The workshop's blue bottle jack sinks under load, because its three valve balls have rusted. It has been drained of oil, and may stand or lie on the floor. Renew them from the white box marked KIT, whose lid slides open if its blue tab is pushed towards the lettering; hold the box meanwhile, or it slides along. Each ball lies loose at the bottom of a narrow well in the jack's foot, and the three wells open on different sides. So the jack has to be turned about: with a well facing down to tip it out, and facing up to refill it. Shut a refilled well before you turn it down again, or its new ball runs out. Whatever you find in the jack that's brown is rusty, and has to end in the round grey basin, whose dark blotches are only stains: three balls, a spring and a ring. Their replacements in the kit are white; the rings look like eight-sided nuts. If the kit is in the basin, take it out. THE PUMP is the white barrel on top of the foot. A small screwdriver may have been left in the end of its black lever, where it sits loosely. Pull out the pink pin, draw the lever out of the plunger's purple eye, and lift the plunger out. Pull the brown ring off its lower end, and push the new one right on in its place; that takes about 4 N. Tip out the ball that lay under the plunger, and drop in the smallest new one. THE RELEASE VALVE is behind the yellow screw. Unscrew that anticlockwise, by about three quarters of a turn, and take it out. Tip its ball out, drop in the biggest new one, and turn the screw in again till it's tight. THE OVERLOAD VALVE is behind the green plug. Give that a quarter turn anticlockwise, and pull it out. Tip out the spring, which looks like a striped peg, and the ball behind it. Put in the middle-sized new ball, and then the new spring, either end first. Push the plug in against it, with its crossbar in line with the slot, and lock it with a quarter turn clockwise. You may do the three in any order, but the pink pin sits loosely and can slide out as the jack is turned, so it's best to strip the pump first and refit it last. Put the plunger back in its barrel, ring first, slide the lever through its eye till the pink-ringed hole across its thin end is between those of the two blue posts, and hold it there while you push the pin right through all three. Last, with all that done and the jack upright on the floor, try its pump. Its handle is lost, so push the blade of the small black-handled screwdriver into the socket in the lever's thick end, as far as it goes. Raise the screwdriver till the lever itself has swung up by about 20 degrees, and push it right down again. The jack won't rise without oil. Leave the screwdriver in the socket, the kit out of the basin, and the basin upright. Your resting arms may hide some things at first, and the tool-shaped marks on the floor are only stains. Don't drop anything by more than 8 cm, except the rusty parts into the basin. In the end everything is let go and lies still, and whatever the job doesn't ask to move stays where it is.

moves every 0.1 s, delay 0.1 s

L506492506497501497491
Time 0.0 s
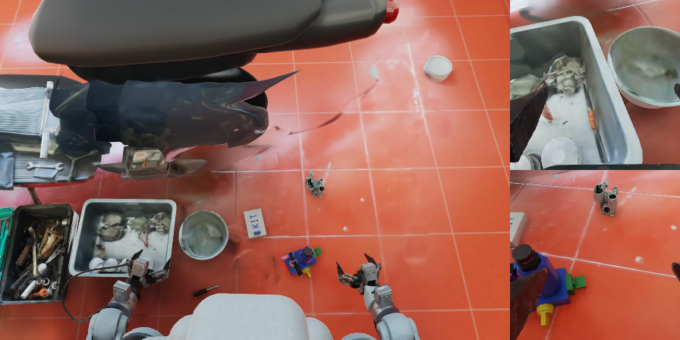C567 R578821309480558579597500525102e603728174 L414821313522558579596500473101e396735175

L513484512494502494491
L523480520494502493475
L530485520494502493480
L530488518494503493487
L531496515494503494478
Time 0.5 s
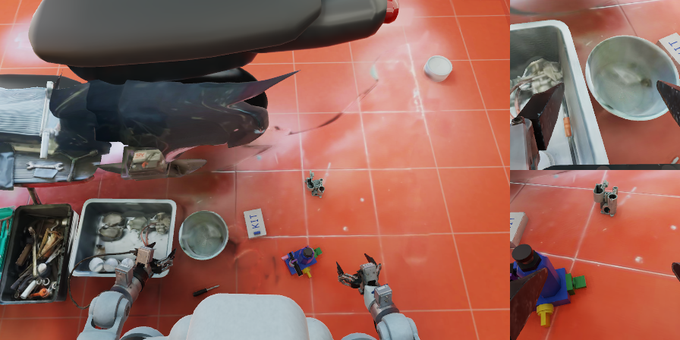C567 R578821309480558579597500525102e603728174 L425816320532564569595484472076e392740182

L533503514493502494481
L536507512492502493486e488515529
L534509512493501495478e486513531
L533515508492501496480
L535516507492501495487
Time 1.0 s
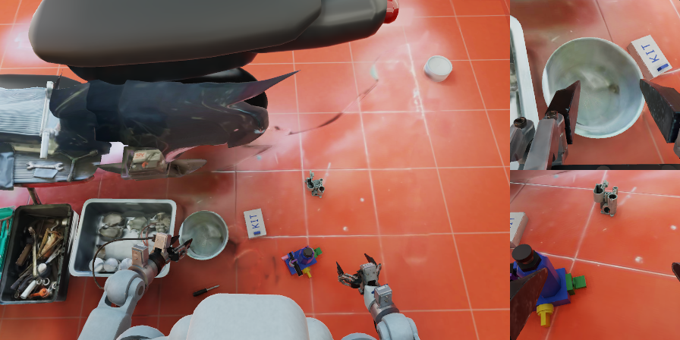C567 R578821309480558579597500525102e603728174 L442820325540570559592470473041e388748195

L532516509493500497478e499518529
L532517508493499498480e498515530
L533518506493500498486
L533519506493499499478
L531519507493497500481e498512534
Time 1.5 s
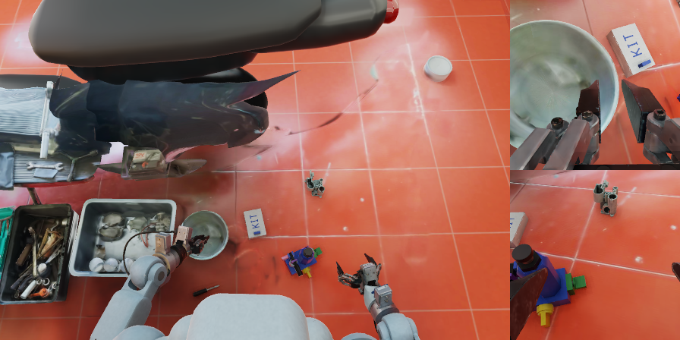C567 R578821309480558579597500525102e603728174 L456828328542575551591463479015e391758207

L532519505493498500490e500512535
L531520505493497501500
L531521505494496502500
L533520504494496502500e522520525
L531521504493495503500e523518525
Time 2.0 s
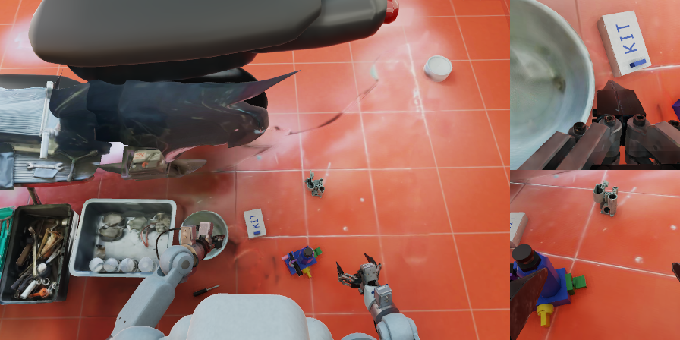C567 R578821309480558579597500525102e603728174 L473840331536582543593463492000e399767222

L530521506494494504500
L532521505495494504500
L531521503495493504500e530515522
L527520503495493504500e522510526
L522517503496495504500
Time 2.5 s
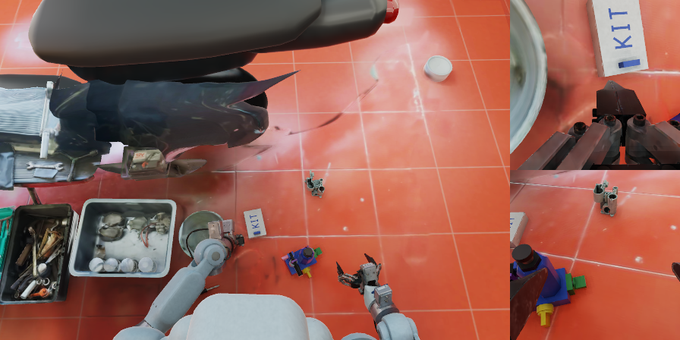C567 R578821309480558579597500525102e603728174 L486849333526588539595470506000e412775231

L519514503497496503500
L510508501498498502500e501500518
L507507501498498501500e494498521
L505507503499498503500
L509507501499498502500
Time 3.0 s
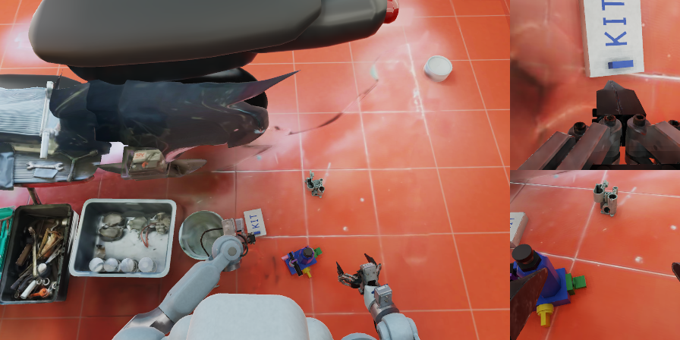C567 R578821309480558579597500525102e603728174 L493854334520591536596474514000e417777241

L509506501499498501500e499498517
L505506501499498502500e494496521
L503505503500499503500
L506505501499499501500
L506505500499498501500
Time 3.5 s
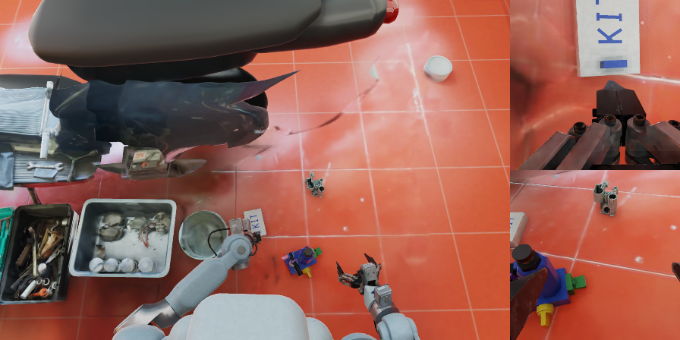C567 R578821309480558579597500525102e603728174 L497857335516592535596477518000e418777247

L503503501e497497514
L501501500e493496513
L497500502
hold
hold
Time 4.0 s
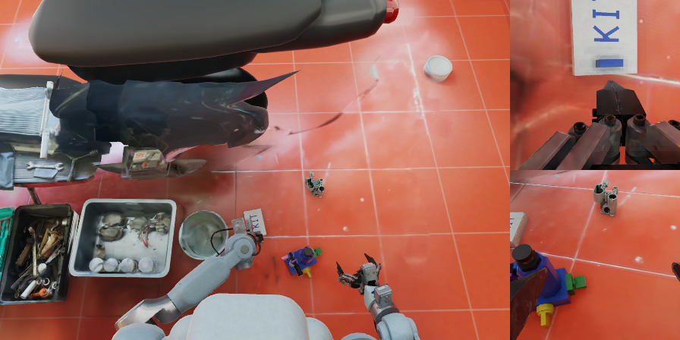C567 R578821309480558579597500525102e603728174 L498858335515592535595477519000e419777250

L502508502
L503515504
L502512502
L501510502500499500500
L503510504
L502510503e500498511
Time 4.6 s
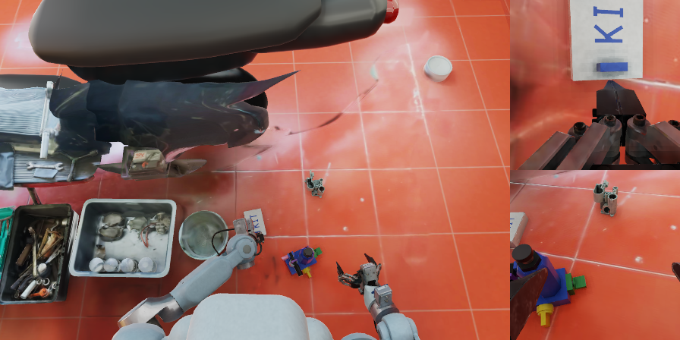C567 R578821309480558579597500525102e603728174 L499863336515592535595477520000e420777251

L501508503e498497512
L500507504
L501506502
L501505502
L502504502
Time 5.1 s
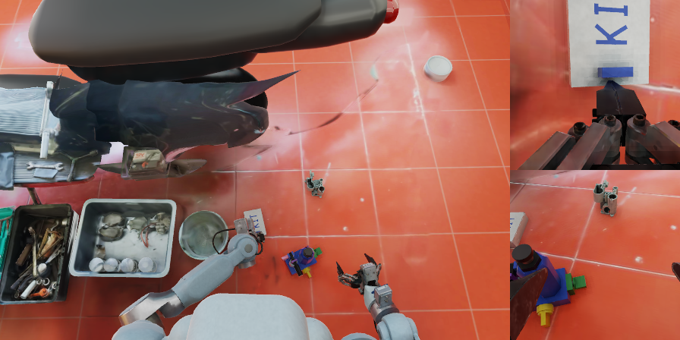C567 R578821309480558579597500525102e603728174 L500867337515592535595477520000e420776255

L501504502
L501505501e498498508
L500504499e497498507
L498504498
L498504497
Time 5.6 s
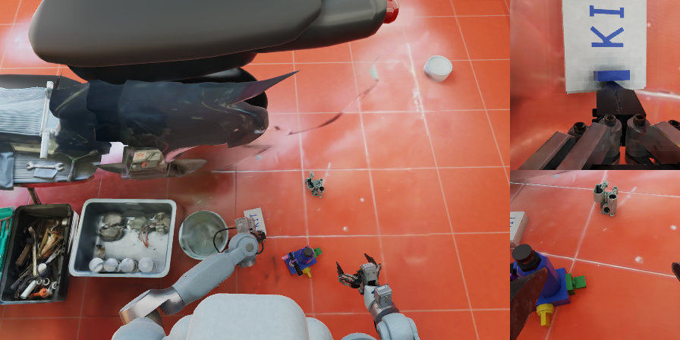C567 R578821309480558579597500525102e603728174 L500867339515592536595477520000e420776257

L498504497
L498504497
L498504497
L498504497
L498504497
L498505500
L497505503
L496505507
L495505509
L494505514
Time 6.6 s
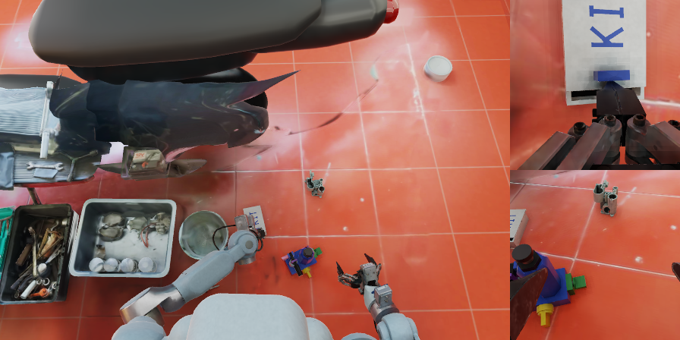C567 R578821309480558579597500525102e603728174 L499867343515592537595477520000e421775259

L494505517
L493505520
L493506520e502494519
L493506519e502493520
L493505516
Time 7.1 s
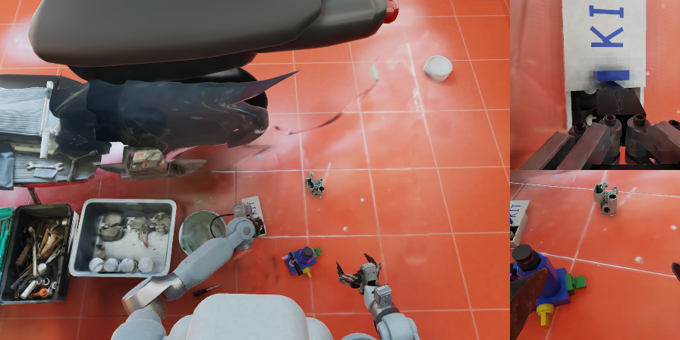C567 R578821309480558579597500525102e603728174 L498867353515592537595476520000e422774266

L494505510
L495505508
L495505507
L495505506
L495505505
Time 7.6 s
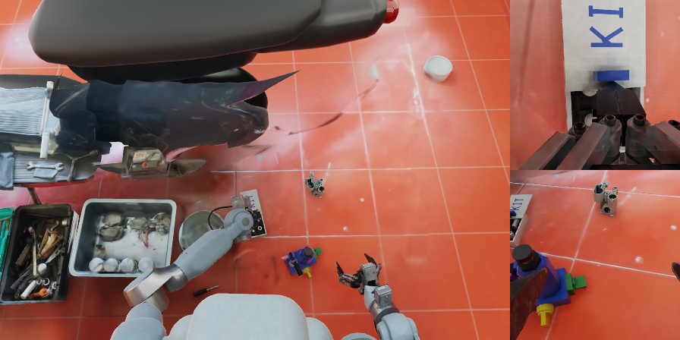C567 R578821309480558579597500525102e603728174 L496867360515592537595476520000e423772271

L496505502e498495510
L496505502e497494510
L496504503
L496504503
L496504501
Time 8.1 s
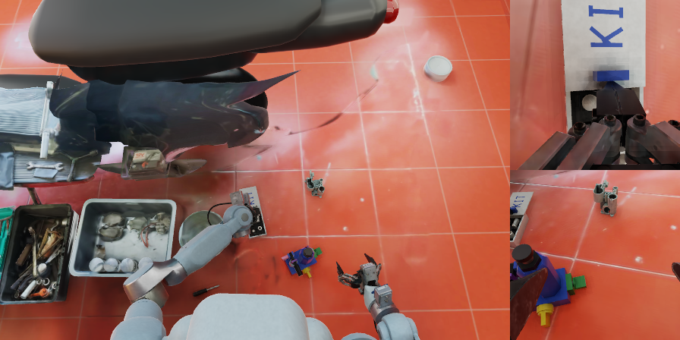C567 R578821309480558579597500525102e603728174 L495867363515592536595476520000e423770275

L497504499
L497504497
L497504497
L497504497
L497504497
L497504497
L497504497
L498493493499501501514
L499482489499501501505
L508473487502509499510
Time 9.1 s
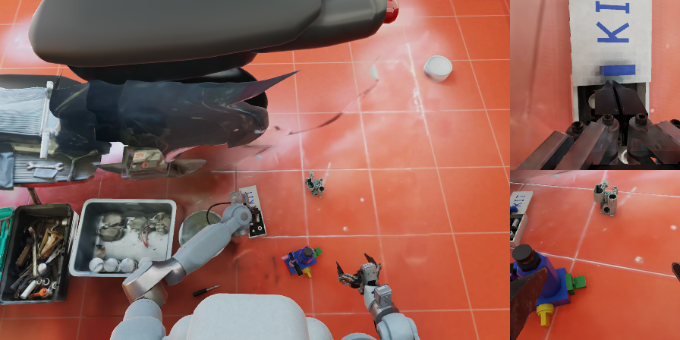C567 R578821309480558579597500525102e603728174 L494866362514593535596479520004e421769275

L515469486504516498506
L517474480504518499516
L522478477504519498512e476488504
L524482474505519498519e478487507
L521484476506519499513
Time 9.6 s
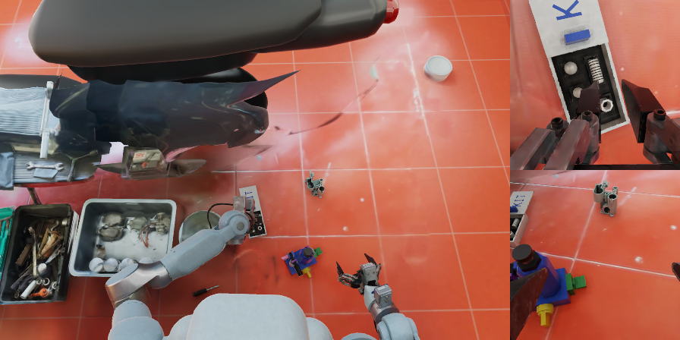C567 R578821309480558579597500525102e603728174 L500855352525590535597477492022e411766274

L525487473506519498519
L525489474506518498513
L524491473506518499519e490487512
L525491473506518499513e491486515
L524491474507518499518
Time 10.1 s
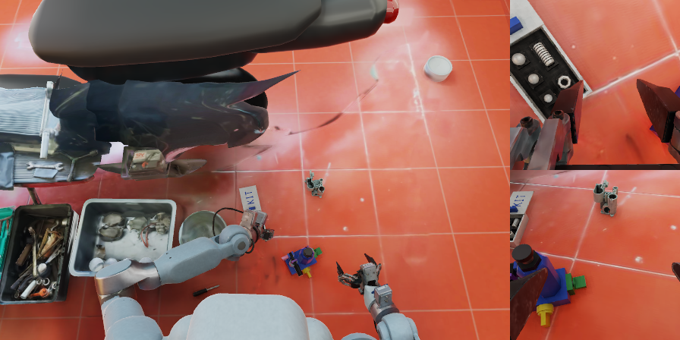C567 R578821309480558579597500525102e603728174 L511850339538586534588478459049e404761276

L524492473507518498512
L524493473508517498508
L523493474508517498500
L524492471508517498500e500491513
L522491474509516499500e501490514
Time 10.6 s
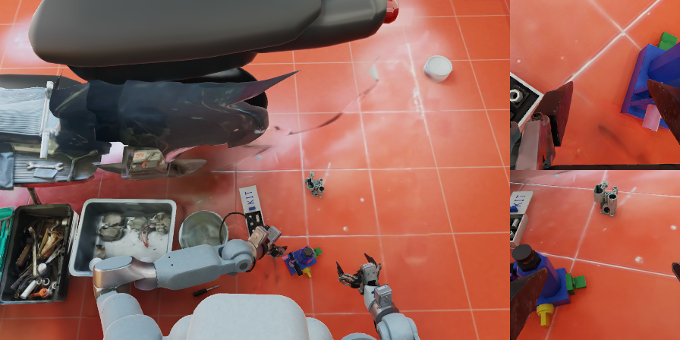C567 R578821309480558579597500525102e603728174 L523847325551580533569485429064e402757280

L515494483505510499500
L514494485504509499500
L514492485506510499500
L516491482506510498500
L511494488503506498500
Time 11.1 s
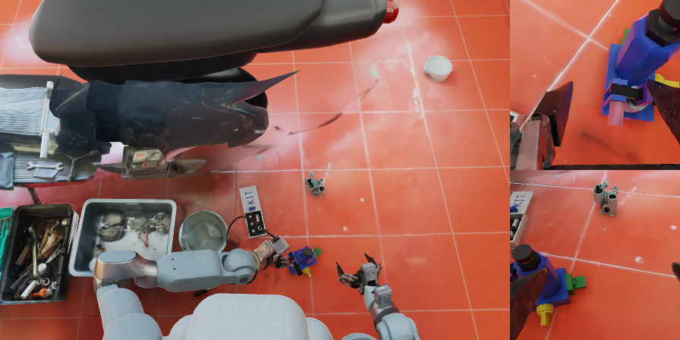C567 R578821309480558579597500525102e603728174 L530845317557576531554494416064e402755284

L509494491502505499500
L509493493504505499500e503495508
L509494491503505499500
L507495492503504499500
L507495494503504499500
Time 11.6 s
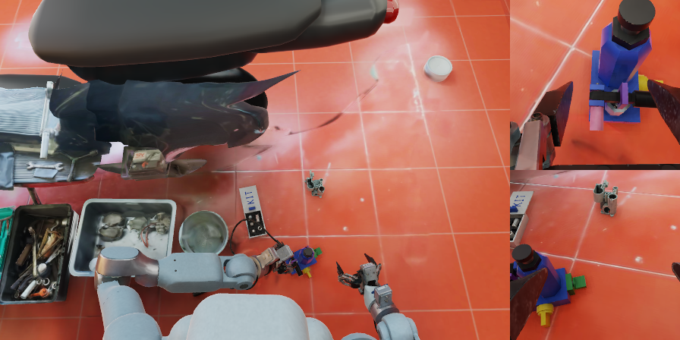C567 R578821309480558579597500525102e603728174 L532843314560574531548497412064e403754286

L507495493502504499500
L508495493502504499500
L507495494502503499500
L505496496
L503497499
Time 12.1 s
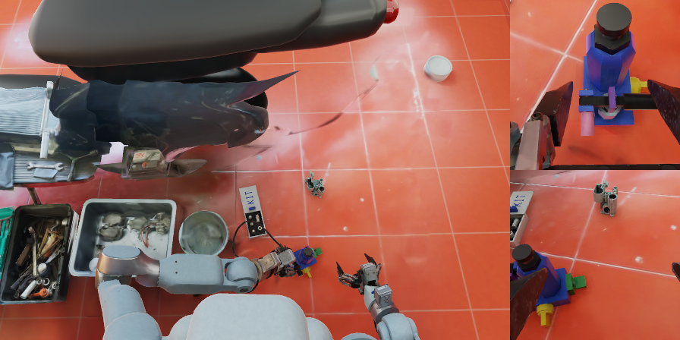C567 R578821309480558579597500525102e603728174 L534842311562573530543500410064e404753287

L503497500
L503497499
L502497499
L502497499
L503497499
L502497500
L502497500
L502497500
L502497500
L502497500
L502498499
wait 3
L507506503
L514513505500499499500
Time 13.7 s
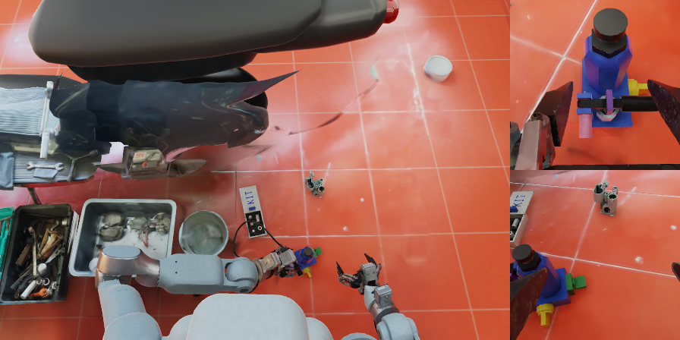C567 R578821309480558579597500525102e603728174 L536842311563572530543500410064e406754287

L516520508
L514522508
L512519509
L510516507
L507513506
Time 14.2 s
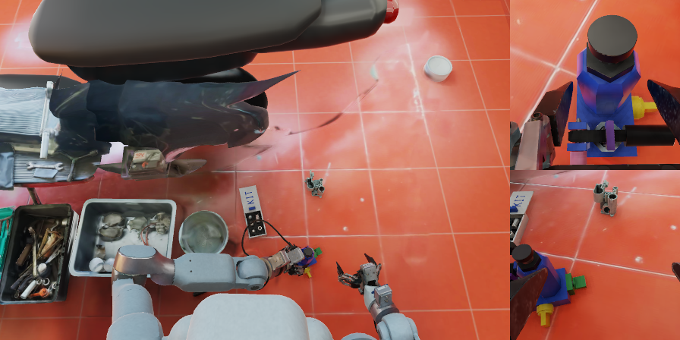C567 R578821309480558579597500525102e603728174 L544849314563571530543500410064e413758288

L505511505
L504508503e505506495
L504507502e504506495
L503507502
L503507503
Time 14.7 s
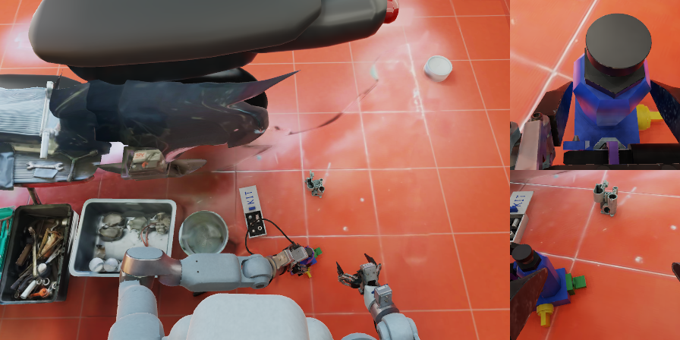C567 R578821309480558579597500525102e603728174 L547854316563571530543500410064e418760287

L502504502
L502504502
L503505502
L502504502500500499460
L500502501500500499460
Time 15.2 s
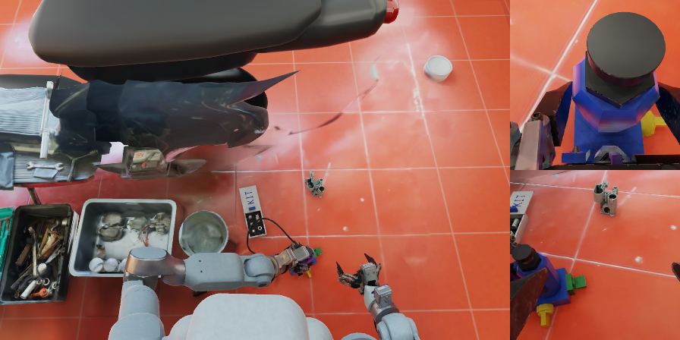C567 R578821309480558579597500525102e603728174 L549855317563571530544500410058e420761287

L498502500500499500460
L498502500500499500460
L498502500500500501460
L498502499500500501460
L498502499
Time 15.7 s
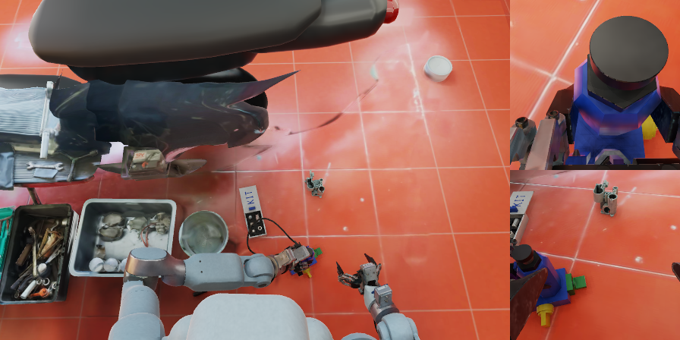C567 R578821309480558579597500525102e604727175 L549855317564571531544500410050e419760288

L498502500
L499502500
L499502500
L498502500
L498502500
L498502500
L499502500
L499502500
L498502500
R497502496498493496484 L498495500500501500490
R494505493496486492484 L498487499500502500490
R494505491496483491474 L495479496500509500490
R494505491497483492483 L496471494500517499490
R495506491497483492475 L489474493501519498490
R495506490497483492482 L483481491501519499490e478475514
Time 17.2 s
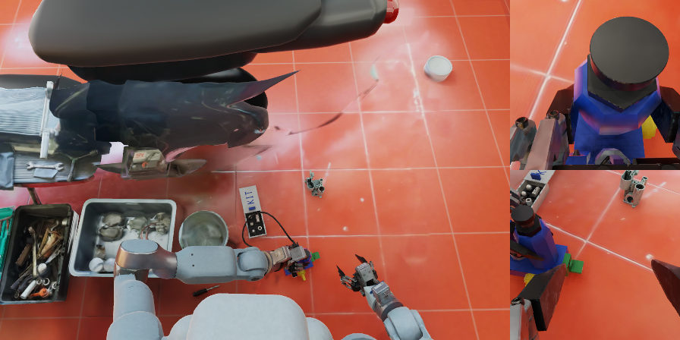C567 R574824305468567567585489552068e614721183 L544848314568572517525500403050e413753293

R495506490497483492474 L479489486500519499490
R495506490497482493482 L480490486500519499490
R495506491498482494478 L480491487501519499490
R496506491499482494486 L480492488501519499490
R495507490499482494491 L479495487500519499490
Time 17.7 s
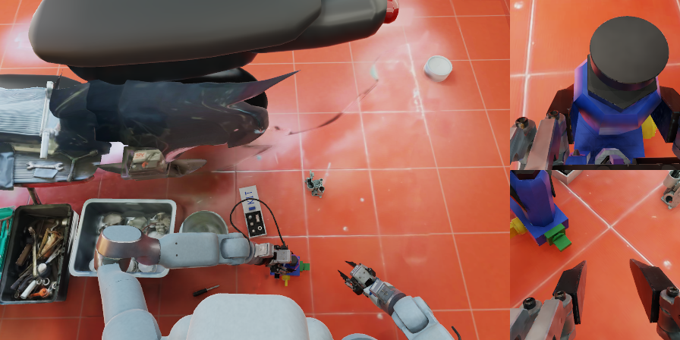C567 R571826300457573552561482577033e623714194 L532845304569571492489499401050e405742299

R495507491499482495500 L477497489500518500490
R494506491499481496500 L477497489501518500490
R495506491499481496500 L478497488501519499490e497490505
R495506491500481496500 L478497488500519499490e499493504
R495506491500481497500 L478498489500517500490
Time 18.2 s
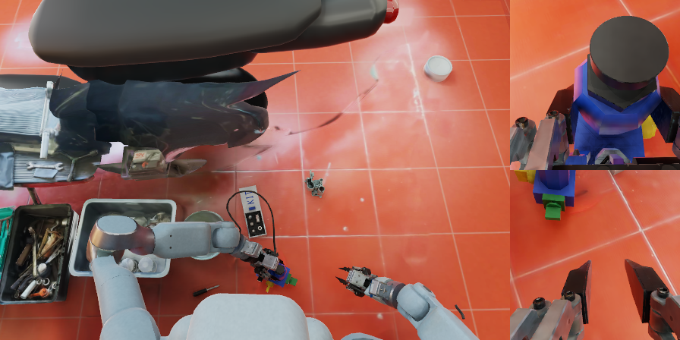C567 R567829295447578535530478593030e630709206 L519845295562571467455499411050e404735303

R498504495511474492500 L478498490501518500490
R502502500522466487500 L478499487500519499490
R500501499524465487500 L478501488500519499490
R499501499524465487500 L478503489501518500490
R499500499513480493500 L489501495500510500490
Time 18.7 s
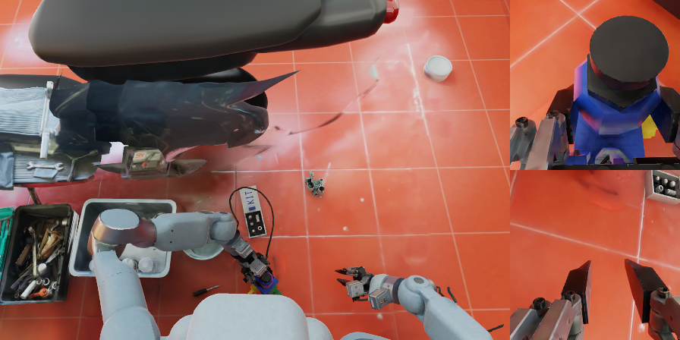C567 R567830295445578530474450582030e632707213 L507846289549572450430499429050e406732306

R499499499511483495500 L492503495500509499490e506504501
R500500501516478492500 L490506493500512499490e508506501
R500501500514479492500 L490507492499511500490
R499500499507489496500 L497503497500506499490
R499499500508488496500 L499505499500505499490
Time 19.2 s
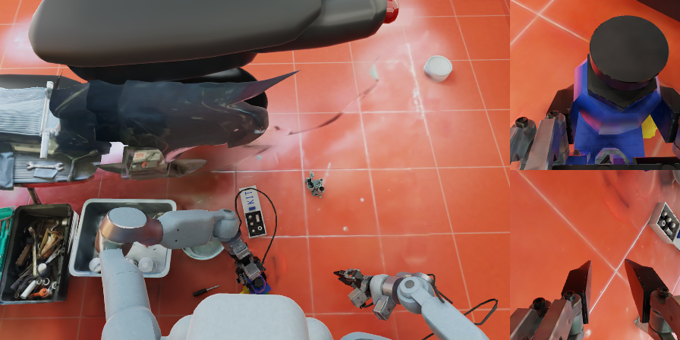C567 R567830294445578529441439553030e633706215 L501849285539572442417499444050e410733307

R499499500512482494500e503491511 L499506498500506499490
R499499499511484494500e504490512 L499507498500506500490
R500501498509486495500 L499506499500505500490
R498500498506490497500 L500504500500503500490
R500500500511485494500 L501504500
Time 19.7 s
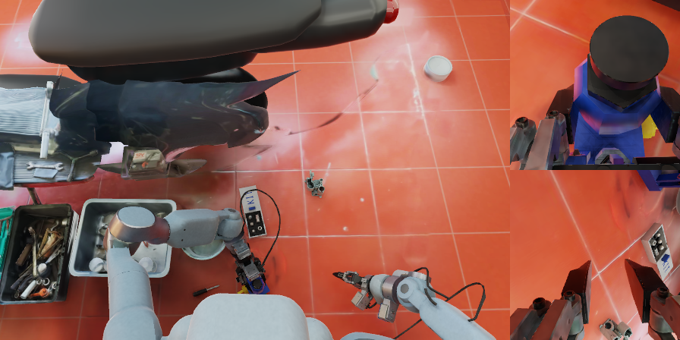C567 R567830294444578529425438522030e634702219 L500852285533572439412499452050e414735308

R500500500516477491500 L501505499
R498500498515477492500 L502505499
R498500498519472490500 L502502499
R499500499523466488500 L502499500
R498499498513480493500 L502498500
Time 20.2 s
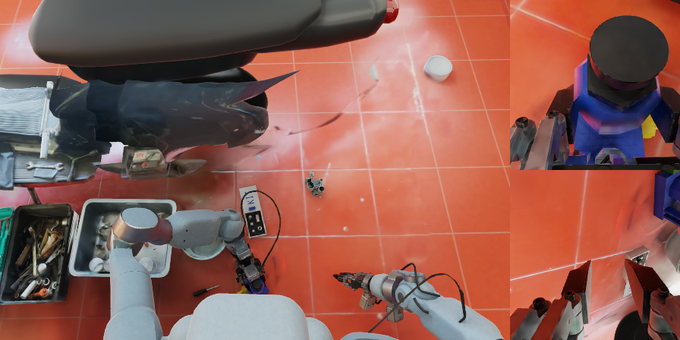C567 R567830295445578529417454468030e635699223 L500855285533572439412499452050e416736308

R498499499502496499500 L502498500
L502498500
L502498500
L502499500
L502499500
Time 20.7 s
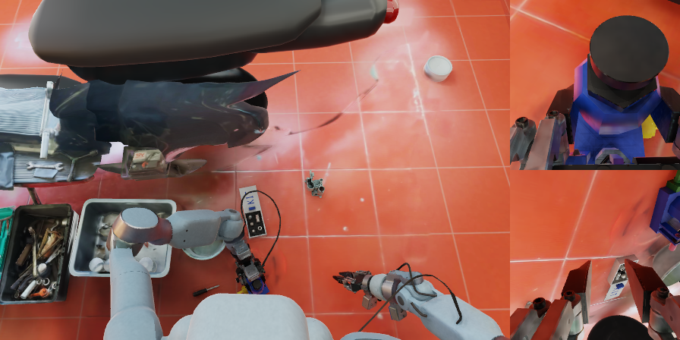C567 R567830294445578528420459457030e635698225 L500854284533572439412499452050e416737308

L502499500
L502499500
L502500500
L501501500
L500503500
L500504500
L500504500
L500504500
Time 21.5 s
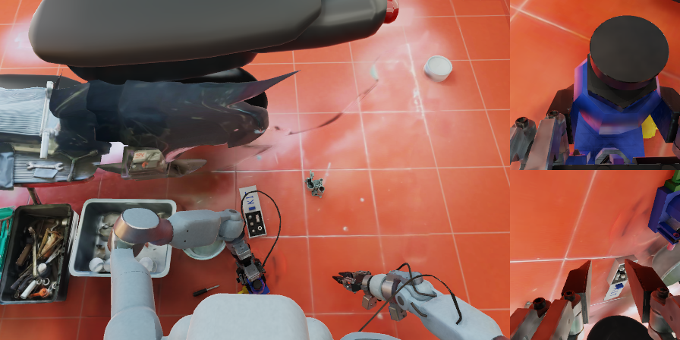C567 R567830294445578528420459457030e635698225 L500855284533572439412500452050e416737308

L499505501
L500500500
L500500500500500500490
hold
hold
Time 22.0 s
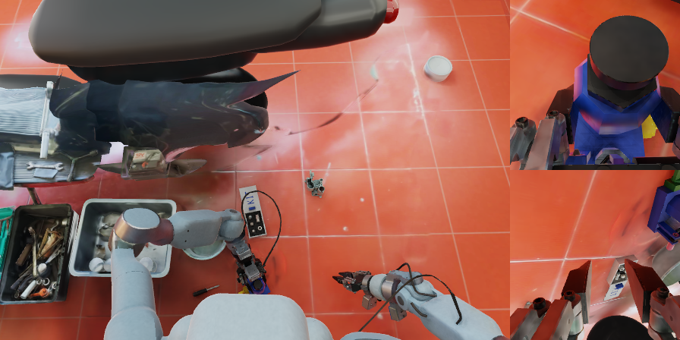C567 R567830294445578528420459457030e635698225 L501855284533571438412500452050e416737308

hold
hold
hold
L500501500500500500515
L500501500500500500515
L499500500500500500513
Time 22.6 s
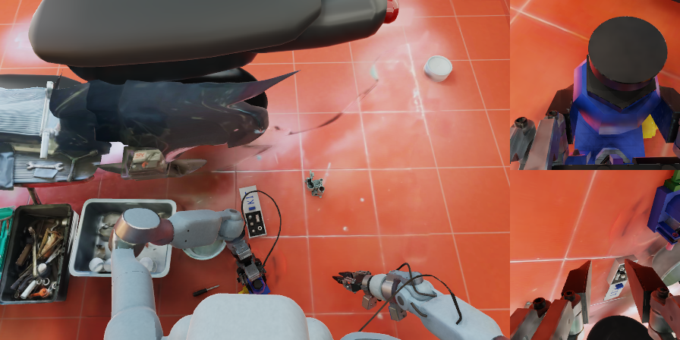C567 R567830294445578528420459457030e635698225 L501855285534571438412500453060e416737308

L498501500500500501505
L498501500
L498501500
L498501500
R490497502499499499500 L494493507
R480493505498499499500 L491485514
R470488510498499500500 L490481520502498500500
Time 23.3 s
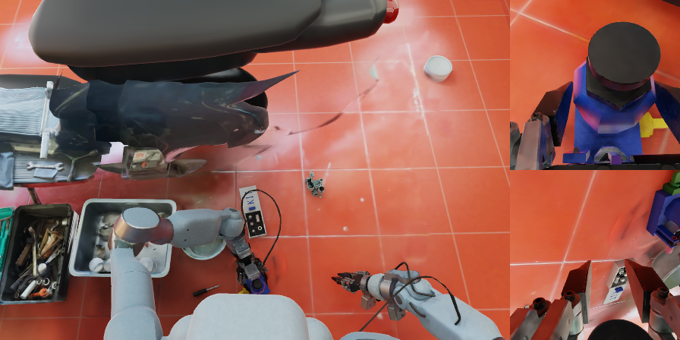C567 R563829294445580525420459457030e634702223 L499852287533571438412499453064e415735308

R466488512497498499500 L492480519502497500500
R469489512498498499500 L493483514502497501500
R468490514499498499500 L496491508503494502496
R467494511498498498500 L497496503505490502500e476495491
R464494512498498500500e492533511 L497497499505490502500e474497489
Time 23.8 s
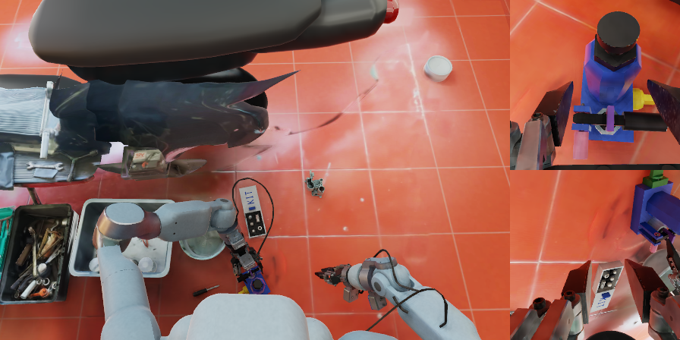C567 R547826297448583518420459457030e631718219 L496846294537576447418500443061e407729308

R465498512498498500500e491532518 L499496497504490501494
R466503511497498498500 L499497497504490501495
R464503510497498499500 L496498497504490502500
R466505511497497499500e498511546 L497499497504490501495
R469510509496497498500e496510549 L497499497504489501495
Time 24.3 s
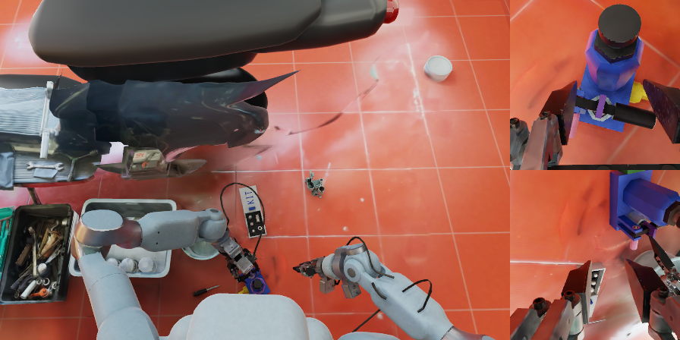C567 R529827302448585511421457457030e625733231 L494845295544581461430503428056e395727302

R472512509497497497500 L496500496504489501500
R472515509497498498500 L497499496504490500495
R471518509496498498500 L497499496504489500495
R474518509496498497500e484513540 L497499496503489500500
R476519509497498497500 L497500495502489500495
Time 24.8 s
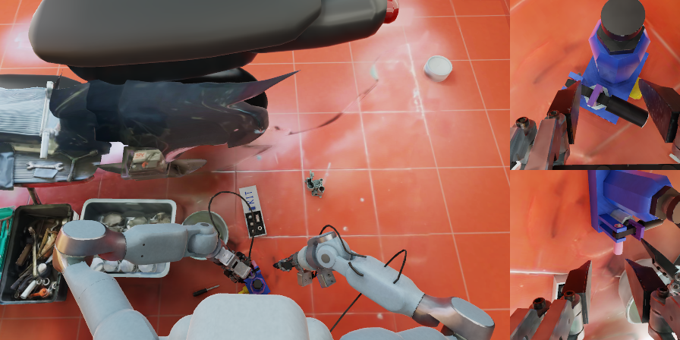C567 R515834305451587503421457457030e620740250 L492846295548584476445508417049e387726295

R476522509497498498500 L496500496503488500495
R477522506496498498500e479511532 L496500496503489500500e485506480
R480522507496499497500e479508532 L496500494502487499494e484508476
R482521508497499497500 L496501497502485499495
R489514506 L496501494501490499500
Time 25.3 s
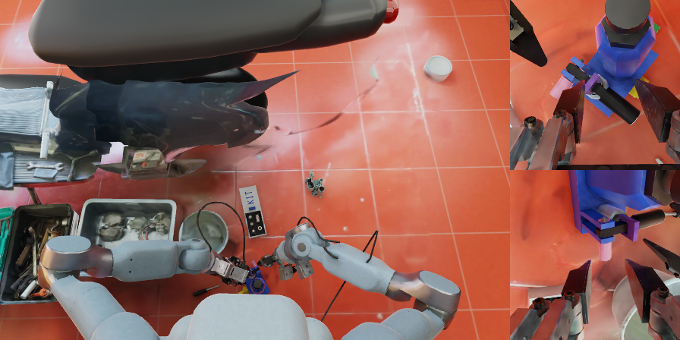C567 R501843308453588496421456457030e610747266 L490846295552585493466513407042e380728286

R499507503e497492516 L497500495501489499494
R503503502e503485517 L494501498501484499495
R504502502 L493502494500483497492
R503502501 L493503494500483497494
R502501500e502488512 L492503494499482497500
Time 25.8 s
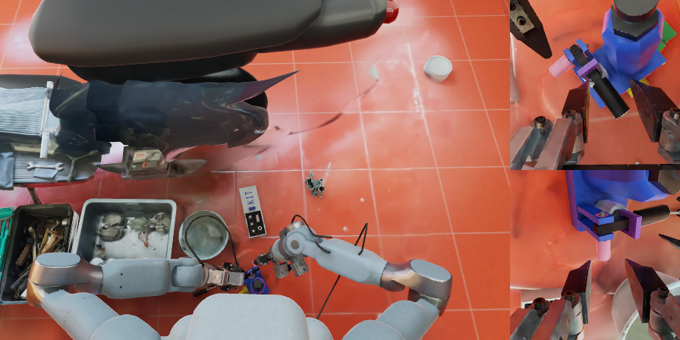C567 R499846309454589495421457456030e607745273 L487847294554583511496516401032e374731276

R502501501e502485516 L493502494498482496500
R504501502 L492503495497483496500
R503501500 L492503496496484496500
R502501500e501488512 L492502496496485496500e493504478
Re500485515 L492501497496487496500e493503479
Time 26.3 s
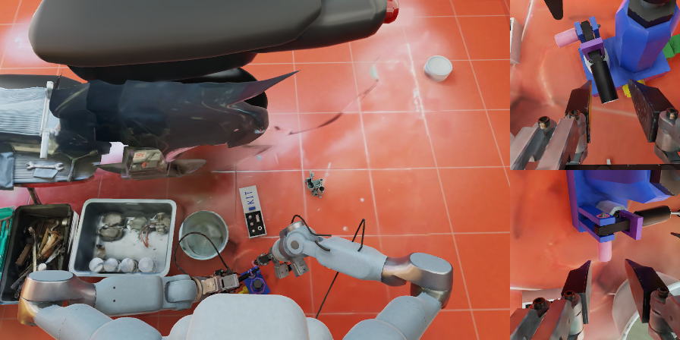C567 R499846308454589495421456457030e607741277 L483848293555580524527510404031e370733266

R503501502 L494501497496489496500
L493501499497489497500
L492502499496489497500
Re499488512 L493502498496490496500
Re499488512 L496501500498495498500
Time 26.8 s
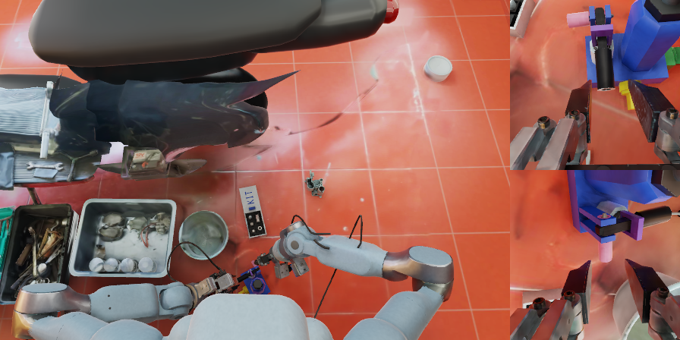C567 R499846309454589495421457457030e607738280 L481848292555578529545501411031e368733260

R503500502 L496502499
L498501500
L498501500
L498501500
L498501500
L498501500
L498501500
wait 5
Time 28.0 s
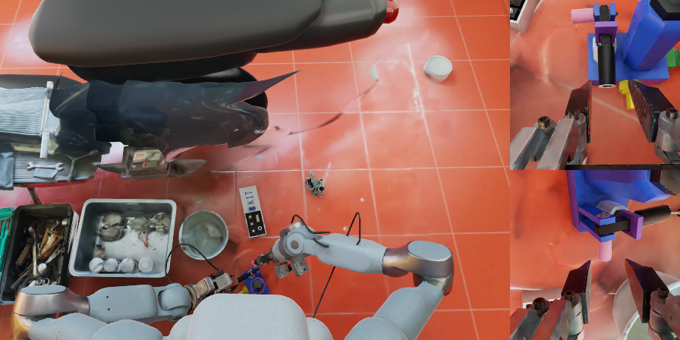C567 R500846309454589495421457457030e607735284 L480848292555578530547500412031e369734259

R497508500 L504506503499499501500
R494514500499500500500 L507511505
R494512497 L508508505500499501500
R496510497e491498511 L504508504
R495509498e491496513 L506507503
R496508499 L505507502
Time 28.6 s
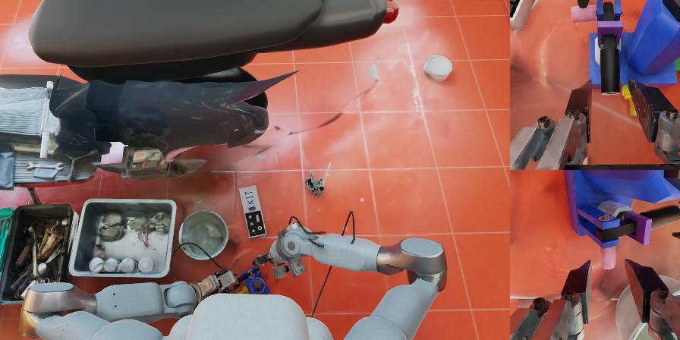C567 R497851309454589495421457457030e604736286 L483853294553579529548500412031e371737261

R498505500 L504505501
R497505499 L503505501
R496506498e493499508 L504505502
R496506497e493497509 L504504502
R498504499 L504503501
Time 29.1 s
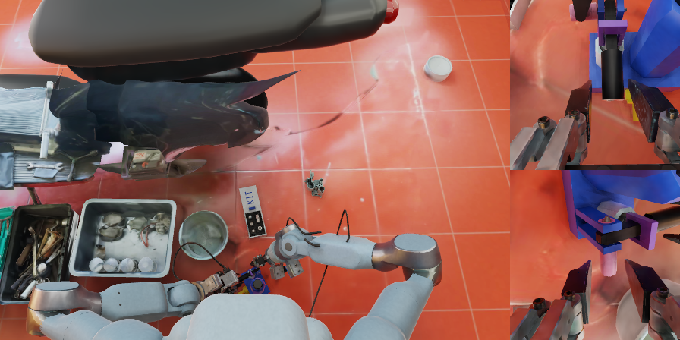C567 R496854309454589495420457458030e601736289 L484855295553579529548500412031e373740262

R497504500 L503503501
R497502499499499500470 L503502500500500500469
R498501499499499500470 L502501500500500500469
R499500499500500500482 L501500500500500500480
R499500499500500500487 L501500500500500500483
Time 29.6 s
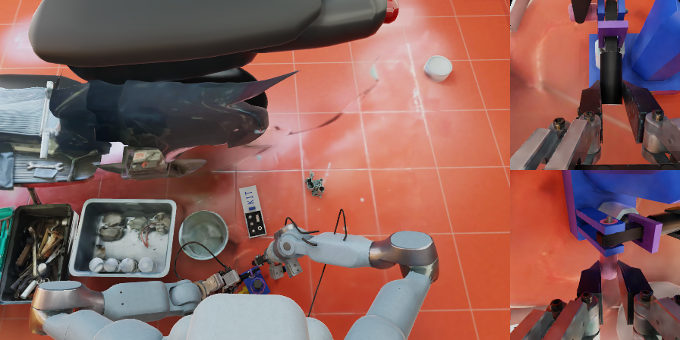C567 R496855309455589494421457457014e600736290 L485856295553579529548500412018e374741262

R499500498500500500487 L501500500500500500483
R499500498500500500487 L501500500500500500483
R499500498
R499500498
R499500498
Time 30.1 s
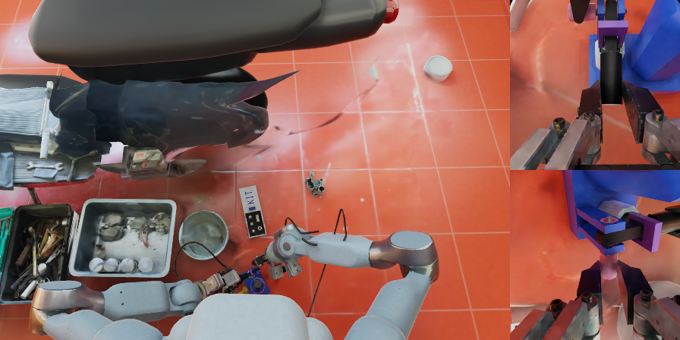C567 R496855309455589495420457457014e599736291 L485856295553580529548500412018e374741262

R499500498
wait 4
R496500504
R494500509
R489500519
R485500529
R498502533500509497490 L496500496
R516503530497515492490e494494509 L491500493
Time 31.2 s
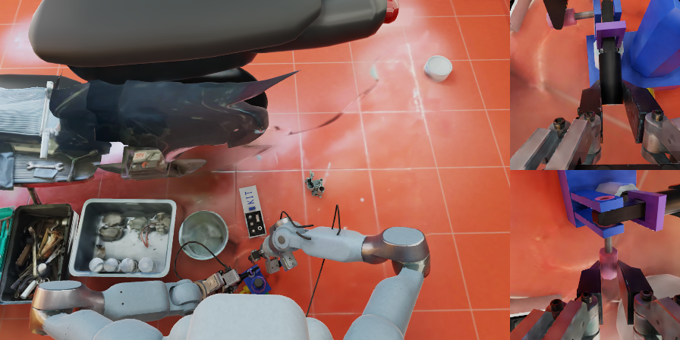C567 R492856315456590494419458459014e596737293 L485856296553580530549500413018e373740262

R531503518497516491490e505491502 L484500489
R536502509498514492490 L481500488
R528502500498510494490 L486500490
R524500497499510495490 L486491490499503500490
R528499495499513494490 L481483488499505500490
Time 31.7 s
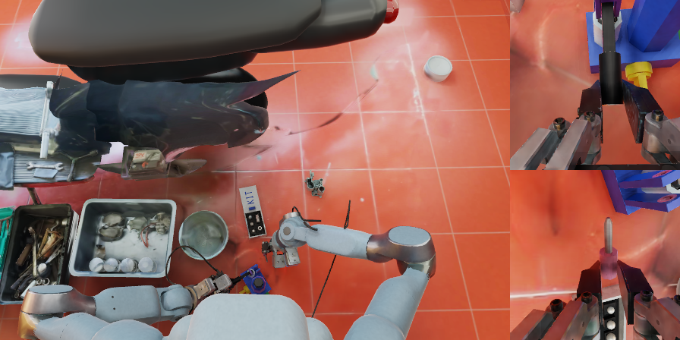C567 R507857319468595499406469485014e599734292 L476856290553580528547500412018e369735260

R526500496499510495490 L485484493500504500490
R520499496499509496490 L504479502500505500490
R524498497499511495490 L517471509500507501490
R527499495499511495490 L521466515501507500490
R526499495500511495490e514501483 L525470517501508499490e502500506
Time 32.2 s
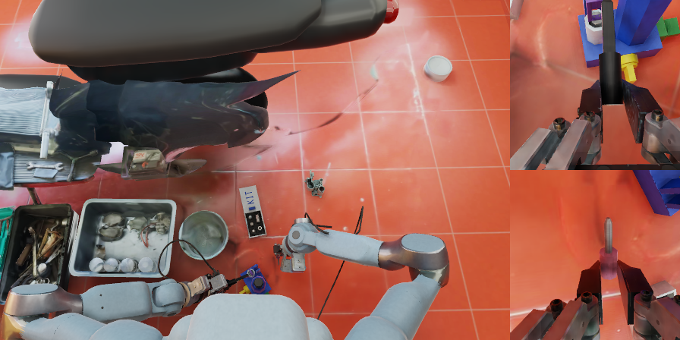C567 R522858317478598502402478505014e606733286 L476845291554582521537500407018e366729260

R526500495500512495490e513502482 L527475518501508500490e506506510
R525500494500512496490 L529476520501507500490
R526500495501512496490 L530481520501508500490
R527500494501512495490 L532487522501508500490
R526500493500511495490 L530491523501507500490
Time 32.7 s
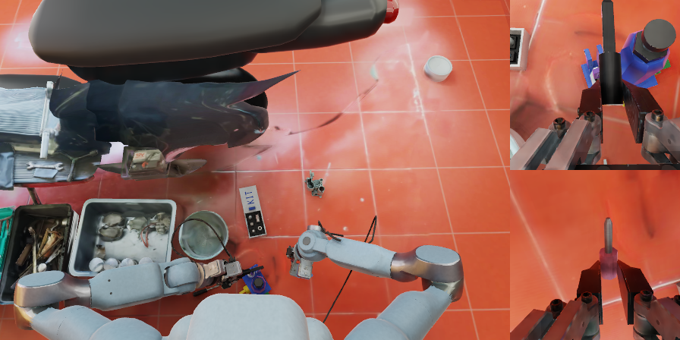C567 R536858313489599507404487526014e612733279 L490836299555582513523500403018e371732269

R525501495501511496490 L529497523501507500490
R527502496501512495490 L528504523501507500490
R527503494501512495490 L527507522501507500490
R526504496502512496490 L524513521501507501490
R527507495502512496490 L524518519500508501490
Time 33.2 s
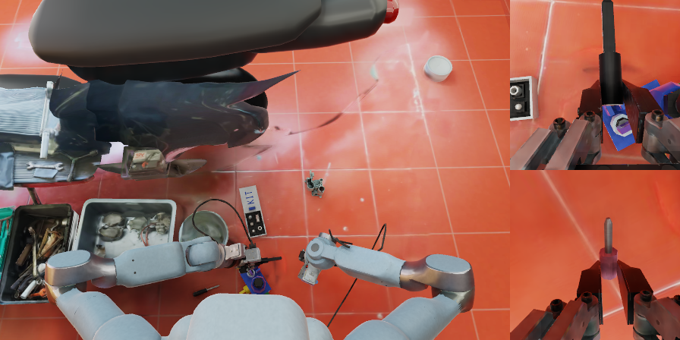C567 R549860310499599510411494546014e616732273 L505838309556582506510500400018e384739282

R526508495502512495490e505505485 L522520518500508500490e530505528
R522511496502511496490e502508488 L519524518501507500490e530505525
R519515499502510496490 L516529516501507501490
R519517500502510496490 L515529514500507501490
R511515501502507497490 L513531514500507501490
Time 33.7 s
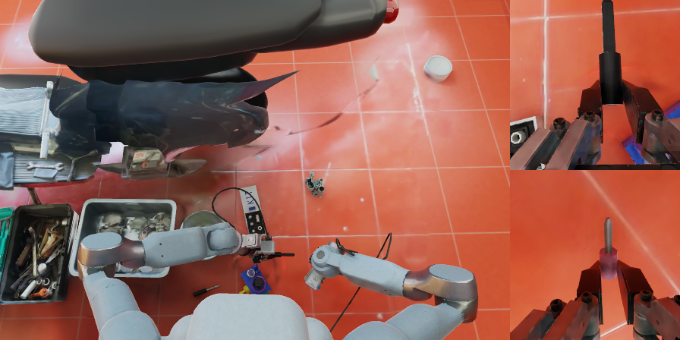C567 R560865308507599513420498561014e617735268 L516849315557582498497500400018e397743293

R505514501501505498490 L511533514500507501490
R501512503501503499490 L508533512500507501490
R502507503 L503520509501504500490
R503505503 L500517506501502500490
R502505504 L502519502500504500490
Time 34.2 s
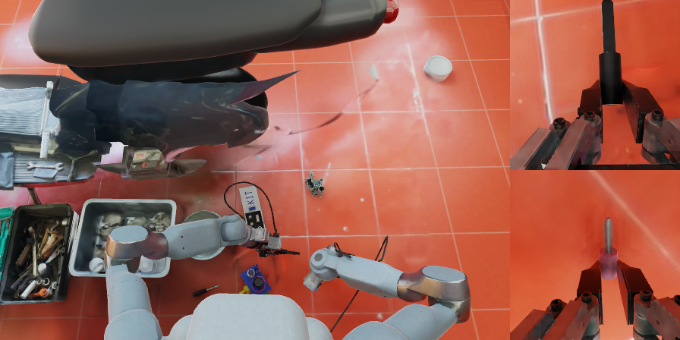C567 R561871307511599513424499565014e615738268 L521861321557582492486501401018e411747298

R501505504 L503519501499504500490
R501504503 L500515503500502501490
R501502503500501500514 L498513502500502501490
R501501503500501500512 L500510499e505508495
R500500503501500500510 L499509500e503508494
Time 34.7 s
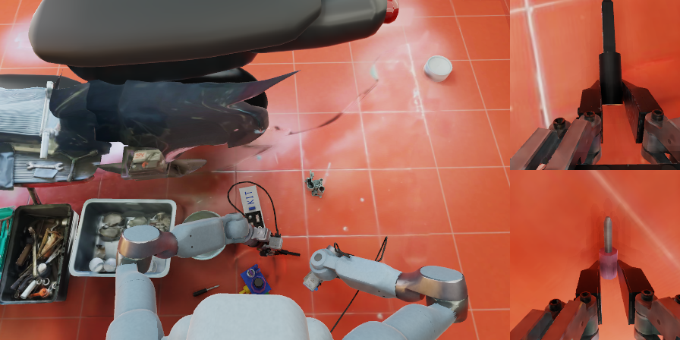C567 R562873307511599513425499566019e614739268 L522869321556582489481500402018e417750298

R501500503 L500507500
R501500503 L501504500
R501499502 L500504500
R501499502 L501506499
R501500502 L501506499
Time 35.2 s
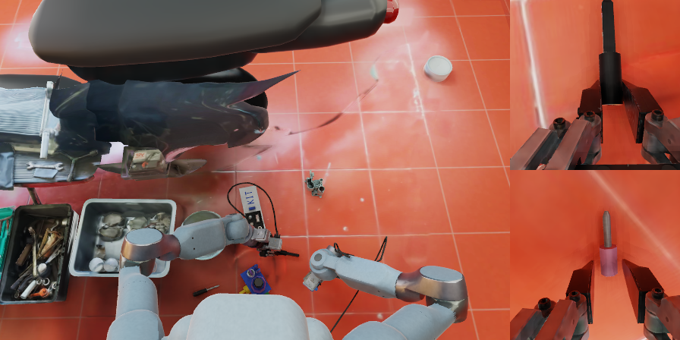C567 R561873308511599514425499566025e614739268 L522872321556582489481500402018e419752297

R501500503 L500503499500501500514
R501500503 L499501500500501500513
R501500503 L500500499500501499511
R501500503
R501499503
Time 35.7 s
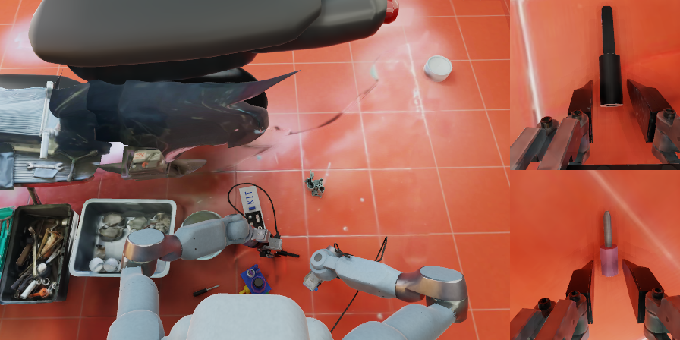C567 R561873308511598514425499566025e615738268 L523873321557582488480500402029e419752297

R501499502
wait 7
R498489499 L494491501
R497479497500501501500 L488482502500500501500
R492473498500503509500 L485475503503507503500
R489471498500504516500 L488471499505514504500
R489471501501505517500 L489471496505517504496
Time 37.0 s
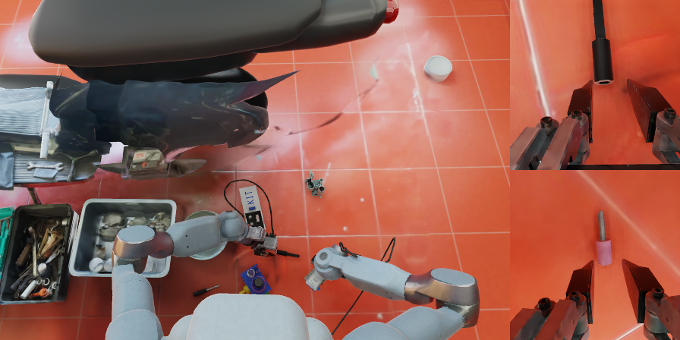C567 R560865307503599513427493568025e619734265 L516867321553584486473501404029e414748299

R485473502501506517500 L487472493505517504500
R482475502500505517500 L486474490505517504495
R484476502499505517500 L486474488504517505500
R483476503498505517500 L486475486503517504495
R483477504498505516500 L486477485503517504500e492483506
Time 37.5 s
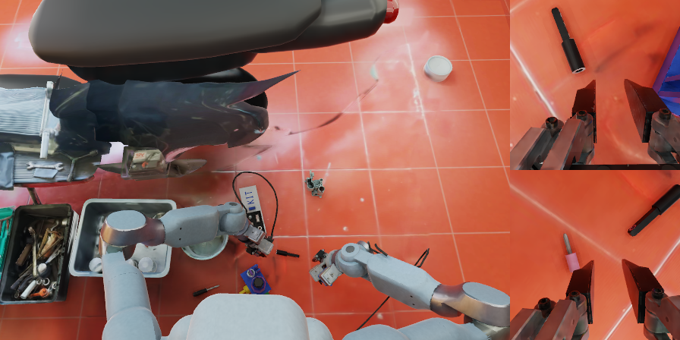C567 R552851308473595514440472574025e628723255 L508854317539589479445505417024e410735306

R481478505498505516500 L483480483502517504500e492486504
R482479505497505517500 L486480481502516503500
R483480505497505516500e502499490 L483484482502517503500
R485481506497505516500e501501491 L481488479501518503500
R483481505496505517500 L479492481500517503500
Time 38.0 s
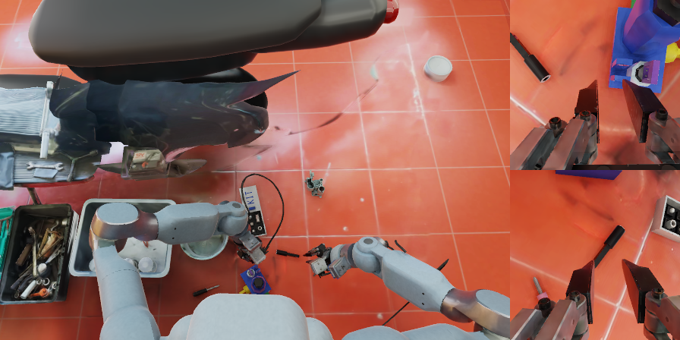C567 R541839311445583513457459581025e630720250 L498846308525593472422502438021e407727308

R485481506496504516500 L478493482500516502500
R493490503497502508500 L487496491500509501500
R494492503497502507500 L497498496
R489487502497502510500 L502499500
R490488503497502510500 L502499500
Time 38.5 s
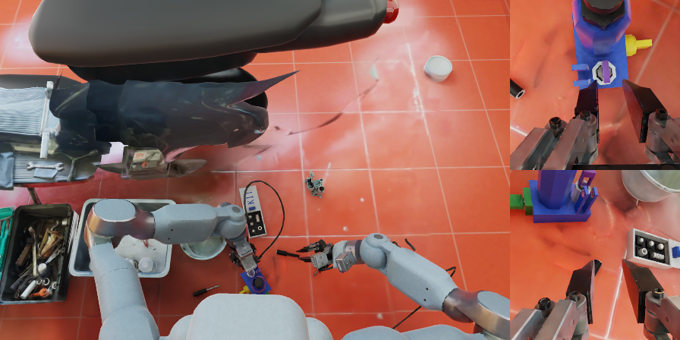C567 R534831312429569511471456585025e630720250 L491844302517593468412500452021e405724310

R495494501498502506500 L502499500
R496496501498501504500
R495494500498501505500
R495494501498501505500
R496495501498501504500
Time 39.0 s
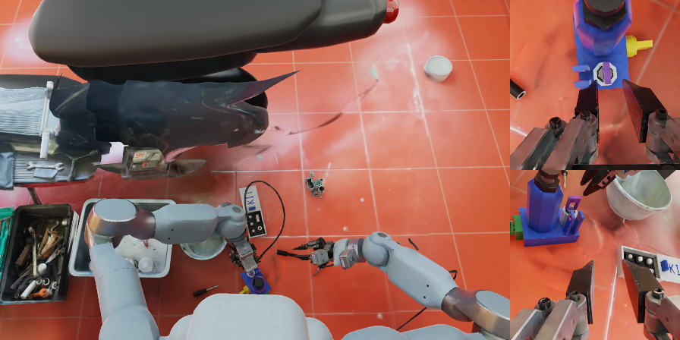C567 R530826314421560511479456588025e630721250 L491844302517593468412500453021e406724310

R496496500498500504500
R496495500499500504500
R496495501499501504500
R497497500499501503500
hold
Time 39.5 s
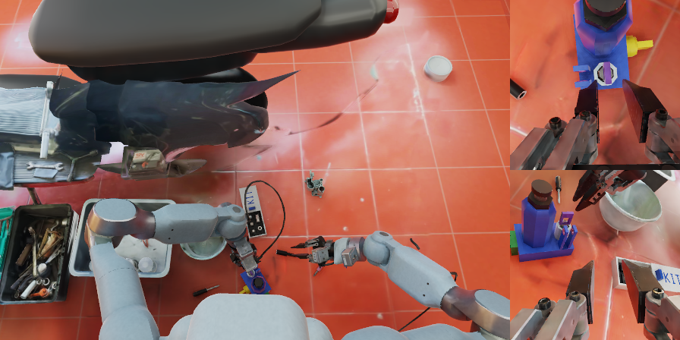C567 R529823314417555510482457588025e629722250 L491844302517593468412500453021e406724310

hold
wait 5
L501507498501496500500
L502513496502493500500
L500511493500495500500
L500509494
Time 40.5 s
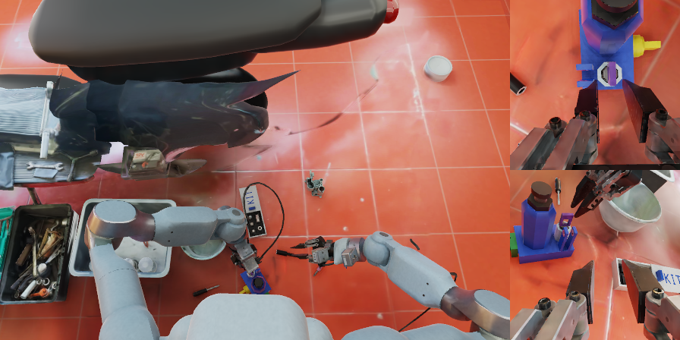C567 R528823314417555510483457589025e629722250 L492847301519594471415501447021e405725309

L501509497
L501510497
L500507498
L499507498
L500508498
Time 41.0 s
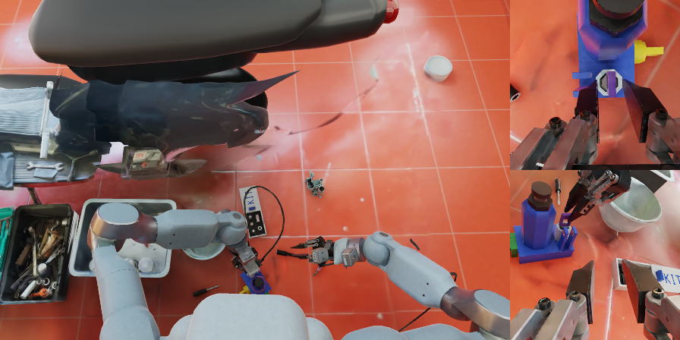C567 R528823314417555510483457589025e629722250 L493850301519594471415501447021e406728308

L499507498
L499506498
L499506499
L499504498500499500479
L499502499500499500479
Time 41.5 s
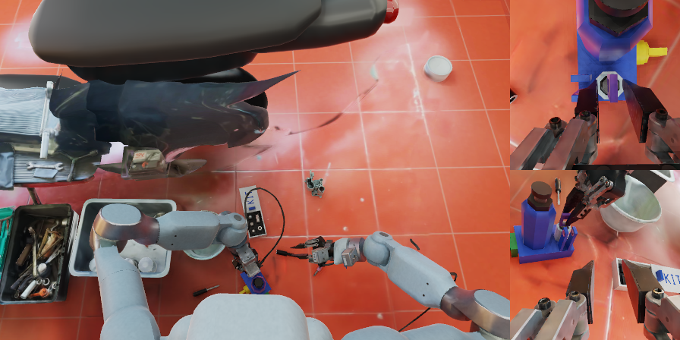C567 R528823314417555510483457589025e629722250 L493852300520594471416501446017e407729308

L499501499500500501488
L500501499500500500495
L500501499500500500495
L499501499500500500495
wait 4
L500494499
L500486499
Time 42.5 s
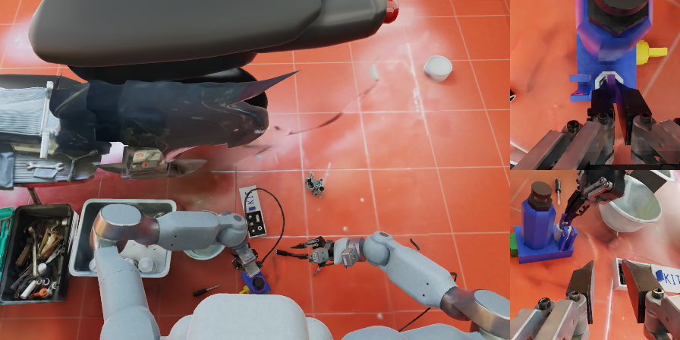C567 R528823314417555510483457589025e629722250 L493852300519594471416501446006e406728308

L500474500
L501467500
L497464504503498496496
L492464507506495492496
L490470506506495493496e460487478
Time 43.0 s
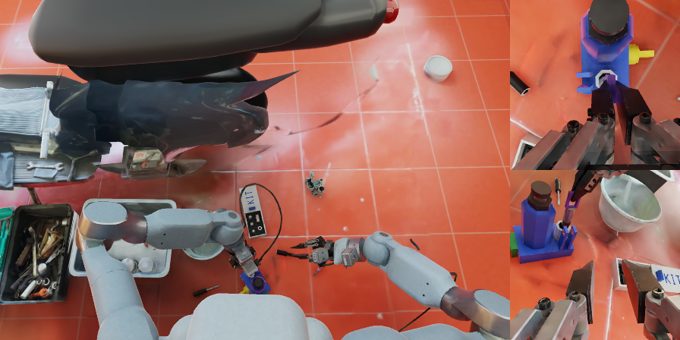C567 R528823314417555510483457589025e629723251 L490838301525594476418507443005e397721304

R492500502499499501500 L485477507506495492496e459490472
R483501504 L478481510506494490496
R481500506 L473485511506494492495
R476500507499498501500 L475487511506494492495
R468500508499497502500 L473489513506494491495
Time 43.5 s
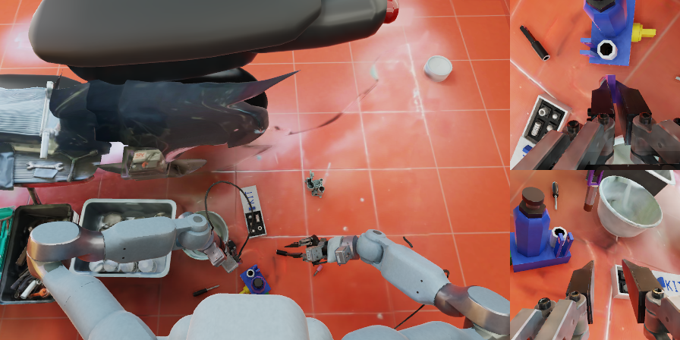C567 R521824315416554508482459589025e626727254 L480829307541591490427526437006e376714289

R467500509499497502500 L471492513506494492495
R469501509499498502500e486521512 L472494511505494492495
R468501510499498502500e484523512 L472494511505494491495
R466502509499497502500 L469495513506493492495e480492461
R466502509499497502500 L468494514506493492495e483493463
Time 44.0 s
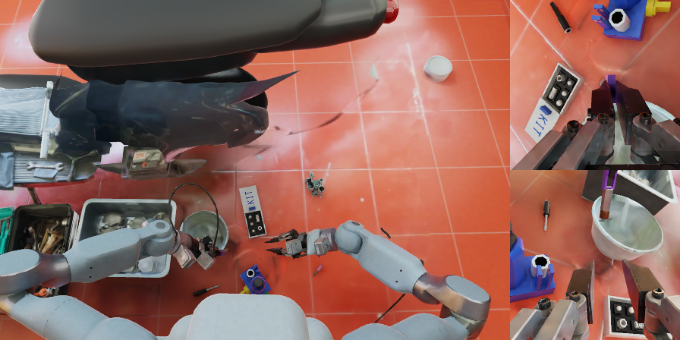C567 R504824319414551503480459589025e620736261 L467825313554584504438543434006e364708272

R467502510499498502500 L470492514505493491495
R467502510499498502500 L469492516506493492495
R467502510498498502500 L472493514505494493495
R467502510498497502500 L476493511504495494495
R467503509499497501500e475519514 L478493511504496494495
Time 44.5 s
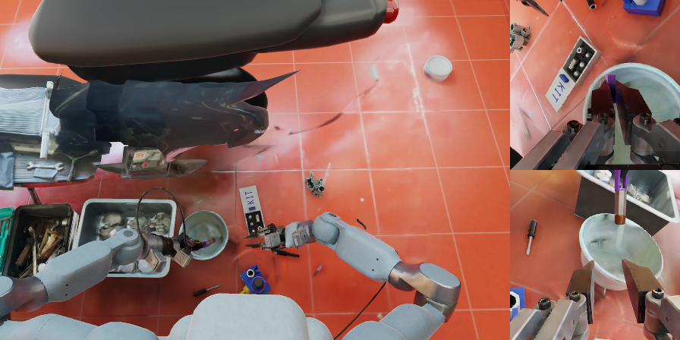C567 R484825324411546497477461589025e608746270 L452820320566573520455559433006e358703257

R467503509499498501500e474519512 L486497507502498497495
R470502509499498502500 L493501503
R476503507
R482502508499499501500
R490501504
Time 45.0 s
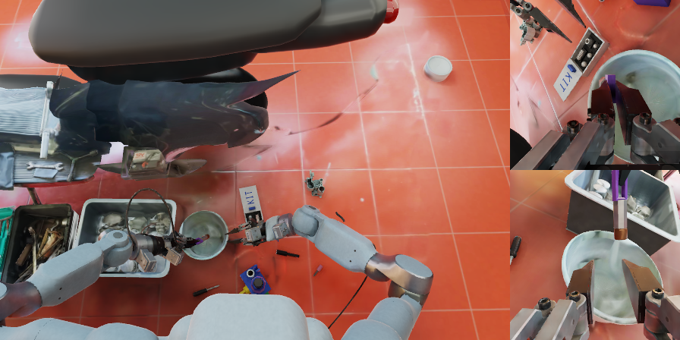C567 R470825327410544494475462589025e597752276 L448819322568570522458561433006e357702254

R492502504
R491502503
R490501502500499500500
R493501502
R494501502500499500500
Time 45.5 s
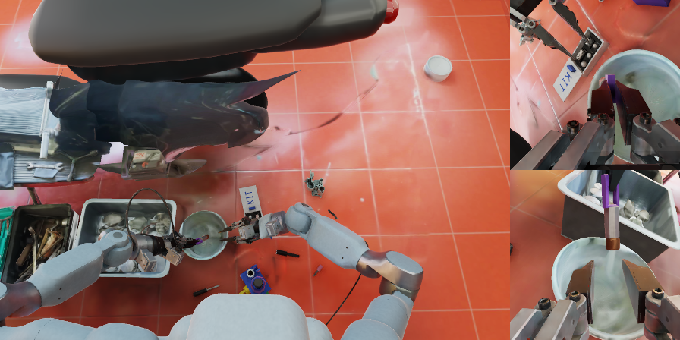C567 R465826328410543493475462589025e593754279 L448819322567570522458561433006e357702254

R494501502
R494502502
R494501502500499500500
R496501501
hold
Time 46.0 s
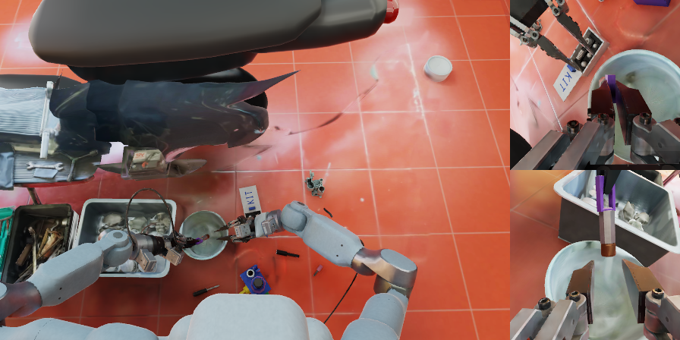C567 R462826329410542492475462589025e589755280 L448819322567570522458561433006e357702254

hold
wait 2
R494503500
R488505500
R489504500
R492505500
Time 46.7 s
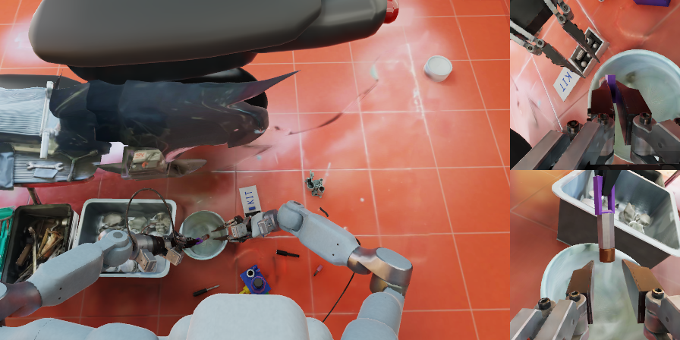C567 R458827329410542491474462589025e587756281 L448819322567570522458561433006e357702254

R493506500
R492505499
R495504499
R496505499
R495505499
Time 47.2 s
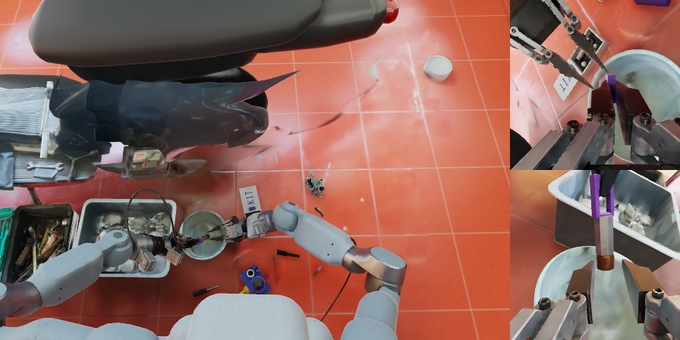C567 R455828329410542492474462589025e584757282 L448819322567570522458561433006e357702254

R496504499
R496504499
R496504499
R497503498500501500474
R500502499500501500474
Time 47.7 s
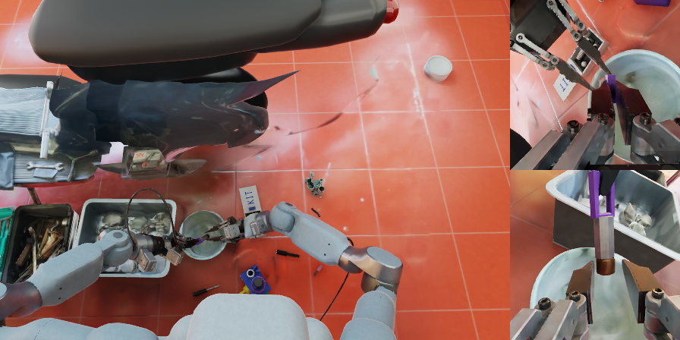C567 R453830329410542492474462589021e582758283 L448819322567570522458561433006e357702254

R501501500500501500485
R501501500500500499485
R501501500500500499485
hold
hold
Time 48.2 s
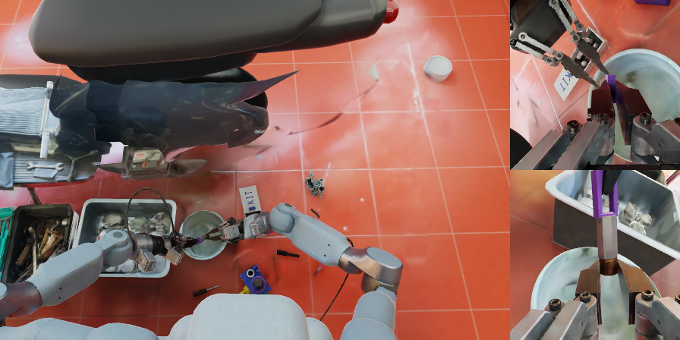C567 R453830329410542492475462589016e582758282 L448819322567571522458561433006e357702254

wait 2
R502503501 L499498498
R503505502 L497495497
R504507504 L496492495
R504507505 L495491495
R499508504 L496491496
R495510504 L496491497
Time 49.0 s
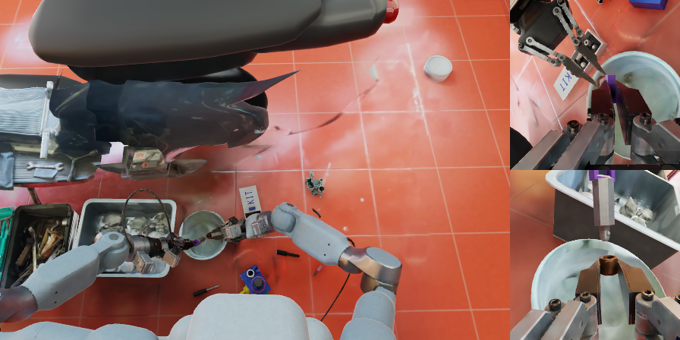C567 R454833330410543492474463589016e581758283 L447816319567571522458561433006e357700251

R494515505 L497494499
R494518506 L499497501
R496515505
R497512504
R497511503
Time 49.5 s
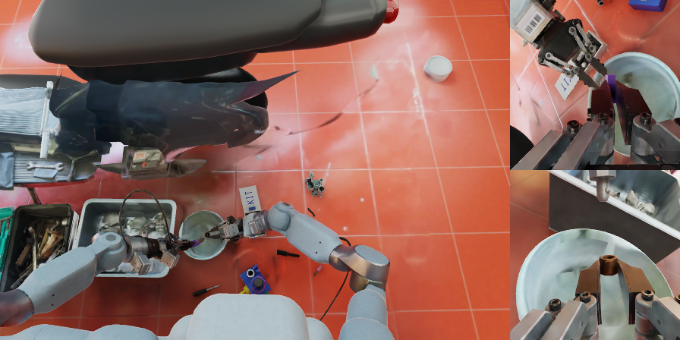C567 R452840333410543492474462589016e574760284 L446815319568570522458561433006e356699249

R496509502
R497508502
R498506501
R498505501
R497506501
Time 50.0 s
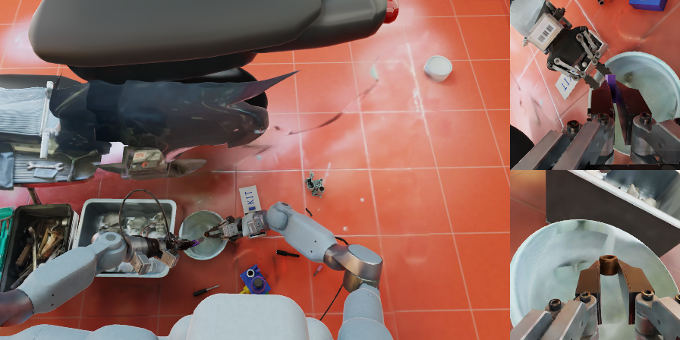C567 R451843334410543492474462589016e570761285 L446814319568570522458561433006e356699249

R496506501
R497505501
R498503500500501501514
R499501500500501501513
R499500499500500501511
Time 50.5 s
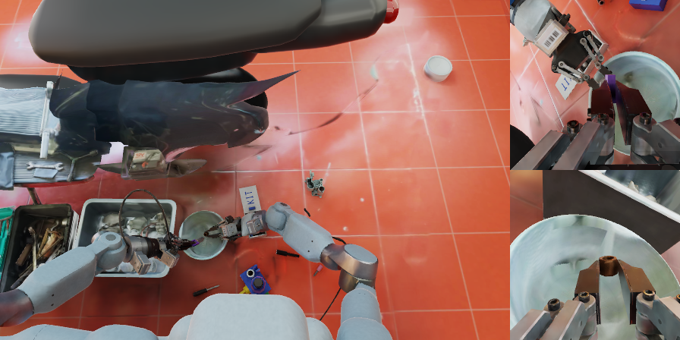C567 R450845334410543493475462589021e568761285 L446814319567570522458561433006e356699249

hold
hold
hold
hold
hold
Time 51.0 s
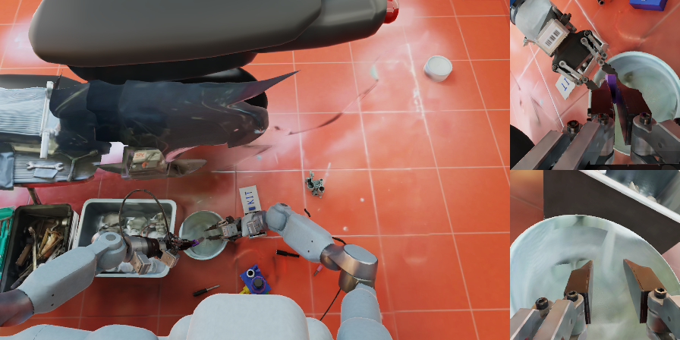C567 R450845334410542493475462589028e568761285 L446814319567570522458561433006e356699249

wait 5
R509497496499499497505
R519493491499498494505
R527488488499498492511
R528484485499497491509
R521485486499496493505
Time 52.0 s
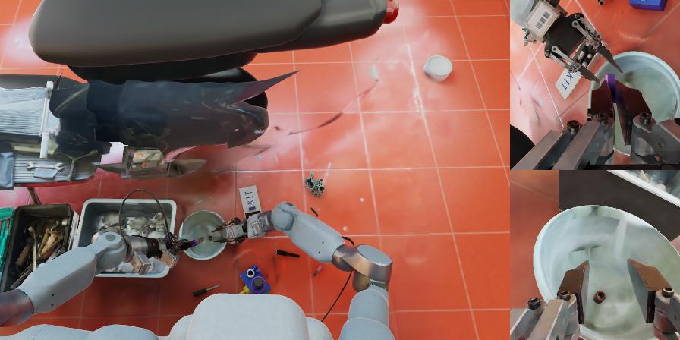C567 R459844331415551491470467590037e578759284 L446814319567570522458561433006e356699249

R521485486499496493510
R526487484499497492509
R527487486499497492506
R526488483499497492510 L502502501
R527487482499497491509e523488492 L505503502500499501495
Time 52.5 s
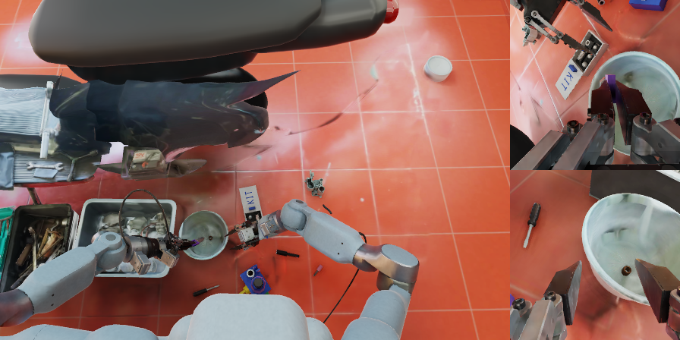C567 R473838324424563486462474589049e592751283 L446814319567570522458561433006e356699249

R527489482499497491507e520489492 L506504502
R524488483499497493509 L509505501499499501495
R527491481499497491507 L510507503
R526493482499497491505 L512506502499500501495
R524494478499496492500 L514510504498498502495
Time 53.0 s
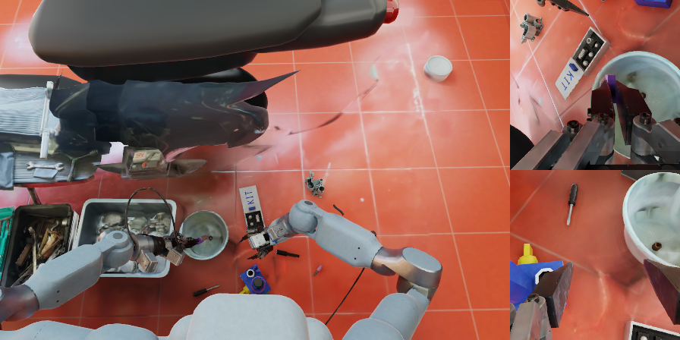C567 R489834315437575480454484588063e603744279 L450817321565572523457560432006e358702254

R526497476499497491500 L519512507498498503495
R525497477499497491500 L521512506498499502495
R521500475499497491500 L524513508497498503495
R519505473499497491500e508497491 L525518511496497504495
R517507472499497492500e507499491 L527516512497498504495
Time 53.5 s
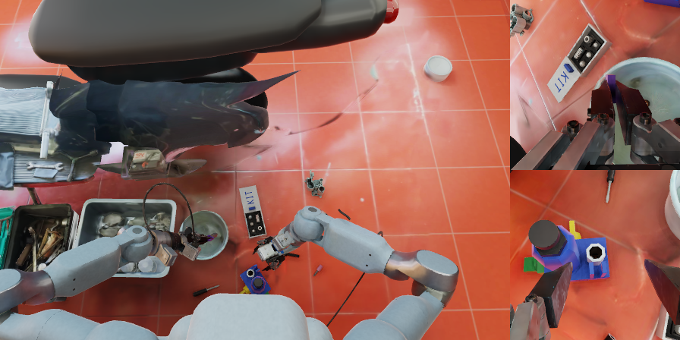C567 R501835303451584477449494586064e609740276 L461823326560577522457554428006e362708265

R511507475499498494500 L525518512496498505495
R509508478499498494500 L527519513494498505495e520524529
R507509479499498494500 L526517514495499505495e521524527
R504505487499499497500 L526517514494499505495
R501501493 L527519513492499506495
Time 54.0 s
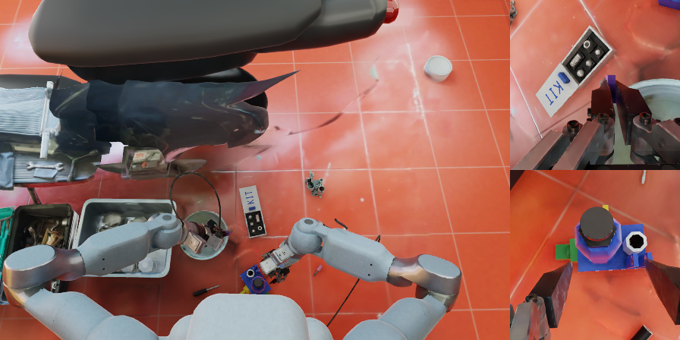C567 R506838295460588475447499585064e610740274 L473831331553583517455544422006e371718279

R501500498 L526517515493499506495
R501499498 L525516517492499506495
R501499498 L525518517491500507495
R500500498 L523517518492500507495
L521516517492500507495e540516524
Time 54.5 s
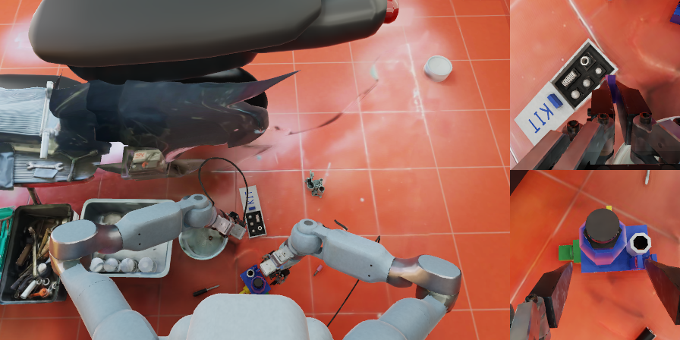C567 R506839294460588475446500584064e610740274 L488840337543590502451525417006e388726296

L518515516492501507495e539515520
L517513513493500505495
L512512511494499504495
L508510509495500504495
L507507507497500503495
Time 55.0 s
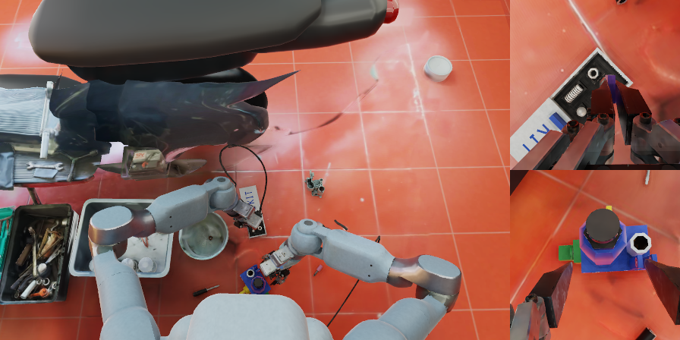C567 R506839294460588475446500584064e610740274 L497846342534593489448509415006e406732306

L506506507498500502495
L504506504497500502495
L504505504497500502495
L504505504498500502495
L504505504498500502495
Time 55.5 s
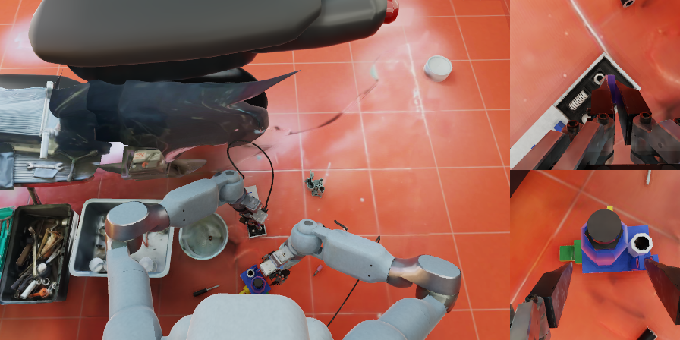C567 R506839294460588475446500584064e610740274 L500848344531594484447503415006e414733309

L504505502498500502495
L501503502
L499502501
L498501501
L499501500
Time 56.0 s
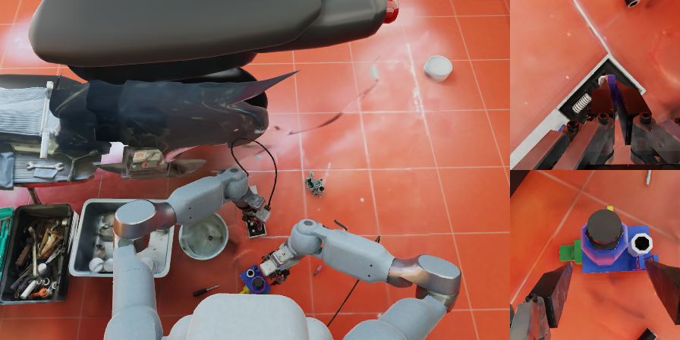C567 R506839294460588475446500584064e610740274 L502849345529594482447500415006e419734310

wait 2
L501503500
L502504501
L501505500
L500507499
L500508499
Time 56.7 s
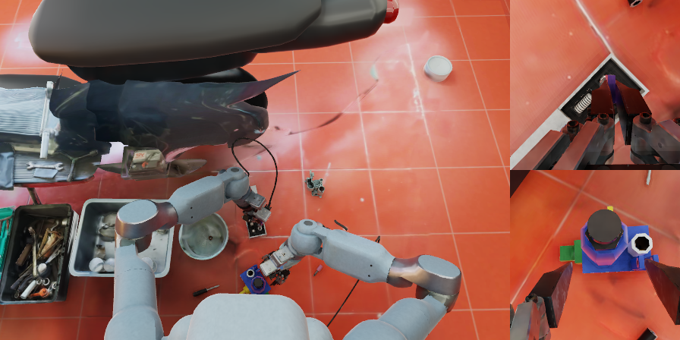C567 R506839294460588475446500584064e610740274 L502851346529594482447500415006e420735310

L500507499
L499506499
L499505499
L500506499
L500507500
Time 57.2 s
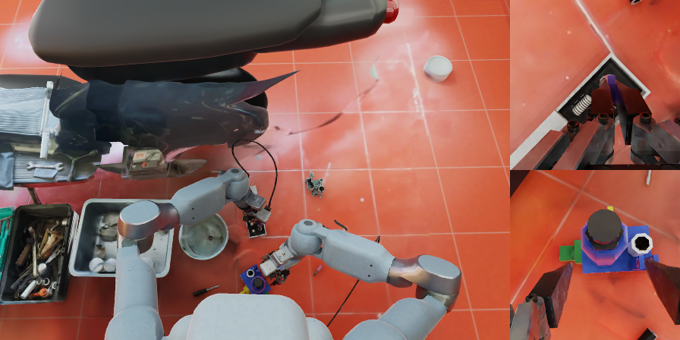C567 R506839294460588475446500584064e610740274 L502852345529594482447500415006e421736310

L499508499
L499508499
L499509499
L499509500
L499508500
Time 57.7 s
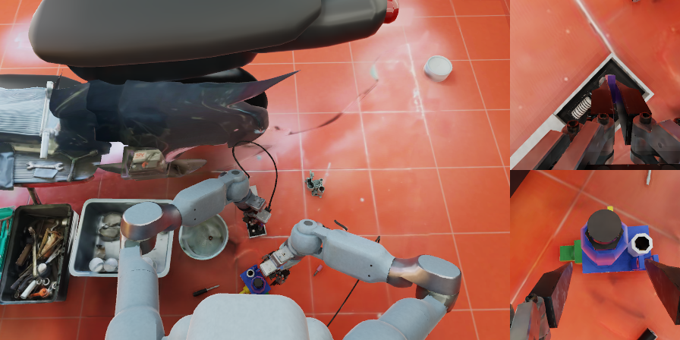C567 R506839294460588475446500584064e610740274 L502855345529594482447500415006e422737310

L499507500
L499505500
L500500500
hold
hold
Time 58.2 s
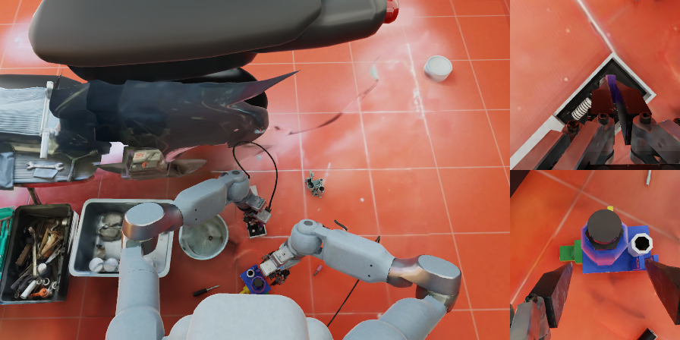C567 R506839294460588475446500584064e610740274 L503856345529594482447500415006e423737310

hold
hold
L500493500
L500486500
L498474499502502498495
L497465497504503497496
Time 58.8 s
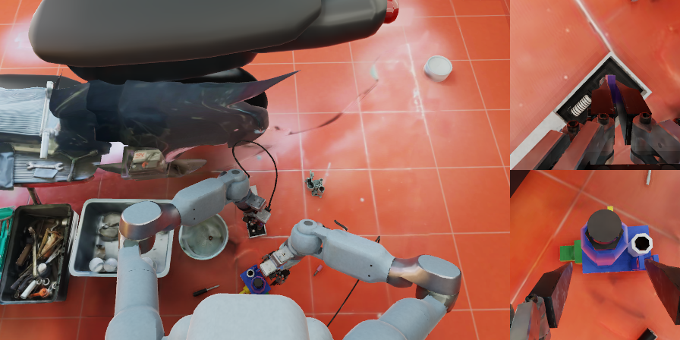C567 R506839294460588475446500584064e610740274 L501851345529594483446501416006e417734309

L489457491507505496496
L485452484509507495496
L477454476509508496496
L475456472509509496495e446480474
L476467472506508497496e456486473
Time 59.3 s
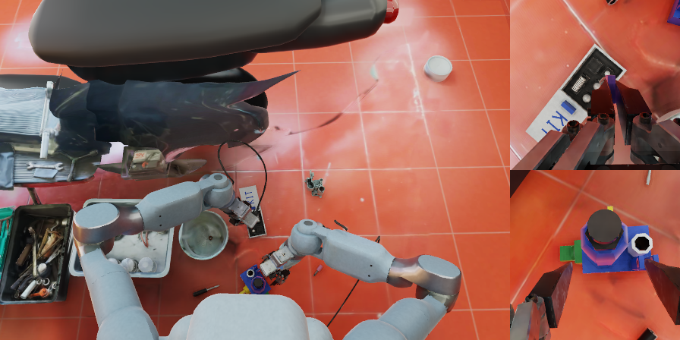C567 R506839294460588475446500584064e610740274 L491832340532594493439515422006e397724304

L480476475504506498496
L480480477503506498496
L487487486502503499496
L485492486502503500496
L478493481502506500496
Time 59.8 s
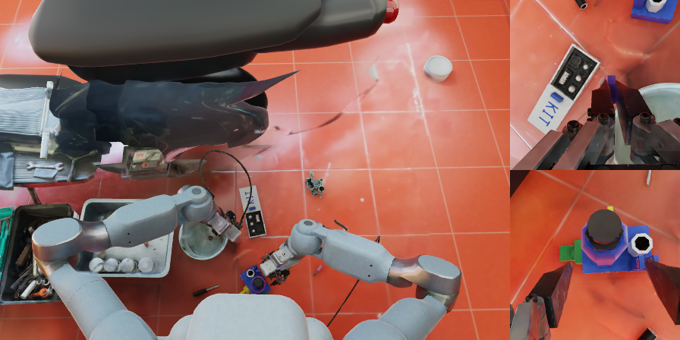C567 R506839294460588475446500584064e610740274 L480822330534594497433522429006e381717293

L471494478502506500496
L484495486501504500496
L485500485500504501496
L478504482500506501495
L470507477499506502496e484498476
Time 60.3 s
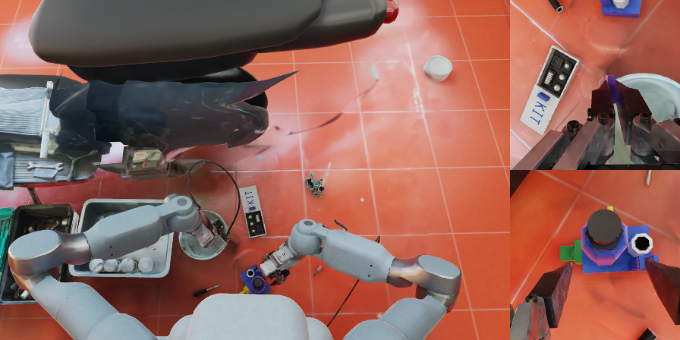C567 R506839294460588475446500584064e610740274 L469821322533594496427523436006e373713285

L482504485499504501496e490501484
L486508485498504501496
L480513484499506502496
L473518479498507503496
L484512485498504502496
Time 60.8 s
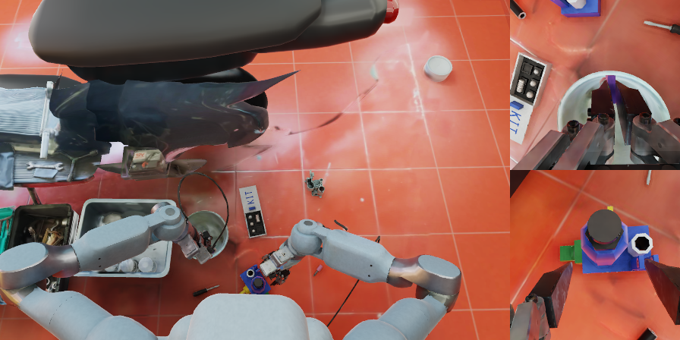C567 R506839294460588475446500584064e610740274 L456826312528595491419519445006e368712278

L485515488497504502495
L481521487496507503496
L476526483495507504496
L485517489497504503496
L486519491496504503495
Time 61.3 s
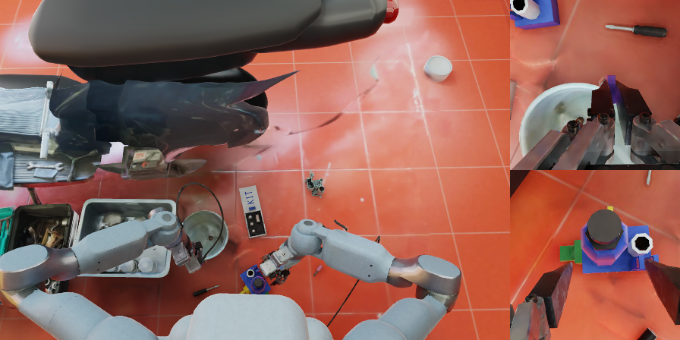C567 R506839294460588475446500584064e610740274 L448835305523596483413512452006e368714277

L485525489495507503496
L479531487494508504495e508517505
L486521491496505503495e505513501
L492519495497503502495
L494519496497505502495
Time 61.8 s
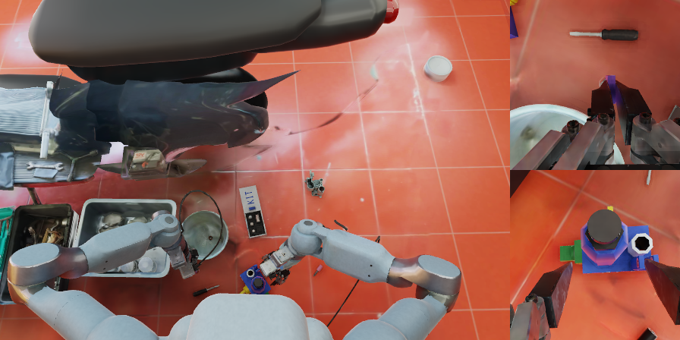C567 R506839294460588475446500584064e610740274 L442845300517595474408505460006e371719279

L492520495496505503495
L492516496497503502495
L494514499498502502495
L497512499
L499510499499501501495
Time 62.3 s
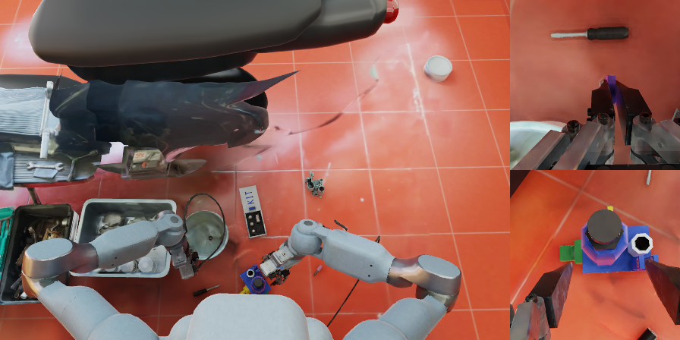C567 R506839294460588475446500584064e610740274 L440853299512594469406501466006e375723283

L498509498498501501495
L499507499
L499507500
L498507499
L499507499
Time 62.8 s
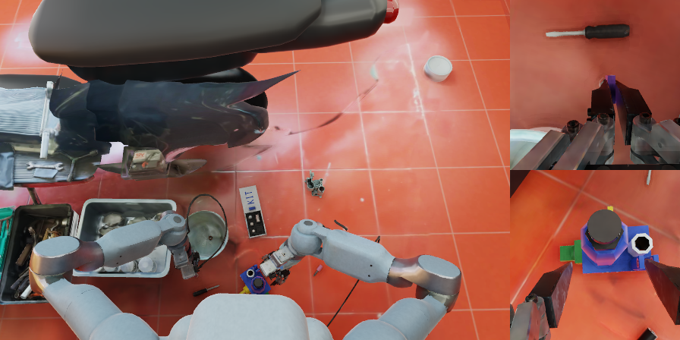C567 R506839294460588475446500584064e610740274 L440857299511594468406500467006e377725285

L499504499
L499502499
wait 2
L499502500
L499503500
L500504499
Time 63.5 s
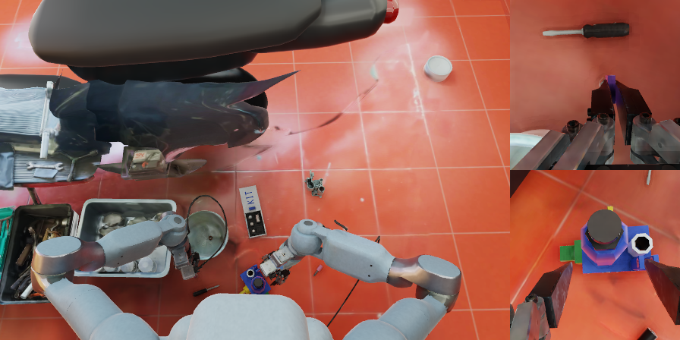C567 R506839294460588475446500584064e610740274 L439858299511594467406500467006e377726285

L500504499
L500504499
L500500500
hold
L500499500
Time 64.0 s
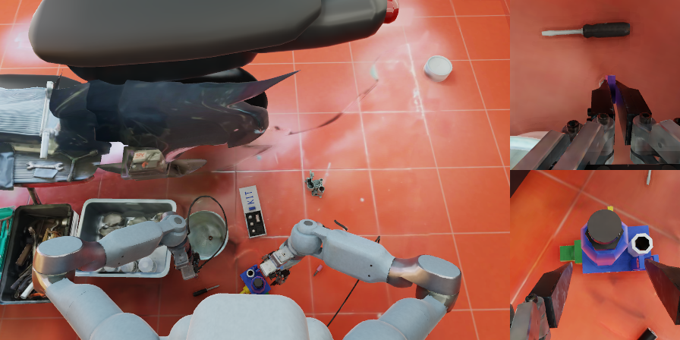C567 R506839294460588475446500584064e610740274 L439859299511594467405500467006e378726285

L500498500
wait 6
R496508497 L500500500500500500515
R492516494 L500500500500500500515
R490527490 L499489504500500500513
R488532490 L497479508
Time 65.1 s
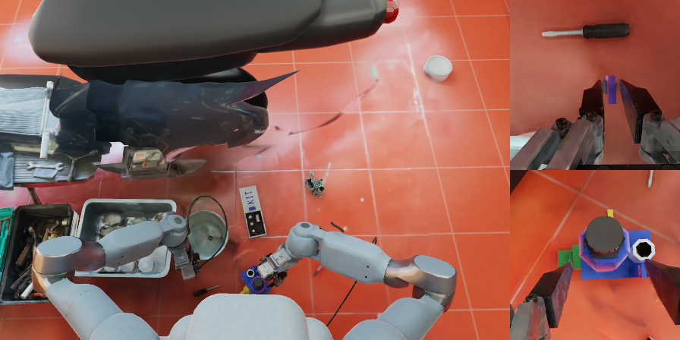C567 R503844292460588475446499584064e608743275 L439857298510594467406499467019e377725284

R493521493 L499484508
R496516495 L503483507501495496500
R495518497 L505476506501490493500
R494517494 L509474508501486492500
R496514496 L517476506501485491500
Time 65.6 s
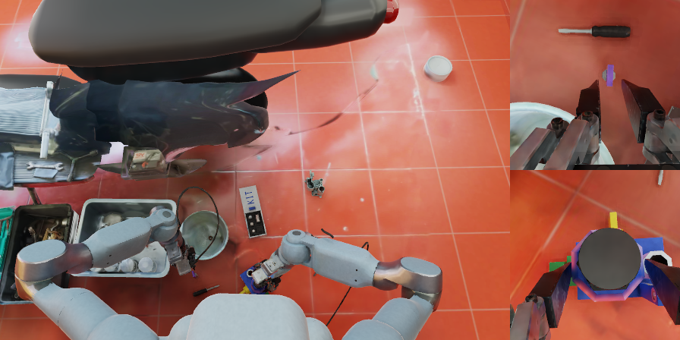C567 R499853289460588475446500584064e603748275 L439847302520593469410505457020e372720280

R498510499 L520479502500485491500
R499508498 L521481500499485491500
R500505499500499500460 L524484498499485490500
R501502500500499500460 L524485498498485490500
R501501501500500500460 L523485496497486490500
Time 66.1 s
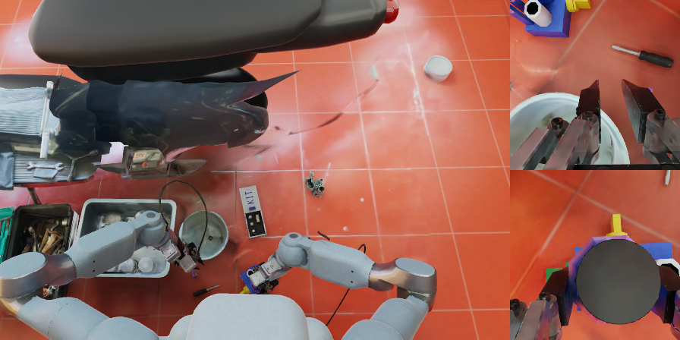C567 R497856288460588474446500584050e601750275 L452836303545586478430519431020e365716271

R501501501500500500460 L524486498497486490500e493502483
R502501501500500500460 L524486497497486490500e494503484
R502501501500500500460 L524486497496486489500
R501501501 L513492497497492494500
R501501501 L510493498498494495500
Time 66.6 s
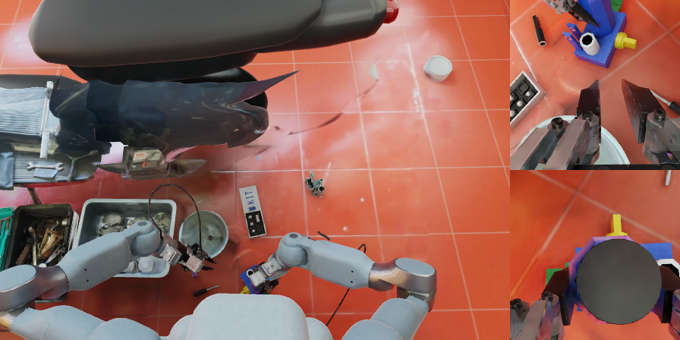C567 R497856288460588474445500584050e601750275 L462830302563576486451525416020e363715265

R502501501 L515490500497492493500
R502501501 L514491498497492493500
R501501501 L508495498499495496500
R501501501 L506495498498497497500
R502501501 L507494500498496496500
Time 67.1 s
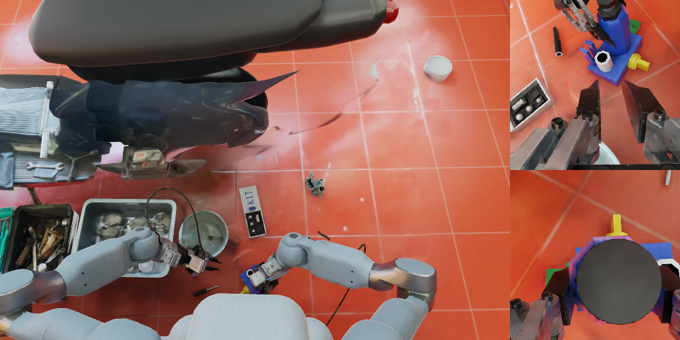C567 R497856288460588474445500584050e601750275 L468826301571570491464525410020e362715263

R502501501 L506495500499496496500
R501501501 L505496499498497497500
R501501501 L506495499498497497500
R502501501 L506495500499497497500
R502501501 L506496499499497497500
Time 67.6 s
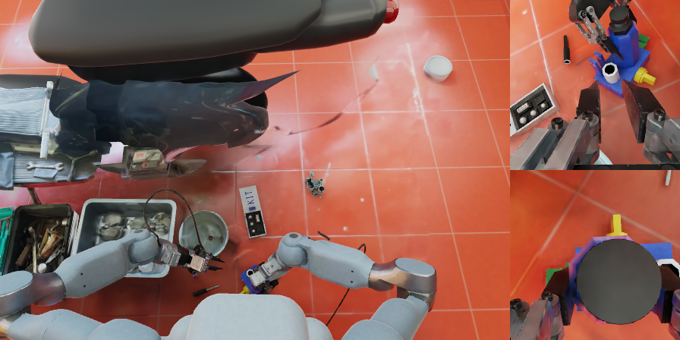C567 R497856288460588474445500584050e601750275 L471823302575566493470525408020e362715262

R501501501 L504497499
R501501501 L502499499
R502501501
R502501501
R501501501
R501501501
R502501501
R502501501
R501501501
R501501501
R502501501
R502501501
R501501501
R501501501
R502501501
R502501501
R501501501
R501501501
R502501501
R502501501
R501501501
R501501501
R502501501
R502501501
R501501501
R501501501
R502493501501502501490 L507506500
R502484502501503502490 L514512499
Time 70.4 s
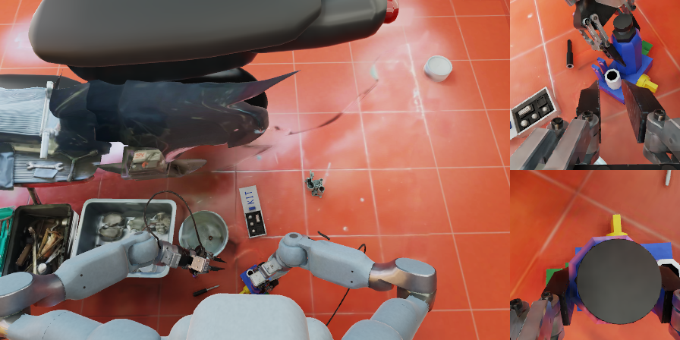C567 R498856288460588475446500584050e603749273 L473823302577564495473525407020e363717263

R500481502503508507490 L520519497
R497483503505512511490 L523523496
R503488499504513511490 L523522495
R503488498503512512490 L519520496
R504487501503512512490 L509513497
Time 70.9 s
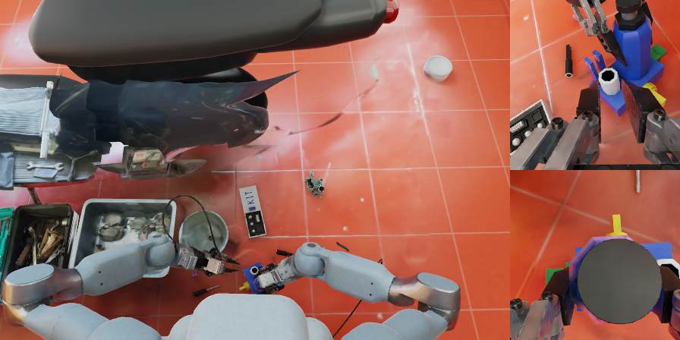C567 R499849289442581490465487593050e613744261 L485832301577563495473525407020e367724268

R506489502503513512490 L501505498
R506489502503513513490 L498502499
R507490501503512513490 L498502499
R507491501503512513490 L498501499
R509492502503512512490 L498501499
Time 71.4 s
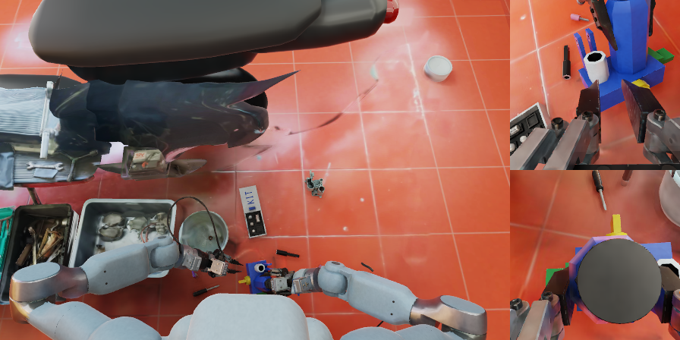C567 R502844290426567507488477597050e621740249 L486833301577563495473525407020e369726269

R510493502502511512490 L499501499
R509493503502511513490 L499501499
R509493503502511513490e501502482 L499501499
R508495502501509511490e500503484 L499501499
R507496503501507508490 L499501499
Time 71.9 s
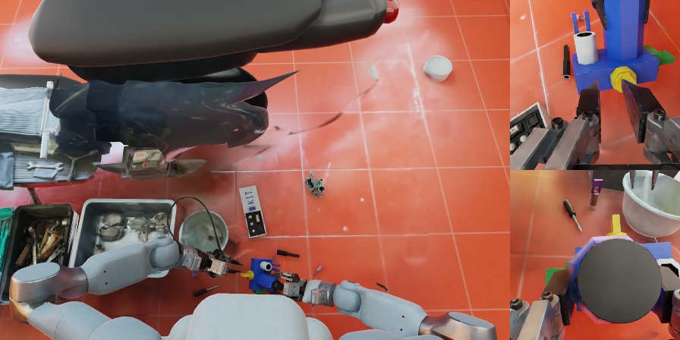C567 R507840290415547525514474596050e623738240 L486833301577564495473525407020e369726269

R506494504501507508490
R504492504501507509490
R504494503502506509490
R503496503502504507490
R502498502501502503490
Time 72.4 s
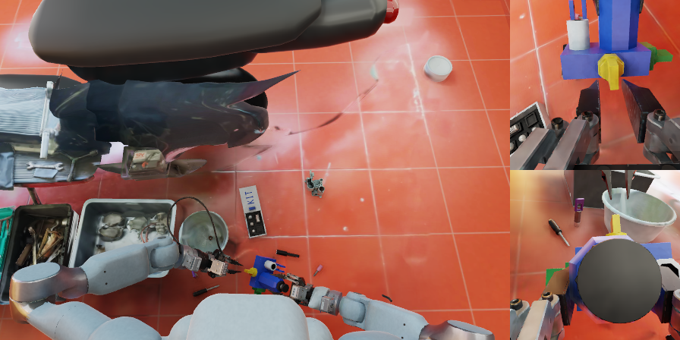C567 R509838290413535535527475593050e623740236 L485834301577564495473525407020e369727269

R501498503
R499496503
R499496504
R499496503
R499497503
R499496503
R499496503
R499496503 L505507498498498499500
R499496503 L509513496497497498500
R499496503 L507512496498498499500
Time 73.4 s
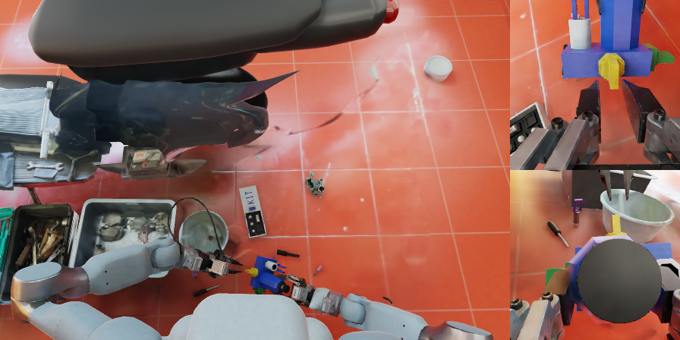C567 R509838290413535535528475593050e622740236 L487835300578563495475524406020e369727270

R499497502 L506510498
R500498501 L507508500
L507508499499499499500
L505507500
L505506500
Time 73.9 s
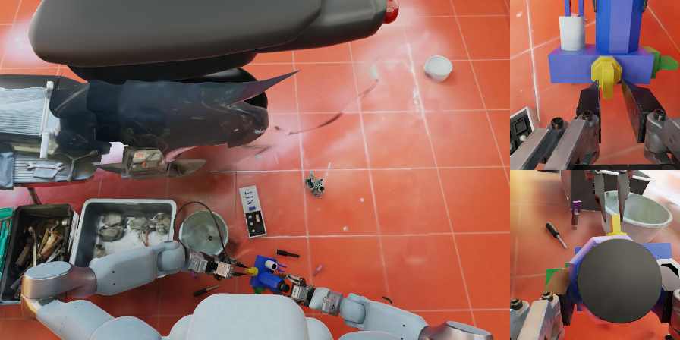C567 R509838291413534535528475593050e622740236 L490839299578562495476523406020e372732271

L505505500
L505505500
L504505500
L504504500
L502503500500500500481
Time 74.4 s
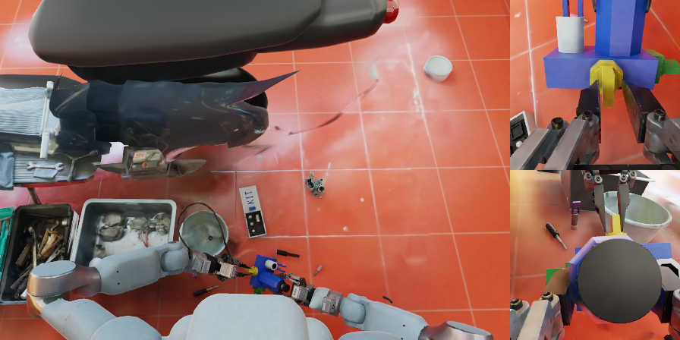C567 R509837291413534536528475593050e622740236 L493841299579562495477522405020e374734272

L500502500500500500481
L500502500500500500489
L499502500500500500493
L499502500500500500493
L499502500500500500493
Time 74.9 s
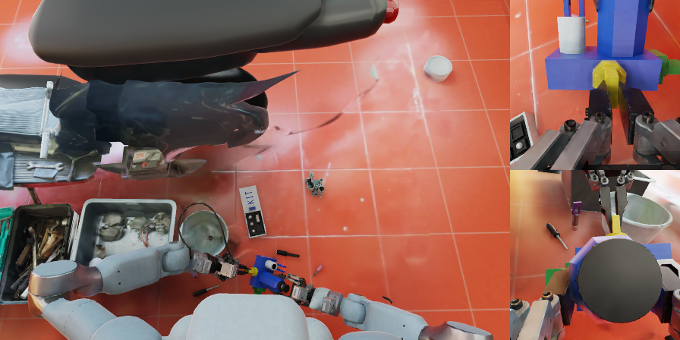C567 R509837291413534535528475593050e622740236 L493841299579561495477523405008e374734272

hold
L499502499
L499502499
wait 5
L499501500483487502493
L499501500466473503493
L499500500463470503493
L498500500463471503493
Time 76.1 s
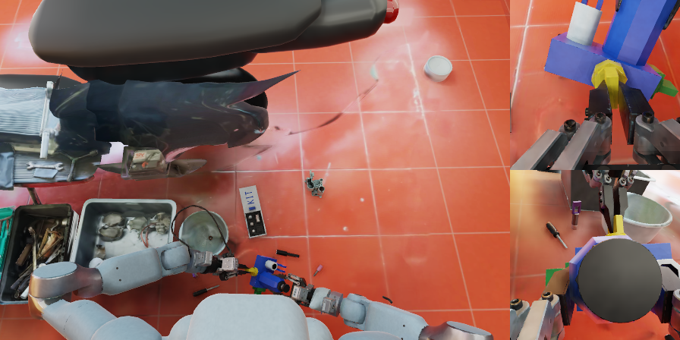C567 R509837291413534535528475593050e622740236 L494841299579561496502490400008e374735271

L498500501463471503493
L498500501463470503493e498511482
L498500501463470503493e499512480
L498500501462470503493
L497501501463470503493
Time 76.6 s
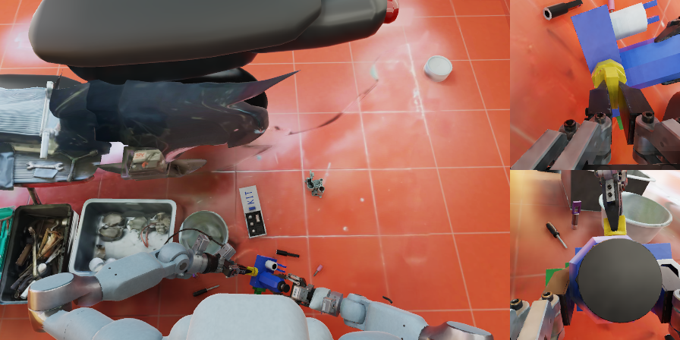C567 R509837291413534535528475593050e622740236 L493840299579562496551432447008e373739264

L498501501463470503493
L497501500463471503493
L497501501464471503493
L497502501463471504493
L497502500463471504493
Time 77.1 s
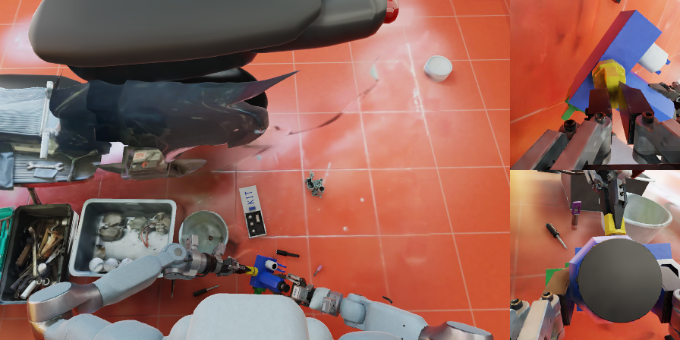C567 R509837291413534535528475593050e622740236 L493840299579562496557431545008e373742259

L498502500480484503530
L498502500496497501530
L499500501500500500523
R499501498 L500499502500500500507
R499501498 L501498502
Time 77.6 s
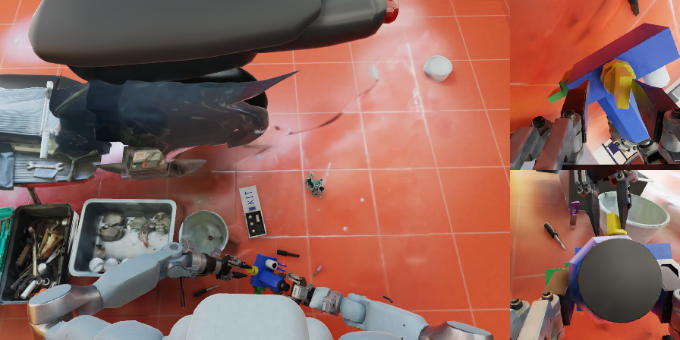C567 R509837292413534536528474592050e622740236 L493841299578563495551442564036e374743258

R499501498 L500498502
R499501498 L501498502
R499501498 L501498503518514499500
L501497503535528497500
L502495502539531496500
L501497502540531497500
L502497501539532497500
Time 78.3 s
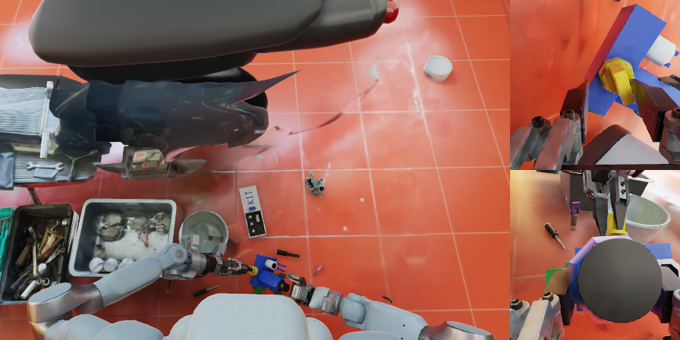C567 R509837291413533536528475593050e622740236 L492841299578563496563422505037e373742259

L503495501539532496500
L502496503540531496500
L500498502540531497500
L501497502540532497500
L502496502539532497500
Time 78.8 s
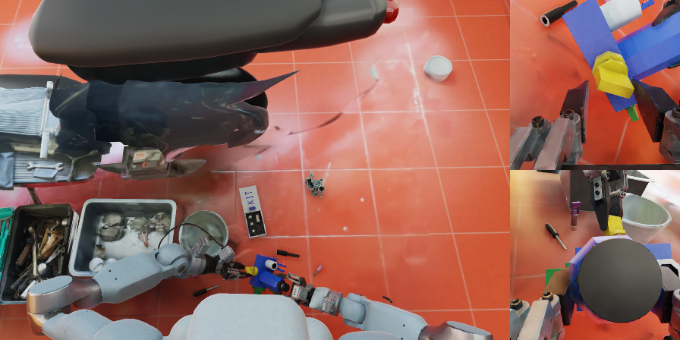C567 R509837291413534536528475593050e622740236 L492841298578562496529457414037e373739263

L501497502539531497500
L501497502540531497500e500498501
L501497501540532497500e500500499
L504495502539531496500
L504494502539531495500
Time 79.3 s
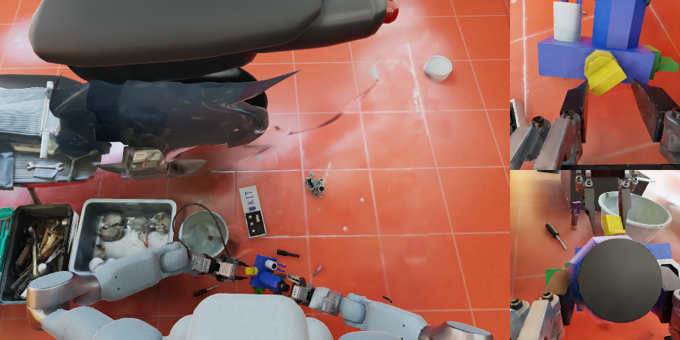C567 R509837291413534535528475593050e622740236 L491842299577563495470530410037e373737266

L504495501539532495500
L503496501522518497464
L503496501504503499463
R501499502 L502498499500500500475
R501499503 L501498499500501500493
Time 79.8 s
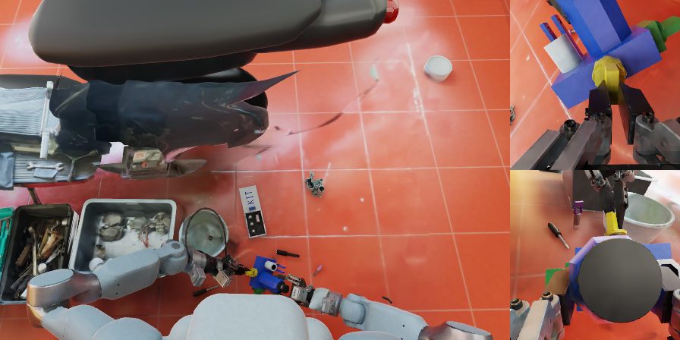C567 R509838290413534535527475593050e622740236 L492841300578562496450558436008e373737267

R501499503 L501498499500501500493
R501499503 L501498499500500500493
R501499503 L501498500483487501493
R501499503 L501498500467474502493
R501499502 L501498500463470502493e500507488
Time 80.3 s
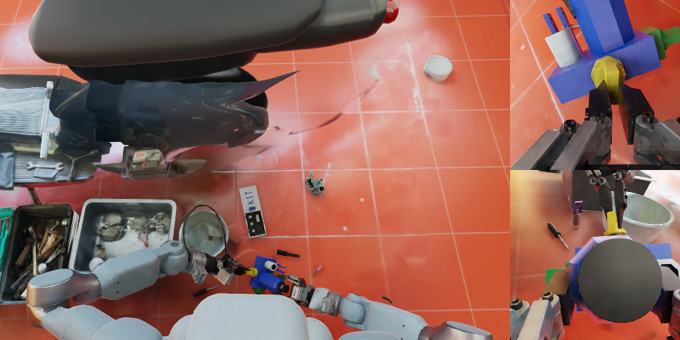C567 R509838291413534535528475593050e622740236 L492841300578562495464539415008e373737266

R501499502 L501498500463470502493e500509486
L500498500462470502493
L500498501462470502493
L501498502463470502493
L500498501463470503493
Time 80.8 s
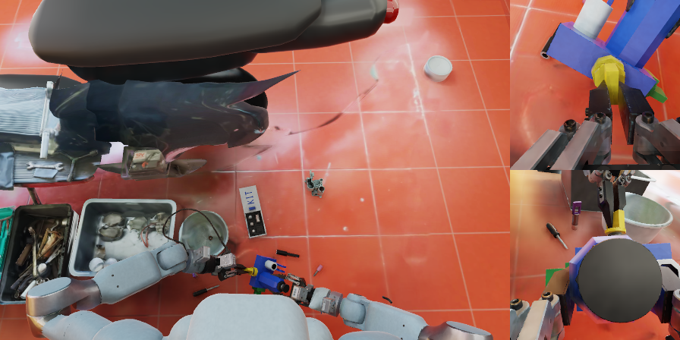C567 R509838291413534535528475593050e622740236 L492841299578562496515475404008e373740261

L500499502463470503493
L500499502463470502493e503512483
L499499502463470502493e503512482
L498500502462469503493
L498500502462470503493
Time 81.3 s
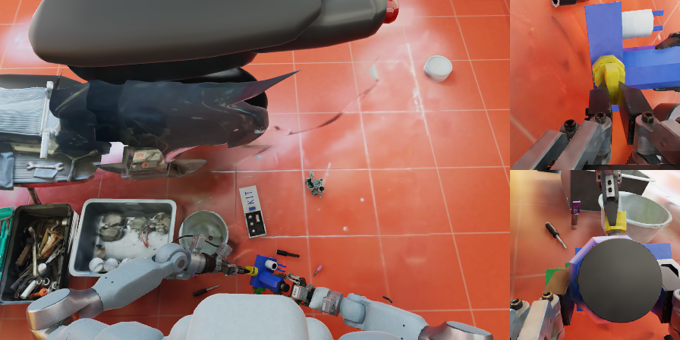C567 R509837291413534536528475593050e622740236 L492840299579562496559423476008e374745254

L498500502463471503493
L498501502480484503493e499499500
L498502502497497502493e498496505
L497501502
L497501502
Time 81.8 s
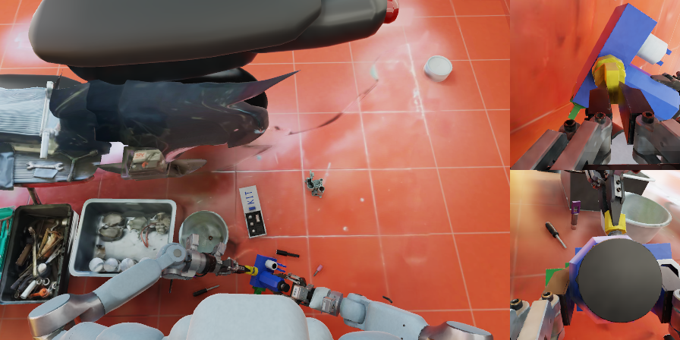C567 R509837291413534536528475593050e622740236 L493839299578562495562423517008e374746252

L497501502
L497501502
L497501502
L498501502
L498501502
L498501501
L498501501
L498502502
L498502502
L493497502
L488493502
L481491503501500504493
L481489504502500507493e486475509
L487494505503502511493e491480515
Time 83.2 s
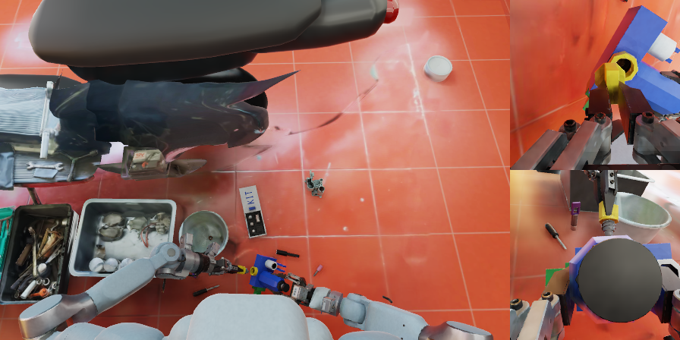C567 R509837291413533536528475593050e622740236 L484838300573568497567428516008e371742252

L490504503504504515493
R503500506493504502490 L496509502504503514493
R506499513487508504490 L498511503503503514493
R506498515486509505490 L499513503503503515493
R505497513486508506490 L500513504503503515493e513510519
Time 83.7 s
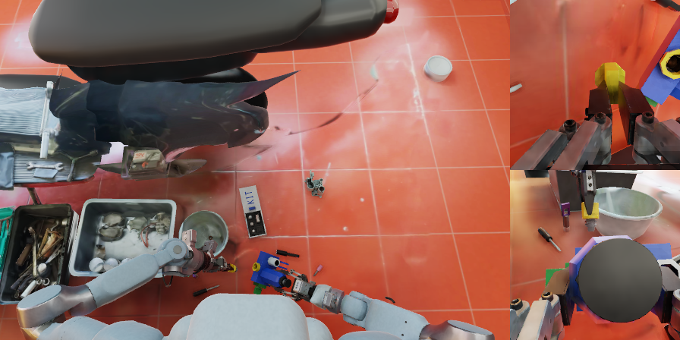C567 R511837295415535539537488592050e623740236 L476845301551586498586450509008e371740258

R505497513486508506490 L500514502502504515493e516511521
R506497515486509506490e500500494 L499515503502504515493
R505496515487509506490e499501493 L499517503503504515493
R505497514487509507490 L497518502502504516493
R504497512486509508490 L499518501501503516493
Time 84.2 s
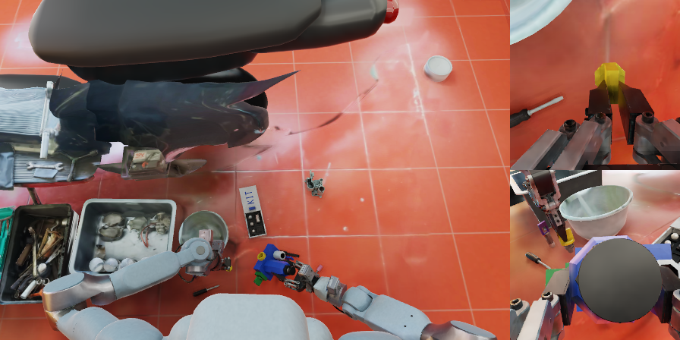C567 R515835305418536545554519582050e623739236 L472856303518598499598482501008e382748267

R505498513486509507490 L500519503502503516493
R505498513487508507490 L502518501501503511493
R505496514487508508490 L504517500500502506493
R506496515487509508490 L501513501
R506497515487509508490 L503509500
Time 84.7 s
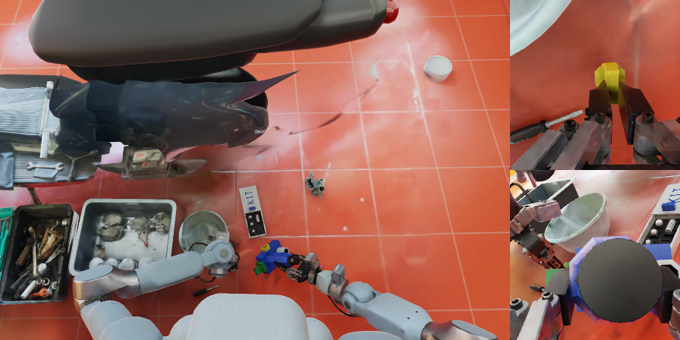C567 R518835312422537550562544565050e623739236 L470864304500600501600501497008e392755272

R505496514488509508490 L504505500
R504496514488509508490 L506501498
R500497506493504505490 L506499498e501497505
R499497504494503505490e498503495 L505499498e500497506
R501497506492505507490e498504494 L505499500
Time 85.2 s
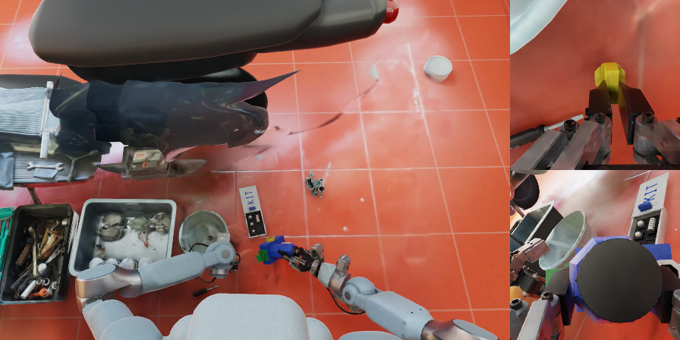C567 R522834319425539554565562545050e623739236 L470866303499600501600501497008e393756273

R502496508493506506490 L505499500
R500499503496503503490 L505498500
R498499501496501503490 L505498500
R499498502495502504490 L505499500
R500497505496503505490 L505499499
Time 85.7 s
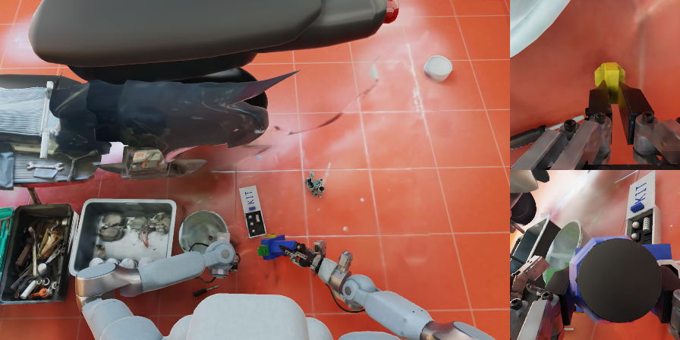C567 R523833322427539556563571533050e622740234 L470866304499600501600501497008e393755274

R500497505496503505490 L505499499
R500499503495503504490 L505498500
R500499501496502503490 L505498500
R498499499 L505499499
R497498498 L505499499
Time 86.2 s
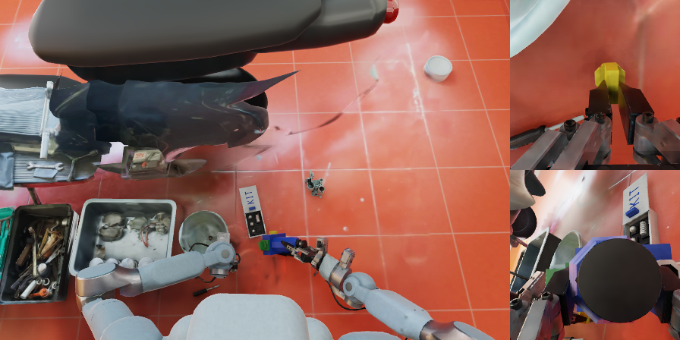C567 R524833325428539558561576524050e622740234 L470866304499600501600501497008e393755274

R497499497 L505499499
R497499497 L505499499
R497499497 L505498499
R497499498 L504499500
R497499498 L504499500
R497498498 L503499500
R498498498 L503499500
R498499498 L503499500
R498499498 L503499500
R498499499 L503499500
R498499499 L502499500
R499499499
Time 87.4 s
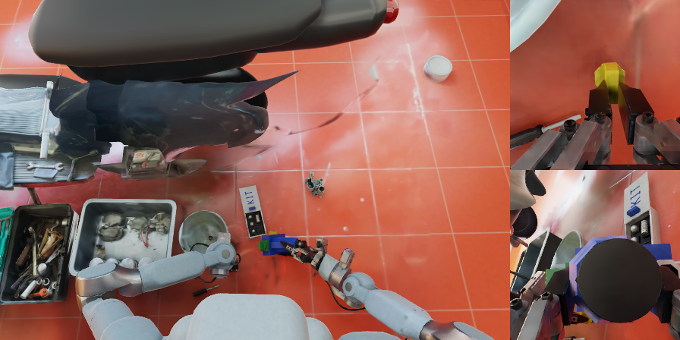C567 R524833325428539558560576524050e622740234 L471866303499600501600501497008e393755273

R499499499
R498499499
R498499499
R499499499
R499499499
R498499499
R498499499
R499499499
R499499499
R498499499
R498499499
R499499499 L500498499502500500493
R499499499 L500497497504500500493
R498499499 L500500494
R498499499 L500504493
R499499499 L499504498
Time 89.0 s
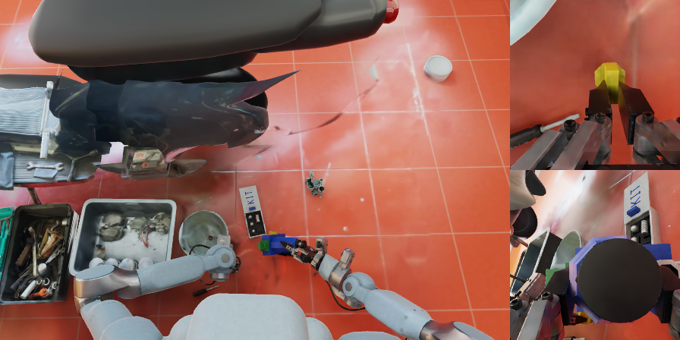C567 R524833325428539558560576524050e622740234 L471865303500600504600500497008e392755273

R499499499 L499505498
R498499499 L499505498
R498499499 L499505498
R499499499 L499505498
R499499499 L499505497
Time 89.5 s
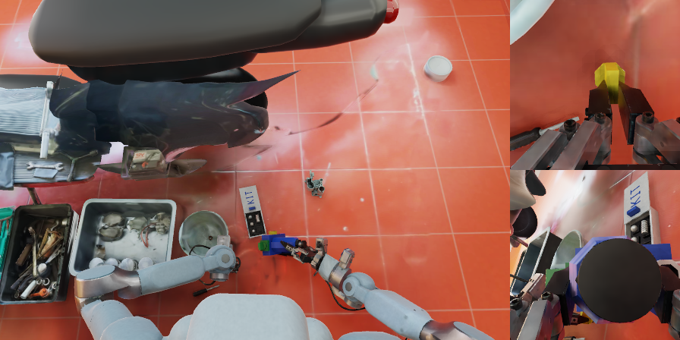C567 R524833325428539558560576524050e622740234 L471866303500600505600500497008e392755273

R498499499 L499506497
R498499499 L499506498
R499499499 L499505498
R499499499 L499505498
R498499499 L499504498
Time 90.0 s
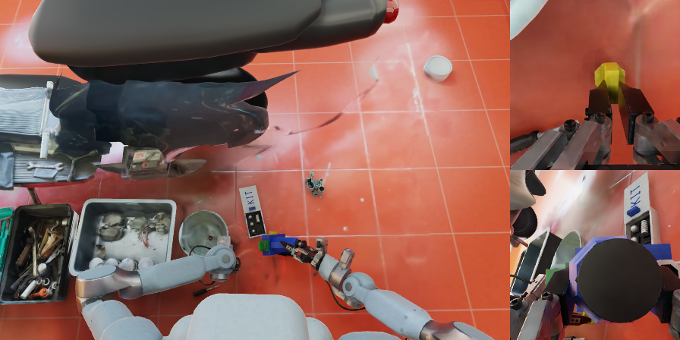C567 R524833325428539558560576524050e622740234 L471868303500600505600500497008e393756272

R498499499 L500500500
R499499499
R499499499
R498499499
R498499499
R499499499 L499501500500500500515
R499499499 L500501500500500500515
R498499499 L500500500500500500512
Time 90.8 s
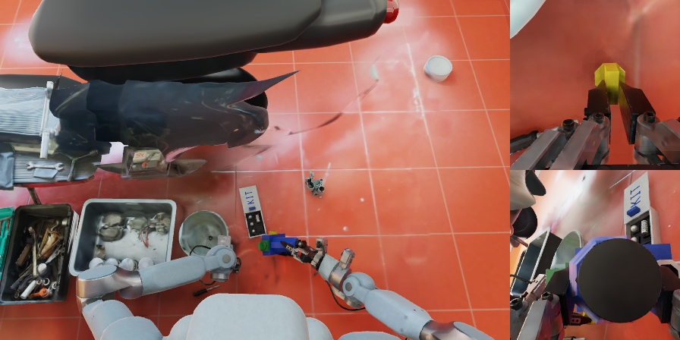C567 R524833325428539558560576524050e622740234 L471868303500600504600500497014e393756273

R498499499
R499499499
R499499499
R498499499
R498499499 L500489499
R499499499 L499478499
R499499499 L503472501503504496500
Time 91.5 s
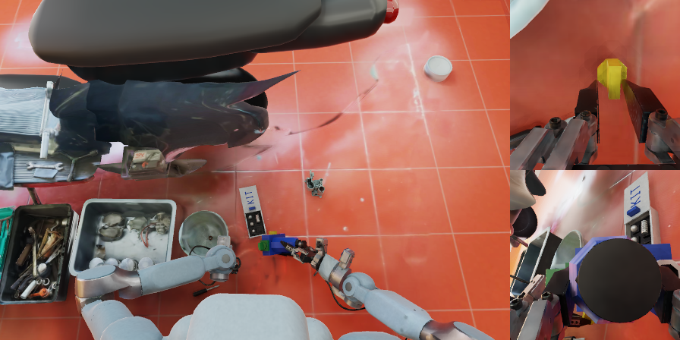C567 R524833325428539558560576524050e622740234 L471864303499600504600501497021e390754272

R498499499 L505473502506508492500
R498499499 L505476500507511491500
R499499499 L506478499507513491500
R499499499 L508479499508514491500
R498499499 L509479501508513491500
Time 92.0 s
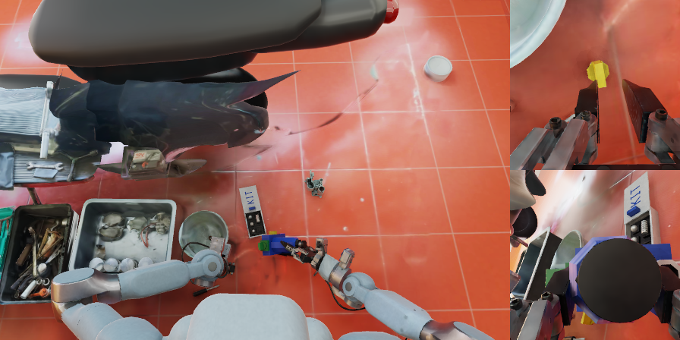C567 R524833325428539558560576524050e622740234 L473853305515598515597489479021e381746269

R498499499 L510480500508513492500
R499499499 L510480502509514492500
R499499499 L511480501509514493500
R498499499 L511480502509513494500
R498499499 L514480503508514494500
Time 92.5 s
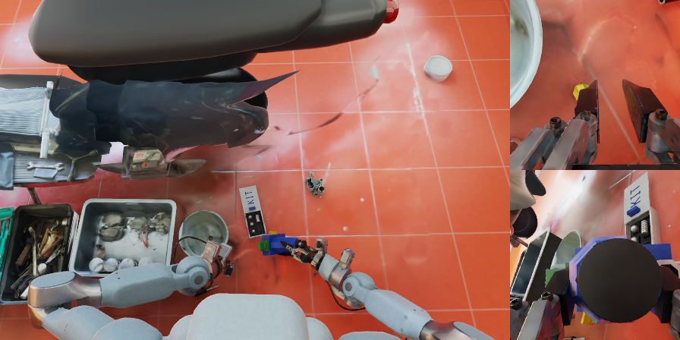C567 R524833325428539558560576524050e622740234 L478842307534590526585481451021e373737266

R499499499 L514481504509514495500
R499499499 L514482506509514496500
R498499499 L516482504509515496500
R498499499 L517482508509515497500
R499499499 L518484507508515498500
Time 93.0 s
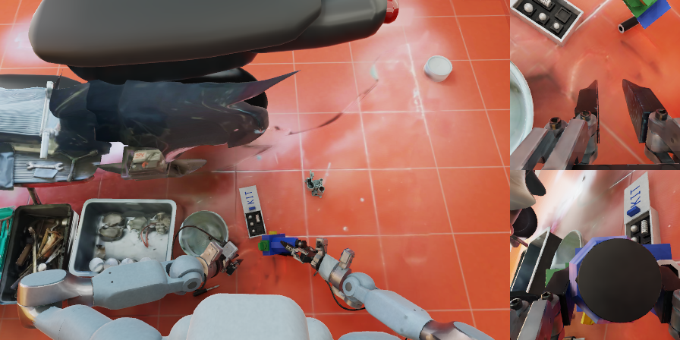C567 R524833325428539558560576524050e622740234 L485833310547583529569485429021e370732267

R499499499 L521484509509515498500
R498499499 L522486509509515499500
R498499499 L516491507506511500500
R499499499 L509495505504507500500
R499499499 L506497503503505500500
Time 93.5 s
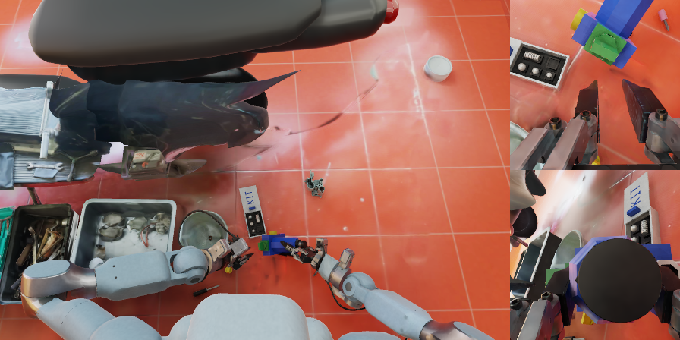C567 R524833325428539558560576524050e622740234 L494826314556578528550495413021e372731273

R498499499 L506497503502504499500e503494510
R498499499 L506497503502504499500e503494511
R499499499 L505498503502504500500
R499499499 L505498502502504500500
R498499499 L503499501513517505500
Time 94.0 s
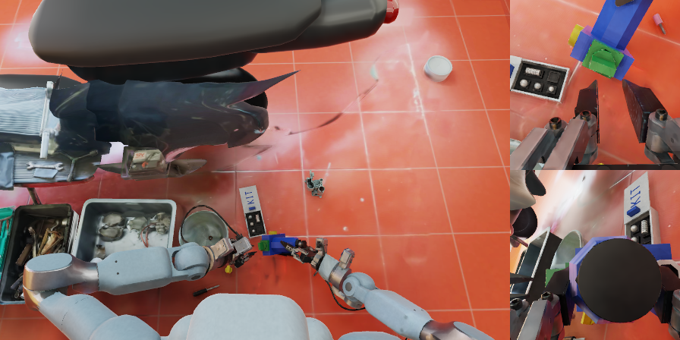C567 R524833325428539558560576524050e622740234 L498824316559576527542499409021e374728278

R498499499 L501500501523531510500
R499499499 L500501498525534512500
R499499499 L498501500526534512500
R498499499 L499502497525534512500
R498499499 L499501498525534512500
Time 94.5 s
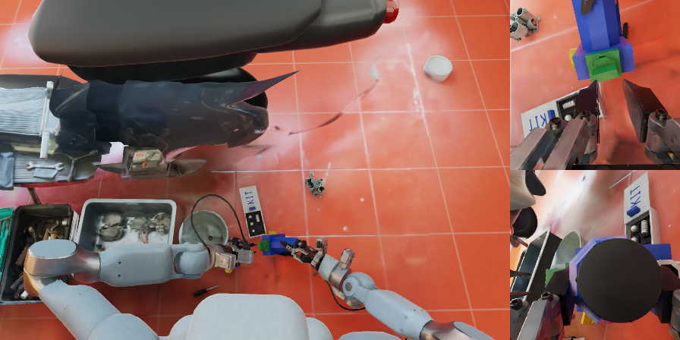C567 R524833325428539558560576524050e622740234 L498824317559576527480546414021e376721285

R499499499 L500501498525534512500
R499499499 L499501498526534512500e508487515
R498499499 L499502497525535512500e508488513
R498499499 L499502496525534512500
R499499499 L499501499526534512500
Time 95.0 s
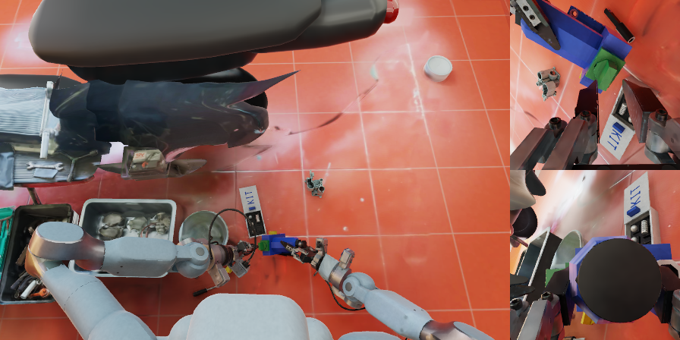C567 R524833325428539558560576524050e622740234 L498824317559576527431565467021e380714293

R499499499 L498502497525534513500
R498499499 L498501498514519508500
R498499499 L498501498502505502500e500499500
R499499499 L499501498e497503497
R499499499
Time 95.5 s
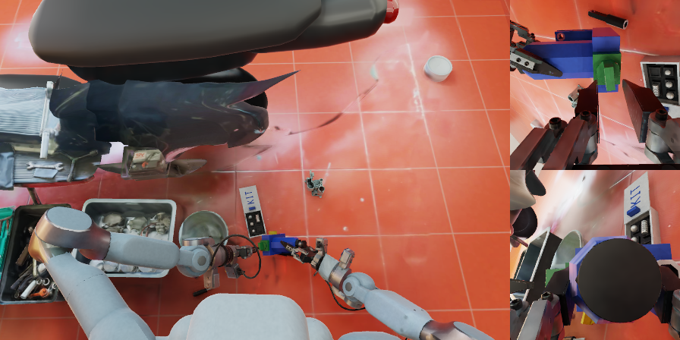C567 R524833325428539558560576524050e622740234 L498824317559577526419558512021e384708300

R498499499
R498499499
R499499499
R499499499
R498499499
R498499499
R499499499
R499499499
R498499499
R498499498
R499499499
R499499499
R498499499
R498499499
R499499499
R499499499
R498499498
R498499499
R499499499
R499499499
R498499499
R498499499 L504506504498497498500
R499499499 L507510508495495497500
R499499499 L506508507496497498500
R498499498 L506506506
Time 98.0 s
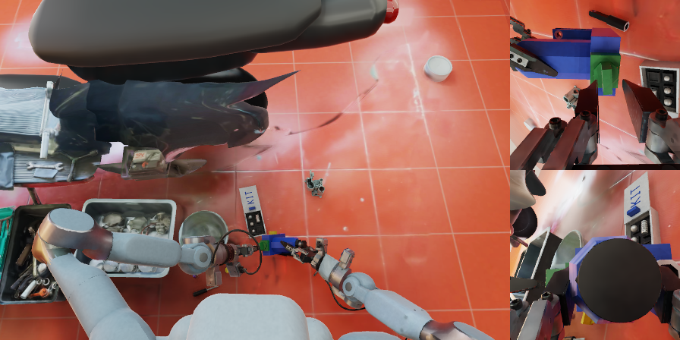C567 R524833325428539558560576524050e622740234 L499827319560576525420560506021e385711300

R498499498 L507507503
R499499499 L507507502499499499500
R499499499 L505504502
R498499499 L504504502
R498499499 L505504502
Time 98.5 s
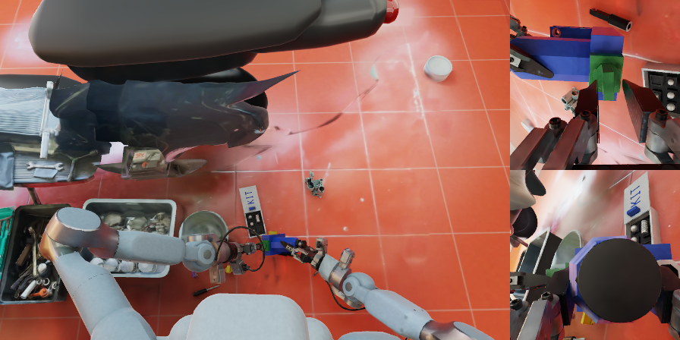C567 R524833325428539558560576524050e622740234 L502830320560576524421561505021e388714301

R499499499 L504504501
R499499499 L504503501
R498499499 L504503501
R498499499 L503501501500500499479
R499499499 L502500501500500499479
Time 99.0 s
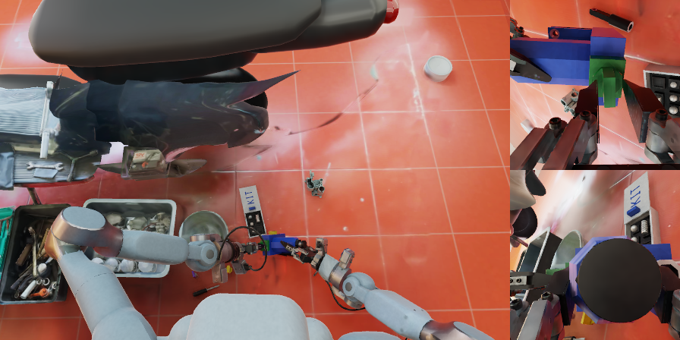C567 R524833325428539558560576524050e622740234 L503832321560576524421561505017e389715302

R499499499 L501500500500500500488
R498499499 L500500500500500500493
R498499499 L500500500500500500493
R498499499 L500500500500500500493
R498499499
R498499499
R499499499
R499499499
R499499499
R499499499
R499499499
R499499499
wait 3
L500500500487484495493
L500500500474467490493
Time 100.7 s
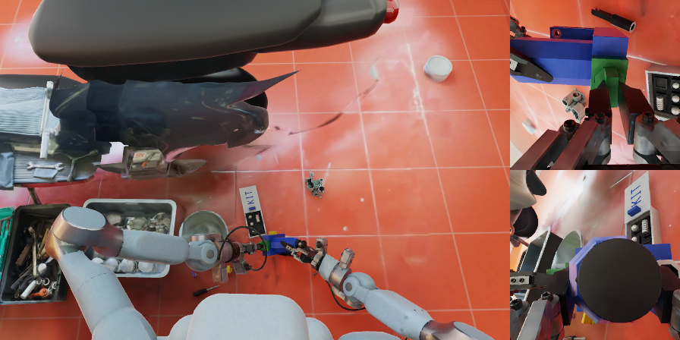C567 R524833325428539557560576524050e622740234 L503832320560576523423563492009e388717300

L501499501472462488492
L501499501472463488492
L501499502471463488492e485528469
L501500502471463488492e487529468
L501499502471462487492
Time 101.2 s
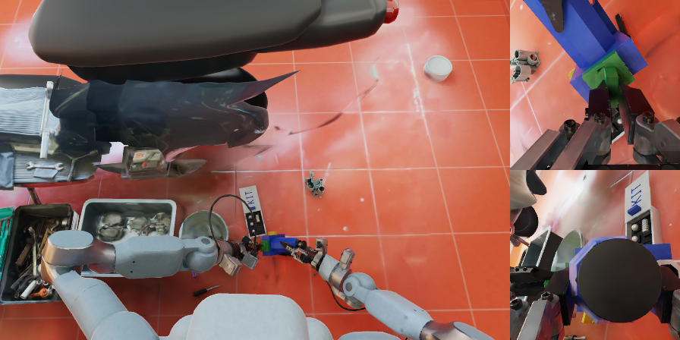C567 R524833325428539557560576524050e622740234 L503832320560576524464552423009e382727289

L501499502471462487492
L501499502484479493493
L500499502497495499493
hold
hold
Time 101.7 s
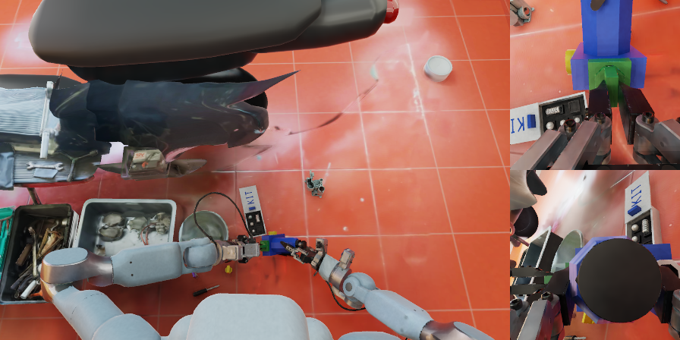C567 R524832325428539557560576524050e622740234 L503832320560576524505527404008e379735280

hold
hold
L497496500
L494492499
L492488497
L490486497
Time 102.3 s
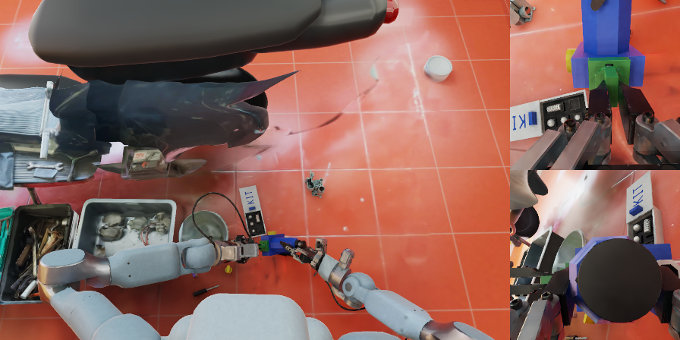C567 R523832325427538557559577524050e622740234 L501829319560576525505527404008e378734278

R502502500 L494491498489485495493
R502502500 L499495499477470489493
R502502500 L502498497473466488493
R502502500 L501499500473466489493
L502498500473466488493
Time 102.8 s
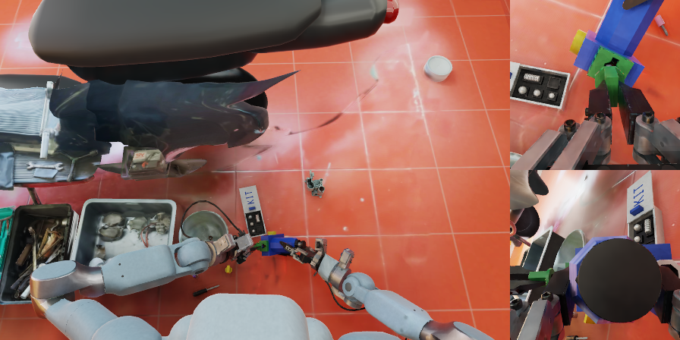C567 R523832325427538557559577524050e622740234 L499827318560576525547492412008e375736271

L502498500474466488493
L493497499481475496493
L486495497487485502493
L487500500489488503493
L487509502489487504493e503500508
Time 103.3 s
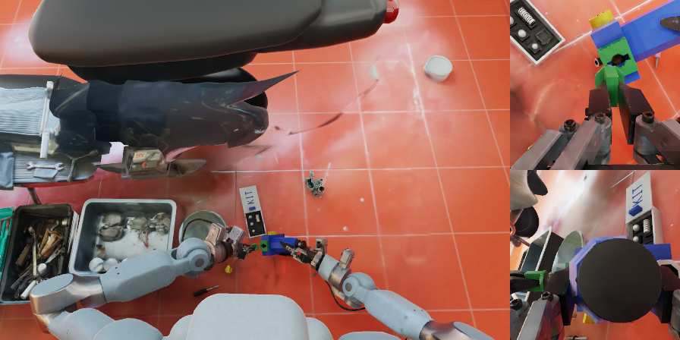C567 R523832325428538557560577524050e622740234 L496827317554581523579461453008e375742265

L488515503489487505493e506502511
L489517505490487506493
L491518505490486505493
L491518506491486505493
L490520506491485506493
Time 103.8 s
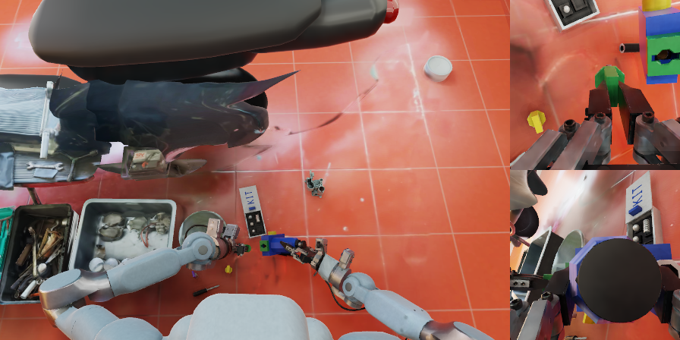C567 R523832325428538557560577524050e622740234 L489836318540590517591463485008e380745268

L491519505491485506493
L492519505492485506493e514510508
L491520505492484506493e515511507
L491520505492485507493
L491520506493485507493
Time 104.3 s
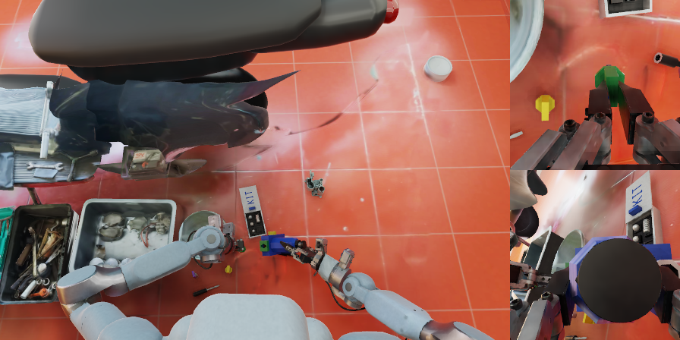C567 R523832325428538557560577524050e622740234 L484846320524596511595474517008e387752271

L492520505494484507493
L491520504494484507493
L492520502494484507493
L491521503495483507493
L494521502495484507493
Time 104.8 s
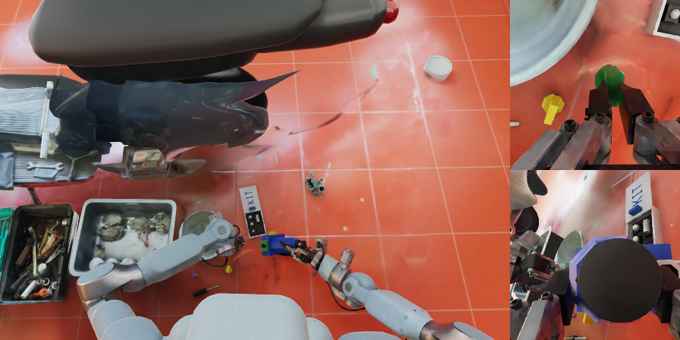C567 R523832325428538557560577524050e622740234 L480856322510599505588489546008e397758273

L495519501496486507493
L497513501497490505493
L497511501498494503493
L498510501499495502493
L499509500500496502493
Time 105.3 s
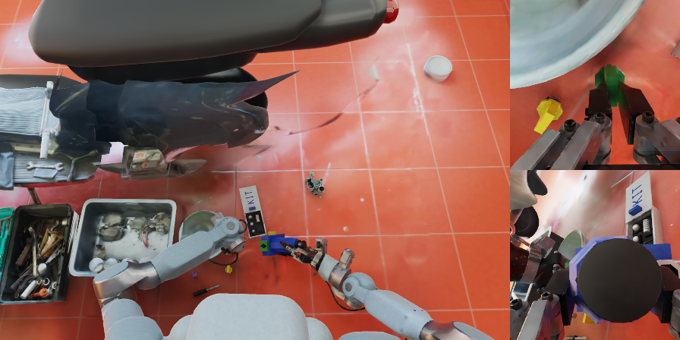C567 R523832325428538557560577524050e622740234 L479863322501600501580498559008e404762275

L499508500500497502493e504498506
L500506500e501496508
L500505502
L500506501
L500506500
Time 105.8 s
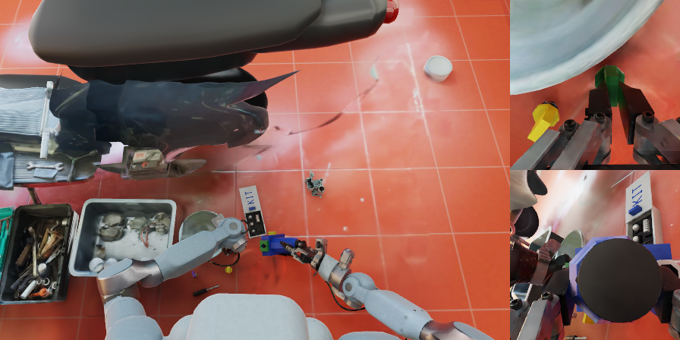C567 R523832325428538557560577524050e622740234 L478866323499600501578500562008e406762276

L500504500
hold
hold
hold
L501502500
L501503500
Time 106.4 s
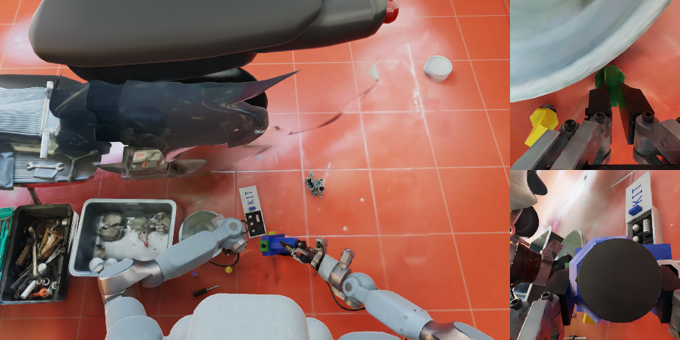C567 R523832325428538557560577524050e622740234 L478867323499600501578500562008e406762276

L500503499
L500503499
L500503500
L500503500e500497505
L500504500e499496506
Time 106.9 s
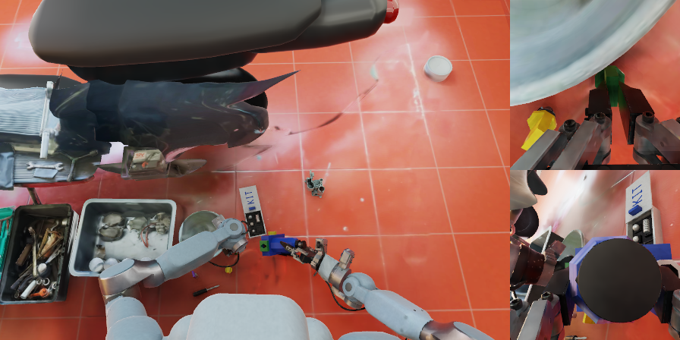C567 R523832325428538557560577524050e622740234 L479869322500600501578500562008e406762276

L500500500
L500500500
L500499500
L500498500
L500499499
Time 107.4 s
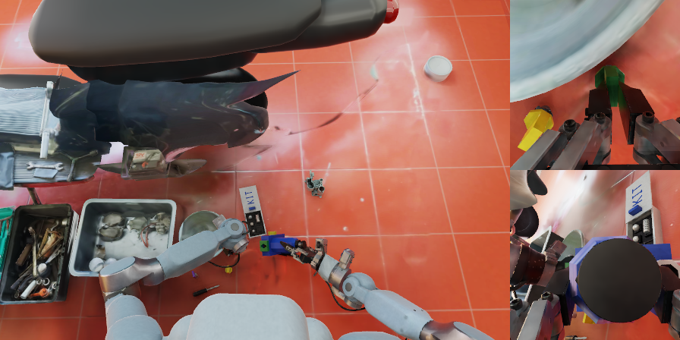C567 R523832325428538557560577524050e622740234 L479869322499600501578500562008e406762278

hold
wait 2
L500499500500500499515
L500499500500500499515
L499499501500500500512
hold
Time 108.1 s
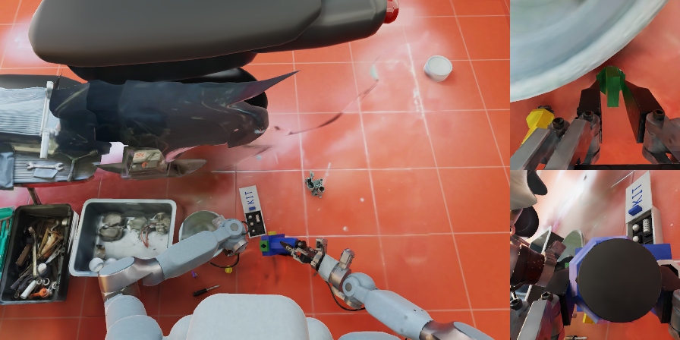C567 R523832325428538557560577524050e622740234 L479869322500600501578500562021e406761278

hold
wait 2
L501489501
L501477501
L498468502
L495464501502500499500
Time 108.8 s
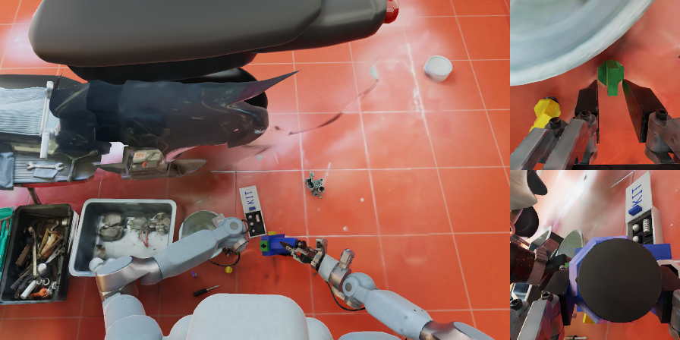C567 R523832325428538557560577524050e622740234 L478863322499600500578501562022e404760278

L495470501
L490473499
L481472498502500499500e473479501
L478473499e470476501
R493499503503499499490 L477476498502501499500
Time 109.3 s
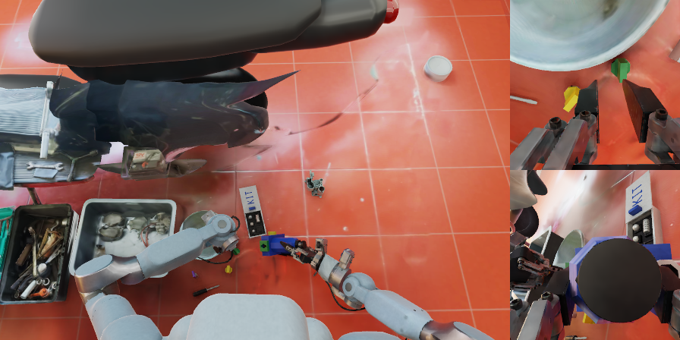C567 R523832325428538557560577524050e622741234 L470847321500600503578498563022e392752277

R486497505505498498490 L474479496
R482496506505498498490 L472482497502500499500
R477494509507498497490 L472485497
R471492510508498497490 L470487494501500499500e472474486
R469491510508497497490 L469489495502500499500e474473486
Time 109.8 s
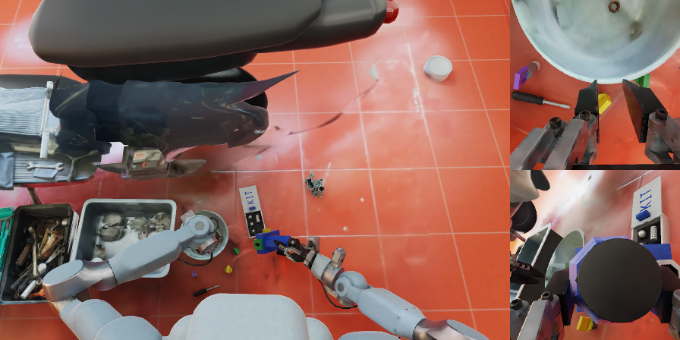C567 R515832328428537559563569534050e619745236 L455838319502600505578496563022e378741271

R468491510509497497490 L468491496
R466491512511497496490 L467494494
R466492511510497496490 L468495495501500499500
R468493512509498496490e482519504 L473496496
R467493513510498496490e480520504 L476497495
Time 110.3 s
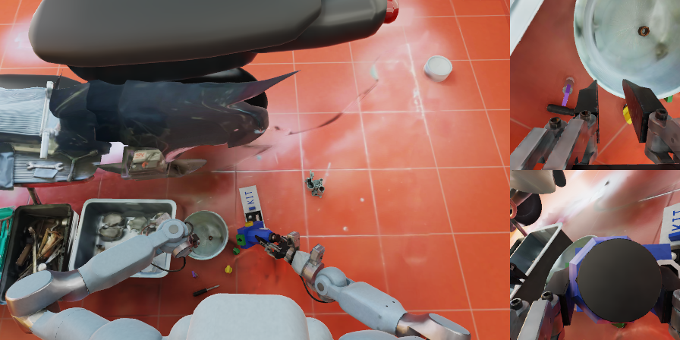C567 R500829332428533561566558548050e612753240 L440835318503600507578493562022e368730264

R469492512509498497490 L481497496501500499500
R470493512510498496490 L489498498
R468493514511498495490 L497500498
R468493511509498496490
R471493511509498496490
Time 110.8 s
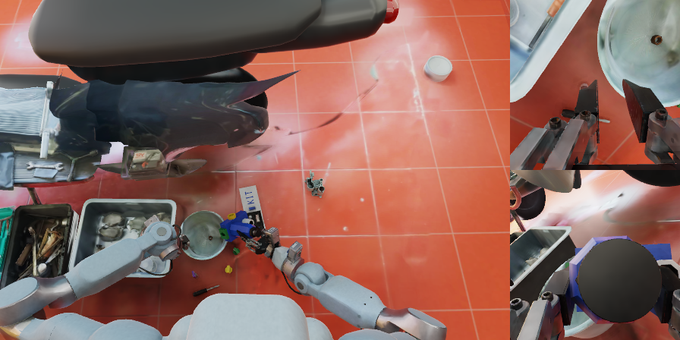C567 R484827337427528563568543559050e603761244 L434834316503600508578492562022e364725259

R474494511508499496490
R477493510507499497490e483512505
R481494507506499497490e485509503
R490497506503500499490
R491498505503500499490
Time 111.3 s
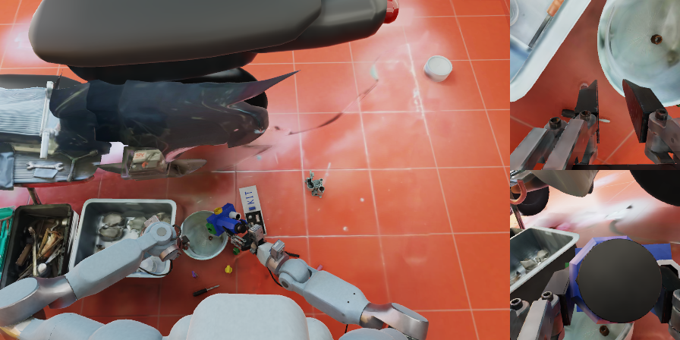C567 R472824341428525564569531566050e595766247 L434834316503600508578492562022e364725259

R490497505504500499490
R489495504503500499490
R492496504502499499490
R492496504502499499490
R492496504503500499490
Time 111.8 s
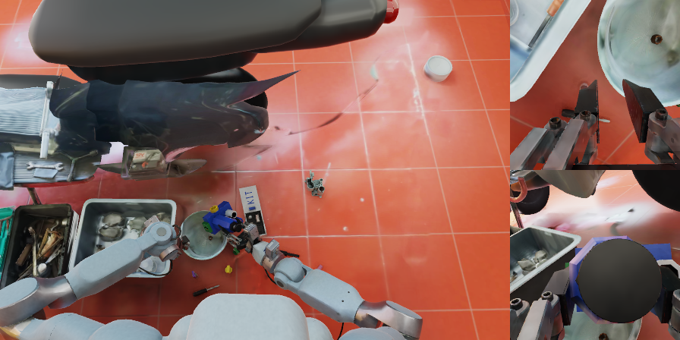C567 R468824342428524565569526568050e592768249 L434834316503600508578492562022e364725259

R492497503
R493497503502500500490
R496497503
R498497503
R499497502
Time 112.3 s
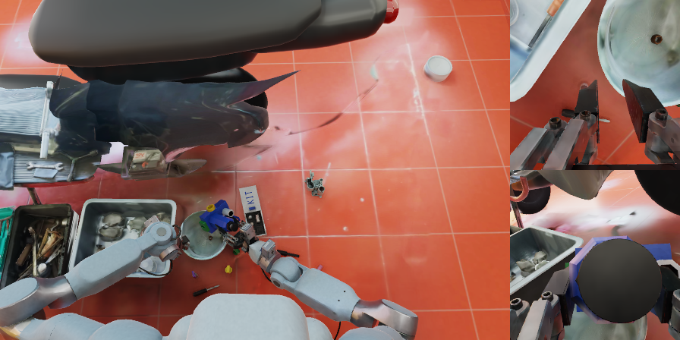C567 R466824343428523565569524568050e590769249 L434834316504600508578492562022e364725259

R499497502
R499497501
R499497501
R499498501
R499498501
R499498501
R499498501
R499498501
R499498501
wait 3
R498503500506498494490
R496507499512496489490
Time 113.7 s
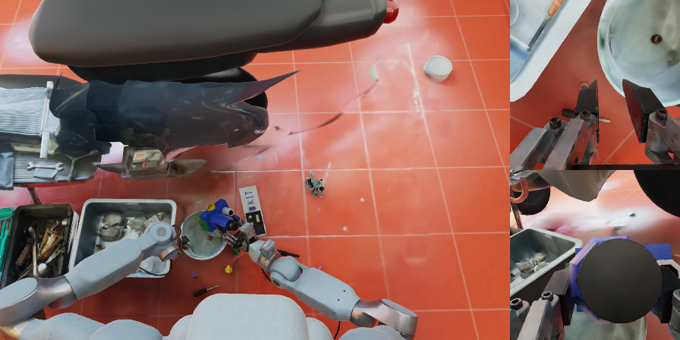C567 R466823343428522566569521569050e590769250 L434834316504600508578492562022e364725259

R495509498513495488490
R495509497512496488490
R494504498512496488490
R493500497513495488490
R493498496513496488490
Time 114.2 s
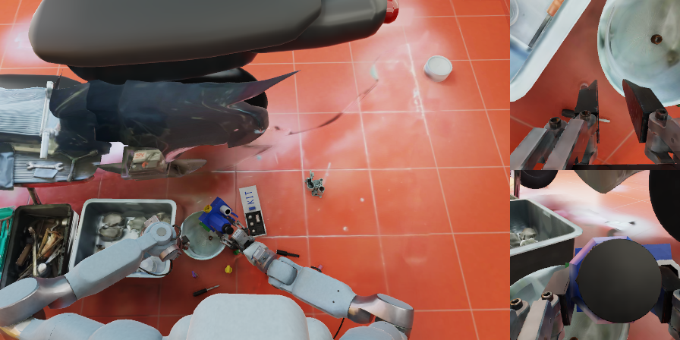C567 R463826342427522565563485576050e589768254 L434834316504600508578492562022e364725259

R493498495513496488490
R491497493513495489490
R491497495513496489490
R491499494513496489490e496501501
R491500493513495488490e496502501
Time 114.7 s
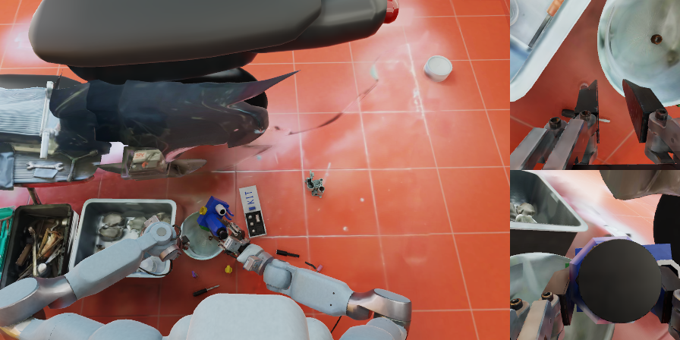C567 R459825339427522564551456574050e588768257 L434834316504600508578492562022e364725259

R492502493513496488490
R492502492513496489490
R491502492513496489490
R493504493513497488490
R496504491513496488490
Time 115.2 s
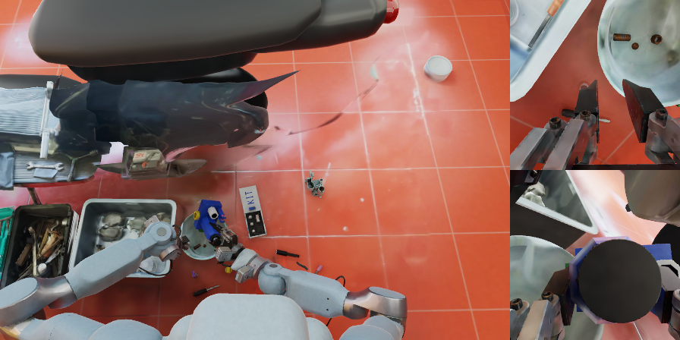C567 R454826335426523563533430563050e587768259 L434834316504600508578492562022e364725259

R499504489513496488490
R504504489513496488490
R506504488513496488490
R510504491513496488490
R512505493513496488490
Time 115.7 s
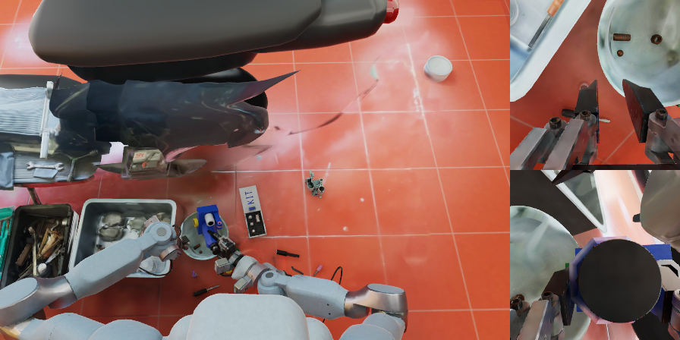C567 R455829329426524563507410543050e588766262 L434834316504600508578492562022e364725259

R513505497514496488490
R512505499514495488490
R512504502513495488490
R514505505513496487490e507494504
R512501505514496487490e506495502
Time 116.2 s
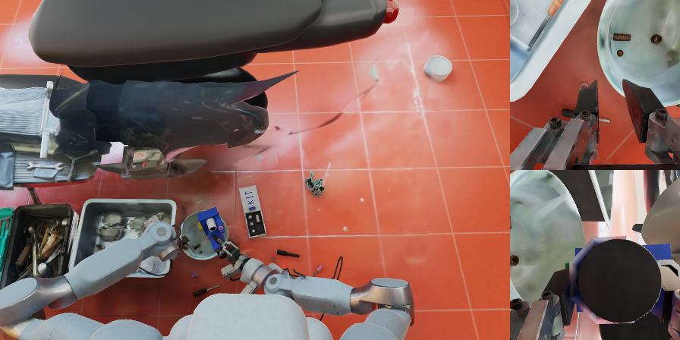C567 R461832328425526562483403519050e591762266 L434834316504600508578492562022e364725259

R510498505513497488490
R506494505513496489490
R503493504514495489490
R495494509516496491490e494502503
R488496514516497492490e486509499
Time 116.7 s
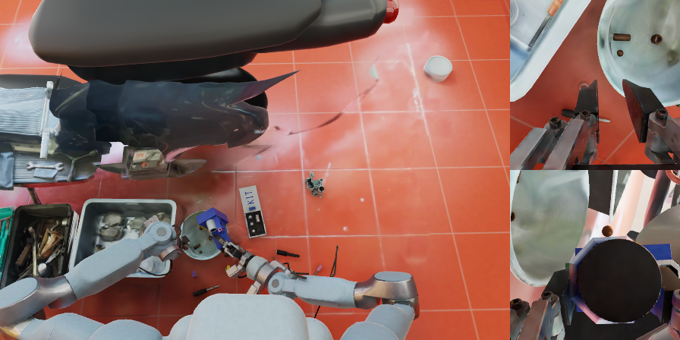C567 R463830330426525562464407495050e592760270 L434834316504600508578492562022e364725259

R485499520516498494490
R486500523516499495490
R493501517511500497490
R495500514510499497490e489511491
R495500514512499496490e489512487
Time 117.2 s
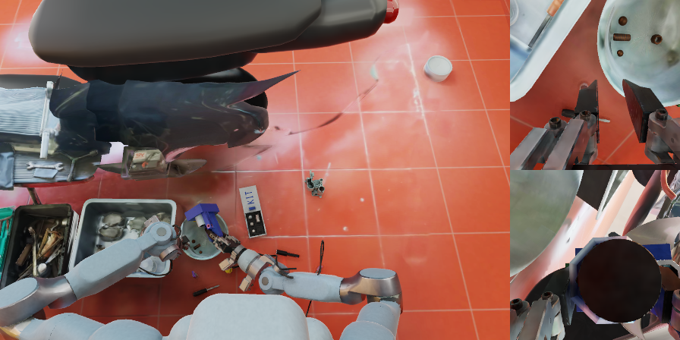C567 R455829337424517563456415470050e584764272 L434834316504600508578492562022e364725259

R496500516511501497490
R500501509506501498490
R501500508508500497490e494507490
R500498509512500496490e492510487
R502500510510501497490
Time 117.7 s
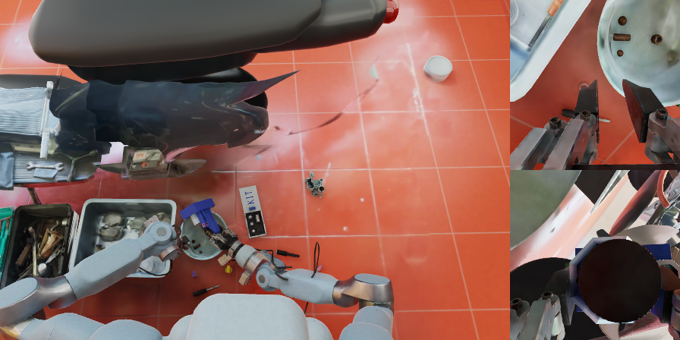C567 R452829341423510563452425454050e579768268 L434834316504600508578492562022e364725259

R502500509510501497490
R501498509511501497490e490508489
R500497508511500497490e489510485
R503500507507501499490
R504501505503502500490
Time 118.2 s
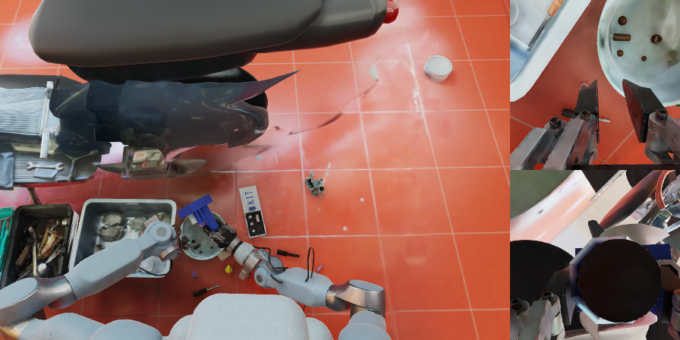C567 R451828345423503564449437441050e574771264 L434834316504600508578492562022e364725259

R503499502
R502499500
R502499501
R502498501
R502498501
R502498501
R502498501
R510499493495499503490
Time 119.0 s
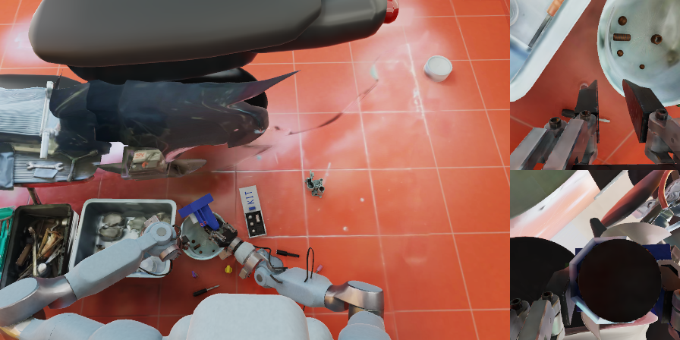C567 R452829346424502565448438441050e574772263 L434834316504600508578492562022e364725259

R517501484490498506490
R522503479486498508490e524499474
R521502476485497509490e524499471
R523499478485498509490
R524500479484498508490
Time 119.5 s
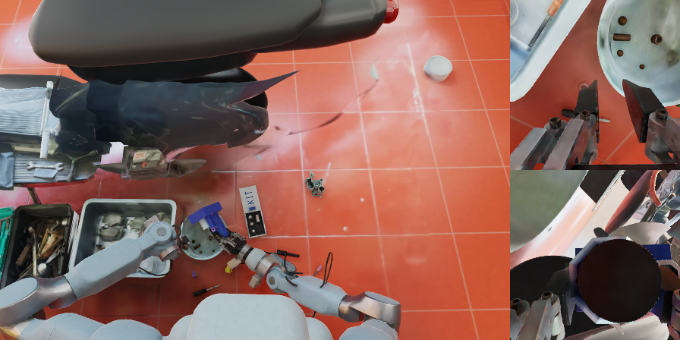C567 R463831336420508560459419457050e585770254 L434834316504600508578492562022e364725259

R522499477484498508490
R521499476485498508490
R521500476485498508490
R523501477484499508490
R523501477484499508490
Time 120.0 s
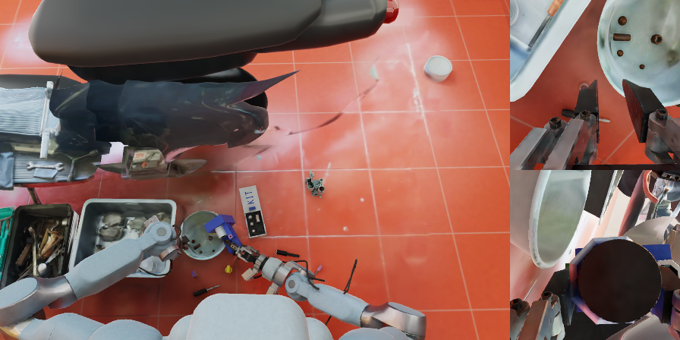C567 R475832324417514554472406483050e598764247 L434834316504600508578492562022e365725260

R522500477484499507490
R522501477484499506490 L510501506501502501500
R522500477483499507490 L519502513501504501500
R520500479485500506490 L528503518501505501500
R518500482487500505490e513489486 L527504521502505502500
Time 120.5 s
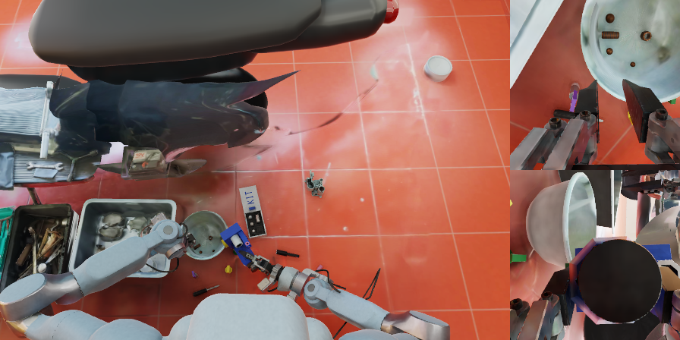C567 R485834314415520548482402509050e607758242 L440835319503600509581492559022e367729263

R513500484489500504490 L525504518501505501500
R514501486490501503490 L524506517501505502500
R515501485489500504490 L525508520502505502500
R515501484488500504490 L528509519501506501500
R516502485488500503490 L525510520501506502500
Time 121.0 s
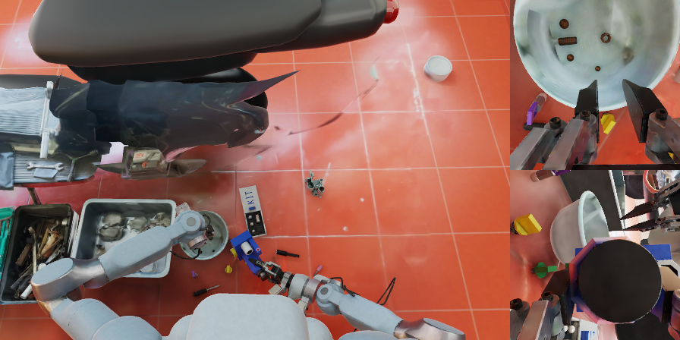C567 R494835305413524543489406532050e613752237 L456838330502599512587493549022e379739275

R515501484488500503490 L525511520501505503500
R515501484489501503490 L525512519501505503500
R515501483489501504490 L525514519501505502500
R515502483488501504490 L524515519501505502500
R515502484488501503490 L523515519501505502500
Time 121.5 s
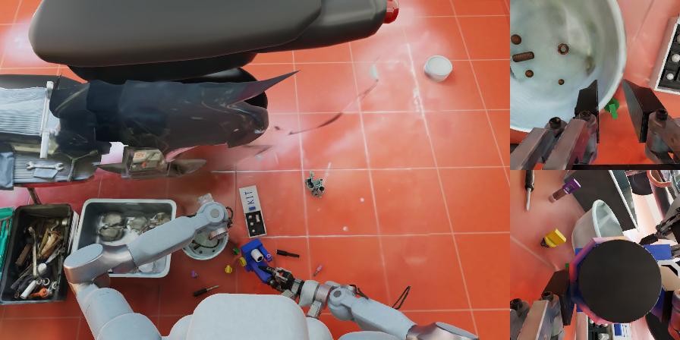C567 R501836298412528539495413549050e618747235 L468843338500599513591494540022e392746284

R515502483488500502490 L524516519501505502500
R514502482488500502490 L524517519502506503500
R514502483489501502490 L523517518501506503500
R507501489483504506490 L521518517501505502500
R501500495479507509490 L517517517501504502500
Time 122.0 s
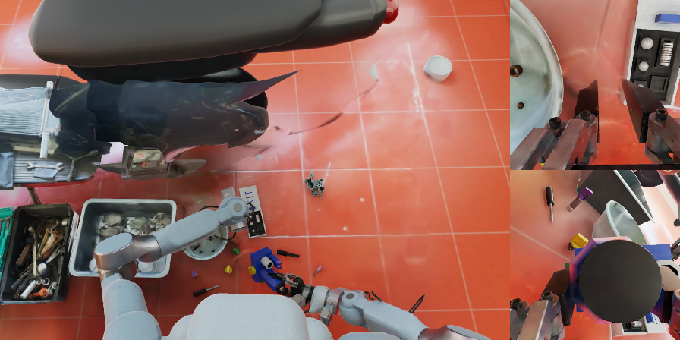C567 R509837291412532535502429571050e621741234 L483852348499599516596496529022e408750293

R499499498481507508490 L514515513501503503500
R500501497484505506490 L512512512501503502500
R500500497491502504490 L507507507
R500499499491503504490 L503506507500501501500
R501500500488505505490 L505506507501501501500
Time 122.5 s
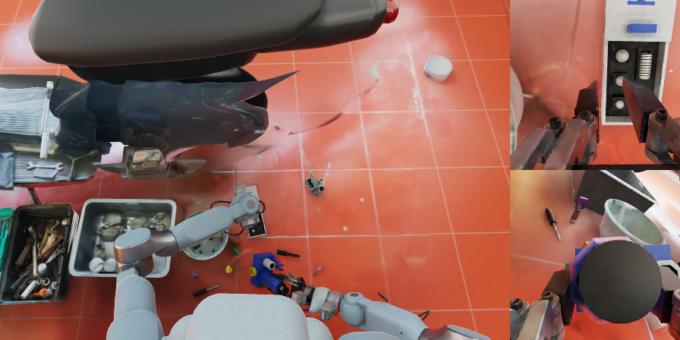C567 R509837291412532535515449585050e622741234 L489857352498599516597498525022e417752296

R500499498489504505490 L506506506501502501500
R500499498491503504490 L504505505
R500499499492502503490 L503504505
R500499499492502503490 L504504505501501501500
R500498499492503504490 L504504504
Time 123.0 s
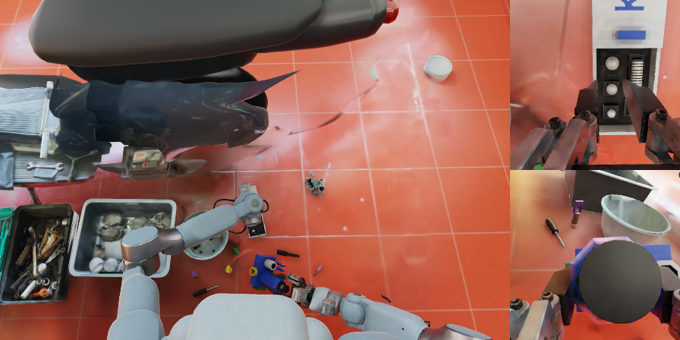C567 R509837291412533535524466591050e622741234 L492859354497598517597499523022e421753297

R500498498492503504490 L504504504500501501500
R500499498495501502490 L502502504
L500501503
hold
hold
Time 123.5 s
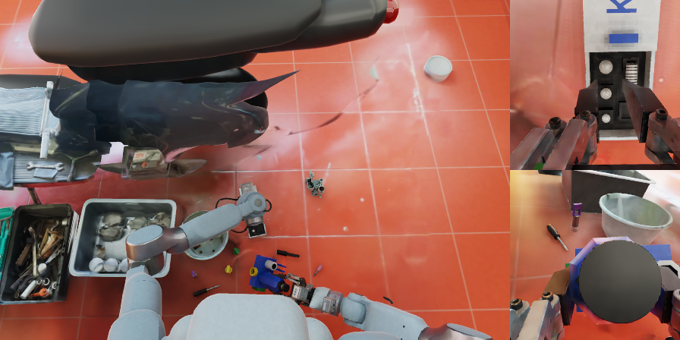C567 R509837291412533535528475593050e622741234 L493860355497598517598499522022e424753298

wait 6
L499508501
L499514503500500501500
L497512501
L498511500
L498511500
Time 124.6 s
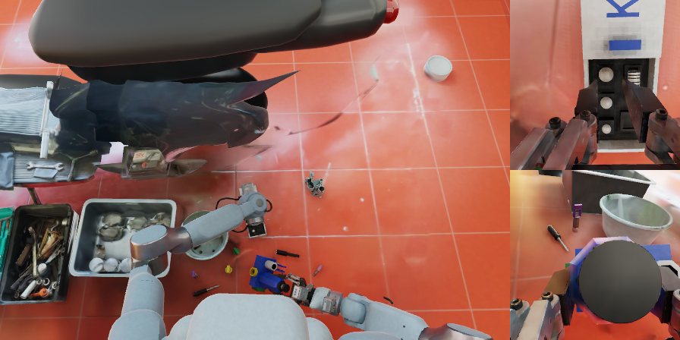C567 R509837291412533535528476593050e622741235 L493864357496598518598500521022e426753298

L498511499
L498508499
L499507499
L499508500
L499507499
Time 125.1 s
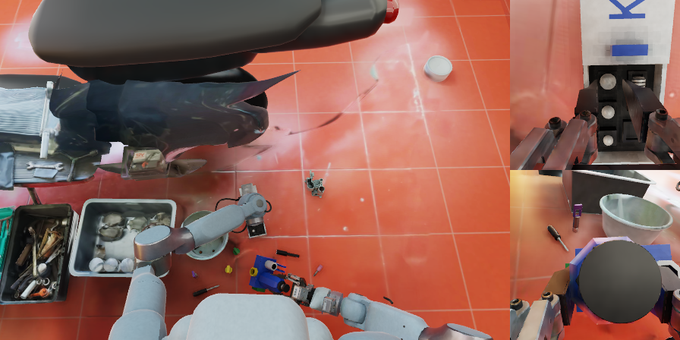C567 R509837291412533535528476593050e622741235 L493868358496598518598500521022e428754298

L498506499
L499506499
L499504498
L499502498
hold
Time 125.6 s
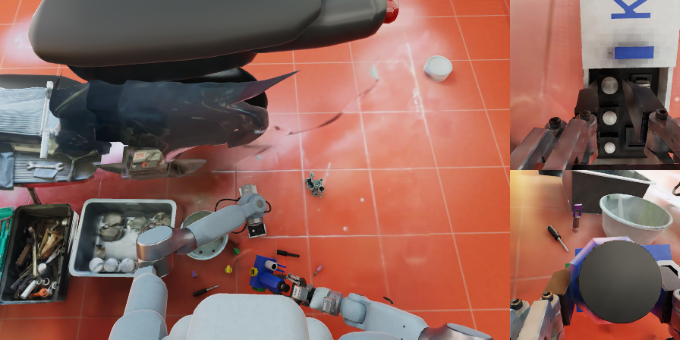C567 R509837291412533535528476593050e622741235 L492870358496598518598500522022e429755298

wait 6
L500501499
hold
L500501500501500500479
L500501500501500500479
L501500499500501500487
L501500499500501500487
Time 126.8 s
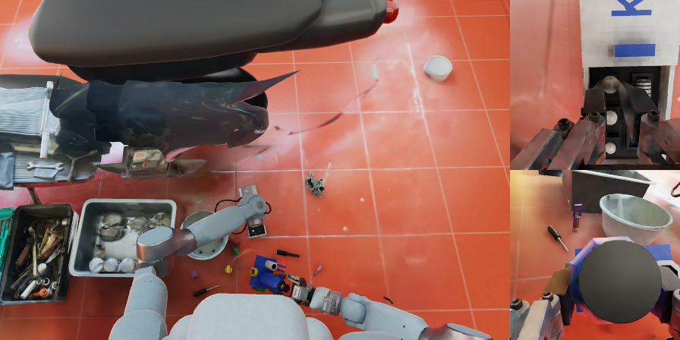C567 R509837291412533535528476593050e622741235 L492870358496598518598500521014e428755297

L501500499500500500487
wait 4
L500489499500500498490
L501478499500500497490
L501466494500501491490
L504458487501502485490
L501459476502502483490
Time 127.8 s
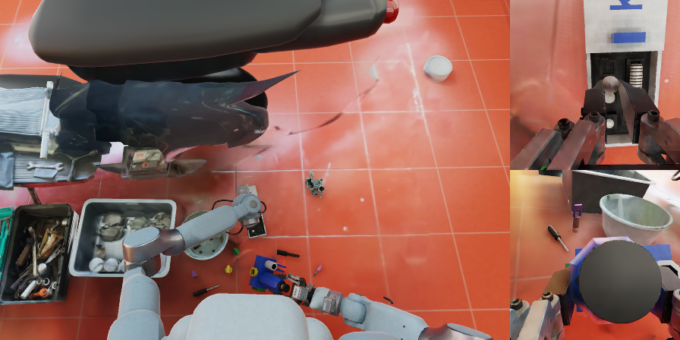C567 R509837291412533535528476593050e622741235 L492861355504598518597492521014e419753295

L505463464501502481490e443497467
L505471461500502483490e452499464
L502477465500502485490
L503481471500502488490
L500485471500501489490
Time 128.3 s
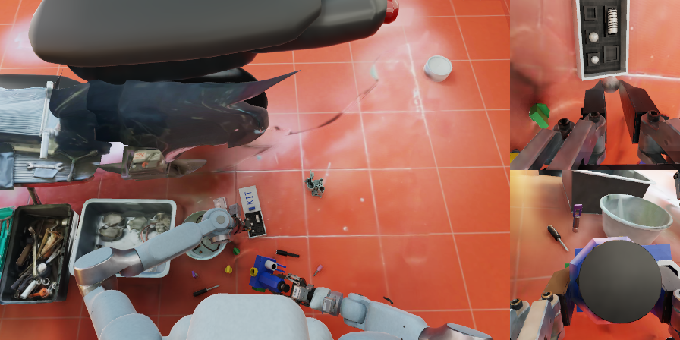C567 R509837291412533535528476593050e622741235 L491846337533593518591464518014e391749279

L502485468500501487490
L498489469500501488490
L498490469500501488490e476493469
L498491467500501488490e477492468
L498493467500501489490
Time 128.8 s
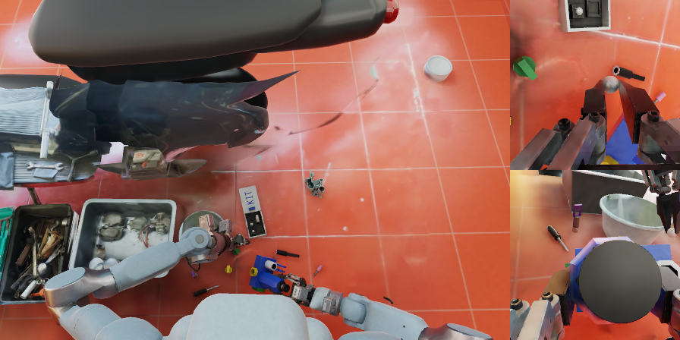C567 R509837291412533535528476593050e622741235 L491841321554583518581444517014e378745266

L498494469500501489490
L498495472499501490490
L497497475499501492490
L498497480500501493490
L498499488500501497490
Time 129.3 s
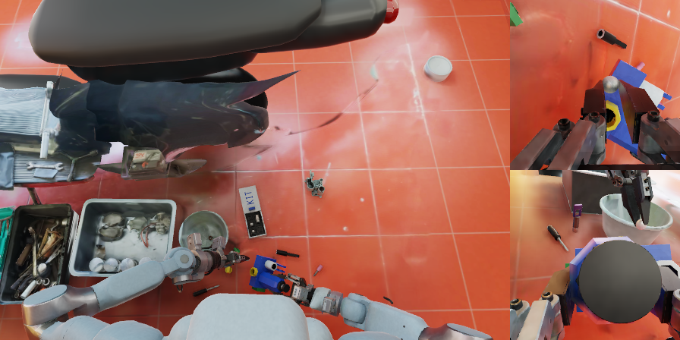C567 R509837291412533535528476593050e622741235 L491838307567572516570431516014e371740257

L498499490500501498490
L500497491500500496490
L498499490500500497490
L498500492500501498490
L499499493500501497490e498500492
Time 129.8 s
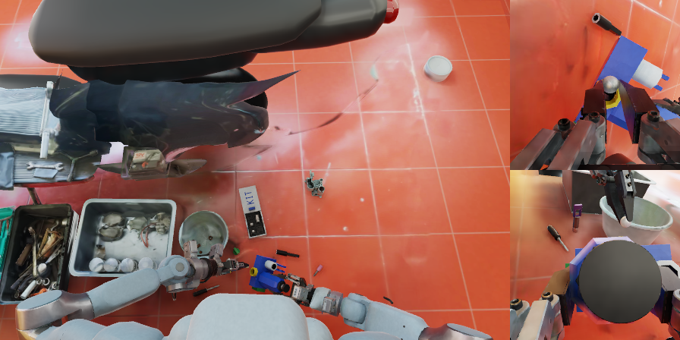C567 R509837291412533535528476593050e622741235 L491837303571569516567427515014e369738253

L499499493e498500491
L497500494500499498490
L499498497
hold
L500498501
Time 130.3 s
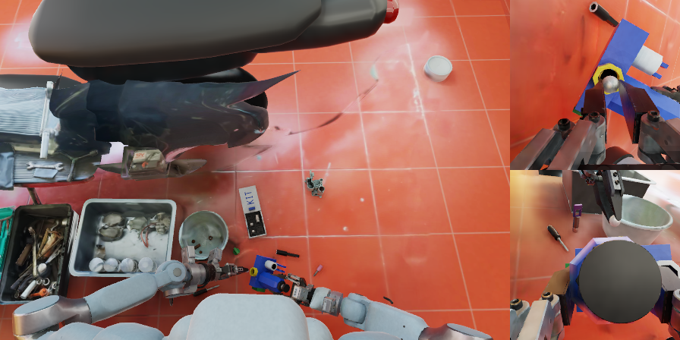C567 R509837291412533535528476593050e622741235 L491837299573567515565425516014e369738251

L499498501
L499499502
L500499502
L500499502
L500499502
L500499502
L500499502
L500499502
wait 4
L503503500499500499490
L506506500
L504505500
L503505499
L504506498
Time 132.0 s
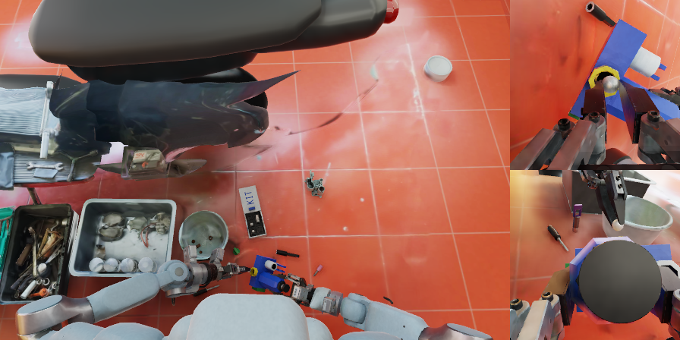C567 R509837291412533535528476593050e622741235 L492838300574565515564424516014e370740251

L504506498
L503506498
L502507498
L502506498
L502505498
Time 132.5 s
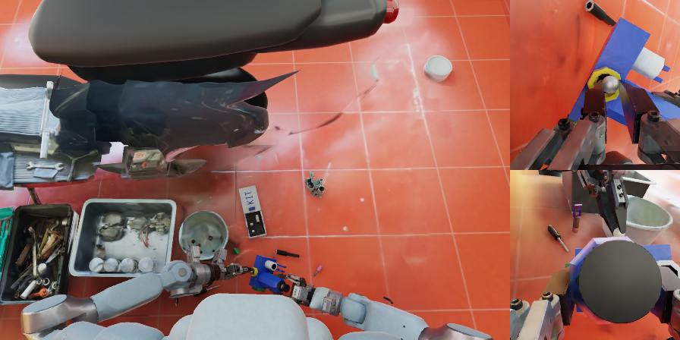C567 R509837291412533535528476593050e622741235 L495840300574565515564424516014e371742252

L501504498499500500514
L499503498499500500510
L499502498499500500508
L499501498
L499501498
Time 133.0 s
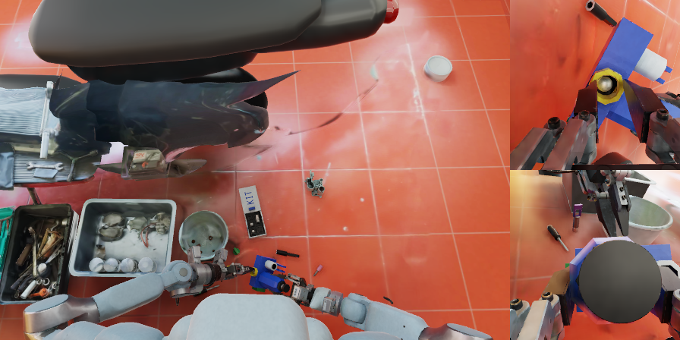C567 R509837291412533535528476593050e622741235 L495840300574565515563424516022e372742252

L499502498
L499502498
L499502498
L499502498
L499501498
L500501498
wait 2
L491495498500500503500
L483489496500501505500
L482492499500503511500
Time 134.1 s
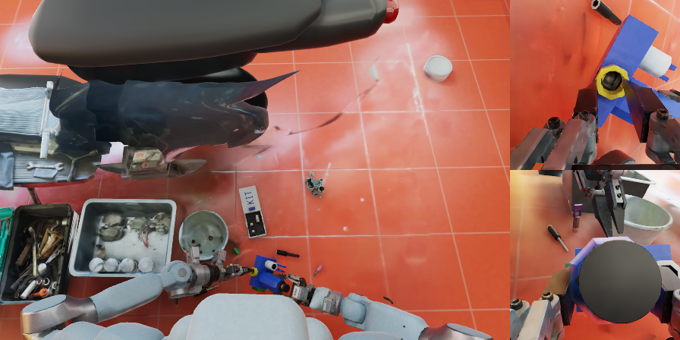C567 R509837291412533535528476593050e622741235 L492840299572568514566427516022e371741252

L483500504501504516500
L487504507502505517500
L488510506501505517500
L492512506500505517500
L491514506500505517500
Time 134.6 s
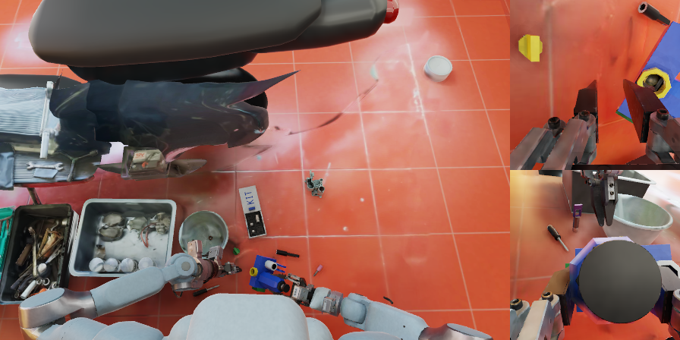C567 R509837291412533535528476593050e622741235 L482844300549587510586450511022e372740256

L491514507499505517500e520521514
L488517507499505518500e523522515
L496508507500503509500
L495507505499503508500
L489511504499503512500
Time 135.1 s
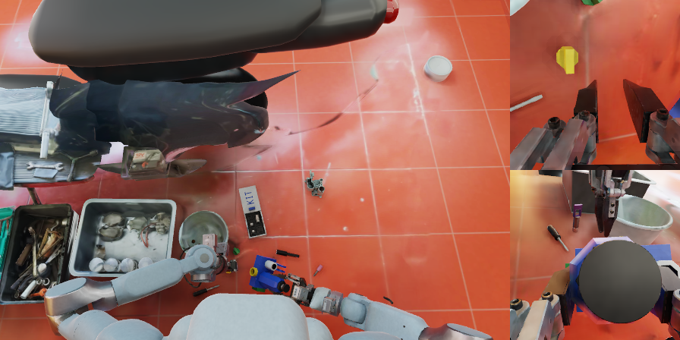C567 R509837291412533535528476593050e622741235 L477852302523597504597477504022e381749264

L494510505499503511500
L496506503499502506500
L496504503500502505500
L493505502499502506500
L496505502499502506500
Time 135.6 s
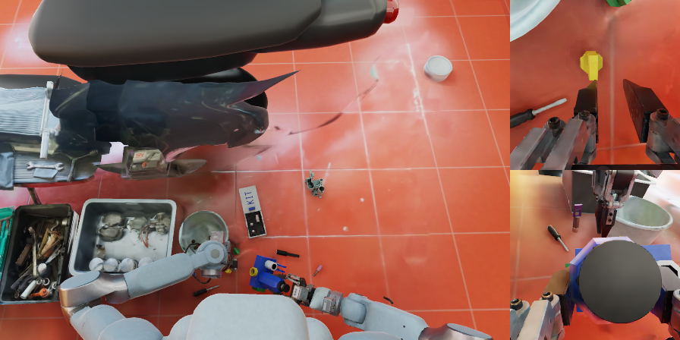C567 R509837291412533535528476593050e622741235 L474855303510599502599490500022e386753268

L494505504499502506500
L495505502499502506500
L494505503500501506500
L498503501500501503500e504498510
Le500496508
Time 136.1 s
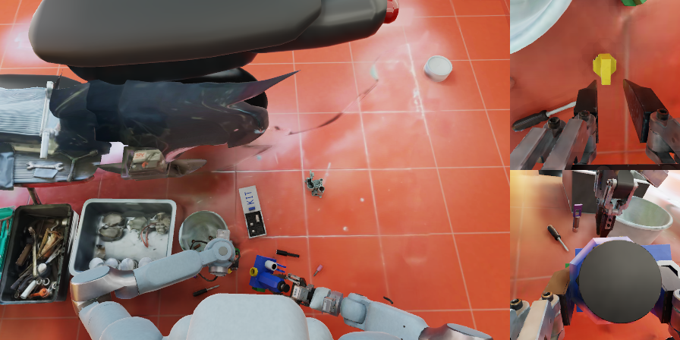C567 R509837291412533535528476593050e622741235 L472857304501600501600499497022e391755271

L499500502
L498500501
hold
hold
hold
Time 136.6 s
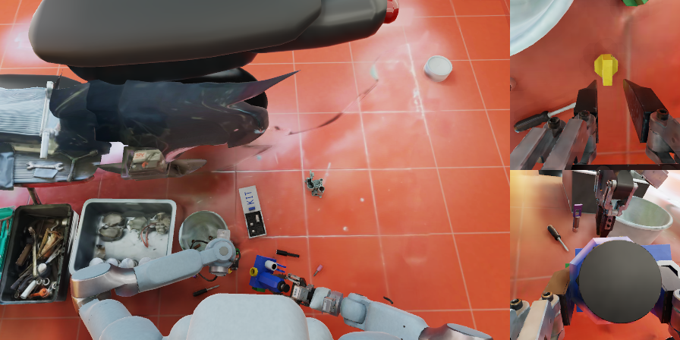C567 R509837291412533535528476593050e622741235 L472857304500600501600500497022e391754273

hold
L500508501
L499514501500499500500
L498512500
L499511499
L501510499
L500510498
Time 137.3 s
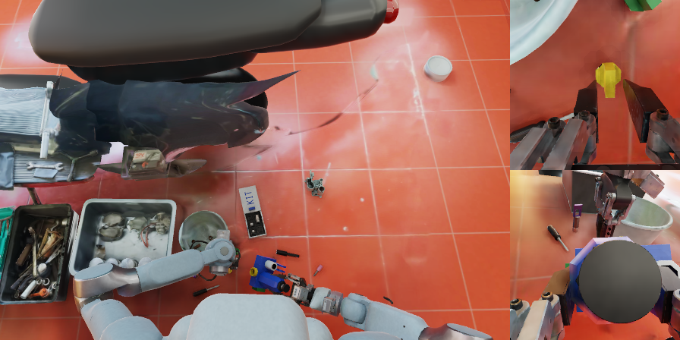C567 R509837291412533535528476593050e622741235 L471863305500600501600500498022e392755273

L500507498e503499505
L500506499e503499505
L499506501
L500506500
L500505499
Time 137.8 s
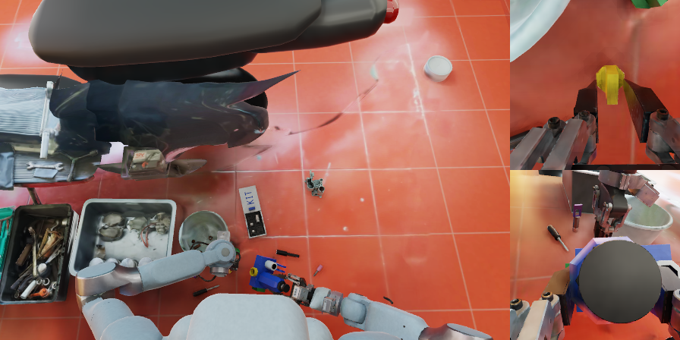C567 R509837291412533535528476593050e622741235 L471866305500600501600500498022e393755274

L501505499
L500504499500500501478
L500502498500500501478
L500501498500500500487
L500500499500500500493
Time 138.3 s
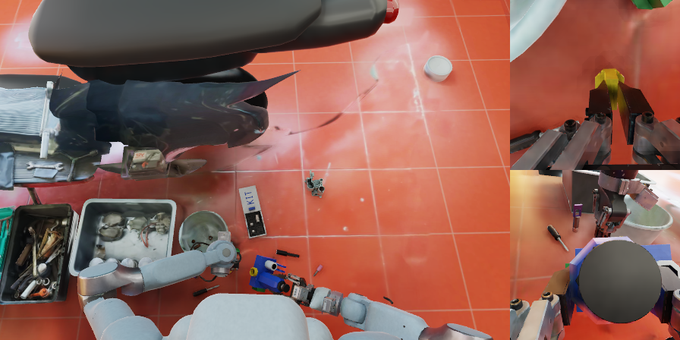C567 R509837291412533535528476593050e622741235 L471867305500600501600500498008e393755274

L500500499500500500493
L500501499500500500493
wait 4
L501490499500500498493
L501479499499500495493
L506474499499500488493
L509473501499500483493
L509475498499500482493
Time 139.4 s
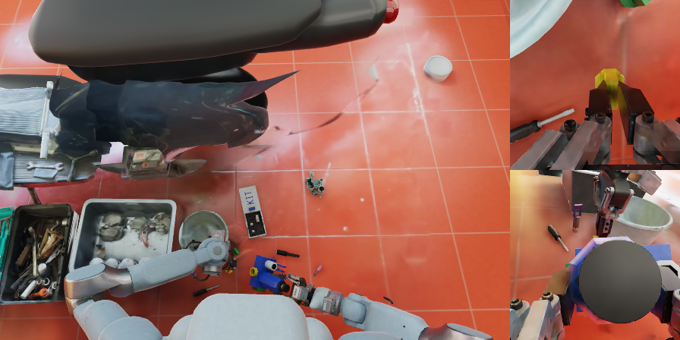C567 R509837291412533535528476593050e622741235 L472860304512599500599488498008e387751272

L512476496499500481493
L513478494498500481493
L512479496498500482493
L513479496498499482493
L513480496498499482493
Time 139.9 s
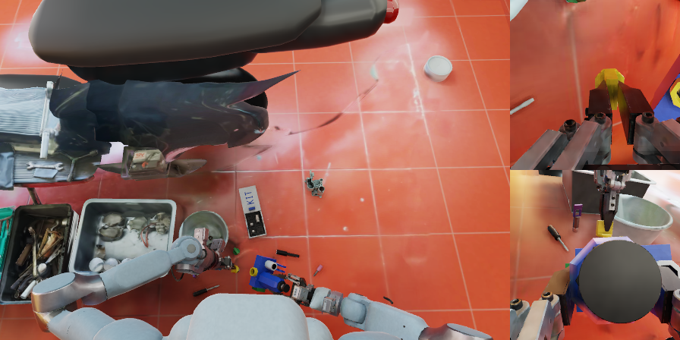C567 R509837291412533535528476593050e622741235 L479848302546589497589454500008e375741264

L512481495498500482493e489485496
L510481496498500483493e491486498
L508482496498500483493
L509481496498500483493
L502492497499499491493
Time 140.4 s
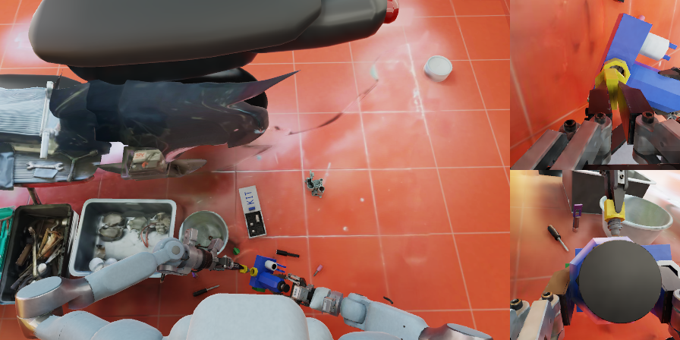C567 R509837291412533535528476593050e622741235 L487835300574567495568426502008e370735261

hold
hold
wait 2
L501501500
L502502499499501501493
L503503499
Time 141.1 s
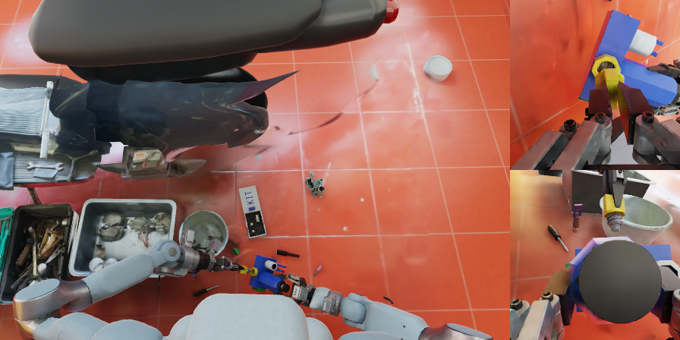C567 R509837291412533535528476593050e622741235 L487835300577564495564423503008e369735260

L505503500
L504504500e502497511
L504504499e502495512
L503503499
L503502499
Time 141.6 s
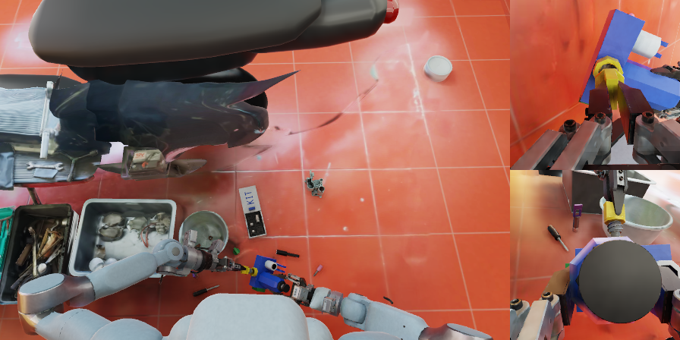C567 R509837291412533535528476593050e622741235 L489836300576564494565424503008e371735264

L503502499
L503503499
L504504499e503498510
L505504499e503497511
L504503499
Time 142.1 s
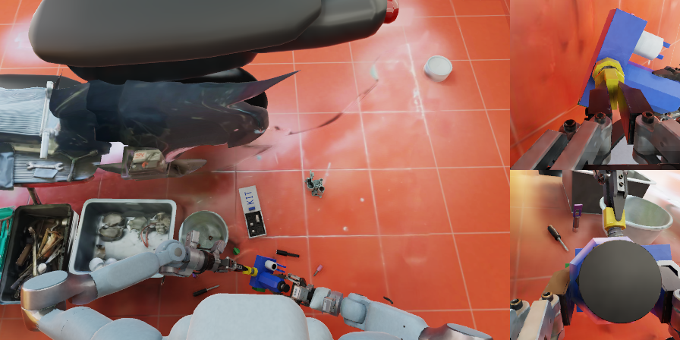C567 R509837291412533535528476593050e622741235 L491838300576564494565424503008e371735265

L504503499
L504504499
L503503499
L502502499e501498506
L501501499e501497505
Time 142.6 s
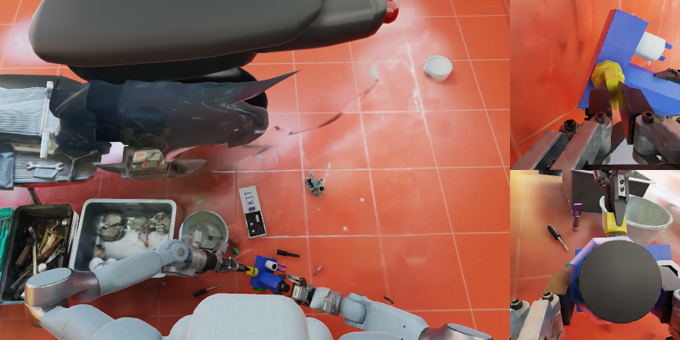C567 R509837291412533535528476593050e622741235 L492839300576564494565424503008e372736267

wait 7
L500500500
hold
hold
hold
L500500500506505499493
L500500500512510499493
L501500500522519498493
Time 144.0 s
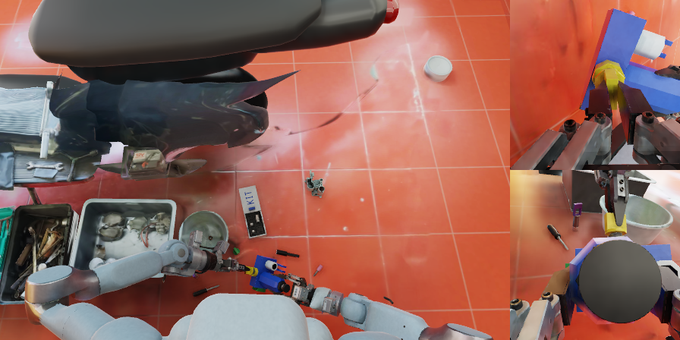C567 R509837291412533535528476593050e622741235 L492839300576564494564423491008e373735269

L501500500531526497493
L501500499533527497493
L501500499533528497493
L500500499533528497493
L500500500532528497493
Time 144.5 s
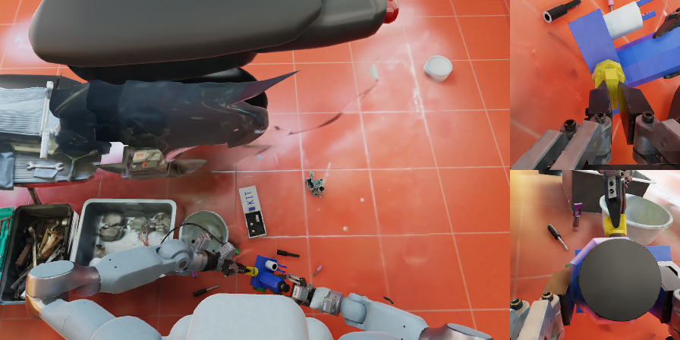C567 R509837291412533535528476593050e622741235 L492839299576564494541445427008e373733272

L500500499532528497493
L500500500533528497493e500500499
L500500499533527497493e500502497
L500500500532527496493
L500500500532527497493
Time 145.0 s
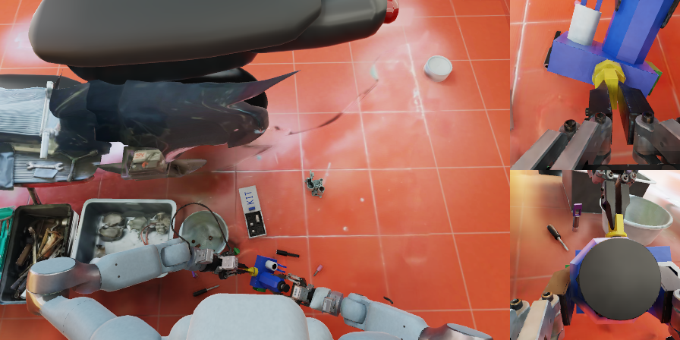C567 R509837291412533535528476593050e622741235 L492840299577564493484509402008e374732274

L500501500533528497493
L500501500533528497493
L500501500533527497493e500502498
L500500501518515498530e499503495
L500499501503502499530
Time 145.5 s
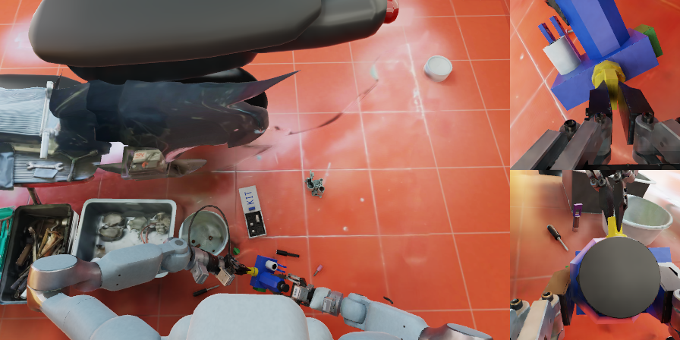C567 R509836291412532535528476593050e622741235 L493840299577564493447556436013e374731275

L499499502500500500524
R502503500 L499500501500500500507
R502503500
R502503500 L499500502
R502502500
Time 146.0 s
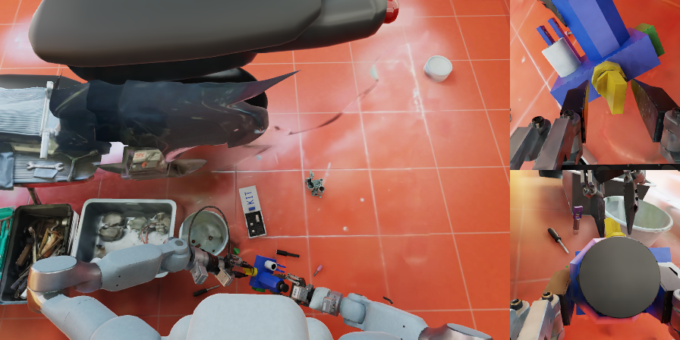C567 R508836291412532535528476593050e622741235 L493840299577564493447556436036e374732274

R501501500 L499499502483485502500
L500499501466471503500
L499500500462468504500
L498501500462468504500
L499500501462468504500
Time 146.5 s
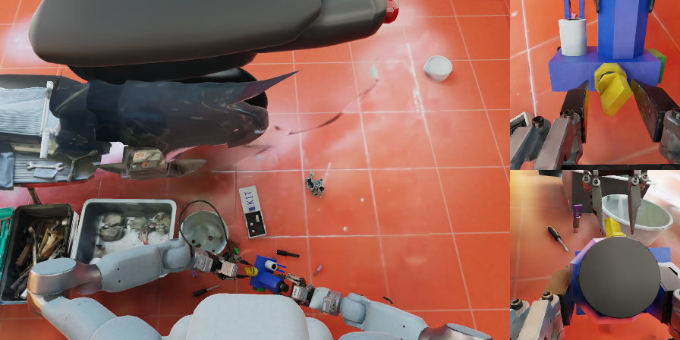C567 R509837291412533535528476593050e622741235 L493840300577564494480514403036e374733273

L499500500461468504500e498511484
L499500500461468504500e498512481
L499500501462467503500
L498501502462467504500
L497501501461467504500
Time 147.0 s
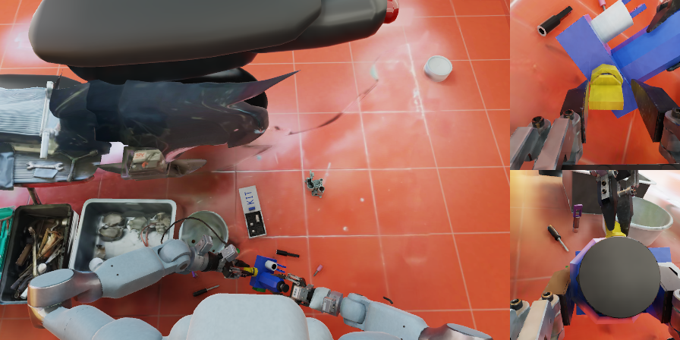C567 R509837291412533535528476593050e622741235 L493840299577564494545440433036e373738266

L498500501461467504500
L499501500462468504500
L500500500462468503500
L500500500462468503500
L499501500462468504500
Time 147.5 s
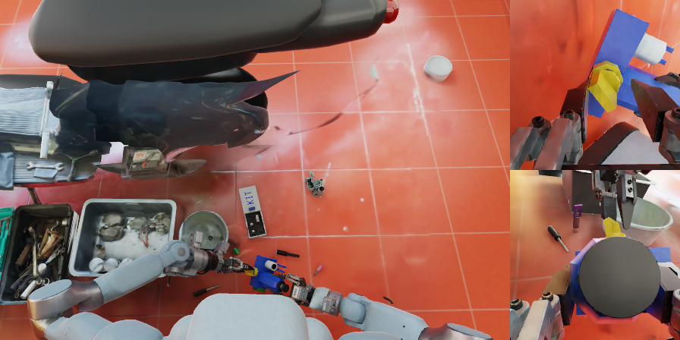C567 R509837291412533535528476593050e622741235 L493839300576564494564427525036e374742260

L499501500462468504500
L499500500479482502464
L500500500496496500464
L501499500500500500475
L501498500500500500493
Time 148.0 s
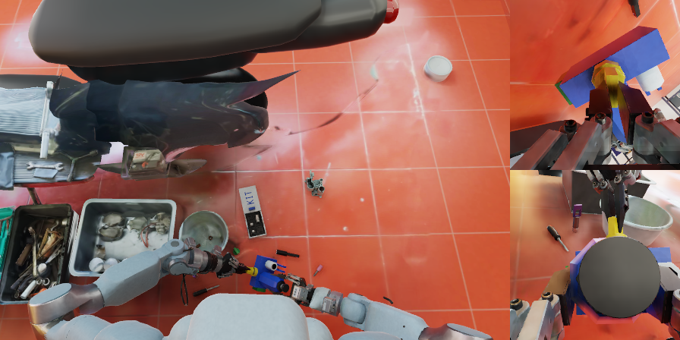C567 R509837291412533535528476593050e622741235 L493840300576565494553444564008e374743258

L501498500500500500493
L501498501500500500493
L501498501517514498493
L501498501533528496493
L502498500536532496493
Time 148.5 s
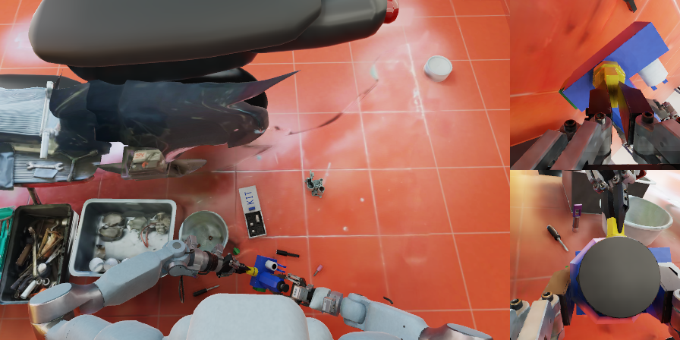C567 R509837291412533535528476593050e622741235 L493840300576565494560433544008e374743259

L501498500537532496493
L502498500537531496493
L501498500537531496493
L501498500537531496493
L501498500537532496493
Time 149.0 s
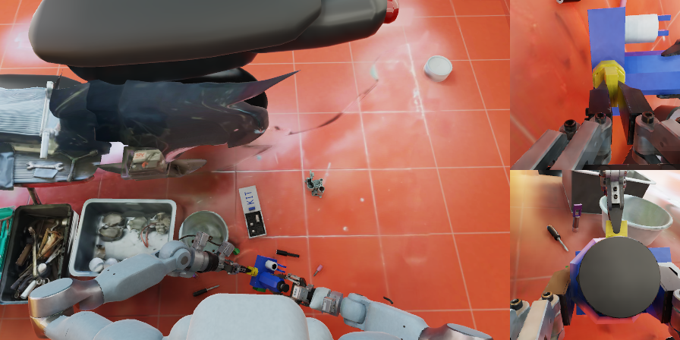C567 R509837291412533535528476593050e622741235 L493840299576564495552434445008e374741262

L501499499537532497493
L501499499537532497493
L502498499537532496492
L501499499537532496492
L501499499521518498492
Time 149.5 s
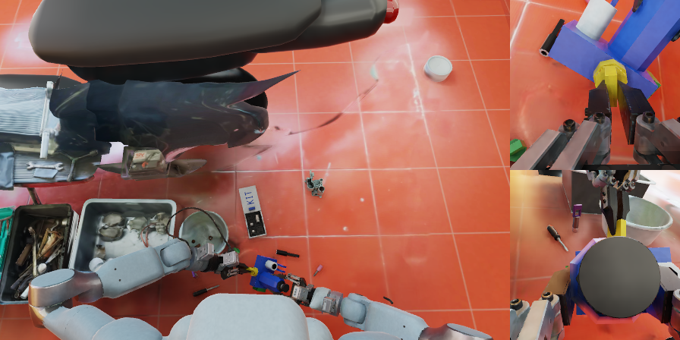C567 R509837291412533535528476593050e622741235 L493841299576564494505486401009e374738267

L501498499504504499492
L501498500
L501498500
L501498500
L501498500
L501498500
L501498500
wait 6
L501499500505504500493
L501499500510509499493
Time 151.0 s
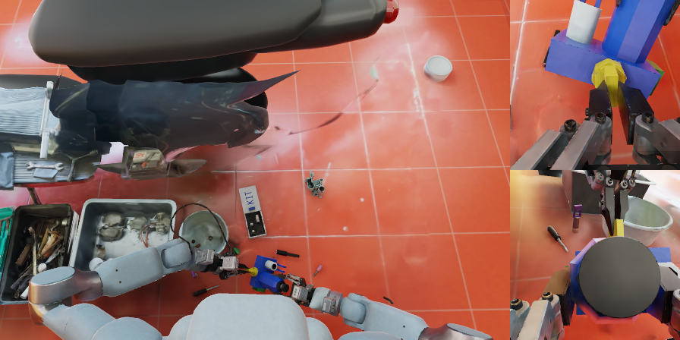C567 R509837291412532535528476593050e622741235 L493841299576564494493498400008e374737268

L501500500512510498493
L501500500512510498493
L501500500512510499493
L502500500512510499493
L502500500512510499493
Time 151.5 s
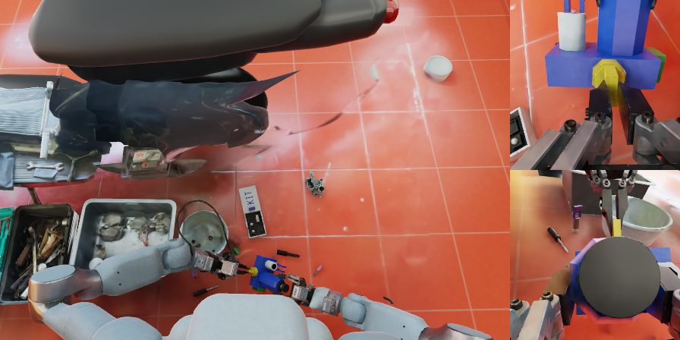C567 R509836291412532535528476593050e622741235 L493841299576564493473522406008e374736270

L502500499512510499493
L502500499512510498493
L502499499511510498493
L500500500500500500493
L500500500500500500493
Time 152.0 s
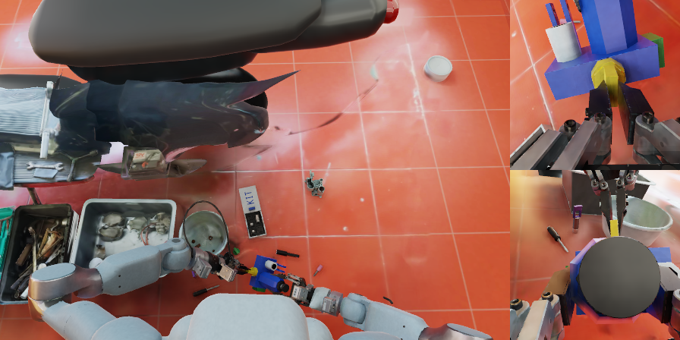C567 R509836291412532535528476593050e622741235 L493841300576564493461538416008e374735270

L500500500503502500493
hold
hold
hold
L500500500500500500515
L500500500500500500515
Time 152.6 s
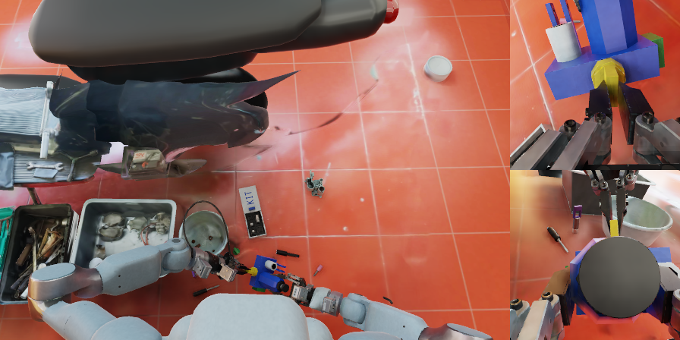C567 R509837291412532535528476593050e622741235 L493841300576565493460539417010e374735270

L500500500500500500512
L498503501
L498503501
L498503501
L497503501
R503499507495504503490 L488495502
R506498514488508505490 L479487503
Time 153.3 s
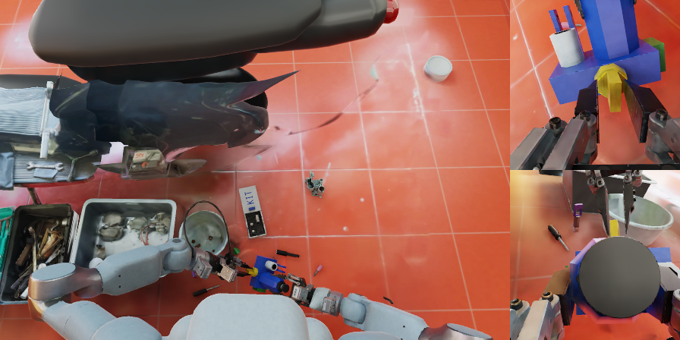C567 R509837291412532535529478593050e622741235 L493840299577564493460539417022e373735270

R507499516487509505490 L475487514498497504500
R508499518489509504490 L475491522495495507500
R505499510492505503490 L483493522496495506500
R504498509493505503490 L493504526497495506500
R504498511492506504490e499502494 L500514528495494507500
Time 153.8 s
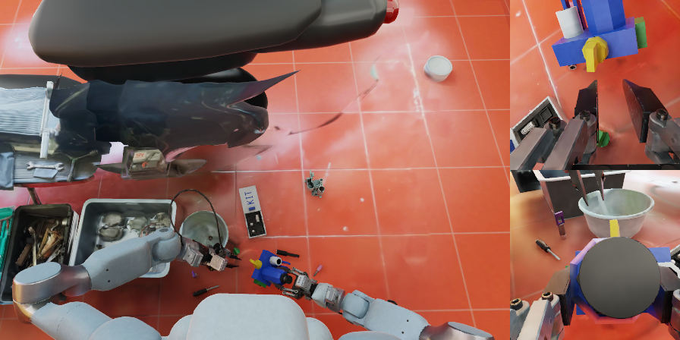C567 R512836297415533541543499590050e622740235 L483835307572569494463531412022e370729270

R504498511492506504490e499502493 L501518535495492508500
R504499511491506504490 L500520536496492509500e518517514
R504499510491506504490 L502521534496492508500e520519514
R504497511492506505490 L504520533495492507500
R502497508495504503490 L499514519497495505500
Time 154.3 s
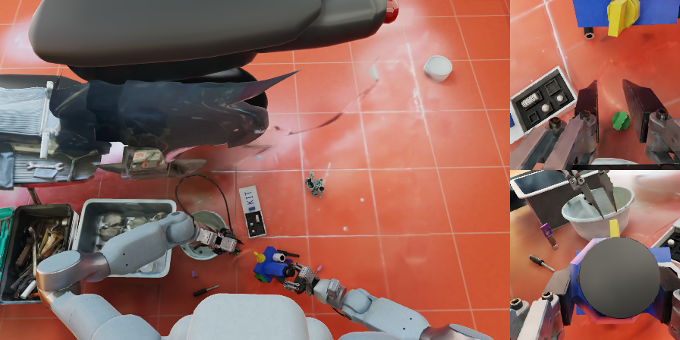C567 R514836303417534545553517583050e622740234 L486844322563578495471518406022e379736278

R503499507495503502490 L500513522498495505500
R504498510493505504490 L501519527496492508500
R504497512492506505490e498503494 L505521533496492508500
R503498508495504503490e498503493 L501513521498495505500
R502498507495504503490 L498513522498494505500
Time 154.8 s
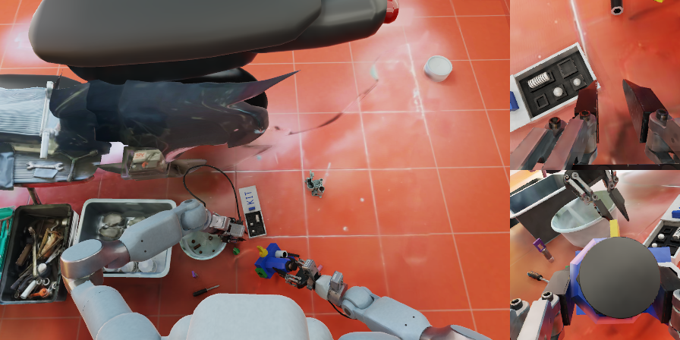C567 R516835307420534548558530575050e622741233 L489851333555583497480510403022e389742286

R502499508492505505490 L499518527496492507500
R503497510492506506490 L502518533496491508500
R505498513490508507490 L499518535497491508500e530513513
R506499514489508507490 L497517532498492507500e528511510
R503499509494505504490 L497512520498494505500
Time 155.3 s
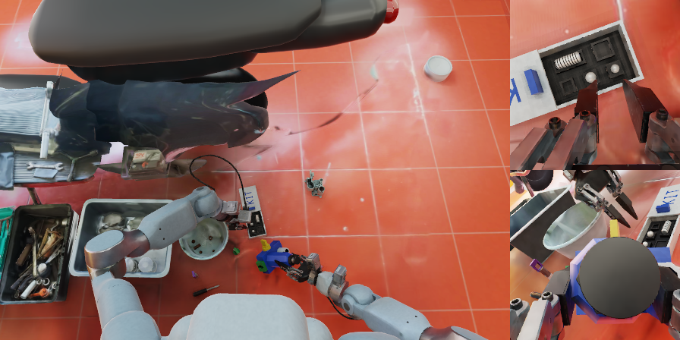C567 R519835312422535553563547562050e622741232 L490859347545589498491503400022e401746293

R504498510493506505490 L495506508499497503500
R505498513489509508490 L495502503
R502497509494505506490 L496502501
R501496508495504505490 L496502500
R503498509492505506490 L497502500
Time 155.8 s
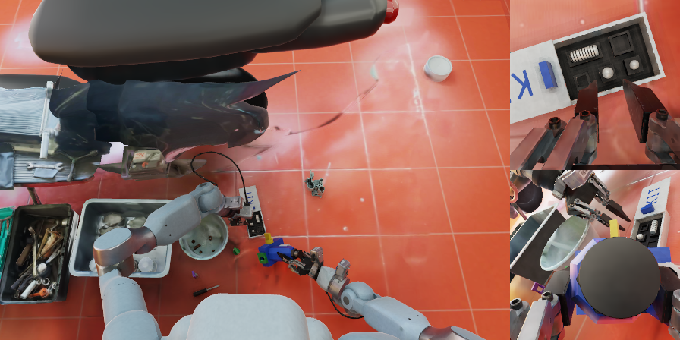C567 R521834318426535557564562545050e621742232 L490861350543590499495501400022e405747294

R503497510493505506490 L497502500
R501497506497503504490 L497501500
R501498505497502503490 L497501500
R502499505496503504490 L497502500
R502498506496504504490 L497502500
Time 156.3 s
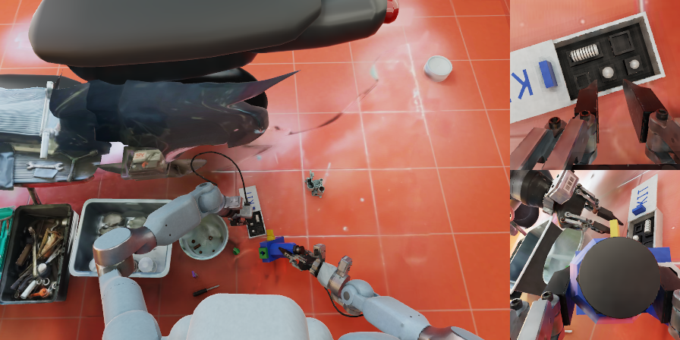C567 R523834321428536559563569535050e621742232 L490861350543590499495501400022e405747294

R502498506495504504490 L497501500
R501498506495503504490 L497502500
R500497504498502503490 L497502500
R499497502 L497501500
R499498501 L497502500
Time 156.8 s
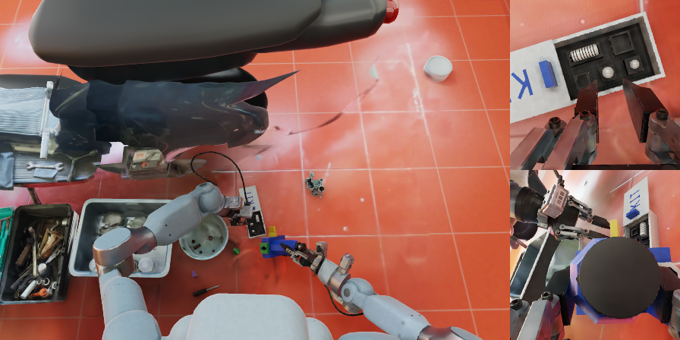C567 R524834324429536561561574527050e621742231 L490861350543590499495501400022e405747294

R499498501 L497502500
R499498501 L497501500
R499498501 L497502500
R499498500 L497502500
L497501500
L497502500
L497502500
L497501500
L497502500
L497502500
L497501500
L497502500
L497502500
L497501500
L497502500
L497502500
L497501500
L497502500
L497502500
L497501500
L497502500
L497502500
L497501500
L500509500499499500500
L503515499
L501514498
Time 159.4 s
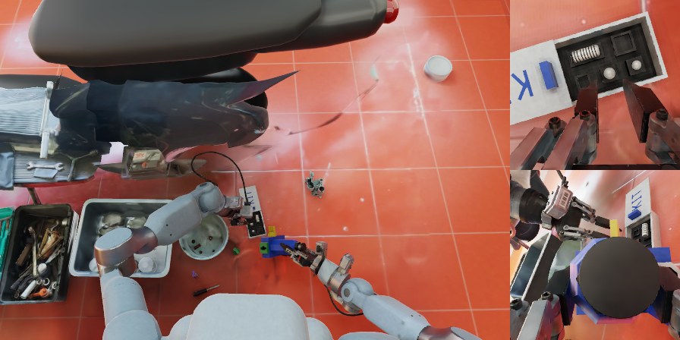C567 R524833324429535561560575527050e621743231 L491862351543590499495501400022e406748294

L499512499499499501500
L499512500
L501511499
L498509498
L498508499
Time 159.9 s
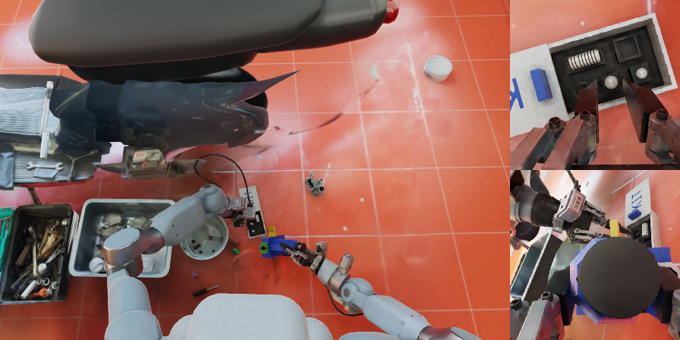C567 R524833324429535561560575527050e621743231 L493866351543590499496501400022e410750295

L499509499
L499508498
L498508498
L498508499
L498506499
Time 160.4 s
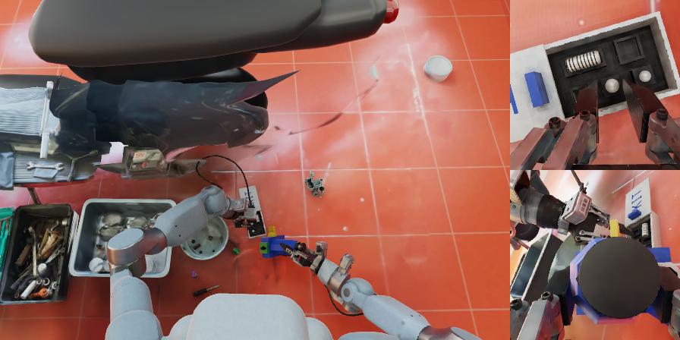C567 R524833324429535561560575527050e621743231 L494869350543590499496501400022e412751295

L496504499
L496503499
L496503499
L496503499
L497503499
L496503499
L496503499
L496503499
L497503499
L497503499
L497502498
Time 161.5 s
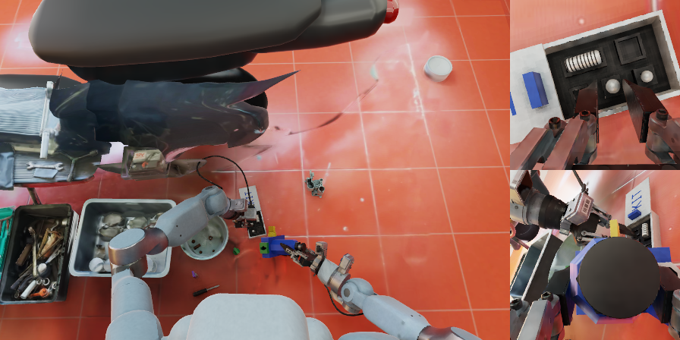C567 R524833324429535561560575527050e621743231 L494870351543590499496500400022e413751295

L498502498
L498502499
L498501499
L498501499
L498501499
L498501499
L498502499
L499501499
hold
L500501500500499500478
L500501500500500500478
L500501499499500500488
L499500500499500500490
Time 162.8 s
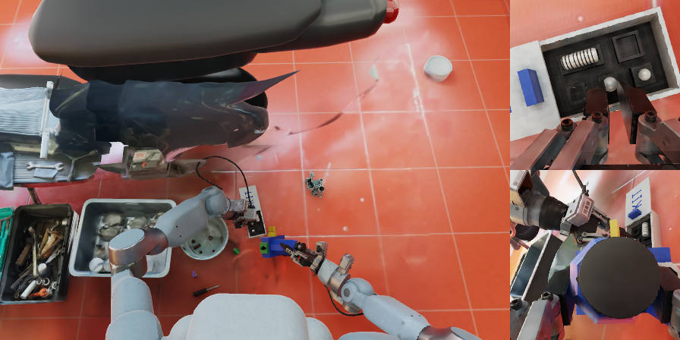C567 R524833324429535561560575527050e621743231 L493870350543590499496500400011e412752295

L499500500500500500490
L499500500500500500490
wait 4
L500490500500497500490
L500479500501495499490
L501473499503489496490
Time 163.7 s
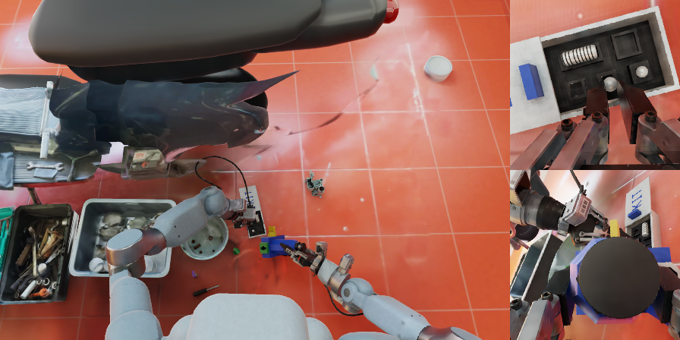C567 R524833324429535561560575527050e621743231 L492867350542591501500501400011e408751292

L502473496504485495490
L500475490503484494490
L502473489503484492490
L499474489502483492490
L498475487501483492490
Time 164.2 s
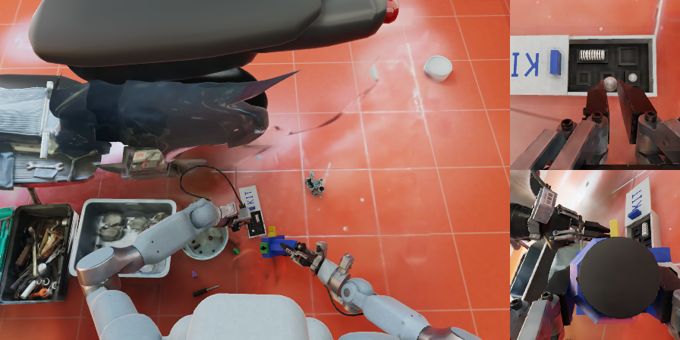C567 R524833324429535561560575527050e621743231 L490854348548585520531505405011e393752278

L498474486501484491490
L496475485501484491490
L496475483500484491490
L497475481499484490490
L498476480498485489490
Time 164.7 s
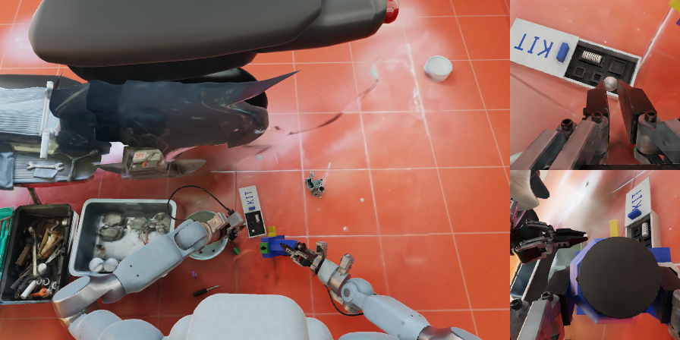C567 R524833324429535561560575527050e621743231 L487843342552578535557499418011e384753262

L499477478497485489490e484493471
L503479476495486489490e487493475
L507480473494487489490
L513484473493487489490
L517487474493487489490
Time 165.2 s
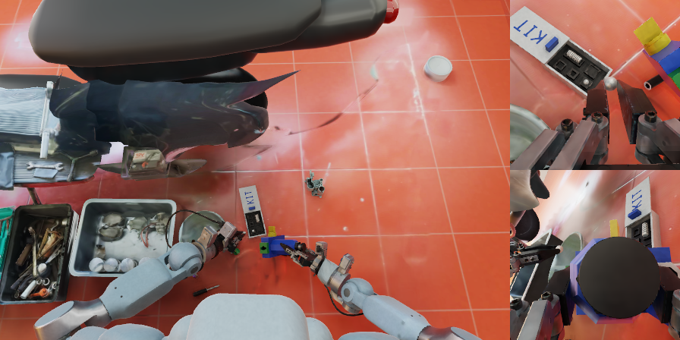C567 R524833324429535561560575527050e621743231 L489833329556570544576478439011e378752246

L512492485496493493490
L512495487495495494490
L513495490494492493490
L516496487494493493490
L510498492497496496490e502502498
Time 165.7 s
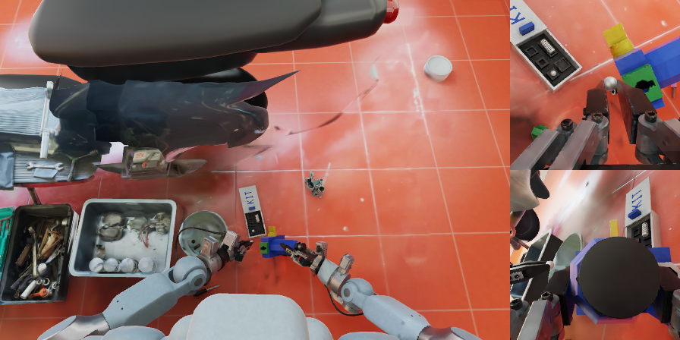C567 R524833324429535561560575527050e621743231 L496830322558568545580462453011e380754239

L507498495498497497490e502502500
L508498494497497497490
L509498494496496497490
L507497496497497497490
L507497496498497497490
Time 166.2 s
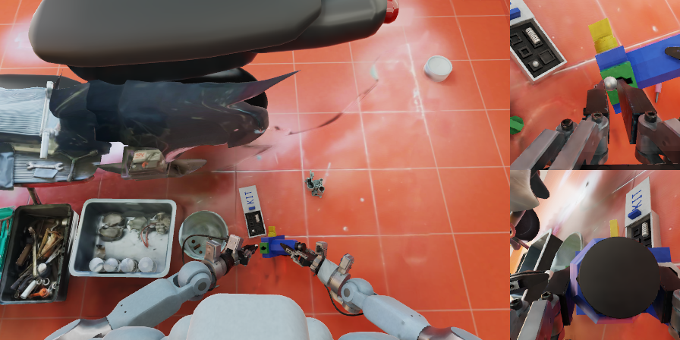C567 R524833324429535561560575527050e621743231 L499830319559567545580457459011e381756237

L506498497498497497490
L507498495497498497490
L504498498498498498490
L503499500
hold
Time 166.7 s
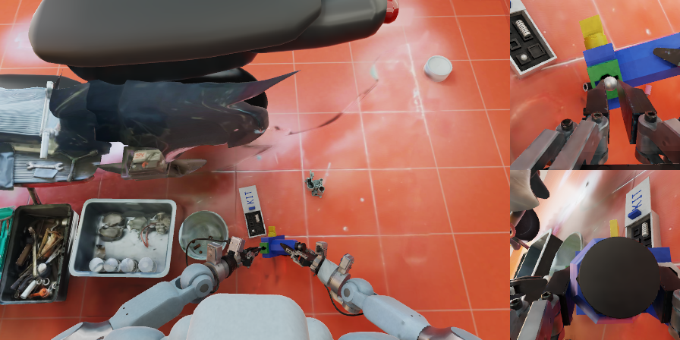C567 R524833324429535561560575527050e621743231 L502829317560566545580452464011e383758235

hold
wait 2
L501504501
L502508501501500500490
L501507500
L502506499
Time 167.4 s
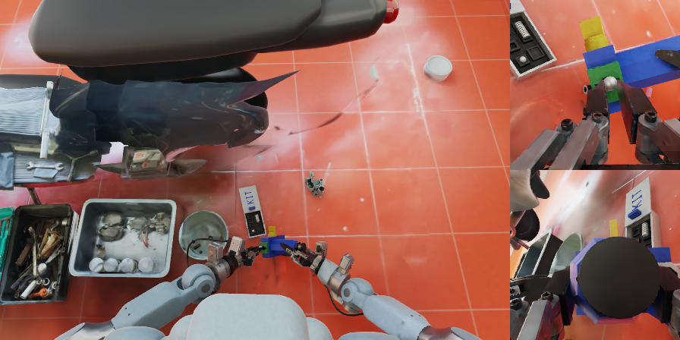C567 R524833324429535561560575527050e621743231 L503830318560566546580452464011e384759235

L503506500501500499490
L503506500
L502507499
L504506499
L504504500
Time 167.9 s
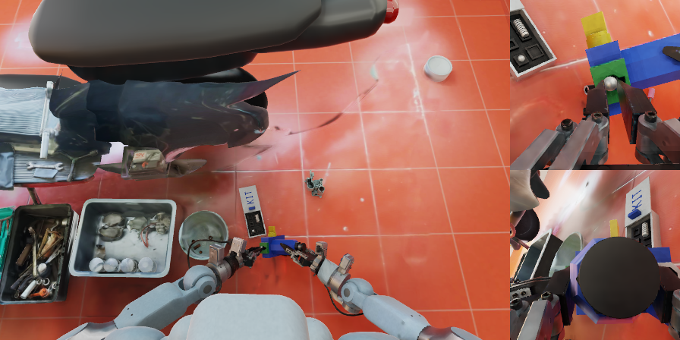C567 R524833324429535561560575527050e621743231 L504833318560565546580452464011e385760235

L503503501
L502501500500500500514
L501501499500500500510
L501500500500500500507
L501500499
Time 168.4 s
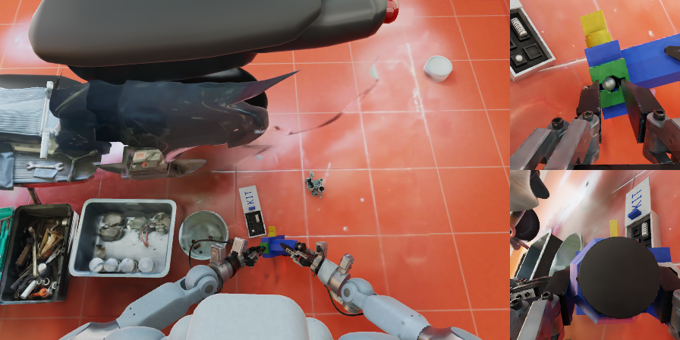C567 R524833324429535561560575527050e621743231 L504834319560565546580451464020e386760235

hold
hold
hold
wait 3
L493492495
L485483490499500500500
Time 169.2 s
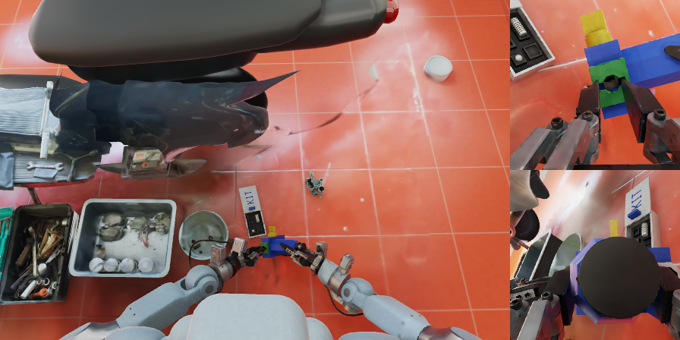C567 R524833324429535561560575527050e621743231 L504834318560565546580451464020e386760235

L484474500498498501500
L489468513497497501500
L493469517499497500500
R507501504498501502490 L498487526500496502500
R514502508496502504490 L505504531498495504500
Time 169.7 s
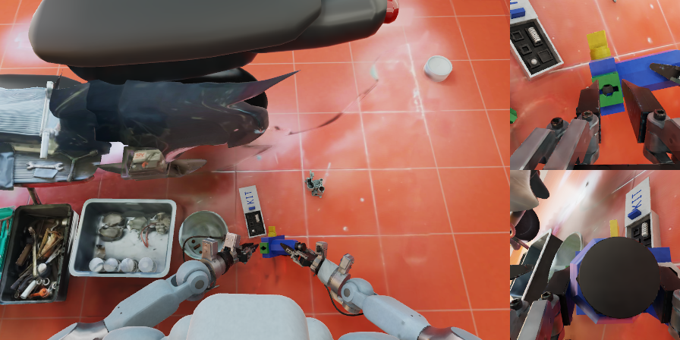C567 R524833324429535561560576526050e621742231 L498823320557568546582452470020e382757235

R520504512495503503490 L507509537498494504500
R526504515494503504490 L504518533499493506500
R531504517493504506490 L502526528500492507500
R535506520493505506490 L504530522499492508500e527516518
R523504513496503503490 L502519513499495505500e514507515
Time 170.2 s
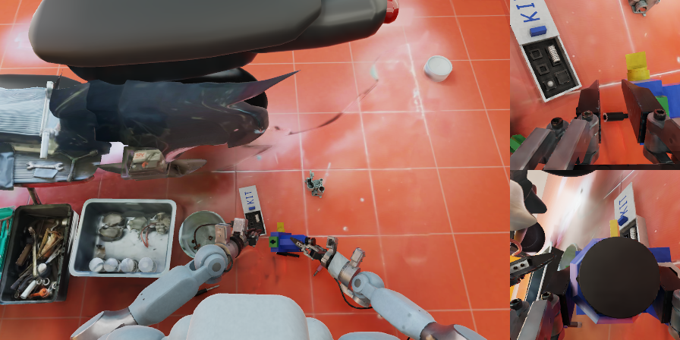C567 R534835329428535560552584514050e621742233 L501832335544575550590460481020e396767242

R523504513496503504490 L502517510500495505500
R528504515493504507490 L499524512501492508500
R538507520492505506490 L503527511500491509500
R537505521492505506490 L501531512500489511500
R534505519492505506490e495507504 L501532513501487512500
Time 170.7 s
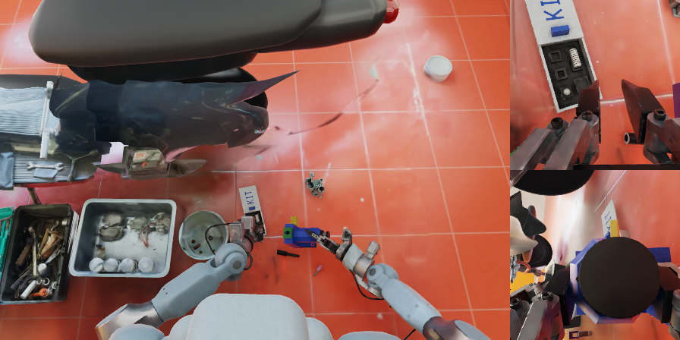C567 R549837337428535560542591498050e621743235 L502844343522579556597475497020e410774248

R522503513496503504490e496506501 L501523506500492507500
R511501507 L499521504500494507500
R503501501 L495521509501492509500
L502520505501492508500
L498514504501495505500
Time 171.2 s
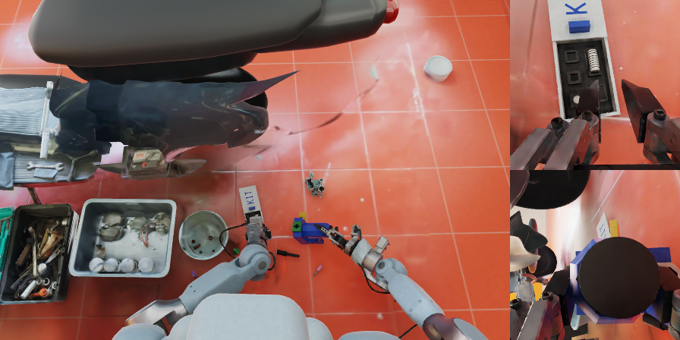C567 R554838340428534561539592494050e620744236 L502854346504580559599488510020e425778250

L498512502500496504500e508499514
L496511505501495505500e509498517
L500508505501497505500
L499508503500497504500
L498508503500497503500
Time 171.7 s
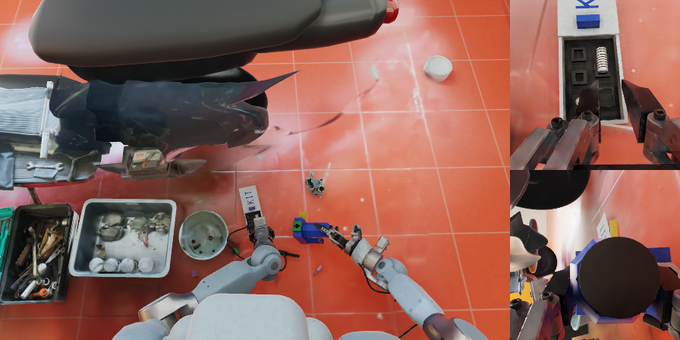C567 R554838340428534561538592494050e620744236 L502859347493580560598496518020e432778255

L498508503501497503500e507498512
L498508503501497503500e507497514
L499505504501498503500
L499503502
L498502501
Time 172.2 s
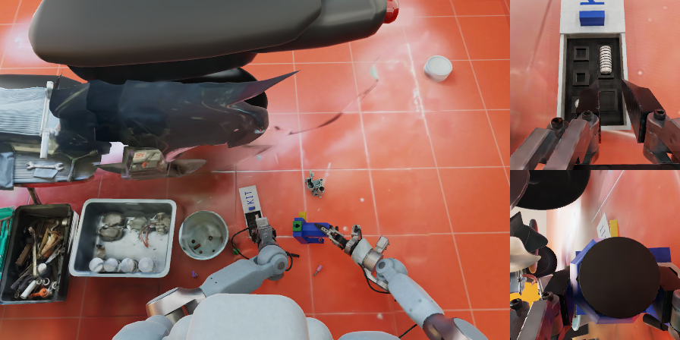C567 R554838340428534561538592493050e620744236 L502862348486579560597500522020e436778259

L498500501
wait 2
L498506506
L497511510
L496509509
L496508507e499496513
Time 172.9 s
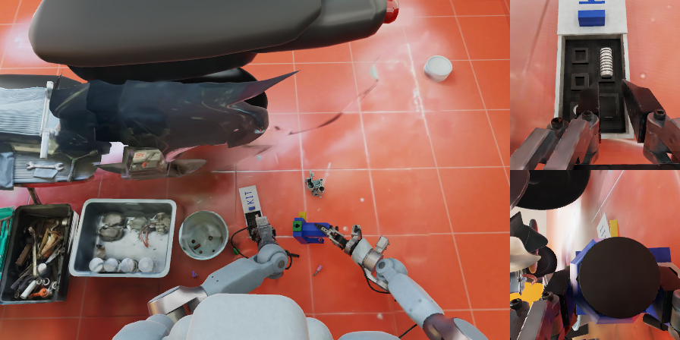C567 R554838340428534561538592493050e620744236 L501865350486578561598500522020e437778260

L498508507499500500500e499495515
L496507508
L497505505
L498505504
L500506505
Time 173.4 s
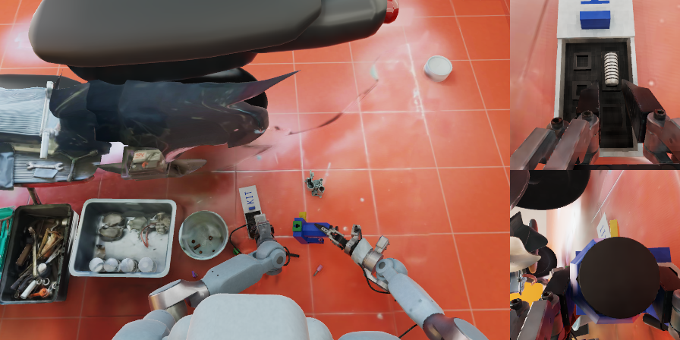C567 R554838340428534561538592493050e620744236 L500868353486579560598501522020e437776265

L498505504e499496511
L498504503e498495512
L497502505
L498503503500500500481
L499502501500500500481
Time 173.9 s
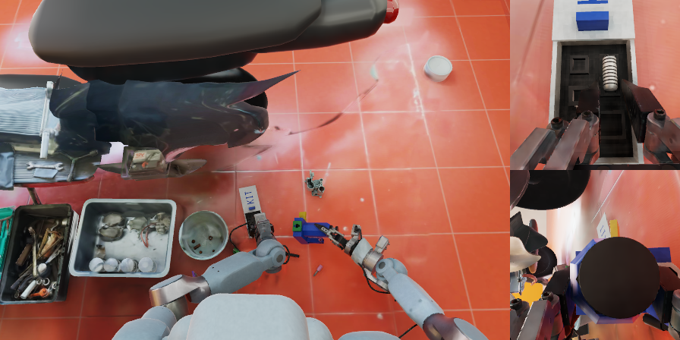C567 R554838340428534561538592493050e620744236 L500870354486579560598501522016e437775268

L499501501500500500489
L499500501500500500490
L499500501500500500490
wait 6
L500490500500502500490
L501480500500505500490
L505475499500512498490
L509476498500518497490
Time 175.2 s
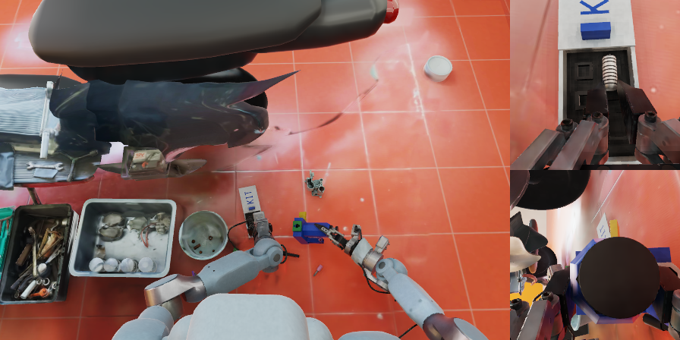C567 R554838340428534561538592493050e620744236 L500865354492579560599500513011e431774268

L509477497501519497490
L514477496501519497490
L516478494502519497490
L515478495503519497490
L515480493504519498490
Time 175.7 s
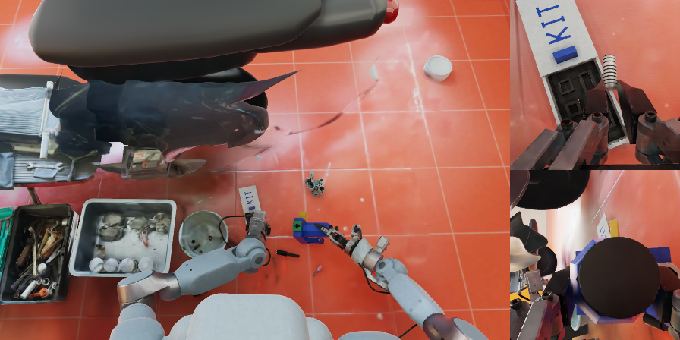C567 R554838340428534561538592493050e620744236 L505855352517578560598496478011e414768271

L516480493505519498490
L518481491505519498490
L517482492506519498490
L518482492507518498490
L516483491507517498490
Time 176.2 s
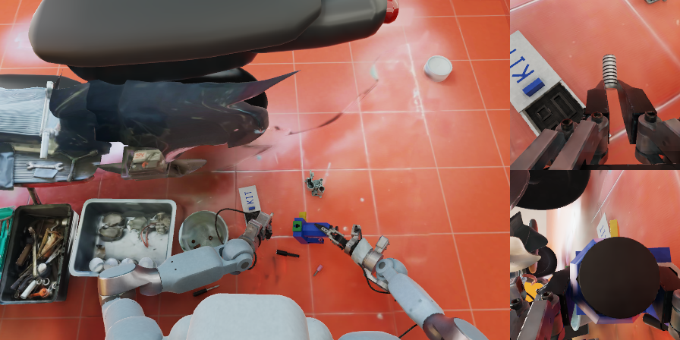C567 R554838340428534561538592493050e620744236 L512846349538571559586496449011e404762275

L518483490509517498490
L517484491510517498490e491492502
L518485490510516498490e493494502
L517484491511514498490
L518483490512515499490
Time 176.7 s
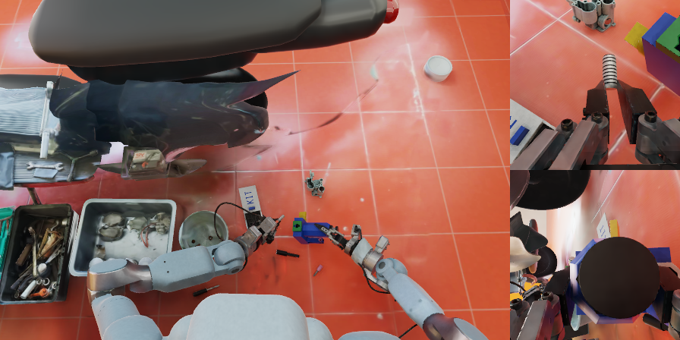C567 R554838340428534561538592493050e620744236 L521838345557559556567505426011e398757277

L517483490513514499490
L516482492513513498490
L516483490513513499490
L514483493515512499490
L514483492515512499490
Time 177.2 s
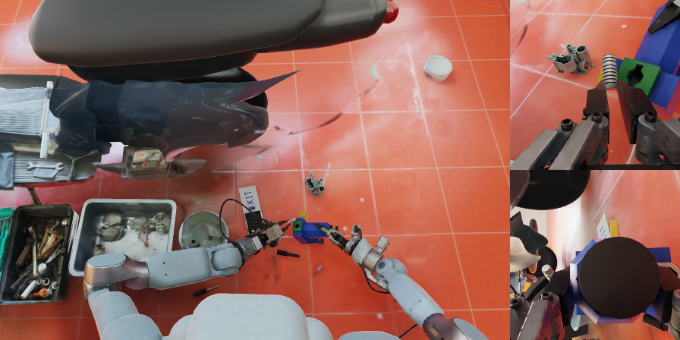C567 R554838340428534561538592493050e620744236 L530828341573544553547525415011e397753281

L506493495523515510490
L501499499532517520490e502492512
L499502501535517523490e503490514
L501501499535517523490
L501500500535518523490
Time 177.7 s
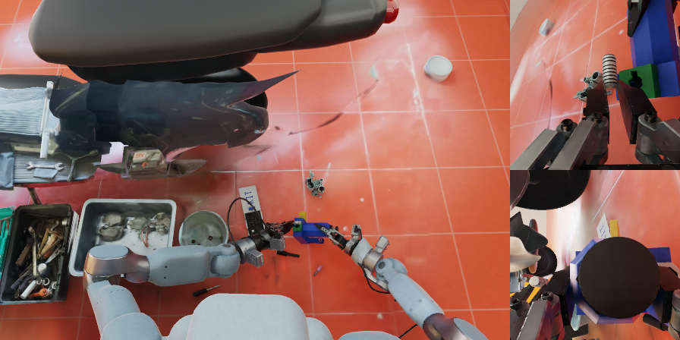C567 R554838340428534561538592493050e620744236 L532825340577538551508574433011e398749287

L501499499535518523490
L501500499535518524490
L502500497535519524490e511484520
L502499497535519523490e511485518
L501501498534518522490
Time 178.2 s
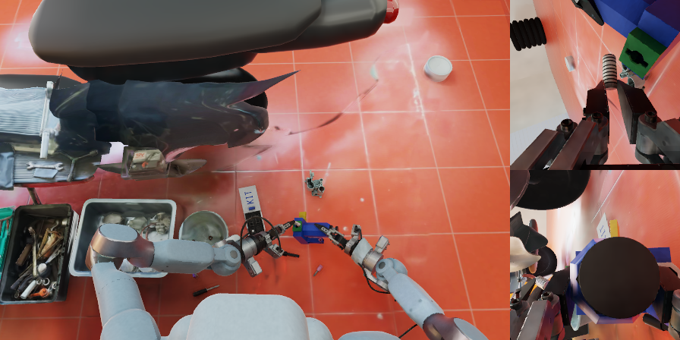C567 R554838340428534561538592493050e620744236 L532824341577539551452587506011e404738301

L502500498535518523490
L500500499536518524490
L500501498535519524490e518483517
L500501497535519524490e513488511
L498502500520510513490
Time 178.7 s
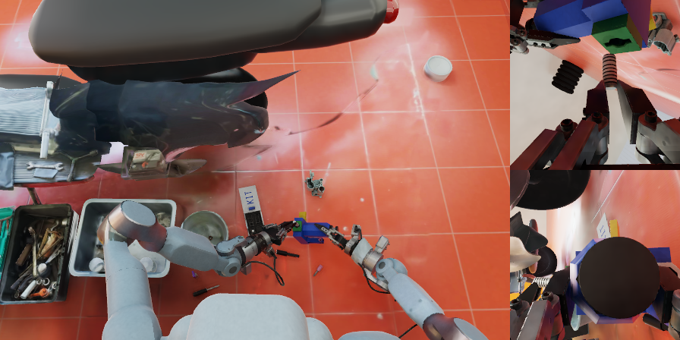C567 R554838340428534561538592493050e620744236 L533824341577539551436542565011e414729311

L501500498504503503490
hold
hold
L501500498
L501501498
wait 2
L502502498
L502503498499501501490
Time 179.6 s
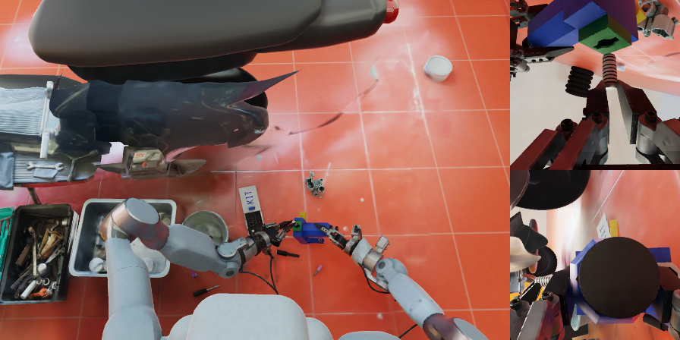C567 R554838340428534561538592493050e620744236 L533824340577539551437530572011e415727312

L501502499e491507494
Le491507493
hold
hold
hold
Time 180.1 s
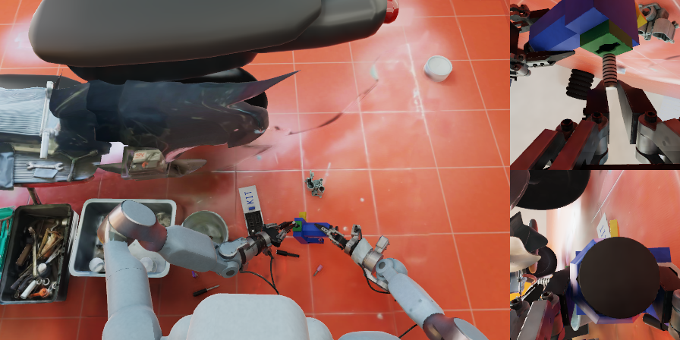C567 R554838340428534561538592493050e620744236 L533825340577540550437530572011e413730310

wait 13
L501502499
L502504499
L502505500e491515489
L502505501e487518485
L499505502
L501503502
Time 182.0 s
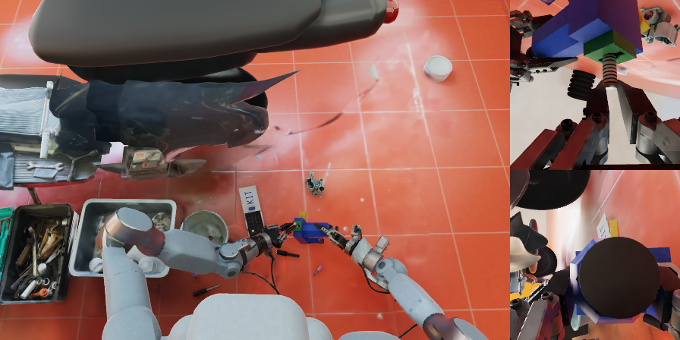C567 R554838340428534561538592493050e620744236 L534827340577540550438530572011e411734307

L501503501e493512489
L502504500e491515486
L501505500
L502505500
L502506500
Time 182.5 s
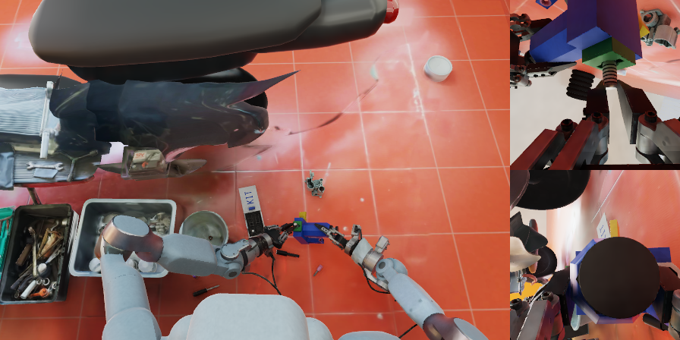C567 R554838340428534561538592493050e620744236 L534829340577540550437530572011e408739303

L503506500e496513489
L502505500e494514487
L501504500
L501502501
hold
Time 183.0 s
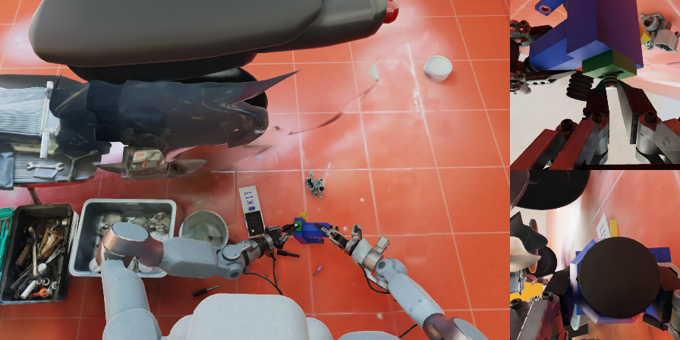C567 R554838340428534561538592493050e620744236 L535831339577540550437530572011e408743300

hold
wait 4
L500500500500500500514
L500500500500500500510
L500500500500500500508
hold
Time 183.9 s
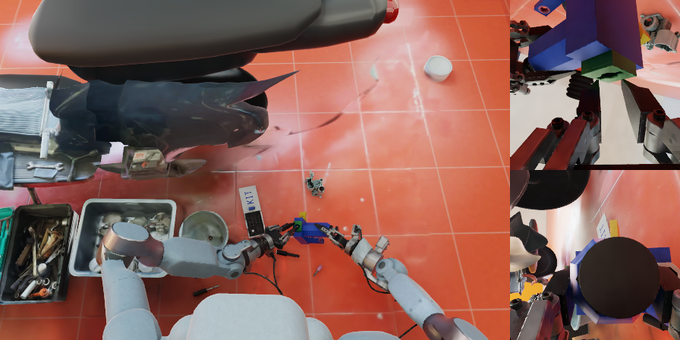C567 R554838340428534561538592493050e620744236 L535831340577540550437530572020e407742300

hold
hold
L491493495499500500500
L483487491497499500500
L477488489490496501500
L477492487484493502500e472489489
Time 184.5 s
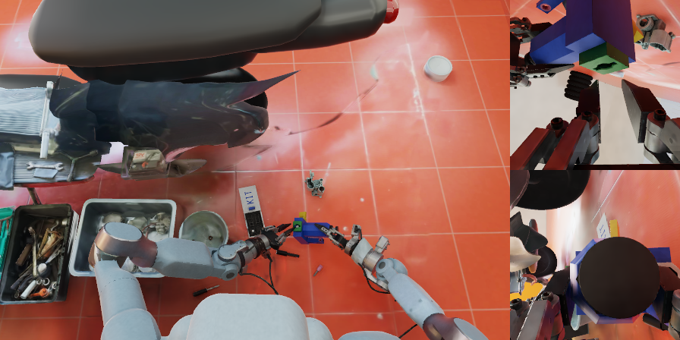C567 R554838340428534561538592493050e620744236 L530829338575543549436533569020e403740299

L478495490484492502500e475493487
L479498491484491501500
L478505491484491502500
L478508492484491503500
L479509495485490503500
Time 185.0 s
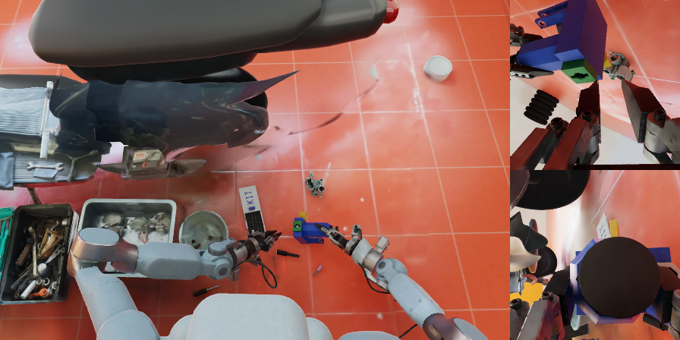C567 R554838340428534561538592493050e620744236 L517831333565561544425547545020e393736294

L480510496485489503500
L481512496485489504500
L481513496486489505500
L481513497487489505500
L481514496486489505500e498506494
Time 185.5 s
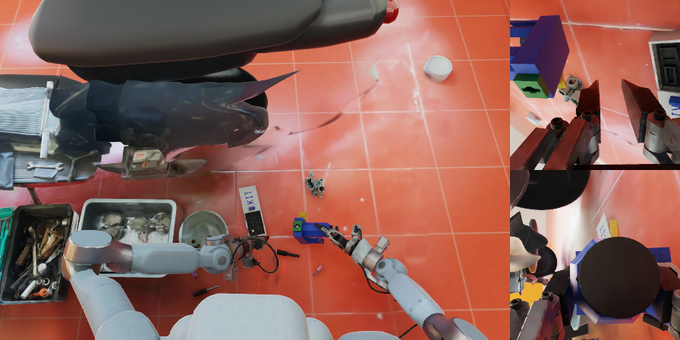C567 R554838340428534561538592493050e620744236 L507838330552577537415550515020e390735292

L481516497486488505500e500507495
L481516499487487506500
R489498495503498497490 L481516498488487507500
R479497490506497494490 L482514498488488507500
R468496483507495494490 L483513499490489507500
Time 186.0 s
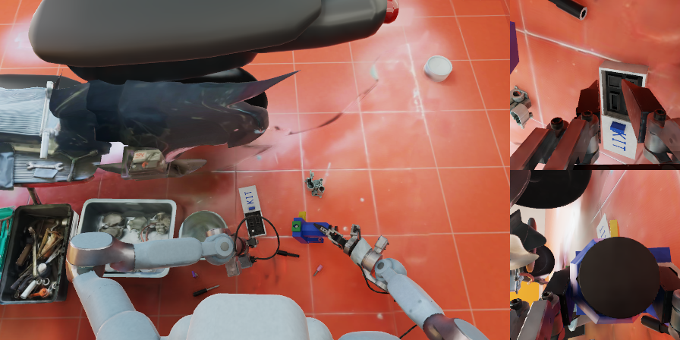C567 R552837340429534562542591497050e620744235 L497846327535590525410540483020e391738292

R465496479507494493490 L485511501492490506500
R468496482506495494490 L488510499493491505500
R468495483507496494490 L486510499493491506500
R467495482508495493490 L486510498493491506500
R467495480507495494490 L487509499494492506500
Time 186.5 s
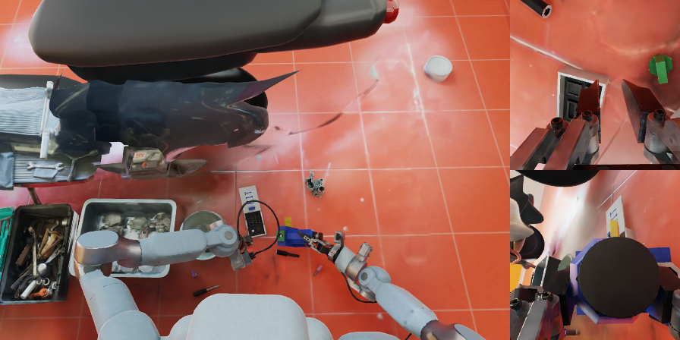C567 R536835331429535561554583516050e620743232 L488852326521597514412525460020e395740293

R480497488504497496490e498502492 L492505500496495504500
R483498490503497497490e498503493 L492505500496495504500
R484498492504498496490 L488507498495493505500
R482496491504498497490 L489506499495493505500
R484497491503498498490 L490505499496494505500
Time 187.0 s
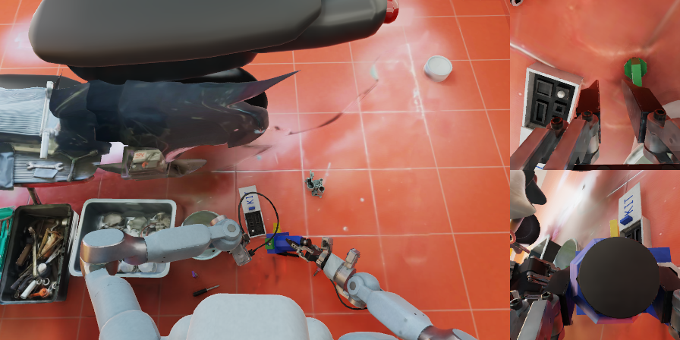C567 R527833327428535560559577525050e620743230 L483856324511599507415513449020e398742294

R491500494 L495503501498497503500e503505498
R496501496 L495503499498497503500e502506497
R499501498 L493504498497495503500
R499501498 L493504498497495503500
R498501498 L492504499498496504500
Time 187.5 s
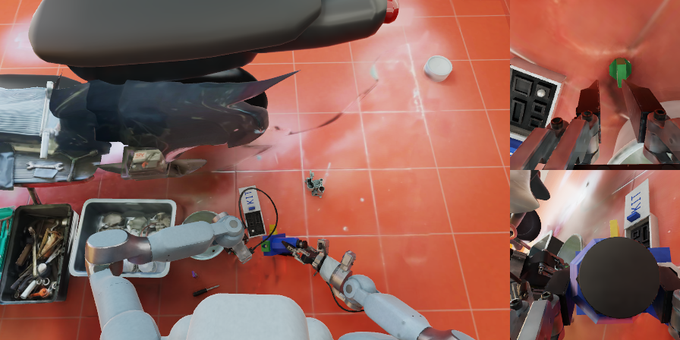C567 R525833325428535560559576527050e620744229 L481857324506600503418507443020e400744294

R498501498 L493504498498496504500
R499501498 L493504498497496503500
R499501498 L494503499498497502500
R499501498 L497501500
R499501498
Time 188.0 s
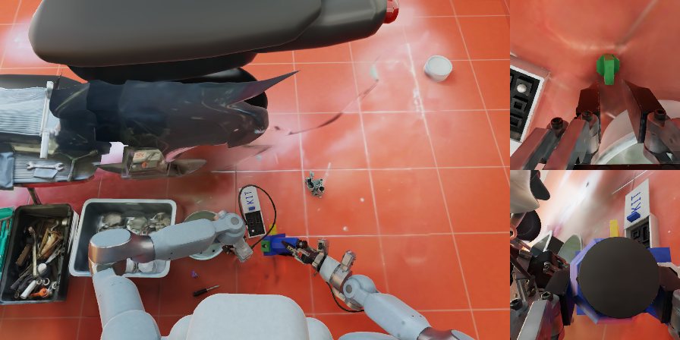C567 R525833325428535560559576527050e620744229 L478859323501600500421501438020e402744295

R499501498
R499501498
hold
hold
hold
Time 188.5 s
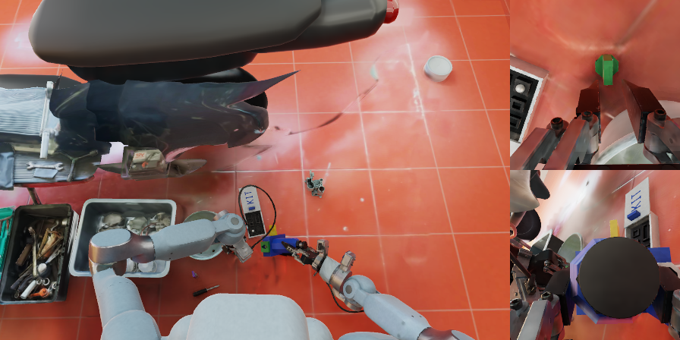C567 R525833325428535560559576527050e620744229 L478859323501600500422500438020e402745294

hold
L500508500
L501514500
L499513500
L498511500
L499511500
L499511500
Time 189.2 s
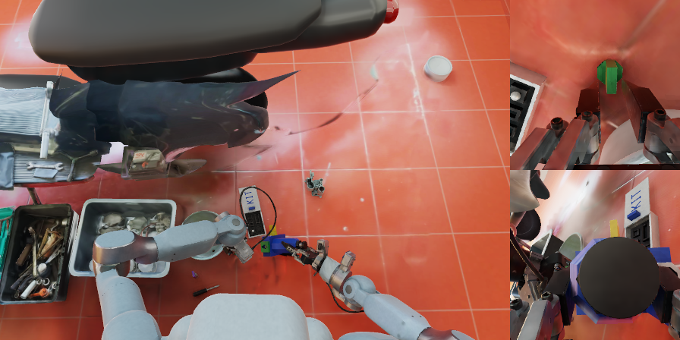C567 R525833325428535560559576527050e620744229 L478863323501600500422501438020e404747294

L498508500501500501500
L498507500
L499507499
L498506500
L498506501
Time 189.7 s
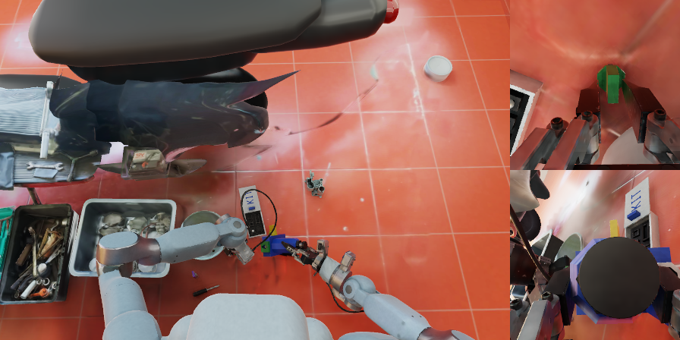C567 R525833325428535560559576527050e620744229 L478867323500600501422501437020e405748294

L499506500
L499504500500500500480
L499502500500500500480
L499501500500500500489
L499501500500500500493
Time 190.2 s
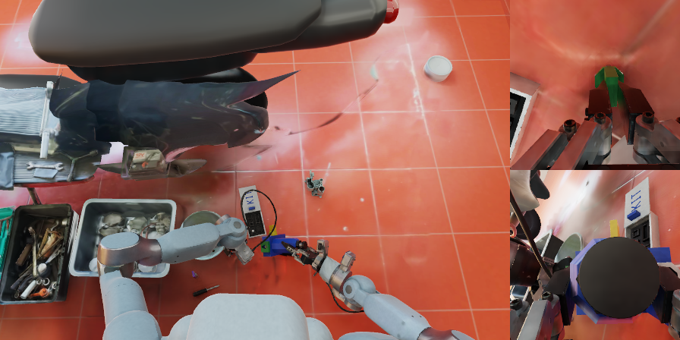C567 R525833325428535560559576527050e620744229 L478868323500600501422501437008e405748293

L499501500500500500493
L499501500500500500493
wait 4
L499490500501499499493
L500480500502497497492
L505473500505492491492
L509472501507489487492
L508474495506489486492
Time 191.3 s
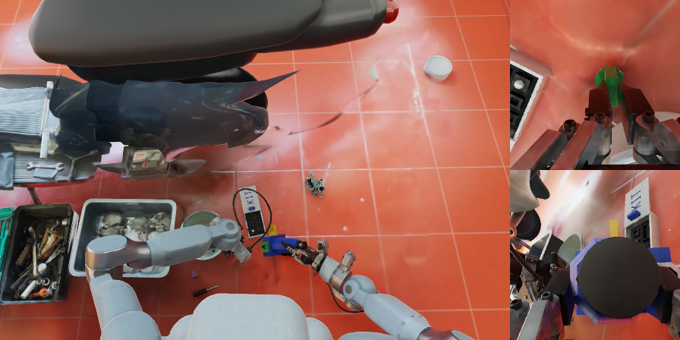C567 R525833325428535560559576527050e620744229 L478860324510599508430513430009e396746288

L511474494506489486492
L512473494505488486492
L513473493504488485492e476502466
L512472493503488485492e478502464
L512472491501488485492
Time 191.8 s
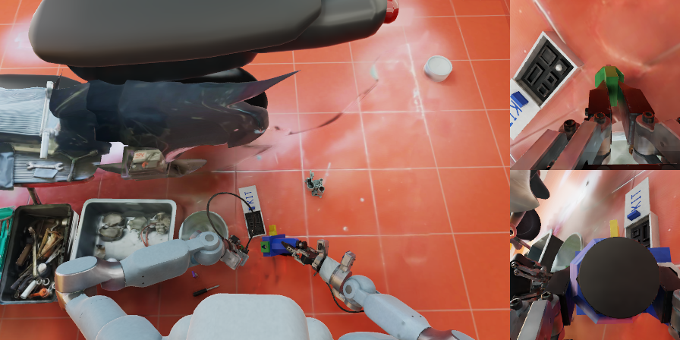C567 R525833325428535560559576527050e620744229 L482849322530593521451533420009e383745275

L513470492500488485492
L512469493499487485492
L513467493497487485492
L514467493495488486492
L517467494494488487492e496504479
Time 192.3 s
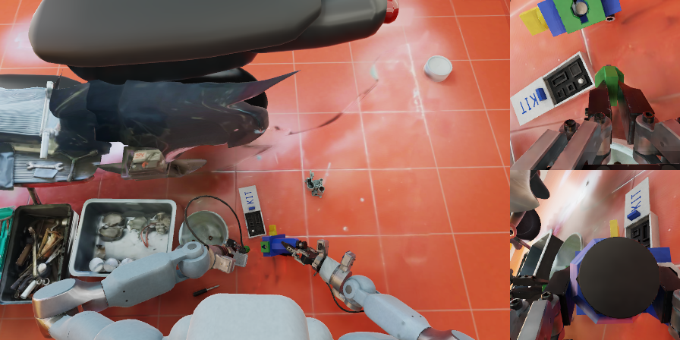C567 R525833325428535560559576527050e620744229 L489834318548583527482540410009e375744261

L518468495492488488492e499507480
L516481498494492491492
L512493503497496495492
L509500502497497497492
L507500503498497498492
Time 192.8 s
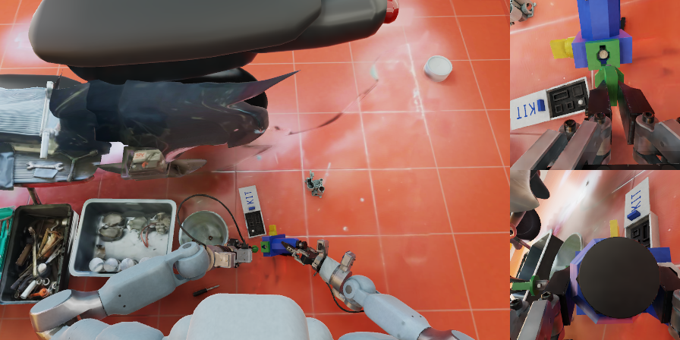C567 R525833325428535560559576527050e620744229 L496825316557578526502531405009e376747255

L507501502498497498492
L507501502498498497492
L506501502498498498492
L503500503
L502499502
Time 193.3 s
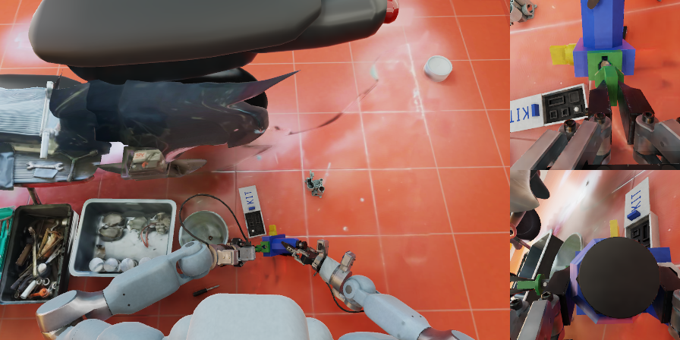C567 R525833325428535560559576527050e620744229 L499826316558577526506528404009e378749254

hold
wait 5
L500501500501500499492
L501502501501499498492
L501505501
L502507501
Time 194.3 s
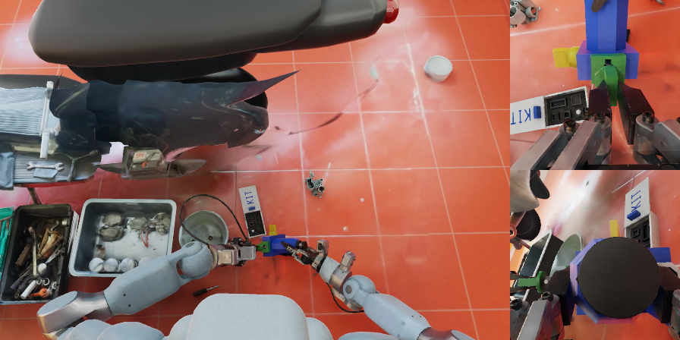C567 R525833325428535560559576527050e620744229 L500826317559576527507528404009e378750254

L504506501
L504506501
L504506500
L503505501
L503504501
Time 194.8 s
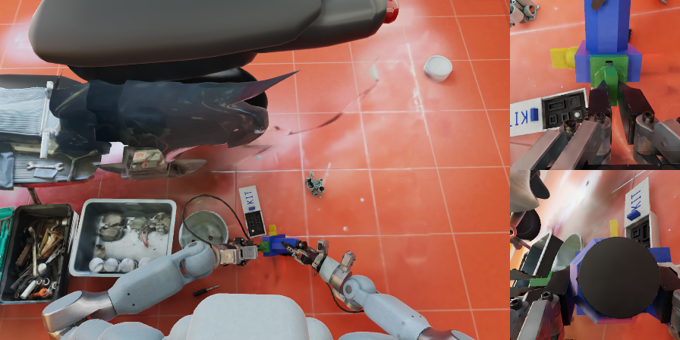C567 R525833325428535560559576527050e620744229 L501829318559576527508528404009e380752254

L503504501
L503505501
L503505502
L504505502
L504505501
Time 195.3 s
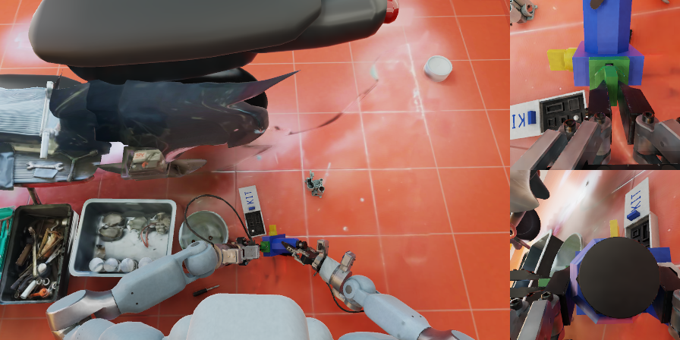C567 R525833325428535560560576526050e620744229 L503831319559576527508528404009e382754255

L503504501
L502504501
L501503501
hold
hold
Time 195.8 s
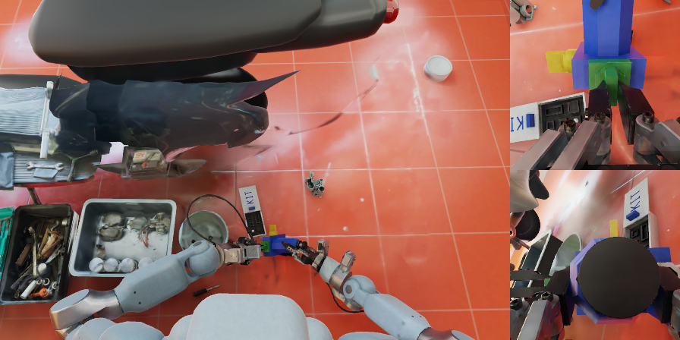C567 R525833325428536560560576526050e620744229 L504833319559576527508528404009e383754256

hold
L500501500507508503492
L500501500512515506492
R498499499 L499500499513517507492
R498499499 L499500500514518506492
L499500499514518506492
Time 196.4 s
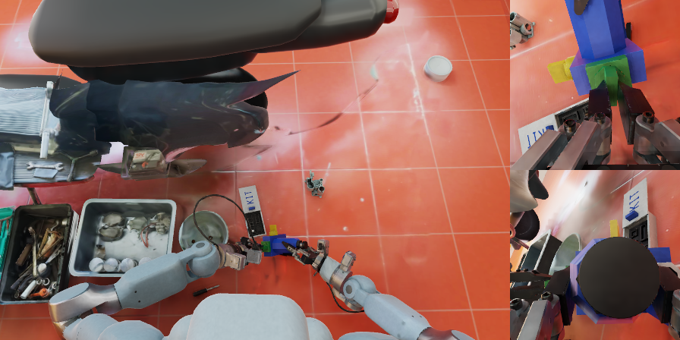C567 R525833325428536560560576526050e620744229 L504833319559576528485544411009e382752261

L499500500513517507492
L500500500521527510492
L499500500529538513492
L498501499530540515492
L499501499530540515492e500489516
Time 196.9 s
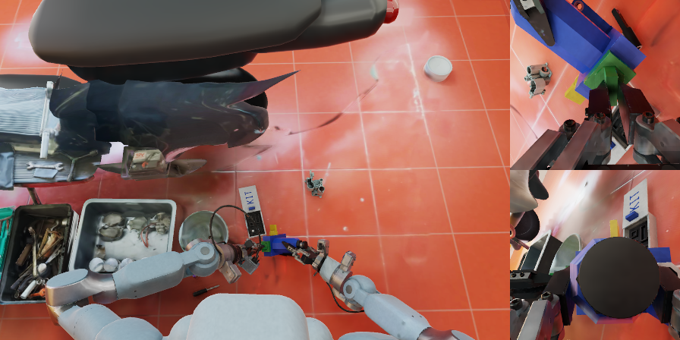C567 R525833325429536560560576526050e620744229 L504832320560575527438565455009e380745269

L499501499520526510492e500495507
L499500499509511504492
L499500499506508503492
L499500500506509503492
L499500500507509503492
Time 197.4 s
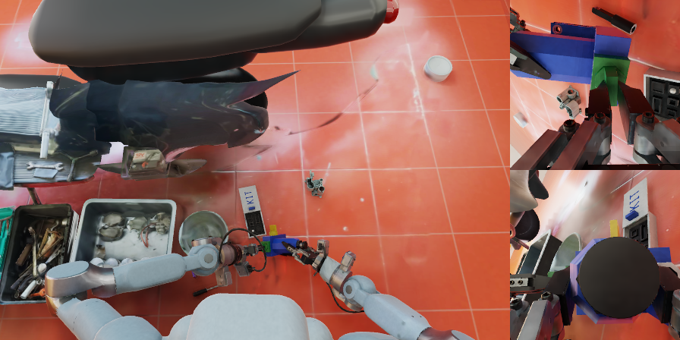C567 R525833325428536560560576526050e620744229 L504832320559576527421561503009e380742273

L499500500507508503492
L500500500506508503492
L500500500506508503492
L500500500500500500492
L500500500500500500492
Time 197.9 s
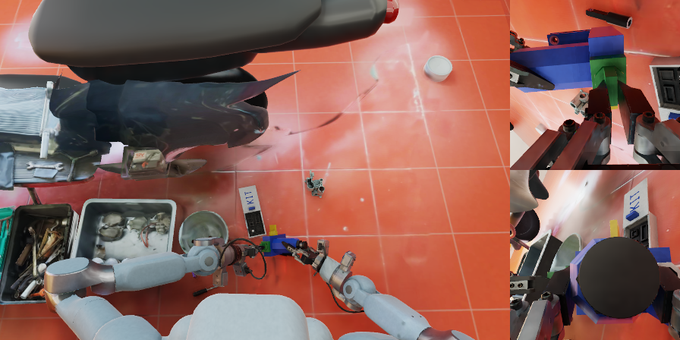C567 R525833325428536560560576526050e620744229 L504832320559576527419557517009e380740275

hold
L500499500
hold
hold
L500499500499499500492
L500499500498498499492
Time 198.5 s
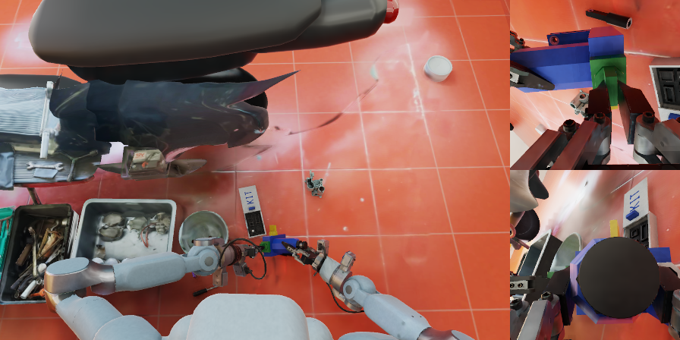C567 R525833325428536560560576526050e620744229 L504832320559576526419556517009e380740275

L500499500499498499514
L500499500500499500514
L500499500500500500512
R503502502
R503502501
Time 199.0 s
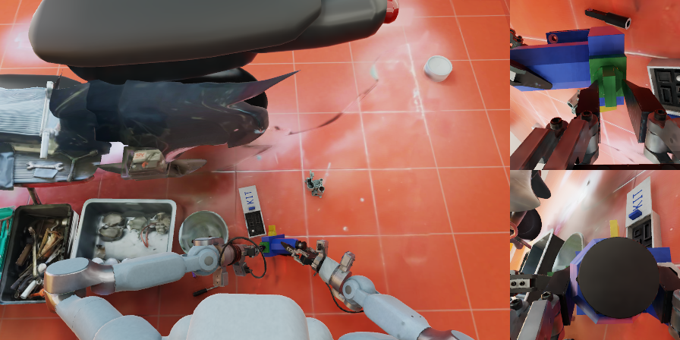C567 R524833325428535560559576527050e620744229 L504832320559576527419557516021e379740275

R502502501
R502501501
R498505495502496493490 L494491497
R494508488505492486490 L488483494
R495508487505491484490 L483482496496496499500
R497508487505490484490 L482483499492493499500
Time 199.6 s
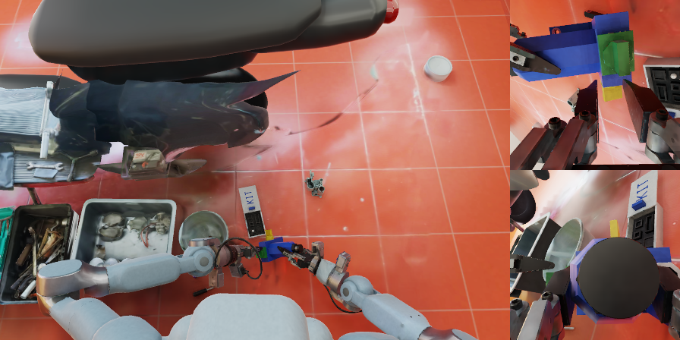C567 R520835319427543554566565537050e621742230 L500828318559576526420558512022e377738273

R496506488505490485490 L484499509489491500500
R495506488505490485490 L490512516488490500500
R495505487505489485490 L492520520488488501500
R495504488505489486490 L493522520487488501500
R496504489506488487490 L495522520487488501500
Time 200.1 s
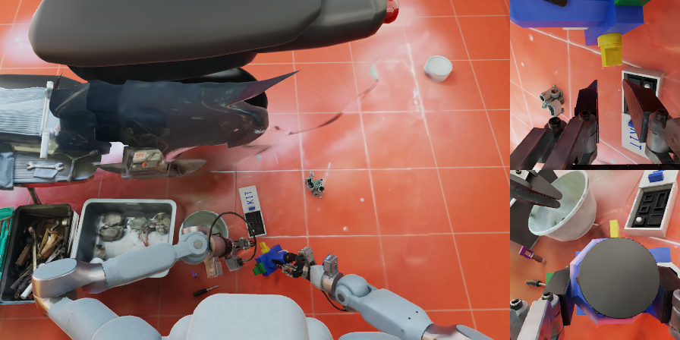C567 R515837310429557542569543558050e623739233 L495833323556581517421558483022e377738274

R496504488506488487490 L493523521488488502500
R497505489505488487490 L494523519488488502495e516516505
R495504489505487487490 L495523519488487502495e517517505
R495504490506487488490 L496524517488487502500
R494503490505487489490e498504505 L495524517488487503500
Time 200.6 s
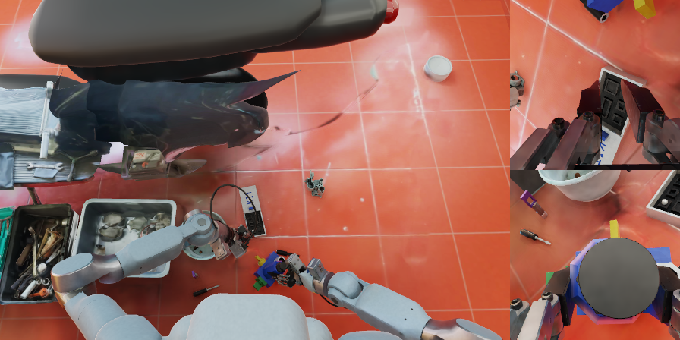C567 R511839301433568530558522578050e623738237 L494844331551585510427550454018e386745278

R495505489505486489490 L493524518488487504500
R494504491505486490490 L494523519488487504500
R494507491505486490490 L493523520488487503500
R494508491505485491490 L493523519489486503500
R495510491504484491490 L490523519489486505500
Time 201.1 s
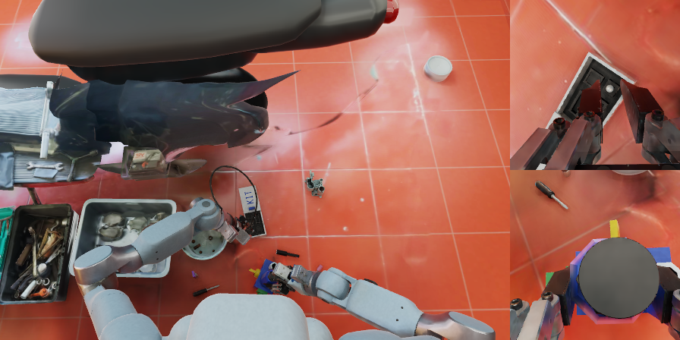C567 R506842292439578516535507593050e621741242 L493855339546589502439533428018e396751283

R497512493504485491490 L492521517489487505500
R499508500503492495490 L493513513494492503500
R502512502503492495490 L494505506491482502500
R504517502503488493490 L497502501487473501500
R503514503502491495490 L501501499491481500500e504511489
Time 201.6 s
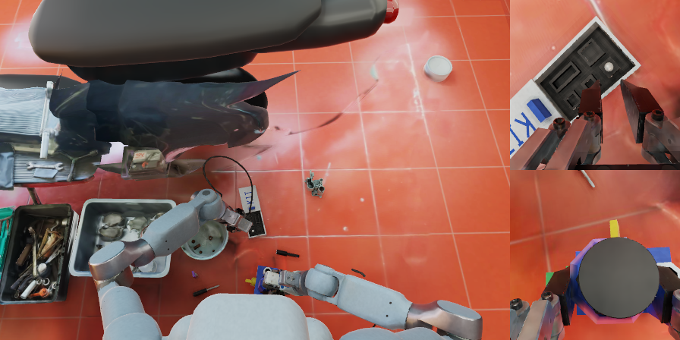C567 R503847287445584505511501599050e618744248 L491860344542591499464516408018e403754285

R505512507502497497490 L499502497492483500500e504511489
R507513507502500498490 L499501498491481500500
R506513506501500498490 L501500498492484500500
R505512506 L502499498493486500500
R505509507 L501500498495491500500
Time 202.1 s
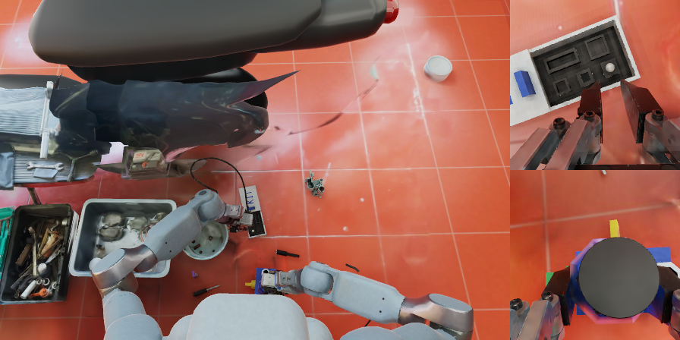C567 R502851287447585503506501600050e616746252 L490860344542591499490503401018e404758282

R506509507 L501500498498497500500
R506510507
R506510507 L500501498
R506508506 L500501498
R505506506 L500501498
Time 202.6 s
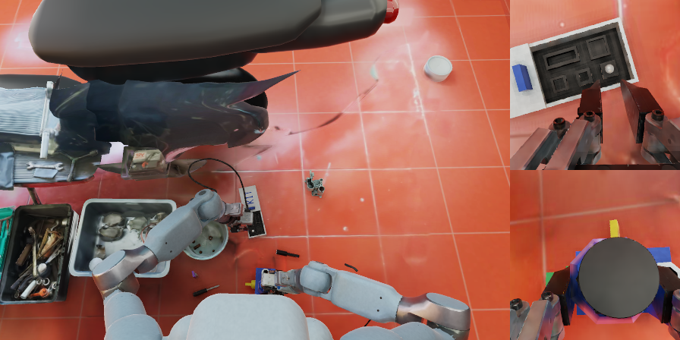C567 R503853288447585503506500600050e615747252 L490860344542591499496501400018e405759281

R505504505
R505504506
R506504506
R506504506
R506504506
R506504506
R506504505
R504503504
R502502502
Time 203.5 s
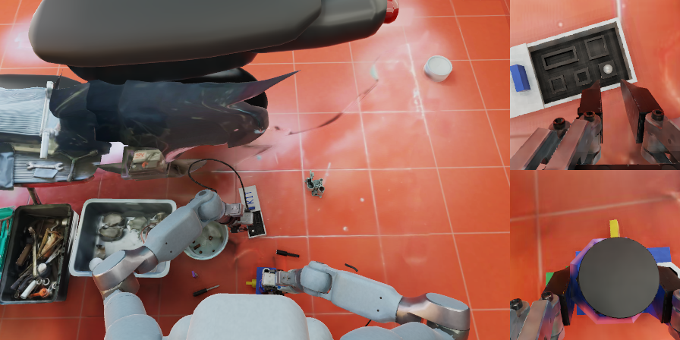C567 R503854289448585504507500600050e615747252 L490860343542591498496500400018e405759281

R502501502
R501501502
R501501502
R502501502
R502501502
R501501502
R501501502
R502501502
R502501502
R501501502
R501501502
R502501502
R502501502
R501501502
R501502502
R502503502
R502504502
R501505502
R501505501
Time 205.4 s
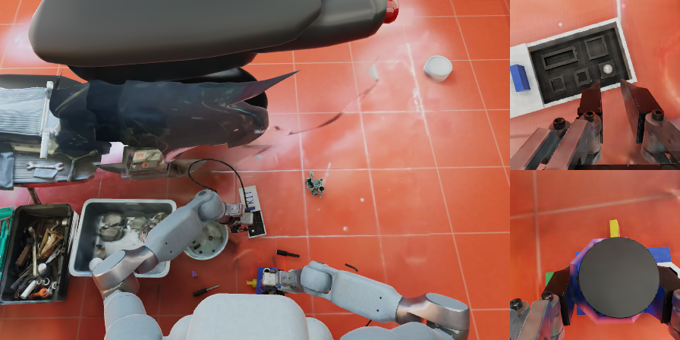C567 R504855289448585504507500600050e615747252 L490860343542591498496500400018e405759281

R501505501
R500500500
hold
hold
hold
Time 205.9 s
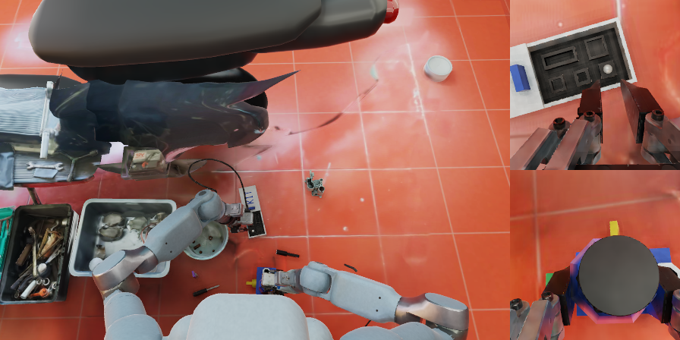C567 R503855289448585504507500600050e615747252 L490860343542591498496500400018e405759281

hold
hold
hold
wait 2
R500500500500500501515 L503507500
R500500500500499501515 L506515499
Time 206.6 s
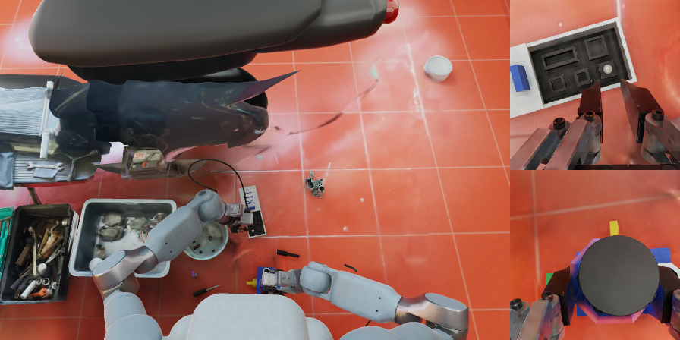C567 R503855289448585504507499600050e615747252 L491861343542591498496500400018e405759281

R506492500500500500512 L507518499
R514483500 L505518498
R518474501 L503513500
R519470501 L502509499
R516475501 L501506500
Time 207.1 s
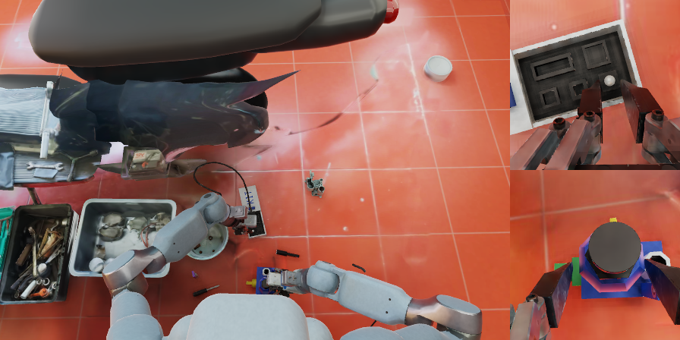C567 R509846288447585504507500600063e620740251 L494868343543590498496500400018e410761281

R521481504503493496492 L501505500
R529484506505487492492 L501505500
R534495512506487490487 L501504500
R534505514506487491491
R522507509503492495494
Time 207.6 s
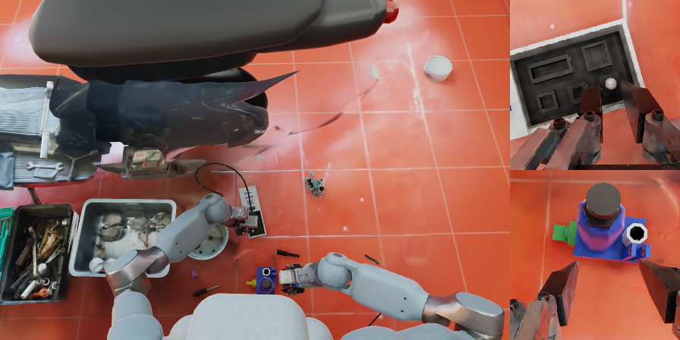C567 R522840291456590502487492599050e625731252 L495869343543590498496500400018e412762282

R524512510503492494490
R529517511504488492491
R522512510502492494494
R521513511502492494490
R526518513503488492491
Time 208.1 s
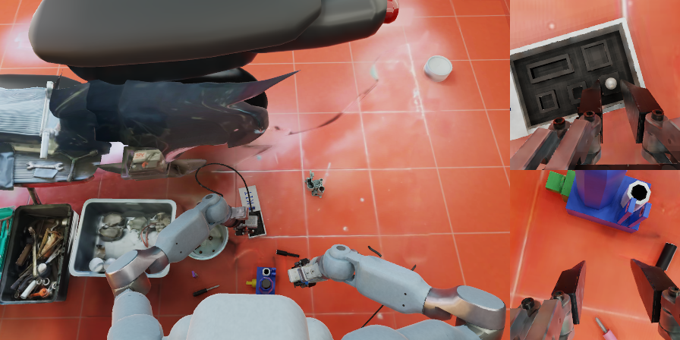C567 R531845295464593500472489595039e625729255 L495870343542591498496500400018e412762282

R522515510502492493494
R521515510502492494493
R526519512502487493494
R522515510501492494500
R523514511501492494500e496506505
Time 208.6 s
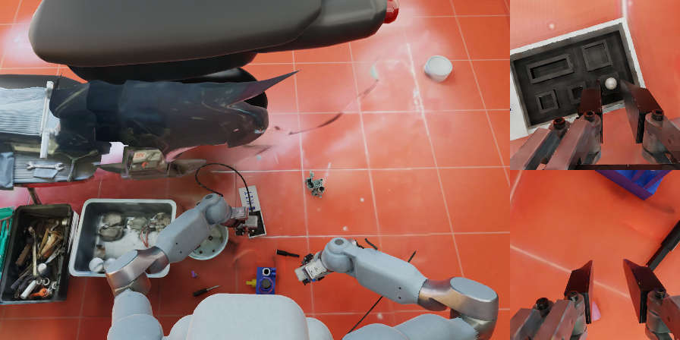C567 R542853301475597499452489587026e623730260 L495870343542591498496500400018e412762282

R528518512501487492500e494507507
R522514510501492494500
R519511509501494495500
R521511509500491494500
R522511510500492494500
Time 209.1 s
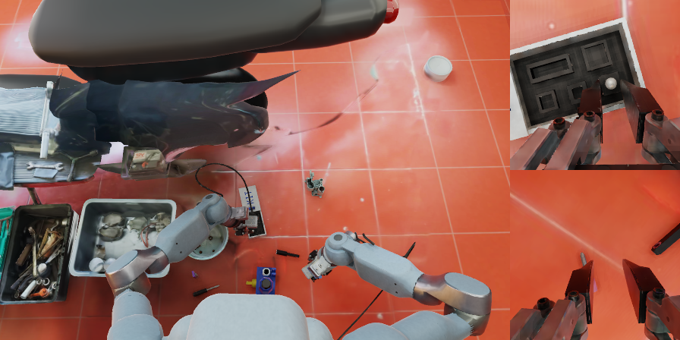C567 R552859305485599496436493576026e621732262 L495870343542591498496500400018e412762282

R516508508501495496500
R515507505500496497500
R513506504500496497500
R513505506500496497500
R511504504500496497500
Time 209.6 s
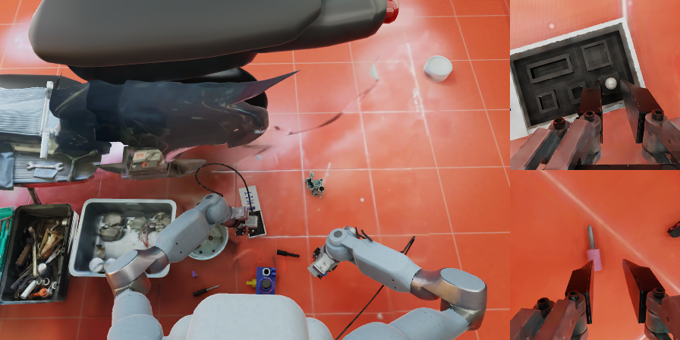C567 R557862307490599495429496570026e620732265 L495870343542591498496500400018e412762282

R511504505500497497500
R510504503500498498500
R510503504500498498500
R509503504500498498500
R507502503
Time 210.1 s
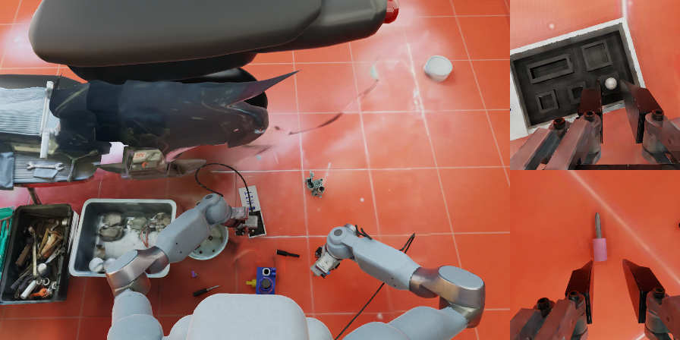C567 R560863309492600495425498567026e619733266 L495870343542591498496500400018e412762282

R505502501
R504501501
R504501501
R504501501
R504501501
R504501501
R503501501
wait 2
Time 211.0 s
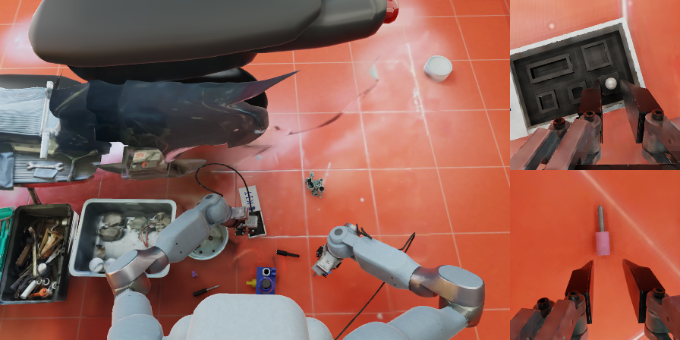C567 R562864309493600495425498566026e619733266 L495870343542591498496500400018e412762282

hold
L500500500500500500483
L500500500500500500483
L500500500500500500491
L500500500500500500493
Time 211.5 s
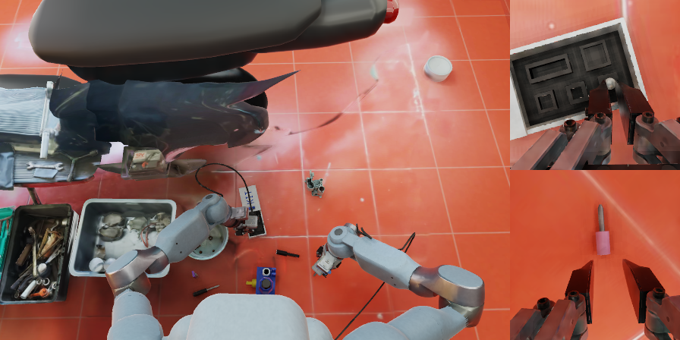C567 R562864309493600495425498566026e619733266 L495870343542591498496500400008e411762281

L500500500500500500493
L500500500500500500493
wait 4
L500489500
L500478499500501500493
L505470487500504498493
L511467476500507497493
L513476467500508497493
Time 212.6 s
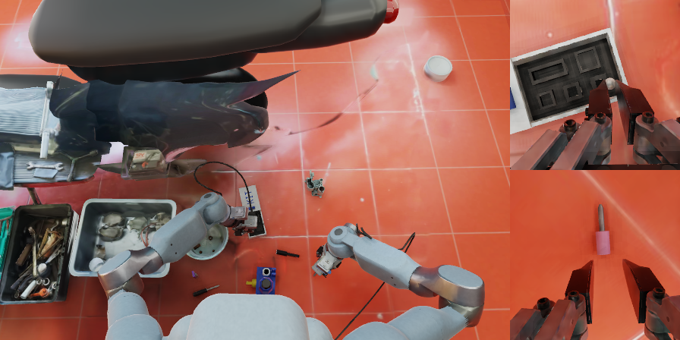C567 R562864309493600495425498566026e619733266 L495862340543590497492500400008e407760280

L513486464500507497493
L510492465499506498493
L510494466499506499493
L511494465499506498493
L510495465499506498493
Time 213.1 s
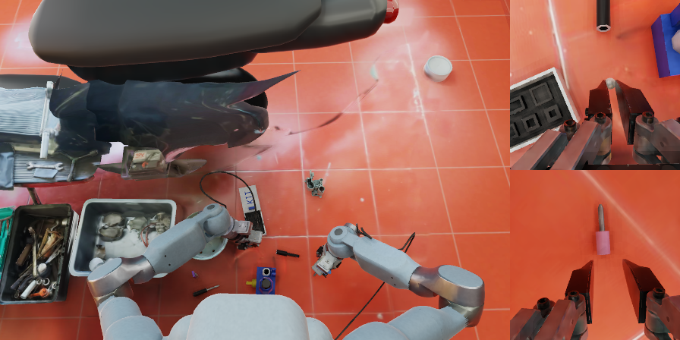C567 R562864309493600495425498566026e619733266 L500856323545589491481500402008e401760276

L508495467500505498493
L509494471500505498493e495504487
L507495474499505498493e497504489
L507494480499503498493
L504495489
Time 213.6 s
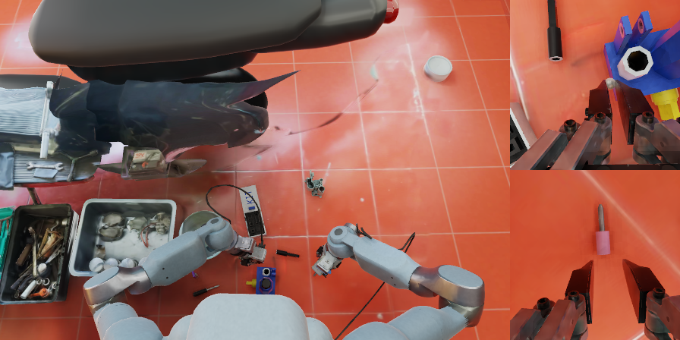C567 R562864309493600495425498566026e619733266 L504854308547587486472500404008e398761270

L503496491500502499493
L502496491
L502497490
L503497491500501500493
L502497492500502500493
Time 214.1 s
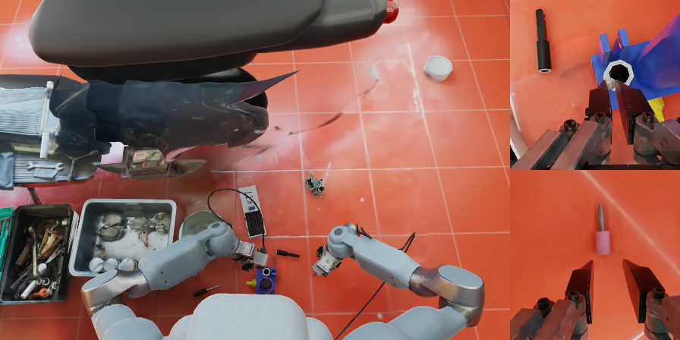C567 R562864309493600495425498566026e619733266 L506852304548587485470500405008e397761269

L502497492
L502497492500501499493
L502497493
L500499497
hold
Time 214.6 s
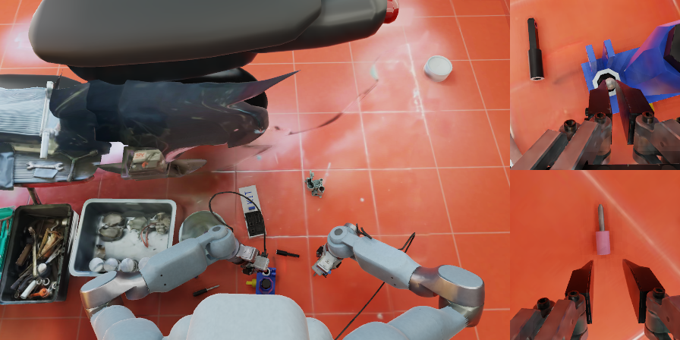C567 R562864309493600495425498566026e619733266 L506851301548586485469500405008e397761268

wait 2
L501504500
L502507500
L501506499
L501506500
L502507500
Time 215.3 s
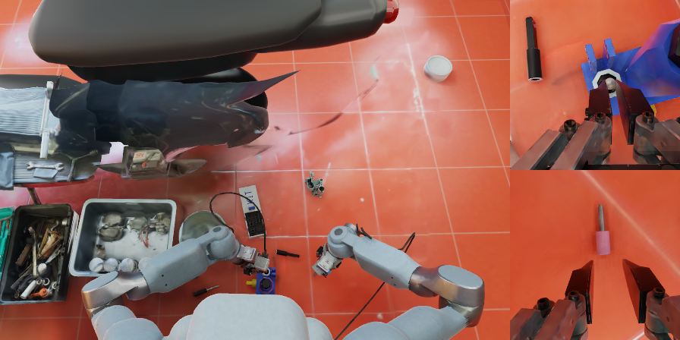C567 R562864309493600495425498566026e619733266 L507854301548586485469500405008e398762268

L501507500
L500506500
L500506500
L501505499
L500504499
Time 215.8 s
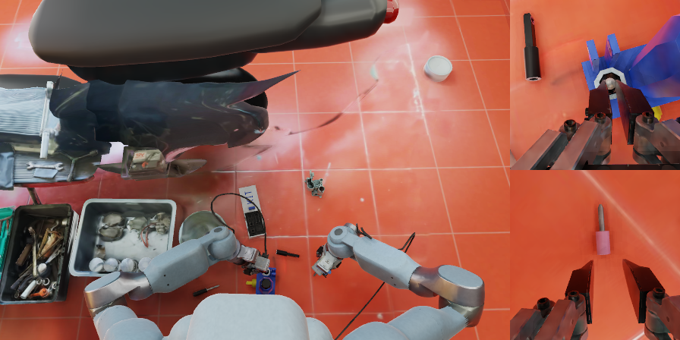C567 R562864309493600495425498566026e619733266 L507856301548586485469500405008e399762268

L500502500499500500514
L500501500499500500509
L501500500500500500507
hold
hold
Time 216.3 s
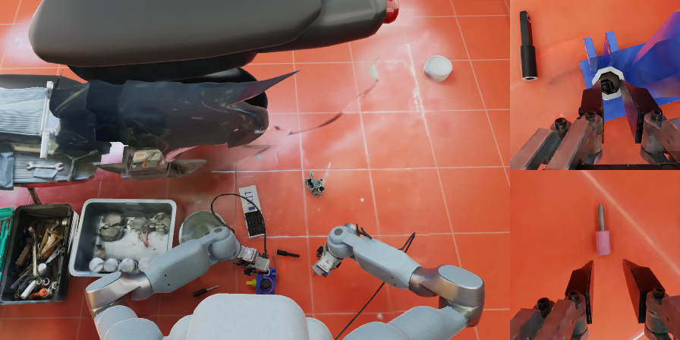C567 R562864309494600495425498566026e619733266 L507857301548586484469500405017e399762268

hold
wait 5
L493490502501502500500
L487479504502504501500
L477477506504508503500
L472480505506512504500
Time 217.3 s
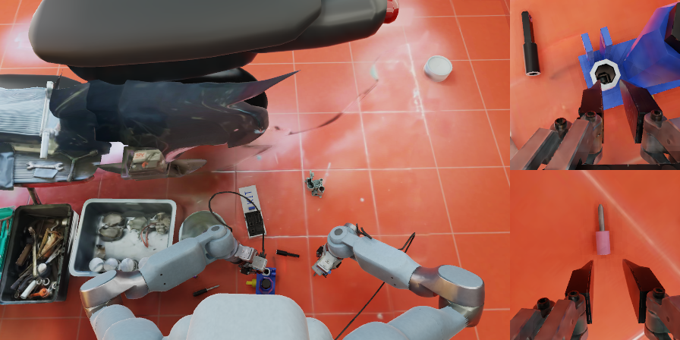C567 R562864309494600495425498566026e619733266 L502851302545588484463502407017e395759269

L474486503505511503500
L473491501504511503500
L466495499505512504500
L469497500505511504500
L470499498504511504500
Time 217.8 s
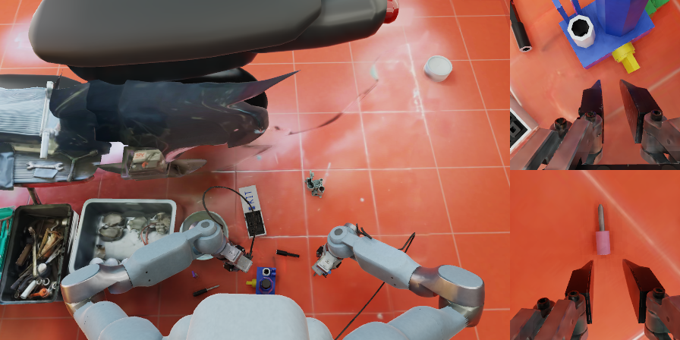C567 R562864309494600495425498566026e619733266 L486847303536592484444507417017e386751271

L467500498504513504500
L468502498503511504500
L469503498503511504500e489491494
L465504498503513504500e488491493
L469503498502511503500
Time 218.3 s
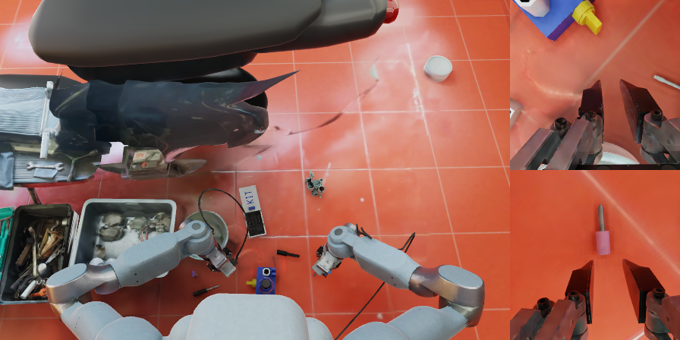C567 R562864309494600495425498566026e619733266 L470848302525595483426508433017e380744270

L468503498502511504500
L465503497503513504500
L468503498502511504500
L470502498502510504500
L471501499502511503500
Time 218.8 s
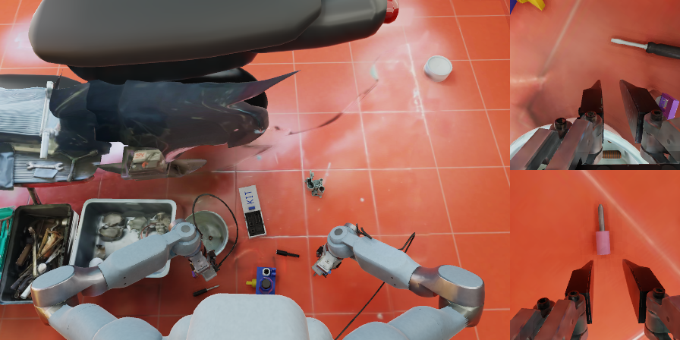C567 R562864309494600495425498566026e619733266 L456850301517597483415505448017e375739268

L473501499501509503500
L481500500501507503500
L484499500501506502500
L486499499500505501500
L487499500500504502500
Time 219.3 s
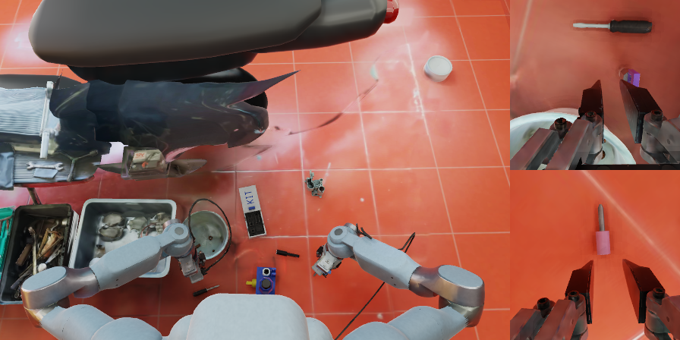C567 R562864309494600495425498566026e619733266 L444850301510598483408503462017e372735267

L490500501500503502500
L490500500500503501500
L490500500500503501500
L490499500500503501500
L491499500501503501500
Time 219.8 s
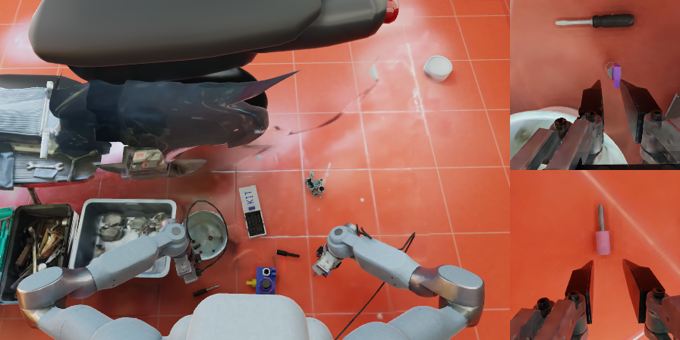C567 R562864309494600495425498566026e619733266 L441850301507598483406501467017e371733267

L493500501
L498500499
hold
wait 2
L499508499499499500500
L499514498499497500500
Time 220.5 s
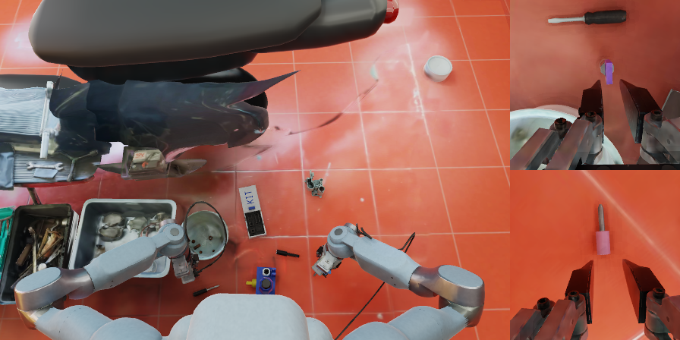C567 R562864309494600495425498566026e619733266 L439850301506598484405501468017e370733266

L498513498
L498511498
L499510499
L499510497
L499507498
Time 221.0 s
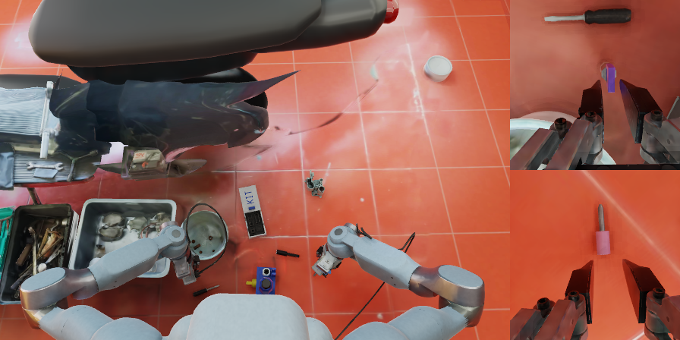C567 R562864309494600495425498566026e619733266 L439856300507598483406501466017e372735267

L500507498
L499508499
L499507498
L499505498
L500505499
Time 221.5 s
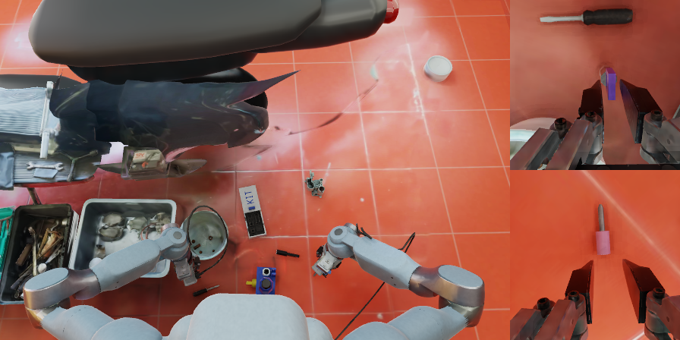C567 R562864309494600495425498566026e619733266 L439858300507598483406501466017e373736267

L499504499500500500484
L499502499500500500484
L499501499500499500491
L498501499500499500495
L498501499500500501495
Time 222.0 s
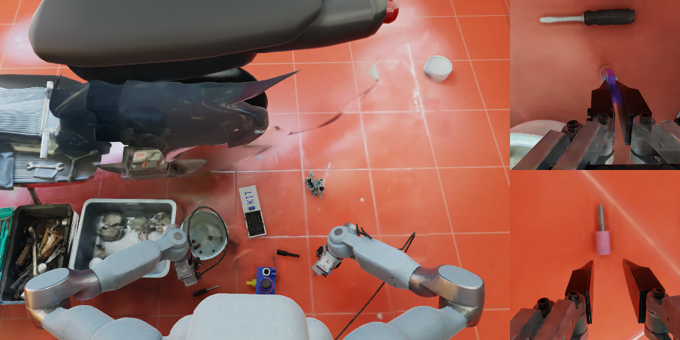C567 R562864309494600495425498566026e619733266 L439859299507598483406501466006e373737267

L499501500499500501495
hold
hold
hold
hold
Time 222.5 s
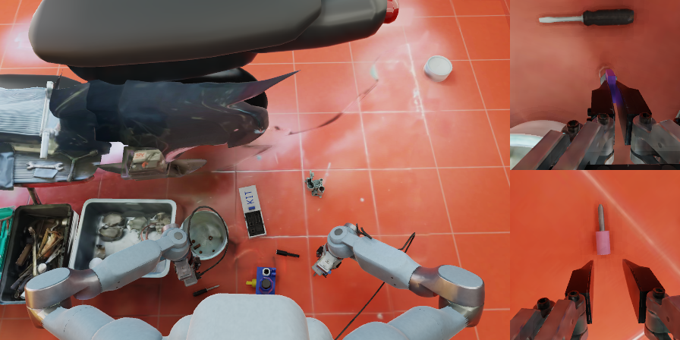C567 R562864309494600495425498566026e619733266 L439859299507598483406500466006e373736267

L500489500
L500477500500501500495
L514466503501504499495
L527461504501507499495
L537469504501507499495
L537478504501506499495
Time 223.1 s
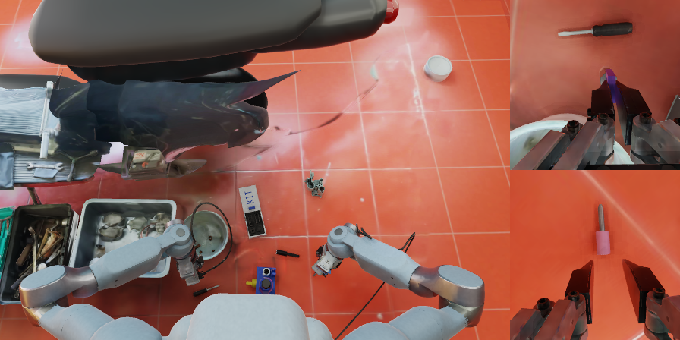C567 R562864309494600495425498566026e619733266 L445846299505598482404500472006e373735269

L535483502501506499495
L534487502501506500495
L536490501500506500495
L537491501500505499495
L535494502500505500495e524502529
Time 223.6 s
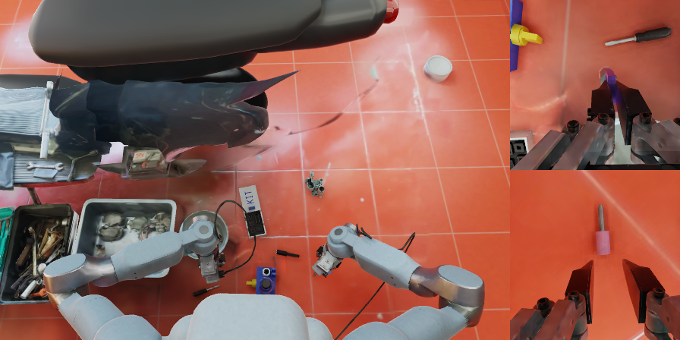C567 R562864309494600495425498566026e619733266 L463839300504598482401501483006e382741278

L534497502500505500495e527499533
L534498504500506501495
L534499503500505501495
L535501503500505500495
L533502502500505500495e532495528
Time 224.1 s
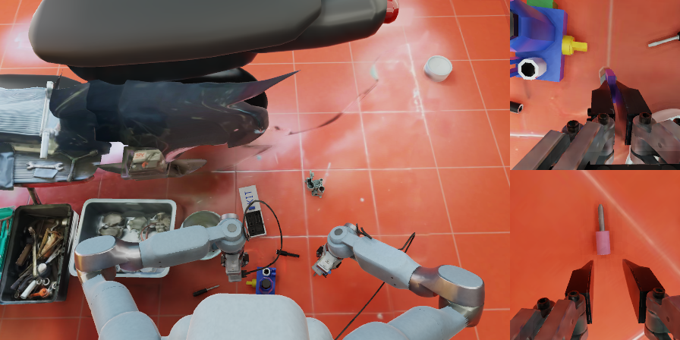C567 R562864309494600495425498566026e619733266 L482837300502598482400501493006e396744291

L533502502500505501495e534490531
L528502506501505501495
L524503504500504501495
L519503502500503501495e524490518
L511502502e515483519
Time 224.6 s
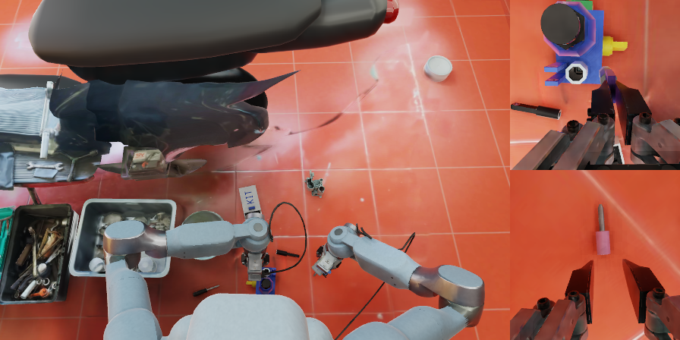C567 R562864309494600495425498566026e619733266 L500838300501598481400501501006e412743302

L506501505501502501495
L508501503
L511500501
L507501502500501500495e513486513
L506501502e513482515
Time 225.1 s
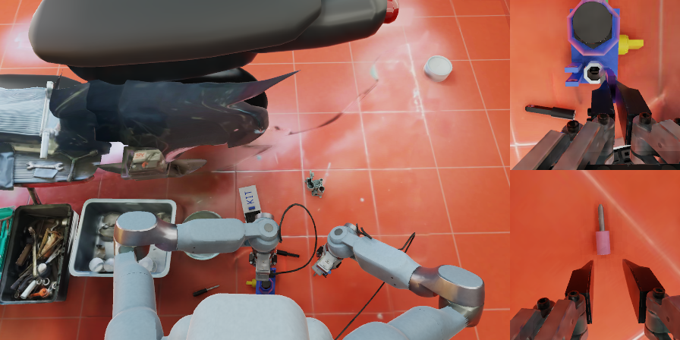C567 R562864309494600495425498566026e619733266 L504839300501598481400501504006e418739307

L504501506501502501495
L505501503
L506500501
L504500501e508493506
Le506493505
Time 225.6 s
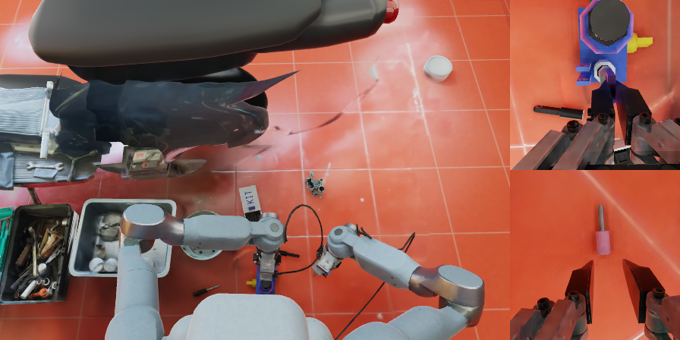C567 R562864309494600495425498566026e619733266 L507839301500598481400501506006e422735310

L499500504
L499500502
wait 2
L500502502
L499503503
L500505502
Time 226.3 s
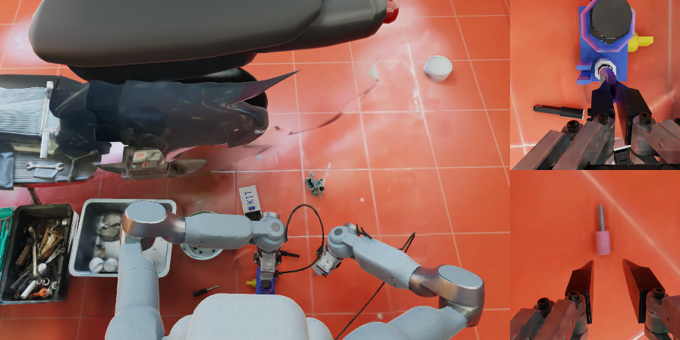C567 R562864309494600495425498566026e619733266 L507839302500598482400501505006e423734312

L500507500e506496503
L500507499e507496504
L498506502
L499505502
L500505501
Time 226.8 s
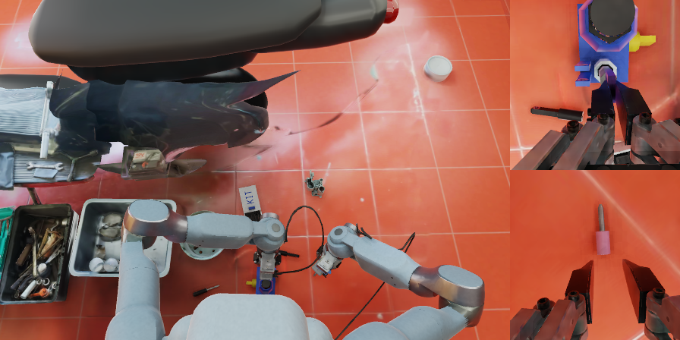C567 R562864309494600495425498566026e619733266 L507842302500598482400501505006e424733312

L501507500
L500508500
L500505500
L500505500
L500507500
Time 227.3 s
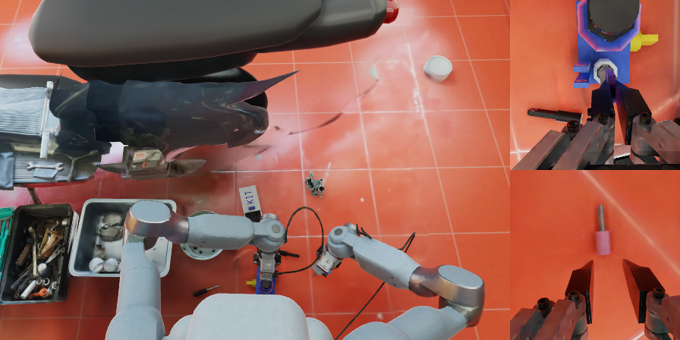C567 R562864309494600495425498566026e619733266 L507845302500598482400501505006e425734312

L500506500
L500506500
L500508500
L500507500
L500506500
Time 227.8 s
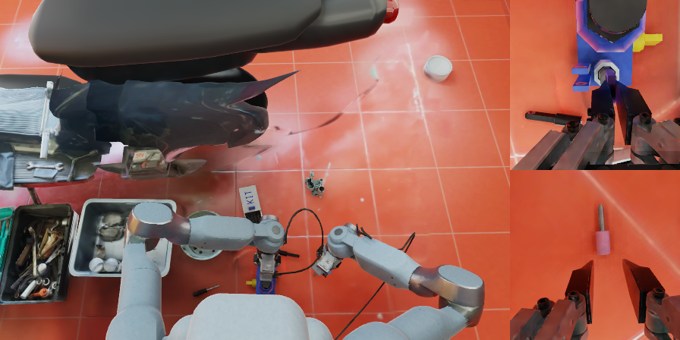C567 R562864309494600495425498566026e619733266 L507848302500598482400501505006e426735311

L500507500
L500506500
L500506500
L500507500
L500506500
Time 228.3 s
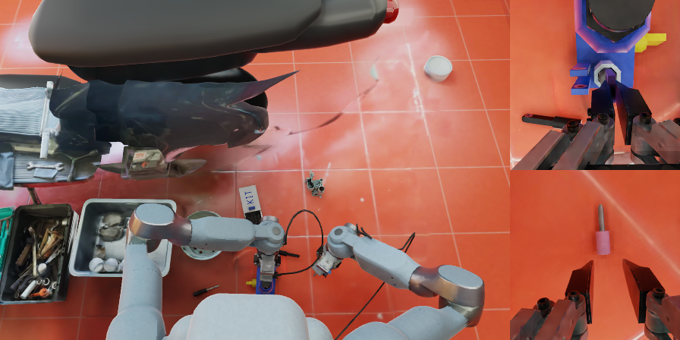C567 R562864309494600495425498566026e619733266 L507851302500598482400501505006e427737311

L500505500
L500503500
Le501505497
Le500505497
hold
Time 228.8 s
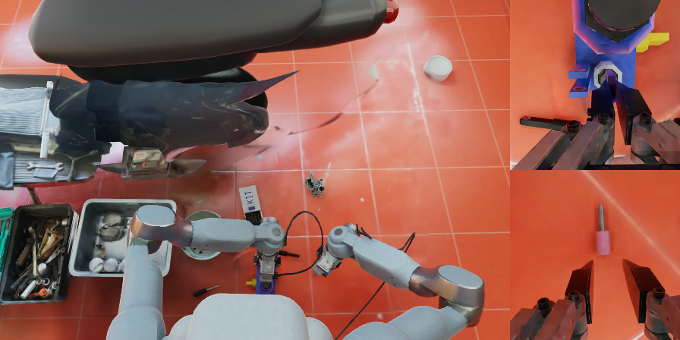C567 R562864309494600495425498566026e619733266 L507852302500598482400501506006e427738310

hold
hold
L500500501499500501515
L500500500499500501515
L501500501500500500513
hold
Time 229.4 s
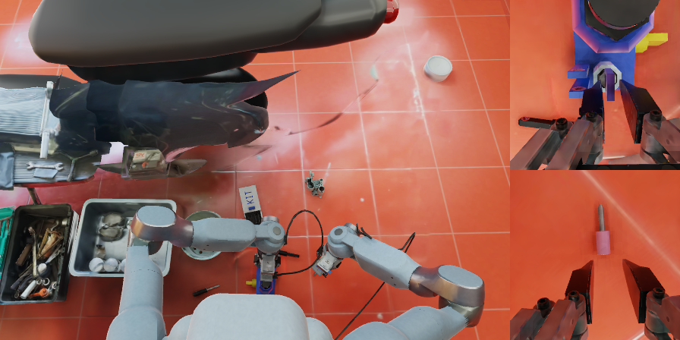C567 R562864309494600495425498566026e619733266 L507852302499598481400500506019e427738310

hold
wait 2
L500488502
L500475504
L503473508500493497500
L504477508500487495500
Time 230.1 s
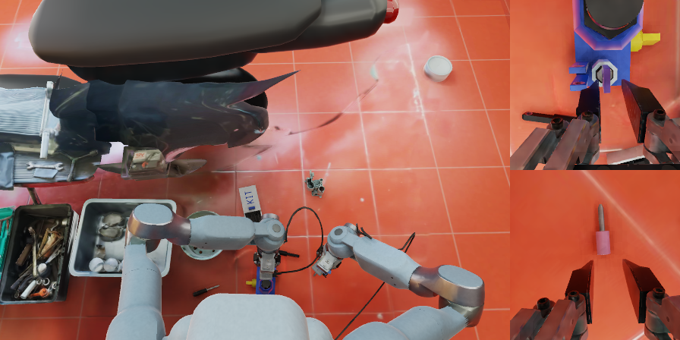C567 R562864309494600495425498566026e619733266 L507845303501598481400502502020e424736310

L503487510499483494500
L507492512499482493500
L505501513498482493505
L506506511497483493505
L503511511496482494505
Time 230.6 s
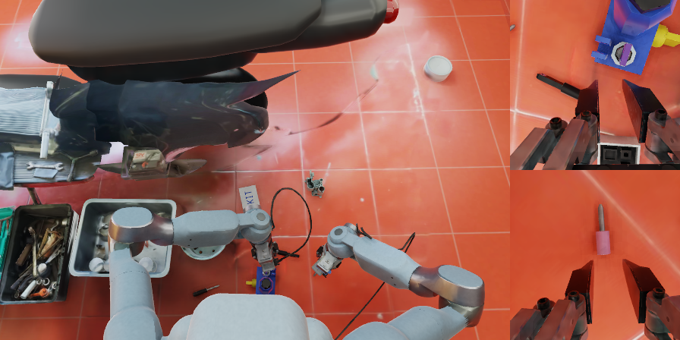C567 R562864309494600495425498566026e619733266 L510843309519596481405513470023e414737306

L503513511495481494500
L502514510495481494500
L502514509495482494500
L502515508494483494500
L502516509493483494500e492519481
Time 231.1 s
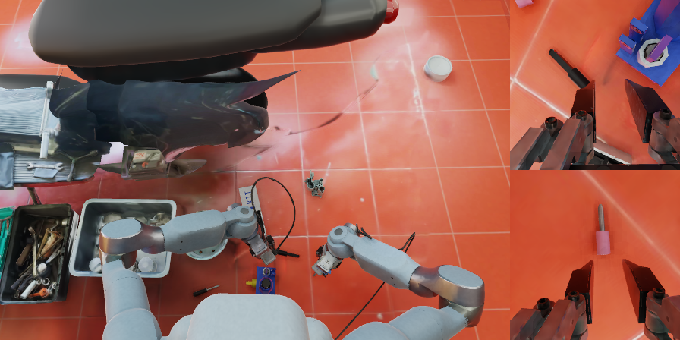C567 R562864309494600495425498566026e619733266 L512848314535592482420520443025e408743300

L501516509492482494505e494519480
L501516508492482494505
L501516508492483494500
L501516507491484494500
L500517508490484494500
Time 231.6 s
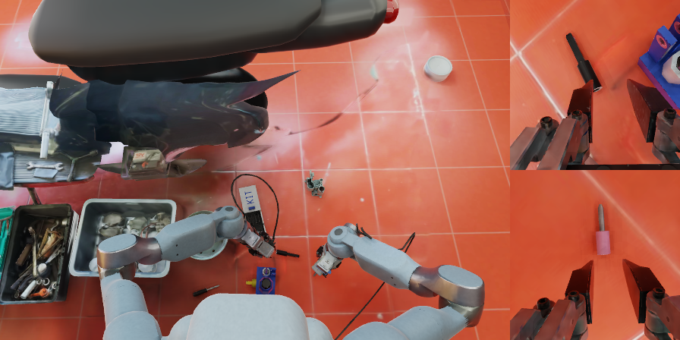C567 R562864309494600495425498566026e619733266 L514855317552584483444518419029e406751291

L500517509490484494500
L499511505494491497500
L499510504495492497500
L503508505493490495500
L500512503493491496500
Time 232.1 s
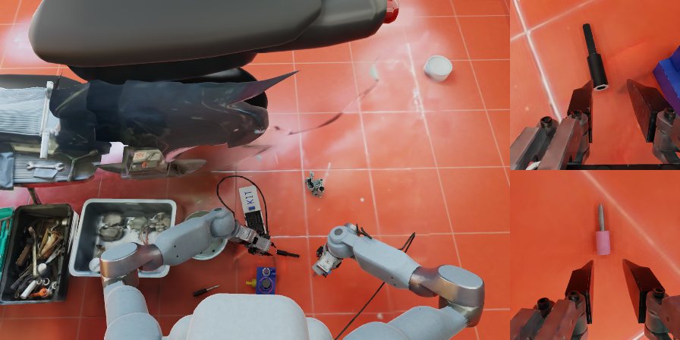C567 R562864309494600495425498566026e619733266 L515861320563576484464510407029e407756286

L499508502496495498500
L500506503497495499500
L502505504496494498500
L501507503495494497500
L500508503494494497500
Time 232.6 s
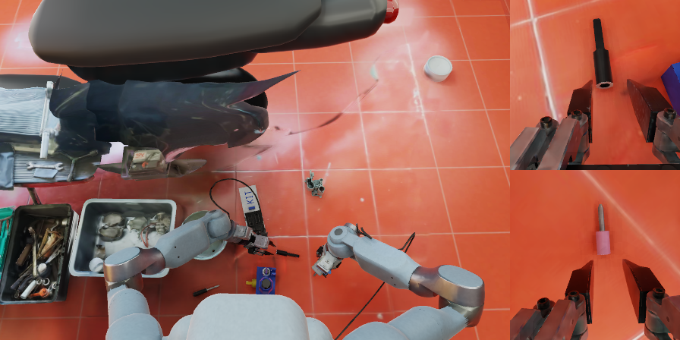C567 R562864309494600495425498566026e619733266 L516865322569571485476504403029e409759284

L499508502495495498500
L499504501498497499500
hold
hold
hold
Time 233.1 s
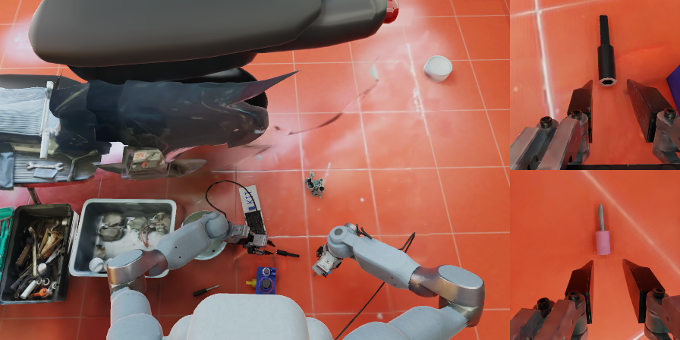C567 R562864309494600495425498566026e619733267 L516866323571569486480500402029e411761283

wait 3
R498507497500498499500 L507506499499499500500
R497513494 L512510498
R497511493 L509509498499499500500
R500510495 L505508499
R500511499 L505509499
R500511498500499500500 L507507497
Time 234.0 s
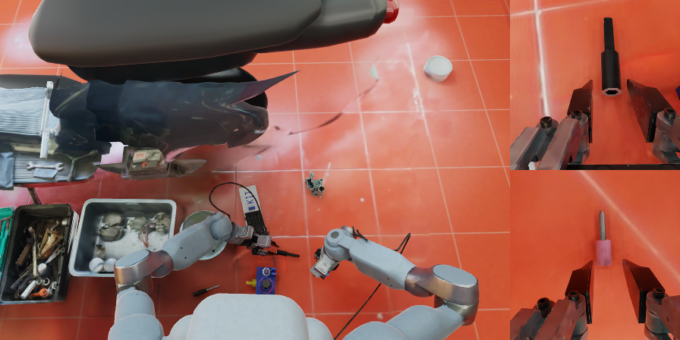C567 R560869308494600495424499565026e617735267 L521870322572568486482499402029e415763283

R501507498 L503506498
R501506498 L502506498
R500507498 L504506498
R500507498 L504506497
R500506498 L503506498
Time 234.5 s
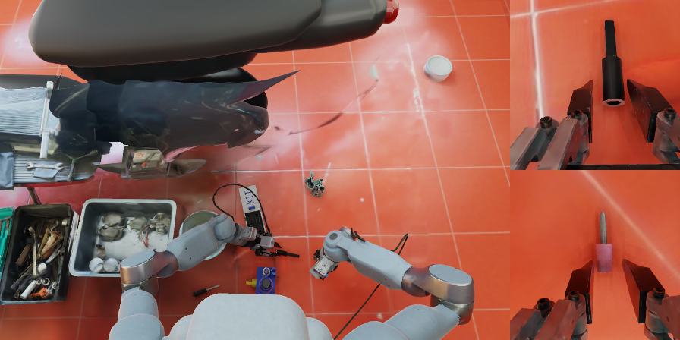C567 R560872308494600495424499565026e616737268 L523872322572568486482499402029e418764283

R500506499 L502506498
R500504498499500500474 L501504499499500500471
R501502498499500500474 L499502499499500500471
R501501498500500500485 L499501499500500500482
R501500499500500500487 L499501499500501500483
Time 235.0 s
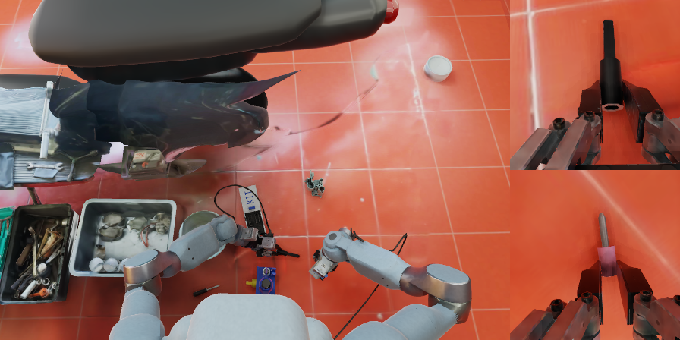C567 R560873308494600495424499564014e615738268 L524873321572568486482498402018e420764283

R500500499500500500487 L499501499500501500483
R500500499500500500487 L499501500500500501483
hold
hold
hold
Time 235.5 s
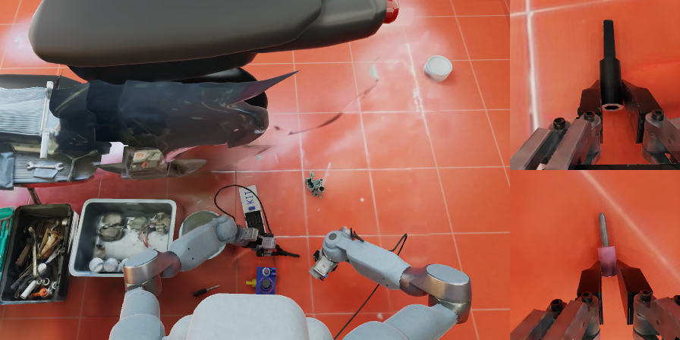C567 R560873308494600495424499564014e616737268 L524873321572568486482498402018e419764283

hold
R500489499501499501490 L499490500
R499477500502497502490 L498478500
R486471506506492506490 L491464499500499498490
R472471510509488510490 L485456497500498497490
R466479509508488508490 L479461495501499497490
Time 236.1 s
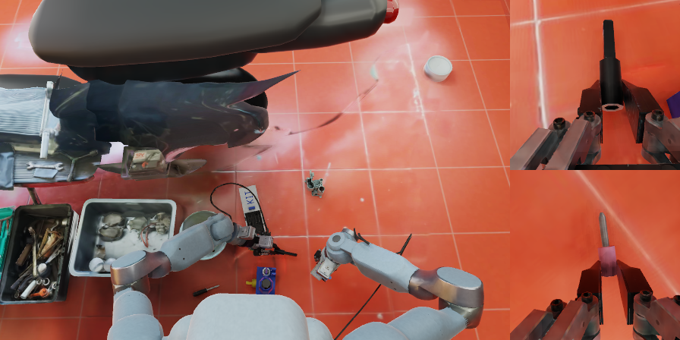C567 R555864309486599502418488556014e619733266 L517862321572569487485498401018e409760281

R467488509506489505490 L482466492501499497490
R465492509504489505490 L482471492
R467494509501489503490 L480474493500499498490
R467495510500488500490e483514517 L477475493500499497490e473489483
R468496512499488499490e481516518 L476477492499499498490e474489481
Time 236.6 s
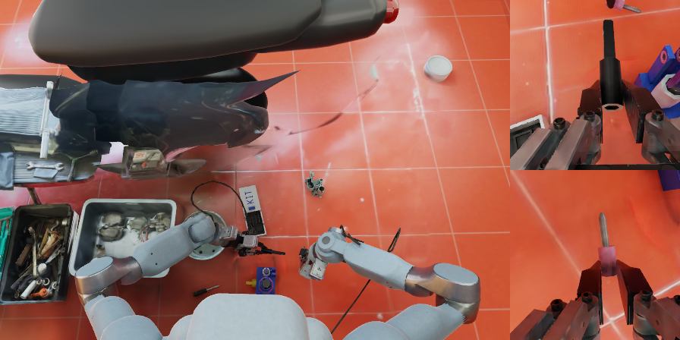C567 R539860312481598503409481536014e616735270 L505849318574567490487499401018e391753274

R471497511497489498490 L475479491499498498490
R475498511495490496490 L474480491
R477496512495491496490 L473483490500499498490
R479496511494491496490 L474489487500499498490
R481496509492491495490 L472495484500498498490
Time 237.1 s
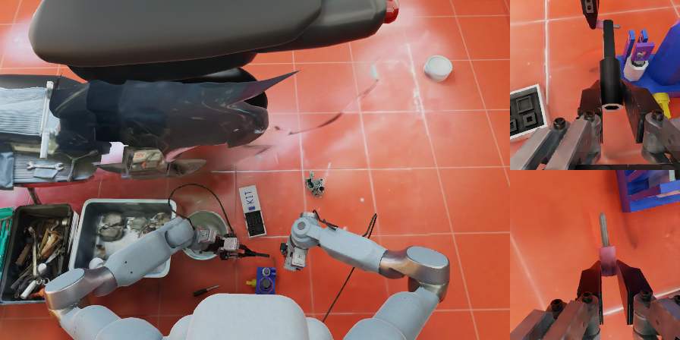C567 R525858315486599490403489520014e603741283 L490841313575565492490499401018e379746266

R482496510493492495490 L473499484
R484496511493493496490 L486511485500499499490
R487496509493493496490 L499519486500498498490
R490496509495495496490 L501522485
R492497507496496497490 L499520487
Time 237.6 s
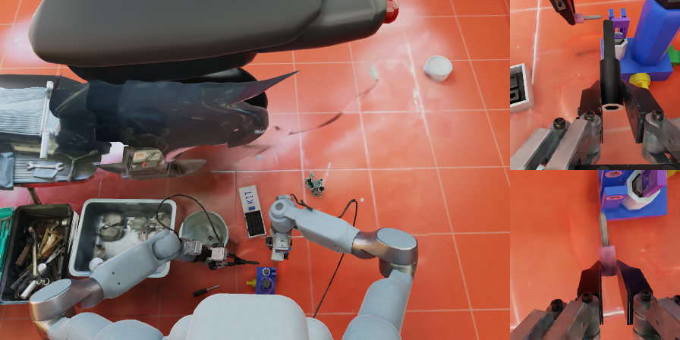C567 R516856317496597475400497507014e589742294 L483847306577563494493499400018e375744260

R496499505497498498490 L500511494e504508494
R500499504e494490511 L503509496e504508494
R502500502e499487510 L504509498500499499490
R503499504 L504509497
R500499502 L503507497
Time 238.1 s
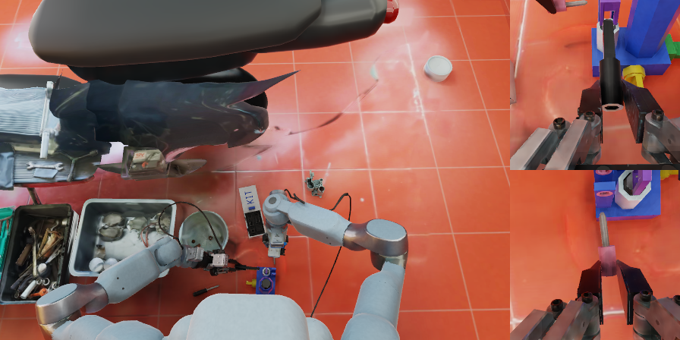C567 R515856318498596473400499506014e584740298 L484852304577563494493499400018e377747258

L503506498500499499490
L503506497
Re499492507 L503507496
Re498490507 L504506497
R502500503 L502504498
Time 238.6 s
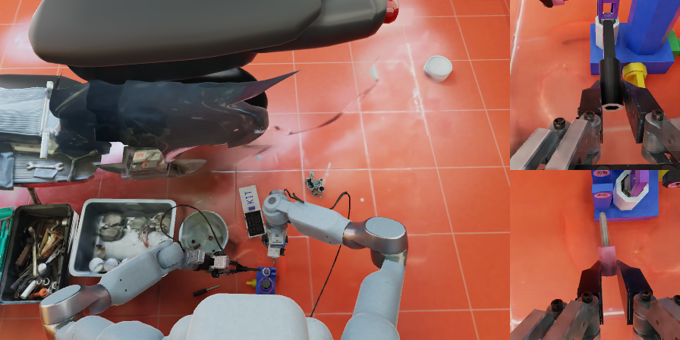C567 R515856318498596472400499506014e584739300 L485855303578563495494499400018e378749258

L501502498
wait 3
L503498499
L504495500500501499490
L506496500
L506498501
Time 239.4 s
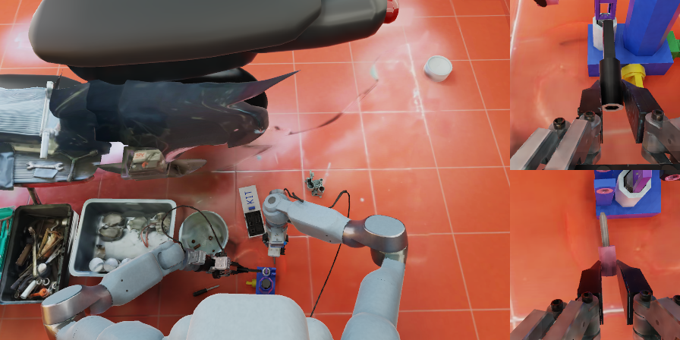C567 R515856319498596473400500506014e583738300 L486855302578563495494499400018e379749258

L507498500
L506499500
L506498500
L506498501
L506499501
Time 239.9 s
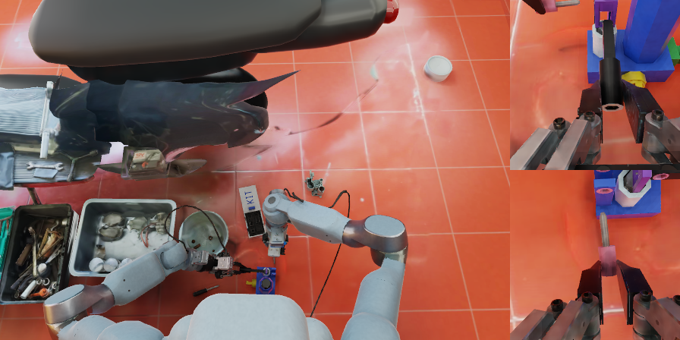C567 R515856319498596473400500506014e583738300 L489855302578562494494499400018e380750258

L506499501
L507499500
L508499500
L507498500
L506498501
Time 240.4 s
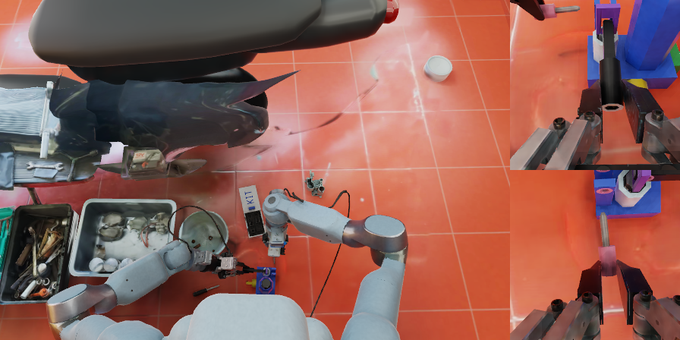C567 R515856319498596473400500506014e583738300 L491855302578562495494499400018e381751258

L507499501
L507499500
L507499500
L508499500
L507499500
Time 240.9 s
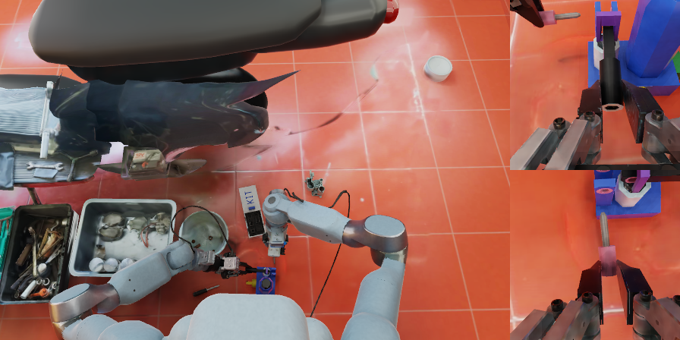C567 R515856319498596473400500506014e583738300 L494855302578562495494499400018e382752259

L506499500
L507499500
L506500500
L506500500
L507500500
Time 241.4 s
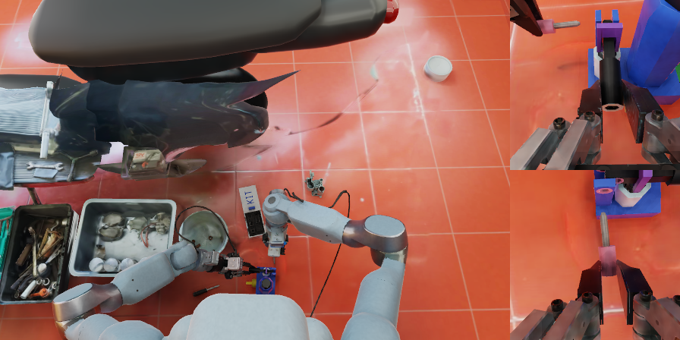C567 R515856319498596473400500506014e583738300 L497855302578562495494499400018e383754259

L506500500
L504500500
L502500500
hold
hold
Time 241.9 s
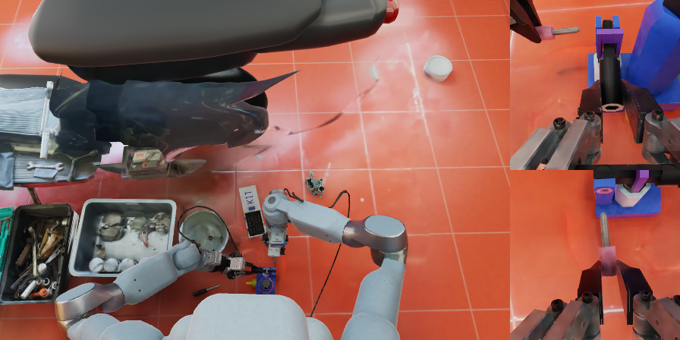C567 R515856319498596473400500506014e584738300 L499855302578562495494499400018e384754260

hold
R500499498501501500490
R499498497502502500490
R499498495
R499499494
R500500494
R500501493
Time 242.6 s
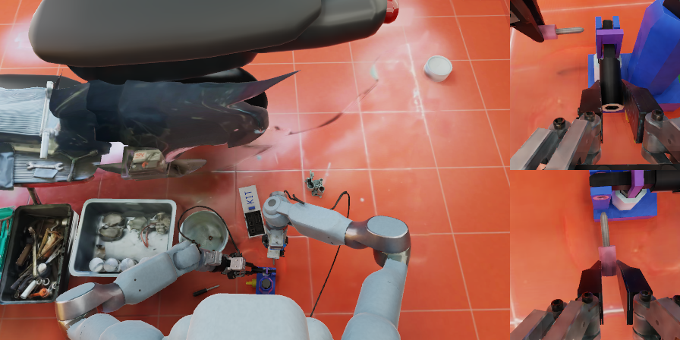C567 R515855317497597475400499508014e585737300 L499855302578562495494499400018e384754260

R500501493
R501501494
R501501494
R501501493e502496501
R501500492e502496501
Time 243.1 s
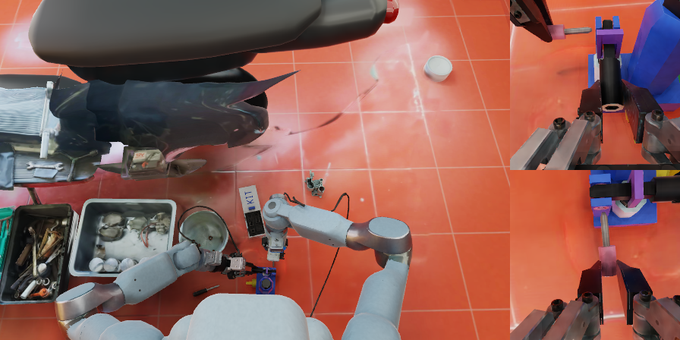C567 R515855314497597474400499508014e586737299 L499855302578562495494499400018e384754260

R501499493
R500500492
R500500491
R499500491
R499500491
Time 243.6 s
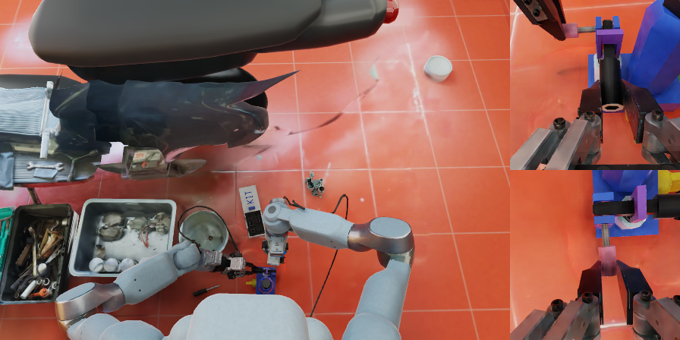C567 R515855312497597475400499508014e587737299 L499855302578562494494499400018e384754260

R499500493
R499500493
R499500492
R499500491
R499500491
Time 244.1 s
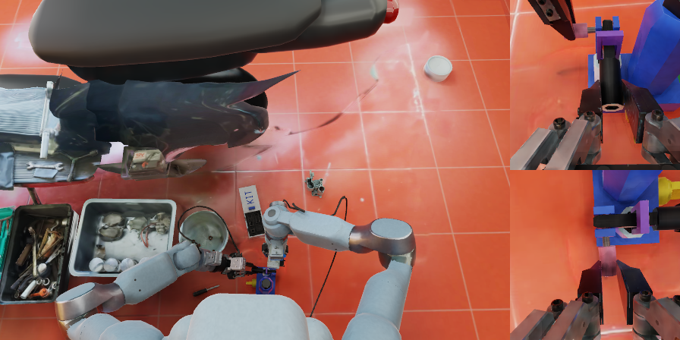C567 R515855309497597475400499508014e588737298 L499855302578562494494499400018e384754260

R499500494
R499500496
R500500498
R500500498
R500500498
R500500498
R499500498
hold
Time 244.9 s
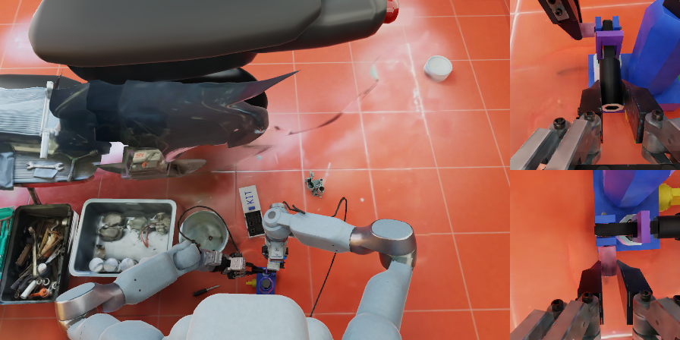C567 R515855308497597475400499508014e588737298 L499855302578562494494499400018e384754260

hold
hold
R500500499500500500514 L500500500500500500514
R500500499500500500513 L500500500500500500513
R500500499500500500511 L500500500500500500511
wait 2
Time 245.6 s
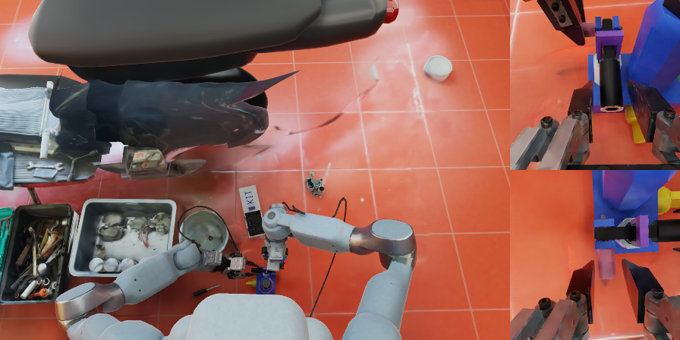C567 R514855307497597475400499507026e589737298 L499855302578562494494499400029e383753259

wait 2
R500491503 L490492501
R501482505 L481484502
R503480508503501503500 L475479498500498500500
R506482508506501506500 L477475491500496501500
R508485504507501506500 L478476486499496501500
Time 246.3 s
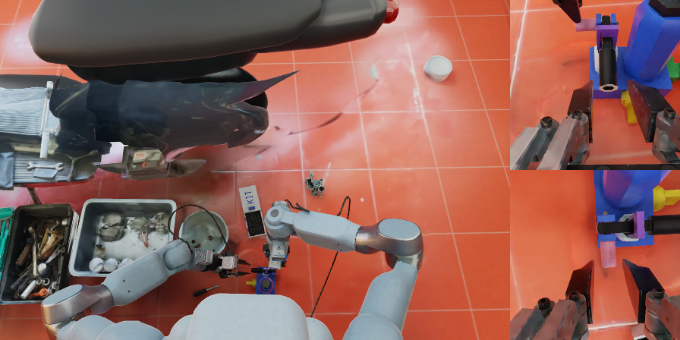C567 R516849309495597477400497508026e593734297 L491849302578563496496499400029e377748257

R508488502507502506500 L481477481500496500500
R510492501507502507500 L480479479500496501500
R514494500507502507500 L480480474499496501500
R508496498504501505500 L489485485
R507496498504500505500 L488489482499498501500
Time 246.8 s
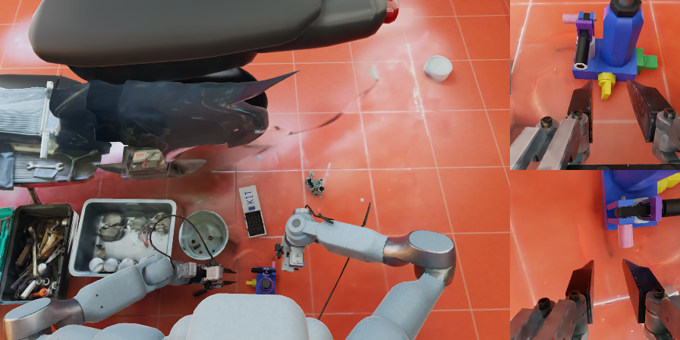C567 R523845311483598490402484511026e608728286 L479839292576565502504499400029e365732248

R509495500506501506500 L482487479500496501500
R515495499507502506500 L476487473499496501500
R508496497504501505500 L487491481
R502498496 L486497482499497501500
R498500498 L478499480500495501500
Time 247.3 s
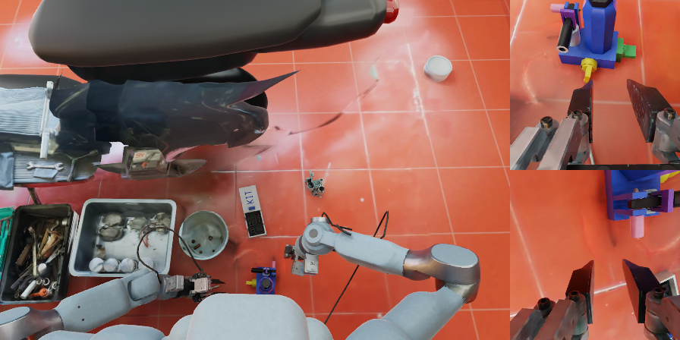C567 R527843311475597499404475511026e616725279 L470835284574567508511500401029e360721243

L472501472499496501500
L483500481
L484509488499498501500
L478517493500496501500
L469525490499495502500
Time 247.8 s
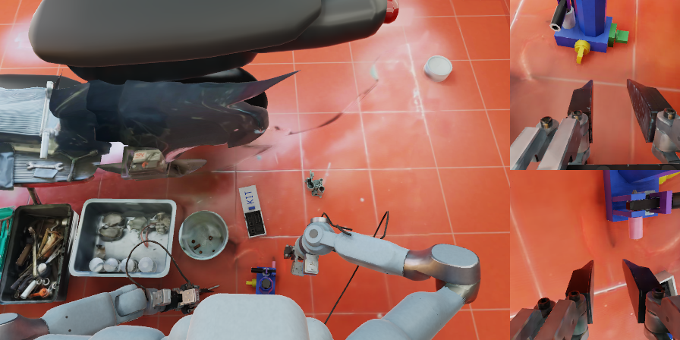C567 R527843311475597499404475511026e616725279 L461836277573567512516500401029e358714241

L479517492499497502500e500501493
L483519499499497502500e502508493
L483524506500496501500
L477531507500495502500
L483521504500496501500
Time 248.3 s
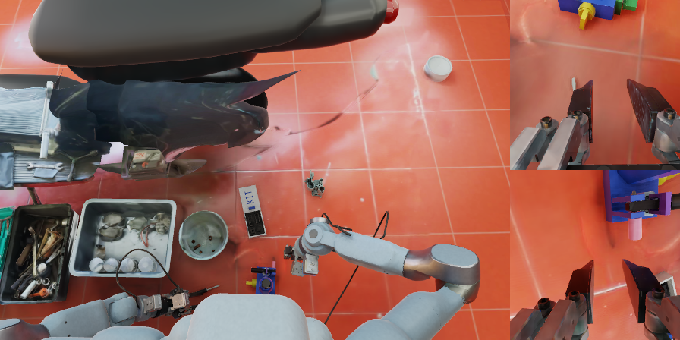C567 R527843311475597499404475511026e616725279 L450847276571569516523499403029e358717238

L485521506499496501500
L485525508499496501500
L485525509500497501500
L486520509500497501500
L491511506
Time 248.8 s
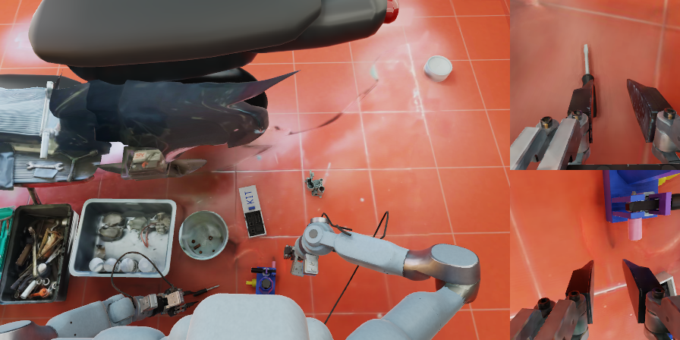C567 R527843311475597499404475511026e616725279 L443859279568570520529499404029e361724237

L493509505501498501500
L495509506
L495510505500498500500
L494508505
L495506504
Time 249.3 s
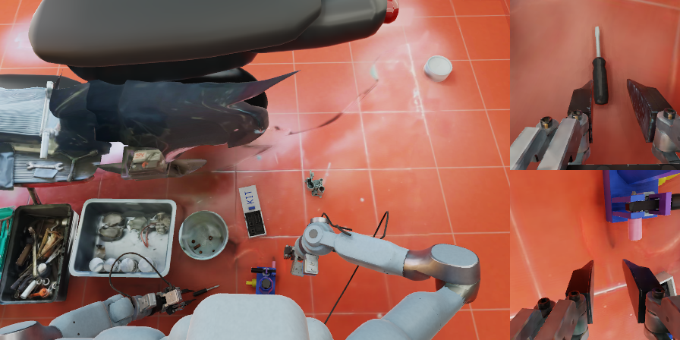C567 R527843311475597499404475511026e616725279 L440864281567571522532499405029e362728237

L495505505
L496506504500499500500
L496506504
L497504503
L498502503
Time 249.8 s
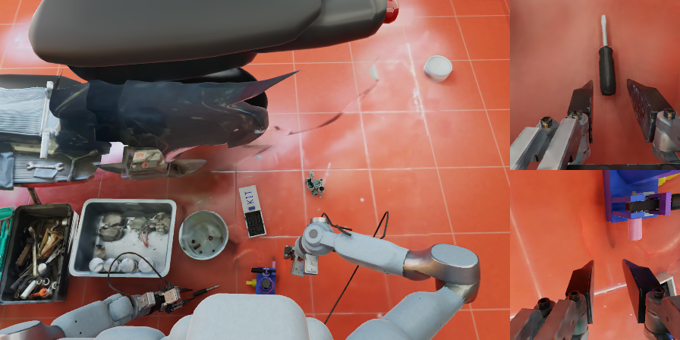C567 R527843311475597499404475511026e616725279 L438867282567571523533499406029e363731237

L500500502
hold
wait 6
L508505502500499500500
L514508503
L511507502
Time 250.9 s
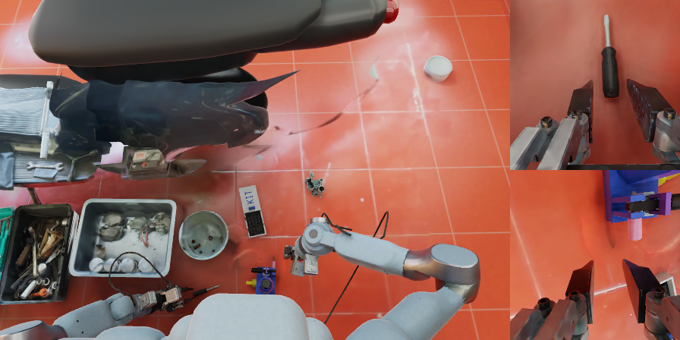C567 R527843311475597499404475511026e616725279 L441868283567571524534499406029e364732237

L505508502
L503509502
L505508502
L502507501
L502507501
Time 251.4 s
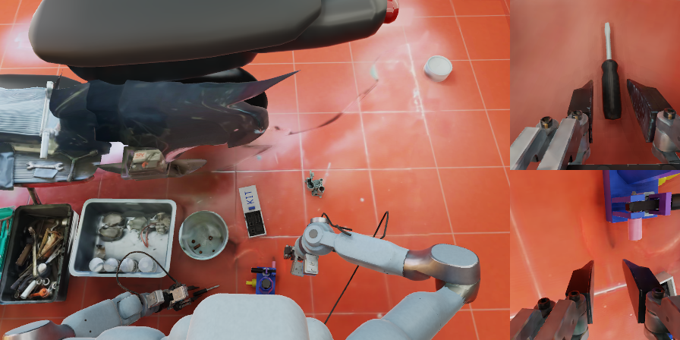C567 R527843311475597499404475511026e616725279 L445871285567570524534500406029e367737238

L502507500
L502506500
L501506499
L501506500
L500505499500500501471
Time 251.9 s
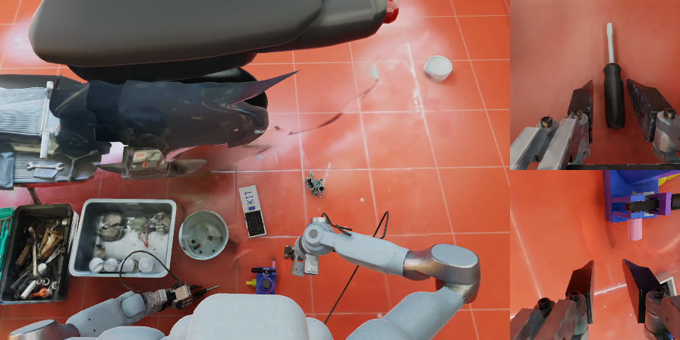C567 R527843311475597499404475511026e616725279 L447873286567570524534500406029e368739238

L499503499500500501471
L498502498500500501482
L498502498500500501487
L498502498500500501487
L498502498499500501487
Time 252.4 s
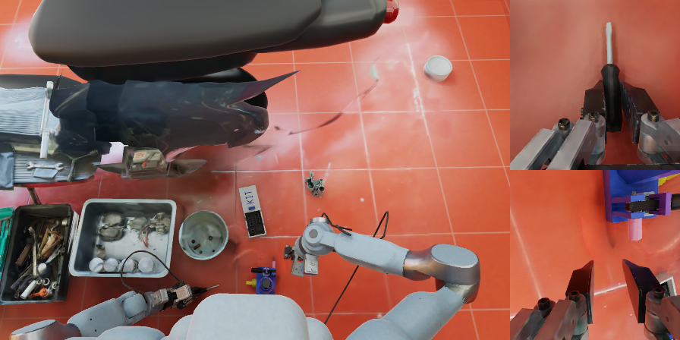C567 R527843311475597499404475511026e616725279 L447874286567570525534500406014e368739238

L498502497
L498502497
L498502497
L498502497
L498502497
L498502498
L498502498
L499501498
L498501498
L498502498
L499502498
L499502498
L498502498
L498502498
L498502498
L498501498
L498501498
L499501499
L499501499
L499501498
L499501499
L499501499
L499501499
L499501499
L499501498
L499490498501500500490
L499479498502501501490
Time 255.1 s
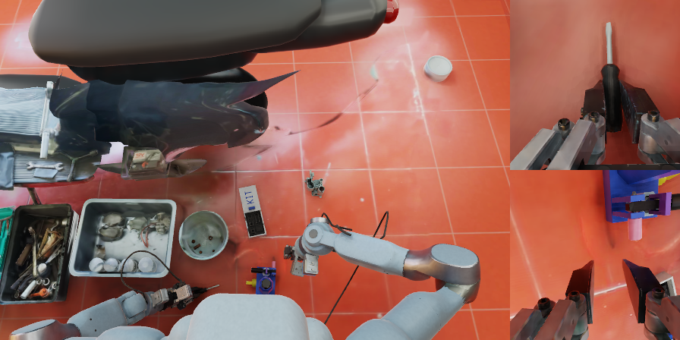C567 R527843311475597499404475511026e616725279 L447873286566571524534500406014e367738238

L509464497508504502490
L521455495513506502490
L536455493514508500490
L545460495513509500490
L543475508511509498490
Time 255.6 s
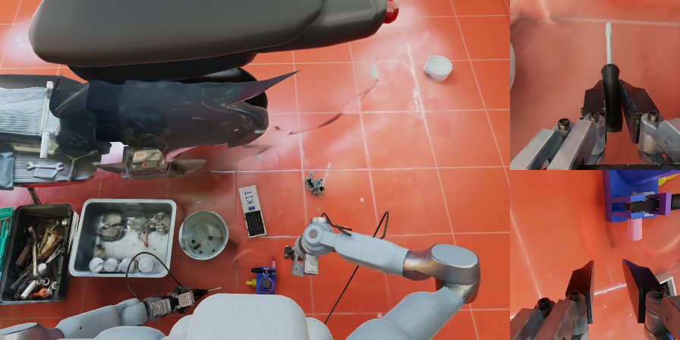C567 R527843311475597499404475511026e616725279 L452858283564571530524519405014e362728237

L538489519509509497490
L529497525508508498490
L521501528508508498490e511522502
L516504529507508497490e512522503
L511504528506506497490
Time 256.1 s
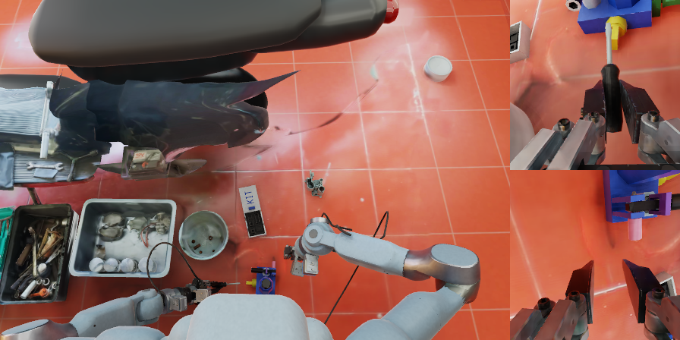C567 R527843311475597499404475511026e616725279 L468855291571565528508532406014e366735238

L508503523505505498490
L505500515503503499490
L505499513502503499490
L506500512503503498490
L506499514503503498490
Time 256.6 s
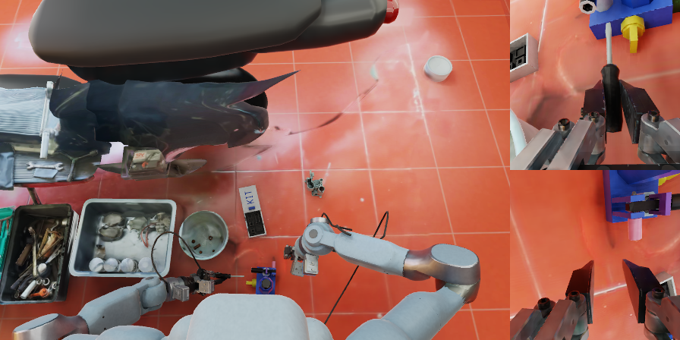C567 R527843311475597499404475511026e616725279 L472857299575561526501538407014e370742241

L504500511502502498490
L505499511502502498490
L505499509502502498490
L505499510503502498490
L504499509502502499490
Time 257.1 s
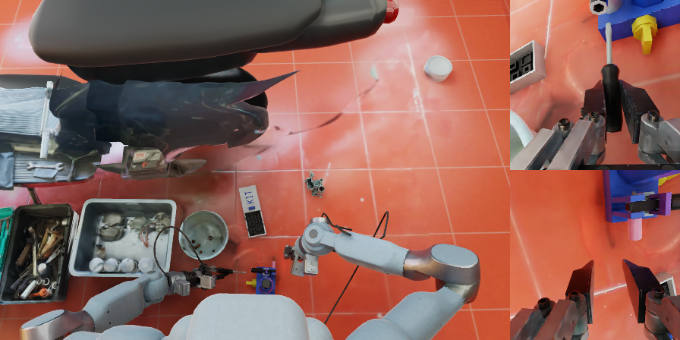C567 R527843311475597499404475511026e616725279 L473858302577559524498540409014e372744243

L503498506
L503497504
L503497502
L503497502
L502497502
L502497502
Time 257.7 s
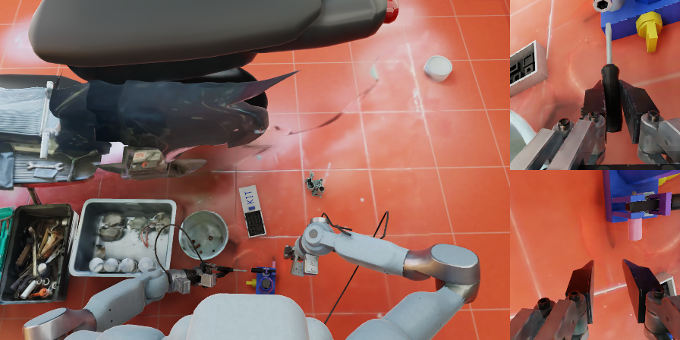C567 R527843311475597499404475511026e616725279 L473858303577559524497541409014e372745244

L502498502
L502497502
L502497502
L501498502
L502497502
L501497502
L501498502
L502498502
L501497502
L501497502
L502498502
L502498502
L501497502
L501497502
L501498502
L501498502
L502497502
L501497502
L501497502
L503496503
L504494503
L507494503
L509495502
L509496502
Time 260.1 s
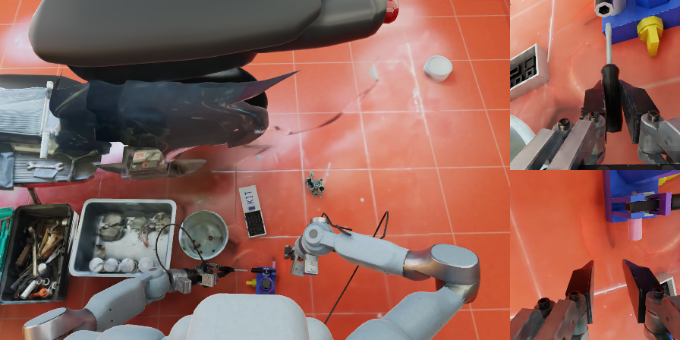C567 R527843311475597499404475511026e616725279 L475858304577559524497541409014e373745244

L509496501
L508497501
L508497501
L509496501
L510496501
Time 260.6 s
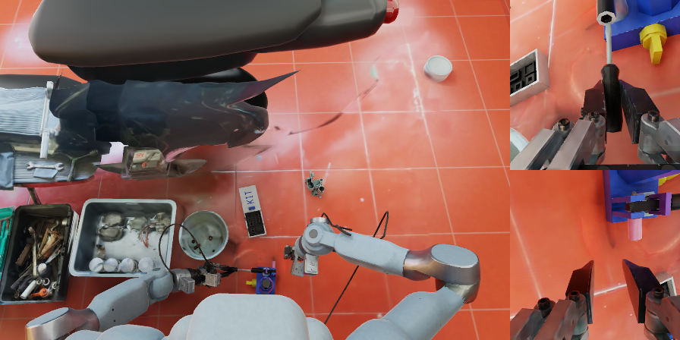C567 R527843311475597499404475511026e616725279 L477857304577559524497541409014e373746244

L510496500
L509497500
L509497501
L509497501
L509497500
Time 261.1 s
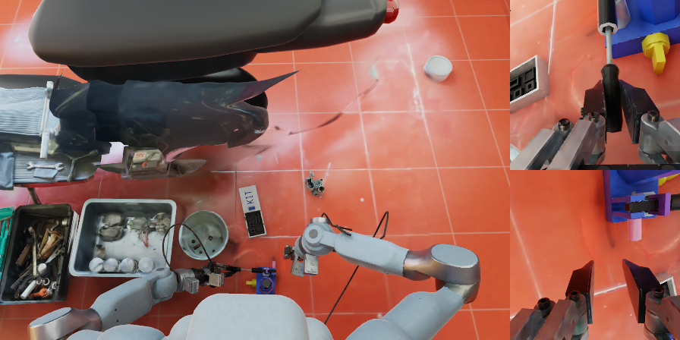C567 R527843311475597499404475511026e616725279 L481857304577559524498541409014e374748244

L510497500
L510497500
L500500500
L500500500
hold
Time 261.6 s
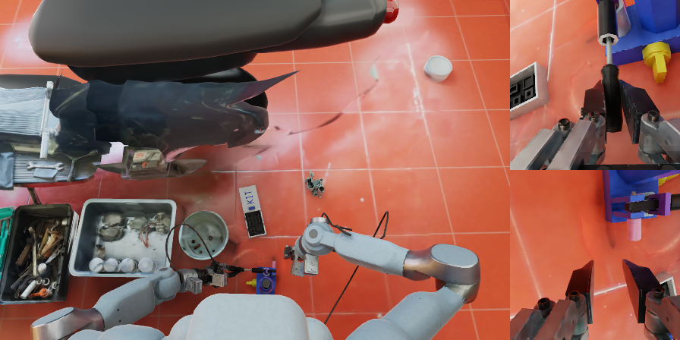C567 R527843311475597499404475511026e616725279 L483857304578558524497541409014e375749244

hold
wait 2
L503499501
L504499500
L506498500
L507497500
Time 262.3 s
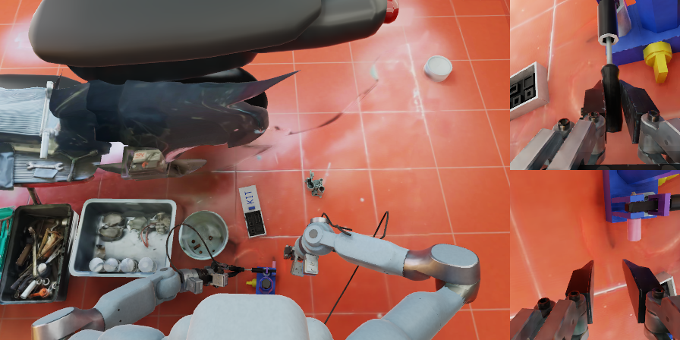C567 R527843311475597499404475511026e616725279 L484857304577559524498541409014e375749245

L507497499500500500490
L507497499
L506497499
L505498499
L503498500
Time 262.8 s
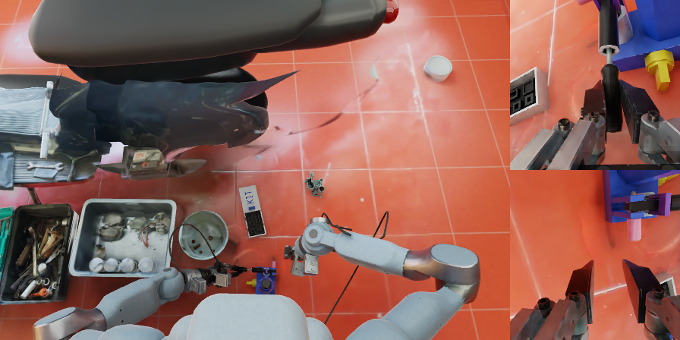C567 R527843311475597499404475511026e616725279 L486856304577559525498541409014e376750245

L502498500
L501498500
L501498500
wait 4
L500495501501500505490
L500491501501500509490
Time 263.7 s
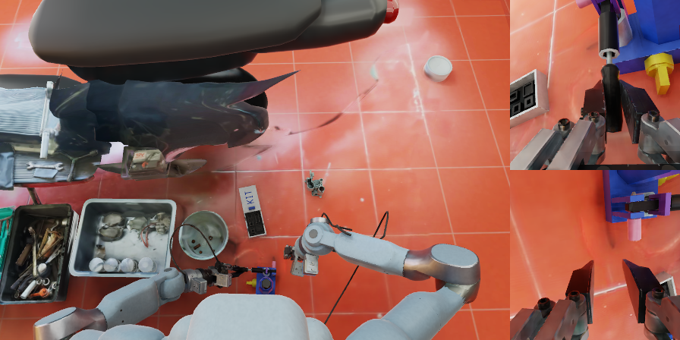C567 R527843311475597499404475511026e616725279 L486856303576560525497541409014e376749245

L504484500501500512490
L505482500502500514490
L508478499502501513490
L508479499501501513490
L509482500501501510490
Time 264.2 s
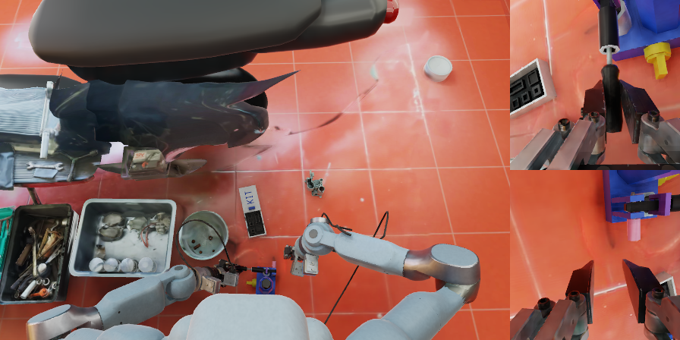C567 R527843311475597499404475511026e616725279 L485850304556579526485540409014e374747247

L510485500501501507490
L506492499501500504490
L505496500
hold
hold
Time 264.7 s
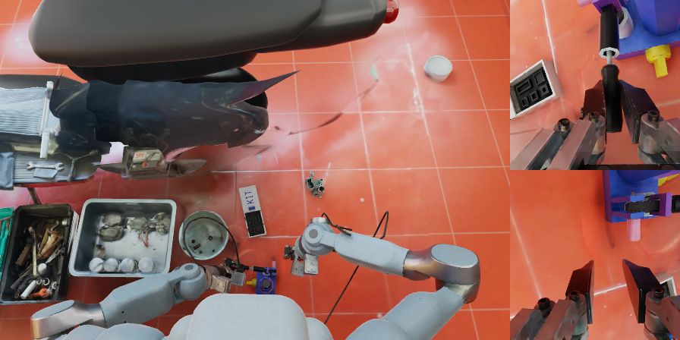C567 R527843311475597499404475511026e616725279 L488846304550582526482540410014e375747249

hold
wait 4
L499503500500500497490
L498505499500501494490
L495506500499500496490
L495507501499499496490
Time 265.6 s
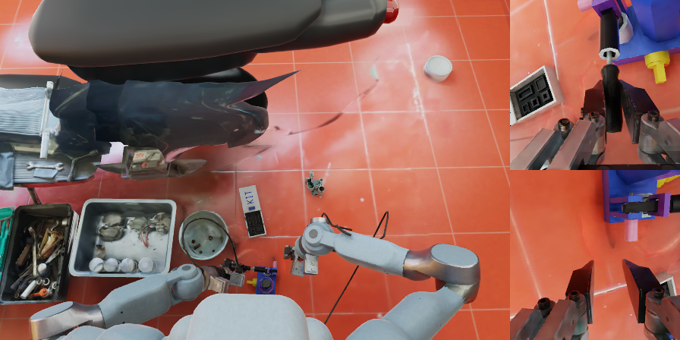C567 R527843311475597499404475511026e616725279 L488847303555579526484540410014e374747248

L497506501500500494490
L494508500499500496490
L495508501499499495490
L497507502499499494490
L495508500499499496490
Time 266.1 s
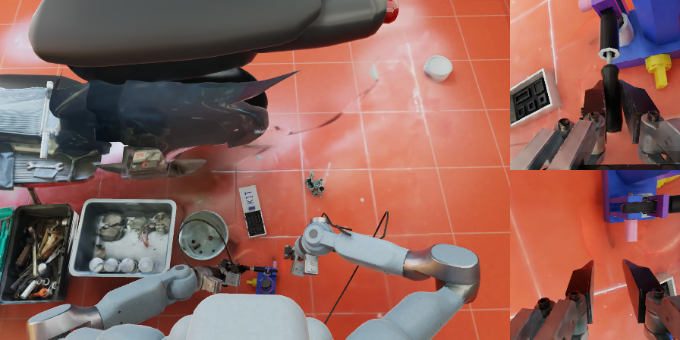C567 R527843311475597499404475511026e616725279 L488850303564573525489541410014e374746246

L496507501500500495490
L497508500499500494490
L495508501499499496490
L497507501500499495490
L498507501499500494490
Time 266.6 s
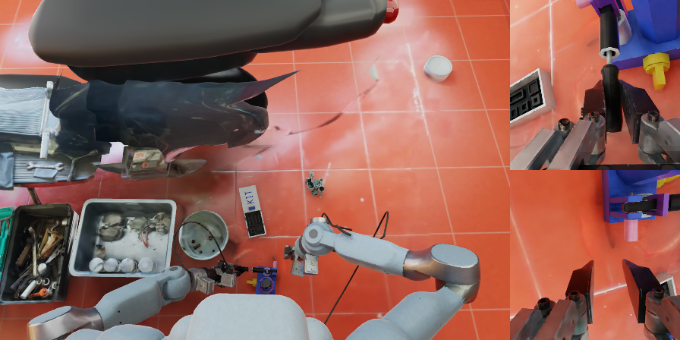C567 R527843311475597499404475511026e616725279 L487852303570567525492542410014e374747245

L496509500499500496490
L497508502500499495490
L498508501499499494490
L496508500499499496490
L497508501500499495490
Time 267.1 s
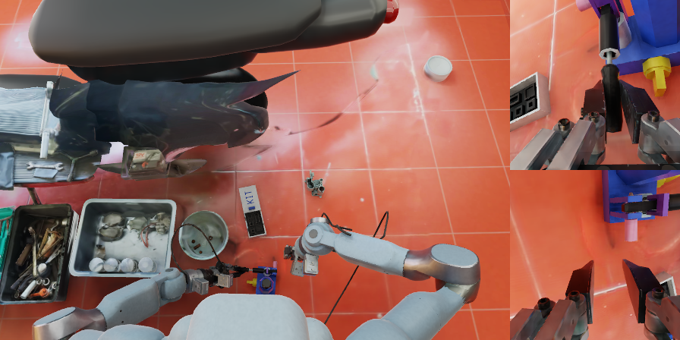C567 R527843311475597499404475511026e616725279 L488855303577559525497542409014e376750245

L499508501499500494490
L496508501499500497490
L497505501
L497503501
L500500500
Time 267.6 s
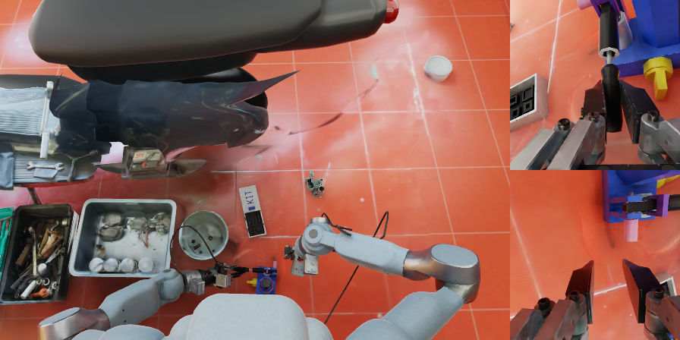C567 R527843311475597499404475511026e616725279 L488857303581554525500542409014e378752245

hold
L499500500
hold
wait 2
L497501500499501497490
L496502500499502495490
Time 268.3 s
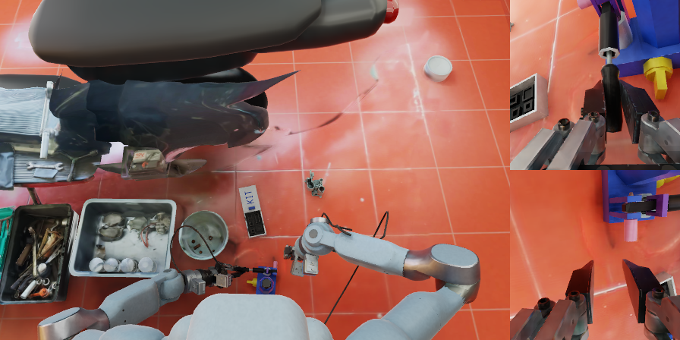C567 R527843311475597499404475511026e616725279 L488857303582552524500541409014e378752245

L495504502499501498517
L497503502499500500517
L500500501500500500514
L500500501500500500505
hold
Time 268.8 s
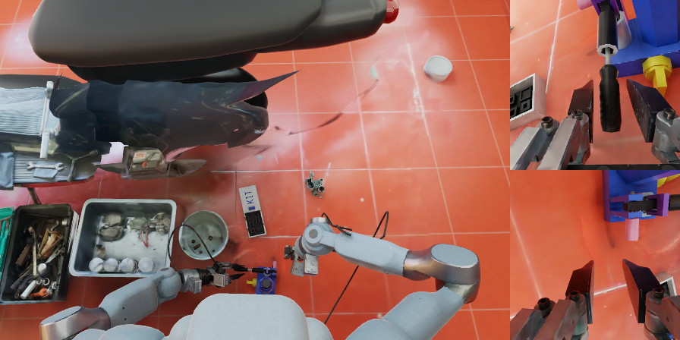C567 R527843311475597499404475511026e616725279 L487858303583551522500540408029e378752245

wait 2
L491494498
L482489496
L478478494
L480467494
L487464496
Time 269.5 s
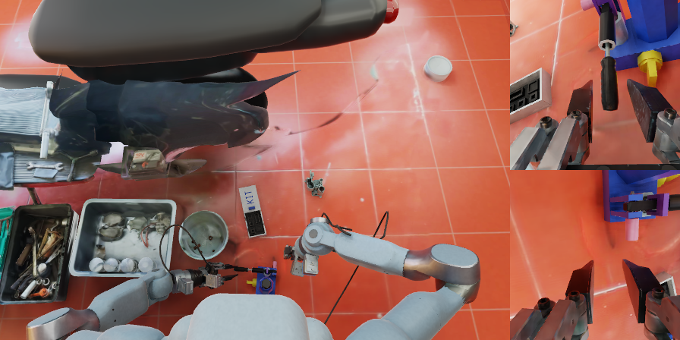C567 R527843311475597499404475511026e616725279 L480851302583551522500540408030e373746244

L492467497
L499480497
L500493498
L501499498
hold
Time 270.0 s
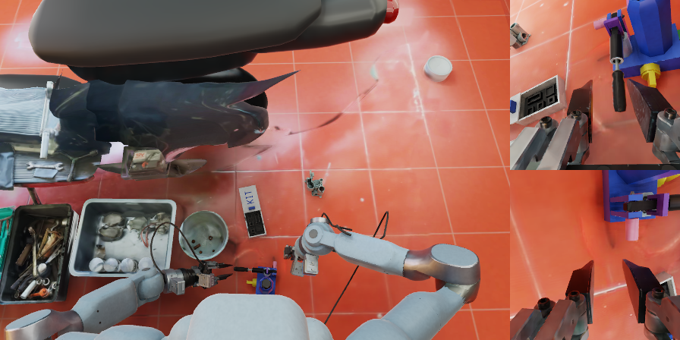C567 R527843311475597499404475511026e616725279 L477841301583551523500540409030e367737243

hold
hold
hold
hold
hold
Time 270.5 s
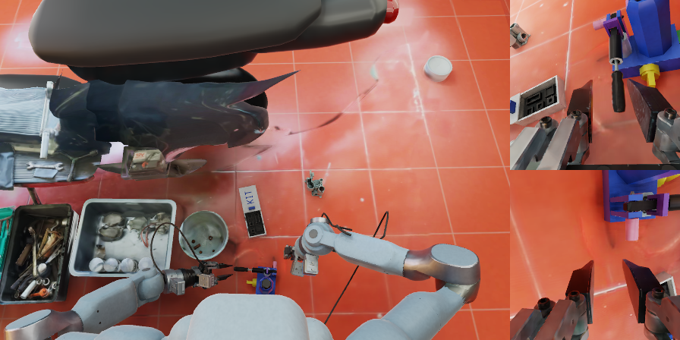C567 R527843311475597499404475511026e616725279 L477841301583551522500540408030e367737243

hold
hold
hold
hold
hold
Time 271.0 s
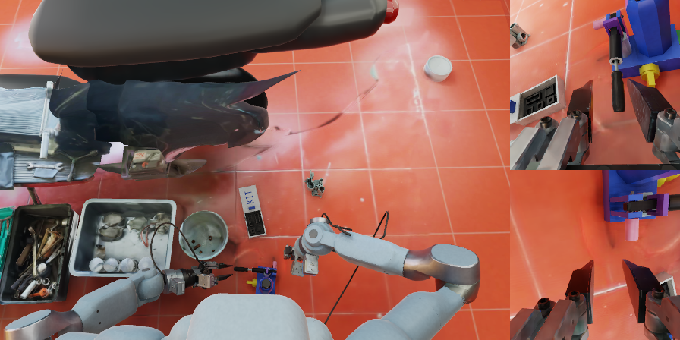C567 R527843311475597499404475511026e616725279 L477841301583551522500540408030e367737242

hold
hold
hold
hold
hold
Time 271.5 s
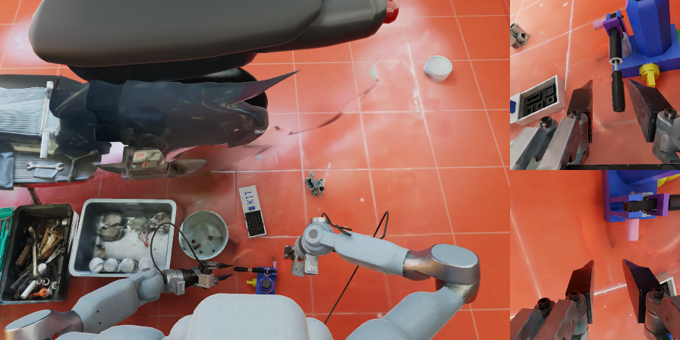C567 R527843311475597499404475511026e616725279 L477841301583551522500540408030e367737242

done
